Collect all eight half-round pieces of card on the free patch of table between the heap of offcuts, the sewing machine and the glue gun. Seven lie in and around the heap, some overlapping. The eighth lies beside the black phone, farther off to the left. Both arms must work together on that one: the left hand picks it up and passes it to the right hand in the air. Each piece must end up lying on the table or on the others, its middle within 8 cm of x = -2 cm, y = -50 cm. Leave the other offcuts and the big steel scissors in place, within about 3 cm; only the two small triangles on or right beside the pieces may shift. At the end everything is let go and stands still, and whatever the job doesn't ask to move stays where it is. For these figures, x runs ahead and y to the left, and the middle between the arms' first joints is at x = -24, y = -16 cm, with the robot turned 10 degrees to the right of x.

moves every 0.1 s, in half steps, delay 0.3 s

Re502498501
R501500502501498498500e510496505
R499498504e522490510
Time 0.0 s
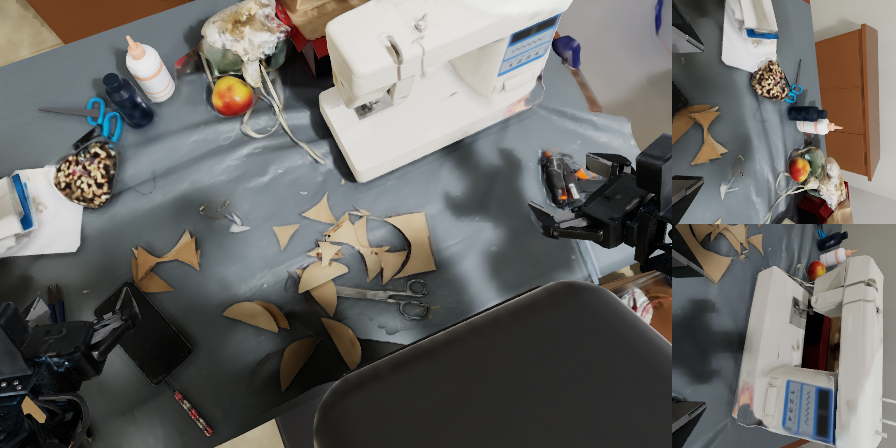C575 R574655309449558563578500562107e615627194 L416656270492558581599498512106e459648164

R500498508501494496500e534486517
R501498510502492493500e547480524
R500496513504492493500e555472530
R497498511502490491500e561466536
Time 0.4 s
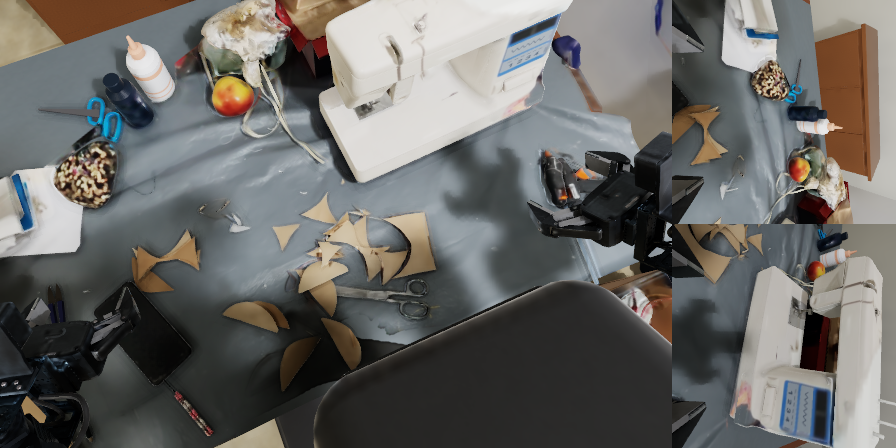C575 R573655309449558563577499563107e618626195 L416656270492558581599498512106e459648164

R496498514501488489500e566460547
R491494517502488491500e569454557
R484494517502486491500e569448565
R480494516501486489500e567442576
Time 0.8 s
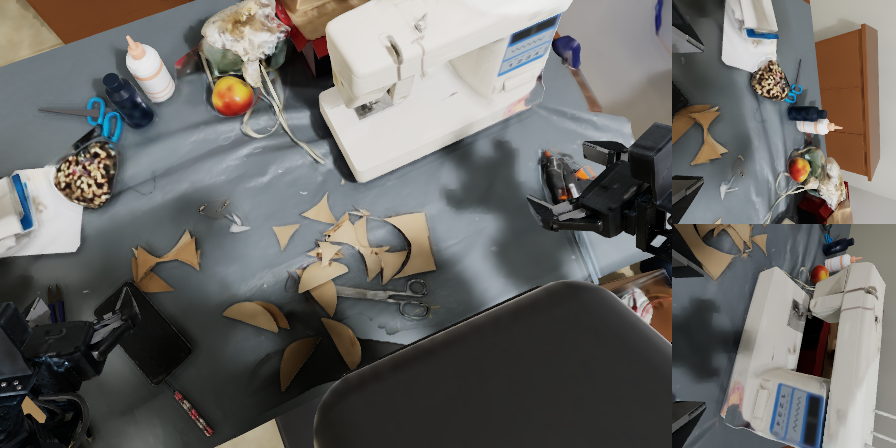C575 R572654312448560561573495568107e629620202 L416656270492558581599498512106e459648164

R474494516500486492500e563438586
R467494516500484492500e556436596
R461496516497486490500e547434607
R452498512495486491500e535432617
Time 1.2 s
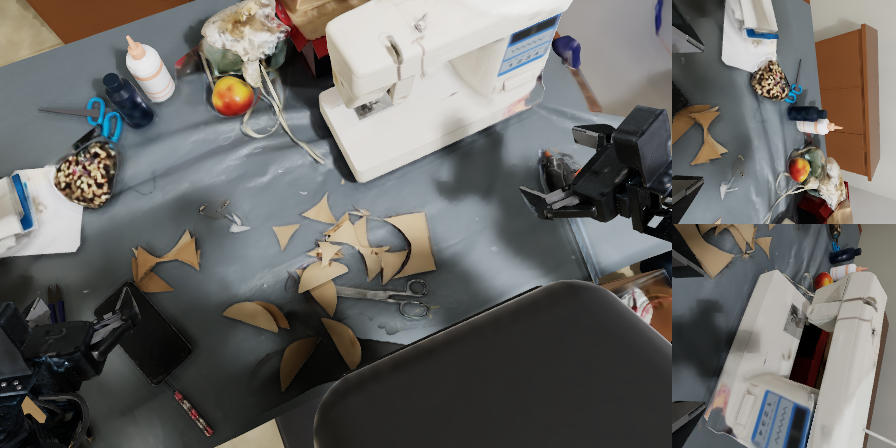C575 R568652315446561557567491573107e642610215 L416656270492558581599498512106e459648164

R445498510496486493500e522432623
R439502506494486493500e509436627
R433508499491488492500e494440633
R425510493491490490500e476446637
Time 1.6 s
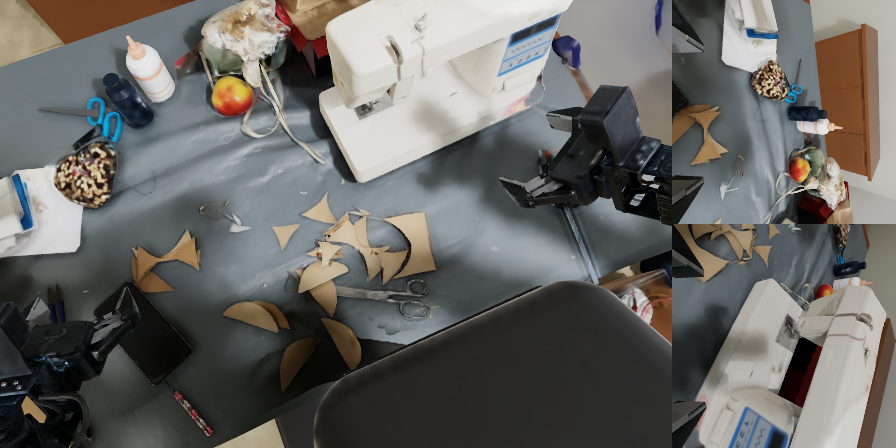C575 R561651318444565552561489578107e650599234 L416656270492558581599498512106e459648164

R420514482489490491500e461452637
R415516475489488491500e446460633
R415524467486490489500e432470629
R413528455484492488500e420480622
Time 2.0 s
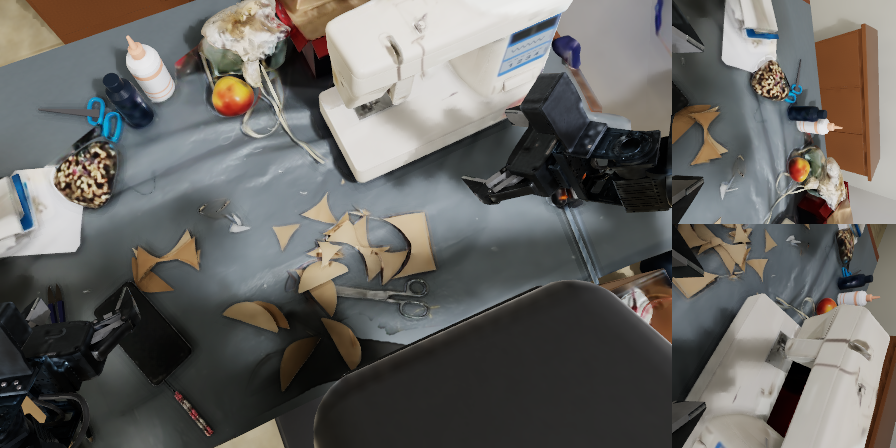C575 R546652318445571544556492583107e648586263 L416656270492558581599498512106e459648164

R416526448486492488500e408486613
R415524440486492488500e399494601
R423528429485492484500e393502590
R427526422485492484500e388510579
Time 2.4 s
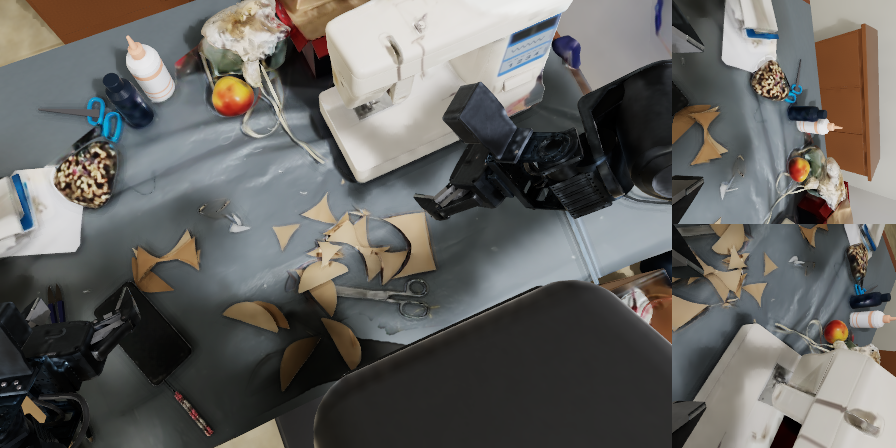C575 R530656312449578535552496585107e634581287 L416656270492558581599498512106e459648164

R433524416487492483500e388514565
R441524413487492483500e386518553
R448520409489492483500e391522541
R457516411489492483500e394524530
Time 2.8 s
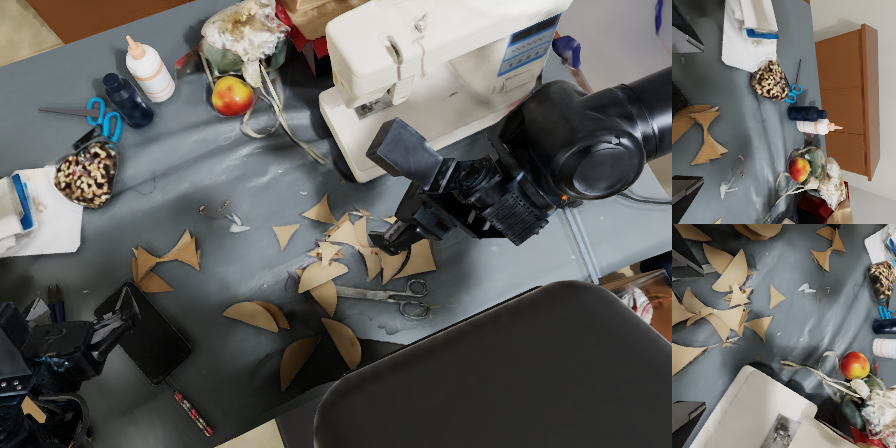C575 R516661298457587525549500587107e614581304 L416656270492558581599498512106e459648164

R463512411489490483500e402524521
R470508419491492484500e410524512
R475506424494492485500e418522506
R481504430494492487500e430520502
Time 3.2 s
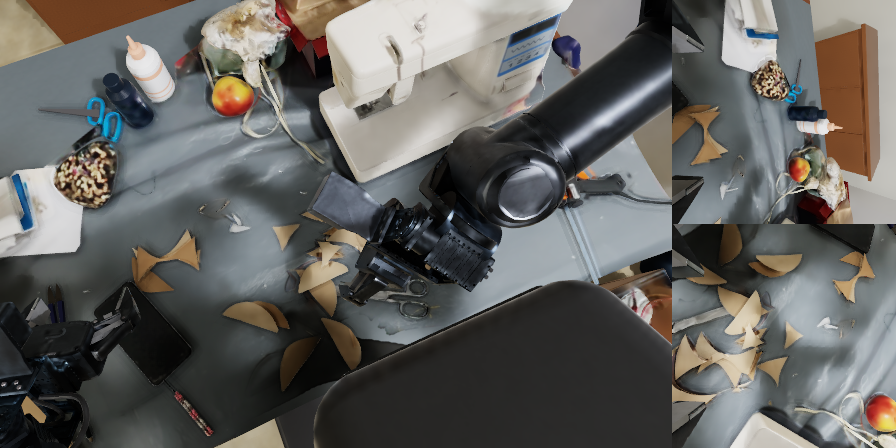C575 R507665281469594515546501589107e593585312 L416656270492558581599498512106e459648164

R487500441495492489500e441518499
R490500453495494491500e455514497
R494500466498496494500e466510498
R496500478e480506497
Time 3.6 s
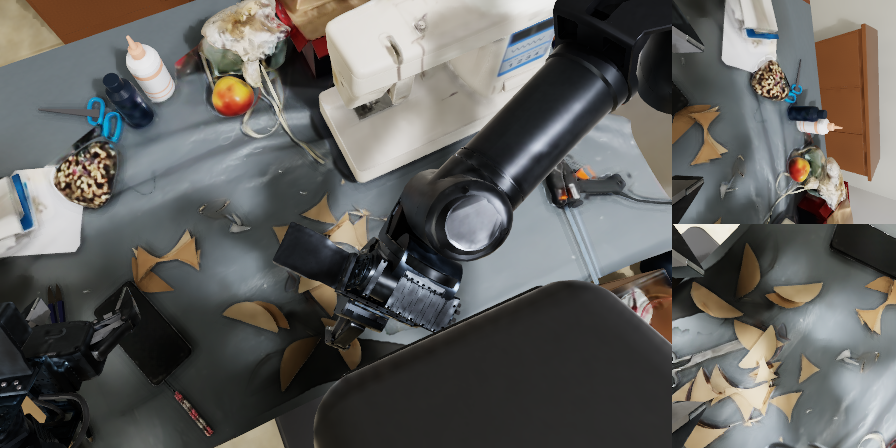C575 R503666267478597510541500591107e578589313 L416656270492558581599498512106e459648164

R497500490e491504498
R501500496
hold
hold
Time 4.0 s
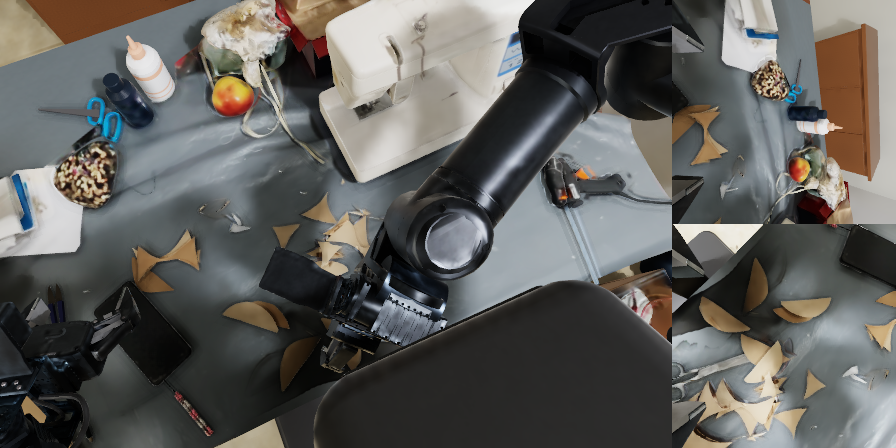C575 R502666262481598508539500592107e572590313 L416656270492558581599498512106e459648165

hold
L504504493485500498500
L507510483472498496500
L506502486475502501500
L505494496484500501500
L505500490476498497500e353416481
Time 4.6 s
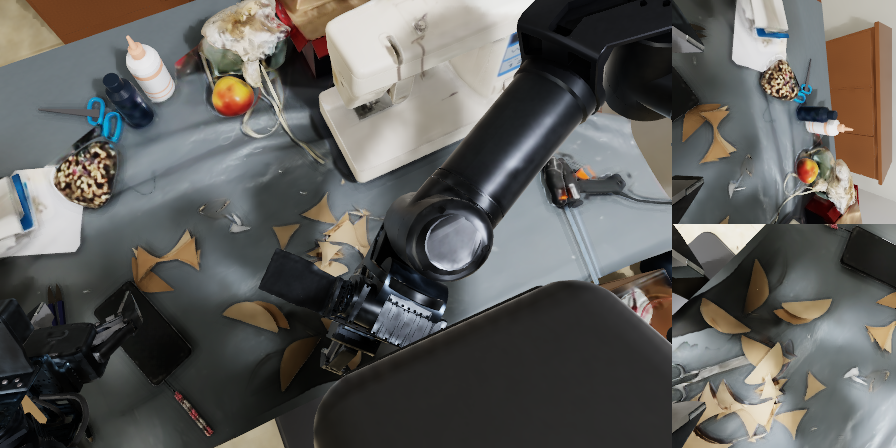C575 R502665261481598508539500592107e571591313 L417659268492565576599497513106e455647166

L498504478463494496500e323390494
L497502468453492495500e306368506
L499490456444492496500e291328506
L496486445436490494500e287294513
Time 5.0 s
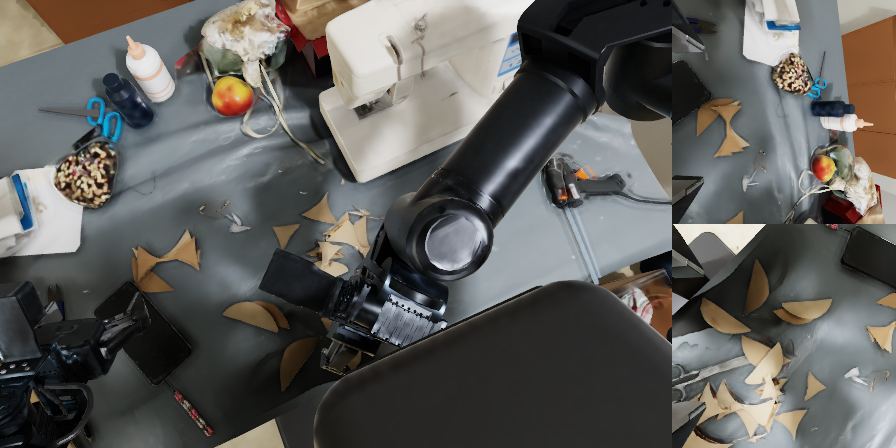C575 R502665261481598508539500592107e572591313 L419661268494572569599498511106e443643167

L493488435431486491500e304282527
L483490430429482494500e332286538
L476496432434480497500e367304544
L469500445448482501500e413356536
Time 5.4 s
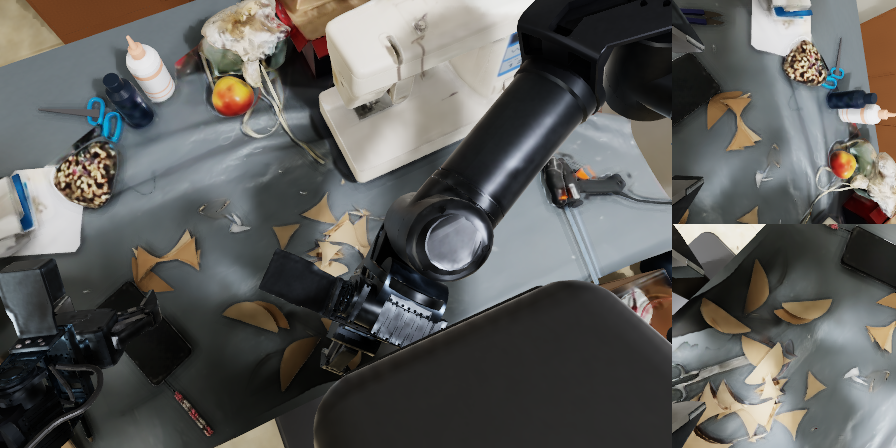C575 R502665261481598508539500592107e572591313 L423663268497580560600498507106e424629166

L472506462464490505500e451400531
L492508481477498501500
L501506489483500499500
L498502492484498501500
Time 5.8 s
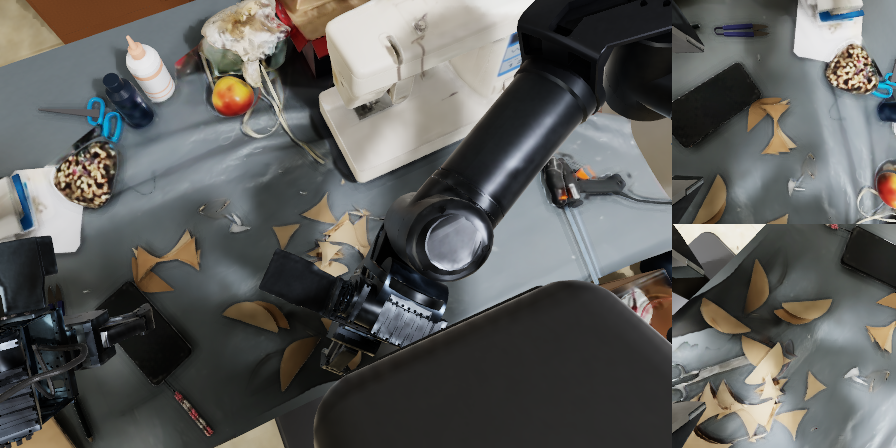C575 R502665261481598508539500592107e572591313 L422661261497594535599498515106e405605171

L499500496490498501500
L499498504
hold
hold
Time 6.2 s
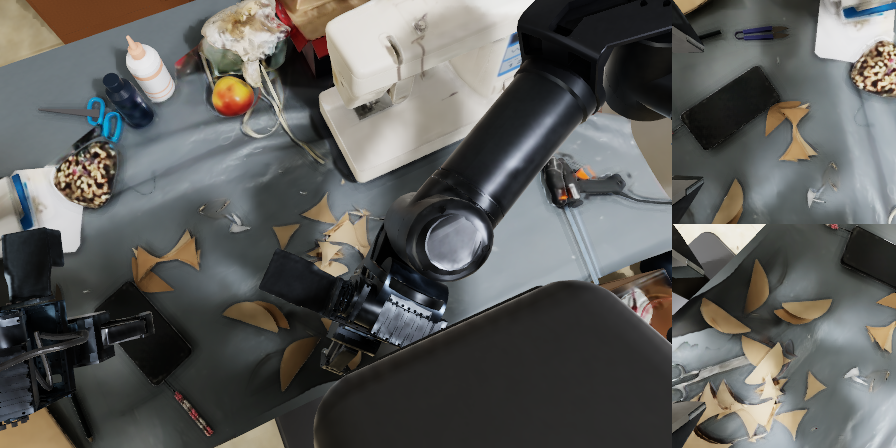C575 R502665261481598508539500592107e572591313 L422663257497598520599500517106e401597177

hold
hold
R493508506498490499460 L502512506499488496460
R489516514494480500460 L505520511496474495460
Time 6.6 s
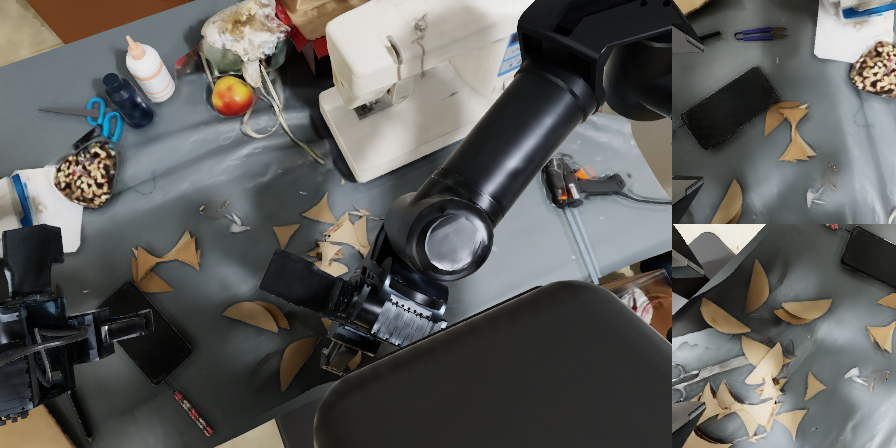C575 R502665261481598508539500592107e571591313 L422663257496598519599500517106e401597178

R489512518498486501460 L507518508497478497460
R490514522501486502473 L507518510497480497460
R489518518497478503486 L506522513494474495467
R491514519498484501493 L507520510496480495479
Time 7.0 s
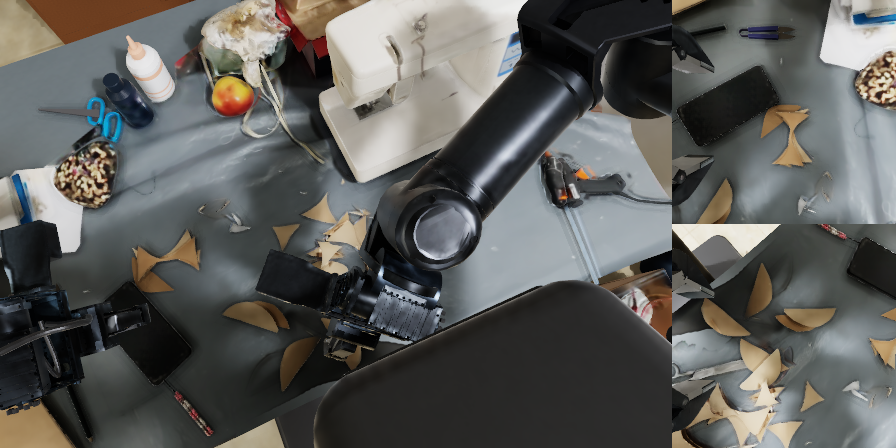C575 R501667262481598503531503595073e571590313 L422665259496598518596499527073e401600178

R489514520498486501500 L507518510497480497492e500506506
R487518519498480501500 L506520513497472497500e500506508
R491514519500486500500 L505516509497480497500
R491514517498484501500 L507518510497480497500
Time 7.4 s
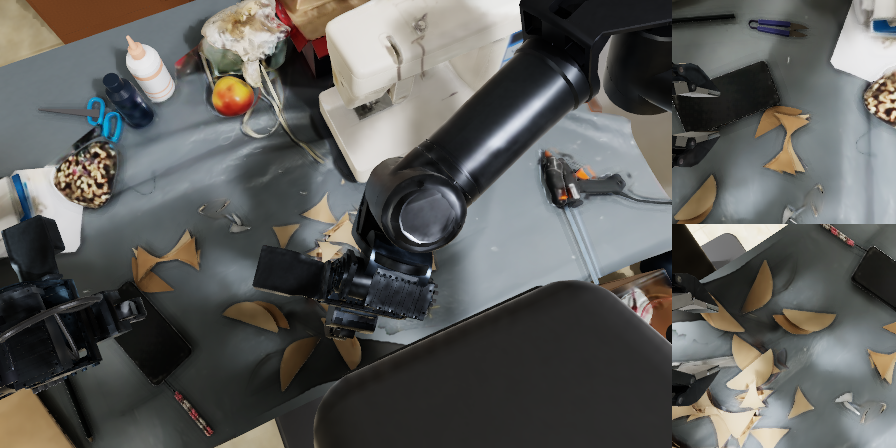C575 R499670264480598498519506598053e570588313 L423669261496599514591497542034e402604180

R489518518496478501500 L506522515495474497500
R489512518498484501500 L509518510496480495500e499504511
R489512518499484502500 L507518510496480495500e497498509
R487516519497480503500 L502518512495474497500
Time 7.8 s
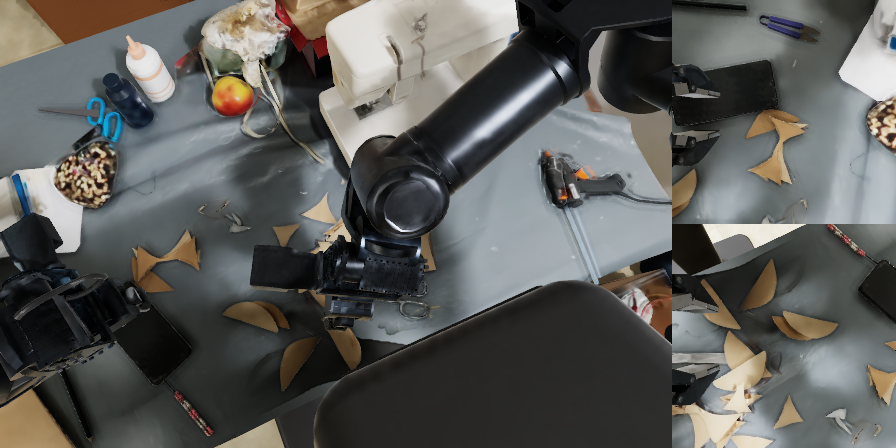C575 R498674267480598493505508600052e569588313 L424672263496599511582497557033e403606181

R488512516498486501500 L507516510497480497500
R489512514498486501500 L507516510497480497500
R489516514496482501500 L505520511497476497500
R489514514498484501500 L509520510497478497500e499502511
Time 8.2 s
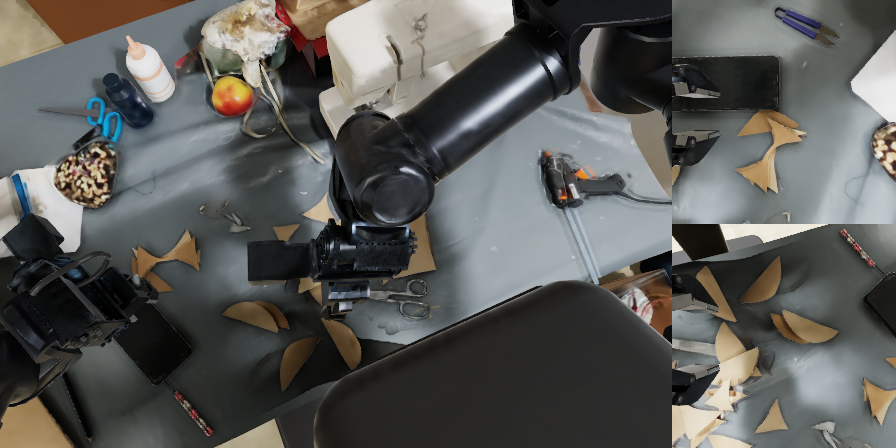C575 R496676270480597489493510599052e567588313 L425676265497600508572497569033e403609183

R489512512498486501500 L506518507497480497500e495494512
R491512511496484501500 L502514508498482499500
R491512513498486501500 L505514509497484497500
R493512511498488501500 L505512509497486497500
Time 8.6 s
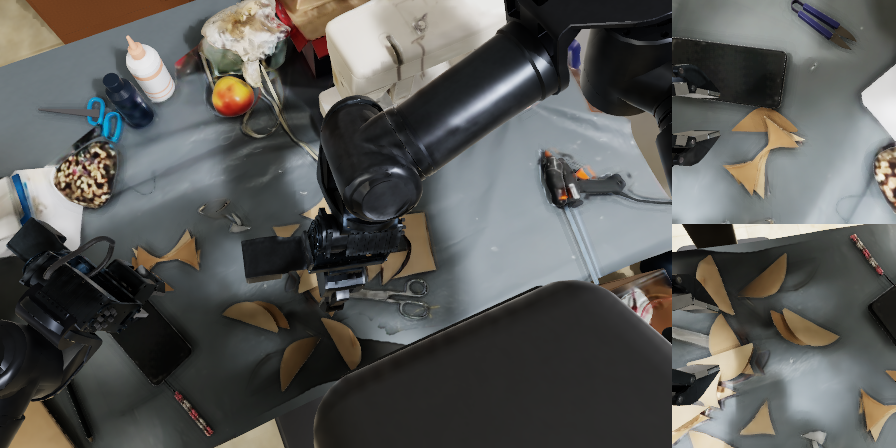C575 R494679273481597484481513597052e565588312 L426680268499600505559497581033e405612185

R494512508498490501500 L502510508498486499500e497498511
R497510509500490500500 L504510507498486499500e495492512
R496510507500490500500 L502508506498488499500
R496508507498492501500 L502508508499490498500
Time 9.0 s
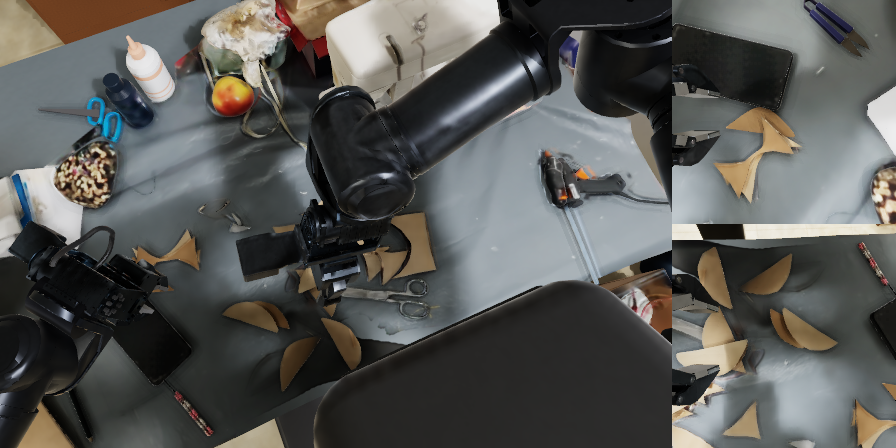C575 R493681275482596480471515595052e563588312 L427682269500600503549497587033e405614187

R495506510498492501500 L502508506499490498500
R495506510500492500500 L503508503499490498500
R496504507e498508499 L502506501498494499500e494490508
R495504506500496500500e499510498 L503506503498494499500e493488511
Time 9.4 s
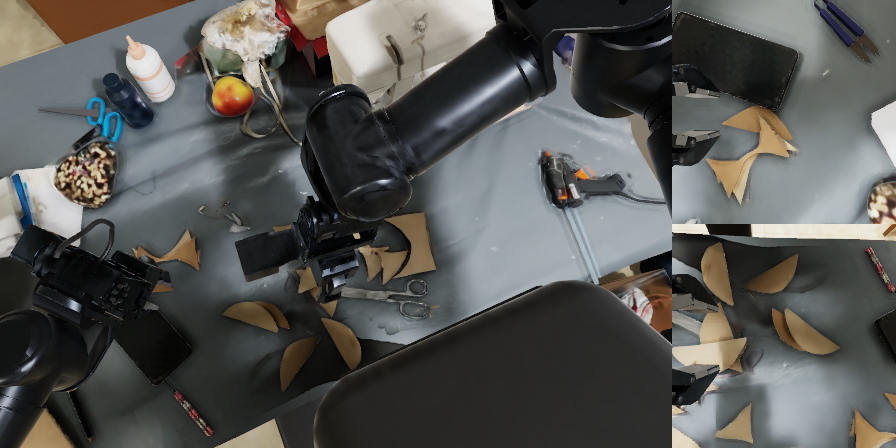C575 R492683276484596477465516592052e562588312 L427684271501600502542498591033e405613188

R495506504498494501500 L497506505500492500500
R496508507498492501500 L500508506500490500500
R496508507498492501500 L501508504498490499500
R495506510500492500500 L503508503498490499500
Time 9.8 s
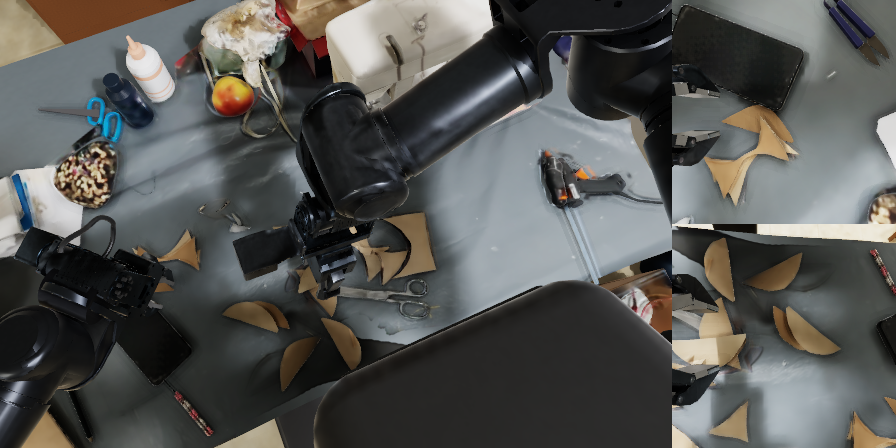C575 R492684277485596476462516591052e562589312 L428685271502600501538499593033e405613190

R494506508500492500500 L501508504498490499500e497494509
R494506508501492502500 L504510505499490498500e495492512
R496504507e502508499 L497504505500494500500
R497502505e504508499
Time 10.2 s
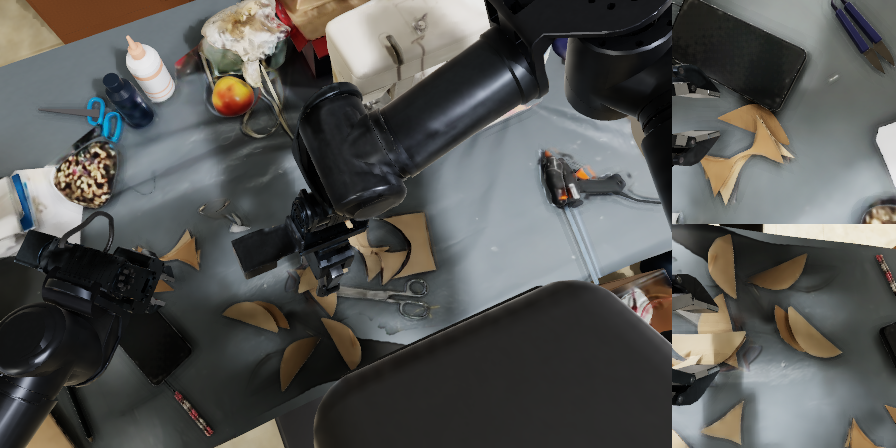C575 R491686278486595474456518588052e561589311 L429687272503600500530499595033e405614191

hold
hold
hold
hold
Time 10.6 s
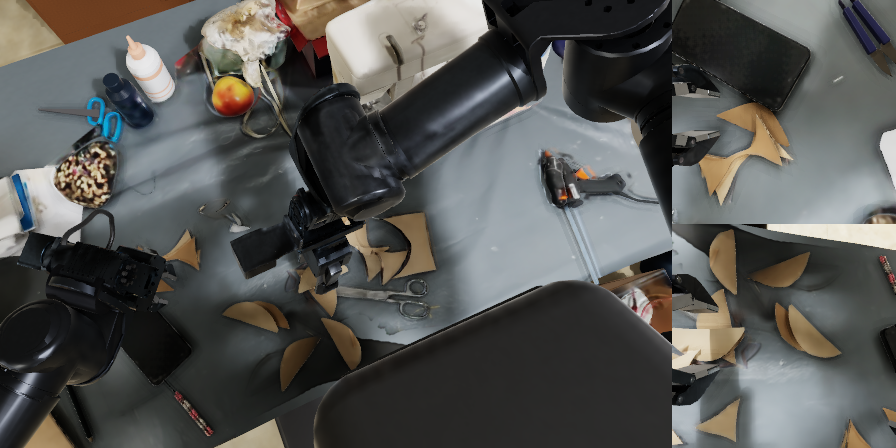C575 R490686278486595474454517587052e561590311 L429688273503600500527499596033e405613192

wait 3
R498502501 L500502500
R498506501 L498506501
R496508499 L498508501
R497510497 L501508502
R497510497 L501506502
R498512499 L501508502501502502500e495490510
R496512499498502501500e501518498 L501508502e493488512
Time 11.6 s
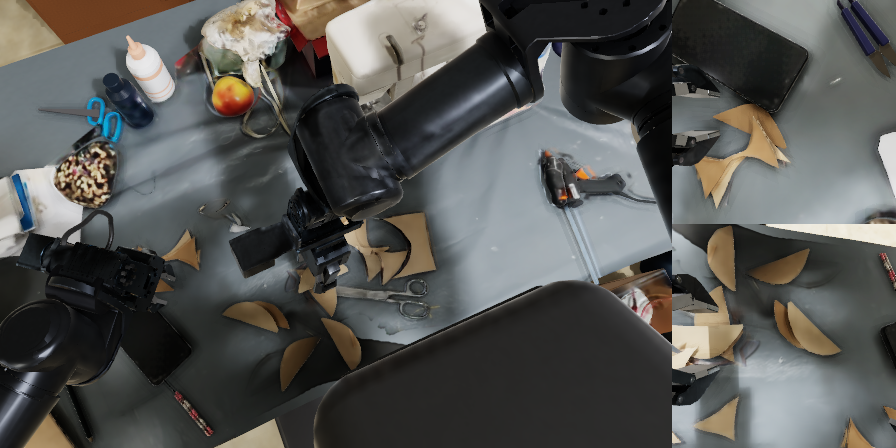C575 R490687279486595474454517587052e560590311 L428689273503600500526500597033e405613192

R498510499e503520497 L499504502
R498508499 L497504505
R498506501 L499508502
L502510501
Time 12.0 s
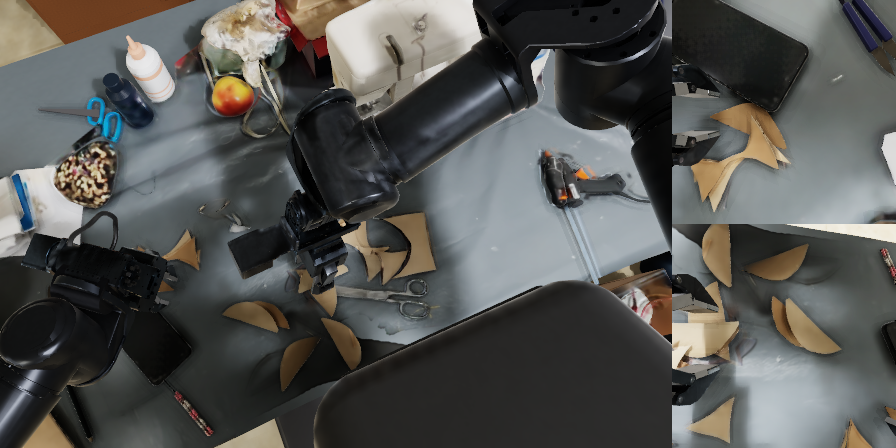C575 R489689279486595473454517587052e560592311 L428690273502600500527500596033e404612194

L502510501
L502510499e497494509
L502510499e497492509
L498506501
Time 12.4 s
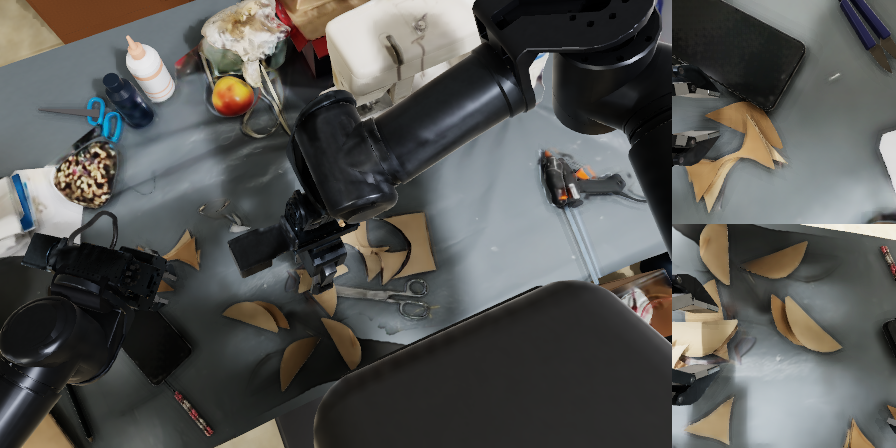C575 R488690279486595473454518587052e560594310 L427691274502600500527500596033e404612194

Re506514498 L501506502
Re506514498 L501508502
R501500496 L502508501
L502508499
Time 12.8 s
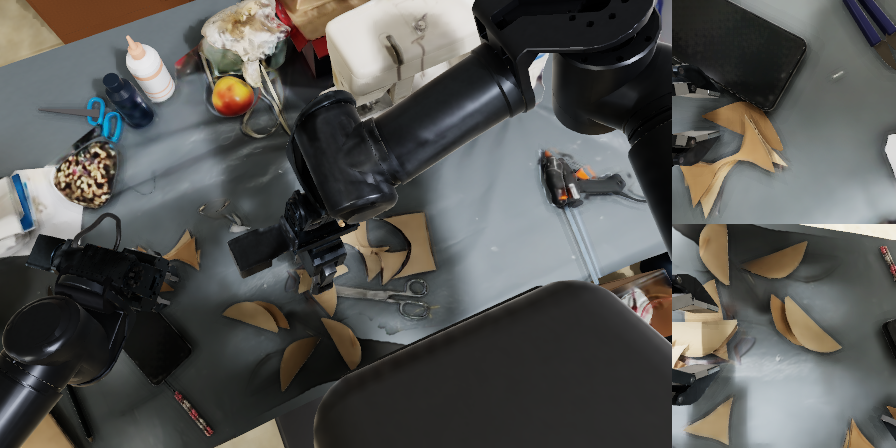C575 R488690279486595473454518587052e560594310 L428693273502600500527500596033e404612195

L502510499
L502510499
L504510501e498496509
L500500500
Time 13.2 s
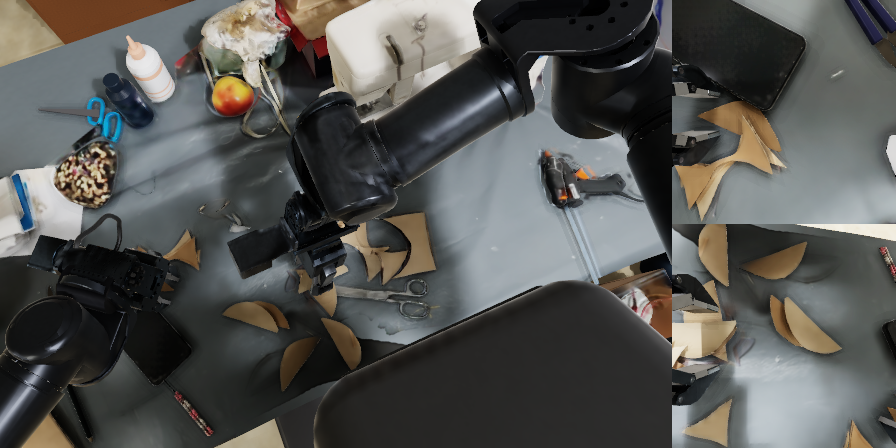C575 R488690278486595473454518587052e560595310 L427694274502600500527500596033e404612195

L500500500
L502500499
L502500499
hold
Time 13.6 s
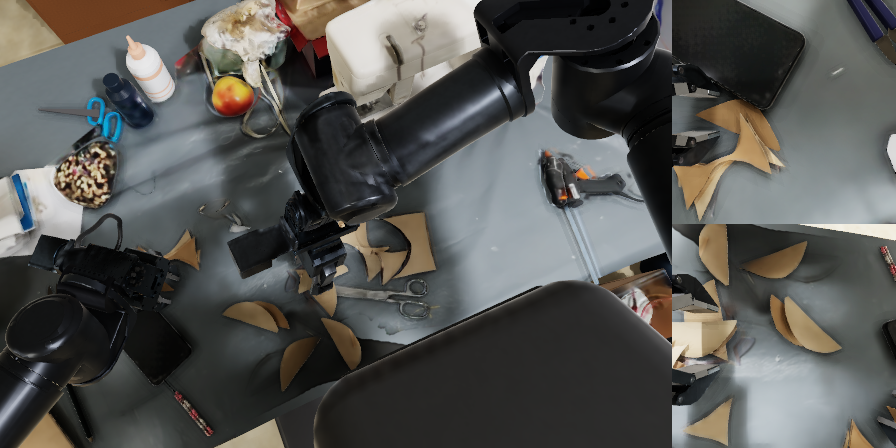C575 R488690279485595473454518587052e560595310 L427695274502600500527499596034e404611196

R500504500
R501508498
R501508498
R500508500
R498508501
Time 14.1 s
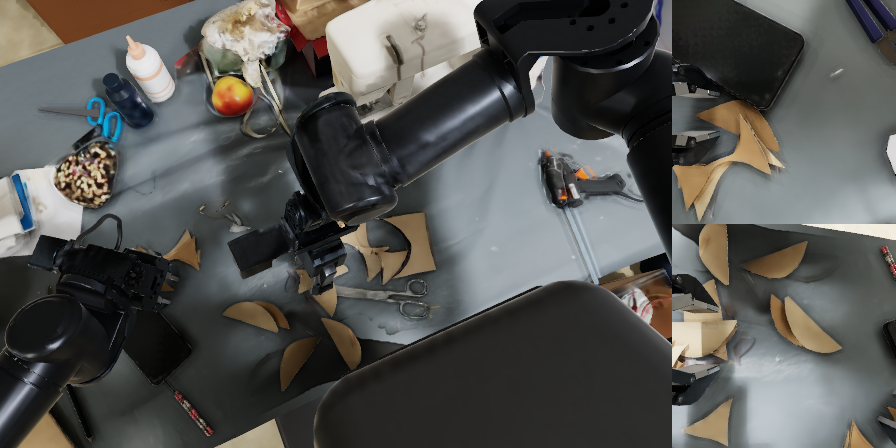C575 R488690279486595473454518587052e560596310 L427695274502600500527500596033e403611196

R500510500
R499510498
R500510500
R500508500
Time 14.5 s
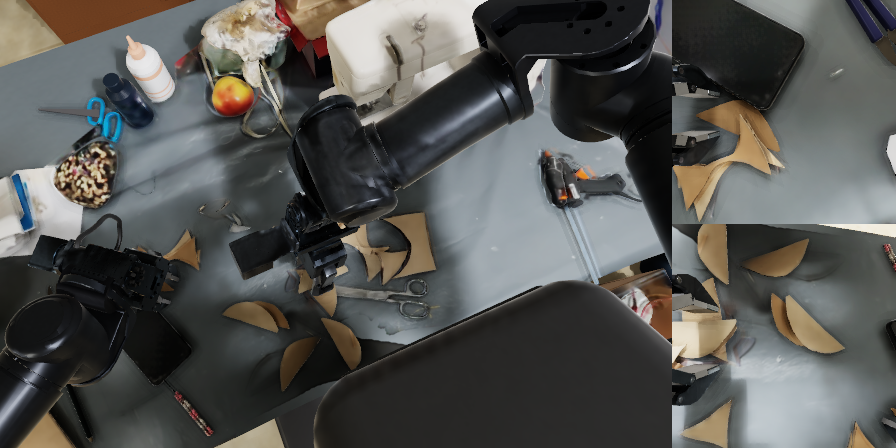C575 R489692278486595473454518587052e560597310 L427695274502600500527500596033e403611196

R500508500e503516497
R499510498e505518496
R499510496
R501510498
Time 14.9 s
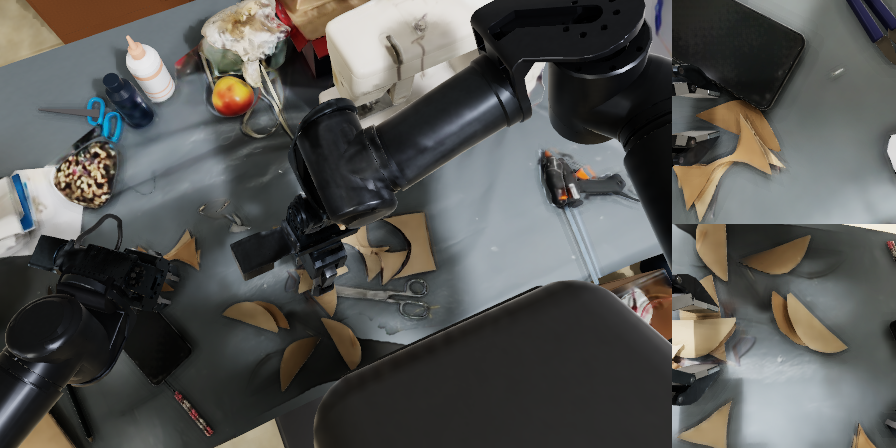C575 R489693279486595473454518587052e560597310 L427695274502600500527500596033e403611196

R500500500
hold
R500498500
hold
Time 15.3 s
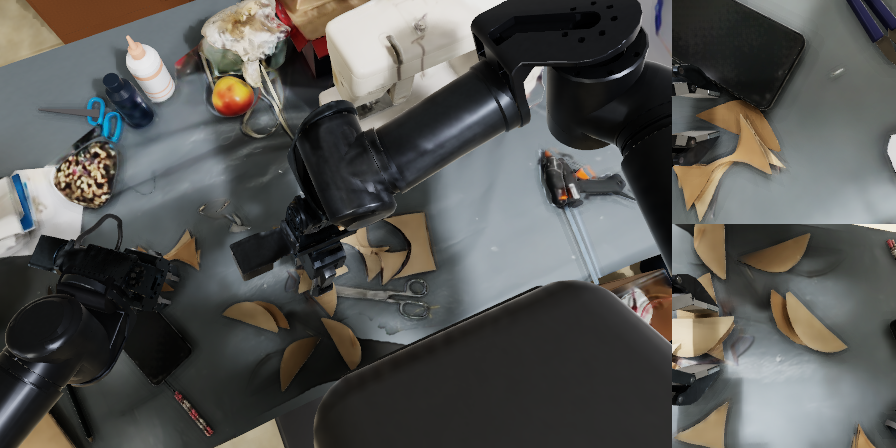C575 R488694279485595473454518587052e561599309 L427695274502600500527500596033e403611196

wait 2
R500500500500500500478 L500500500500500500478
R500500500500500500478 L500500500500500500478
R500500500500500500485 L500498500500500500485
R502502499500500500494 L500500500500498500493
R502502499500500500494 L498500501500498500493
R502502499500500500494 L500500500500500500493
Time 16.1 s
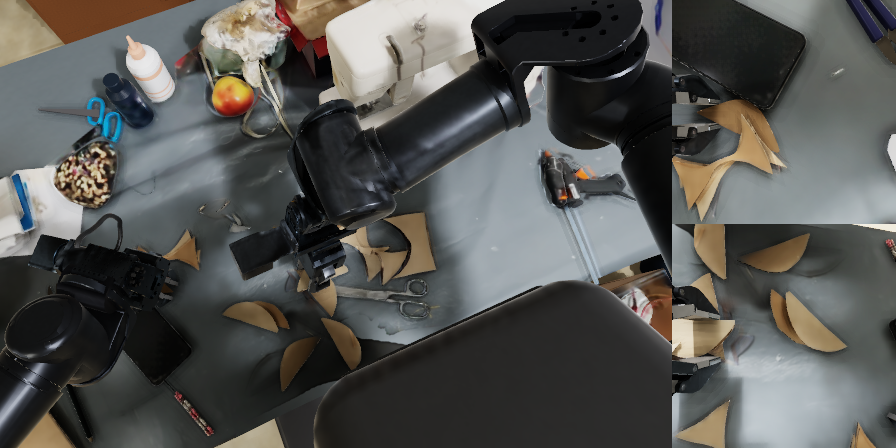C575 R488693279485595473454518587037e561599309 L427695274502600500527500596019e403611196

R498496499500500500504 L505498496
R495492497 L510494493
R489488491 L519496486
R480486489 L523498485
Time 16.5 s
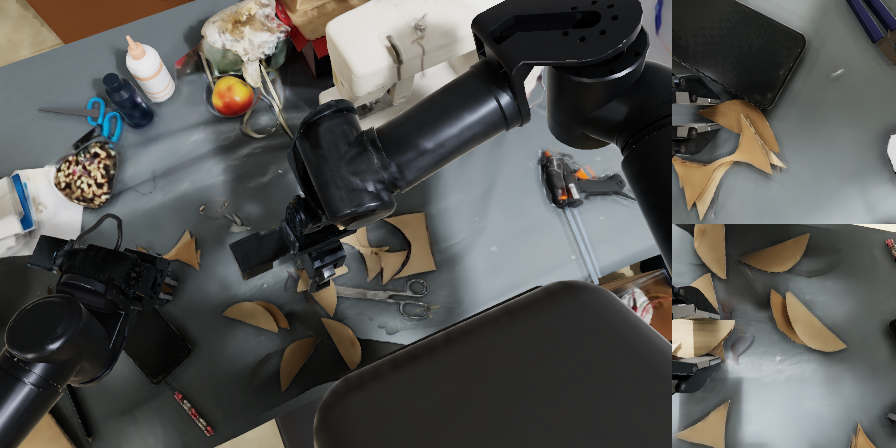C575 R488693279485595473454518587037e560599309 L428695274502600500527500596019e403611196

R480488489 L521500485
R483486491 L517498487
R483486493 L517498487
R483484493 L517500487
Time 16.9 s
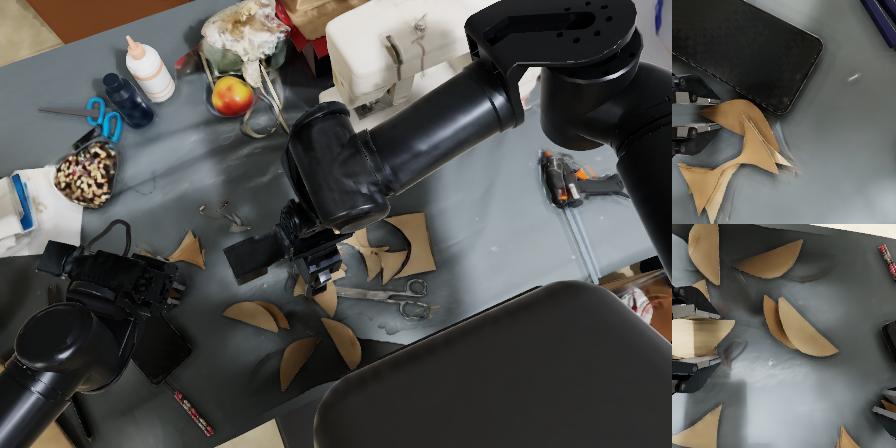C575 R487692277486595473454518587037e559599309 L431694272502600500527499596019e403611195

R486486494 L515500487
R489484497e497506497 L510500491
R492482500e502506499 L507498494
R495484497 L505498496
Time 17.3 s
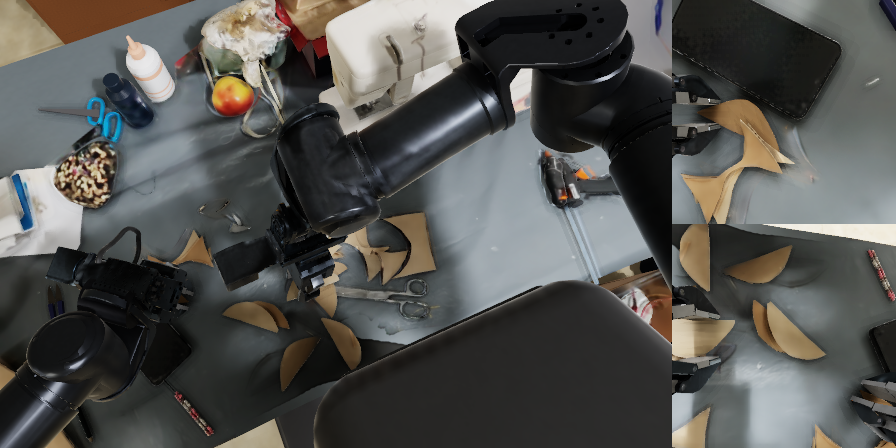C575 R484690274486595473454518587037e556599308 L435694269503600500527499596019e404611194

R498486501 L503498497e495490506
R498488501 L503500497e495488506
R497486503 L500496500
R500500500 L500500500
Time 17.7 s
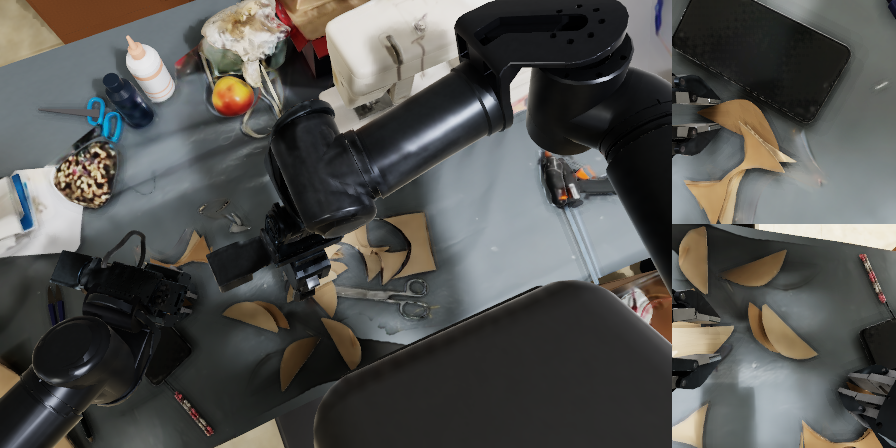C575 R483687274486595473454518587032e556599308 L436694268503600500527500596019e404611193

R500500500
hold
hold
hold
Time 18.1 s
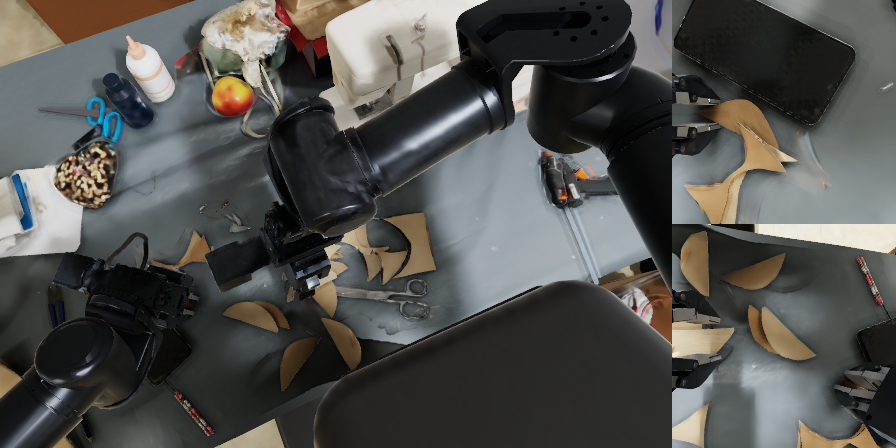C575 R483686274486595473454518587031e556599308 L437694267503600500527500596019e403610194

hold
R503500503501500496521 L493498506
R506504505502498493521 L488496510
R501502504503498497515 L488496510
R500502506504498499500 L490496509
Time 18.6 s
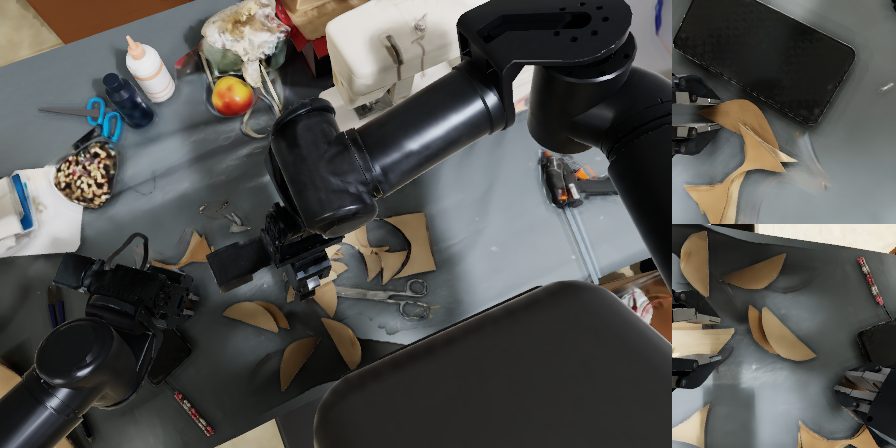C575 R483686274486595473454518587034e556599308 L437694267502600500527500596019e403610194

R502502506503500497500 L491498511
R504502505503500497500 L489498512
R502502506503498497500 L489498512
R501502504 L492498509
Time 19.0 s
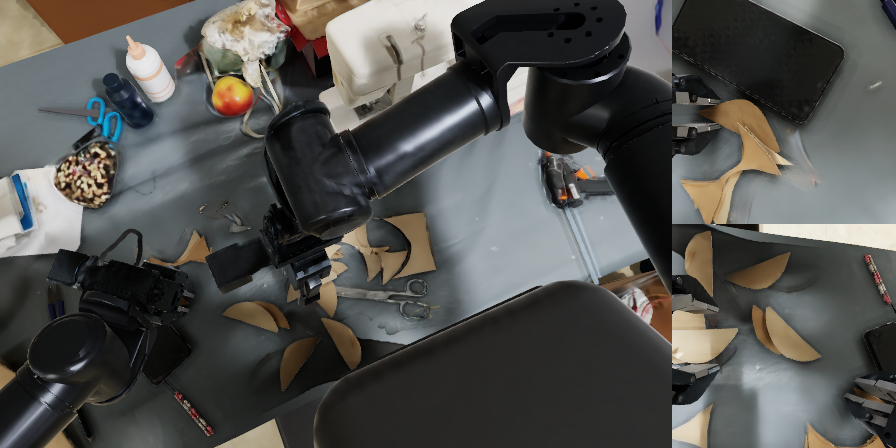C575 R484686274489596474454518587052e555598308 L435694269502600500527500596019e403610194

R499502504503500497500 L494498508
R502502506 L494500508
R501500502501498498500 L492498509
R501500504 L494498508
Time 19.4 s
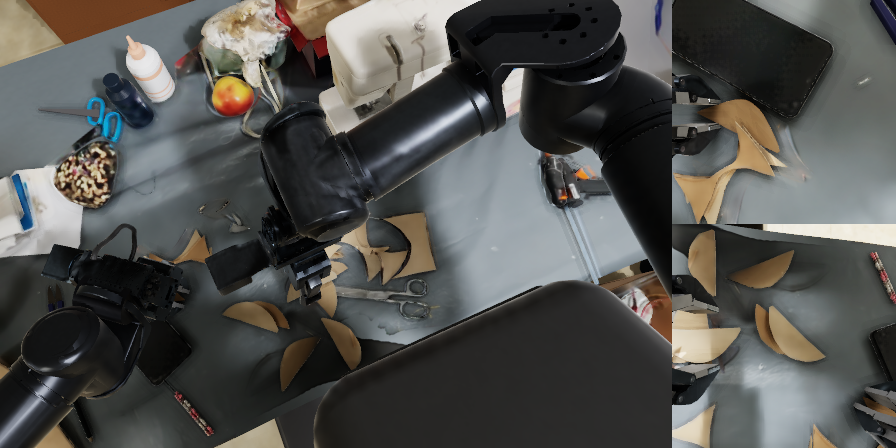C575 R485687275491597476454518587052e554598308 L433694270502600500527500596019e403609195

R500502506504500499500 L493498511
R500502506 L493498511e497492511
R501500502501500498500 L494498508e497490509
R501502502501498498500 L493498506
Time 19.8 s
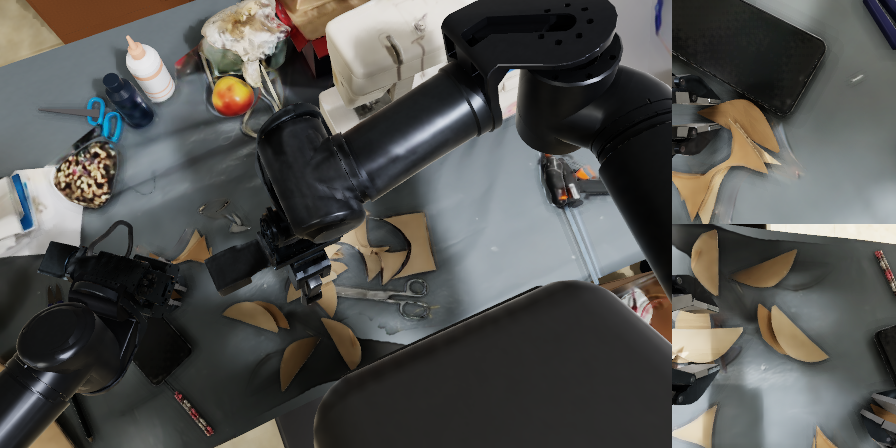C575 R485687275493597477454518587052e553598307 L431694271502600500527500596019e403609196

R501502502503498497500 L491500505
R502502506 L492500507
R504502505503500497500 L492500509
R504502505 L496498507
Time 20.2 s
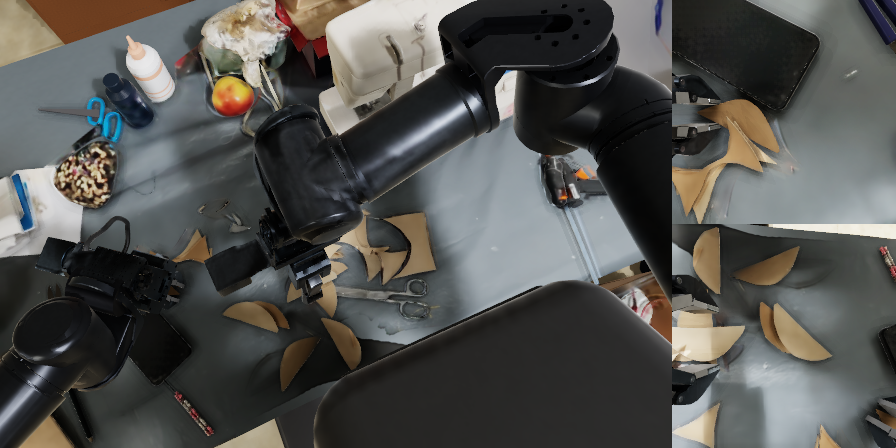C575 R485687275494597478454517587052e552598307 L430694273502600500527500596019e402608197

L499498504
hold
hold
hold
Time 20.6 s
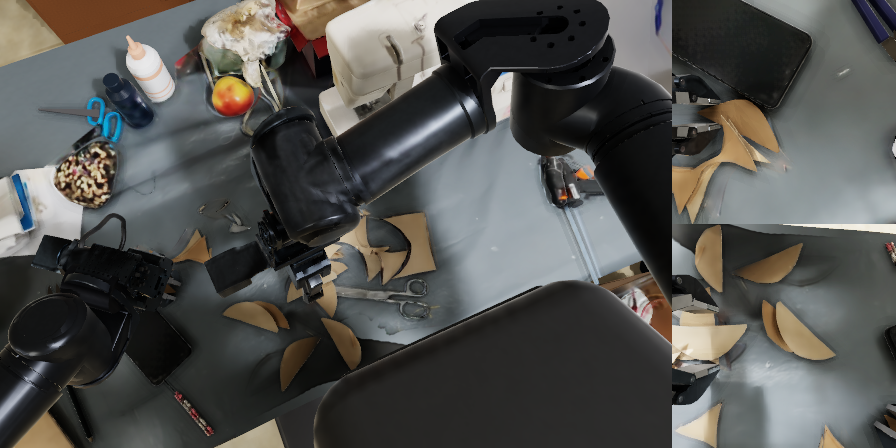C575 R486688276495598479454517587052e551598307 L429694274502600500527500596019e402608197

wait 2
R500504500
R502508501501498498500
R502510501
R500508500
R498508501
R499510498
R499512498
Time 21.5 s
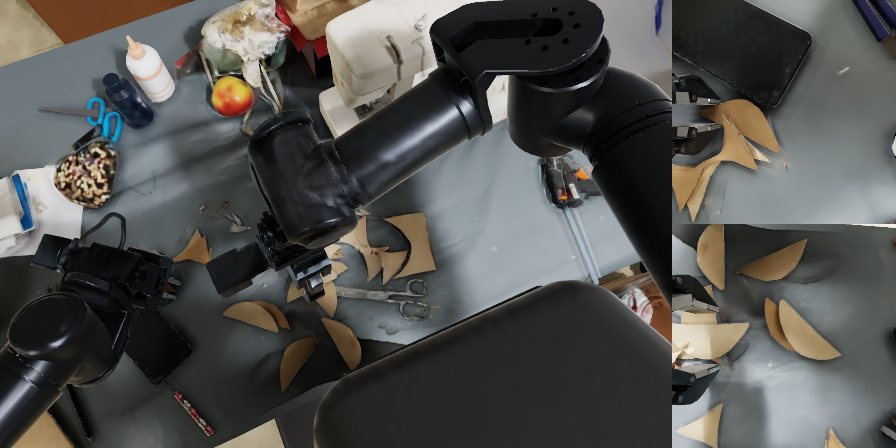C575 R486689276497598480453516587052e550598306 L429694274502600500527500596019e402608198

R499512498
R499510496
R501510496
R499510496
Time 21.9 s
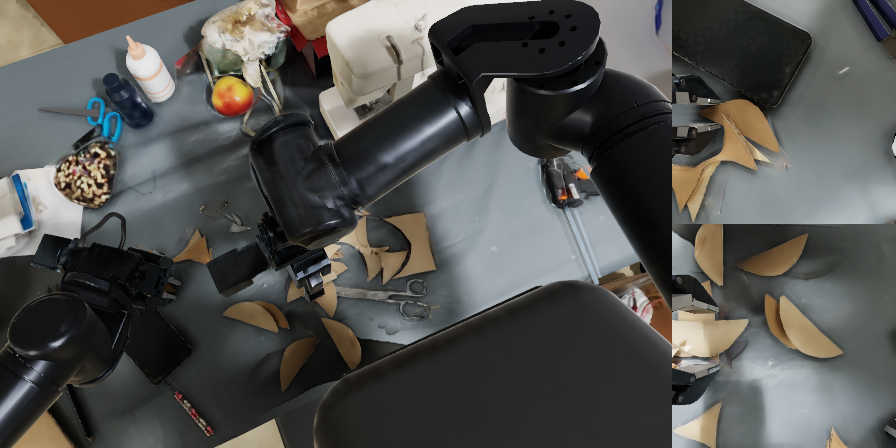C575 R486691277497598480453516587052e550598306 L429694274502600500527500596019e402608198

R499510498
R499510498
R501510498 L500500500500500500504
R501510496 L500500500500500500490
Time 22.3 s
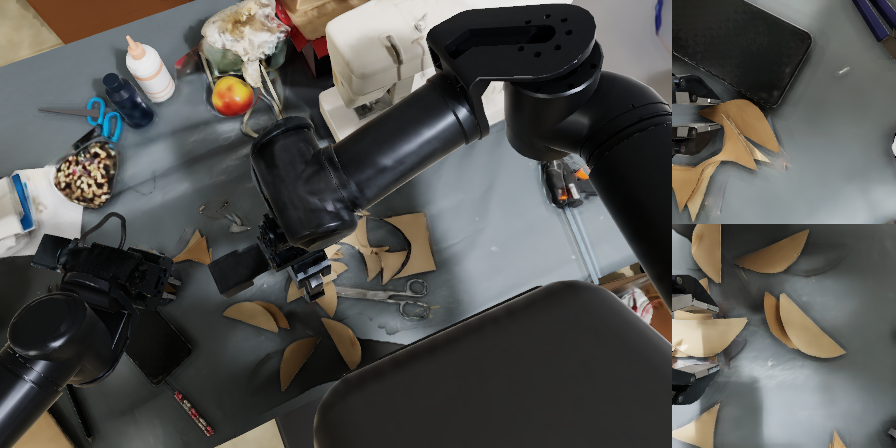C575 R486692277497598480453516587052e550599306 L429694274502600500527500596019e402608198

R499510496
R499510496 L500500500500500500504
R499508496
R500500500
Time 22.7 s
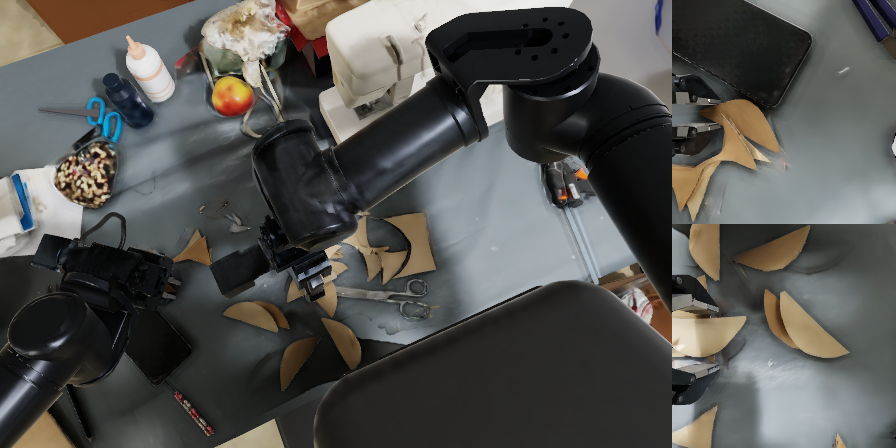C575 R486694277497598480453516587052e550600306 L429694274502600500527500596019e402608198

hold
R500498500
hold
R500500500500500500478
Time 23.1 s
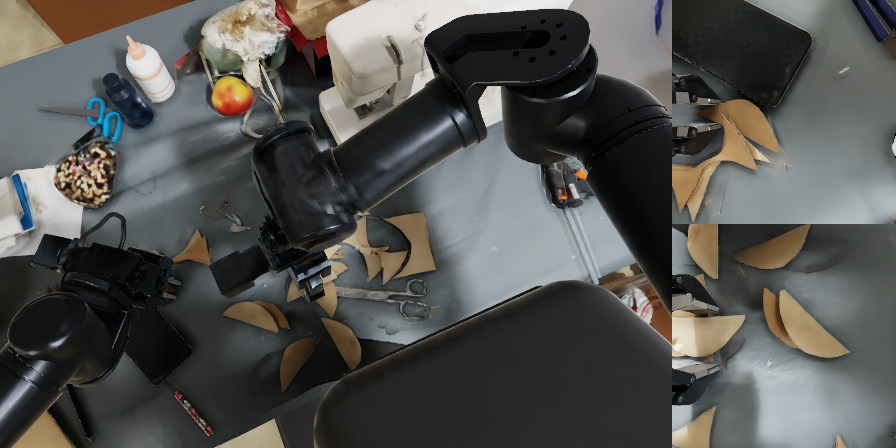C575 R486694277497598480453516587052e550600306 L429694274502600500527500596019e402608198

R500500500500500500478
R501500498500500500484
R501502498500500500492
R501502498500500500493
R501502498500500500493
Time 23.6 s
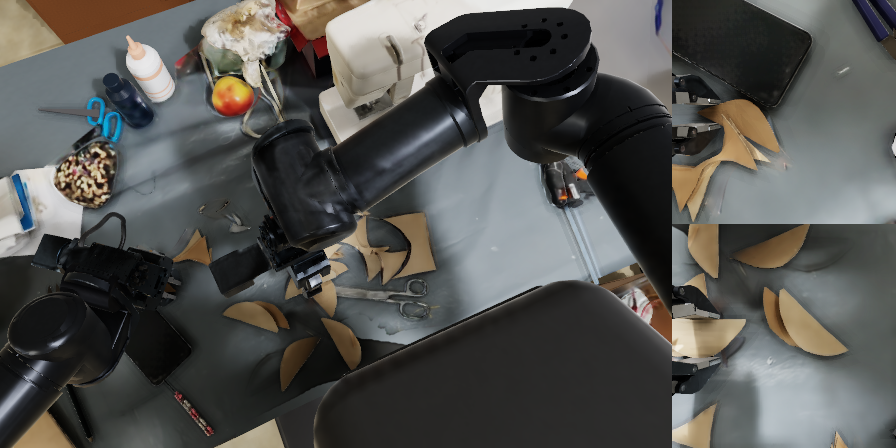C575 R486694277497598481453516587038e550600306 L429694274502600500527500596019e402608198

R499494496
R496486495
R491474492
R486466494
R487444498
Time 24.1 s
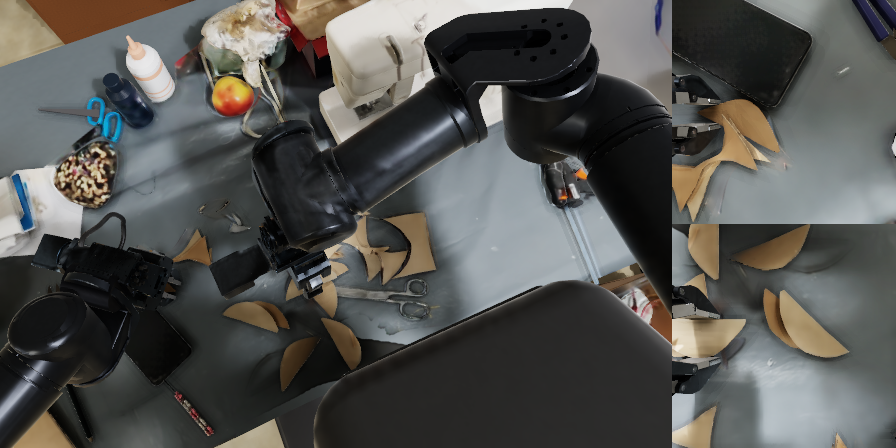C575 R486694277497598481454516587038e549600306 L429694274502600500527500596019e402608198

R492428502
R492448507
R492478509e497476505
R497496503e496484501
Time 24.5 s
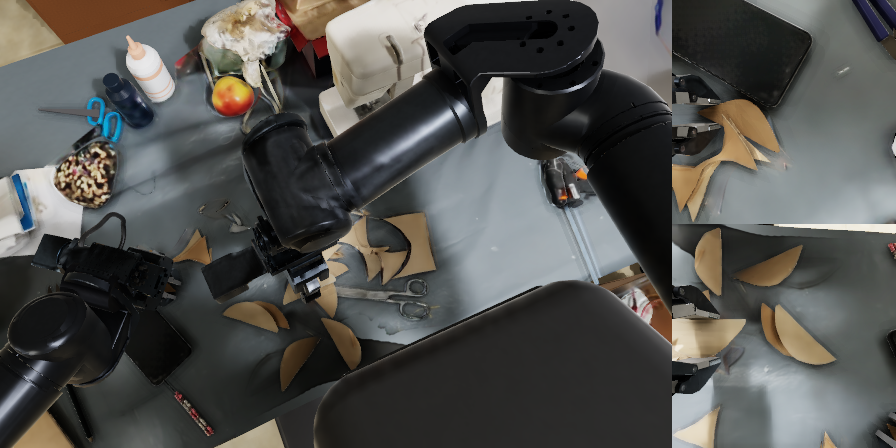C575 R486686274498598480454517587038e549597306 L429694274502600500527500596019e402608198

R496498507
R495498506
R497498503
R497498503
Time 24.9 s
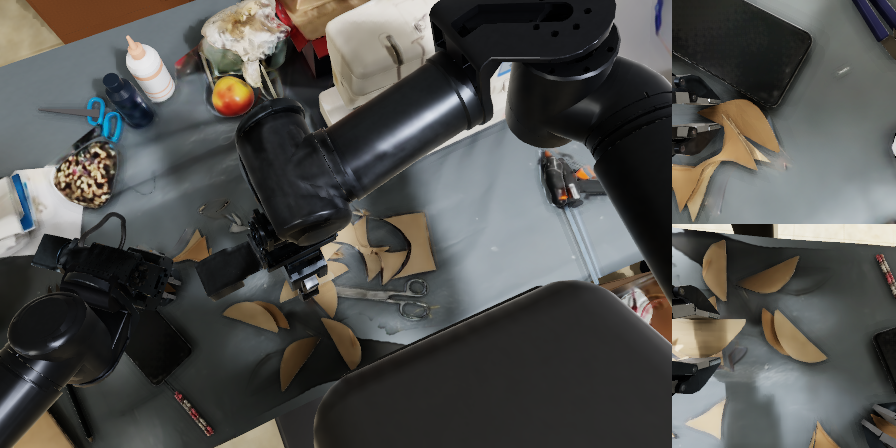C575 R485682275497598480453516587038e549593307 L429694274502600500527500596019e402608198

hold
hold
hold
hold
R506500505e505500503
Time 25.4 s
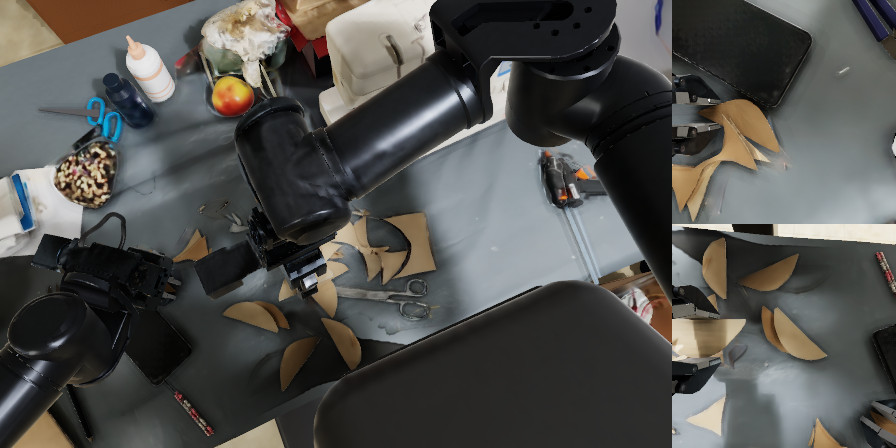C575 R485681275497598481453516587038e549593307 L429694274502600500527500596019e402608198

R518504518500504500490e521500508
R538510537502508499490e544502516
R560516553504514501490e569504521
R579518562504516501490e590504523
R600520564502520499490e611506521
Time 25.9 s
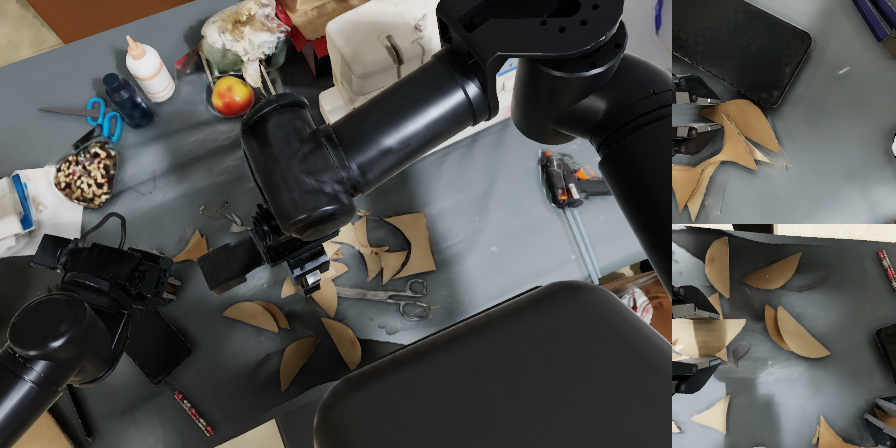C575 R487682278496598481455515588038e552593308 L429694274502600500527500596019e402608198

R613520564504522501490e625504515
R627520560506524500490e637502503
R636518549504526501490e643500491
R639514538504528501490e648496477
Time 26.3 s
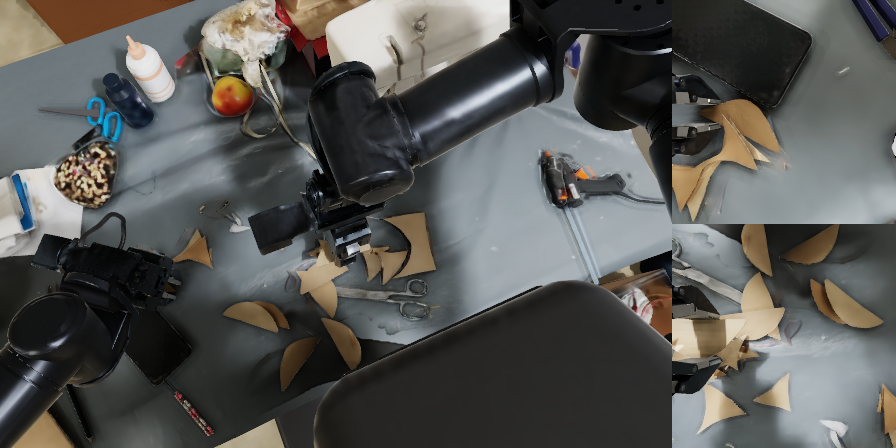C575 R503685290493599485465512593038e570593312 L429694274502600500527500596019e402608198

R639510525504528501490e644492465
R634506510504526501490e638490453
R629502499506526500490e629488443
R616498488504524501490e615486437
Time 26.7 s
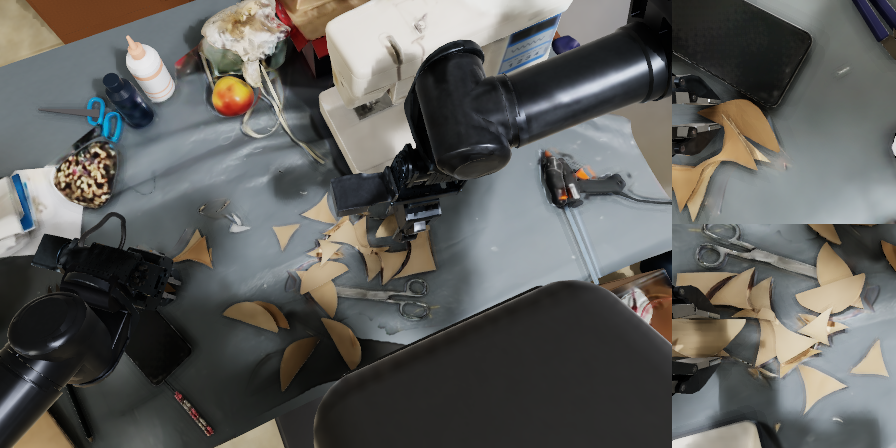C575 R525687300490599490480507598038e594593311 L429694274502600500527500596019e402608198

R601494482502522501490e599484433
R584492481504520501490e583484436
R568494482504518501490e564488443
R549496481502514499490e545490455
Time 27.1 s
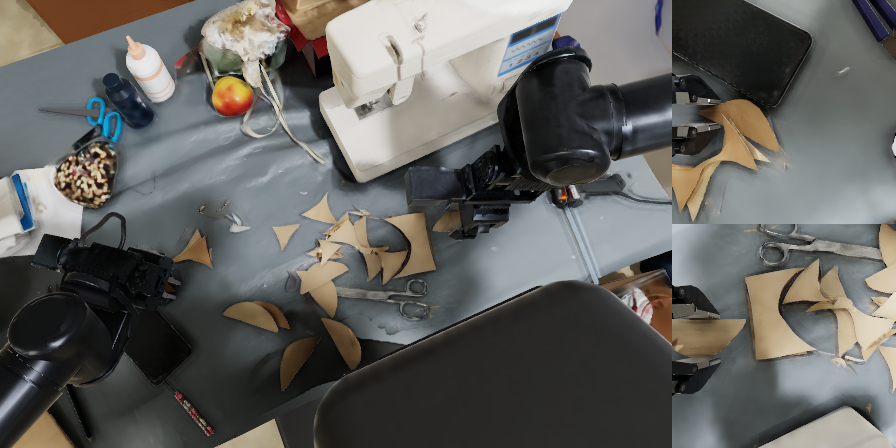C575 R552687301488599497499503600038e621590299 L429694274502600500527500596019e402608198

R530498487500508500490e527494473
R512498492e513496488
R505500496
hold
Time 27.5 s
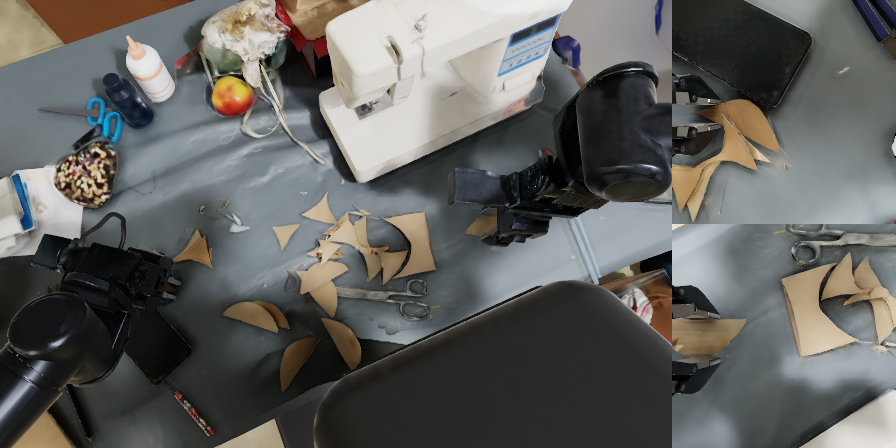C575 R563686298487599501510500600038e632588289 L429694274502600500527500596019e402608198

hold
hold
R500504500 L500498500487500506500
R500508500 L500494500473500514500
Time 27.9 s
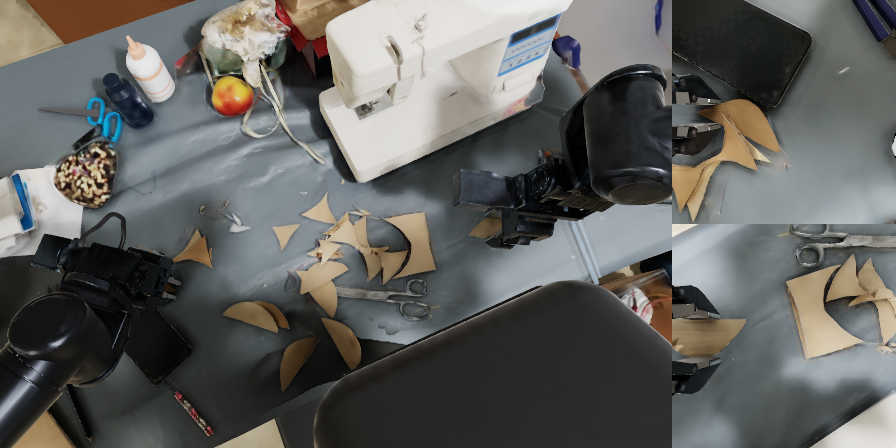C575 R564686297487599501511500599038e634587288 L429694274502600500527500596019e403609199

R501512498 L500492508472500517500
R503514495 L498492507472500517500
R503514497 L489494503477500513500
R501514498 L485496505484502509500e499474546
R501514498 L479496500486500510500
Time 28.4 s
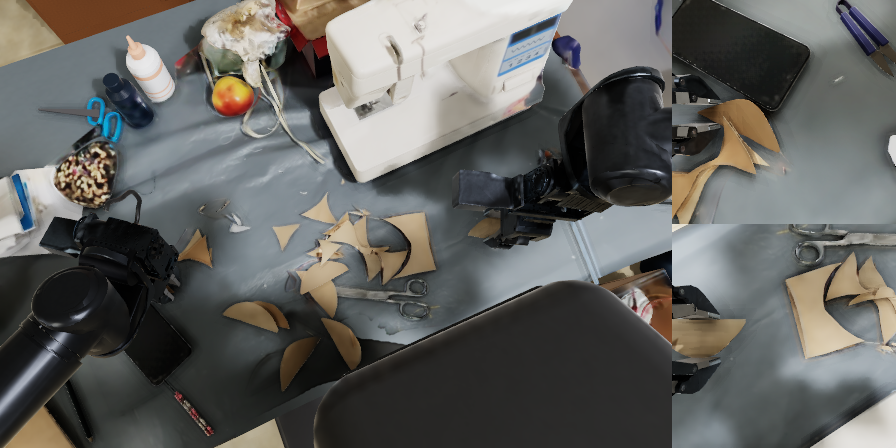C575 R564687297487599501511500599038e633588288 L428693273493598481526520595019e405611206

R501514498 L479494500486500510500
R501514498 L485494492488500508500
R501512498 L486492489490500509500
R501510498 L492494488492500507500
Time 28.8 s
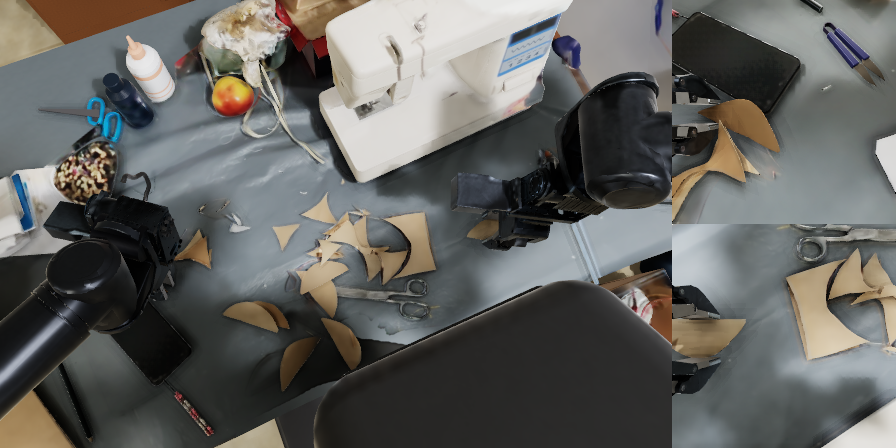C575 R564689297487599501511500599038e633589289 L426692273487594469524533591019e405608215

R501506498 L496496493495502504500
R501506498 L498496492
R502506499 L499496490e496478507
R502506499 L498496488498500501500e496476507
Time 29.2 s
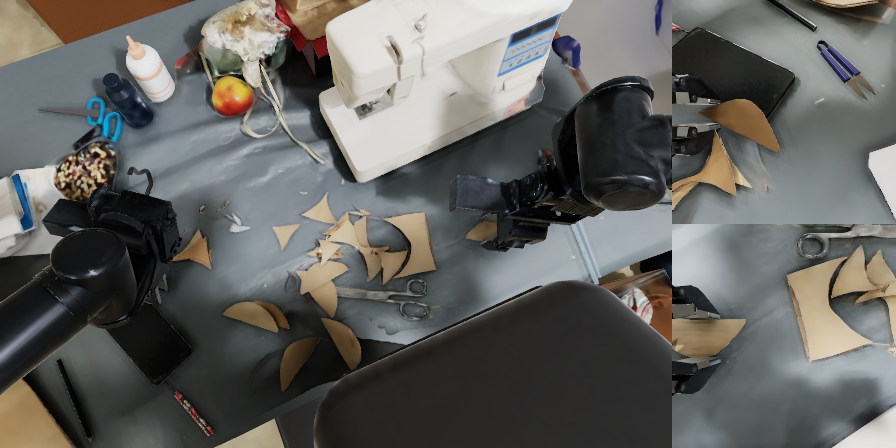C575 R564691297487599501511500599038e633589289 L424691271482591463522541589019e405603220

R501506498 L493492492
R501506498 L498494492499500502500
R501506498 L498496488
R501504498 L500498492
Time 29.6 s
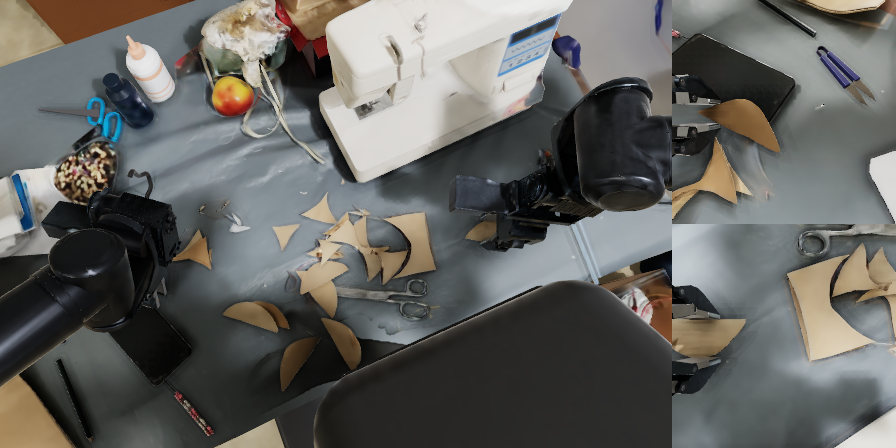C575 R564692297487599501511500599038e632589289 L424690270482591462522542588019e404600221

R501506498 L498496492e498482507
R502506499 L500496492e498478507
R502506499 L496492493
R501506498 L500492492
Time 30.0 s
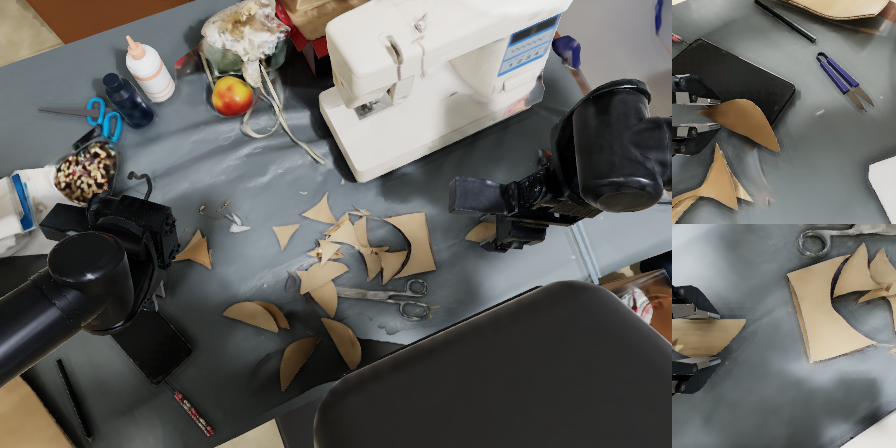C575 R564692297487599501511500599038e632590289 L424690268482590461522542588019e404599220

R501508498 L499494490
R501506498 L500496492
R501504498 L499498496
Le500492506
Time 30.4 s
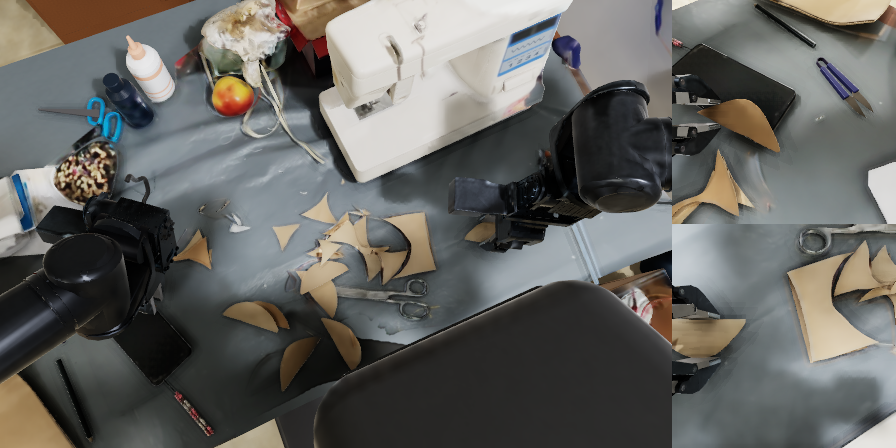C575 R564693297487599501511500599038e632590289 L424688267481590461522542588019e403596220

Le500492508
hold
hold
hold
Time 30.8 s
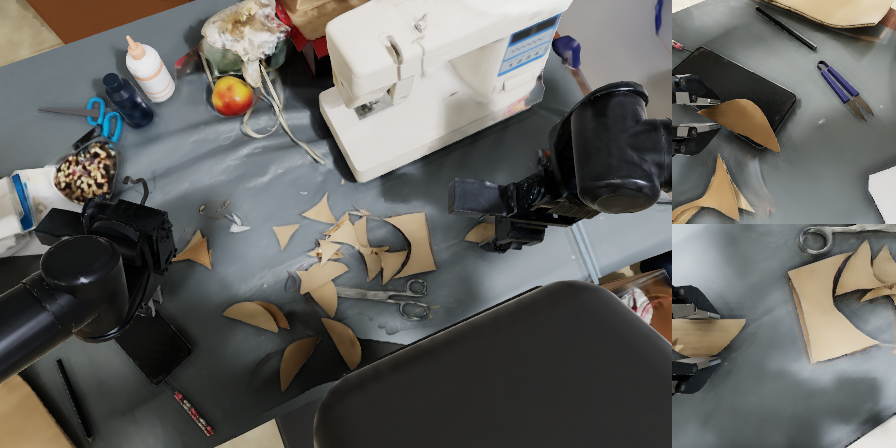C575 R564694297487599501511500599038e632590289 L423688266481590461522542588019e403595220

hold
hold
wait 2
R500500500500500500515
R500500500500500500515
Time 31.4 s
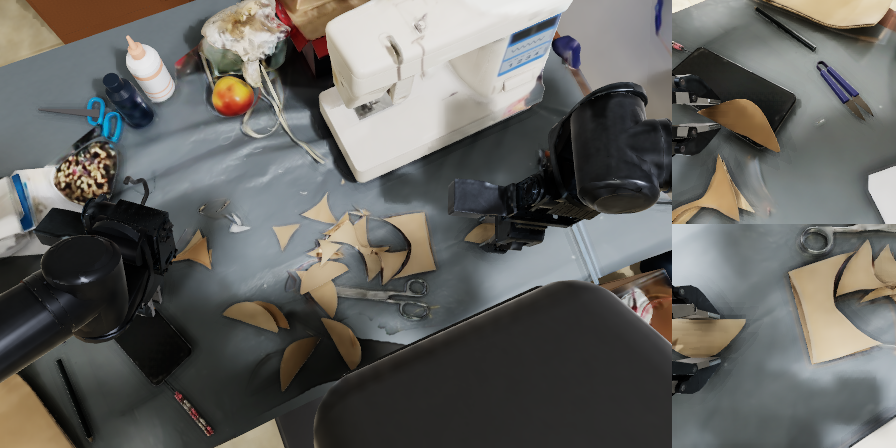C575 R565694297487599501511500599038e632590289 L423688266481590461522542588018e403595220

R500500500500500500512
hold
hold
hold
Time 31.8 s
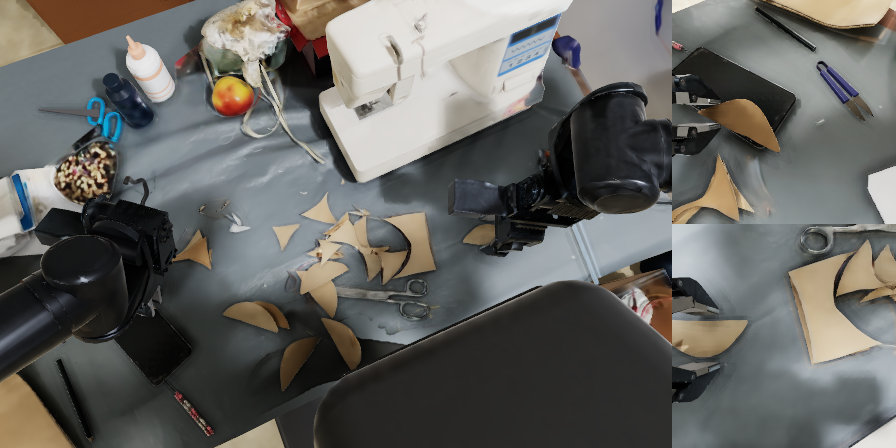C575 R565694297487599501511500599048e632590289 L423688266481590461522542588018e403595220

hold
R500482500
R500464500
R497448505
R496442507
R496462507
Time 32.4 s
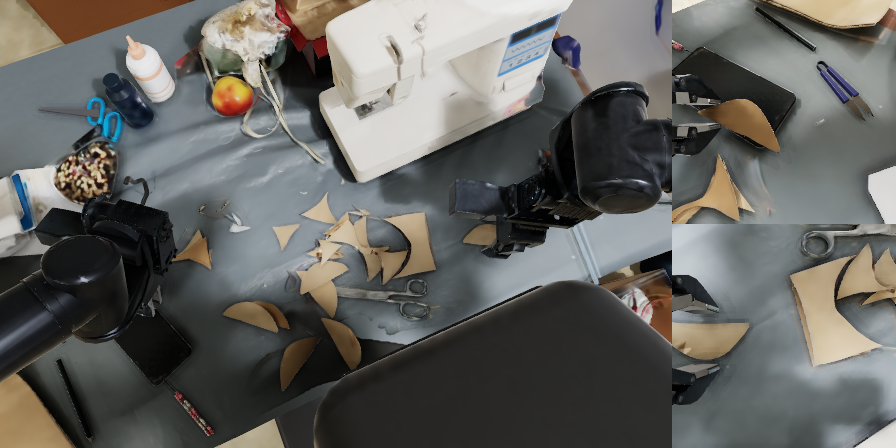C575 R565692296487599500511501599051e632590289 L423688266481590461522542588018e403595220

R497484509
R501496502
hold
hold
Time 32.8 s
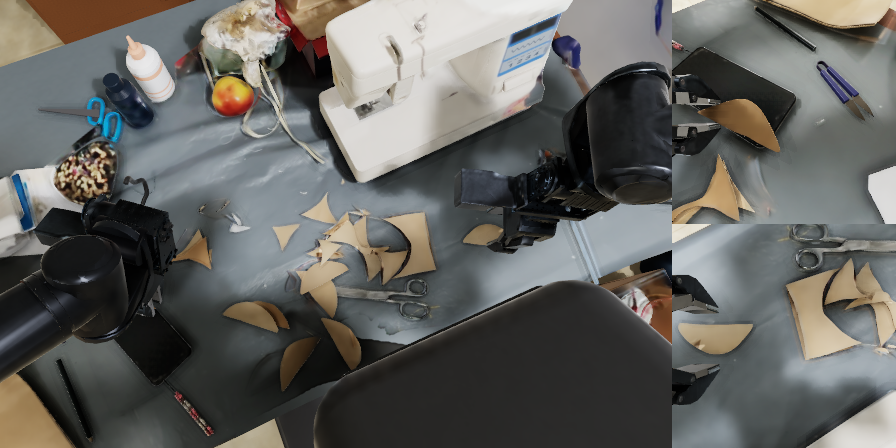C575 R564684297487599501511501599051e634587288 L423688266481590461522542588018e403595220

hold
L520488498503502495500
L540476494508504491500
L544472495518506482500
L541474496524508474500
L536474495526508474500
L536472495526508474500
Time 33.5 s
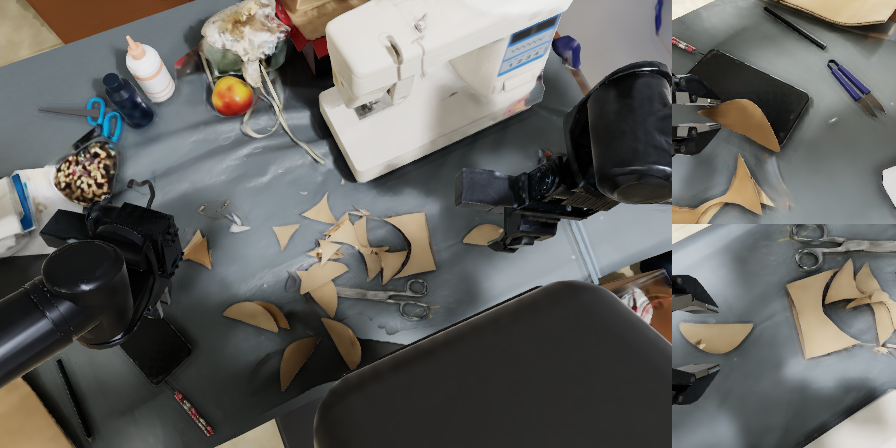C575 R565684297487599501511500599051e634587287 L428686266483592463524540588018e402594219

L536472495524508474500
L534474496524508474500
L536474495526508474500
L536474494526508474500
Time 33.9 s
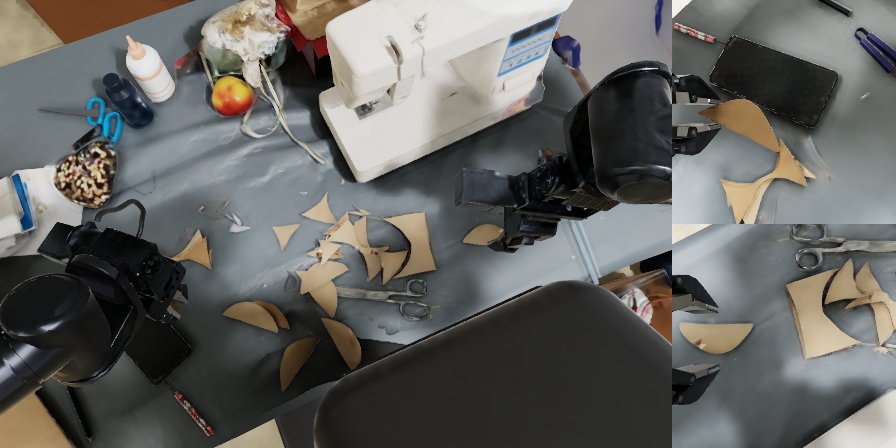C575 R564684297487599501511500599051e634587287 L437680265502599483537515592018e398591205

L538474493524508474500e500502437
L536476494524508474500e504502443
L537478491524508474500
L534478490524508474500
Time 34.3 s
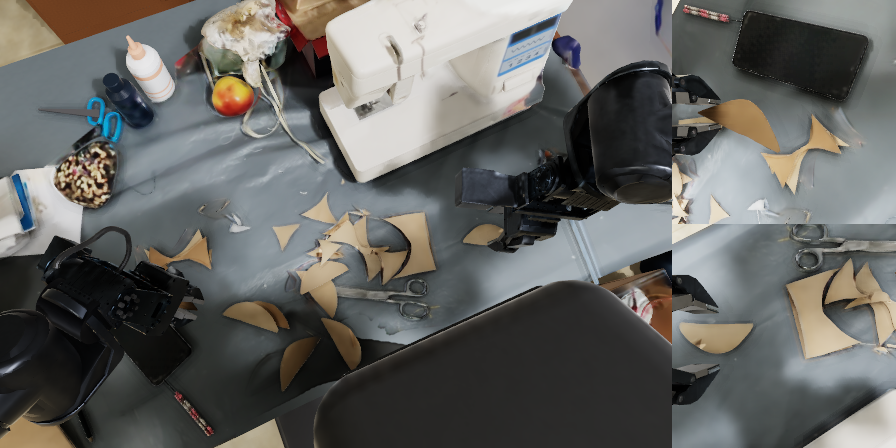C575 R564684297487599501511500599051e634587287 L446675265521598501543490590018e397589193

L535476492524508474500
L533478492522508475500
L535478492524508474500
L533480492524506474500
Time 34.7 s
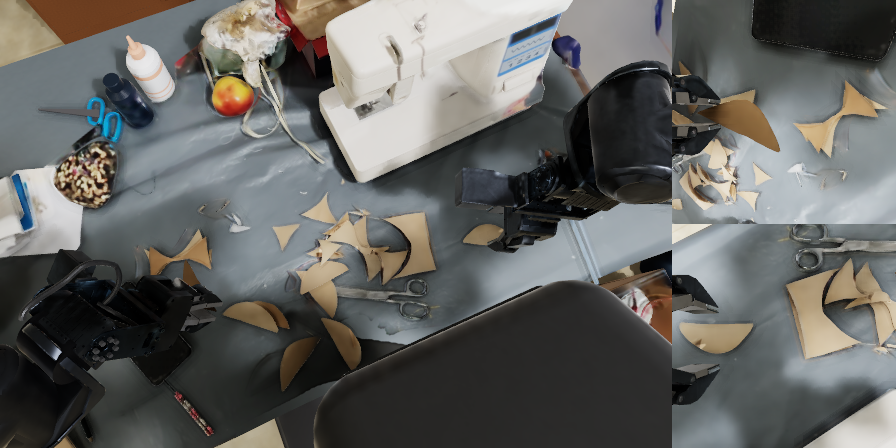C575 R564684297487599501511500599051e634587287 L453670264538591515545468583018e398588184

L533480490522506475500
L533480490522508477500
L533480490522508477500
L533480490522508475500
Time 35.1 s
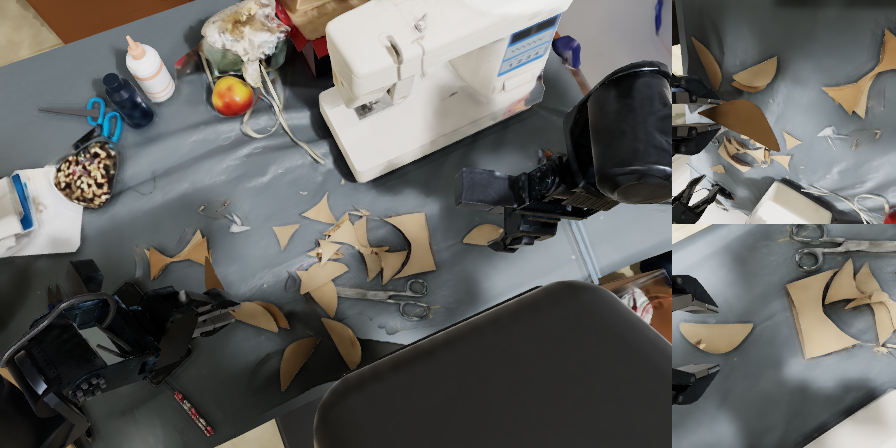C575 R564684297487599501511500599051e634587287 L463664263558576529540442571018e399587178

L533482492522508475500
L533482492522508475500
L537480491522510475500
L535480492522510475500
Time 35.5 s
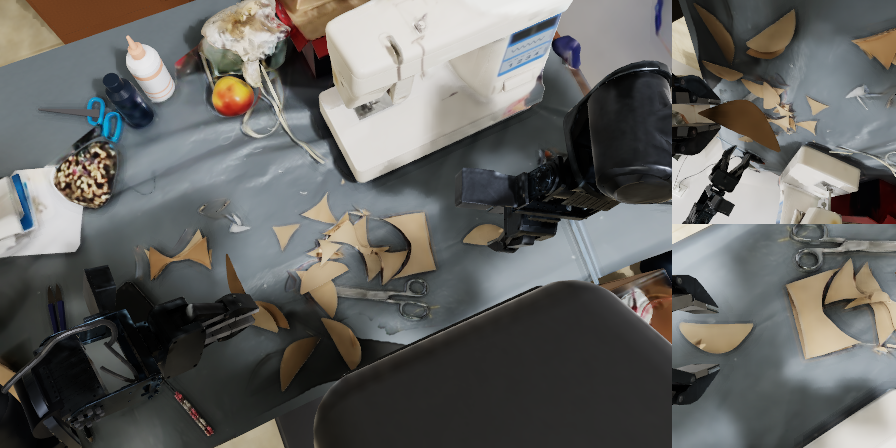C575 R564684297487599501511500599051e634587287 L470658262573558537531424557018e399587177

L537480491524508474500
L537482491524508474500
L537482491522510475500
L537482491522510475500
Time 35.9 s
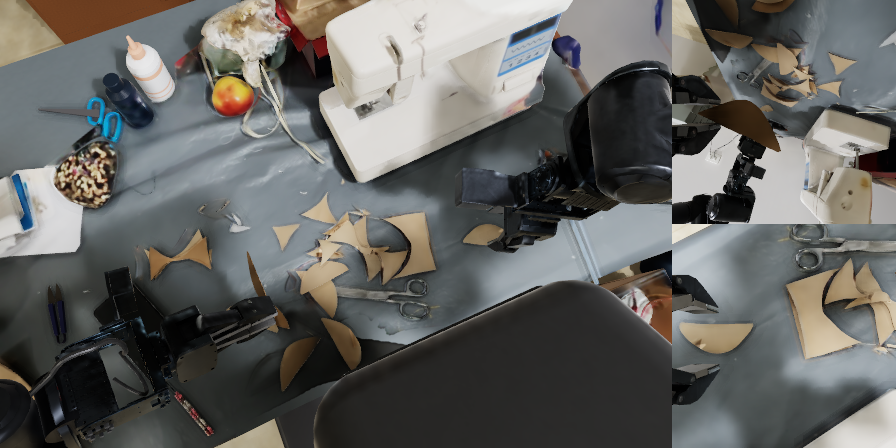C575 R564684297487599501511500599051e634587287 L478653261584535540519410540018e399589179

L537480491522508475500
L537480491522508475500
L522492496512506486500e503526511
L508504498e504516499
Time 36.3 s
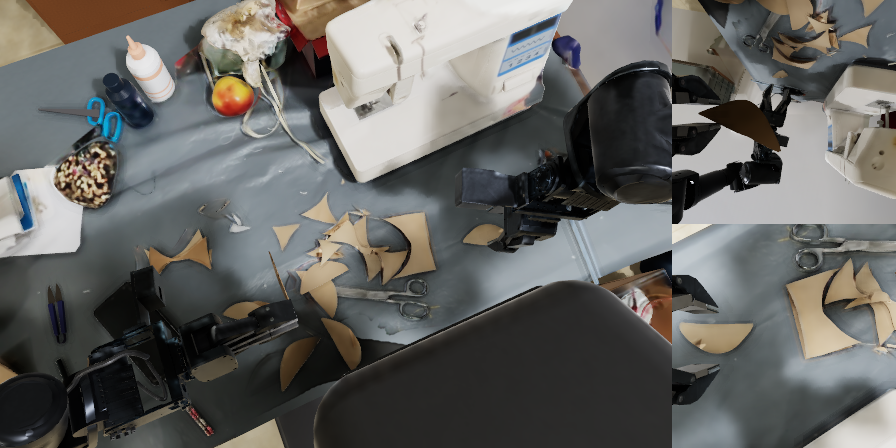C575 R564684297487599501511500599051e634587287 L486647260591511539502402522018e399593184

L498504501
L498504499
hold
hold
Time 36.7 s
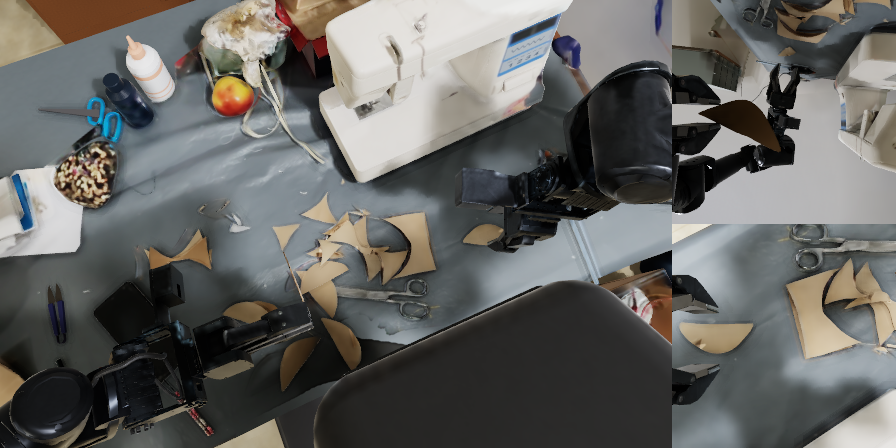C575 R564684297487599501511500599051e634587287 L490645259593500536494401514018e399597187

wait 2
R493502492496500501500e499502502
R469504467484502509500e493506506
R438506433468506520500e488512510
R411500405454510528500e483520513
R388486389442514536500e480528516
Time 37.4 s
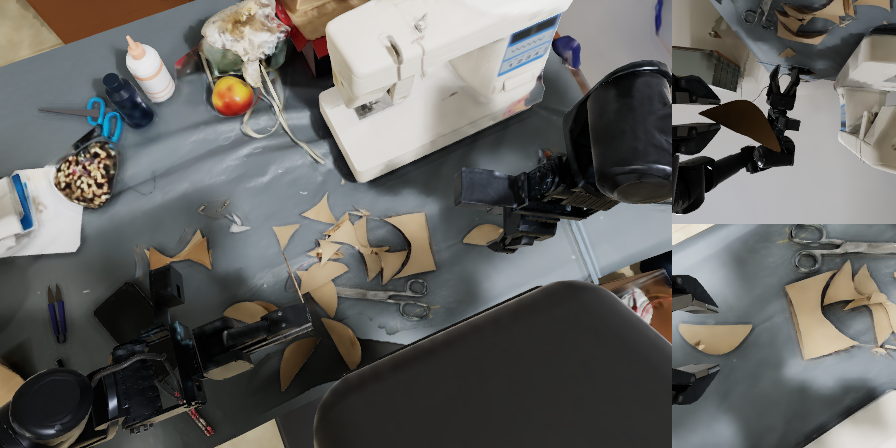C575 R563684296485599499511503599051e634587288 L490646259593500536494401514018e399597187

R369466389435518542500e476536518
R358444401430522546500e474542516
R353424421429526548500e470548513
R359412452433532549500e473550508
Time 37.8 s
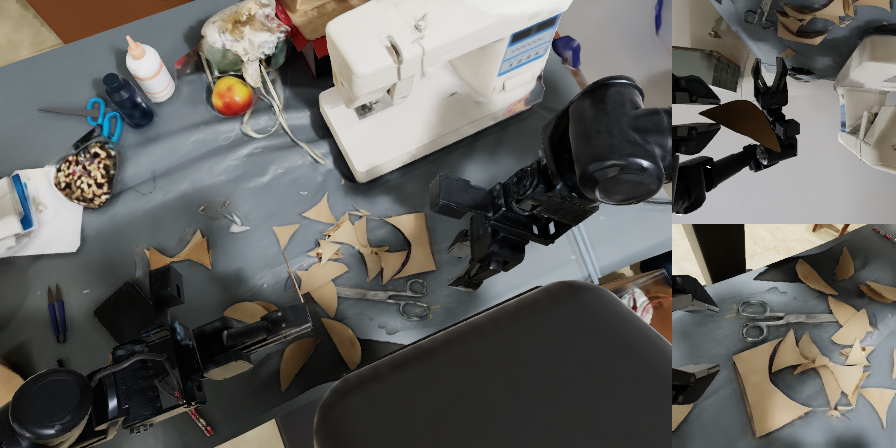C575 R543681276462586467514540591051e631591290 L490646259593500536494401514018e399597187

R371408482437534548500e476550503
R391416512444536544500e477550501
R410428533453536539500e479546498
R433446541461532530500e482540495
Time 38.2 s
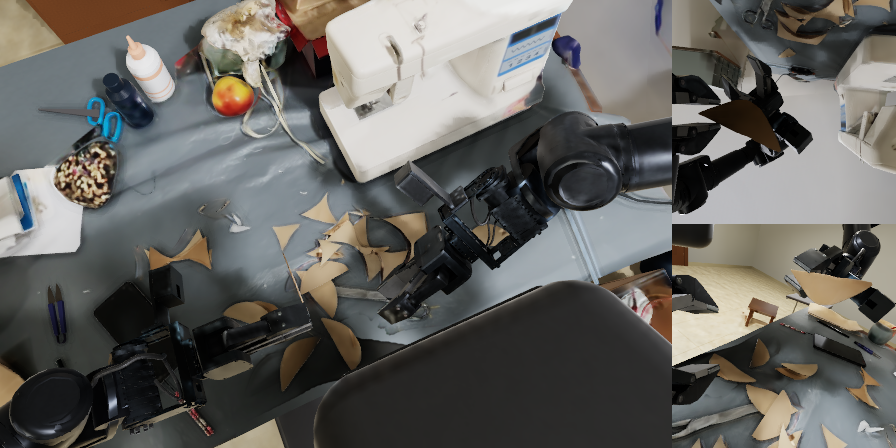C575 R513663263428543446506582557051e626600293 L490646259593500536494401514018e399597187

R455464537471524521500e486532496
R476484524483514513500e491520497
R490496509493506506500e495510497
R497502503
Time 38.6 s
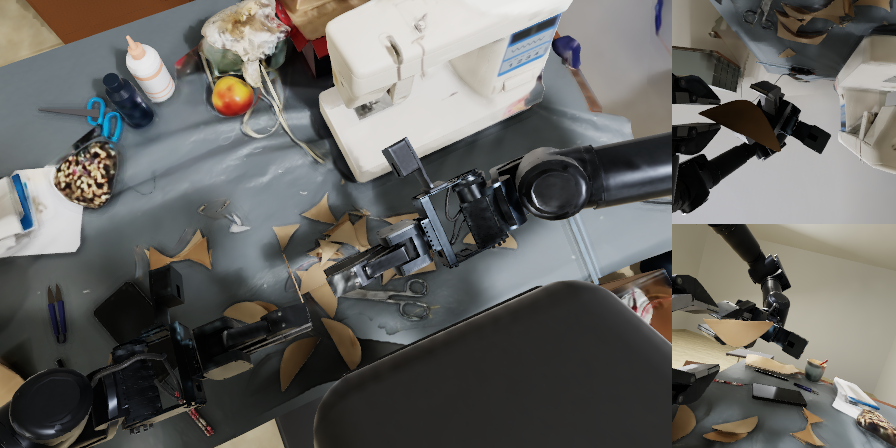C575 R496648270410506458492595529051e622607292 L490646259593500536494401514018e399597187

hold
hold
hold
R493504496
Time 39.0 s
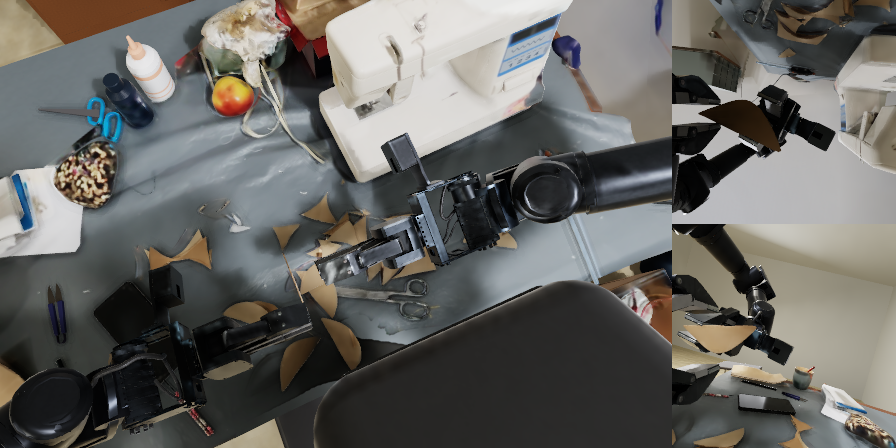C575 R493646272408500461489596525052e621609292 L490646259593500536494401514018e399597187

R488504493498500499500
R485502492
R486502494498500499500
R488502493
R490504495498500499500
R490504495
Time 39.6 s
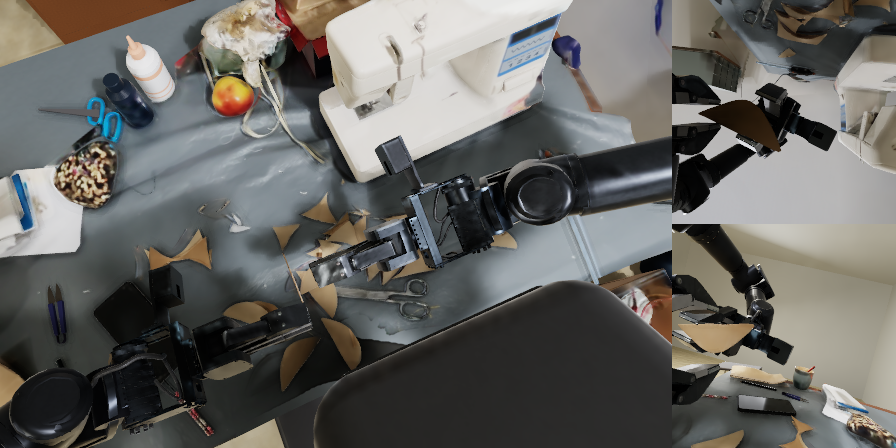C575 R491646271408500461490597524052e619611293 L490646259593500536494401514018e399597187

R490504495
R493502496498500499500
R493502496
R493502496
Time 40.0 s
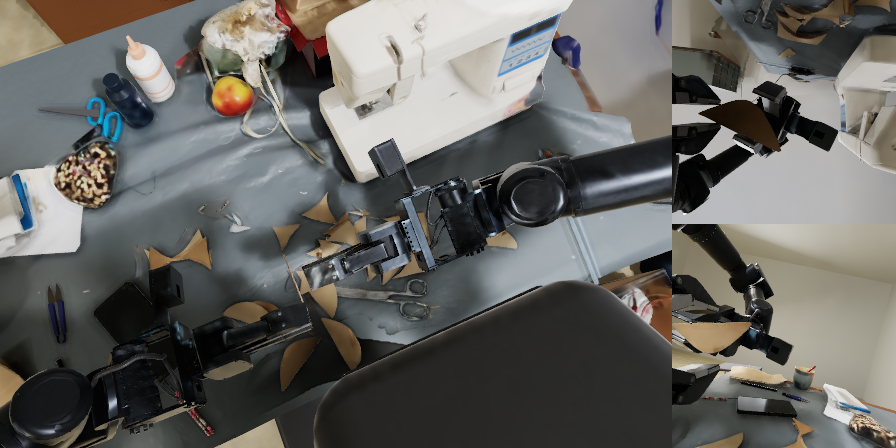C575 R489646271408500461490597523052e618612293 L490646259593500536494401514018e399597187

R492502494
R492502494
R490502495
R490502495
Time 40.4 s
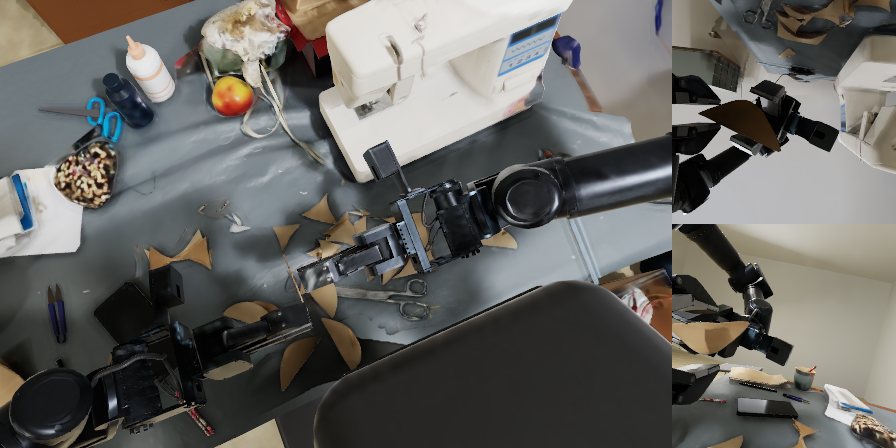C575 R487646270408500461490597522052e616613294 L490646259593500536494401514018e399597187

R491502497
R493504496
R497504497498502501476
R499502498498502501476
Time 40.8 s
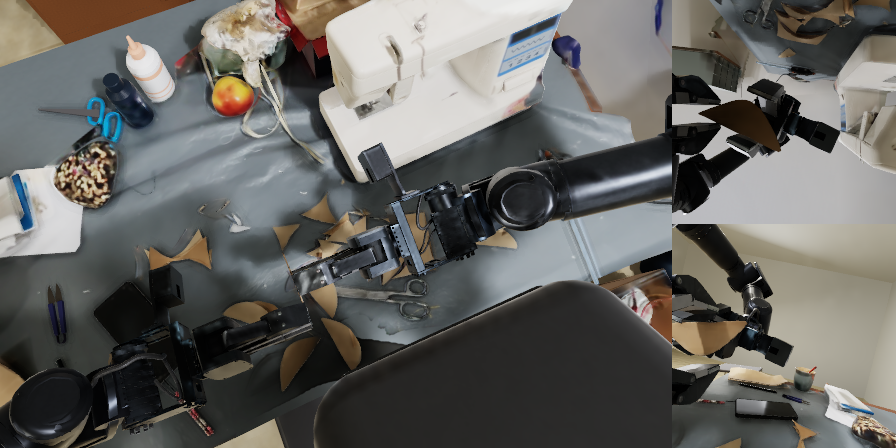C575 R485646269408500461490597522052e615614294 L490646259593500536494401514018e399597187

R501502498500500500483
R501502498500498500494
R501502498500498500494
R501502498499500498494
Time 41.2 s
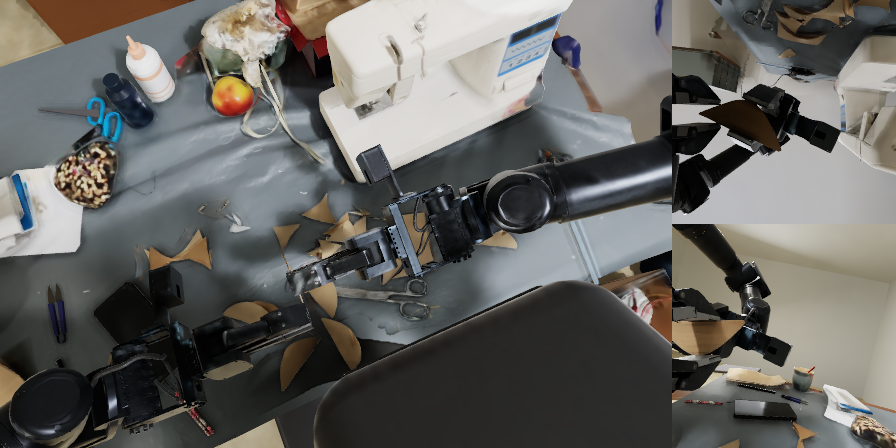C575 R485647269407499462490597522034e615614294 L490646259593500536495401515018e399597187

R502502499499500498504
R502500499
hold
hold
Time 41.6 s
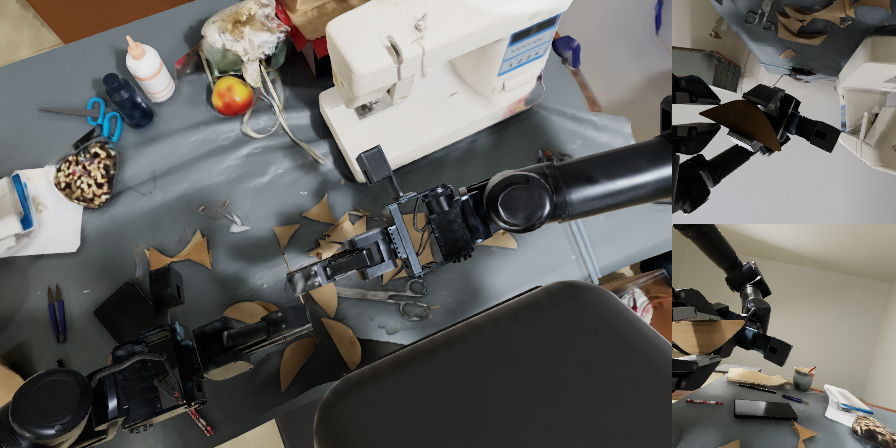C575 R485647269407499462491597521034e614614294 L490646259593500536495401515018e399597187

L500500500500500500514
L500500500500500500513
L500500500500500500510
hold
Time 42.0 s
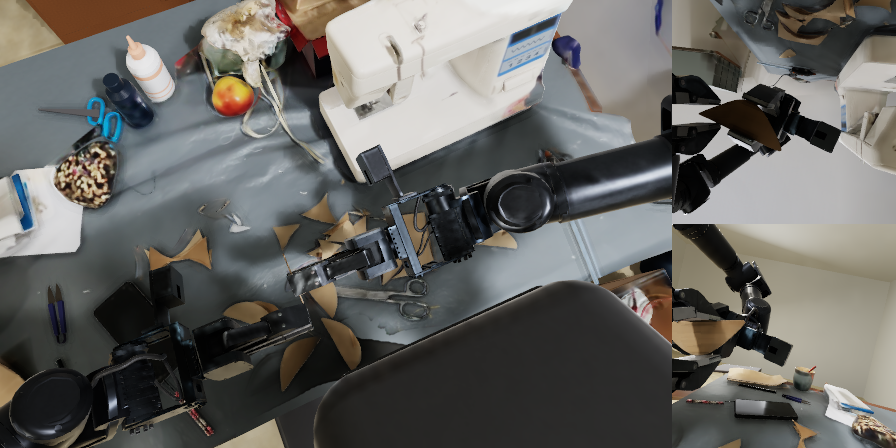C575 R485647269407500462491597521034e615614294 L490646259593500536495401515019e399597187

hold
hold
hold
L490500495
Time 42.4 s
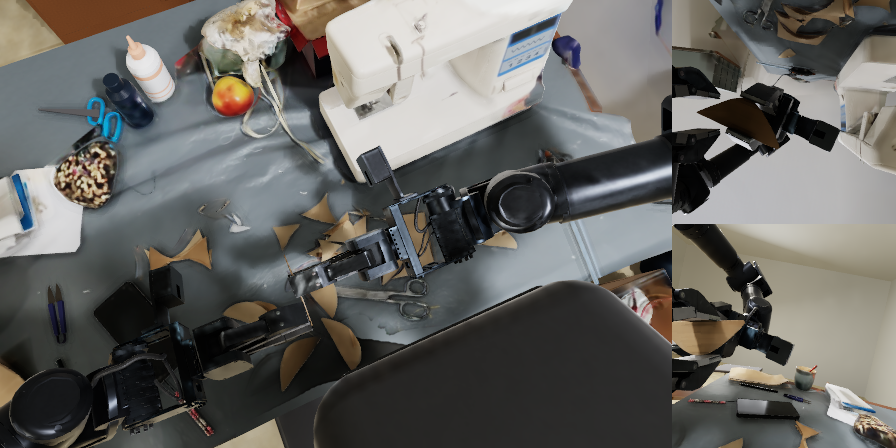C575 R485647269408500462491597521034e615614294 L490646259593500536495401515030e399597187

L479498492
L458500485
L446500481
L431484493507496510500
L425464506515496521500
L416448513518496526500
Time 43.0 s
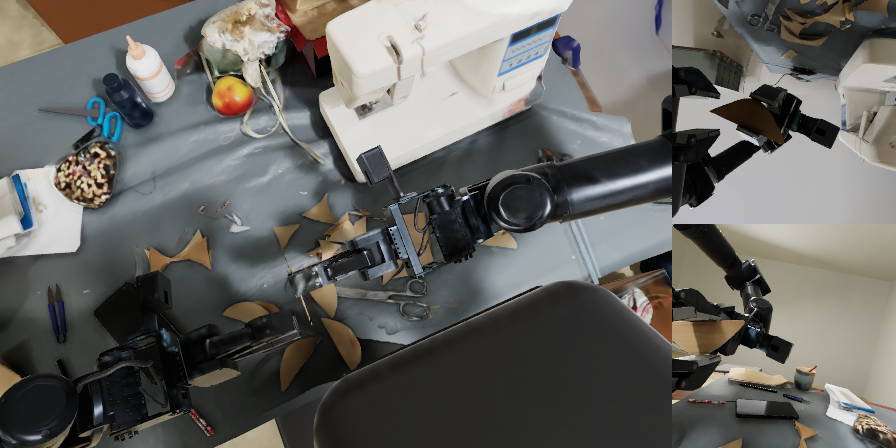C575 R485647269408500462491597521034e615614294 L484645256593499536494401515030e399594183

L412444512521496527500
L408444513521496529500
L408442515521496529500
L408442515521496529500
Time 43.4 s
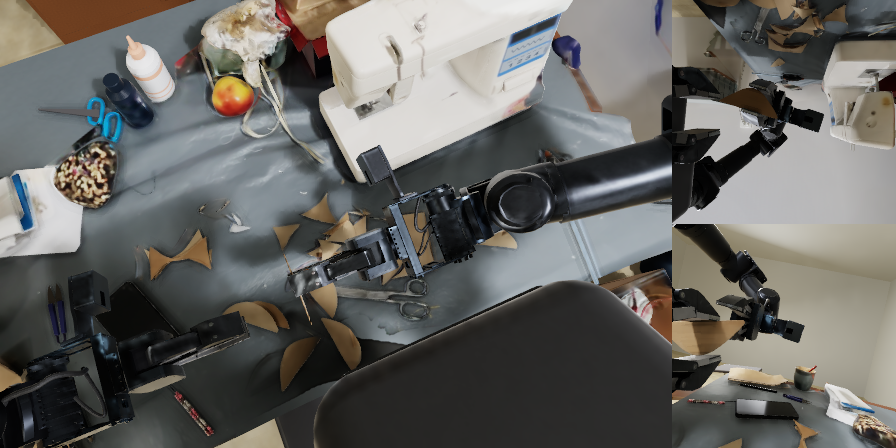C575 R485647269408500462491597521034e615614294 L469639256592509538507400506030e400587175

L408442515521496527500
L406442515521496527500
L406442513521496529500
L408440513523496529500
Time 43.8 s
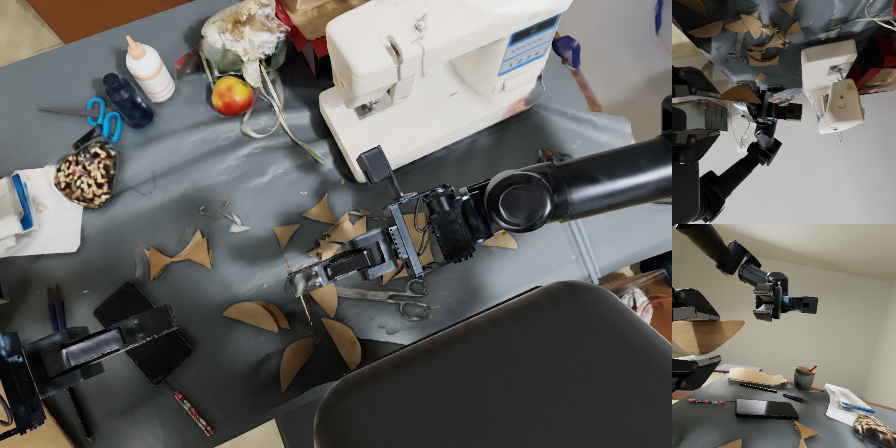C575 R485647269408500462491597521034e615614294 L451628258588521542526404493030e402580167

L408440515523496527500
L445462510513496515500e503484495
L483484505504498505500e501486498
L501504498
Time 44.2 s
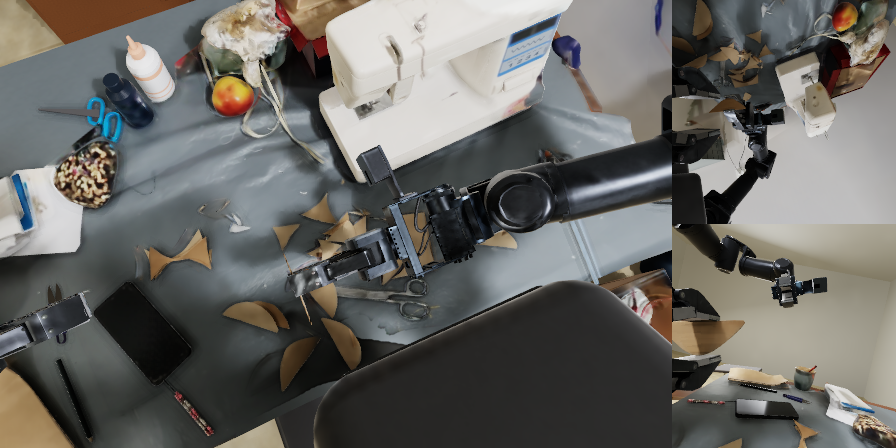C575 R485647269408500462491597521034e615614294 L433617260582531547545413480030e403577164

L501504498
hold
hold
R503504495504498499500e498498501
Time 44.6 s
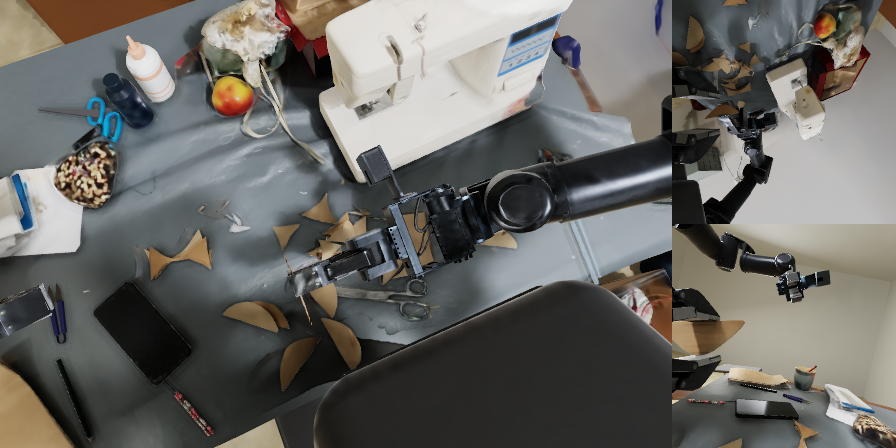C575 R485647269408500462491597521034e615614294 L428613261580533549549416478030e404575164

R510514484510490493500e499492504
R525530472520480484500e501482510
R545546468530470476500e502472514
R563562475539466470500e505462517
R581578492548464465500e505456517
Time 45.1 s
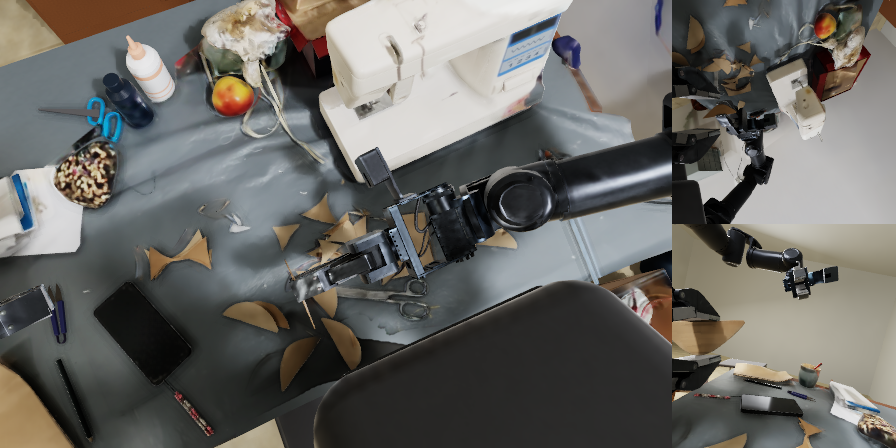C575 R486649266410505457494596526034e615613295 L428613261580533549549416478030e404575164

R603588515556462458500e507452517
R619592548563464452500e509448516
R630584580567468451500e510446514
R637570609567472451500e511448509
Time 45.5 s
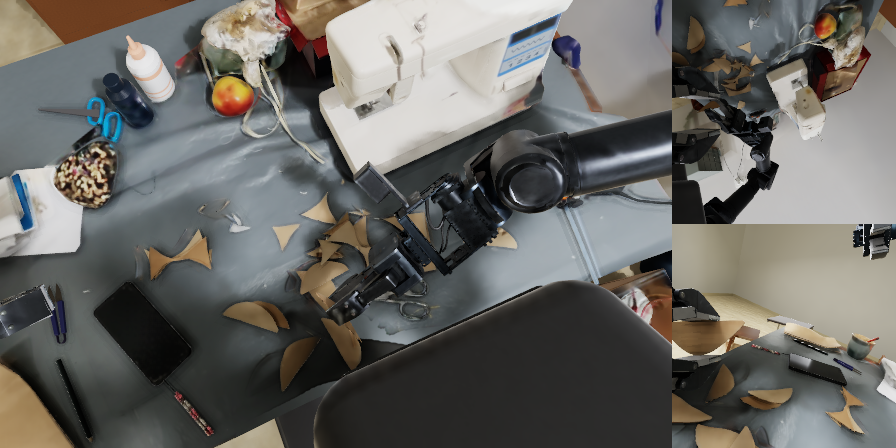C575 R501664262428540443506584553034e616606298 L428613261580533549549416478030e404575164

R637550630565476453500e512450505
R632526642564480456500e513454502
R620506635557486460500e513460500
R598490619549490467500e510468499
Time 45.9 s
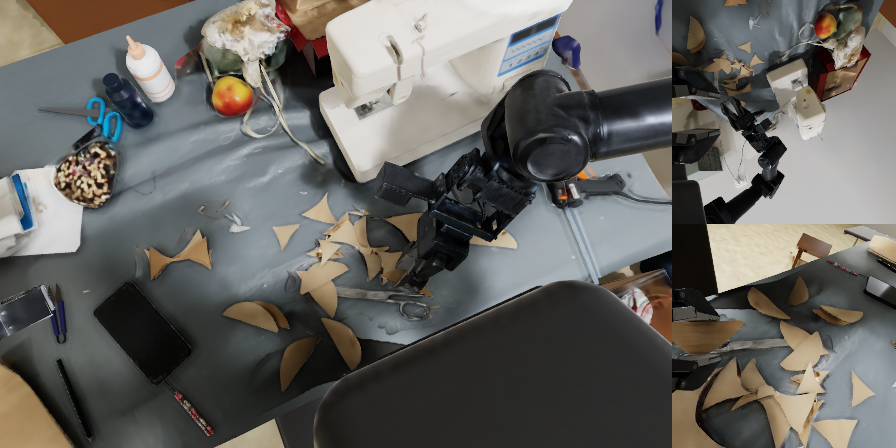C575 R525680275459580457513552584034e617597300 L428613261580533549549416478030e404575164

R573484591536492475500e506476500
R544486556521496485500e504486499
R519494521508500493500e504494499
R507500504
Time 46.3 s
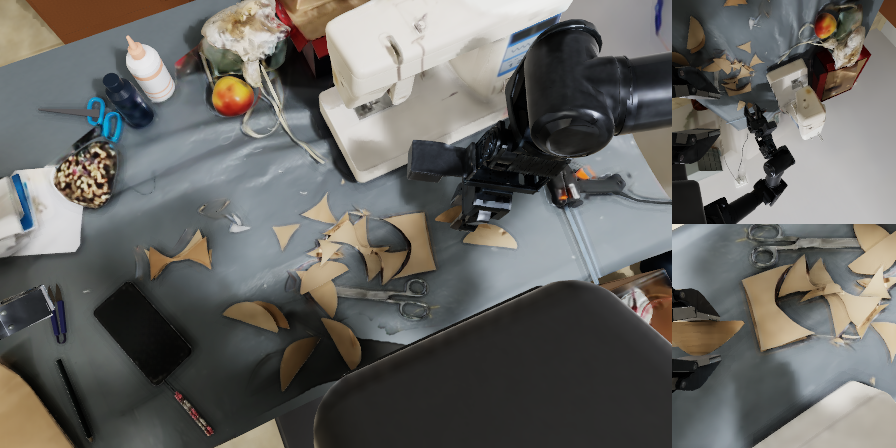C575 R551682304491599494511507599034e619589300 L428613261580533549549416478030e404575164

hold
hold
hold
R502514501
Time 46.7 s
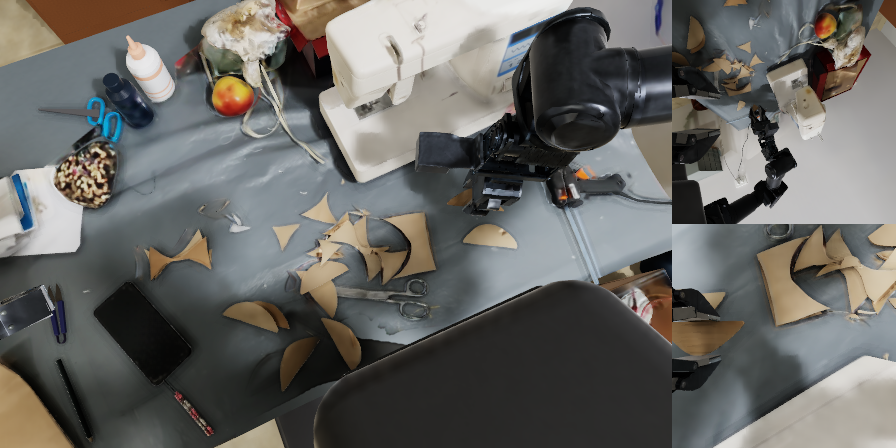C575 R555681309495600501511500599034e620588300 L428613261580533549549416478030e404575164

R502524501
R501532498
R501534496
R503526495
R503526495
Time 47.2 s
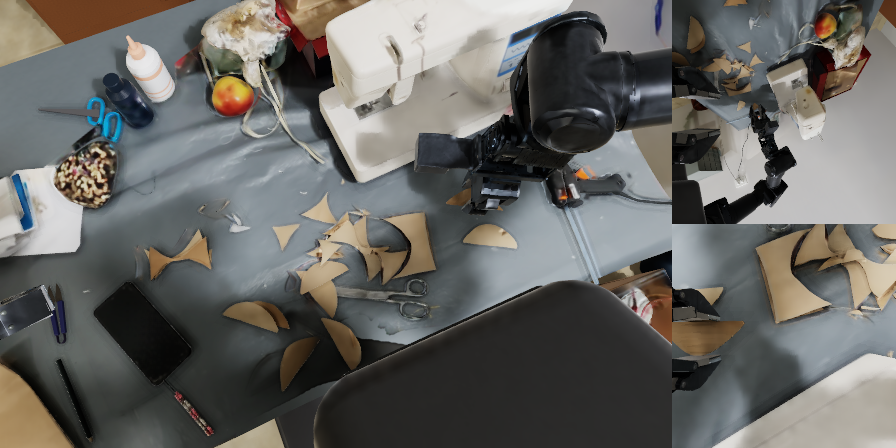C575 R555684310495600501511499599034e619589300 L428613261580533549549416478030e404575164

R501528498
R503532495
R503530495
R503526495
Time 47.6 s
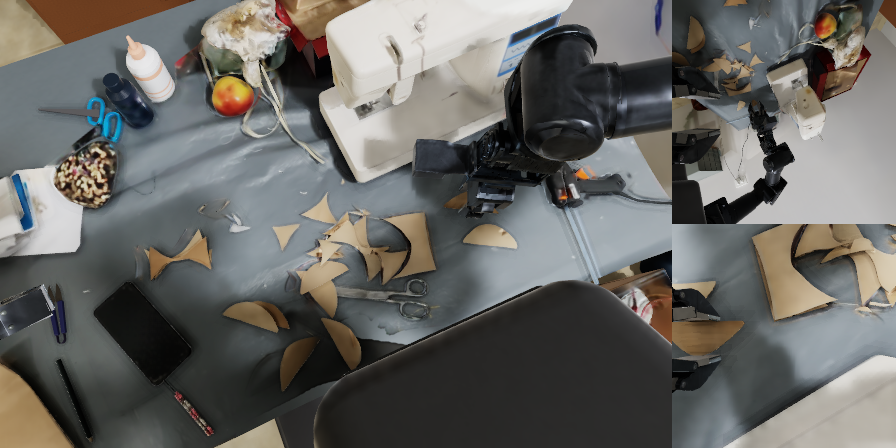C575 R555688310495600501511499599034e619590301 L428613261580533549549416478030e404575164

R501516496498500501519
R501508496498500501519
R501502498500500500514
hold
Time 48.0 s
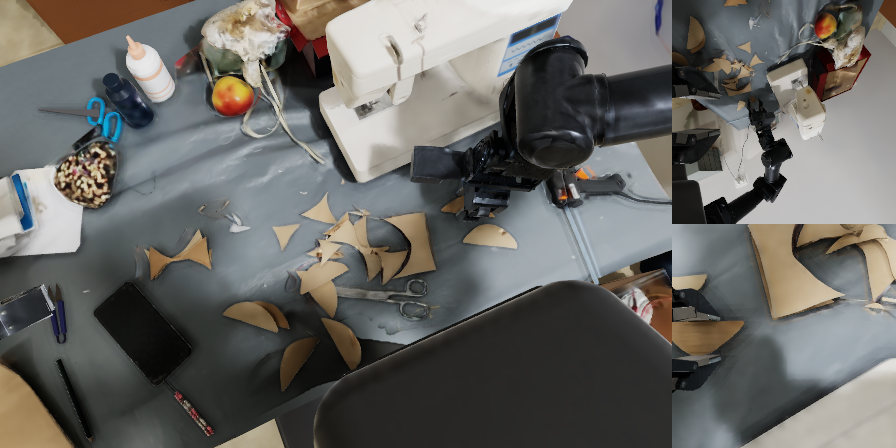C575 R555694310495600501511499599035e618593301 L428613261580533549549416478030e404575164

hold
hold
hold
R499482498
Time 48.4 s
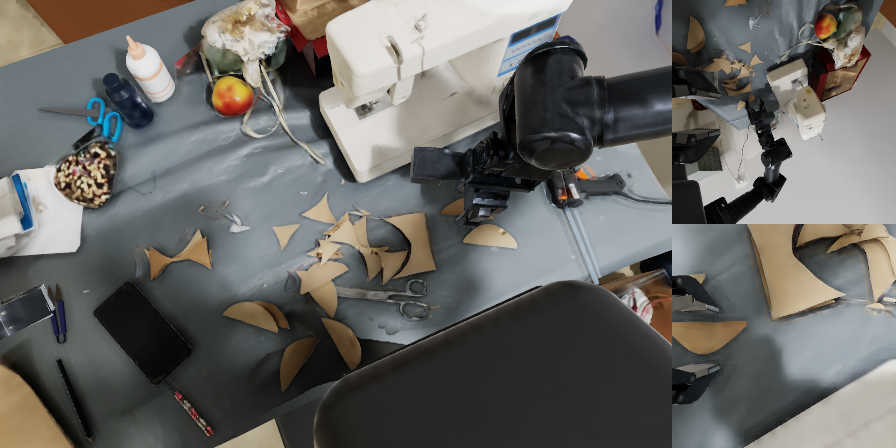C575 R555694310495600501511500599051e618593301 L428613261580533549549416478030e404575164

R499464498
R496448507
R497440509e509464502
R497460509e504472501
R498484513
R500498506
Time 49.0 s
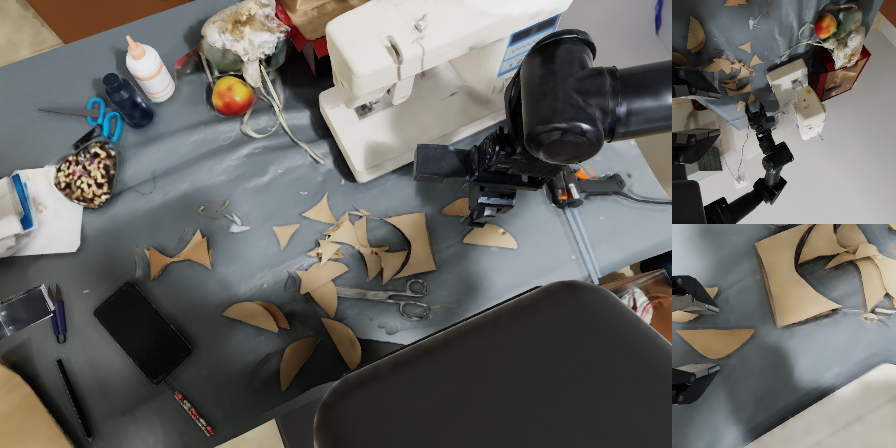C575 R556688308496600499511501599051e619590300 L428613261580533549549416478030e404575164

R501498504
R499498504
R499498504
hold
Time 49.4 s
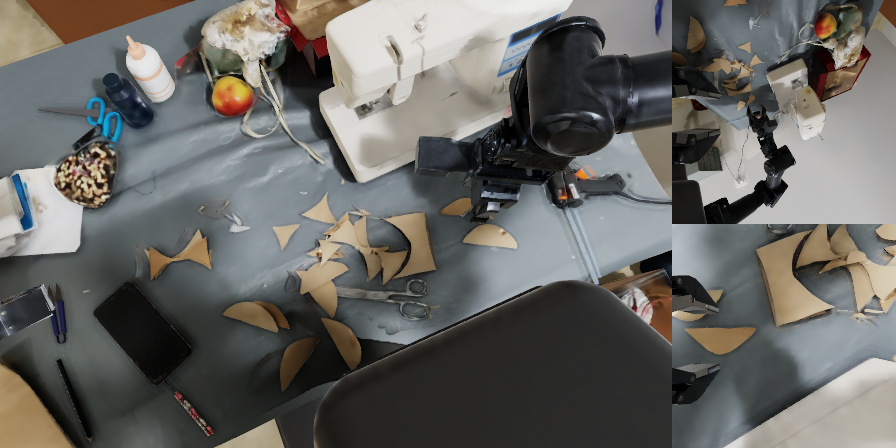C575 R555684309495600500511500599051e619588301 L428613261580533549549416478030e404575164

hold
R490500501498496501500e493500504
R460504497497490503500e472504517
R418508491496482507500e441508534
R379510480493474511500e411510543
R355512462491468511500e387514546
R338510446489464514500e368514541
R334508426487460512500e359514530
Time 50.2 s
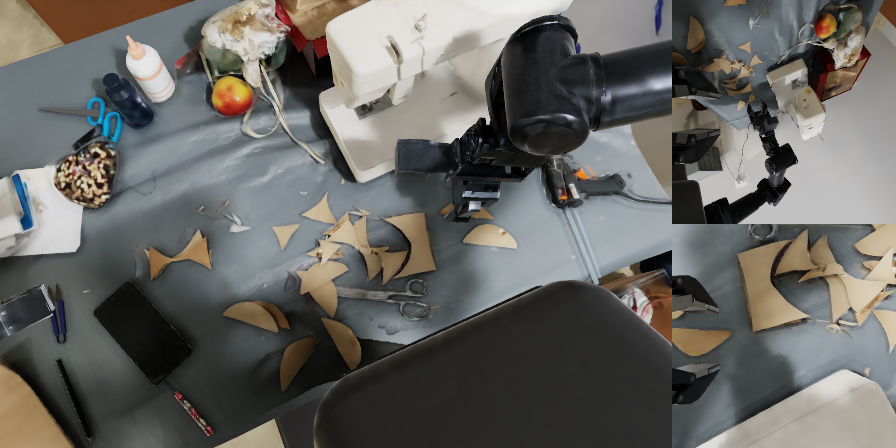C575 R548685309493600498504502600051e614588304 L428613261580533549549416478030e404575164

R343504413489460512500e357512518
R357500405491462511500e366510505
R383500408490466509500e384508495
R410498422492472507500e409506490
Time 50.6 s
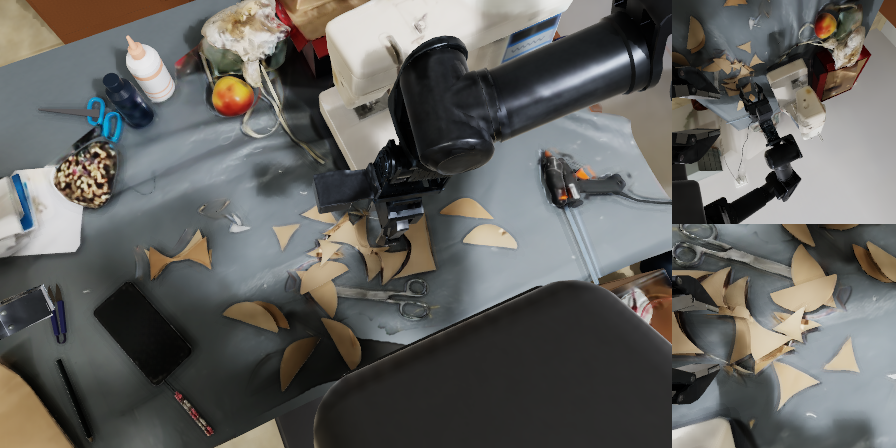C575 R513687297485598487477510597051e586591312 L428613261580533549549416478030e404575164

R448498451495484504500e443504492
R479500477498494501500e476502497
R496500495
hold
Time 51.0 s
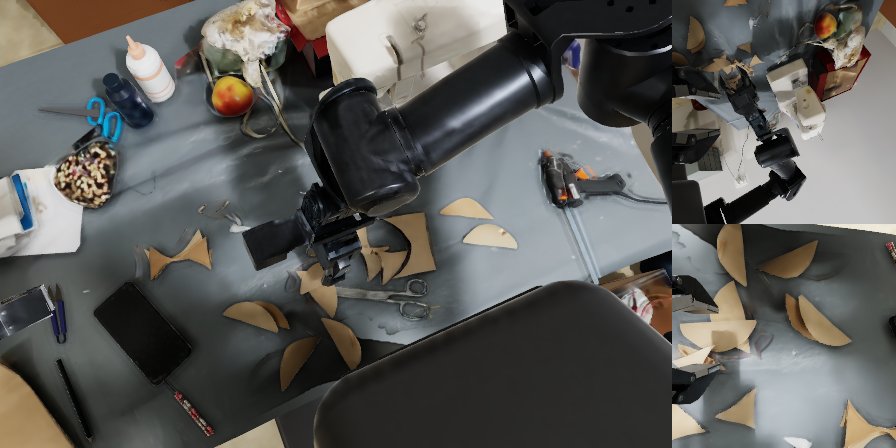C575 R492686281484596478456513589051e566592312 L428613261580533549549416478030e404575164

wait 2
R501504496500498500500
R500508494
R500510494500496500500
R500510492498494501500
R500510492
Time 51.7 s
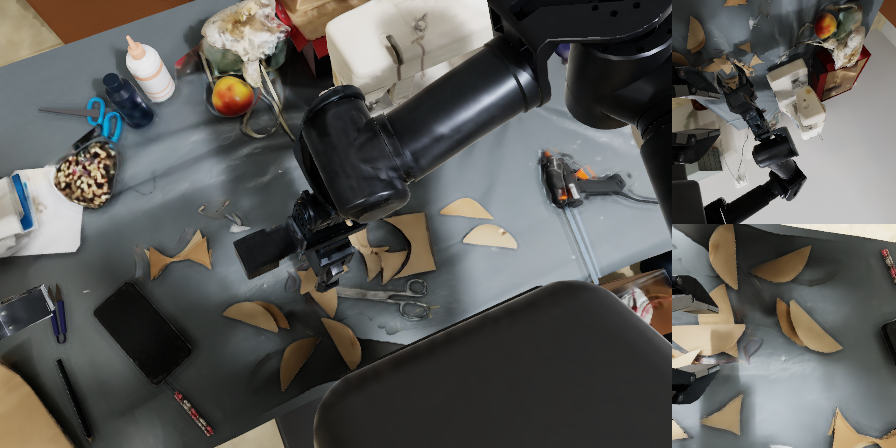C575 R491687280484596477454513588051e563592311 L428613261580533549549416478030e404575164

R500510494500496500500
R498510494500494500500
R498508494
R499508496e503516497
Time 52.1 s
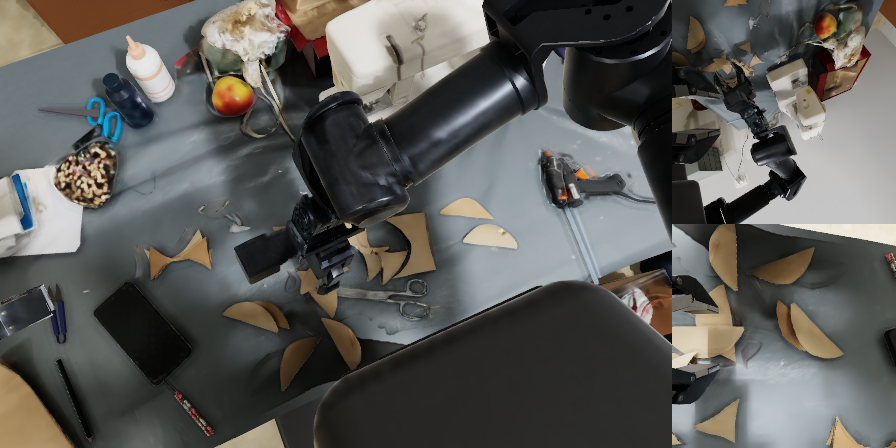C575 R491688279485596476452514586051e562593311 L428613261580533549549416478030e404575164

R499510498e505518496
R500512494
R501510498
R499510498
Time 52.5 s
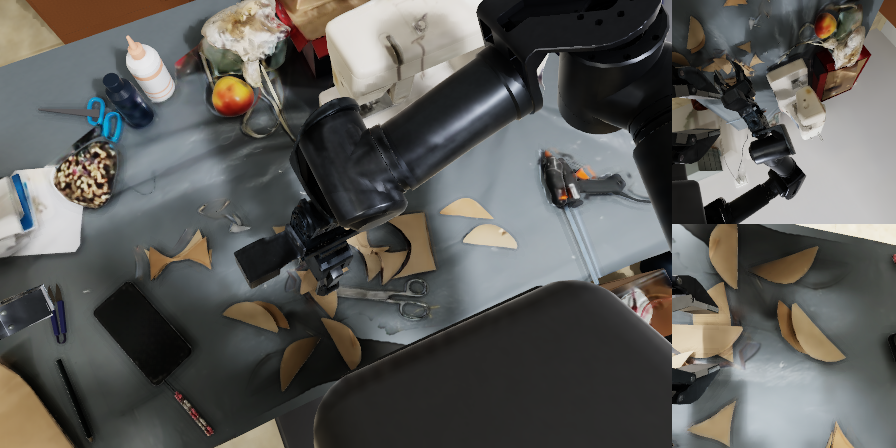C575 R490689278485596477449513585051e561594311 L428613261580533549549416478030e404575164

R499510498
R501510498
R501508496
R499510496
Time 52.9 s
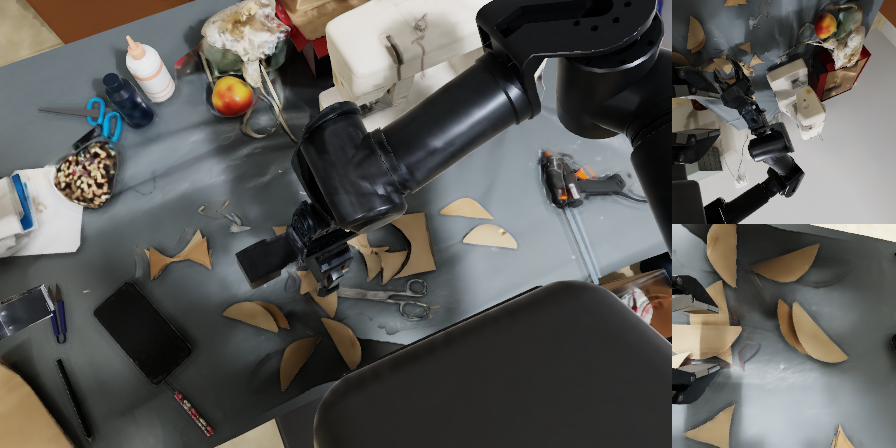C575 R490691278485596476450514585051e562596310 L428613261580533549549416478030e404575164

R499510498
R501510496
R501510496e505518496
R499510498e505520496
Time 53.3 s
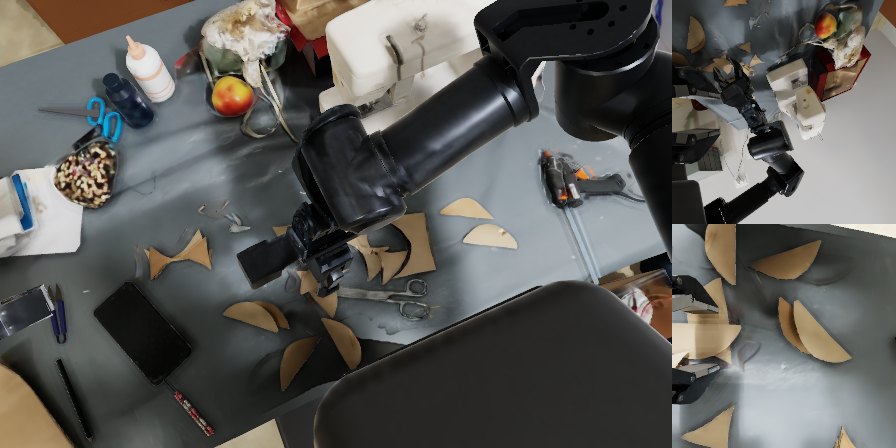C575 R490693278485596476450514585051e562597310 L428613261580533549549416478030e404575164

R499508496
R500500500
R500500500
hold
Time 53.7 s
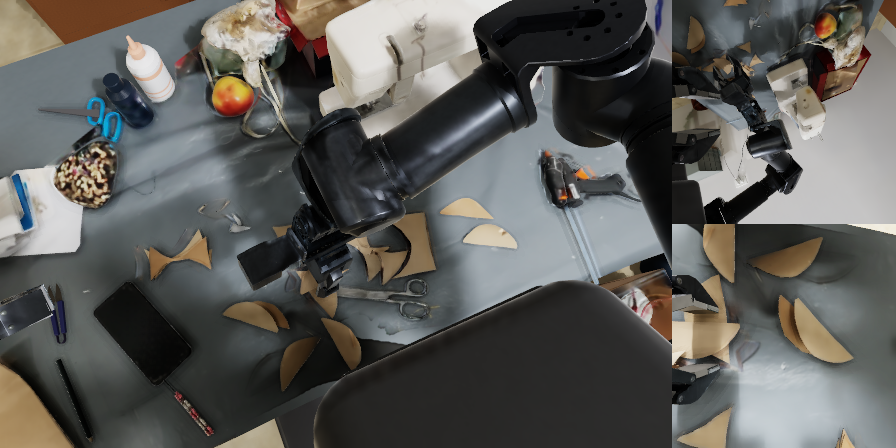C575 R490694278485596476449513585051e562599310 L428613261580533549549416478030e404575164

hold
R500500500500500500478
R500500500500500500478
R501502498500500500484
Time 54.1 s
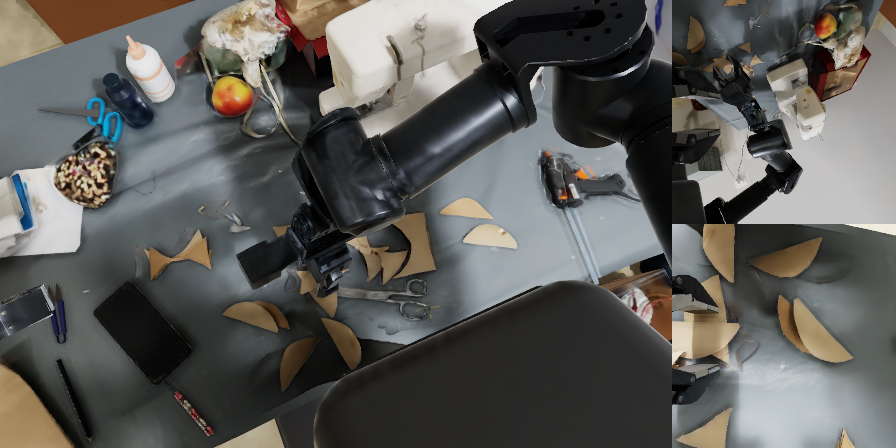C575 R490694278485596476450514585051e562599310 L428613261580533549549416478030e404575164

R502504499500500500494
R502504499500500500494
R502504499500500500494
R499498498500500500504
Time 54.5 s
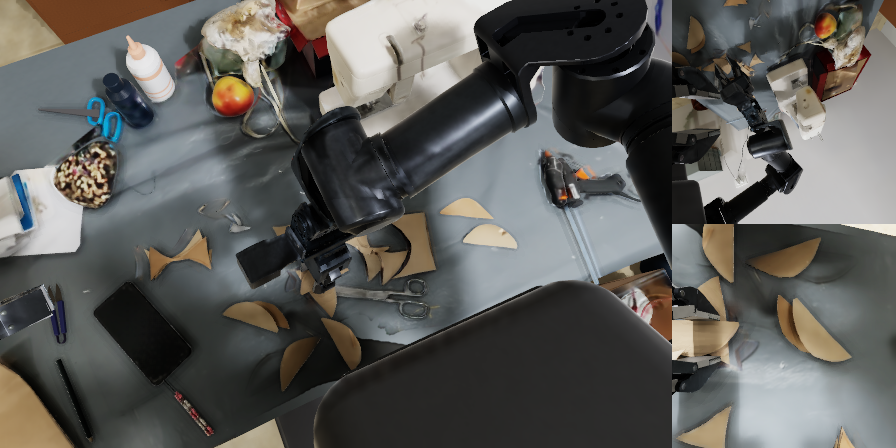C575 R490694278485596476450514585036e562599310 L428613261580533549549416478030e404575164

R497494497
R488490489
R480486483
R481488485
R482484482
R479478479
R480452483
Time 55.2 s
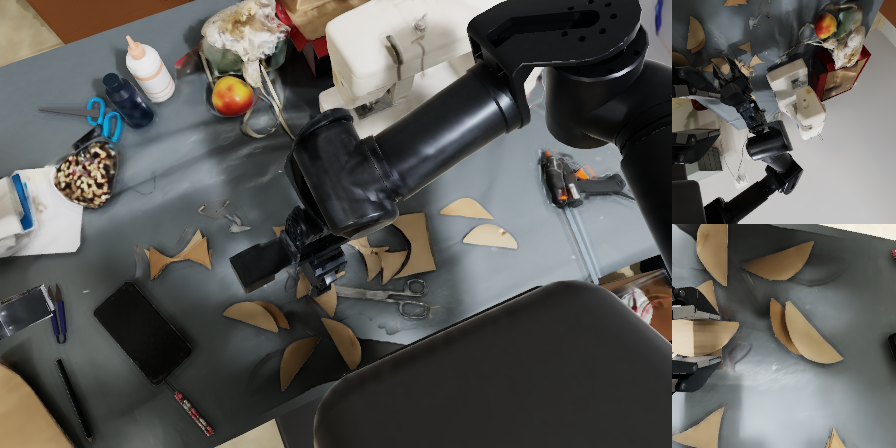C575 R488692277485596476450514585036e560599309 L428613261580533549549416478030e404575164

R487432491e497482503
R488448502e501488504
R492478500
hold
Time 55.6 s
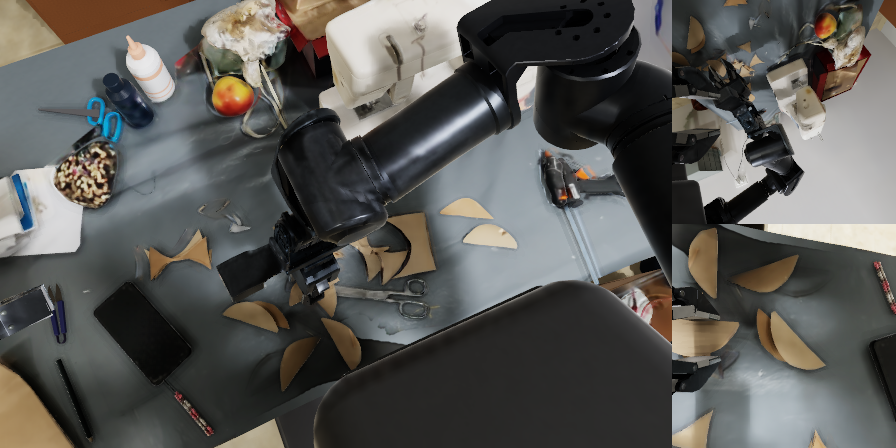C575 R486686273486596476450515585036e557598309 L428613261580533549549416478030e404575164

hold
hold
R503500503e504500501
R513502515501504502500e520504504
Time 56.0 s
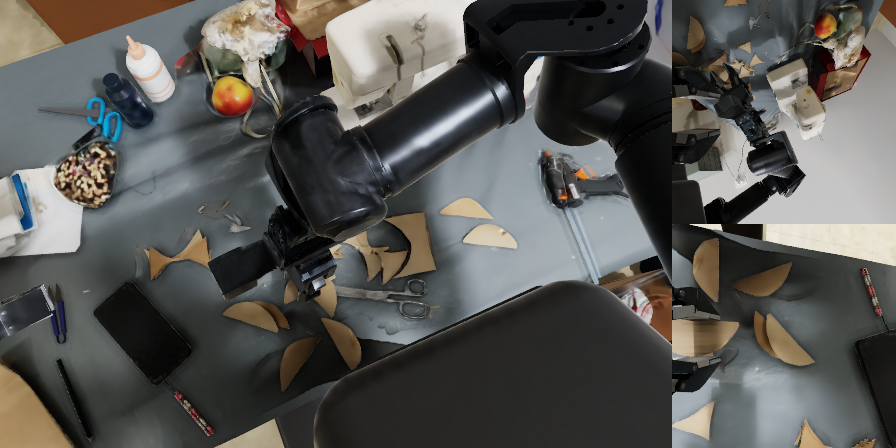C575 R484681273485596476450514585036e558596309 L428613261580533549549416478030e404575164

R524506530499510502500e542506508
R540510544497514503500e566510510
R556512556497518505500e586512510
R571514562497522505500e606512506
R587516568497524505500e618510498
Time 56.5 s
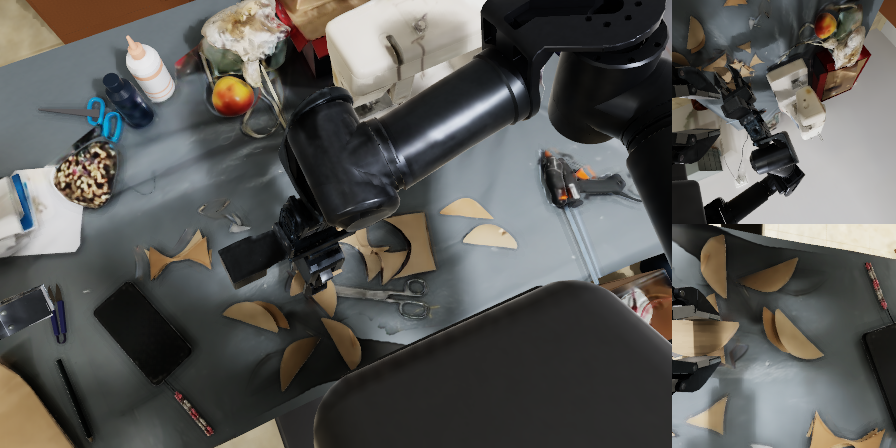C575 R488682278483596476453513587036e564597310 L428613261580533549549416478030e404575164

R602516568499526504500e630506488
R616514566501528502500e637500476
R625510561501528502500e641494462
R635508554503528503500e643488449
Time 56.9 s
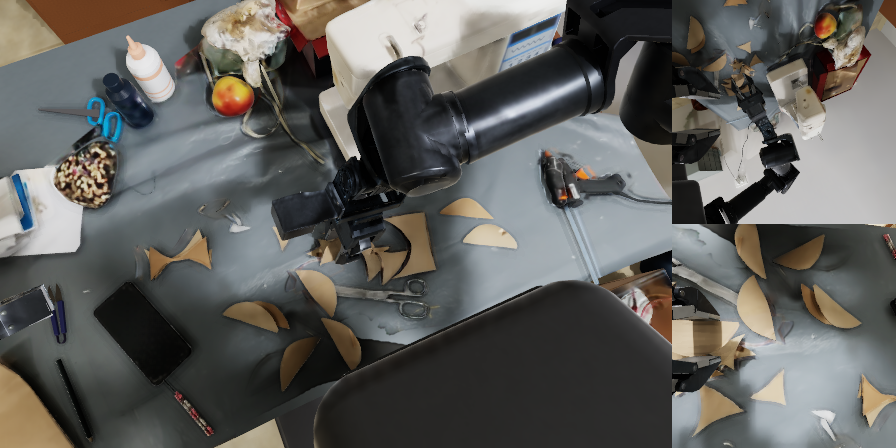C575 R503685291476595478466513593036e585599310 L428613261580533549549416478030e404575164

R641504546504526501500e637480436
R643500532506526498500e626472427
R639494525508526498500e614466420
R634490516507522496500e600462416
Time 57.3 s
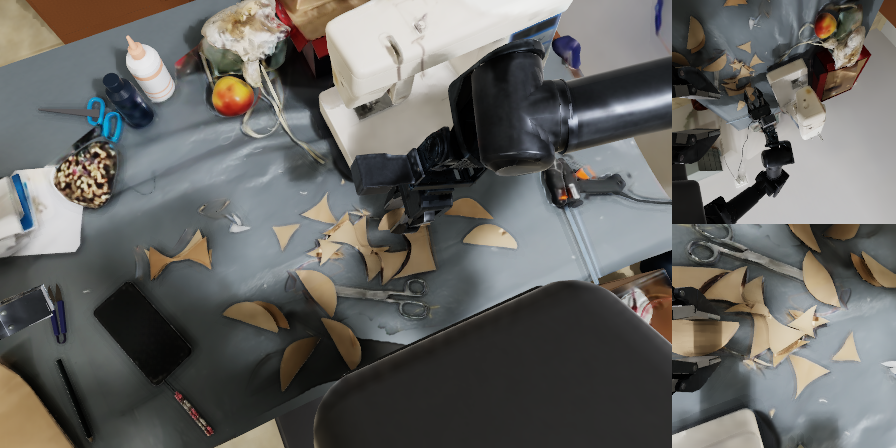C575 R524686302471595485482510598036e609598304 L428613261580533549549416478030e404575164

R624486509507520494500e584460417
R611484500507518494500e568458421
R595482497505514496500e555460427
R577484494505510496500e542466437
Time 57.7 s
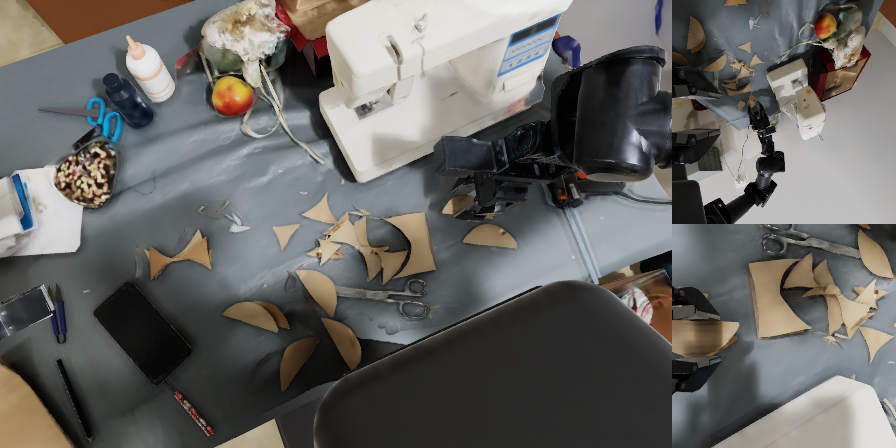C575 R551685308471596494498506600036e632591289 L428613261580533549549416478030e404575164

R557488494505508494500e526474455
R532492495e515484475
R512498498e505494490
hold
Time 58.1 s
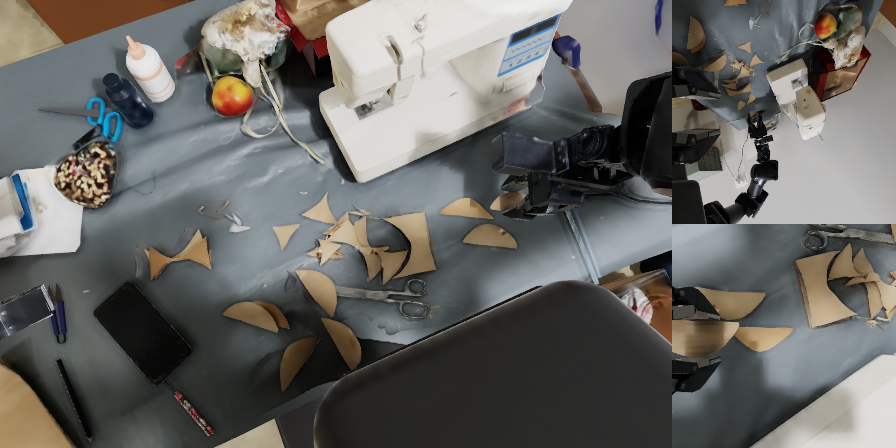C575 R572682308475597502509501600036e643583275 L428613261580533549549416478030e404575164

hold
hold
hold
hold
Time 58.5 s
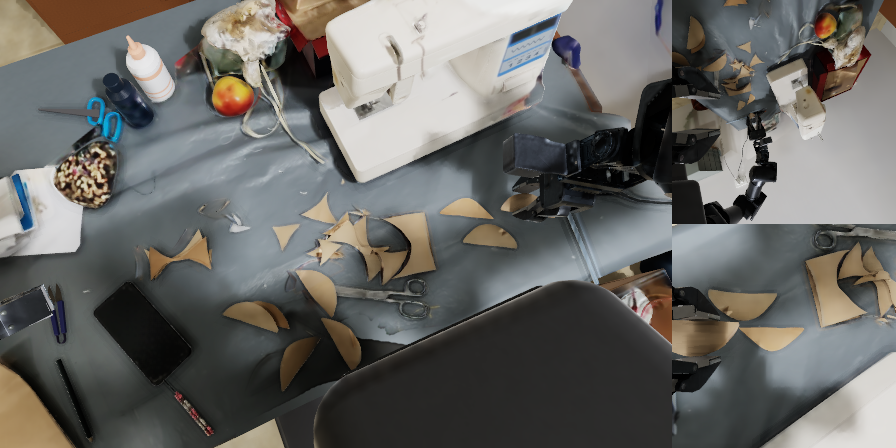C575 R575681307476597502510500599036e645582272 L428613261580533549549416478030e404575164

hold
R500510500
R500522500
R501532498
R503534497
R503534497
R503532497
R501530496
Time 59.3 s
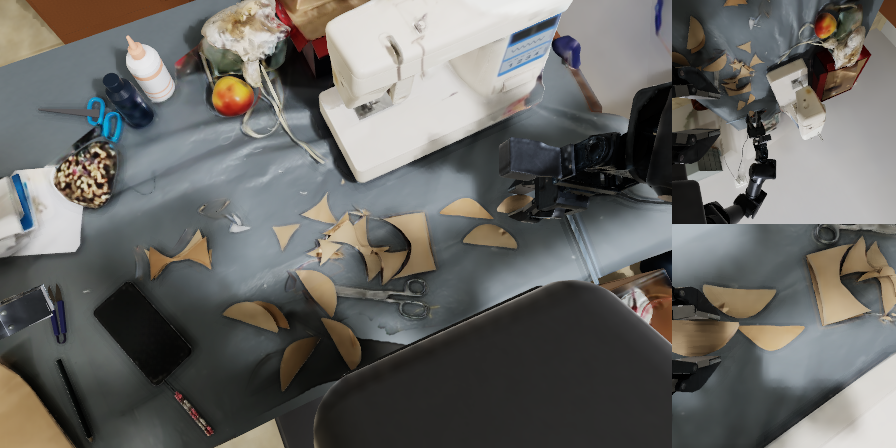C575 R574684308475597503510499600036e644583273 L428613261580533549549416478030e404575164

R501528498
R501524498
R503514497500502500514
R501506498500502500513
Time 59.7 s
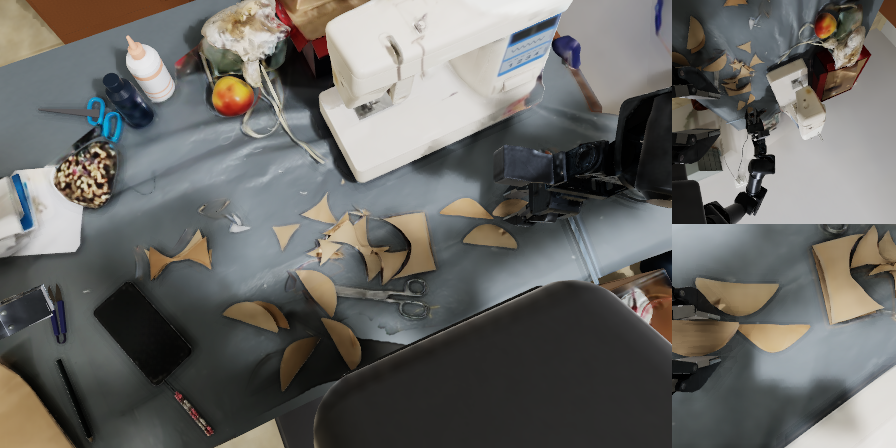C575 R574691308475597503510500600036e643585275 L428613261580533549549416478030e404575164

R503504497498500501510
R503502497
R504502499
hold
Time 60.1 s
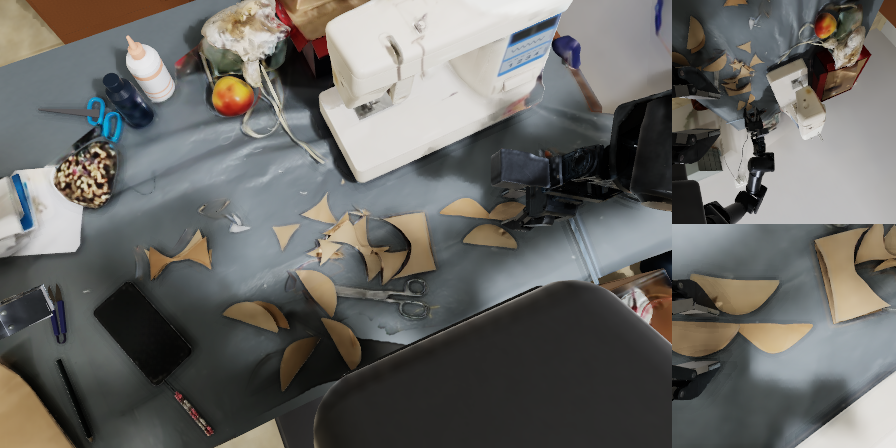C575 R574693308475597503510499599047e643586276 L428613261580533549549416478030e404575164

hold
R501484498
R499466498
R497450505502500499507
R496444507502500499507
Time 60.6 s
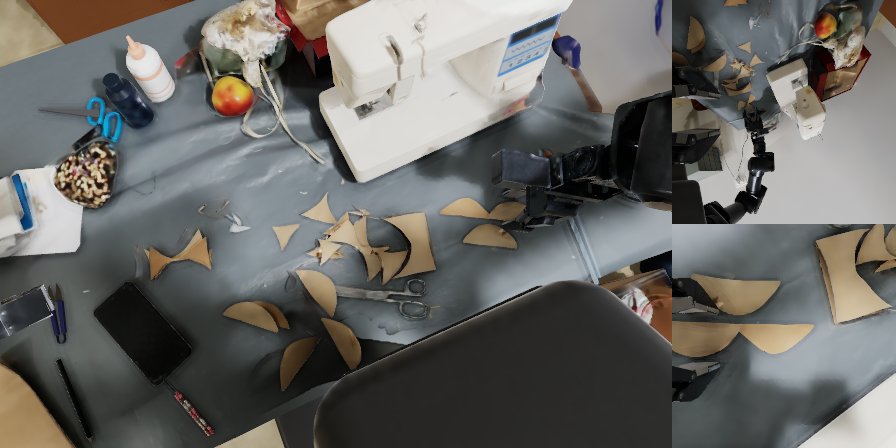C575 R575693307475597502510500599048e643586275 L428613261580533549549416478030e404575164

R496462507502500501505
R496484507
R497496503
R497498503
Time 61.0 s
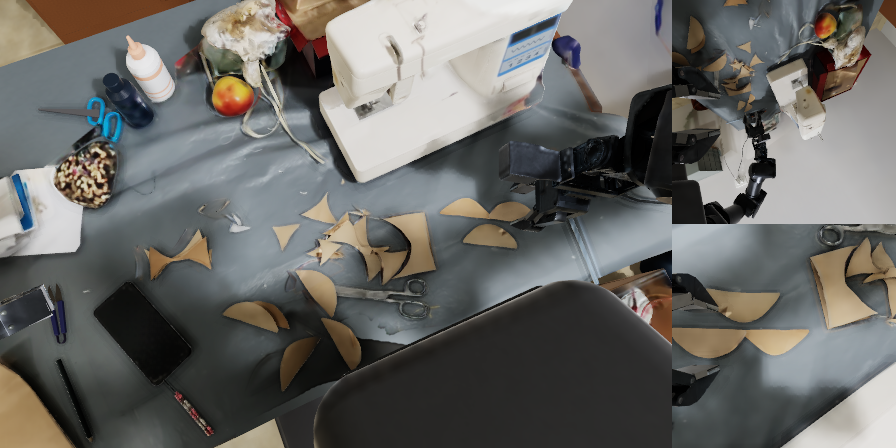C575 R575685307476597502510501599054e644583273 L428613261580533549549416478030e404575164

R497498503
R497498503
R497498503
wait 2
R494500502e499502502
R479502500499500504500e496506507
R460506497501502510500e490510516
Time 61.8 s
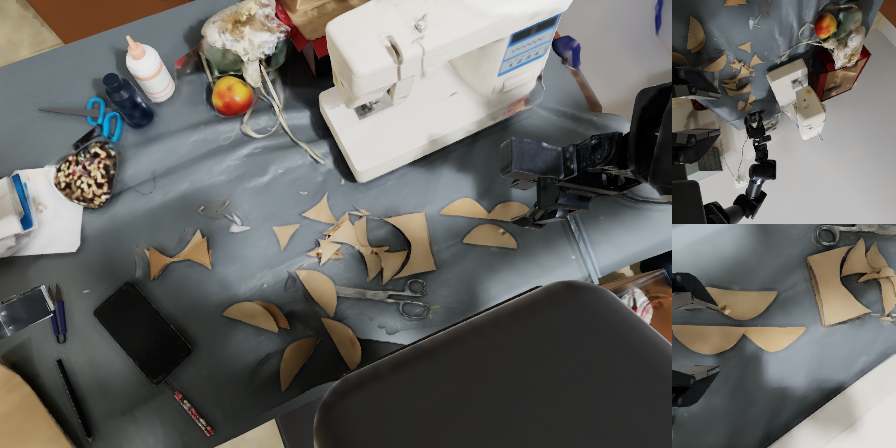C575 R575684307476597502511500599054e644583273 L428613261580533549549416478030e404575164

R439508497502502514500e485516525
R421510494499504517500e477524534
R402510494499506519500e471530542
R391508493500508521500e464534546
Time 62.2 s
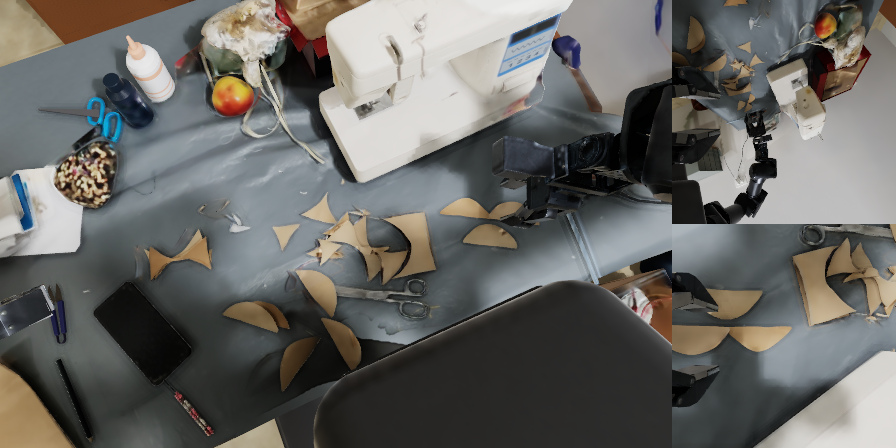C575 R570684308472596504511499599054e644584274 L428613261580533549549416478030e404575164

R381504487497510524500e458536548
R376502485496514522500e450538550
R374500483496518520500e443542553
R373498480493520519500e436544550
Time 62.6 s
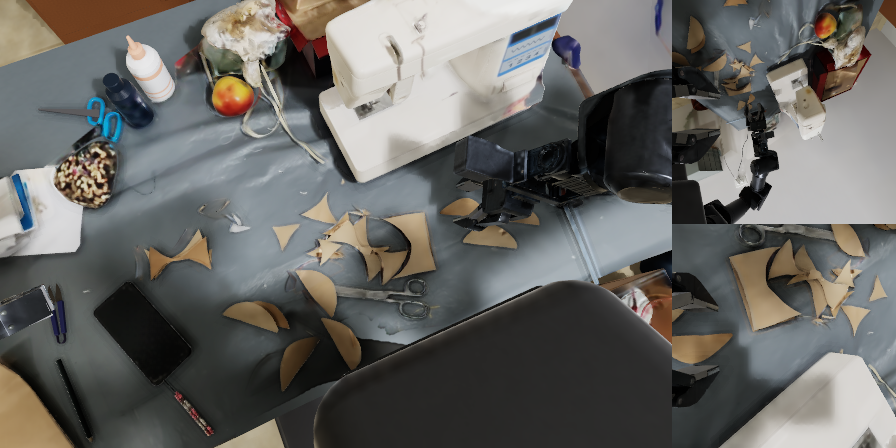C575 R548685307457590507517501598054e637590283 L428613261580533549549416478030e404575164

R380500477490524516500e431544548
R389502471488528510500e425544543
R400504467487528504500e420542540
R409506460485528498500e415542536
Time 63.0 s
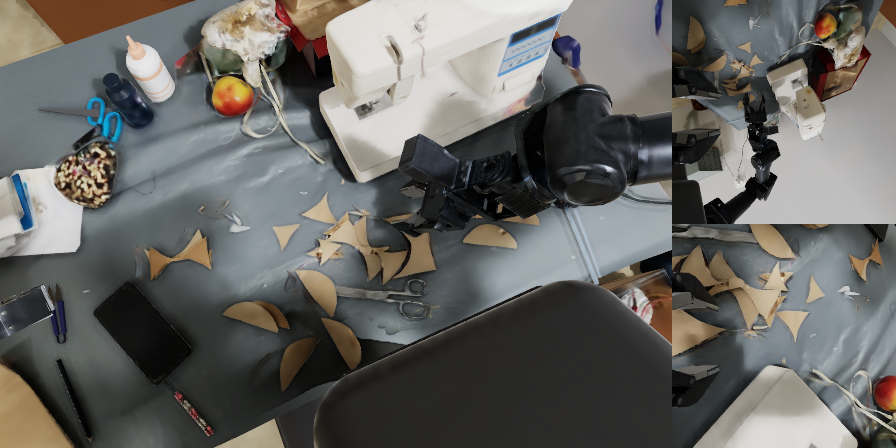C575 R523684305446583512532507595054e625598293 L428613261580533549549416478030e404575164

R423510458485528492500e413540530
R433514451483526486500e411538522
R448516445484526480500e411534518
R459516441485522477500e414530511
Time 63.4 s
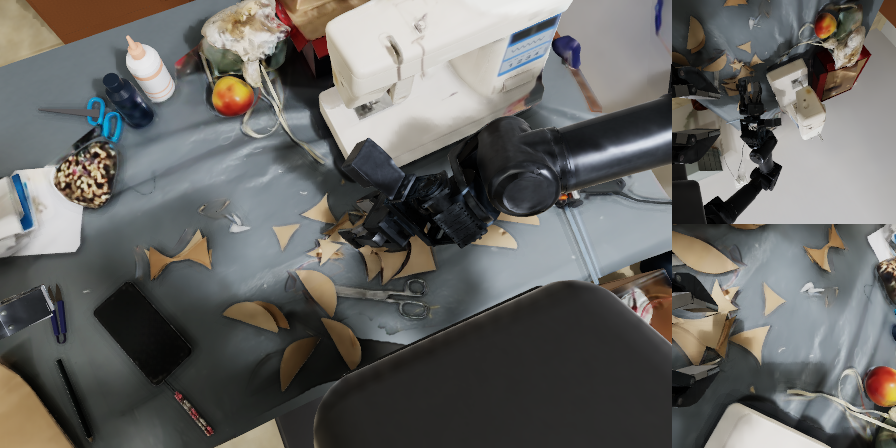C575 R504684299448584516552516584054e609606301 L428613261580533549549416478030e404575164

R471514438484518475500e420526505
R480512439486516473500e425524501
R488510439488514472500e429520498
R495508443490510474500e438516496
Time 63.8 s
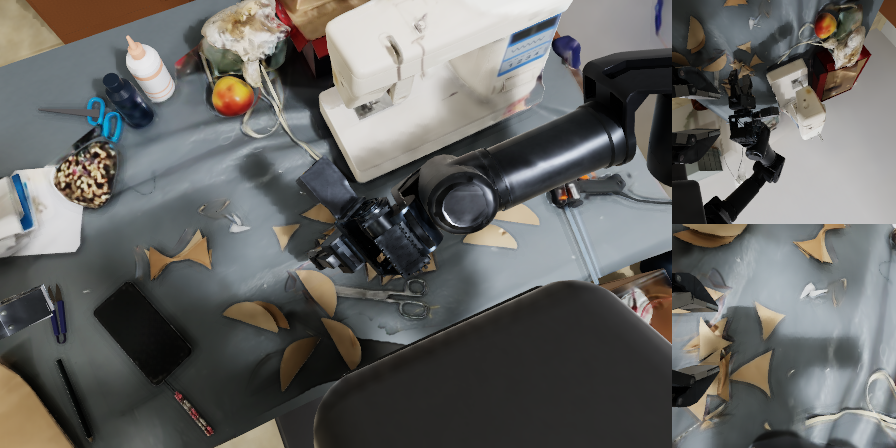C575 R495687290465592515570515570054e593612304 L428613261580533549549416478030e404575164

R500504450493506477500e448514495
R502502458494504481500e458510494
R504502465494502485500e469508495
R504502480495502491500e482506497
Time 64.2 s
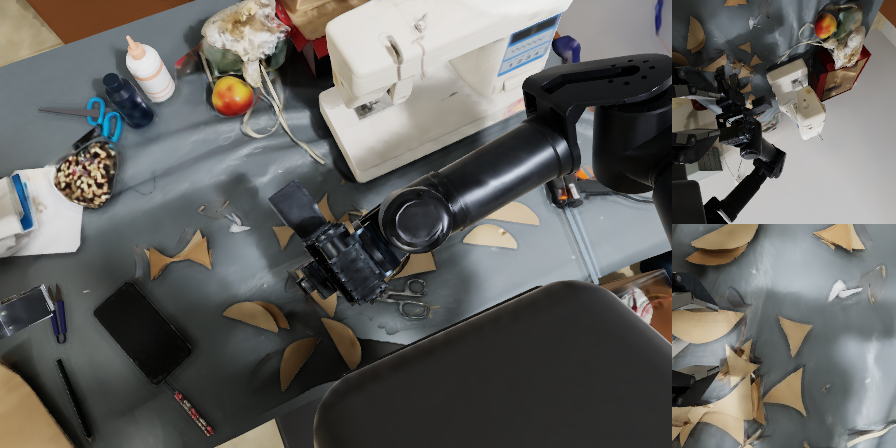C575 R493688279484598511578506562054e580616304 L428613261580533549549416478030e404575164

R502502491e491504498
R501504496
R501504498
R503504497
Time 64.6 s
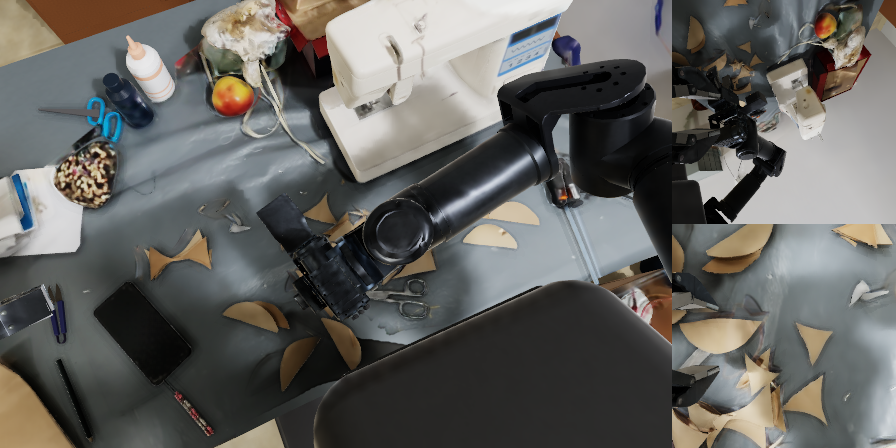C575 R494688274493599508580501560054e574617304 L428613261580533549549416478030e404575164

R503502497
R501502498
hold
hold
hold
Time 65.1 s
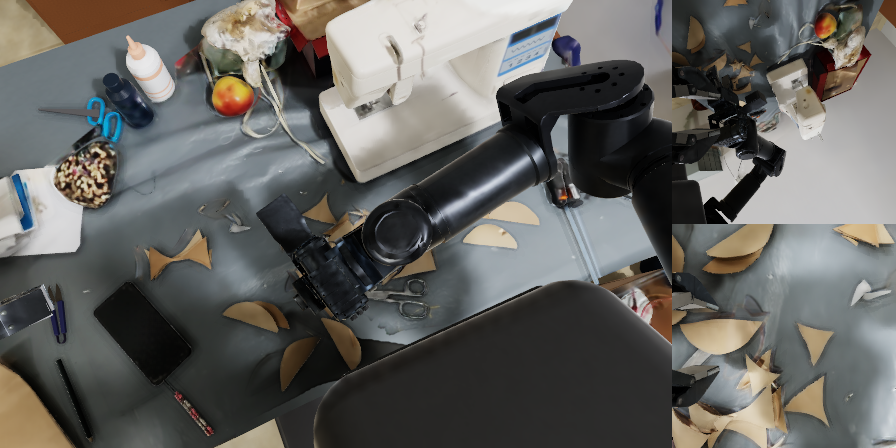C575 R494688274493599508580501560054e574617304 L428613261580533549549416478030e404575164

R499504502
R497506503501498498500
R497508503e483474513
R495506504e482468516
R494502514
R493504512
R494506508
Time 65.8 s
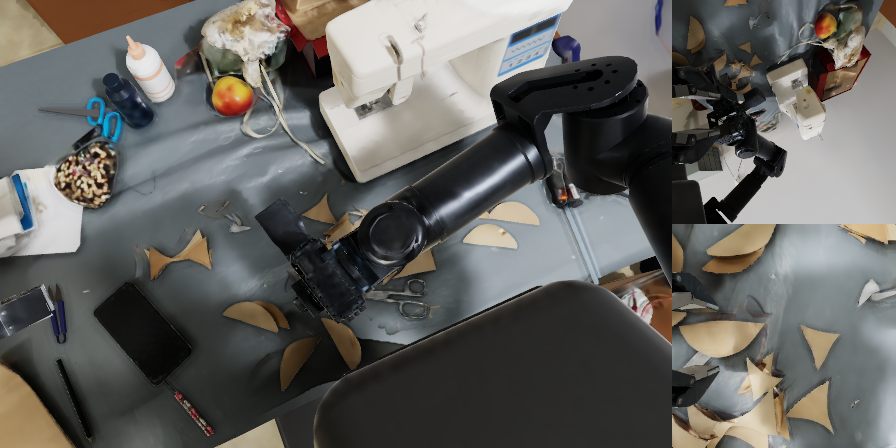C575 R494690273495600507580500561054e572616304 L428613261580533549549416478030e404575164

R496506507500498500500e484472511
R495504506e483468513
R496502514
R498504507
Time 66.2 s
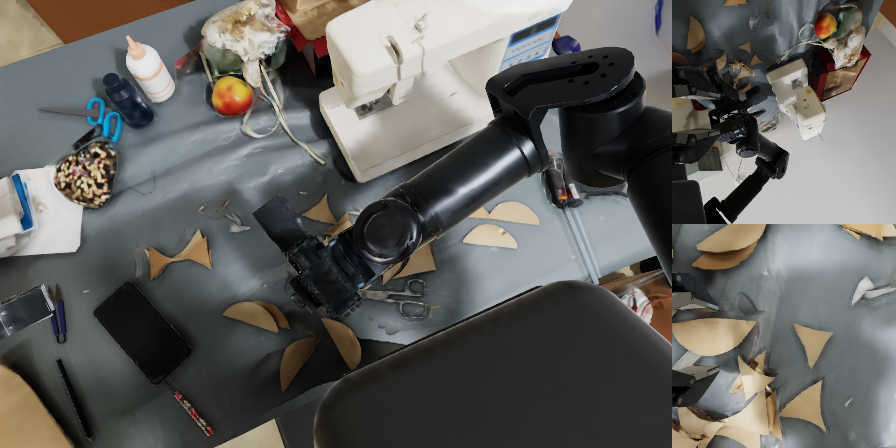C575 R493691274495600507579500561054e570613305 L428613261580533549549416478030e404575164

R499508502
R499508502e491486505
R499508502e489484505
R497504505
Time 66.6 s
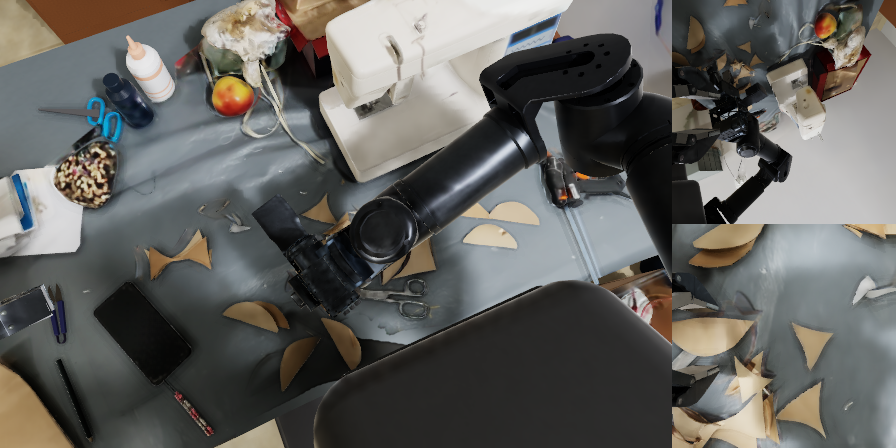C575 R493692275495600508579499561054e568610307 L428613261580533549549416478030e404575164

R497504503
R499506502
R499506502
R499508502
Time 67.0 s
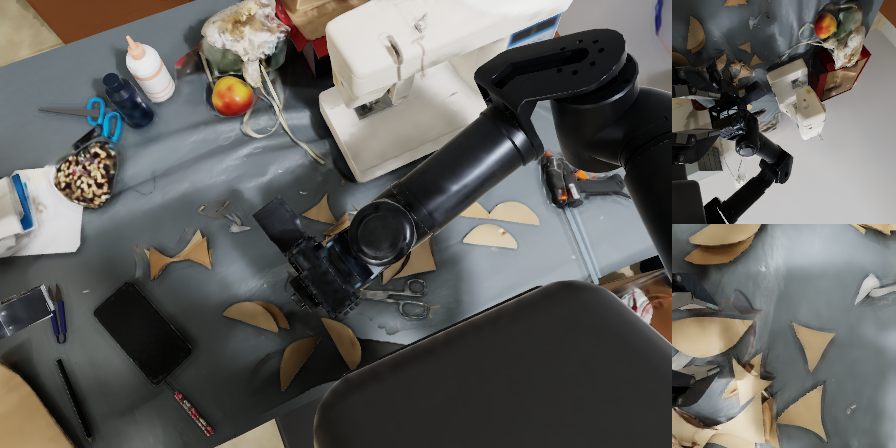C575 R492694275495600507579499561054e567609307 L428613261580533549549416478030e404575164

R498508501
R498508501e492492502
R498508501e492490502
R500500500
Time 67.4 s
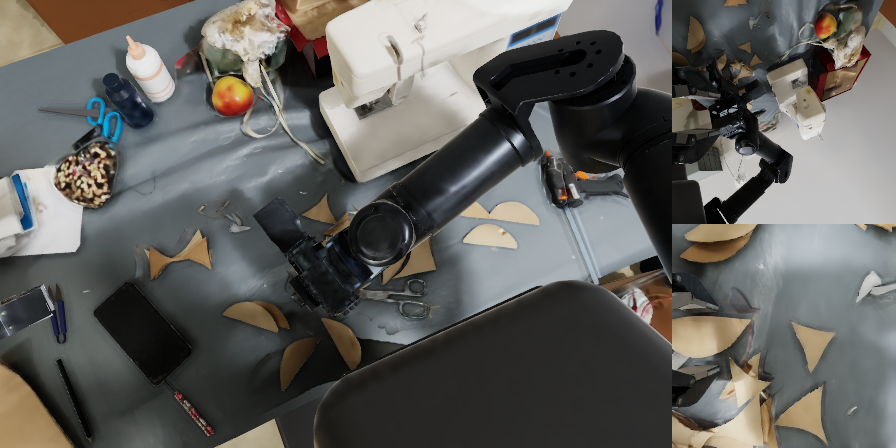C575 R492695275495600508579499561054e566609307 L428613261580533549549416478030e404575164

R500500500
R500498500
R501496502
R501498502
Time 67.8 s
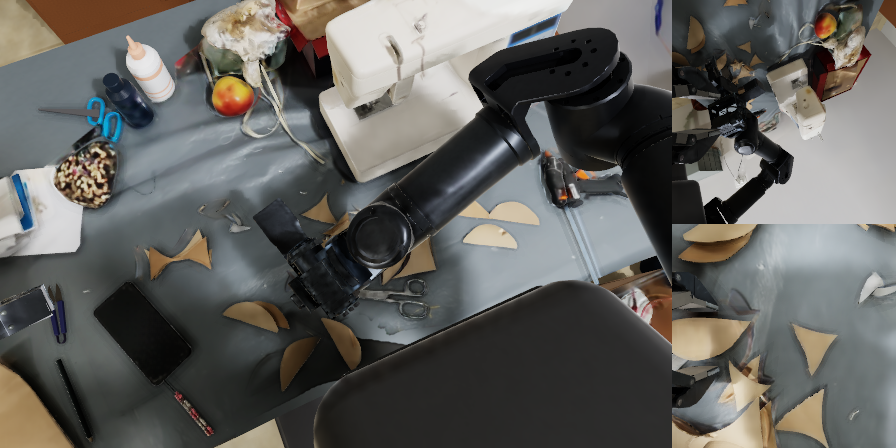C575 R492696275495600508579500561055e565608307 L428613261580533549549416478030e404575164

R501498502
hold
R501498502500500500479
R501498502500500500479
R501500502500500500485
R501502502500500500494
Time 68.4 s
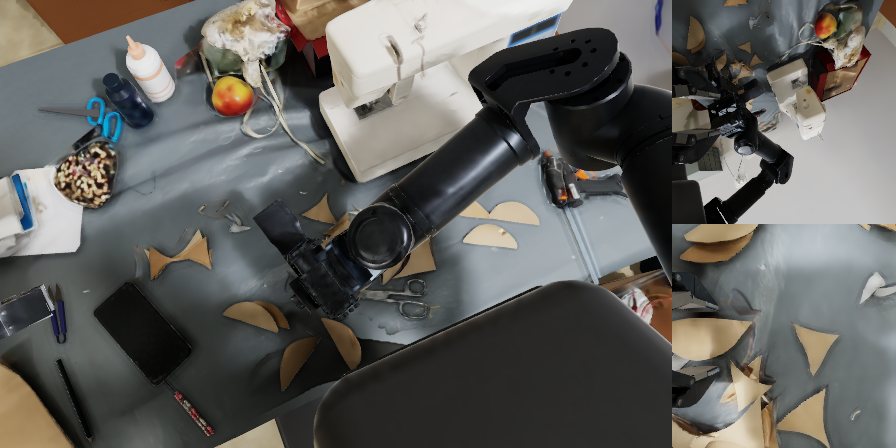C575 R492696275495600507579500561052e565608307 L428613261580533549549416478030e404575164

R501502502500500500494
R502502501500500500494
R502490501500500500504
R501478502
R505442503
R509410508
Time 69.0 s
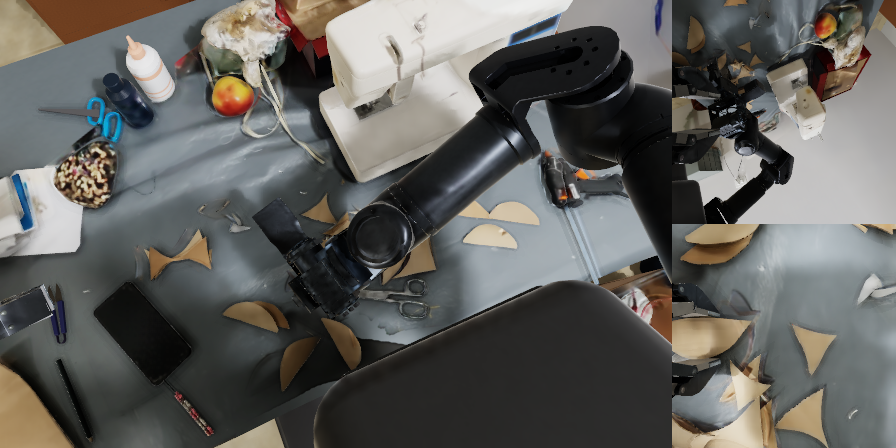C575 R492695275495600508579500561041e566607308 L428613261580533549549416478030e404575164

R503436510
R496474507e502474508
Re495486504
R498496501
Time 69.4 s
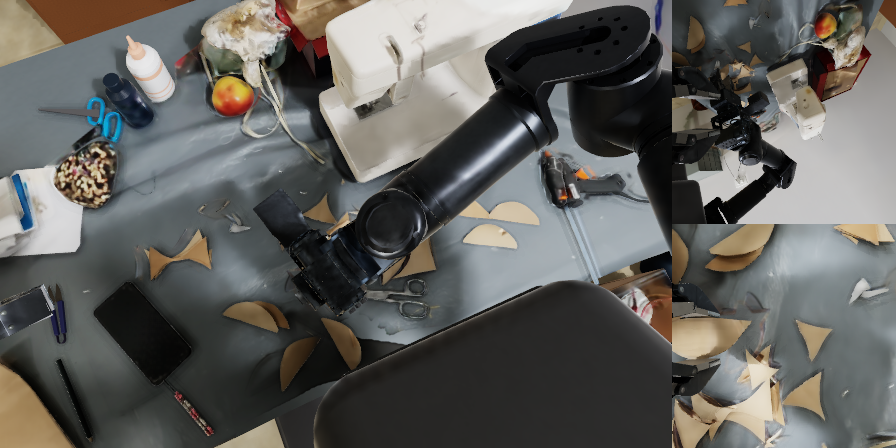C575 R494685275495600507579499561041e568603309 L428613261580533549549416478030e404575164

hold
hold
hold
R497498503501498502500e502498501
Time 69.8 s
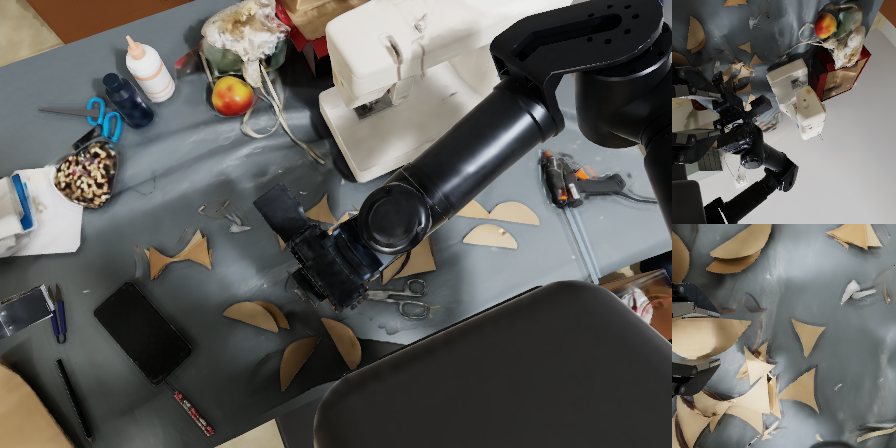C575 R494683276495600508579499561041e569600310 L428613261580533549549416478030e404575164

R495500512502496508500e509496503
R491500526504492513500e522492504
R495498539505488517500e533488507
R496496549509484522500e544482508
R502496556509480524500e552480507
R511496557511476522500e560478505
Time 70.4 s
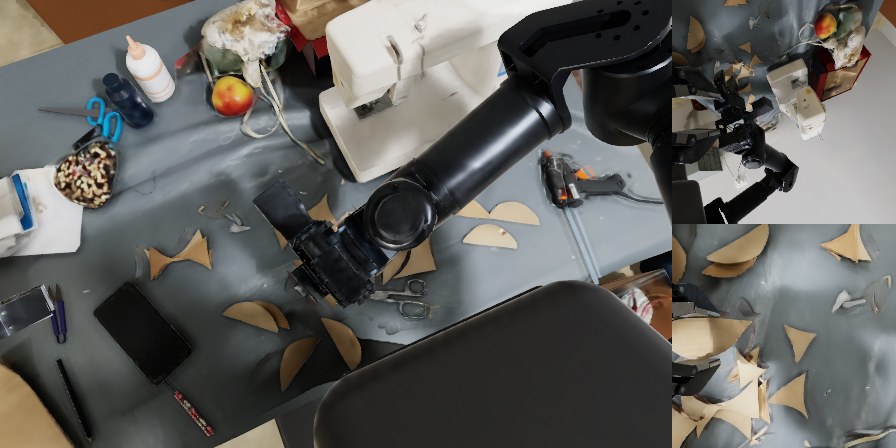C575 R492683278487599508576504565041e572599311 L428613261580533549549416478030e404575164

R522494560513472521500e565476501
R534496559512468519500e573472499
R551498558512466513500e575472494
R569502557512466507500e578472489
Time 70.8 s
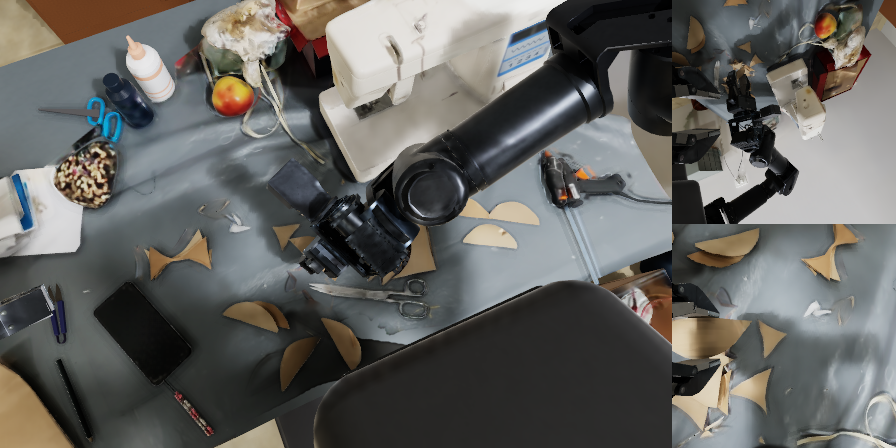C575 R492682288468594511562512578041e582596312 L428613261580533549549416478030e404575164

R586506556511466501500e581472484
R602512555509468495500e581474478
R615514556509472489500e578476475
R626514550507476483500e574478469
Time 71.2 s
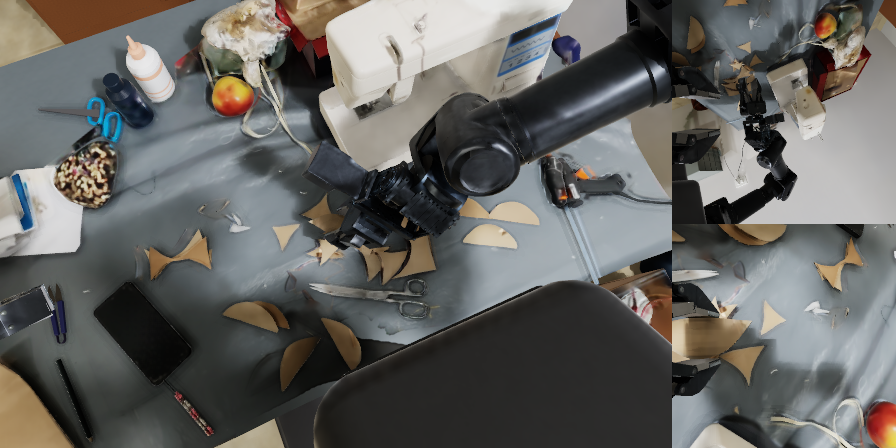C575 R502682298456590508537510592041e596590310 L428613261580533549549416478030e404575164

R631514548504480480500e571480466
R635512547503486476500e566484464
R636508543503492474500e560486463
R627504535501494477500e554488463
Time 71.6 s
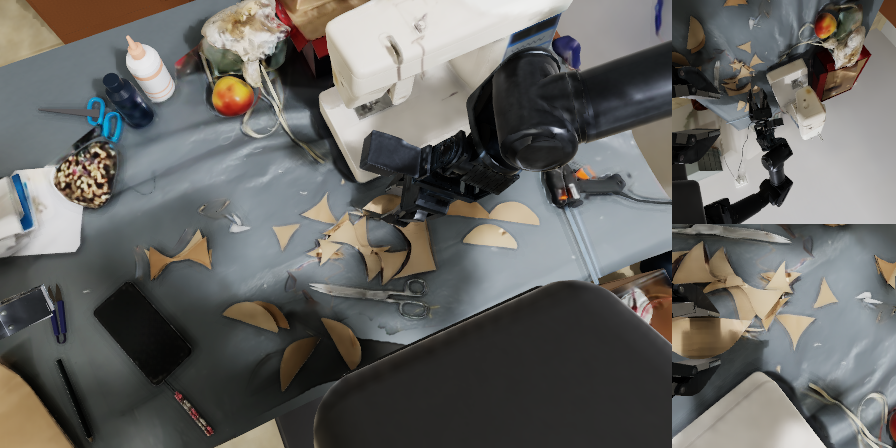C575 R522684307461592504518504598041e610586306 L428613261580533549549416478030e404575164

R615500530500498479500e548490465
R601498524499502482500e539494470
R583496519499502484500e530496474
R562496513498502488500e521498481
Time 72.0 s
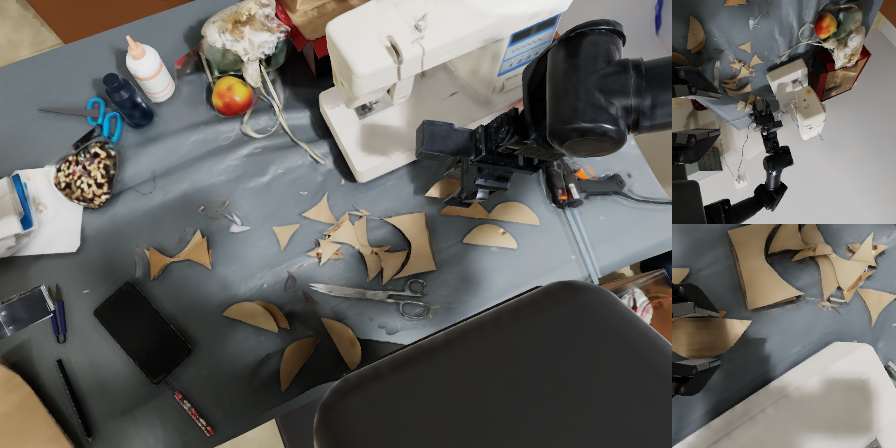C575 R551687316479598502509500600041e623583299 L428613261580533549549416478030e404575164

R537498506500502494500e513498488
R516500504e505498494
R506500500
hold
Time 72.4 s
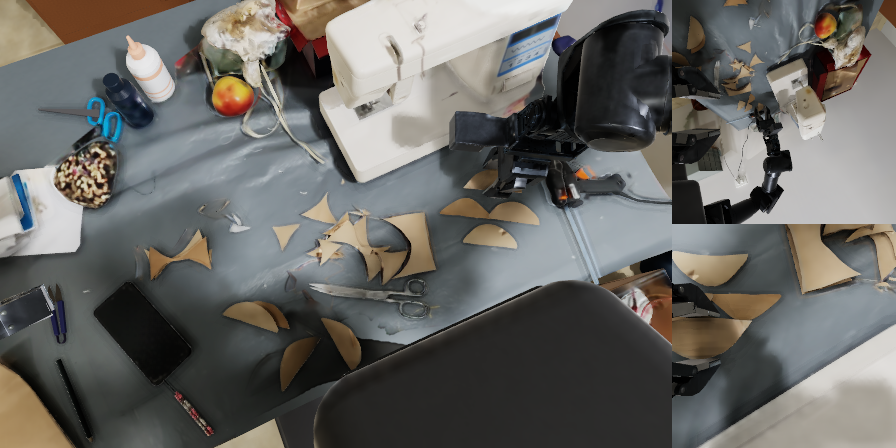C575 R566686319489599501510501600041e628583294 L428613261580533549549416478030e404575164

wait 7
R501512502
R501524502
R502532499
R501534498
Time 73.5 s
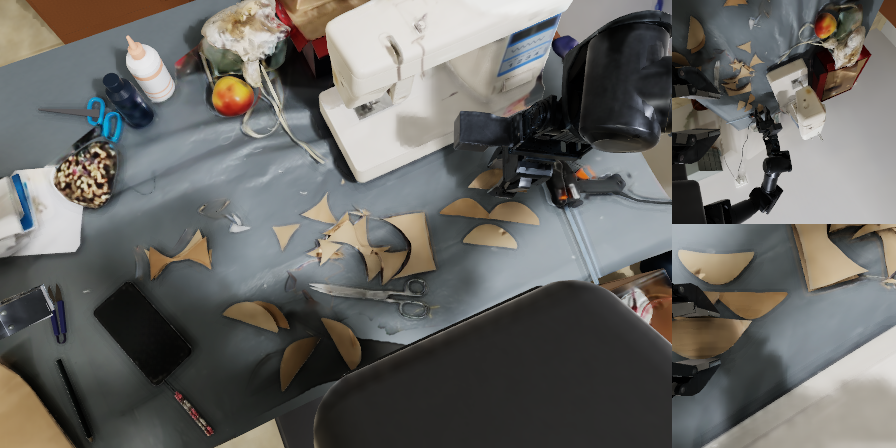C575 R567686319490599501510500599041e629582293 L428613261580533549549416478030e404575164

R501534498
R501526496
R501514496498500499516
R499506498498500499516
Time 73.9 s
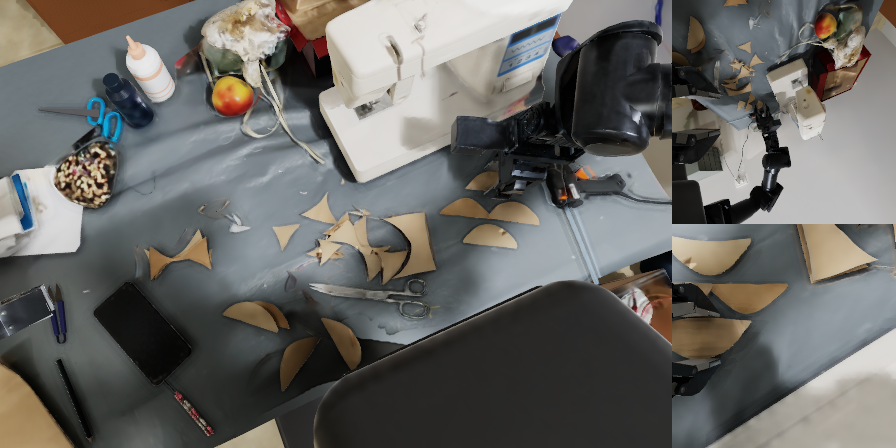C575 R567691320490599502510499599041e628584295 L428613261580533549549416478030e404575164

R499502498500500500512
R499502496
R501502496
R499502496
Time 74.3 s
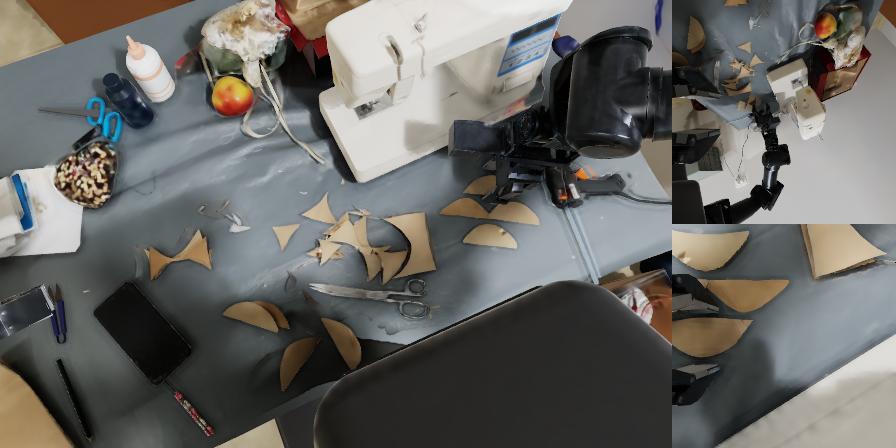C575 R568694320490600502510499599054e626585296 L428613261580533549549416478030e404575164

hold
R499476498
R500452500
R495424506
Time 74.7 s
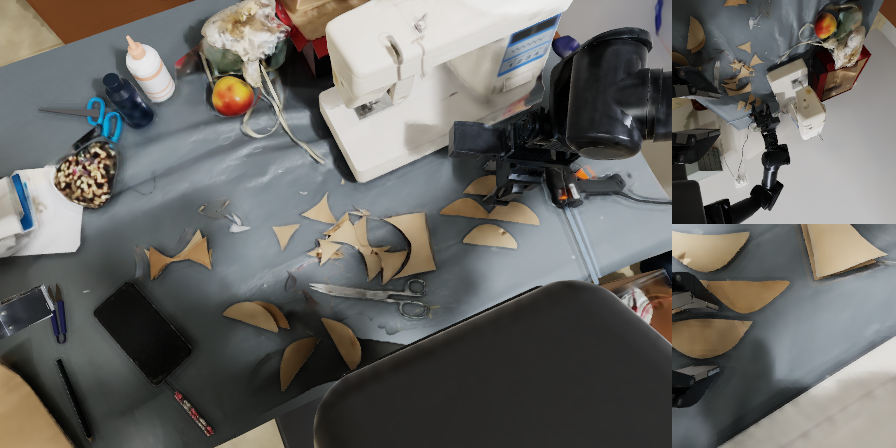C575 R568694319490600501510500599055e626585295 L428613261580533549549416478030e404575164

R494410508
R493404511
R495404510
R495440510
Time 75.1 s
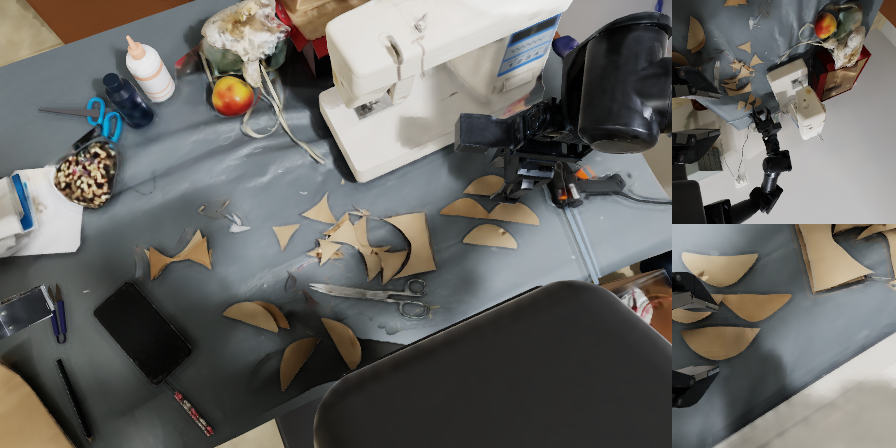C575 R568687318491600500510501599055e629582293 L428613261580533549549416478030e404575164

R495474510
R501496502
hold
hold
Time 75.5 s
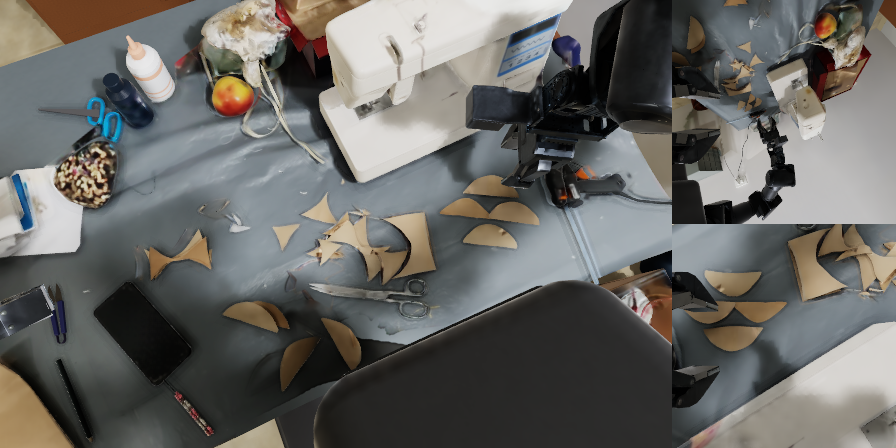C575 R568670319490600501510500599055e632578290 L428613261580533549549416478030e404575164

R494500502e495498506
R475504501501496502500e486498515
R449510498500494506500e469496530
R425516493500492508500e454496543
R404522487500490508500e438498552
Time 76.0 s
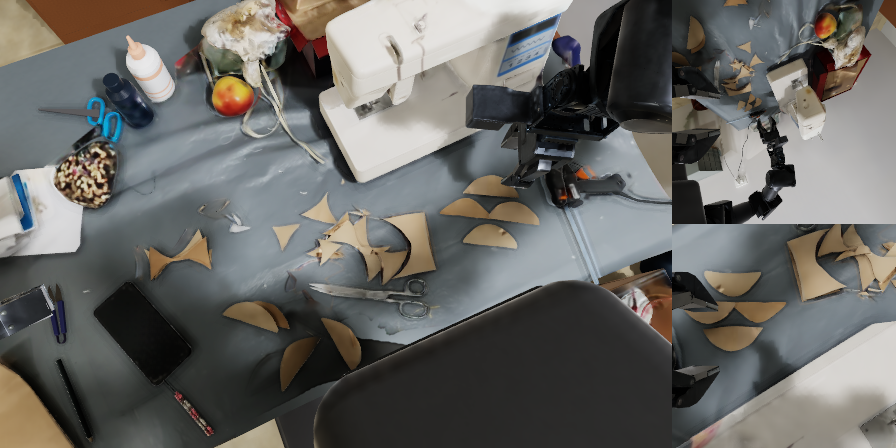C575 R567670319490599501510500599055e632578290 L428613261580533549549416478030e404575164

R382526477500488513500e422502559
R365528467500490515500e408506561
R355532454498494513500e392512559
R344532440498498513500e379520555
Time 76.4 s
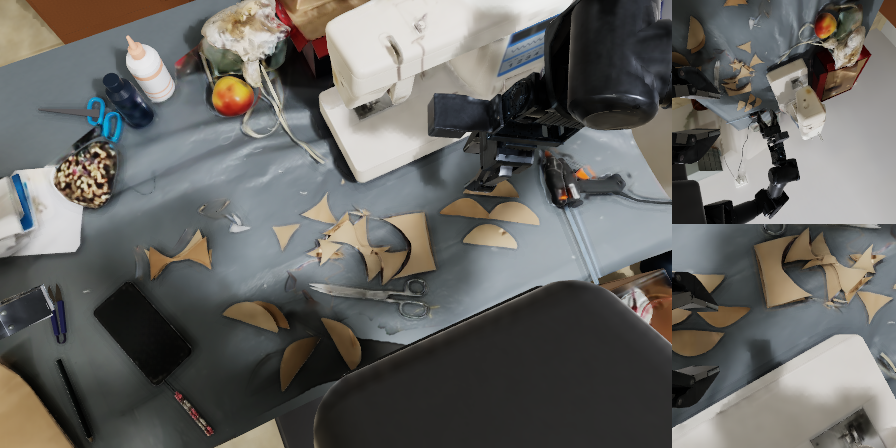C575 R550673318483599502505499600055e621577299 L428613261580533549549416478030e404575164

R341532429498502513500e369526545
R346532417497506511500e364530532
R353530406497510509500e361536518
R363530399497512505500e362540506
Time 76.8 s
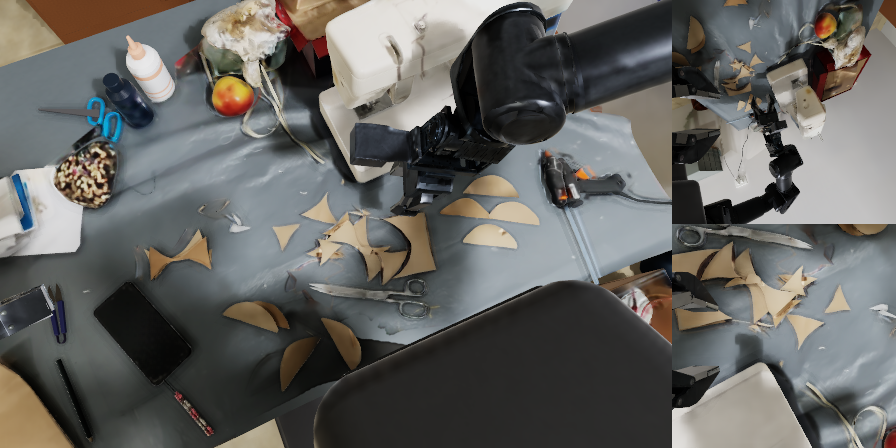C575 R524678310474596501503500600055e603579309 L428613261580533549549416478030e404575164

R379528394496514501500e364542493
R394524390497516497500e373540480
R412520393498516494500e383538472
R428516398498516492500e398536466
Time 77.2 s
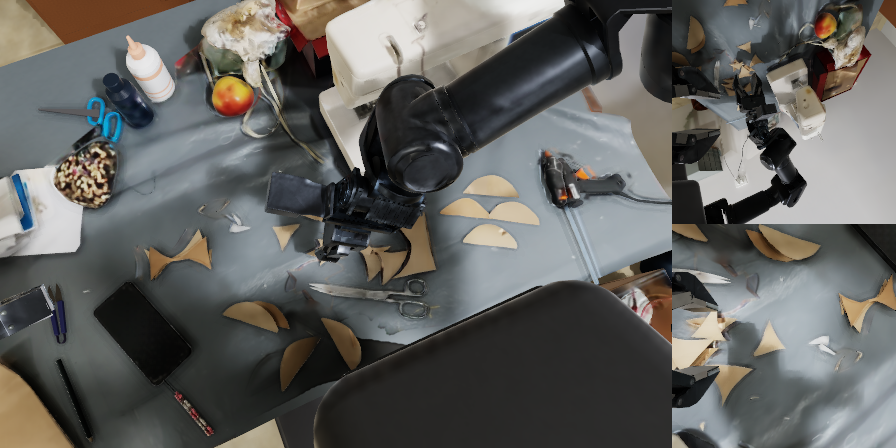C575 R491683291467594503514501599055e574586313 L428613261580533549549416478030e404575164

R446512410498514492500e416530464
R461508424500510492500e434524468
R474506441500508494500e450518473
R485502463e472510483
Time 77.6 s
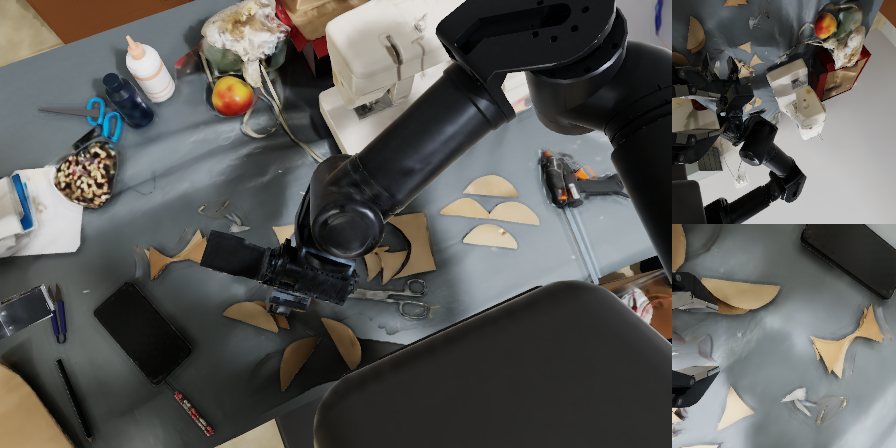C575 R475687272473596507527501596055e552593308 L428613261580533549549416478030e404575164

R495502483e489504493
R501502496
hold
hold
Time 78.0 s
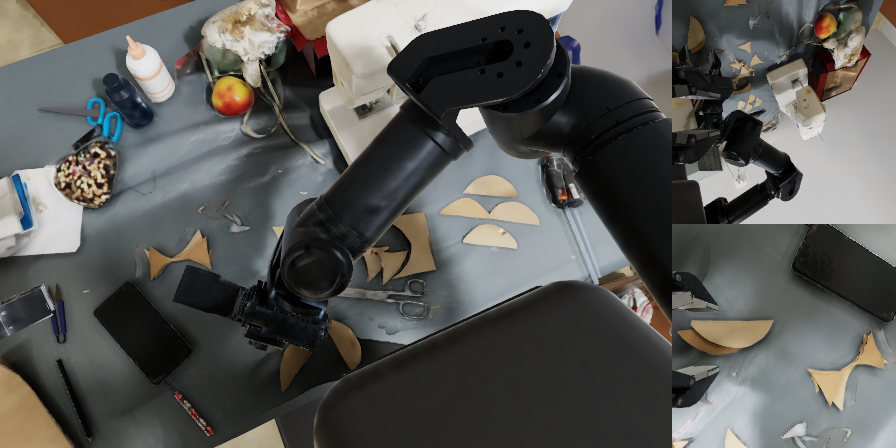C575 R471687263476597508531500595055e543596304 L428613261580533549549416478030e404575164

hold
R500506500
R500510500
R498510501
R498510501e511540495
R496510501499500498500e515548494
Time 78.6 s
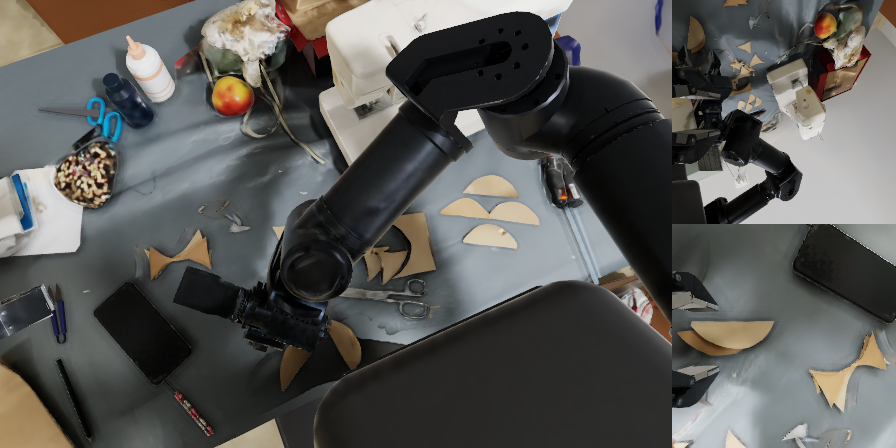C575 R471688262476597508531500595055e543596303 L428613261580533549549416478030e404575164

R496512495
R495510497
R498506501
R498506501e511528495
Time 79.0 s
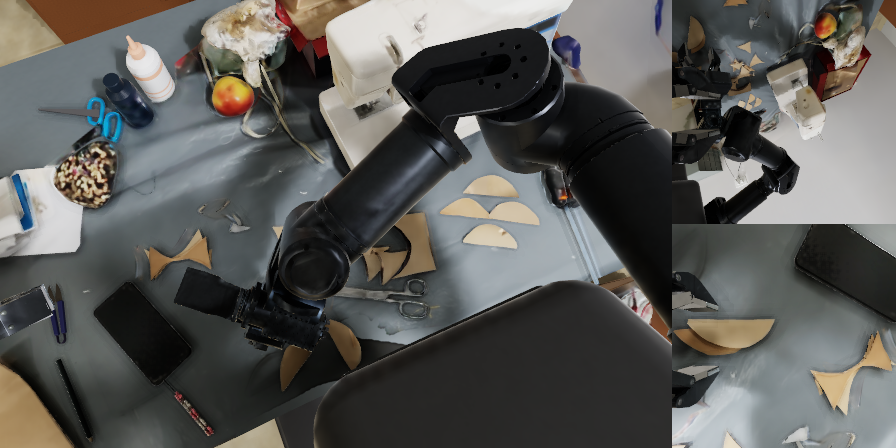C575 R471690263477597508531500595055e544602303 L428613261580533549549416478030e404575164

R500508500e514536492
R499512496
R499512498
R499508502
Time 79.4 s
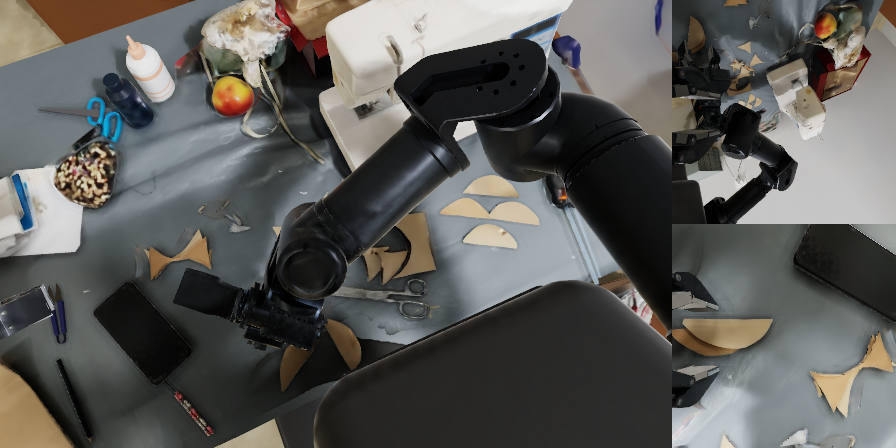C575 R470691263477597508531499595055e545605302 L428613261580533549549416478030e404575164

R500508500e508524493
R500508500e510528491
R501510496
R500508500
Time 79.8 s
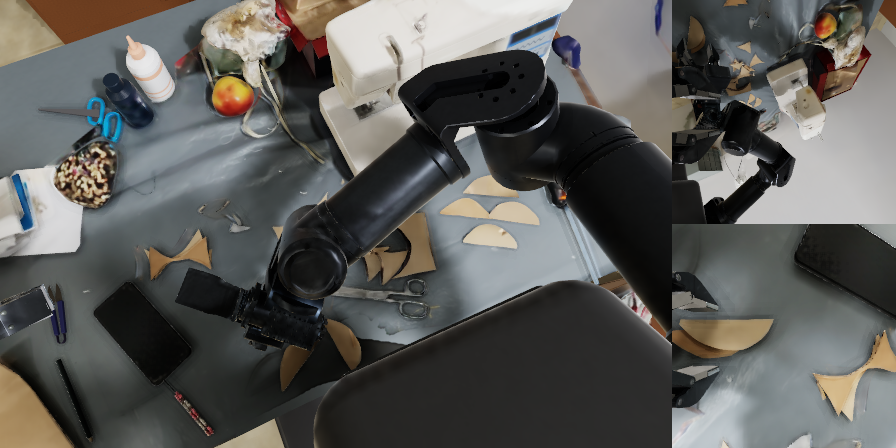C575 R470693263477597508531500595055e546608301 L428613261580533549549416478030e404575164

R499508502
R499508502
R500510500e508524491
R500508500e509528489
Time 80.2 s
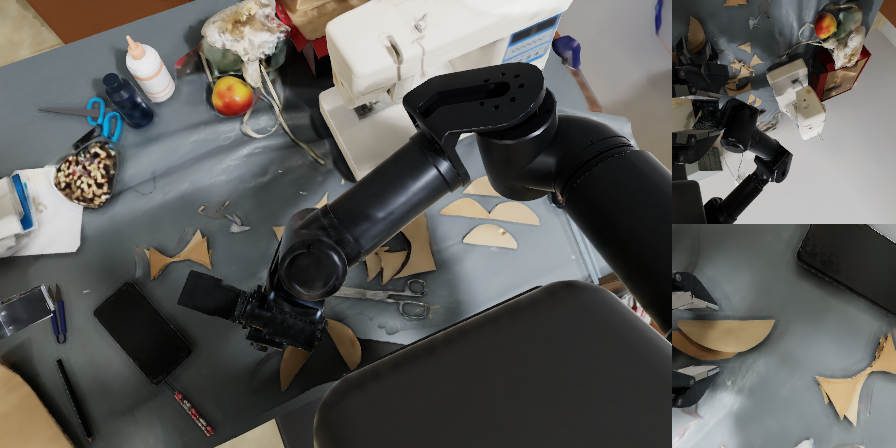C575 R470694262477597507531500595055e547611300 L428613261580533549549416478030e404575164

R501510498
R500500500
R500500500
hold
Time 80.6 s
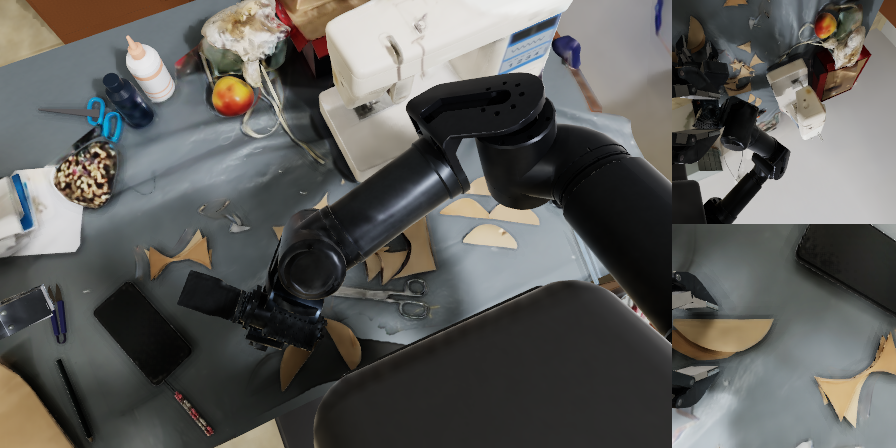C575 R470695262477597508531500595055e548614299 L428613261580533549549416478030e404575164

hold
hold
R500500500500500500469
R500500500500500500469
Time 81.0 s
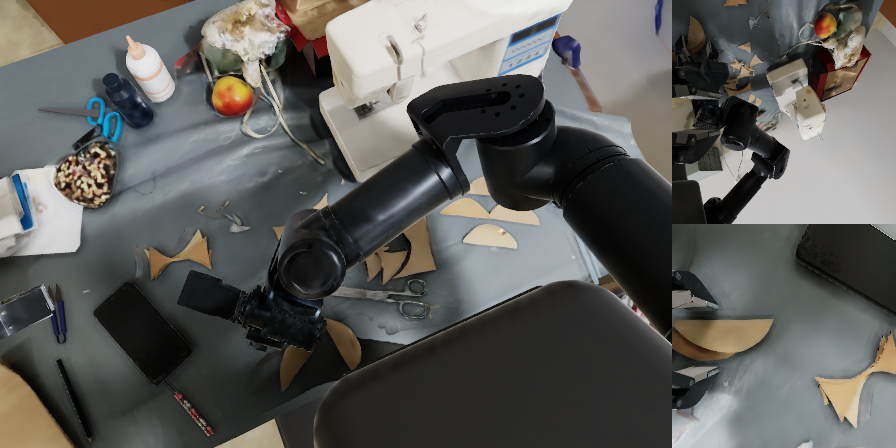C575 R470695262477597508531500595057e548615298 L428613261580533549549416478030e404575164

R501504498500500500478
R502502499500498500493
R504502499500498500495
R504502501500500500495
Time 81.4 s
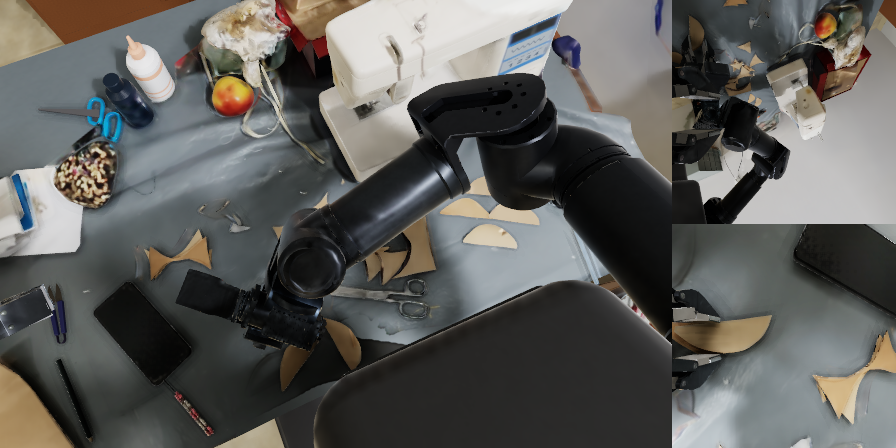C575 R469694263477597508532500595032e548615299 L428613261580533549549416478030e404575164

R504502501500500500495
R502490501500500500505
R502478501
R506442505
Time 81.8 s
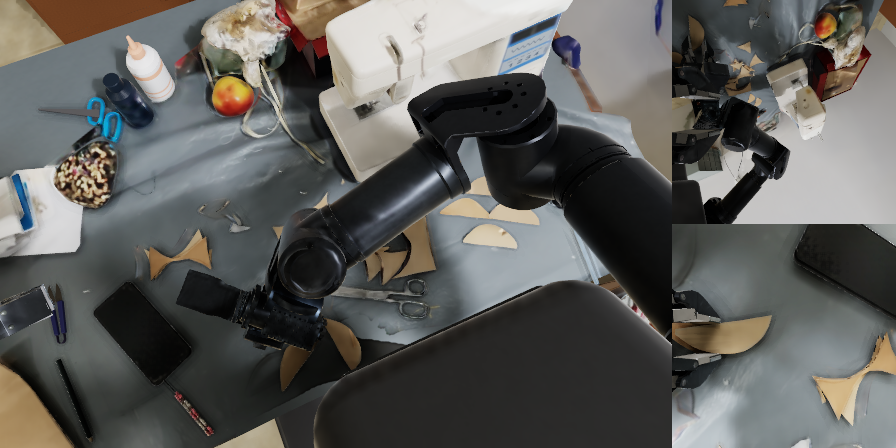C575 R469694262476597508531500595031e548615299 L428613261580533549549416478030e404575164

R511412509
R505438511
R498476509
R499498504
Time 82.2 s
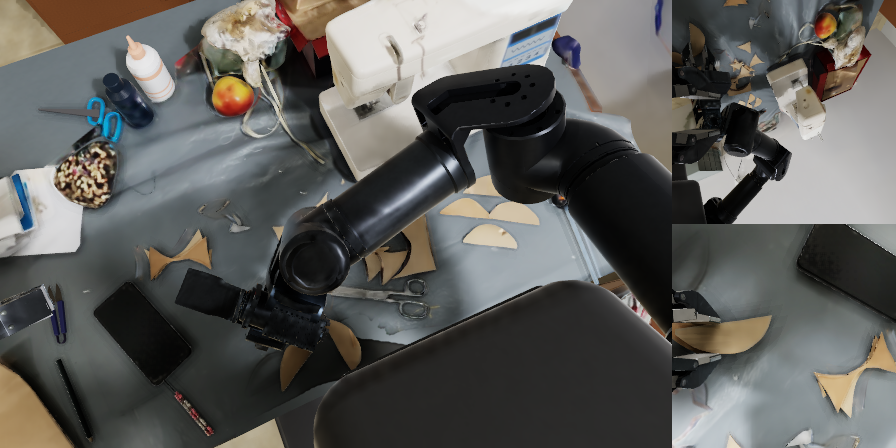C575 R471690262478597507531500595031e549613300 L428613261580533549549416478030e404575164

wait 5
R502500506e505498503
R508502519499498504500e517498507
R517508537500498506500e538496516
R531510553500498508500e556492521
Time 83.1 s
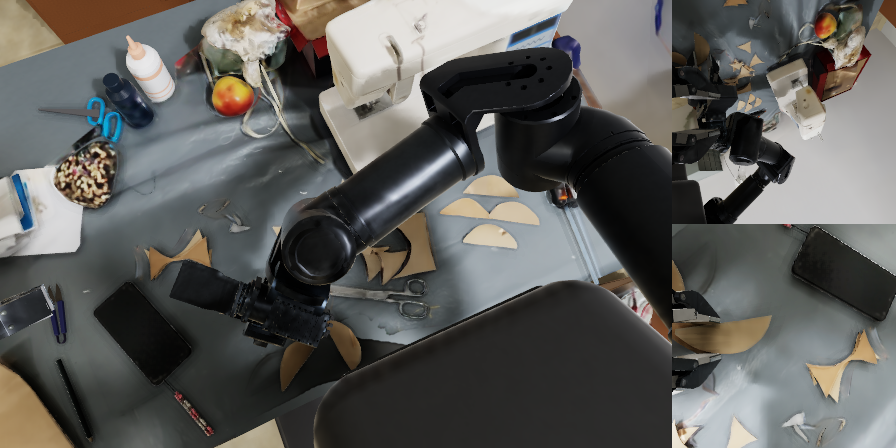C575 R472682263477597508531500595031e551610302 L428613261580533549549416478030e404575164

R541512567501496510500e574488526
R557512579501494510500e591484525
R573512585501492510500e605480523
R589508588503492510500e618474517
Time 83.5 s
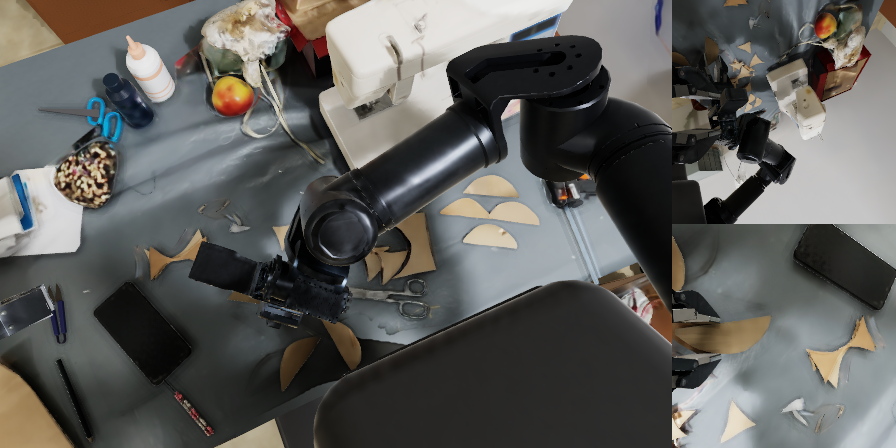C575 R475684271471595506528502596031e560608305 L428613261580533549549416478030e404575164

R604506588504492507500e626470508
R619504584503492503500e630468497
R631500576502492499500e631466484
R639496567503492497500e629462472
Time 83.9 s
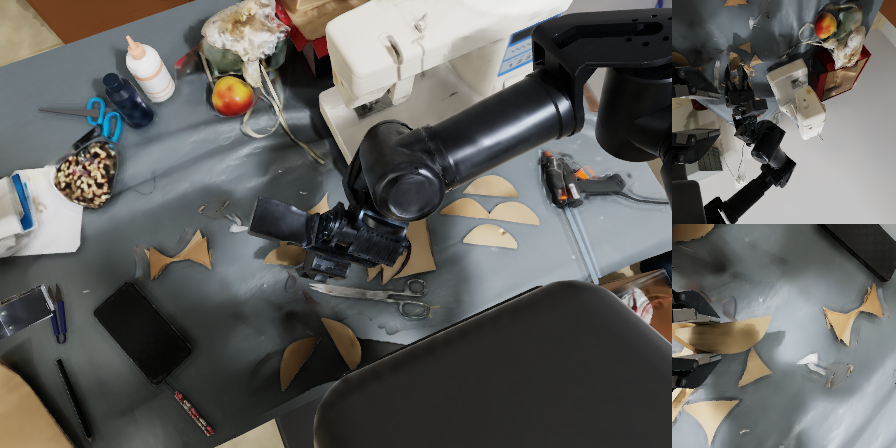C575 R490686287463593505521503598031e580604309 L428613261580533549549416478030e404575164

R641492558503492495500e622462461
R643490547502494491500e615462453
R641488537501498489500e605464446
R631486528501500489500e593466441
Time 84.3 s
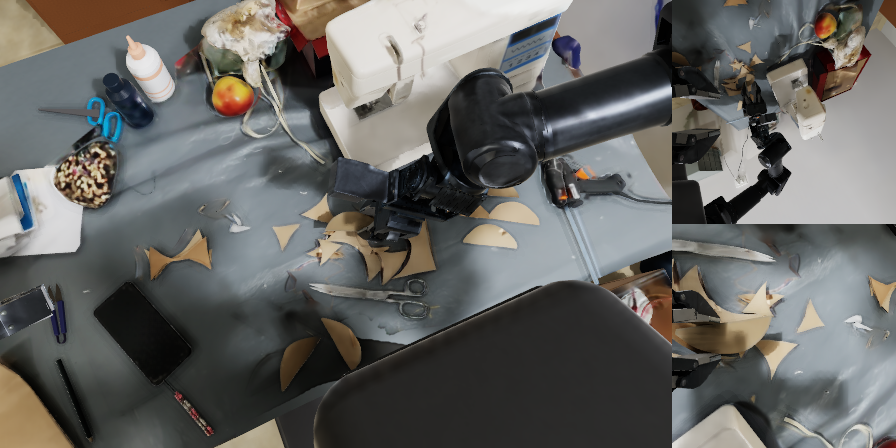C575 R515686301462593503513502599031e606597306 L428613261580533549549416478030e404575164

R620486518500500487500e578470441
R605486508499502490500e565474445
R583484505500502492500e552478451
R563488502500502494500e537484462
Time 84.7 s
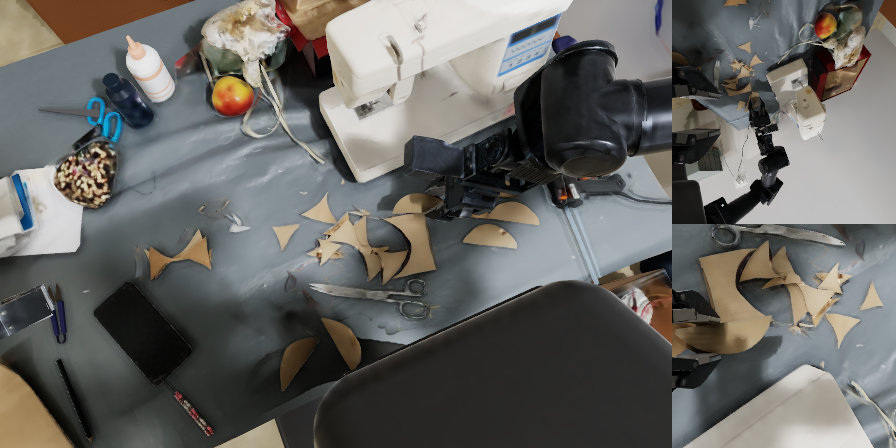C575 R542684308469595502509500600031e625591295 L428613261580533549549416478030e404575164

R536492502e520492477
R515498500e508496491
hold
hold
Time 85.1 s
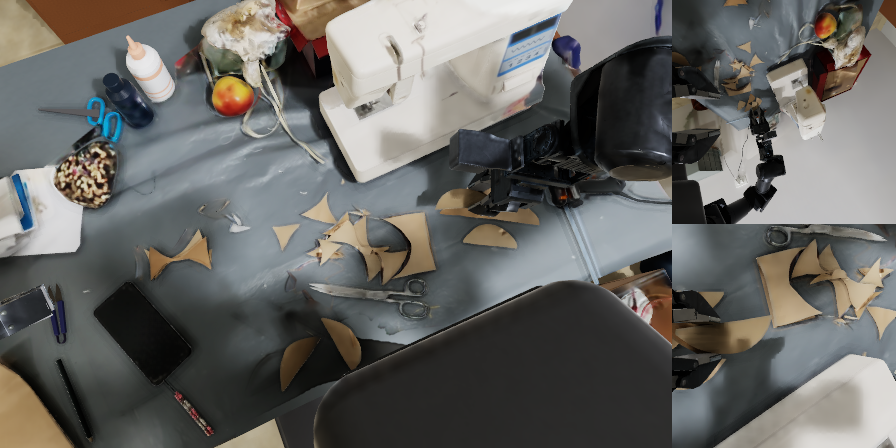C575 R558681309475597502510500600031e635587287 L428613261580533549549416478030e404575164

hold
hold
hold
hold
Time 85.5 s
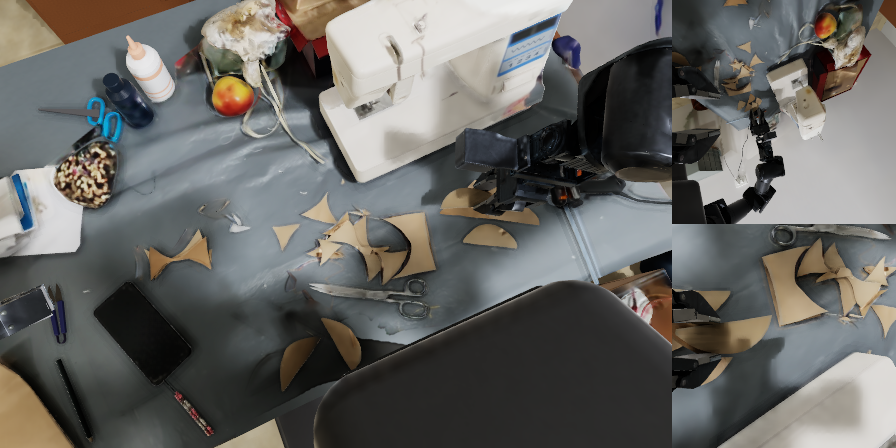C575 R559681309475597503510500599031e636586286 L428613261580533549549416478030e404575164

hold
R500512500
R500524500
R504532499
R503532497
R503528497
R501526498
R501524498
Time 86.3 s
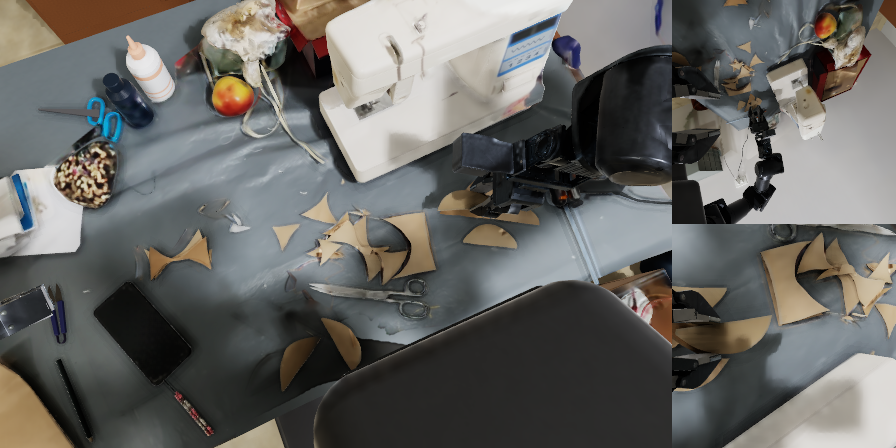C575 R559685309474597503510500599031e635587286 L428613261580533549549416478030e404575164

R501522498
R502516499
R502510499499500498519
R502504499499500498519
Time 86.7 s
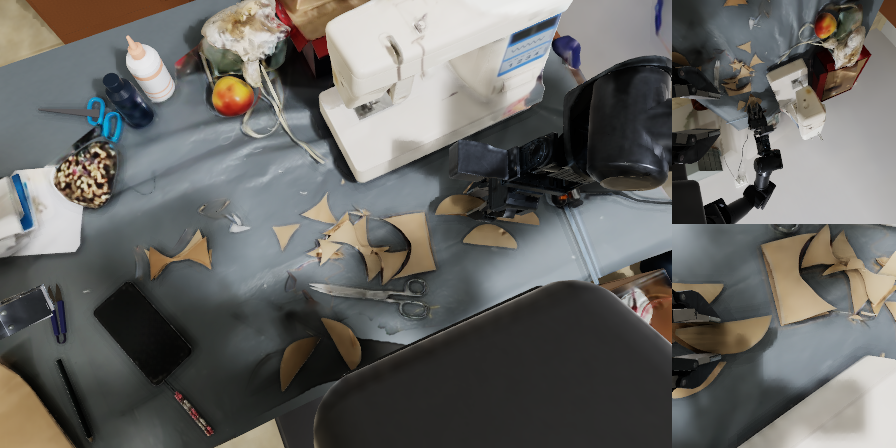C575 R559689309474597503510500599031e634589287 L428613261580533549549416478030e404575164

R502502499499500498514
hold
hold
hold
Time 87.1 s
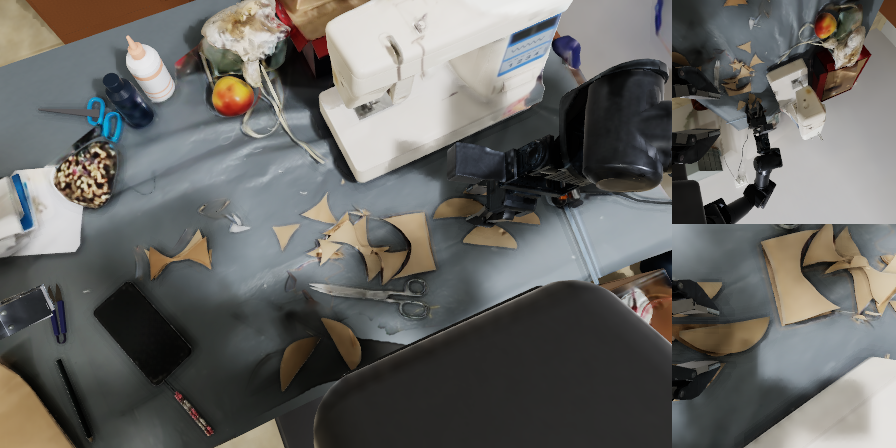C575 R558691309475597503510500599045e633589288 L428613261580533549549416478030e404575164

hold
R500488500
R500474500
R499460502
R497456505
R497472505
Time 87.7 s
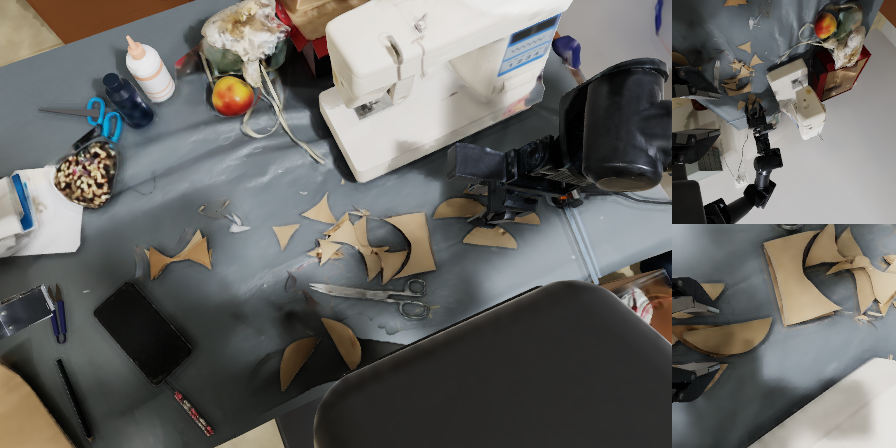C575 R559690308476597502510500599049e633589288 L428613261580533549549416478030e404575164

R497488503
hold
hold
hold
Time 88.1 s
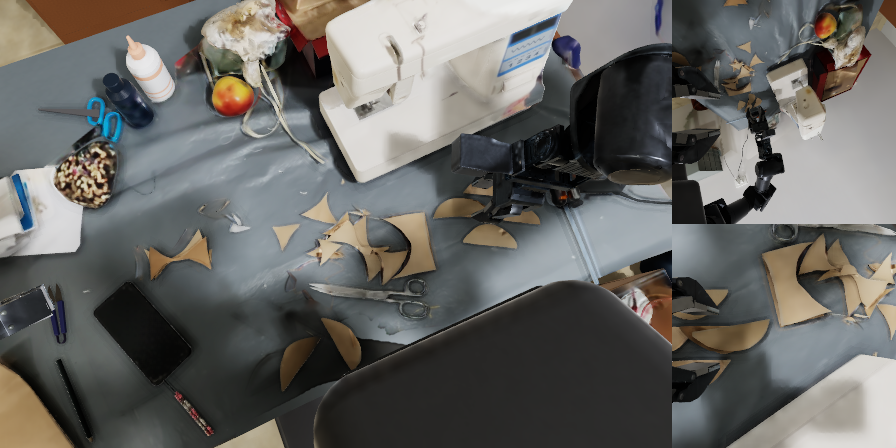C575 R559684309476597502510500599049e635587287 L428613261580533549549416478030e404575164

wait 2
R494500500e499500502
R473500493500500506500e492504509
R443502484500498515500e486508515
R419504472499498519500e476514524
R398506459498498521500e466520533
R381502452497502526500e457524538
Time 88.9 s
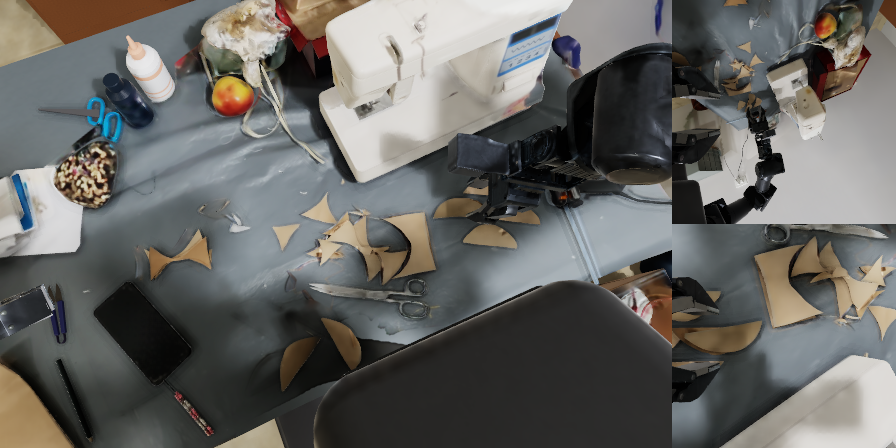C575 R555683308472596503510500599049e633588288 L428613261580533549549416478030e404575164

R372496442494506529500e449528538
R370490436492512529500e443532540
R371488432489518526500e434536538
R378488428485522521500e426540539
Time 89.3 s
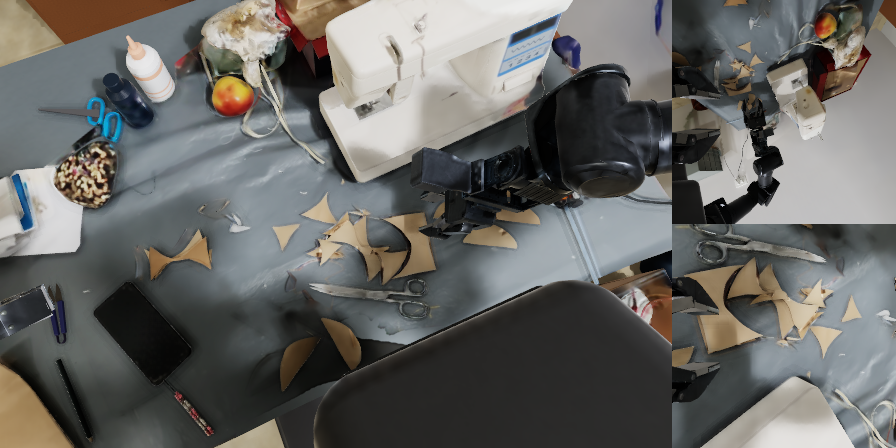C575 R536683302458591504511501599049e628591293 L428613261580533549549416478030e404575164

R389490429482528518500e422544534
R404494431480532510500e418544527
R425504431479536500500e415546521
R441510430479538494500e413546516
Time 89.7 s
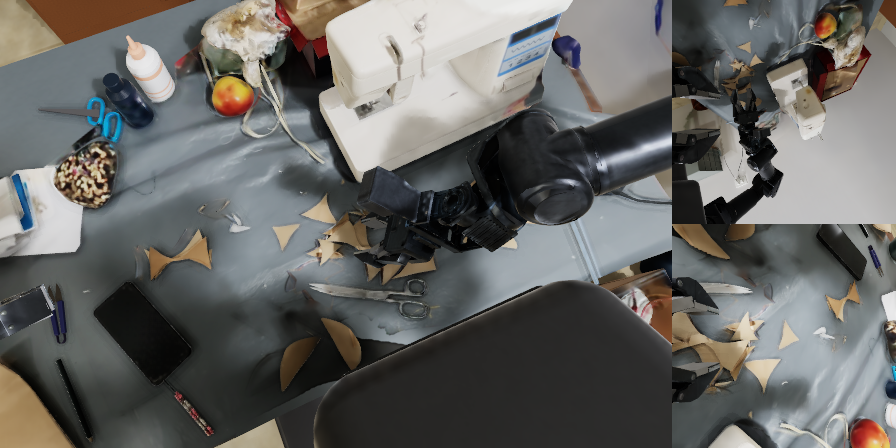C575 R507679290441580507527512595049e613598302 L428613261580533549549416478030e404575164

R464520427478538483500e413544509
R484528425480534475500e415542502
R499530425481532472500e420540497
R513530425482528468500e424538491
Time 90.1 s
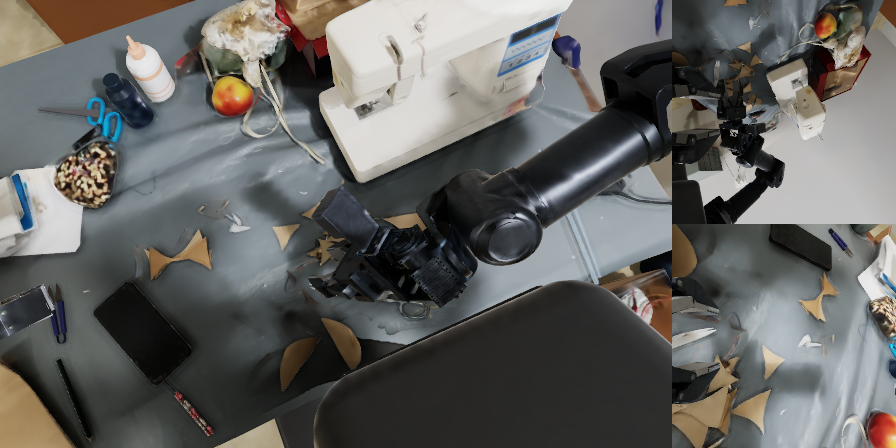C575 R494679278445583513554523581049e597606306 L428613261580533549549416478030e404575164

R526528427485524465500e430534490
R530522433488520466500e435530486
R534518438490516467500e445524485
R531512449493512471500e456520486
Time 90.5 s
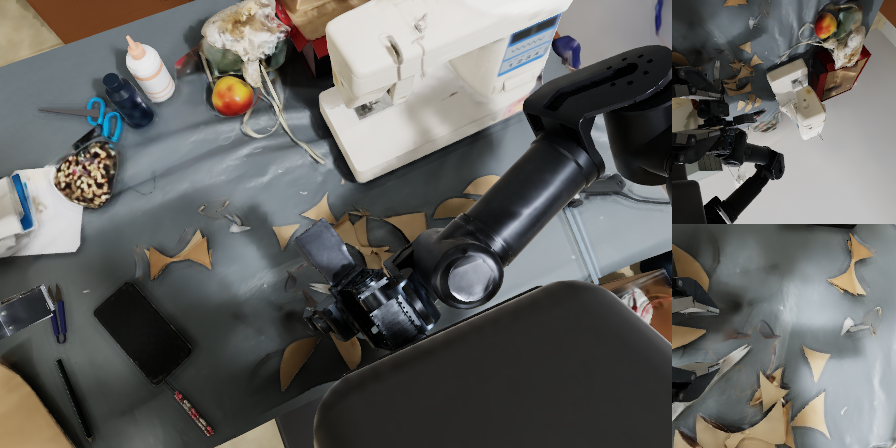C575 R495685265468594513576517562049e582614305 L428613261580533549549416478030e404575164

R523508460494508479500e467516489
R513504475497504489500e481508493
R505504488e493504496
R503502495
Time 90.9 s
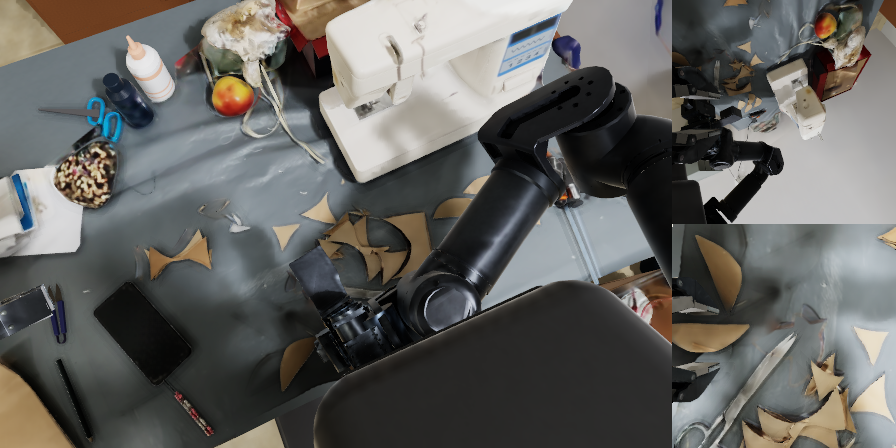C575 R501687256490599510585503553049e573618303 L428613261580533549549416478030e404575164

R501502498
hold
hold
hold
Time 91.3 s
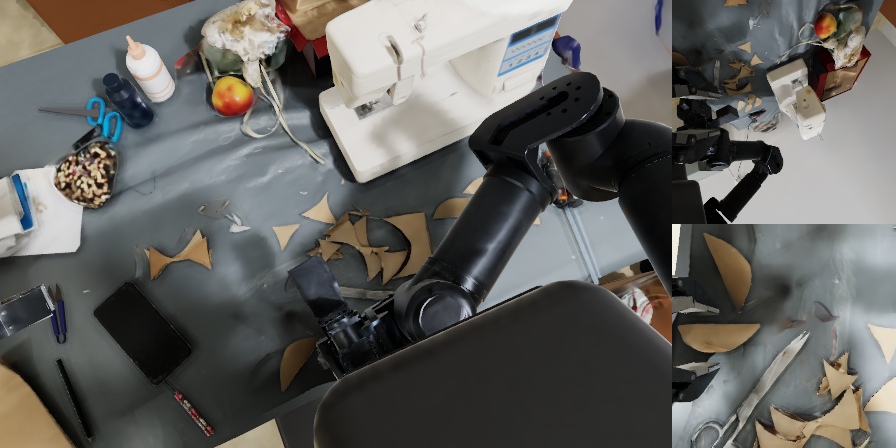C575 R503688253495599509586500551049e570618303 L428613261580533549549416478030e404575164

hold
R500504500
R499508504499500502500
R497508505e489472514
R500510508e482466518
R498504513501498502500
R497506511
R499506511501500502500e493478511
R498506509e489474512
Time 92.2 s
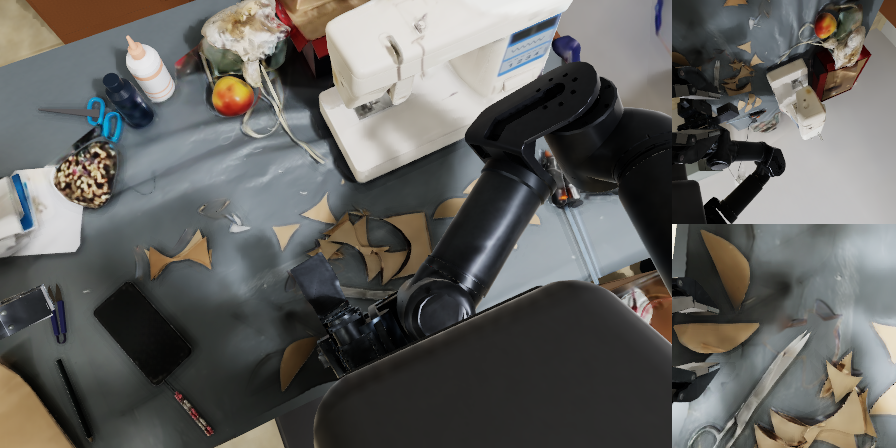C575 R503690253494600507586502551049e569615304 L428613261580533549549416478030e404575164

R498502509
R498504507
R499508504
R499510502e489486505
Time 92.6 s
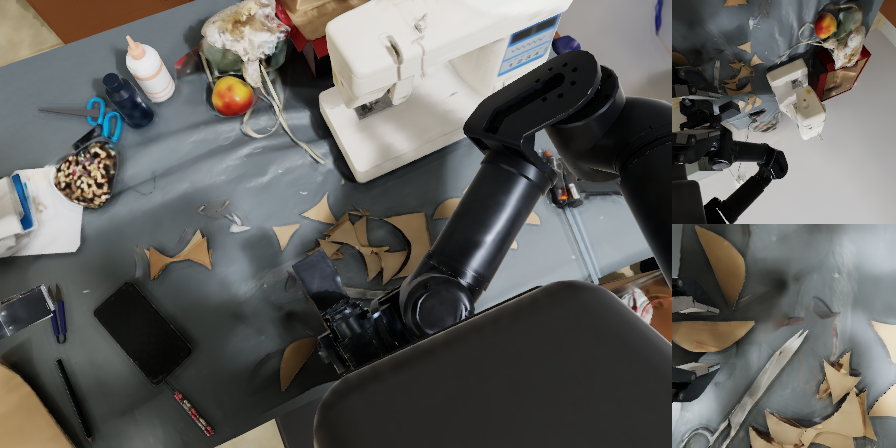C575 R503691254493600507586503551049e567612306 L428613261580533549549416478030e404575164

R498510501e487484506
R497508505
R499508504
R499508502
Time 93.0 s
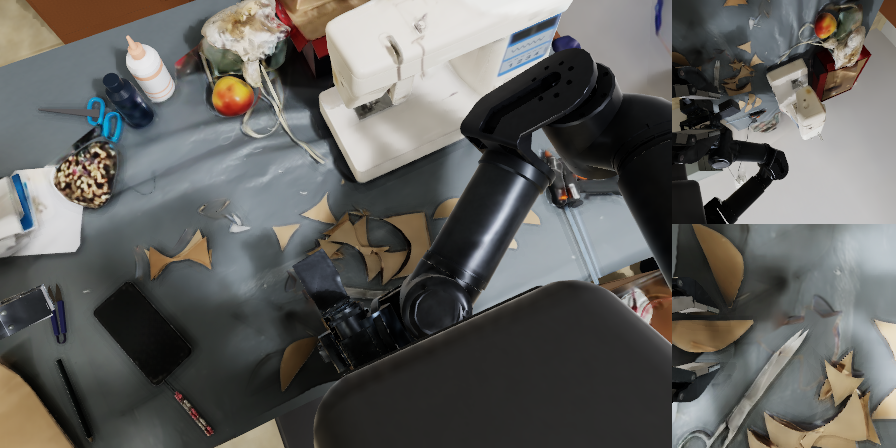C575 R503693254493600506586503551049e566611306 L428613261580533549549416478030e404575164

R498508501
R498508501
R500508500e494492502
R500508500e494492502
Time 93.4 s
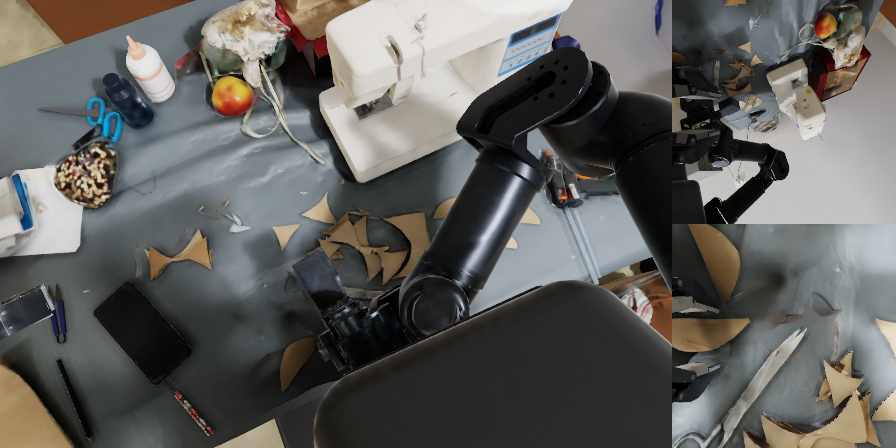C575 R503694255493600507586502551049e565611306 L428613261580533549549416478030e404575164

R499506502
R500500500
hold
R500498500
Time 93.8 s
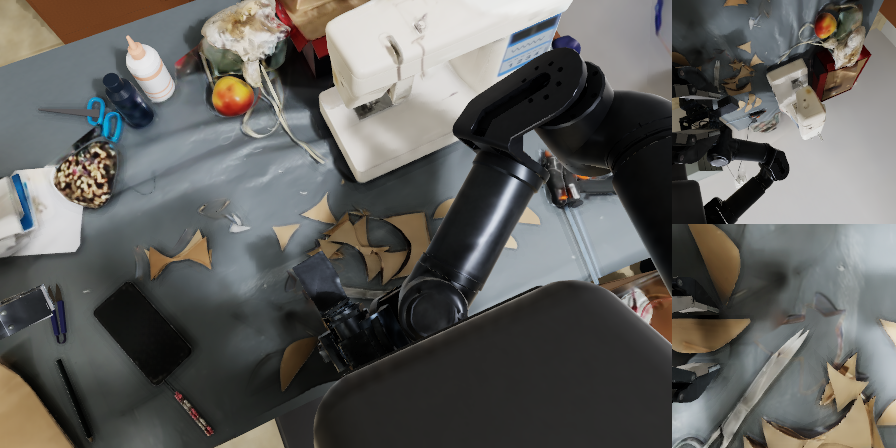C575 R503695254493600507586503552049e564610306 L428613261580533549549416478030e404575164

hold
hold
hold
R500500500500500500478
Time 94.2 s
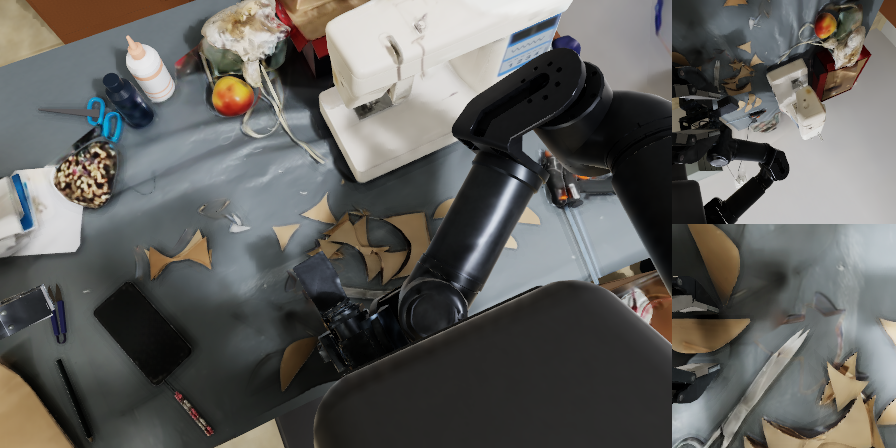C575 R503695254493599507586503551050e564610306 L428613261580533549549416478030e404575164

R500500500500500500478
R498500501500500500484
R501498502500500500494
R501498504500500500494
R502498501500500500494
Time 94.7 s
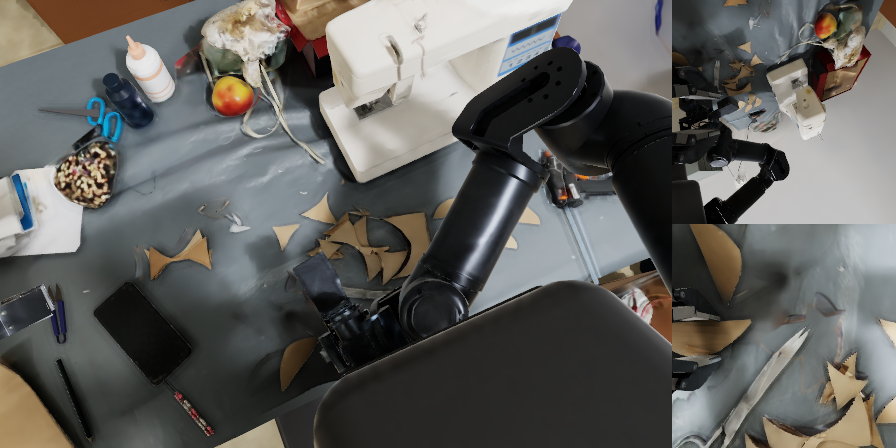C575 R503695254493600507586502552034e564610306 L428613261580533549549416478030e404575164

R501486502500500500504
R500476500
R505442509
R510414514
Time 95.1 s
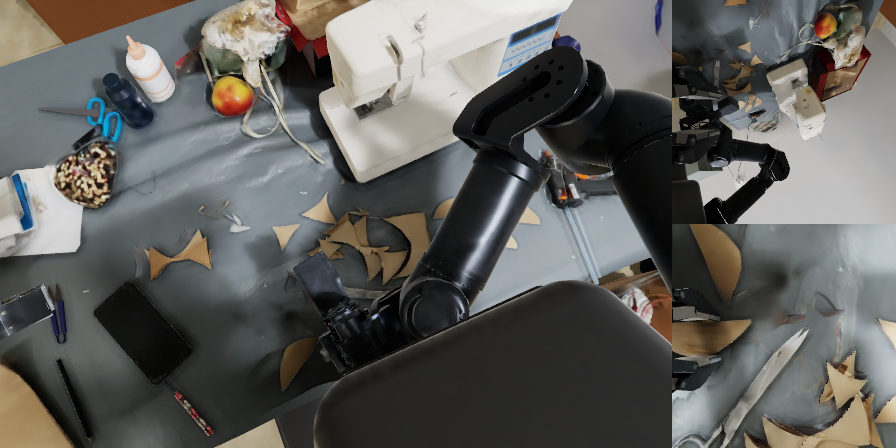C575 R503695254493599507586502552034e564610306 L428613261580533549549416478030e404575164

R504438513
R497476509e498472509
R499498504e493484504
hold
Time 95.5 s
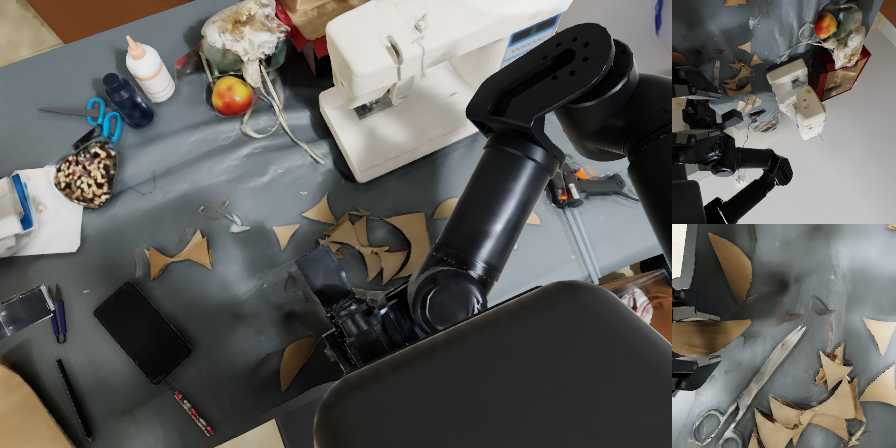C575 R505683255493600507585502552034e566605309 L428613261580533549549416478030e404575164

hold
hold
R500500506501498502500e505494503
R497504526507492508500e512482507
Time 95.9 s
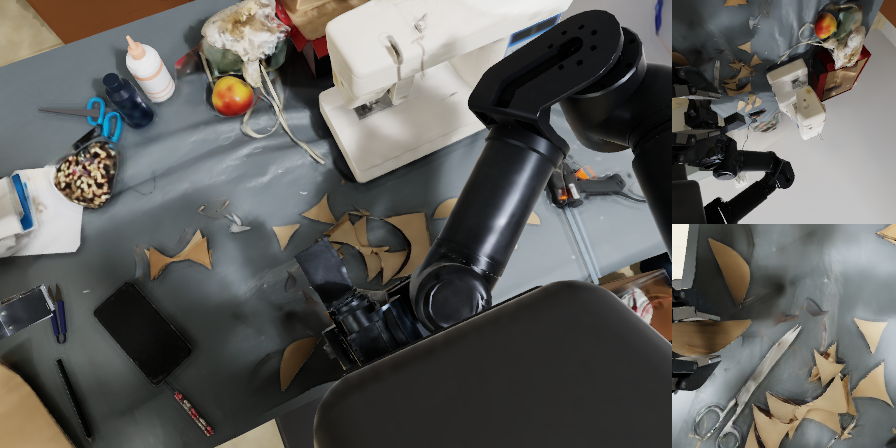C575 R504682256493599507586503552034e566602310 L428613261580533549549416478030e404575164

R495508554513486515500e525466513
R501512579518480518500e537448518
R508510602523472520500e549432519
R522508615525464520500e561420515
R542504621525460515500e570412510
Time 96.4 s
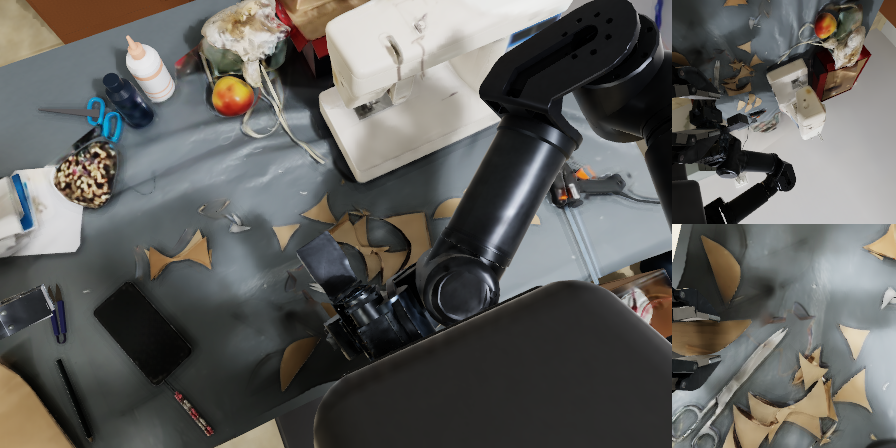C575 R503683262484598511581507559034e570597311 L428613261580533549549416478030e404575164

R567502620523458508500e578408502
R591500615521456500500e585408491
R616500607517458493500e590412479
R637500597512462486500e593420470
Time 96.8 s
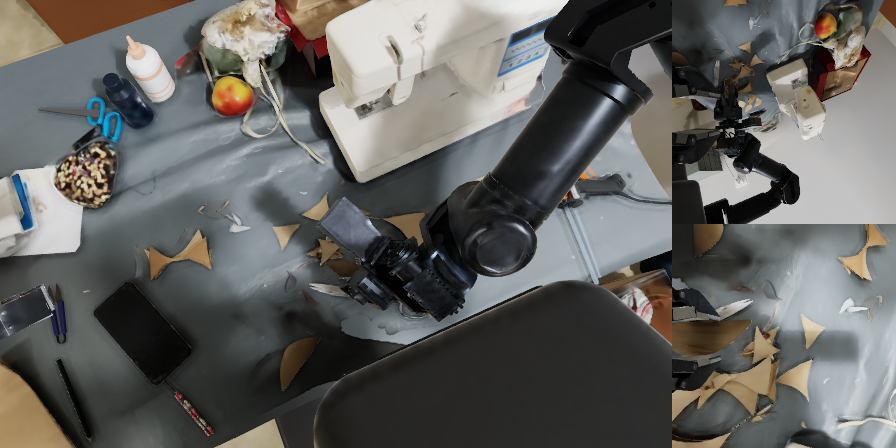C575 R506684278467593517563508578034e580585314 L428613261580533549549416478030e404575164

R654500583506466479500e593430462
R662500567501472477500e589442455
R660498553499480475500e582456453
R651496536496486474500e574468453
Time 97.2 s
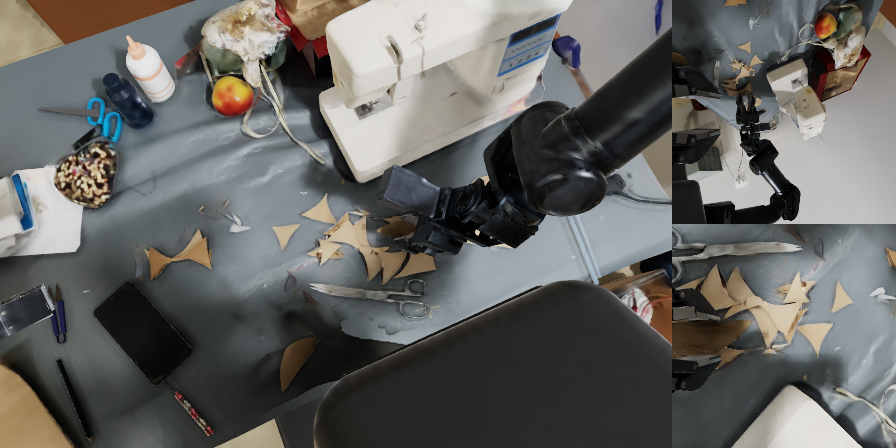C575 R532686298465593512529498596034e599567309 L428613261580533549549416478030e404575164

R631496526495492476500e562480456
R607496516494496481500e550488464
R578496510494498485500e538494472
R546496507498500492500e522496483
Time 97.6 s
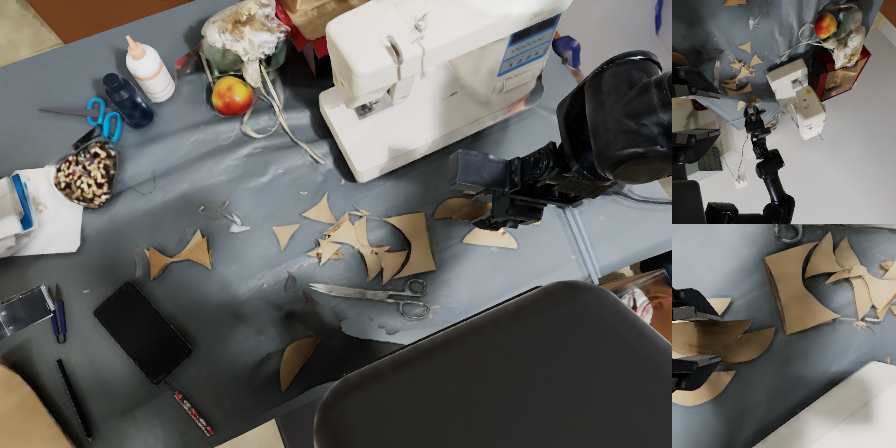C575 R563686305481598505512498599034e614559301 L428613261580533549549416478030e404575164

R517498507e510498493
R505498503
hold
hold
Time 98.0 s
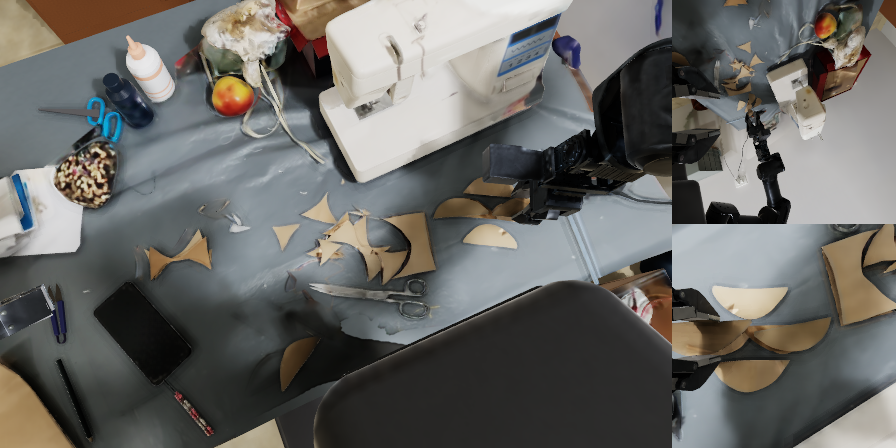C575 R577686307490599501510500599034e621558296 L428613261580533549549416478030e404575164

hold
hold
R499512498
R499524498
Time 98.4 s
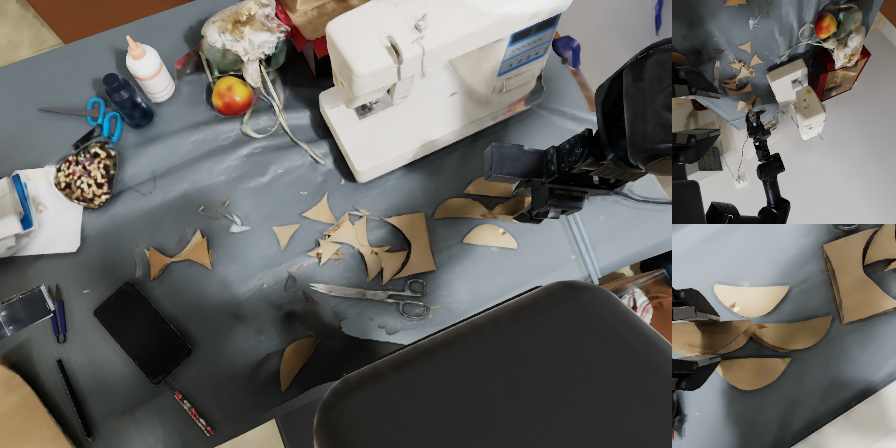C575 R577686307490599501511500599034e621558296 L428613261580533549549416478030e404575164

R499532498
R501532498
R501520498498500499518
R501508498498500499518
R500502500500500500513
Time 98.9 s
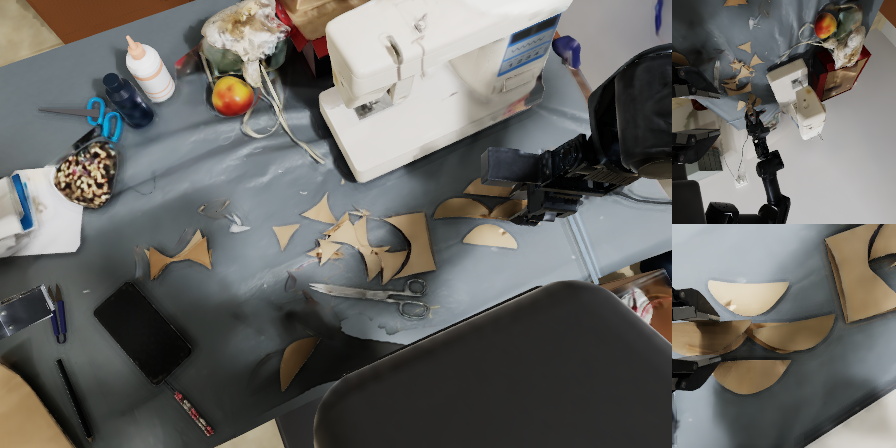C575 R577690307490599502511499599034e620560297 L428613261580533549549416478030e404575164

hold
hold
hold
hold
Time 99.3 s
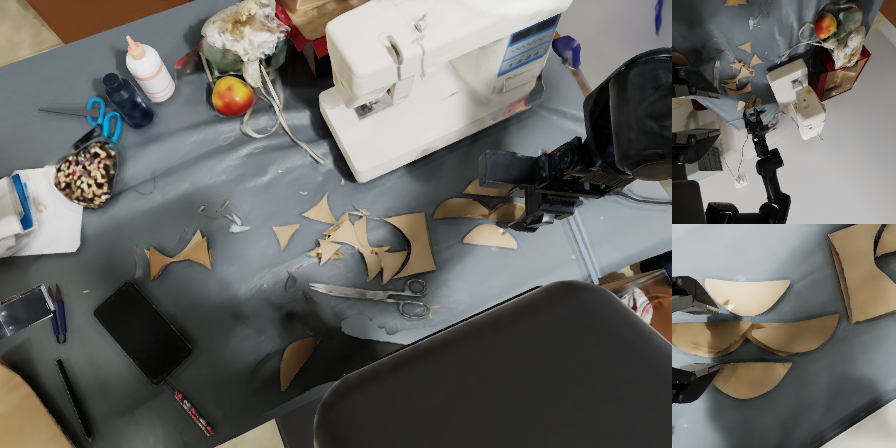C575 R577692307490599501511500599050e620562298 L428613261580533549549416478030e404575164

R500472500
R500444500
R496420507
R495412510
R495442512
R497476511
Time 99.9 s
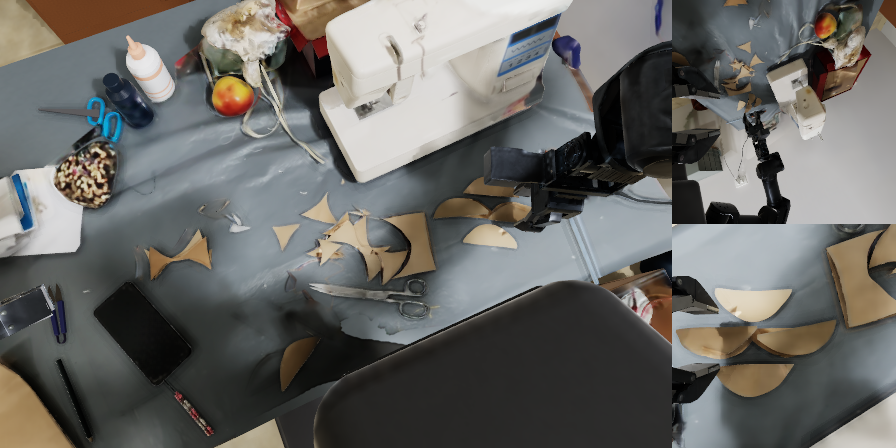C575 R578685306490600500511501599050e621557296 L428613261580533549549416478030e404575164

R502496501
hold
hold
hold
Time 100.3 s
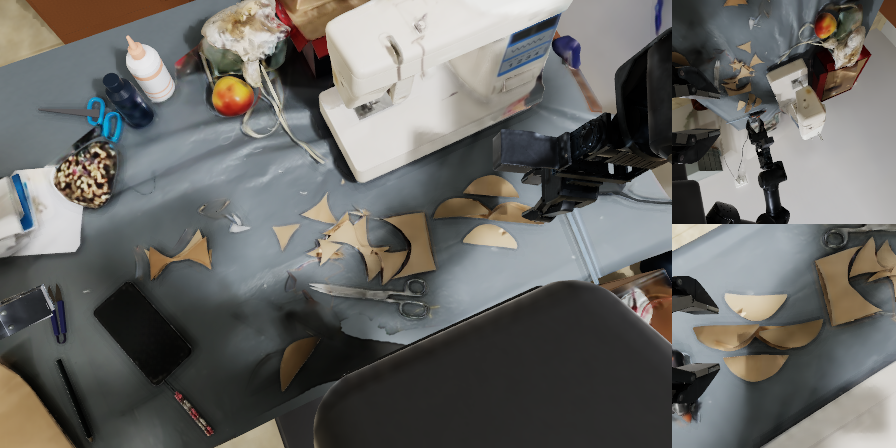C575 R577676307490599501511500599050e623551291 L428613261580533549549416478030e404575164

R501498502499498498500e497498503
R502500506500492494500e486496510
R502500512503486489500e474496518
R501502516504480484500e460496528
R494504521503474482500e446498537
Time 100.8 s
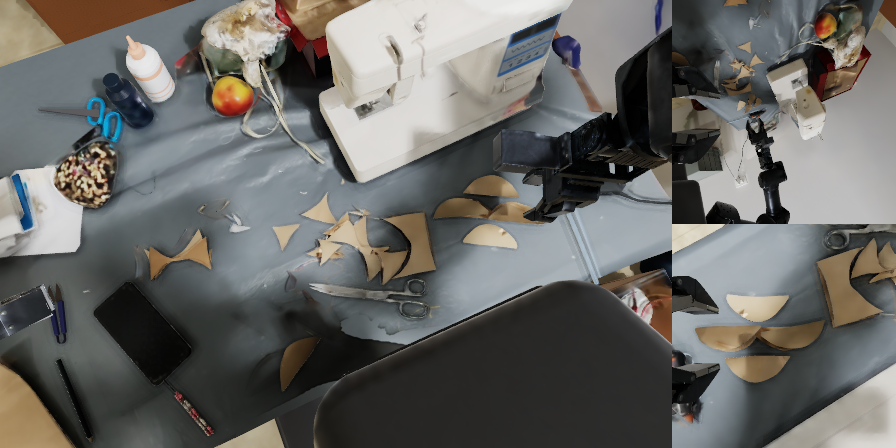C575 R577676307491600501510500600050e622550292 L428613261580533549549416478030e404575164

R483506522502468479500e432504545
R468510520501462477500e421512551
R445516512500456479500e410524554
R423524500499454482500e399536553
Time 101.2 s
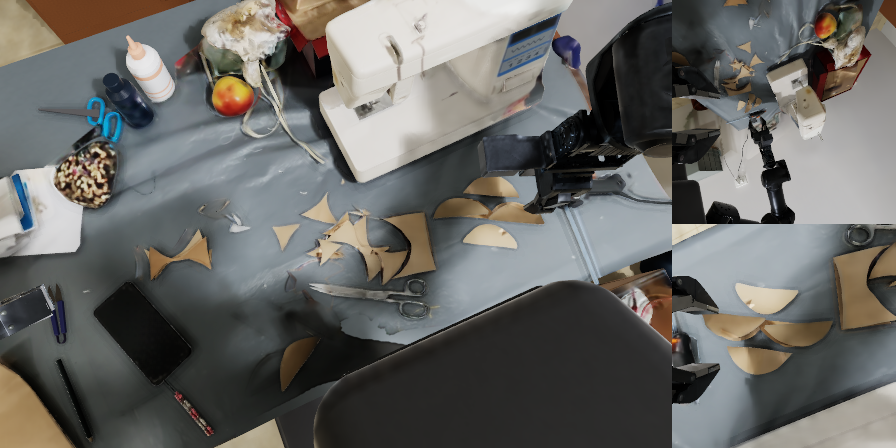C575 R577676311502600503494497600050e614550297 L428613261580533549549416478030e404575164

R399532484498452486500e392552551
R375538464498450492500e388566544
R356542437493452498500e386580536
R342542411490454503500e387592526
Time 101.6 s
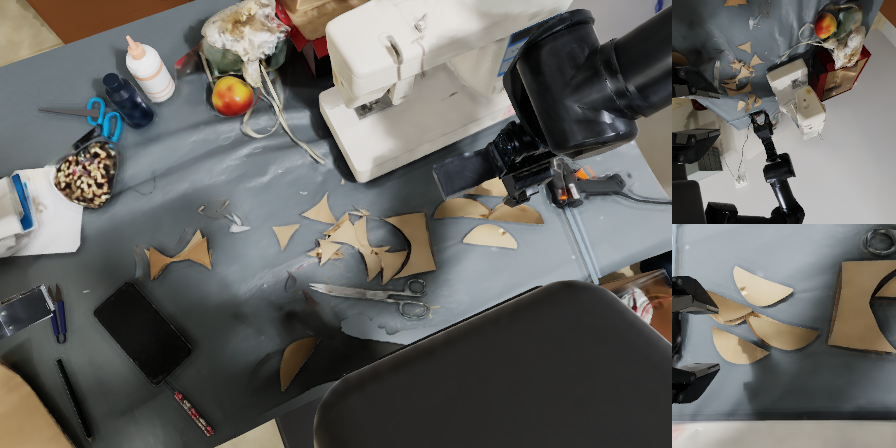C575 R568678314514599507469498595050e599553306 L428613261580533549549416478030e404575164

R335538387488458508500e389600512
R332528362483464513500e396606500
R335516347480470518500e404606487
R346502339477476520500e413604476
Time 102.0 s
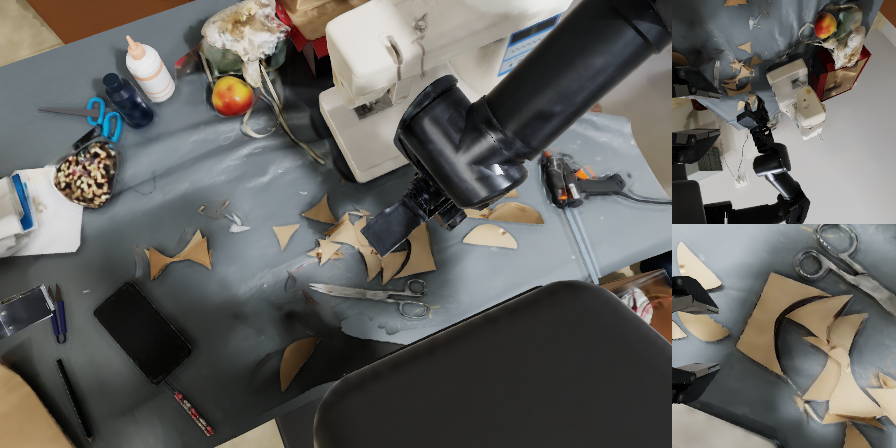C575 R537685303513599510436501577050e575569313 L428613261580533549549416478030e404575164

R362486339475482520500e424598468
R377474347475488520500e435590463
R396464362477492520500e444580460
R415462381478496517500e455566461
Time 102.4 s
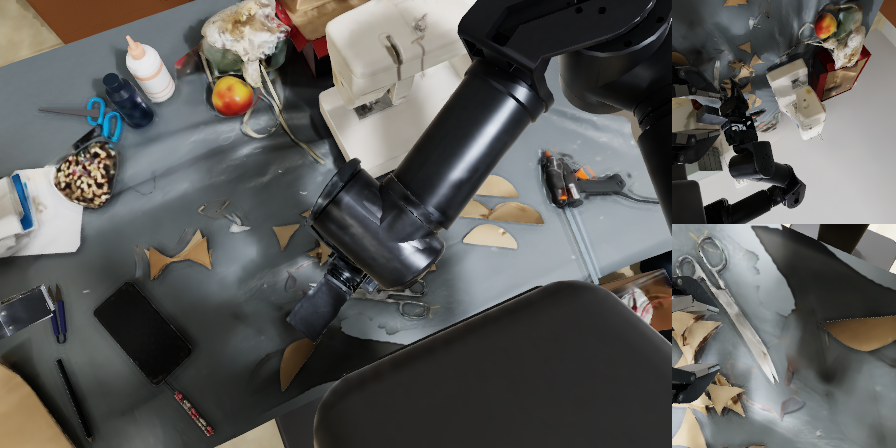C575 R509687279502600502423501564050e558586311 L428613261580533549549416478030e404575164

R434464405481500512500e464554465
R453470433484502509500e475540472
R471480459489500505500e487524483
R489492483e494510493
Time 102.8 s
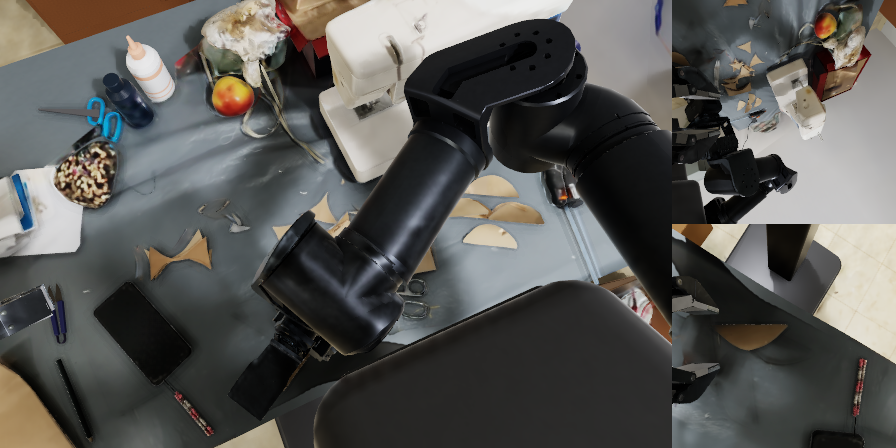C575 R488680253489599487419499559050e547601304 L428613261580533549549416478030e404575164

R498498492
hold
hold
hold
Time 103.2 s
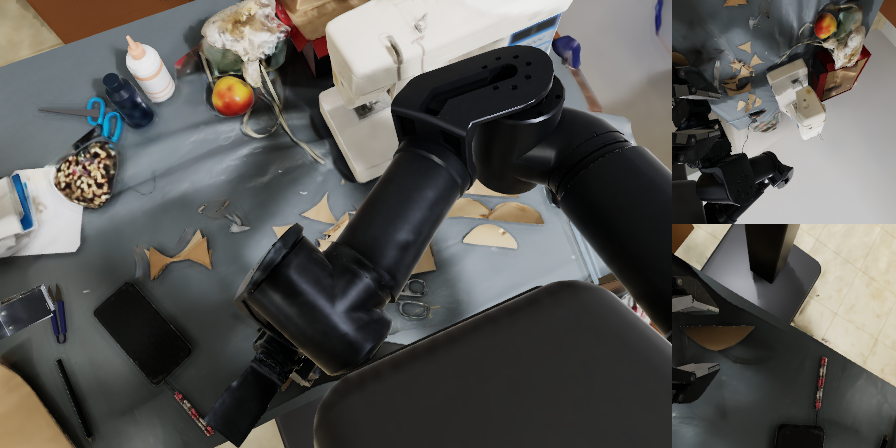C575 R481676245485597480419500559050e543606300 L428613261580533549549416478030e404575164

R499504498
R500508500
R500512500
R500512500
R500512500e493480504
R500512500e493476506
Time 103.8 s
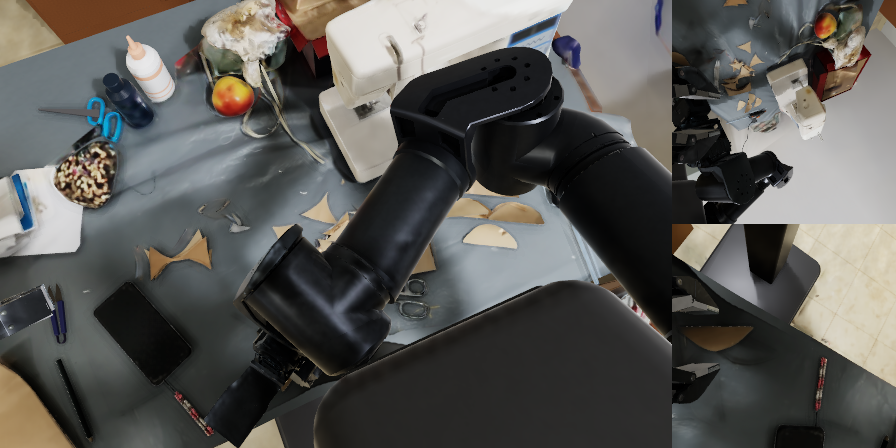C575 R481677244485597480419500559050e543606300 L428613261580533549549416478030e404575164

R498508509
R499508504
R498510501
R498510501
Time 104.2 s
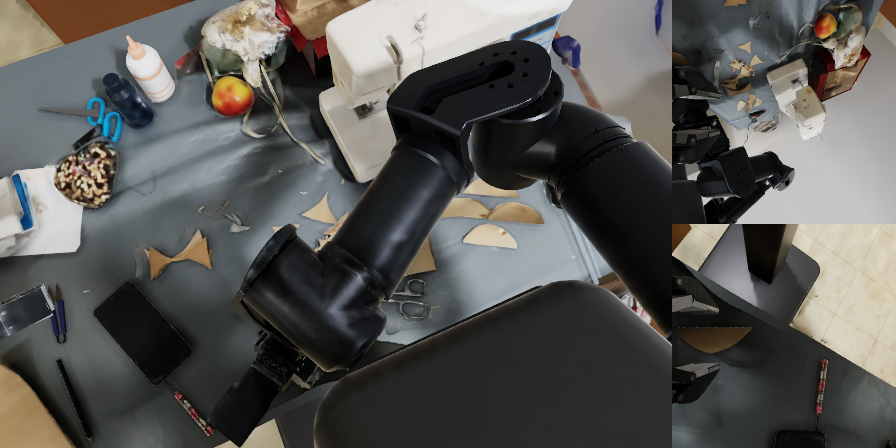C575 R481679244485597480419500559050e543604301 L428613261580533549549416478030e404575164

R500508500e495486504
R500508500e495484504
R498508507
R499510502
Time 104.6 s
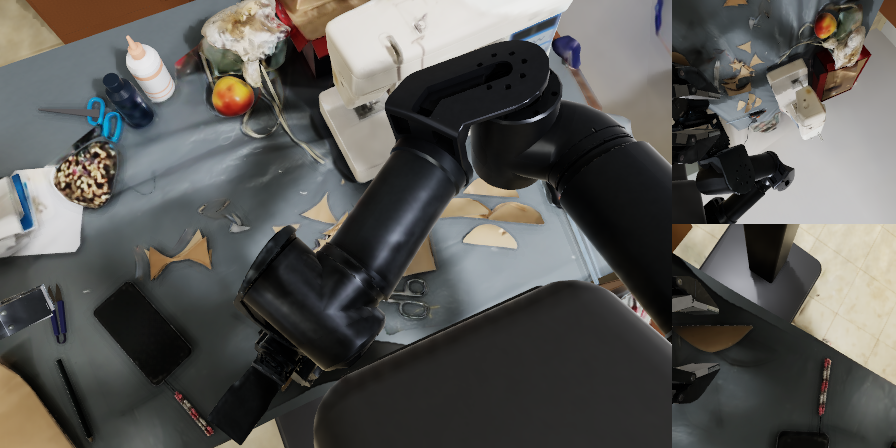C575 R481681244485597480419500559050e542604301 L428613261580533549549416478030e404575164

R498510501
R500510500
R500510500
R500512500
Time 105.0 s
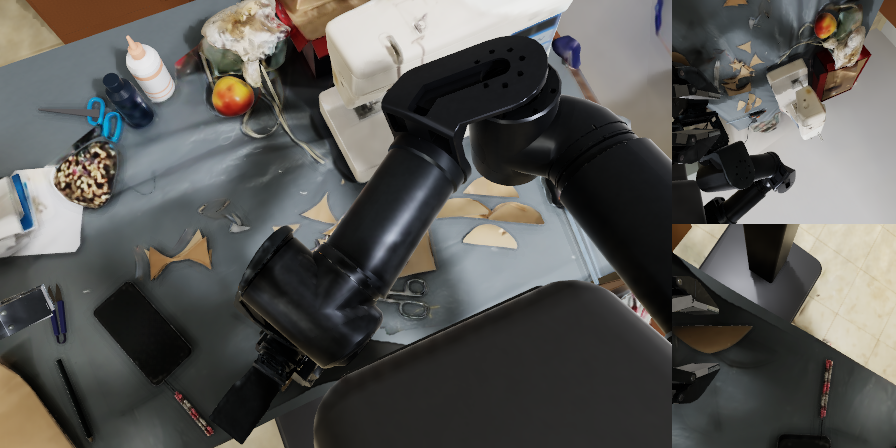C575 R481682244486597480419500559050e542603301 L428613261580533549549416478030e404575164

R500512500
R501512498
R499510498
R499508498
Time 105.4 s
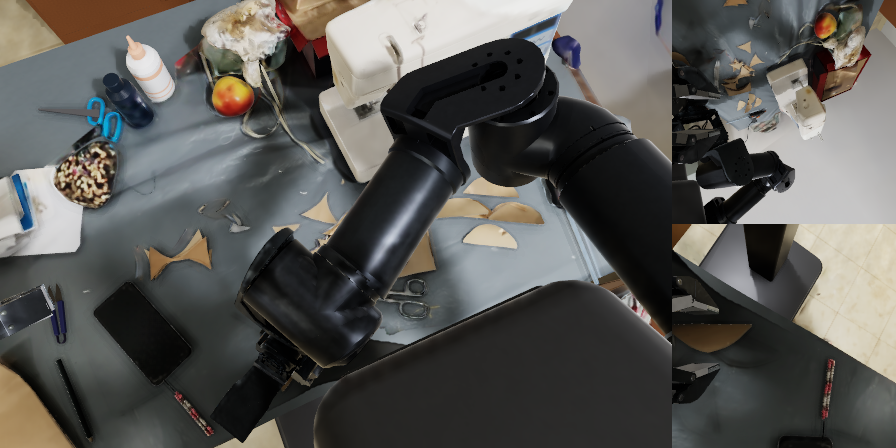C575 R481684244485597480419500559050e542603301 L428613261580533549549416478030e404575164

R499508498
R501510498
R501510498
R499512498
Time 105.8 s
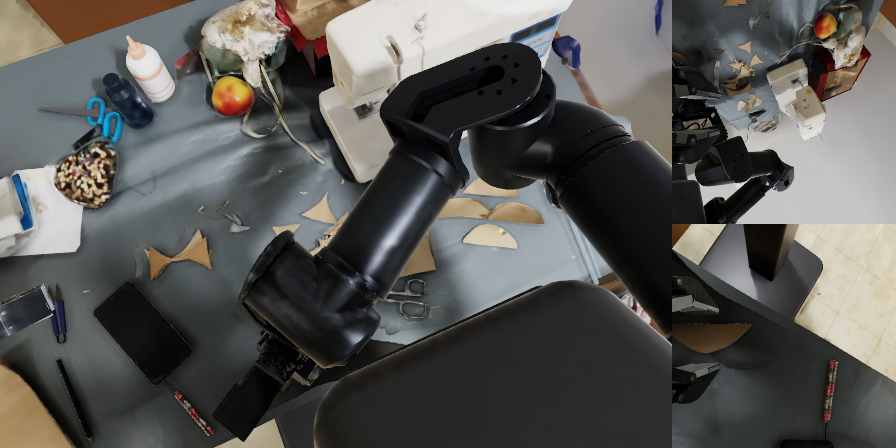C575 R481686244485597480419500559050e542604300 L428613261580533549549416478030e404575164

R500512500
R501512498
R501510498
R500510500
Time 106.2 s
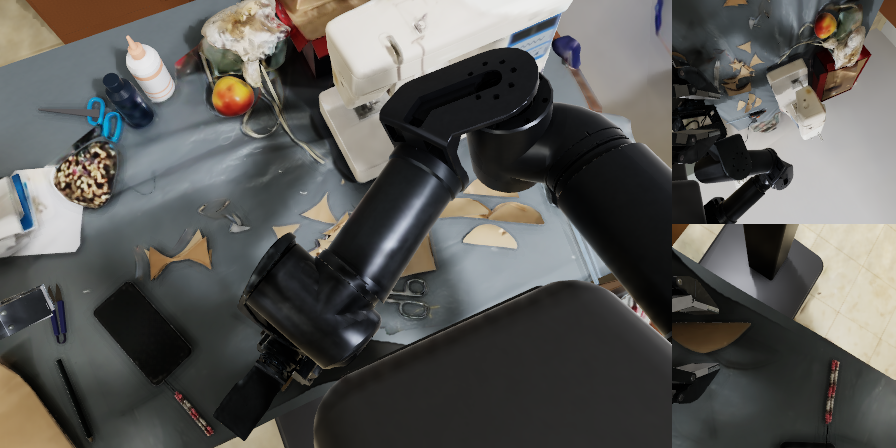C575 R481687244485597480419500559050e542605300 L428613261580533549549416478030e404575164

R499512498
R500512500
R503508497
R502508499
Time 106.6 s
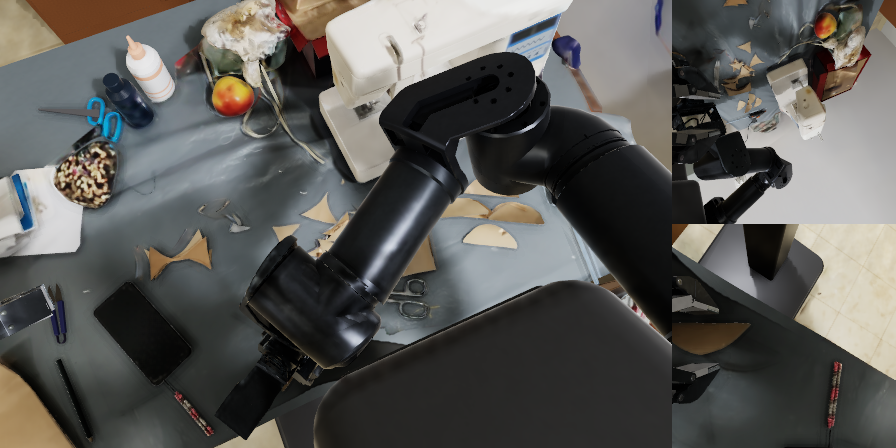C575 R481689244485597480419500559050e542606300 L428613261580533549549416478030e404575164

R500510500
R500512500
R502512499
R501510498
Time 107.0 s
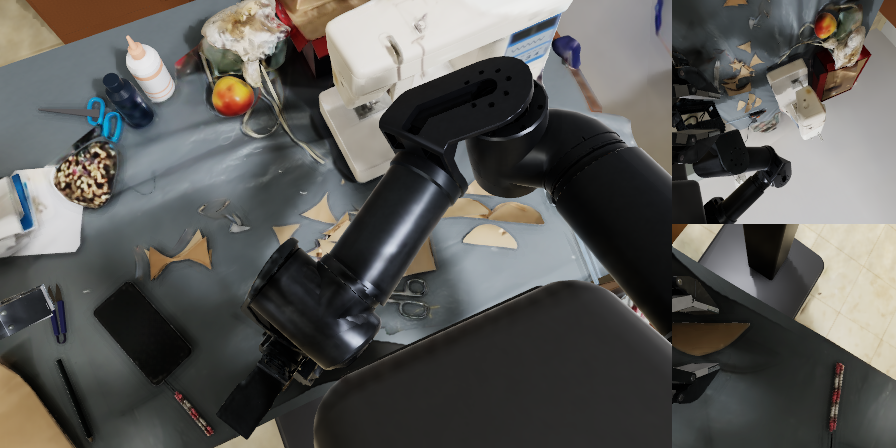C575 R481691244485597480419500559050e542608299 L428613261580533549549416478030e404575164

R501510498
R499510498
R501510498
R501508498
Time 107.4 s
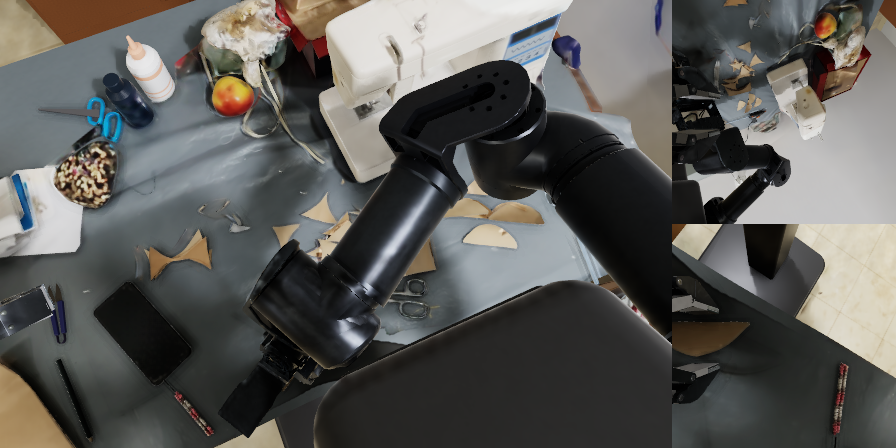C575 R481693244485597480419500559050e543608299 L428613261580533549549416478030e404575164

R500508500
R500510500e507516496
R502510499e507518496
R503510497
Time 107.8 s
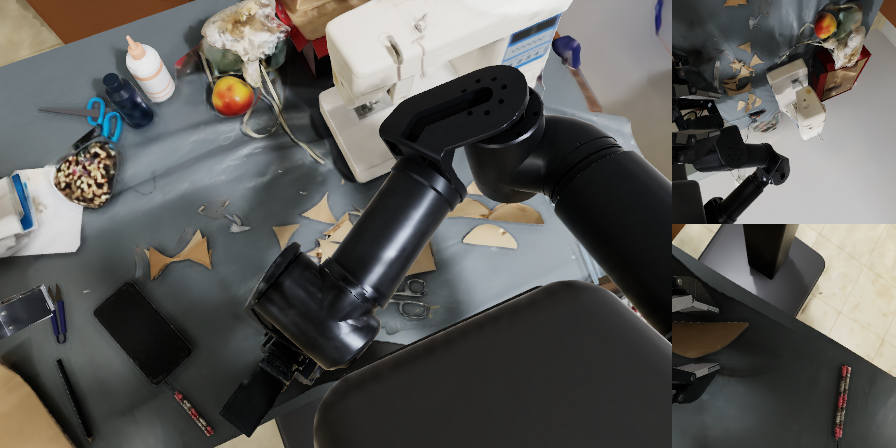C575 R481694244485597480419500559050e543610298 L428613261580533549549416478030e404575164

R500500500
hold
R500498500
hold
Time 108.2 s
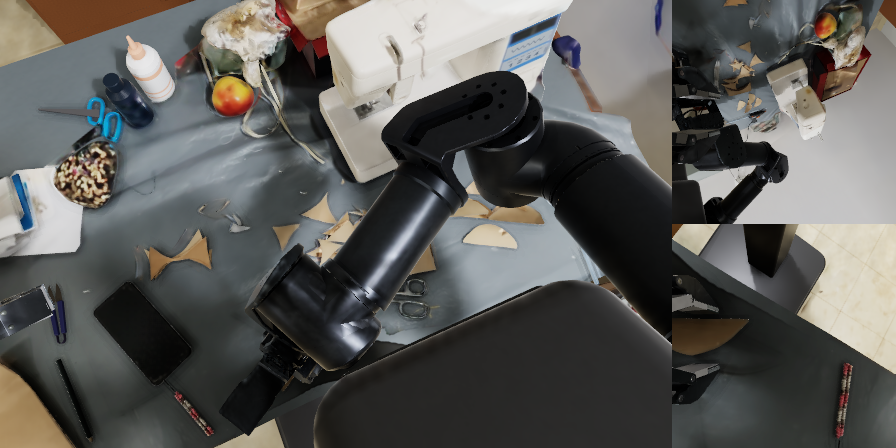C575 R480695244485597480419499559051e544611298 L428613261580533549549416478030e404575164

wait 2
R501500502501500502479
R501500502501500502479
R502500501500500500485
R501504502502500499494
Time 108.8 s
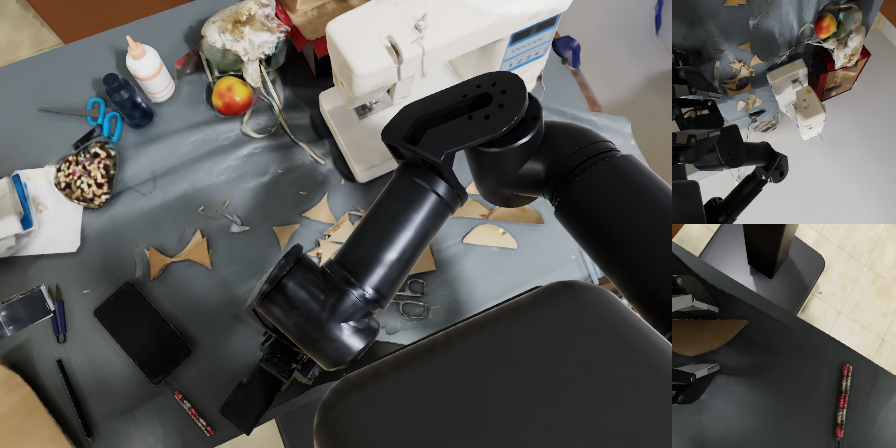C575 R480695244485597480419500559051e544611298 L428613261580533549549416478030e404575164

R501504502502500499494
R501504502500500500495
R501492502500500500505
R503480503
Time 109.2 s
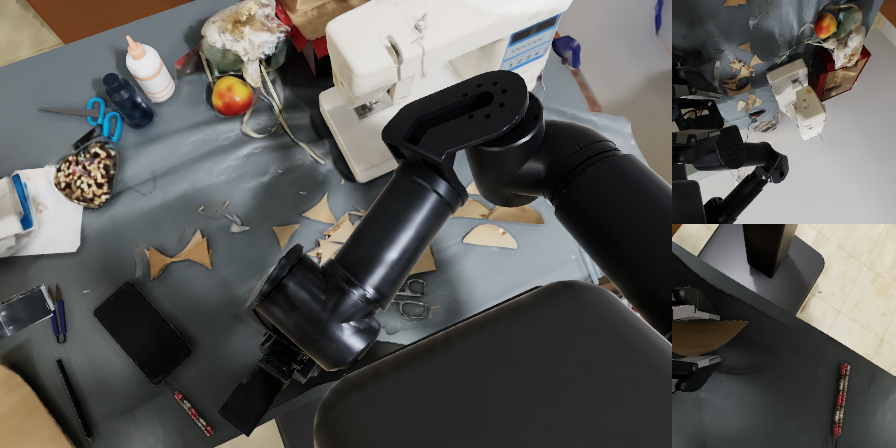C575 R480694244485597480419499559036e544611298 L428613261580533549549416478030e404575164

R506442507
R509412510
R501388510
R495380506
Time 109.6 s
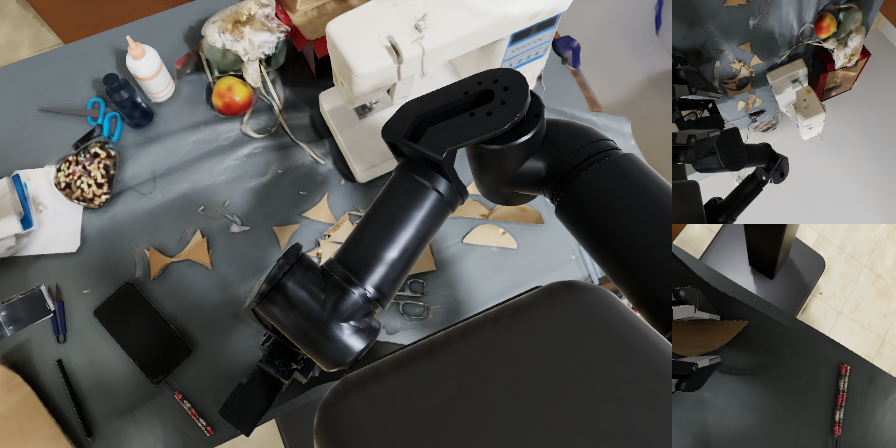C575 R481692244486597480419501559036e543610299 L428613261580533549549416478030e404575164

R490424503
R490472501e493476506
Re497484503
R497498505
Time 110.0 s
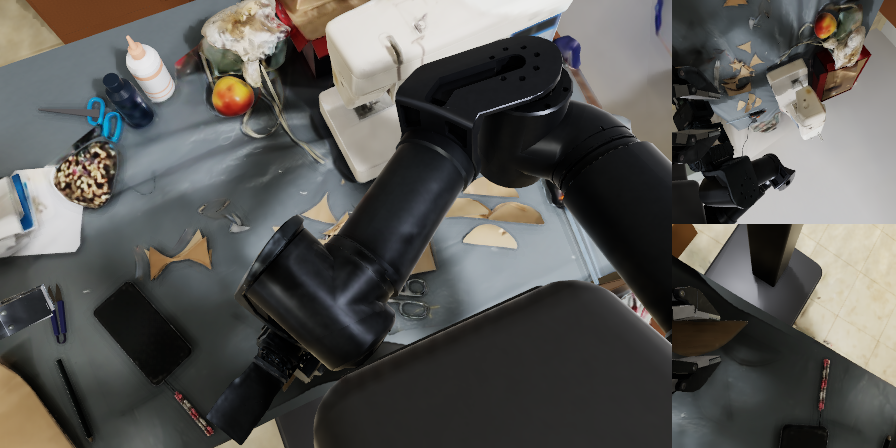C575 R482672245486597480419500559036e544604302 L428613261580533549549416478030e404575164

hold
hold
R499500504500502500500e504502501
R504506520500506500500e519504509
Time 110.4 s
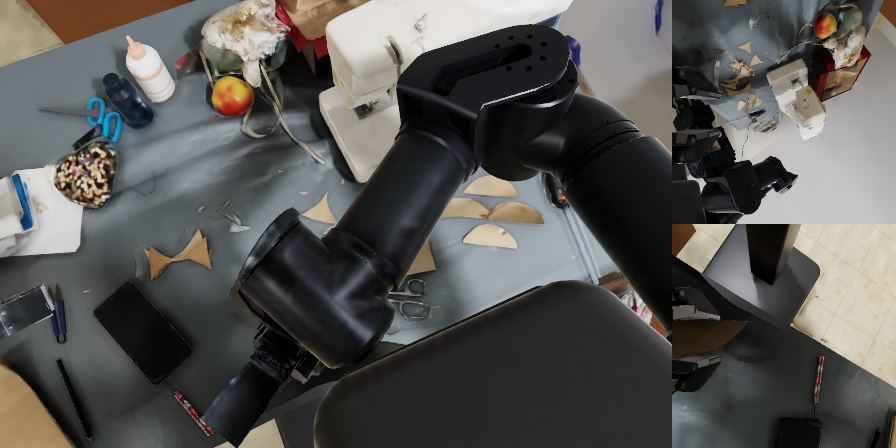C575 R482670246485597480419500559036e544601303 L428613261580533549549416478030e404575164

R513514544498514501500e541504519
R524522566496522499500e564504527
R538528587495526497500e584504529
R549532600495530497500e600504528
R563534613495536497500e616502526
R579536618495540497500e629498518
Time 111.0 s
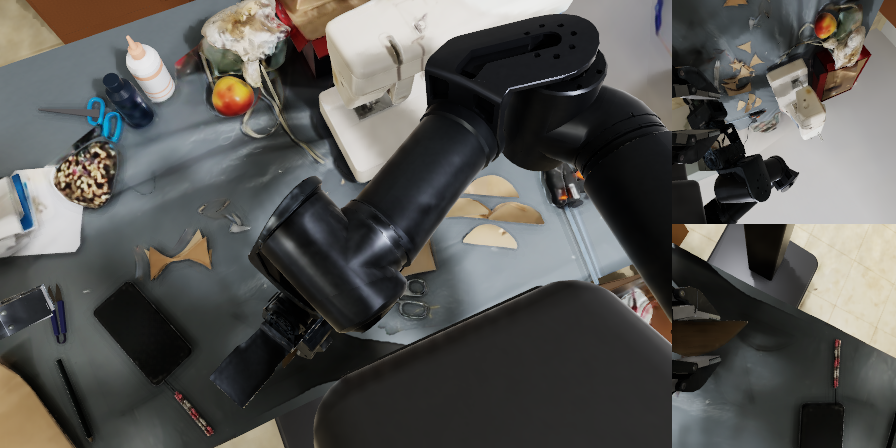C575 R485673255483597481426500567036e553602306 L428613261580533549549416478030e404575164

R595536624497542497500e640494508
R610534624497542497500e647490496
R623530618498544499500e649484483
R636528607499544498500e647478469
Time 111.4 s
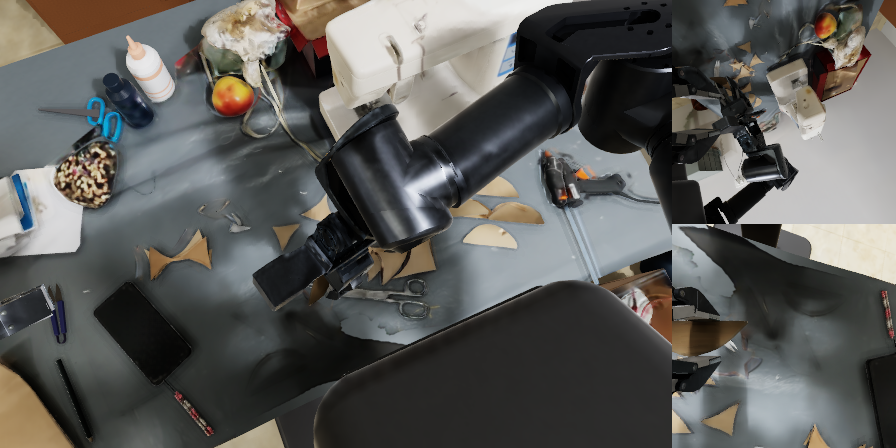C575 R497679278479596482445503583036e576601310 L428613261580533549549416478030e404575164

R644522599501542498500e639476456
R646516584501540498500e630472445
R646512571501538498500e617470438
R640508556503536497500e603468434
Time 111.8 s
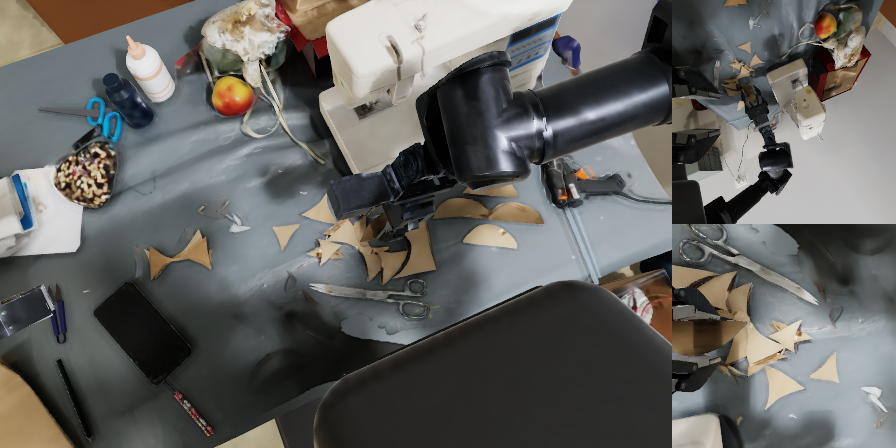C575 R521685301475596489471504596036e604598306 L428613261580533549549416478030e404575164

R630502543503532497500e589470434
R614498531504526499500e571472437
R594498522502522499500e557476445
R570498512501516498500e538482459
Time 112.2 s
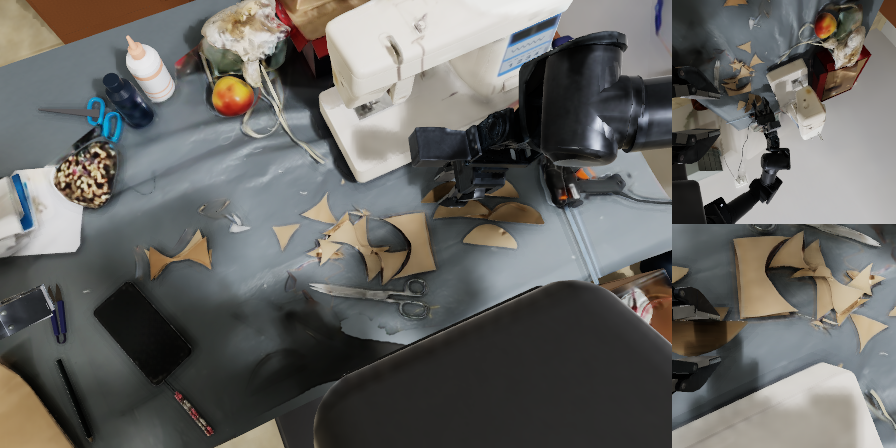C575 R548686315475597497496502600036e626592295 L428613261580533549549416478030e404575164

R542498506501510498500e522490475
R515498502e509494489
hold
hold
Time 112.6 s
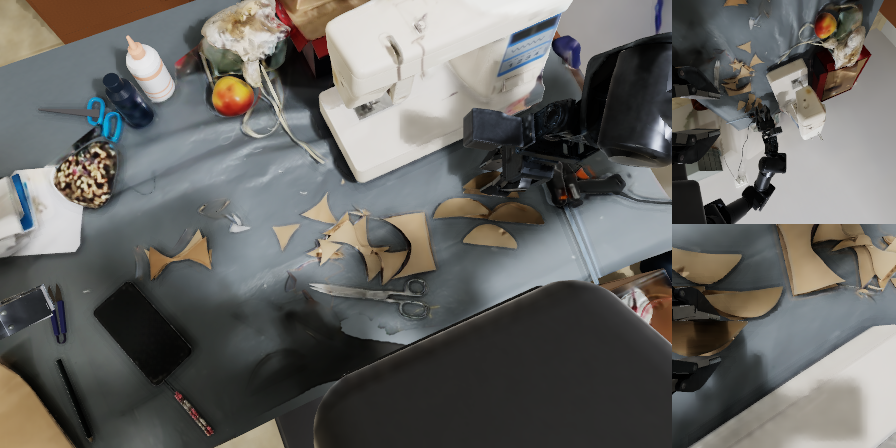C575 R565686319476597502509500600036e636588285 L428613261580533549549416478030e404575164

hold
hold
hold
R500512500
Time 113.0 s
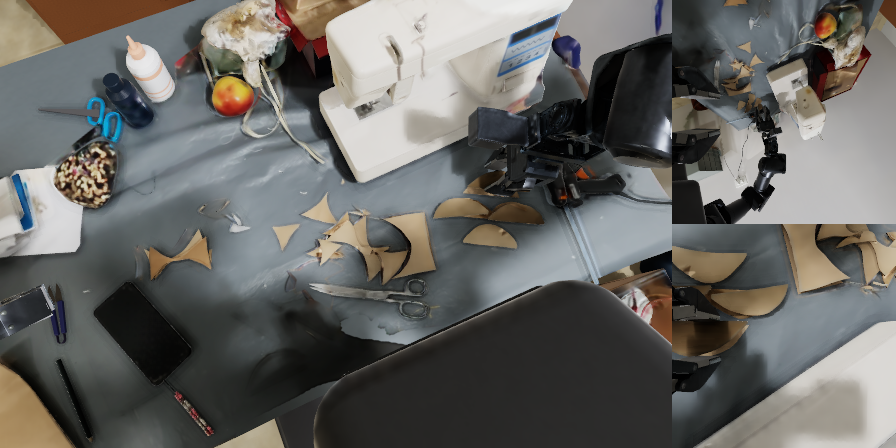C575 R566686319476597503510500599036e637588284 L428613261580533549549416478030e404575164

R499524498
R501532498
R503530497
R503518497500500500514
R501508498500500500513
R502504499500500500510
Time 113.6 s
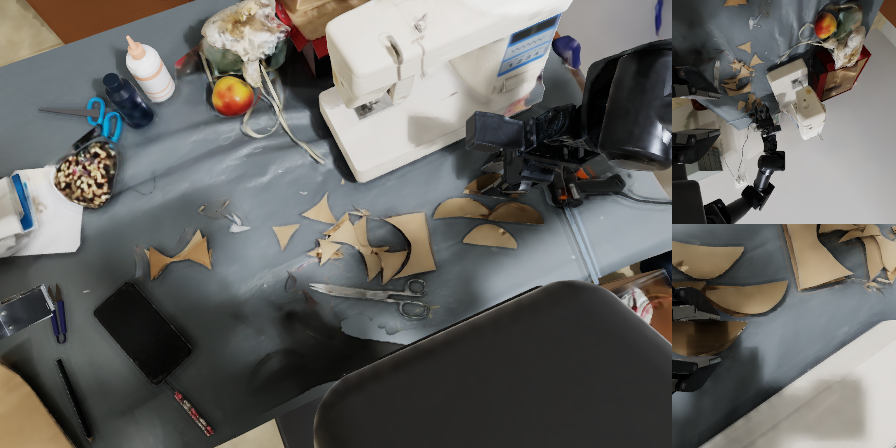C575 R566690319475597503510500599036e636589285 L428613261580533549549416478030e404575164

R502502499
hold
hold
hold
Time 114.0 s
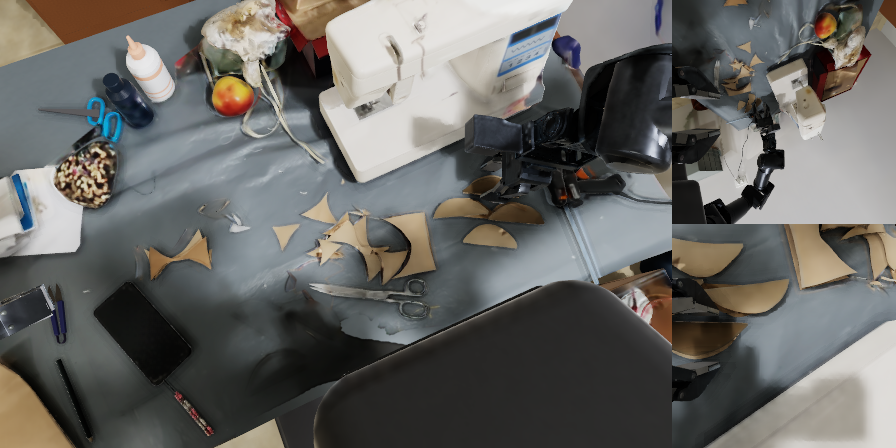C575 R565691319475597503510500599047e636589285 L428613261580533549549416478030e404575164

R504476499
R504448499
R509422503501500502532
R518412505501500502532
R535408506504500501523
R542408506504500501507
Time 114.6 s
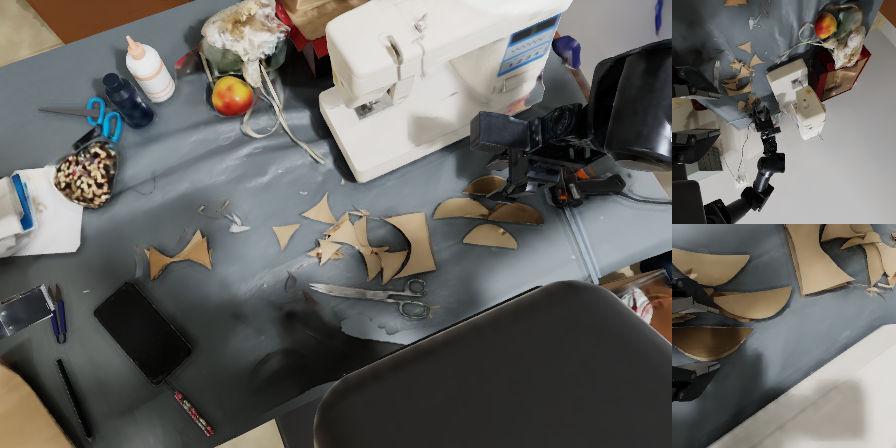C575 R567685318476597501510501599052e638587283 L428613261580533549549416478030e404575164

R545418503
R539426503
R522456504
R506484507
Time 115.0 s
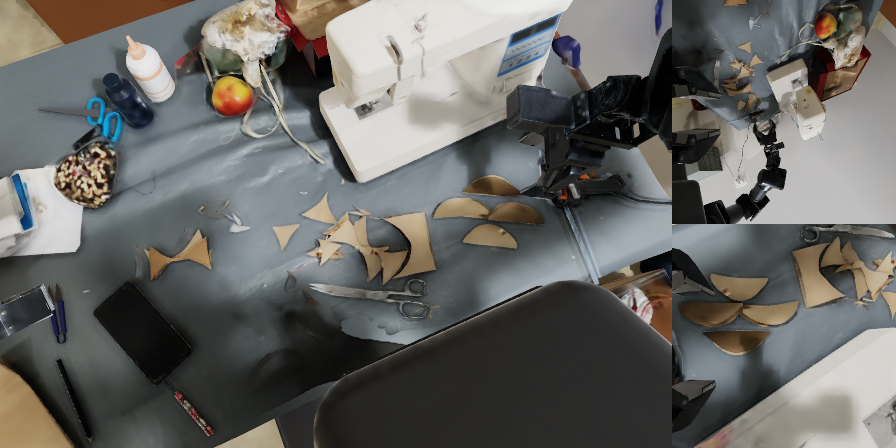C575 R573670317476597501510502600080e644582275 L428613261580533549549416478030e404575164

hold
hold
hold
hold
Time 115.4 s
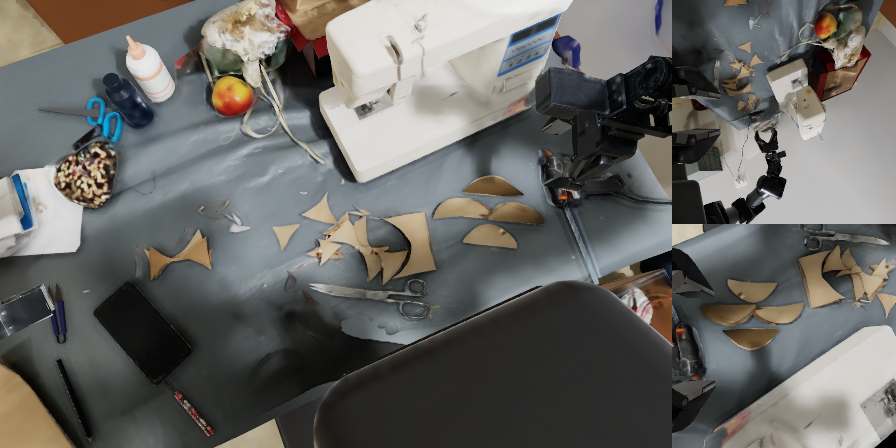C575 R579662318476597502511501599080e647579268 L428613261580533549549416478030e404575164

hold
hold
hold
hold
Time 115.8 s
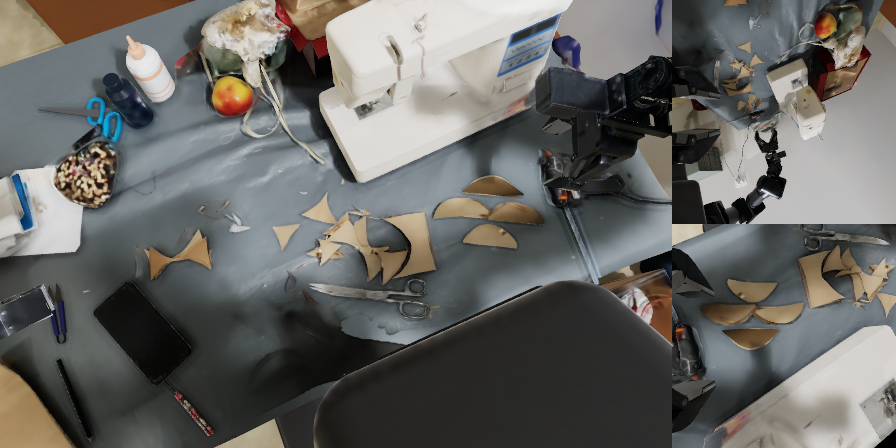C575 R578662318476597502511500599080e647579268 L428613261580533549549416478030e404575164

hold
hold
hold
hold
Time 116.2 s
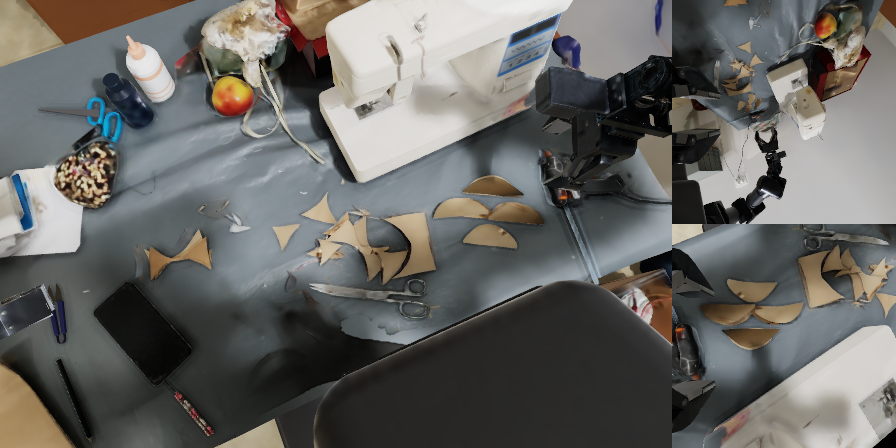C575 R578661318476597502510500599080e647579268 L428613261580533549549416478030e404575164

hold
hold
hold
hold
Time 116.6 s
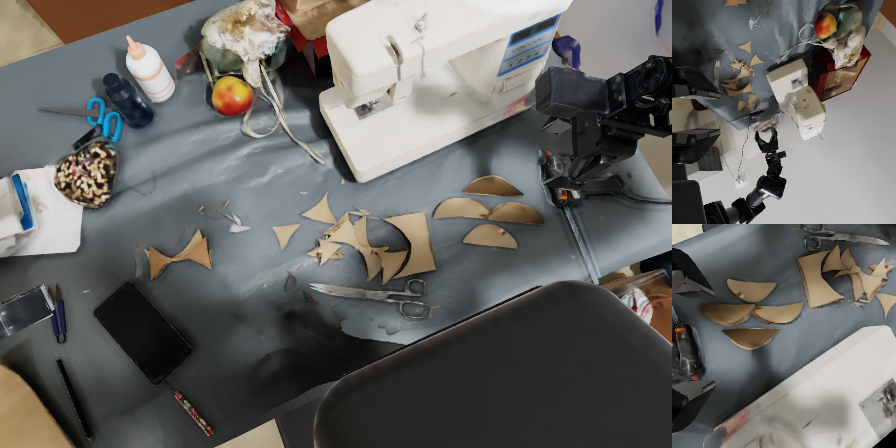C575 R578661318476597502510500599080e647579268 L428613261580533549549416478030e404575164

done
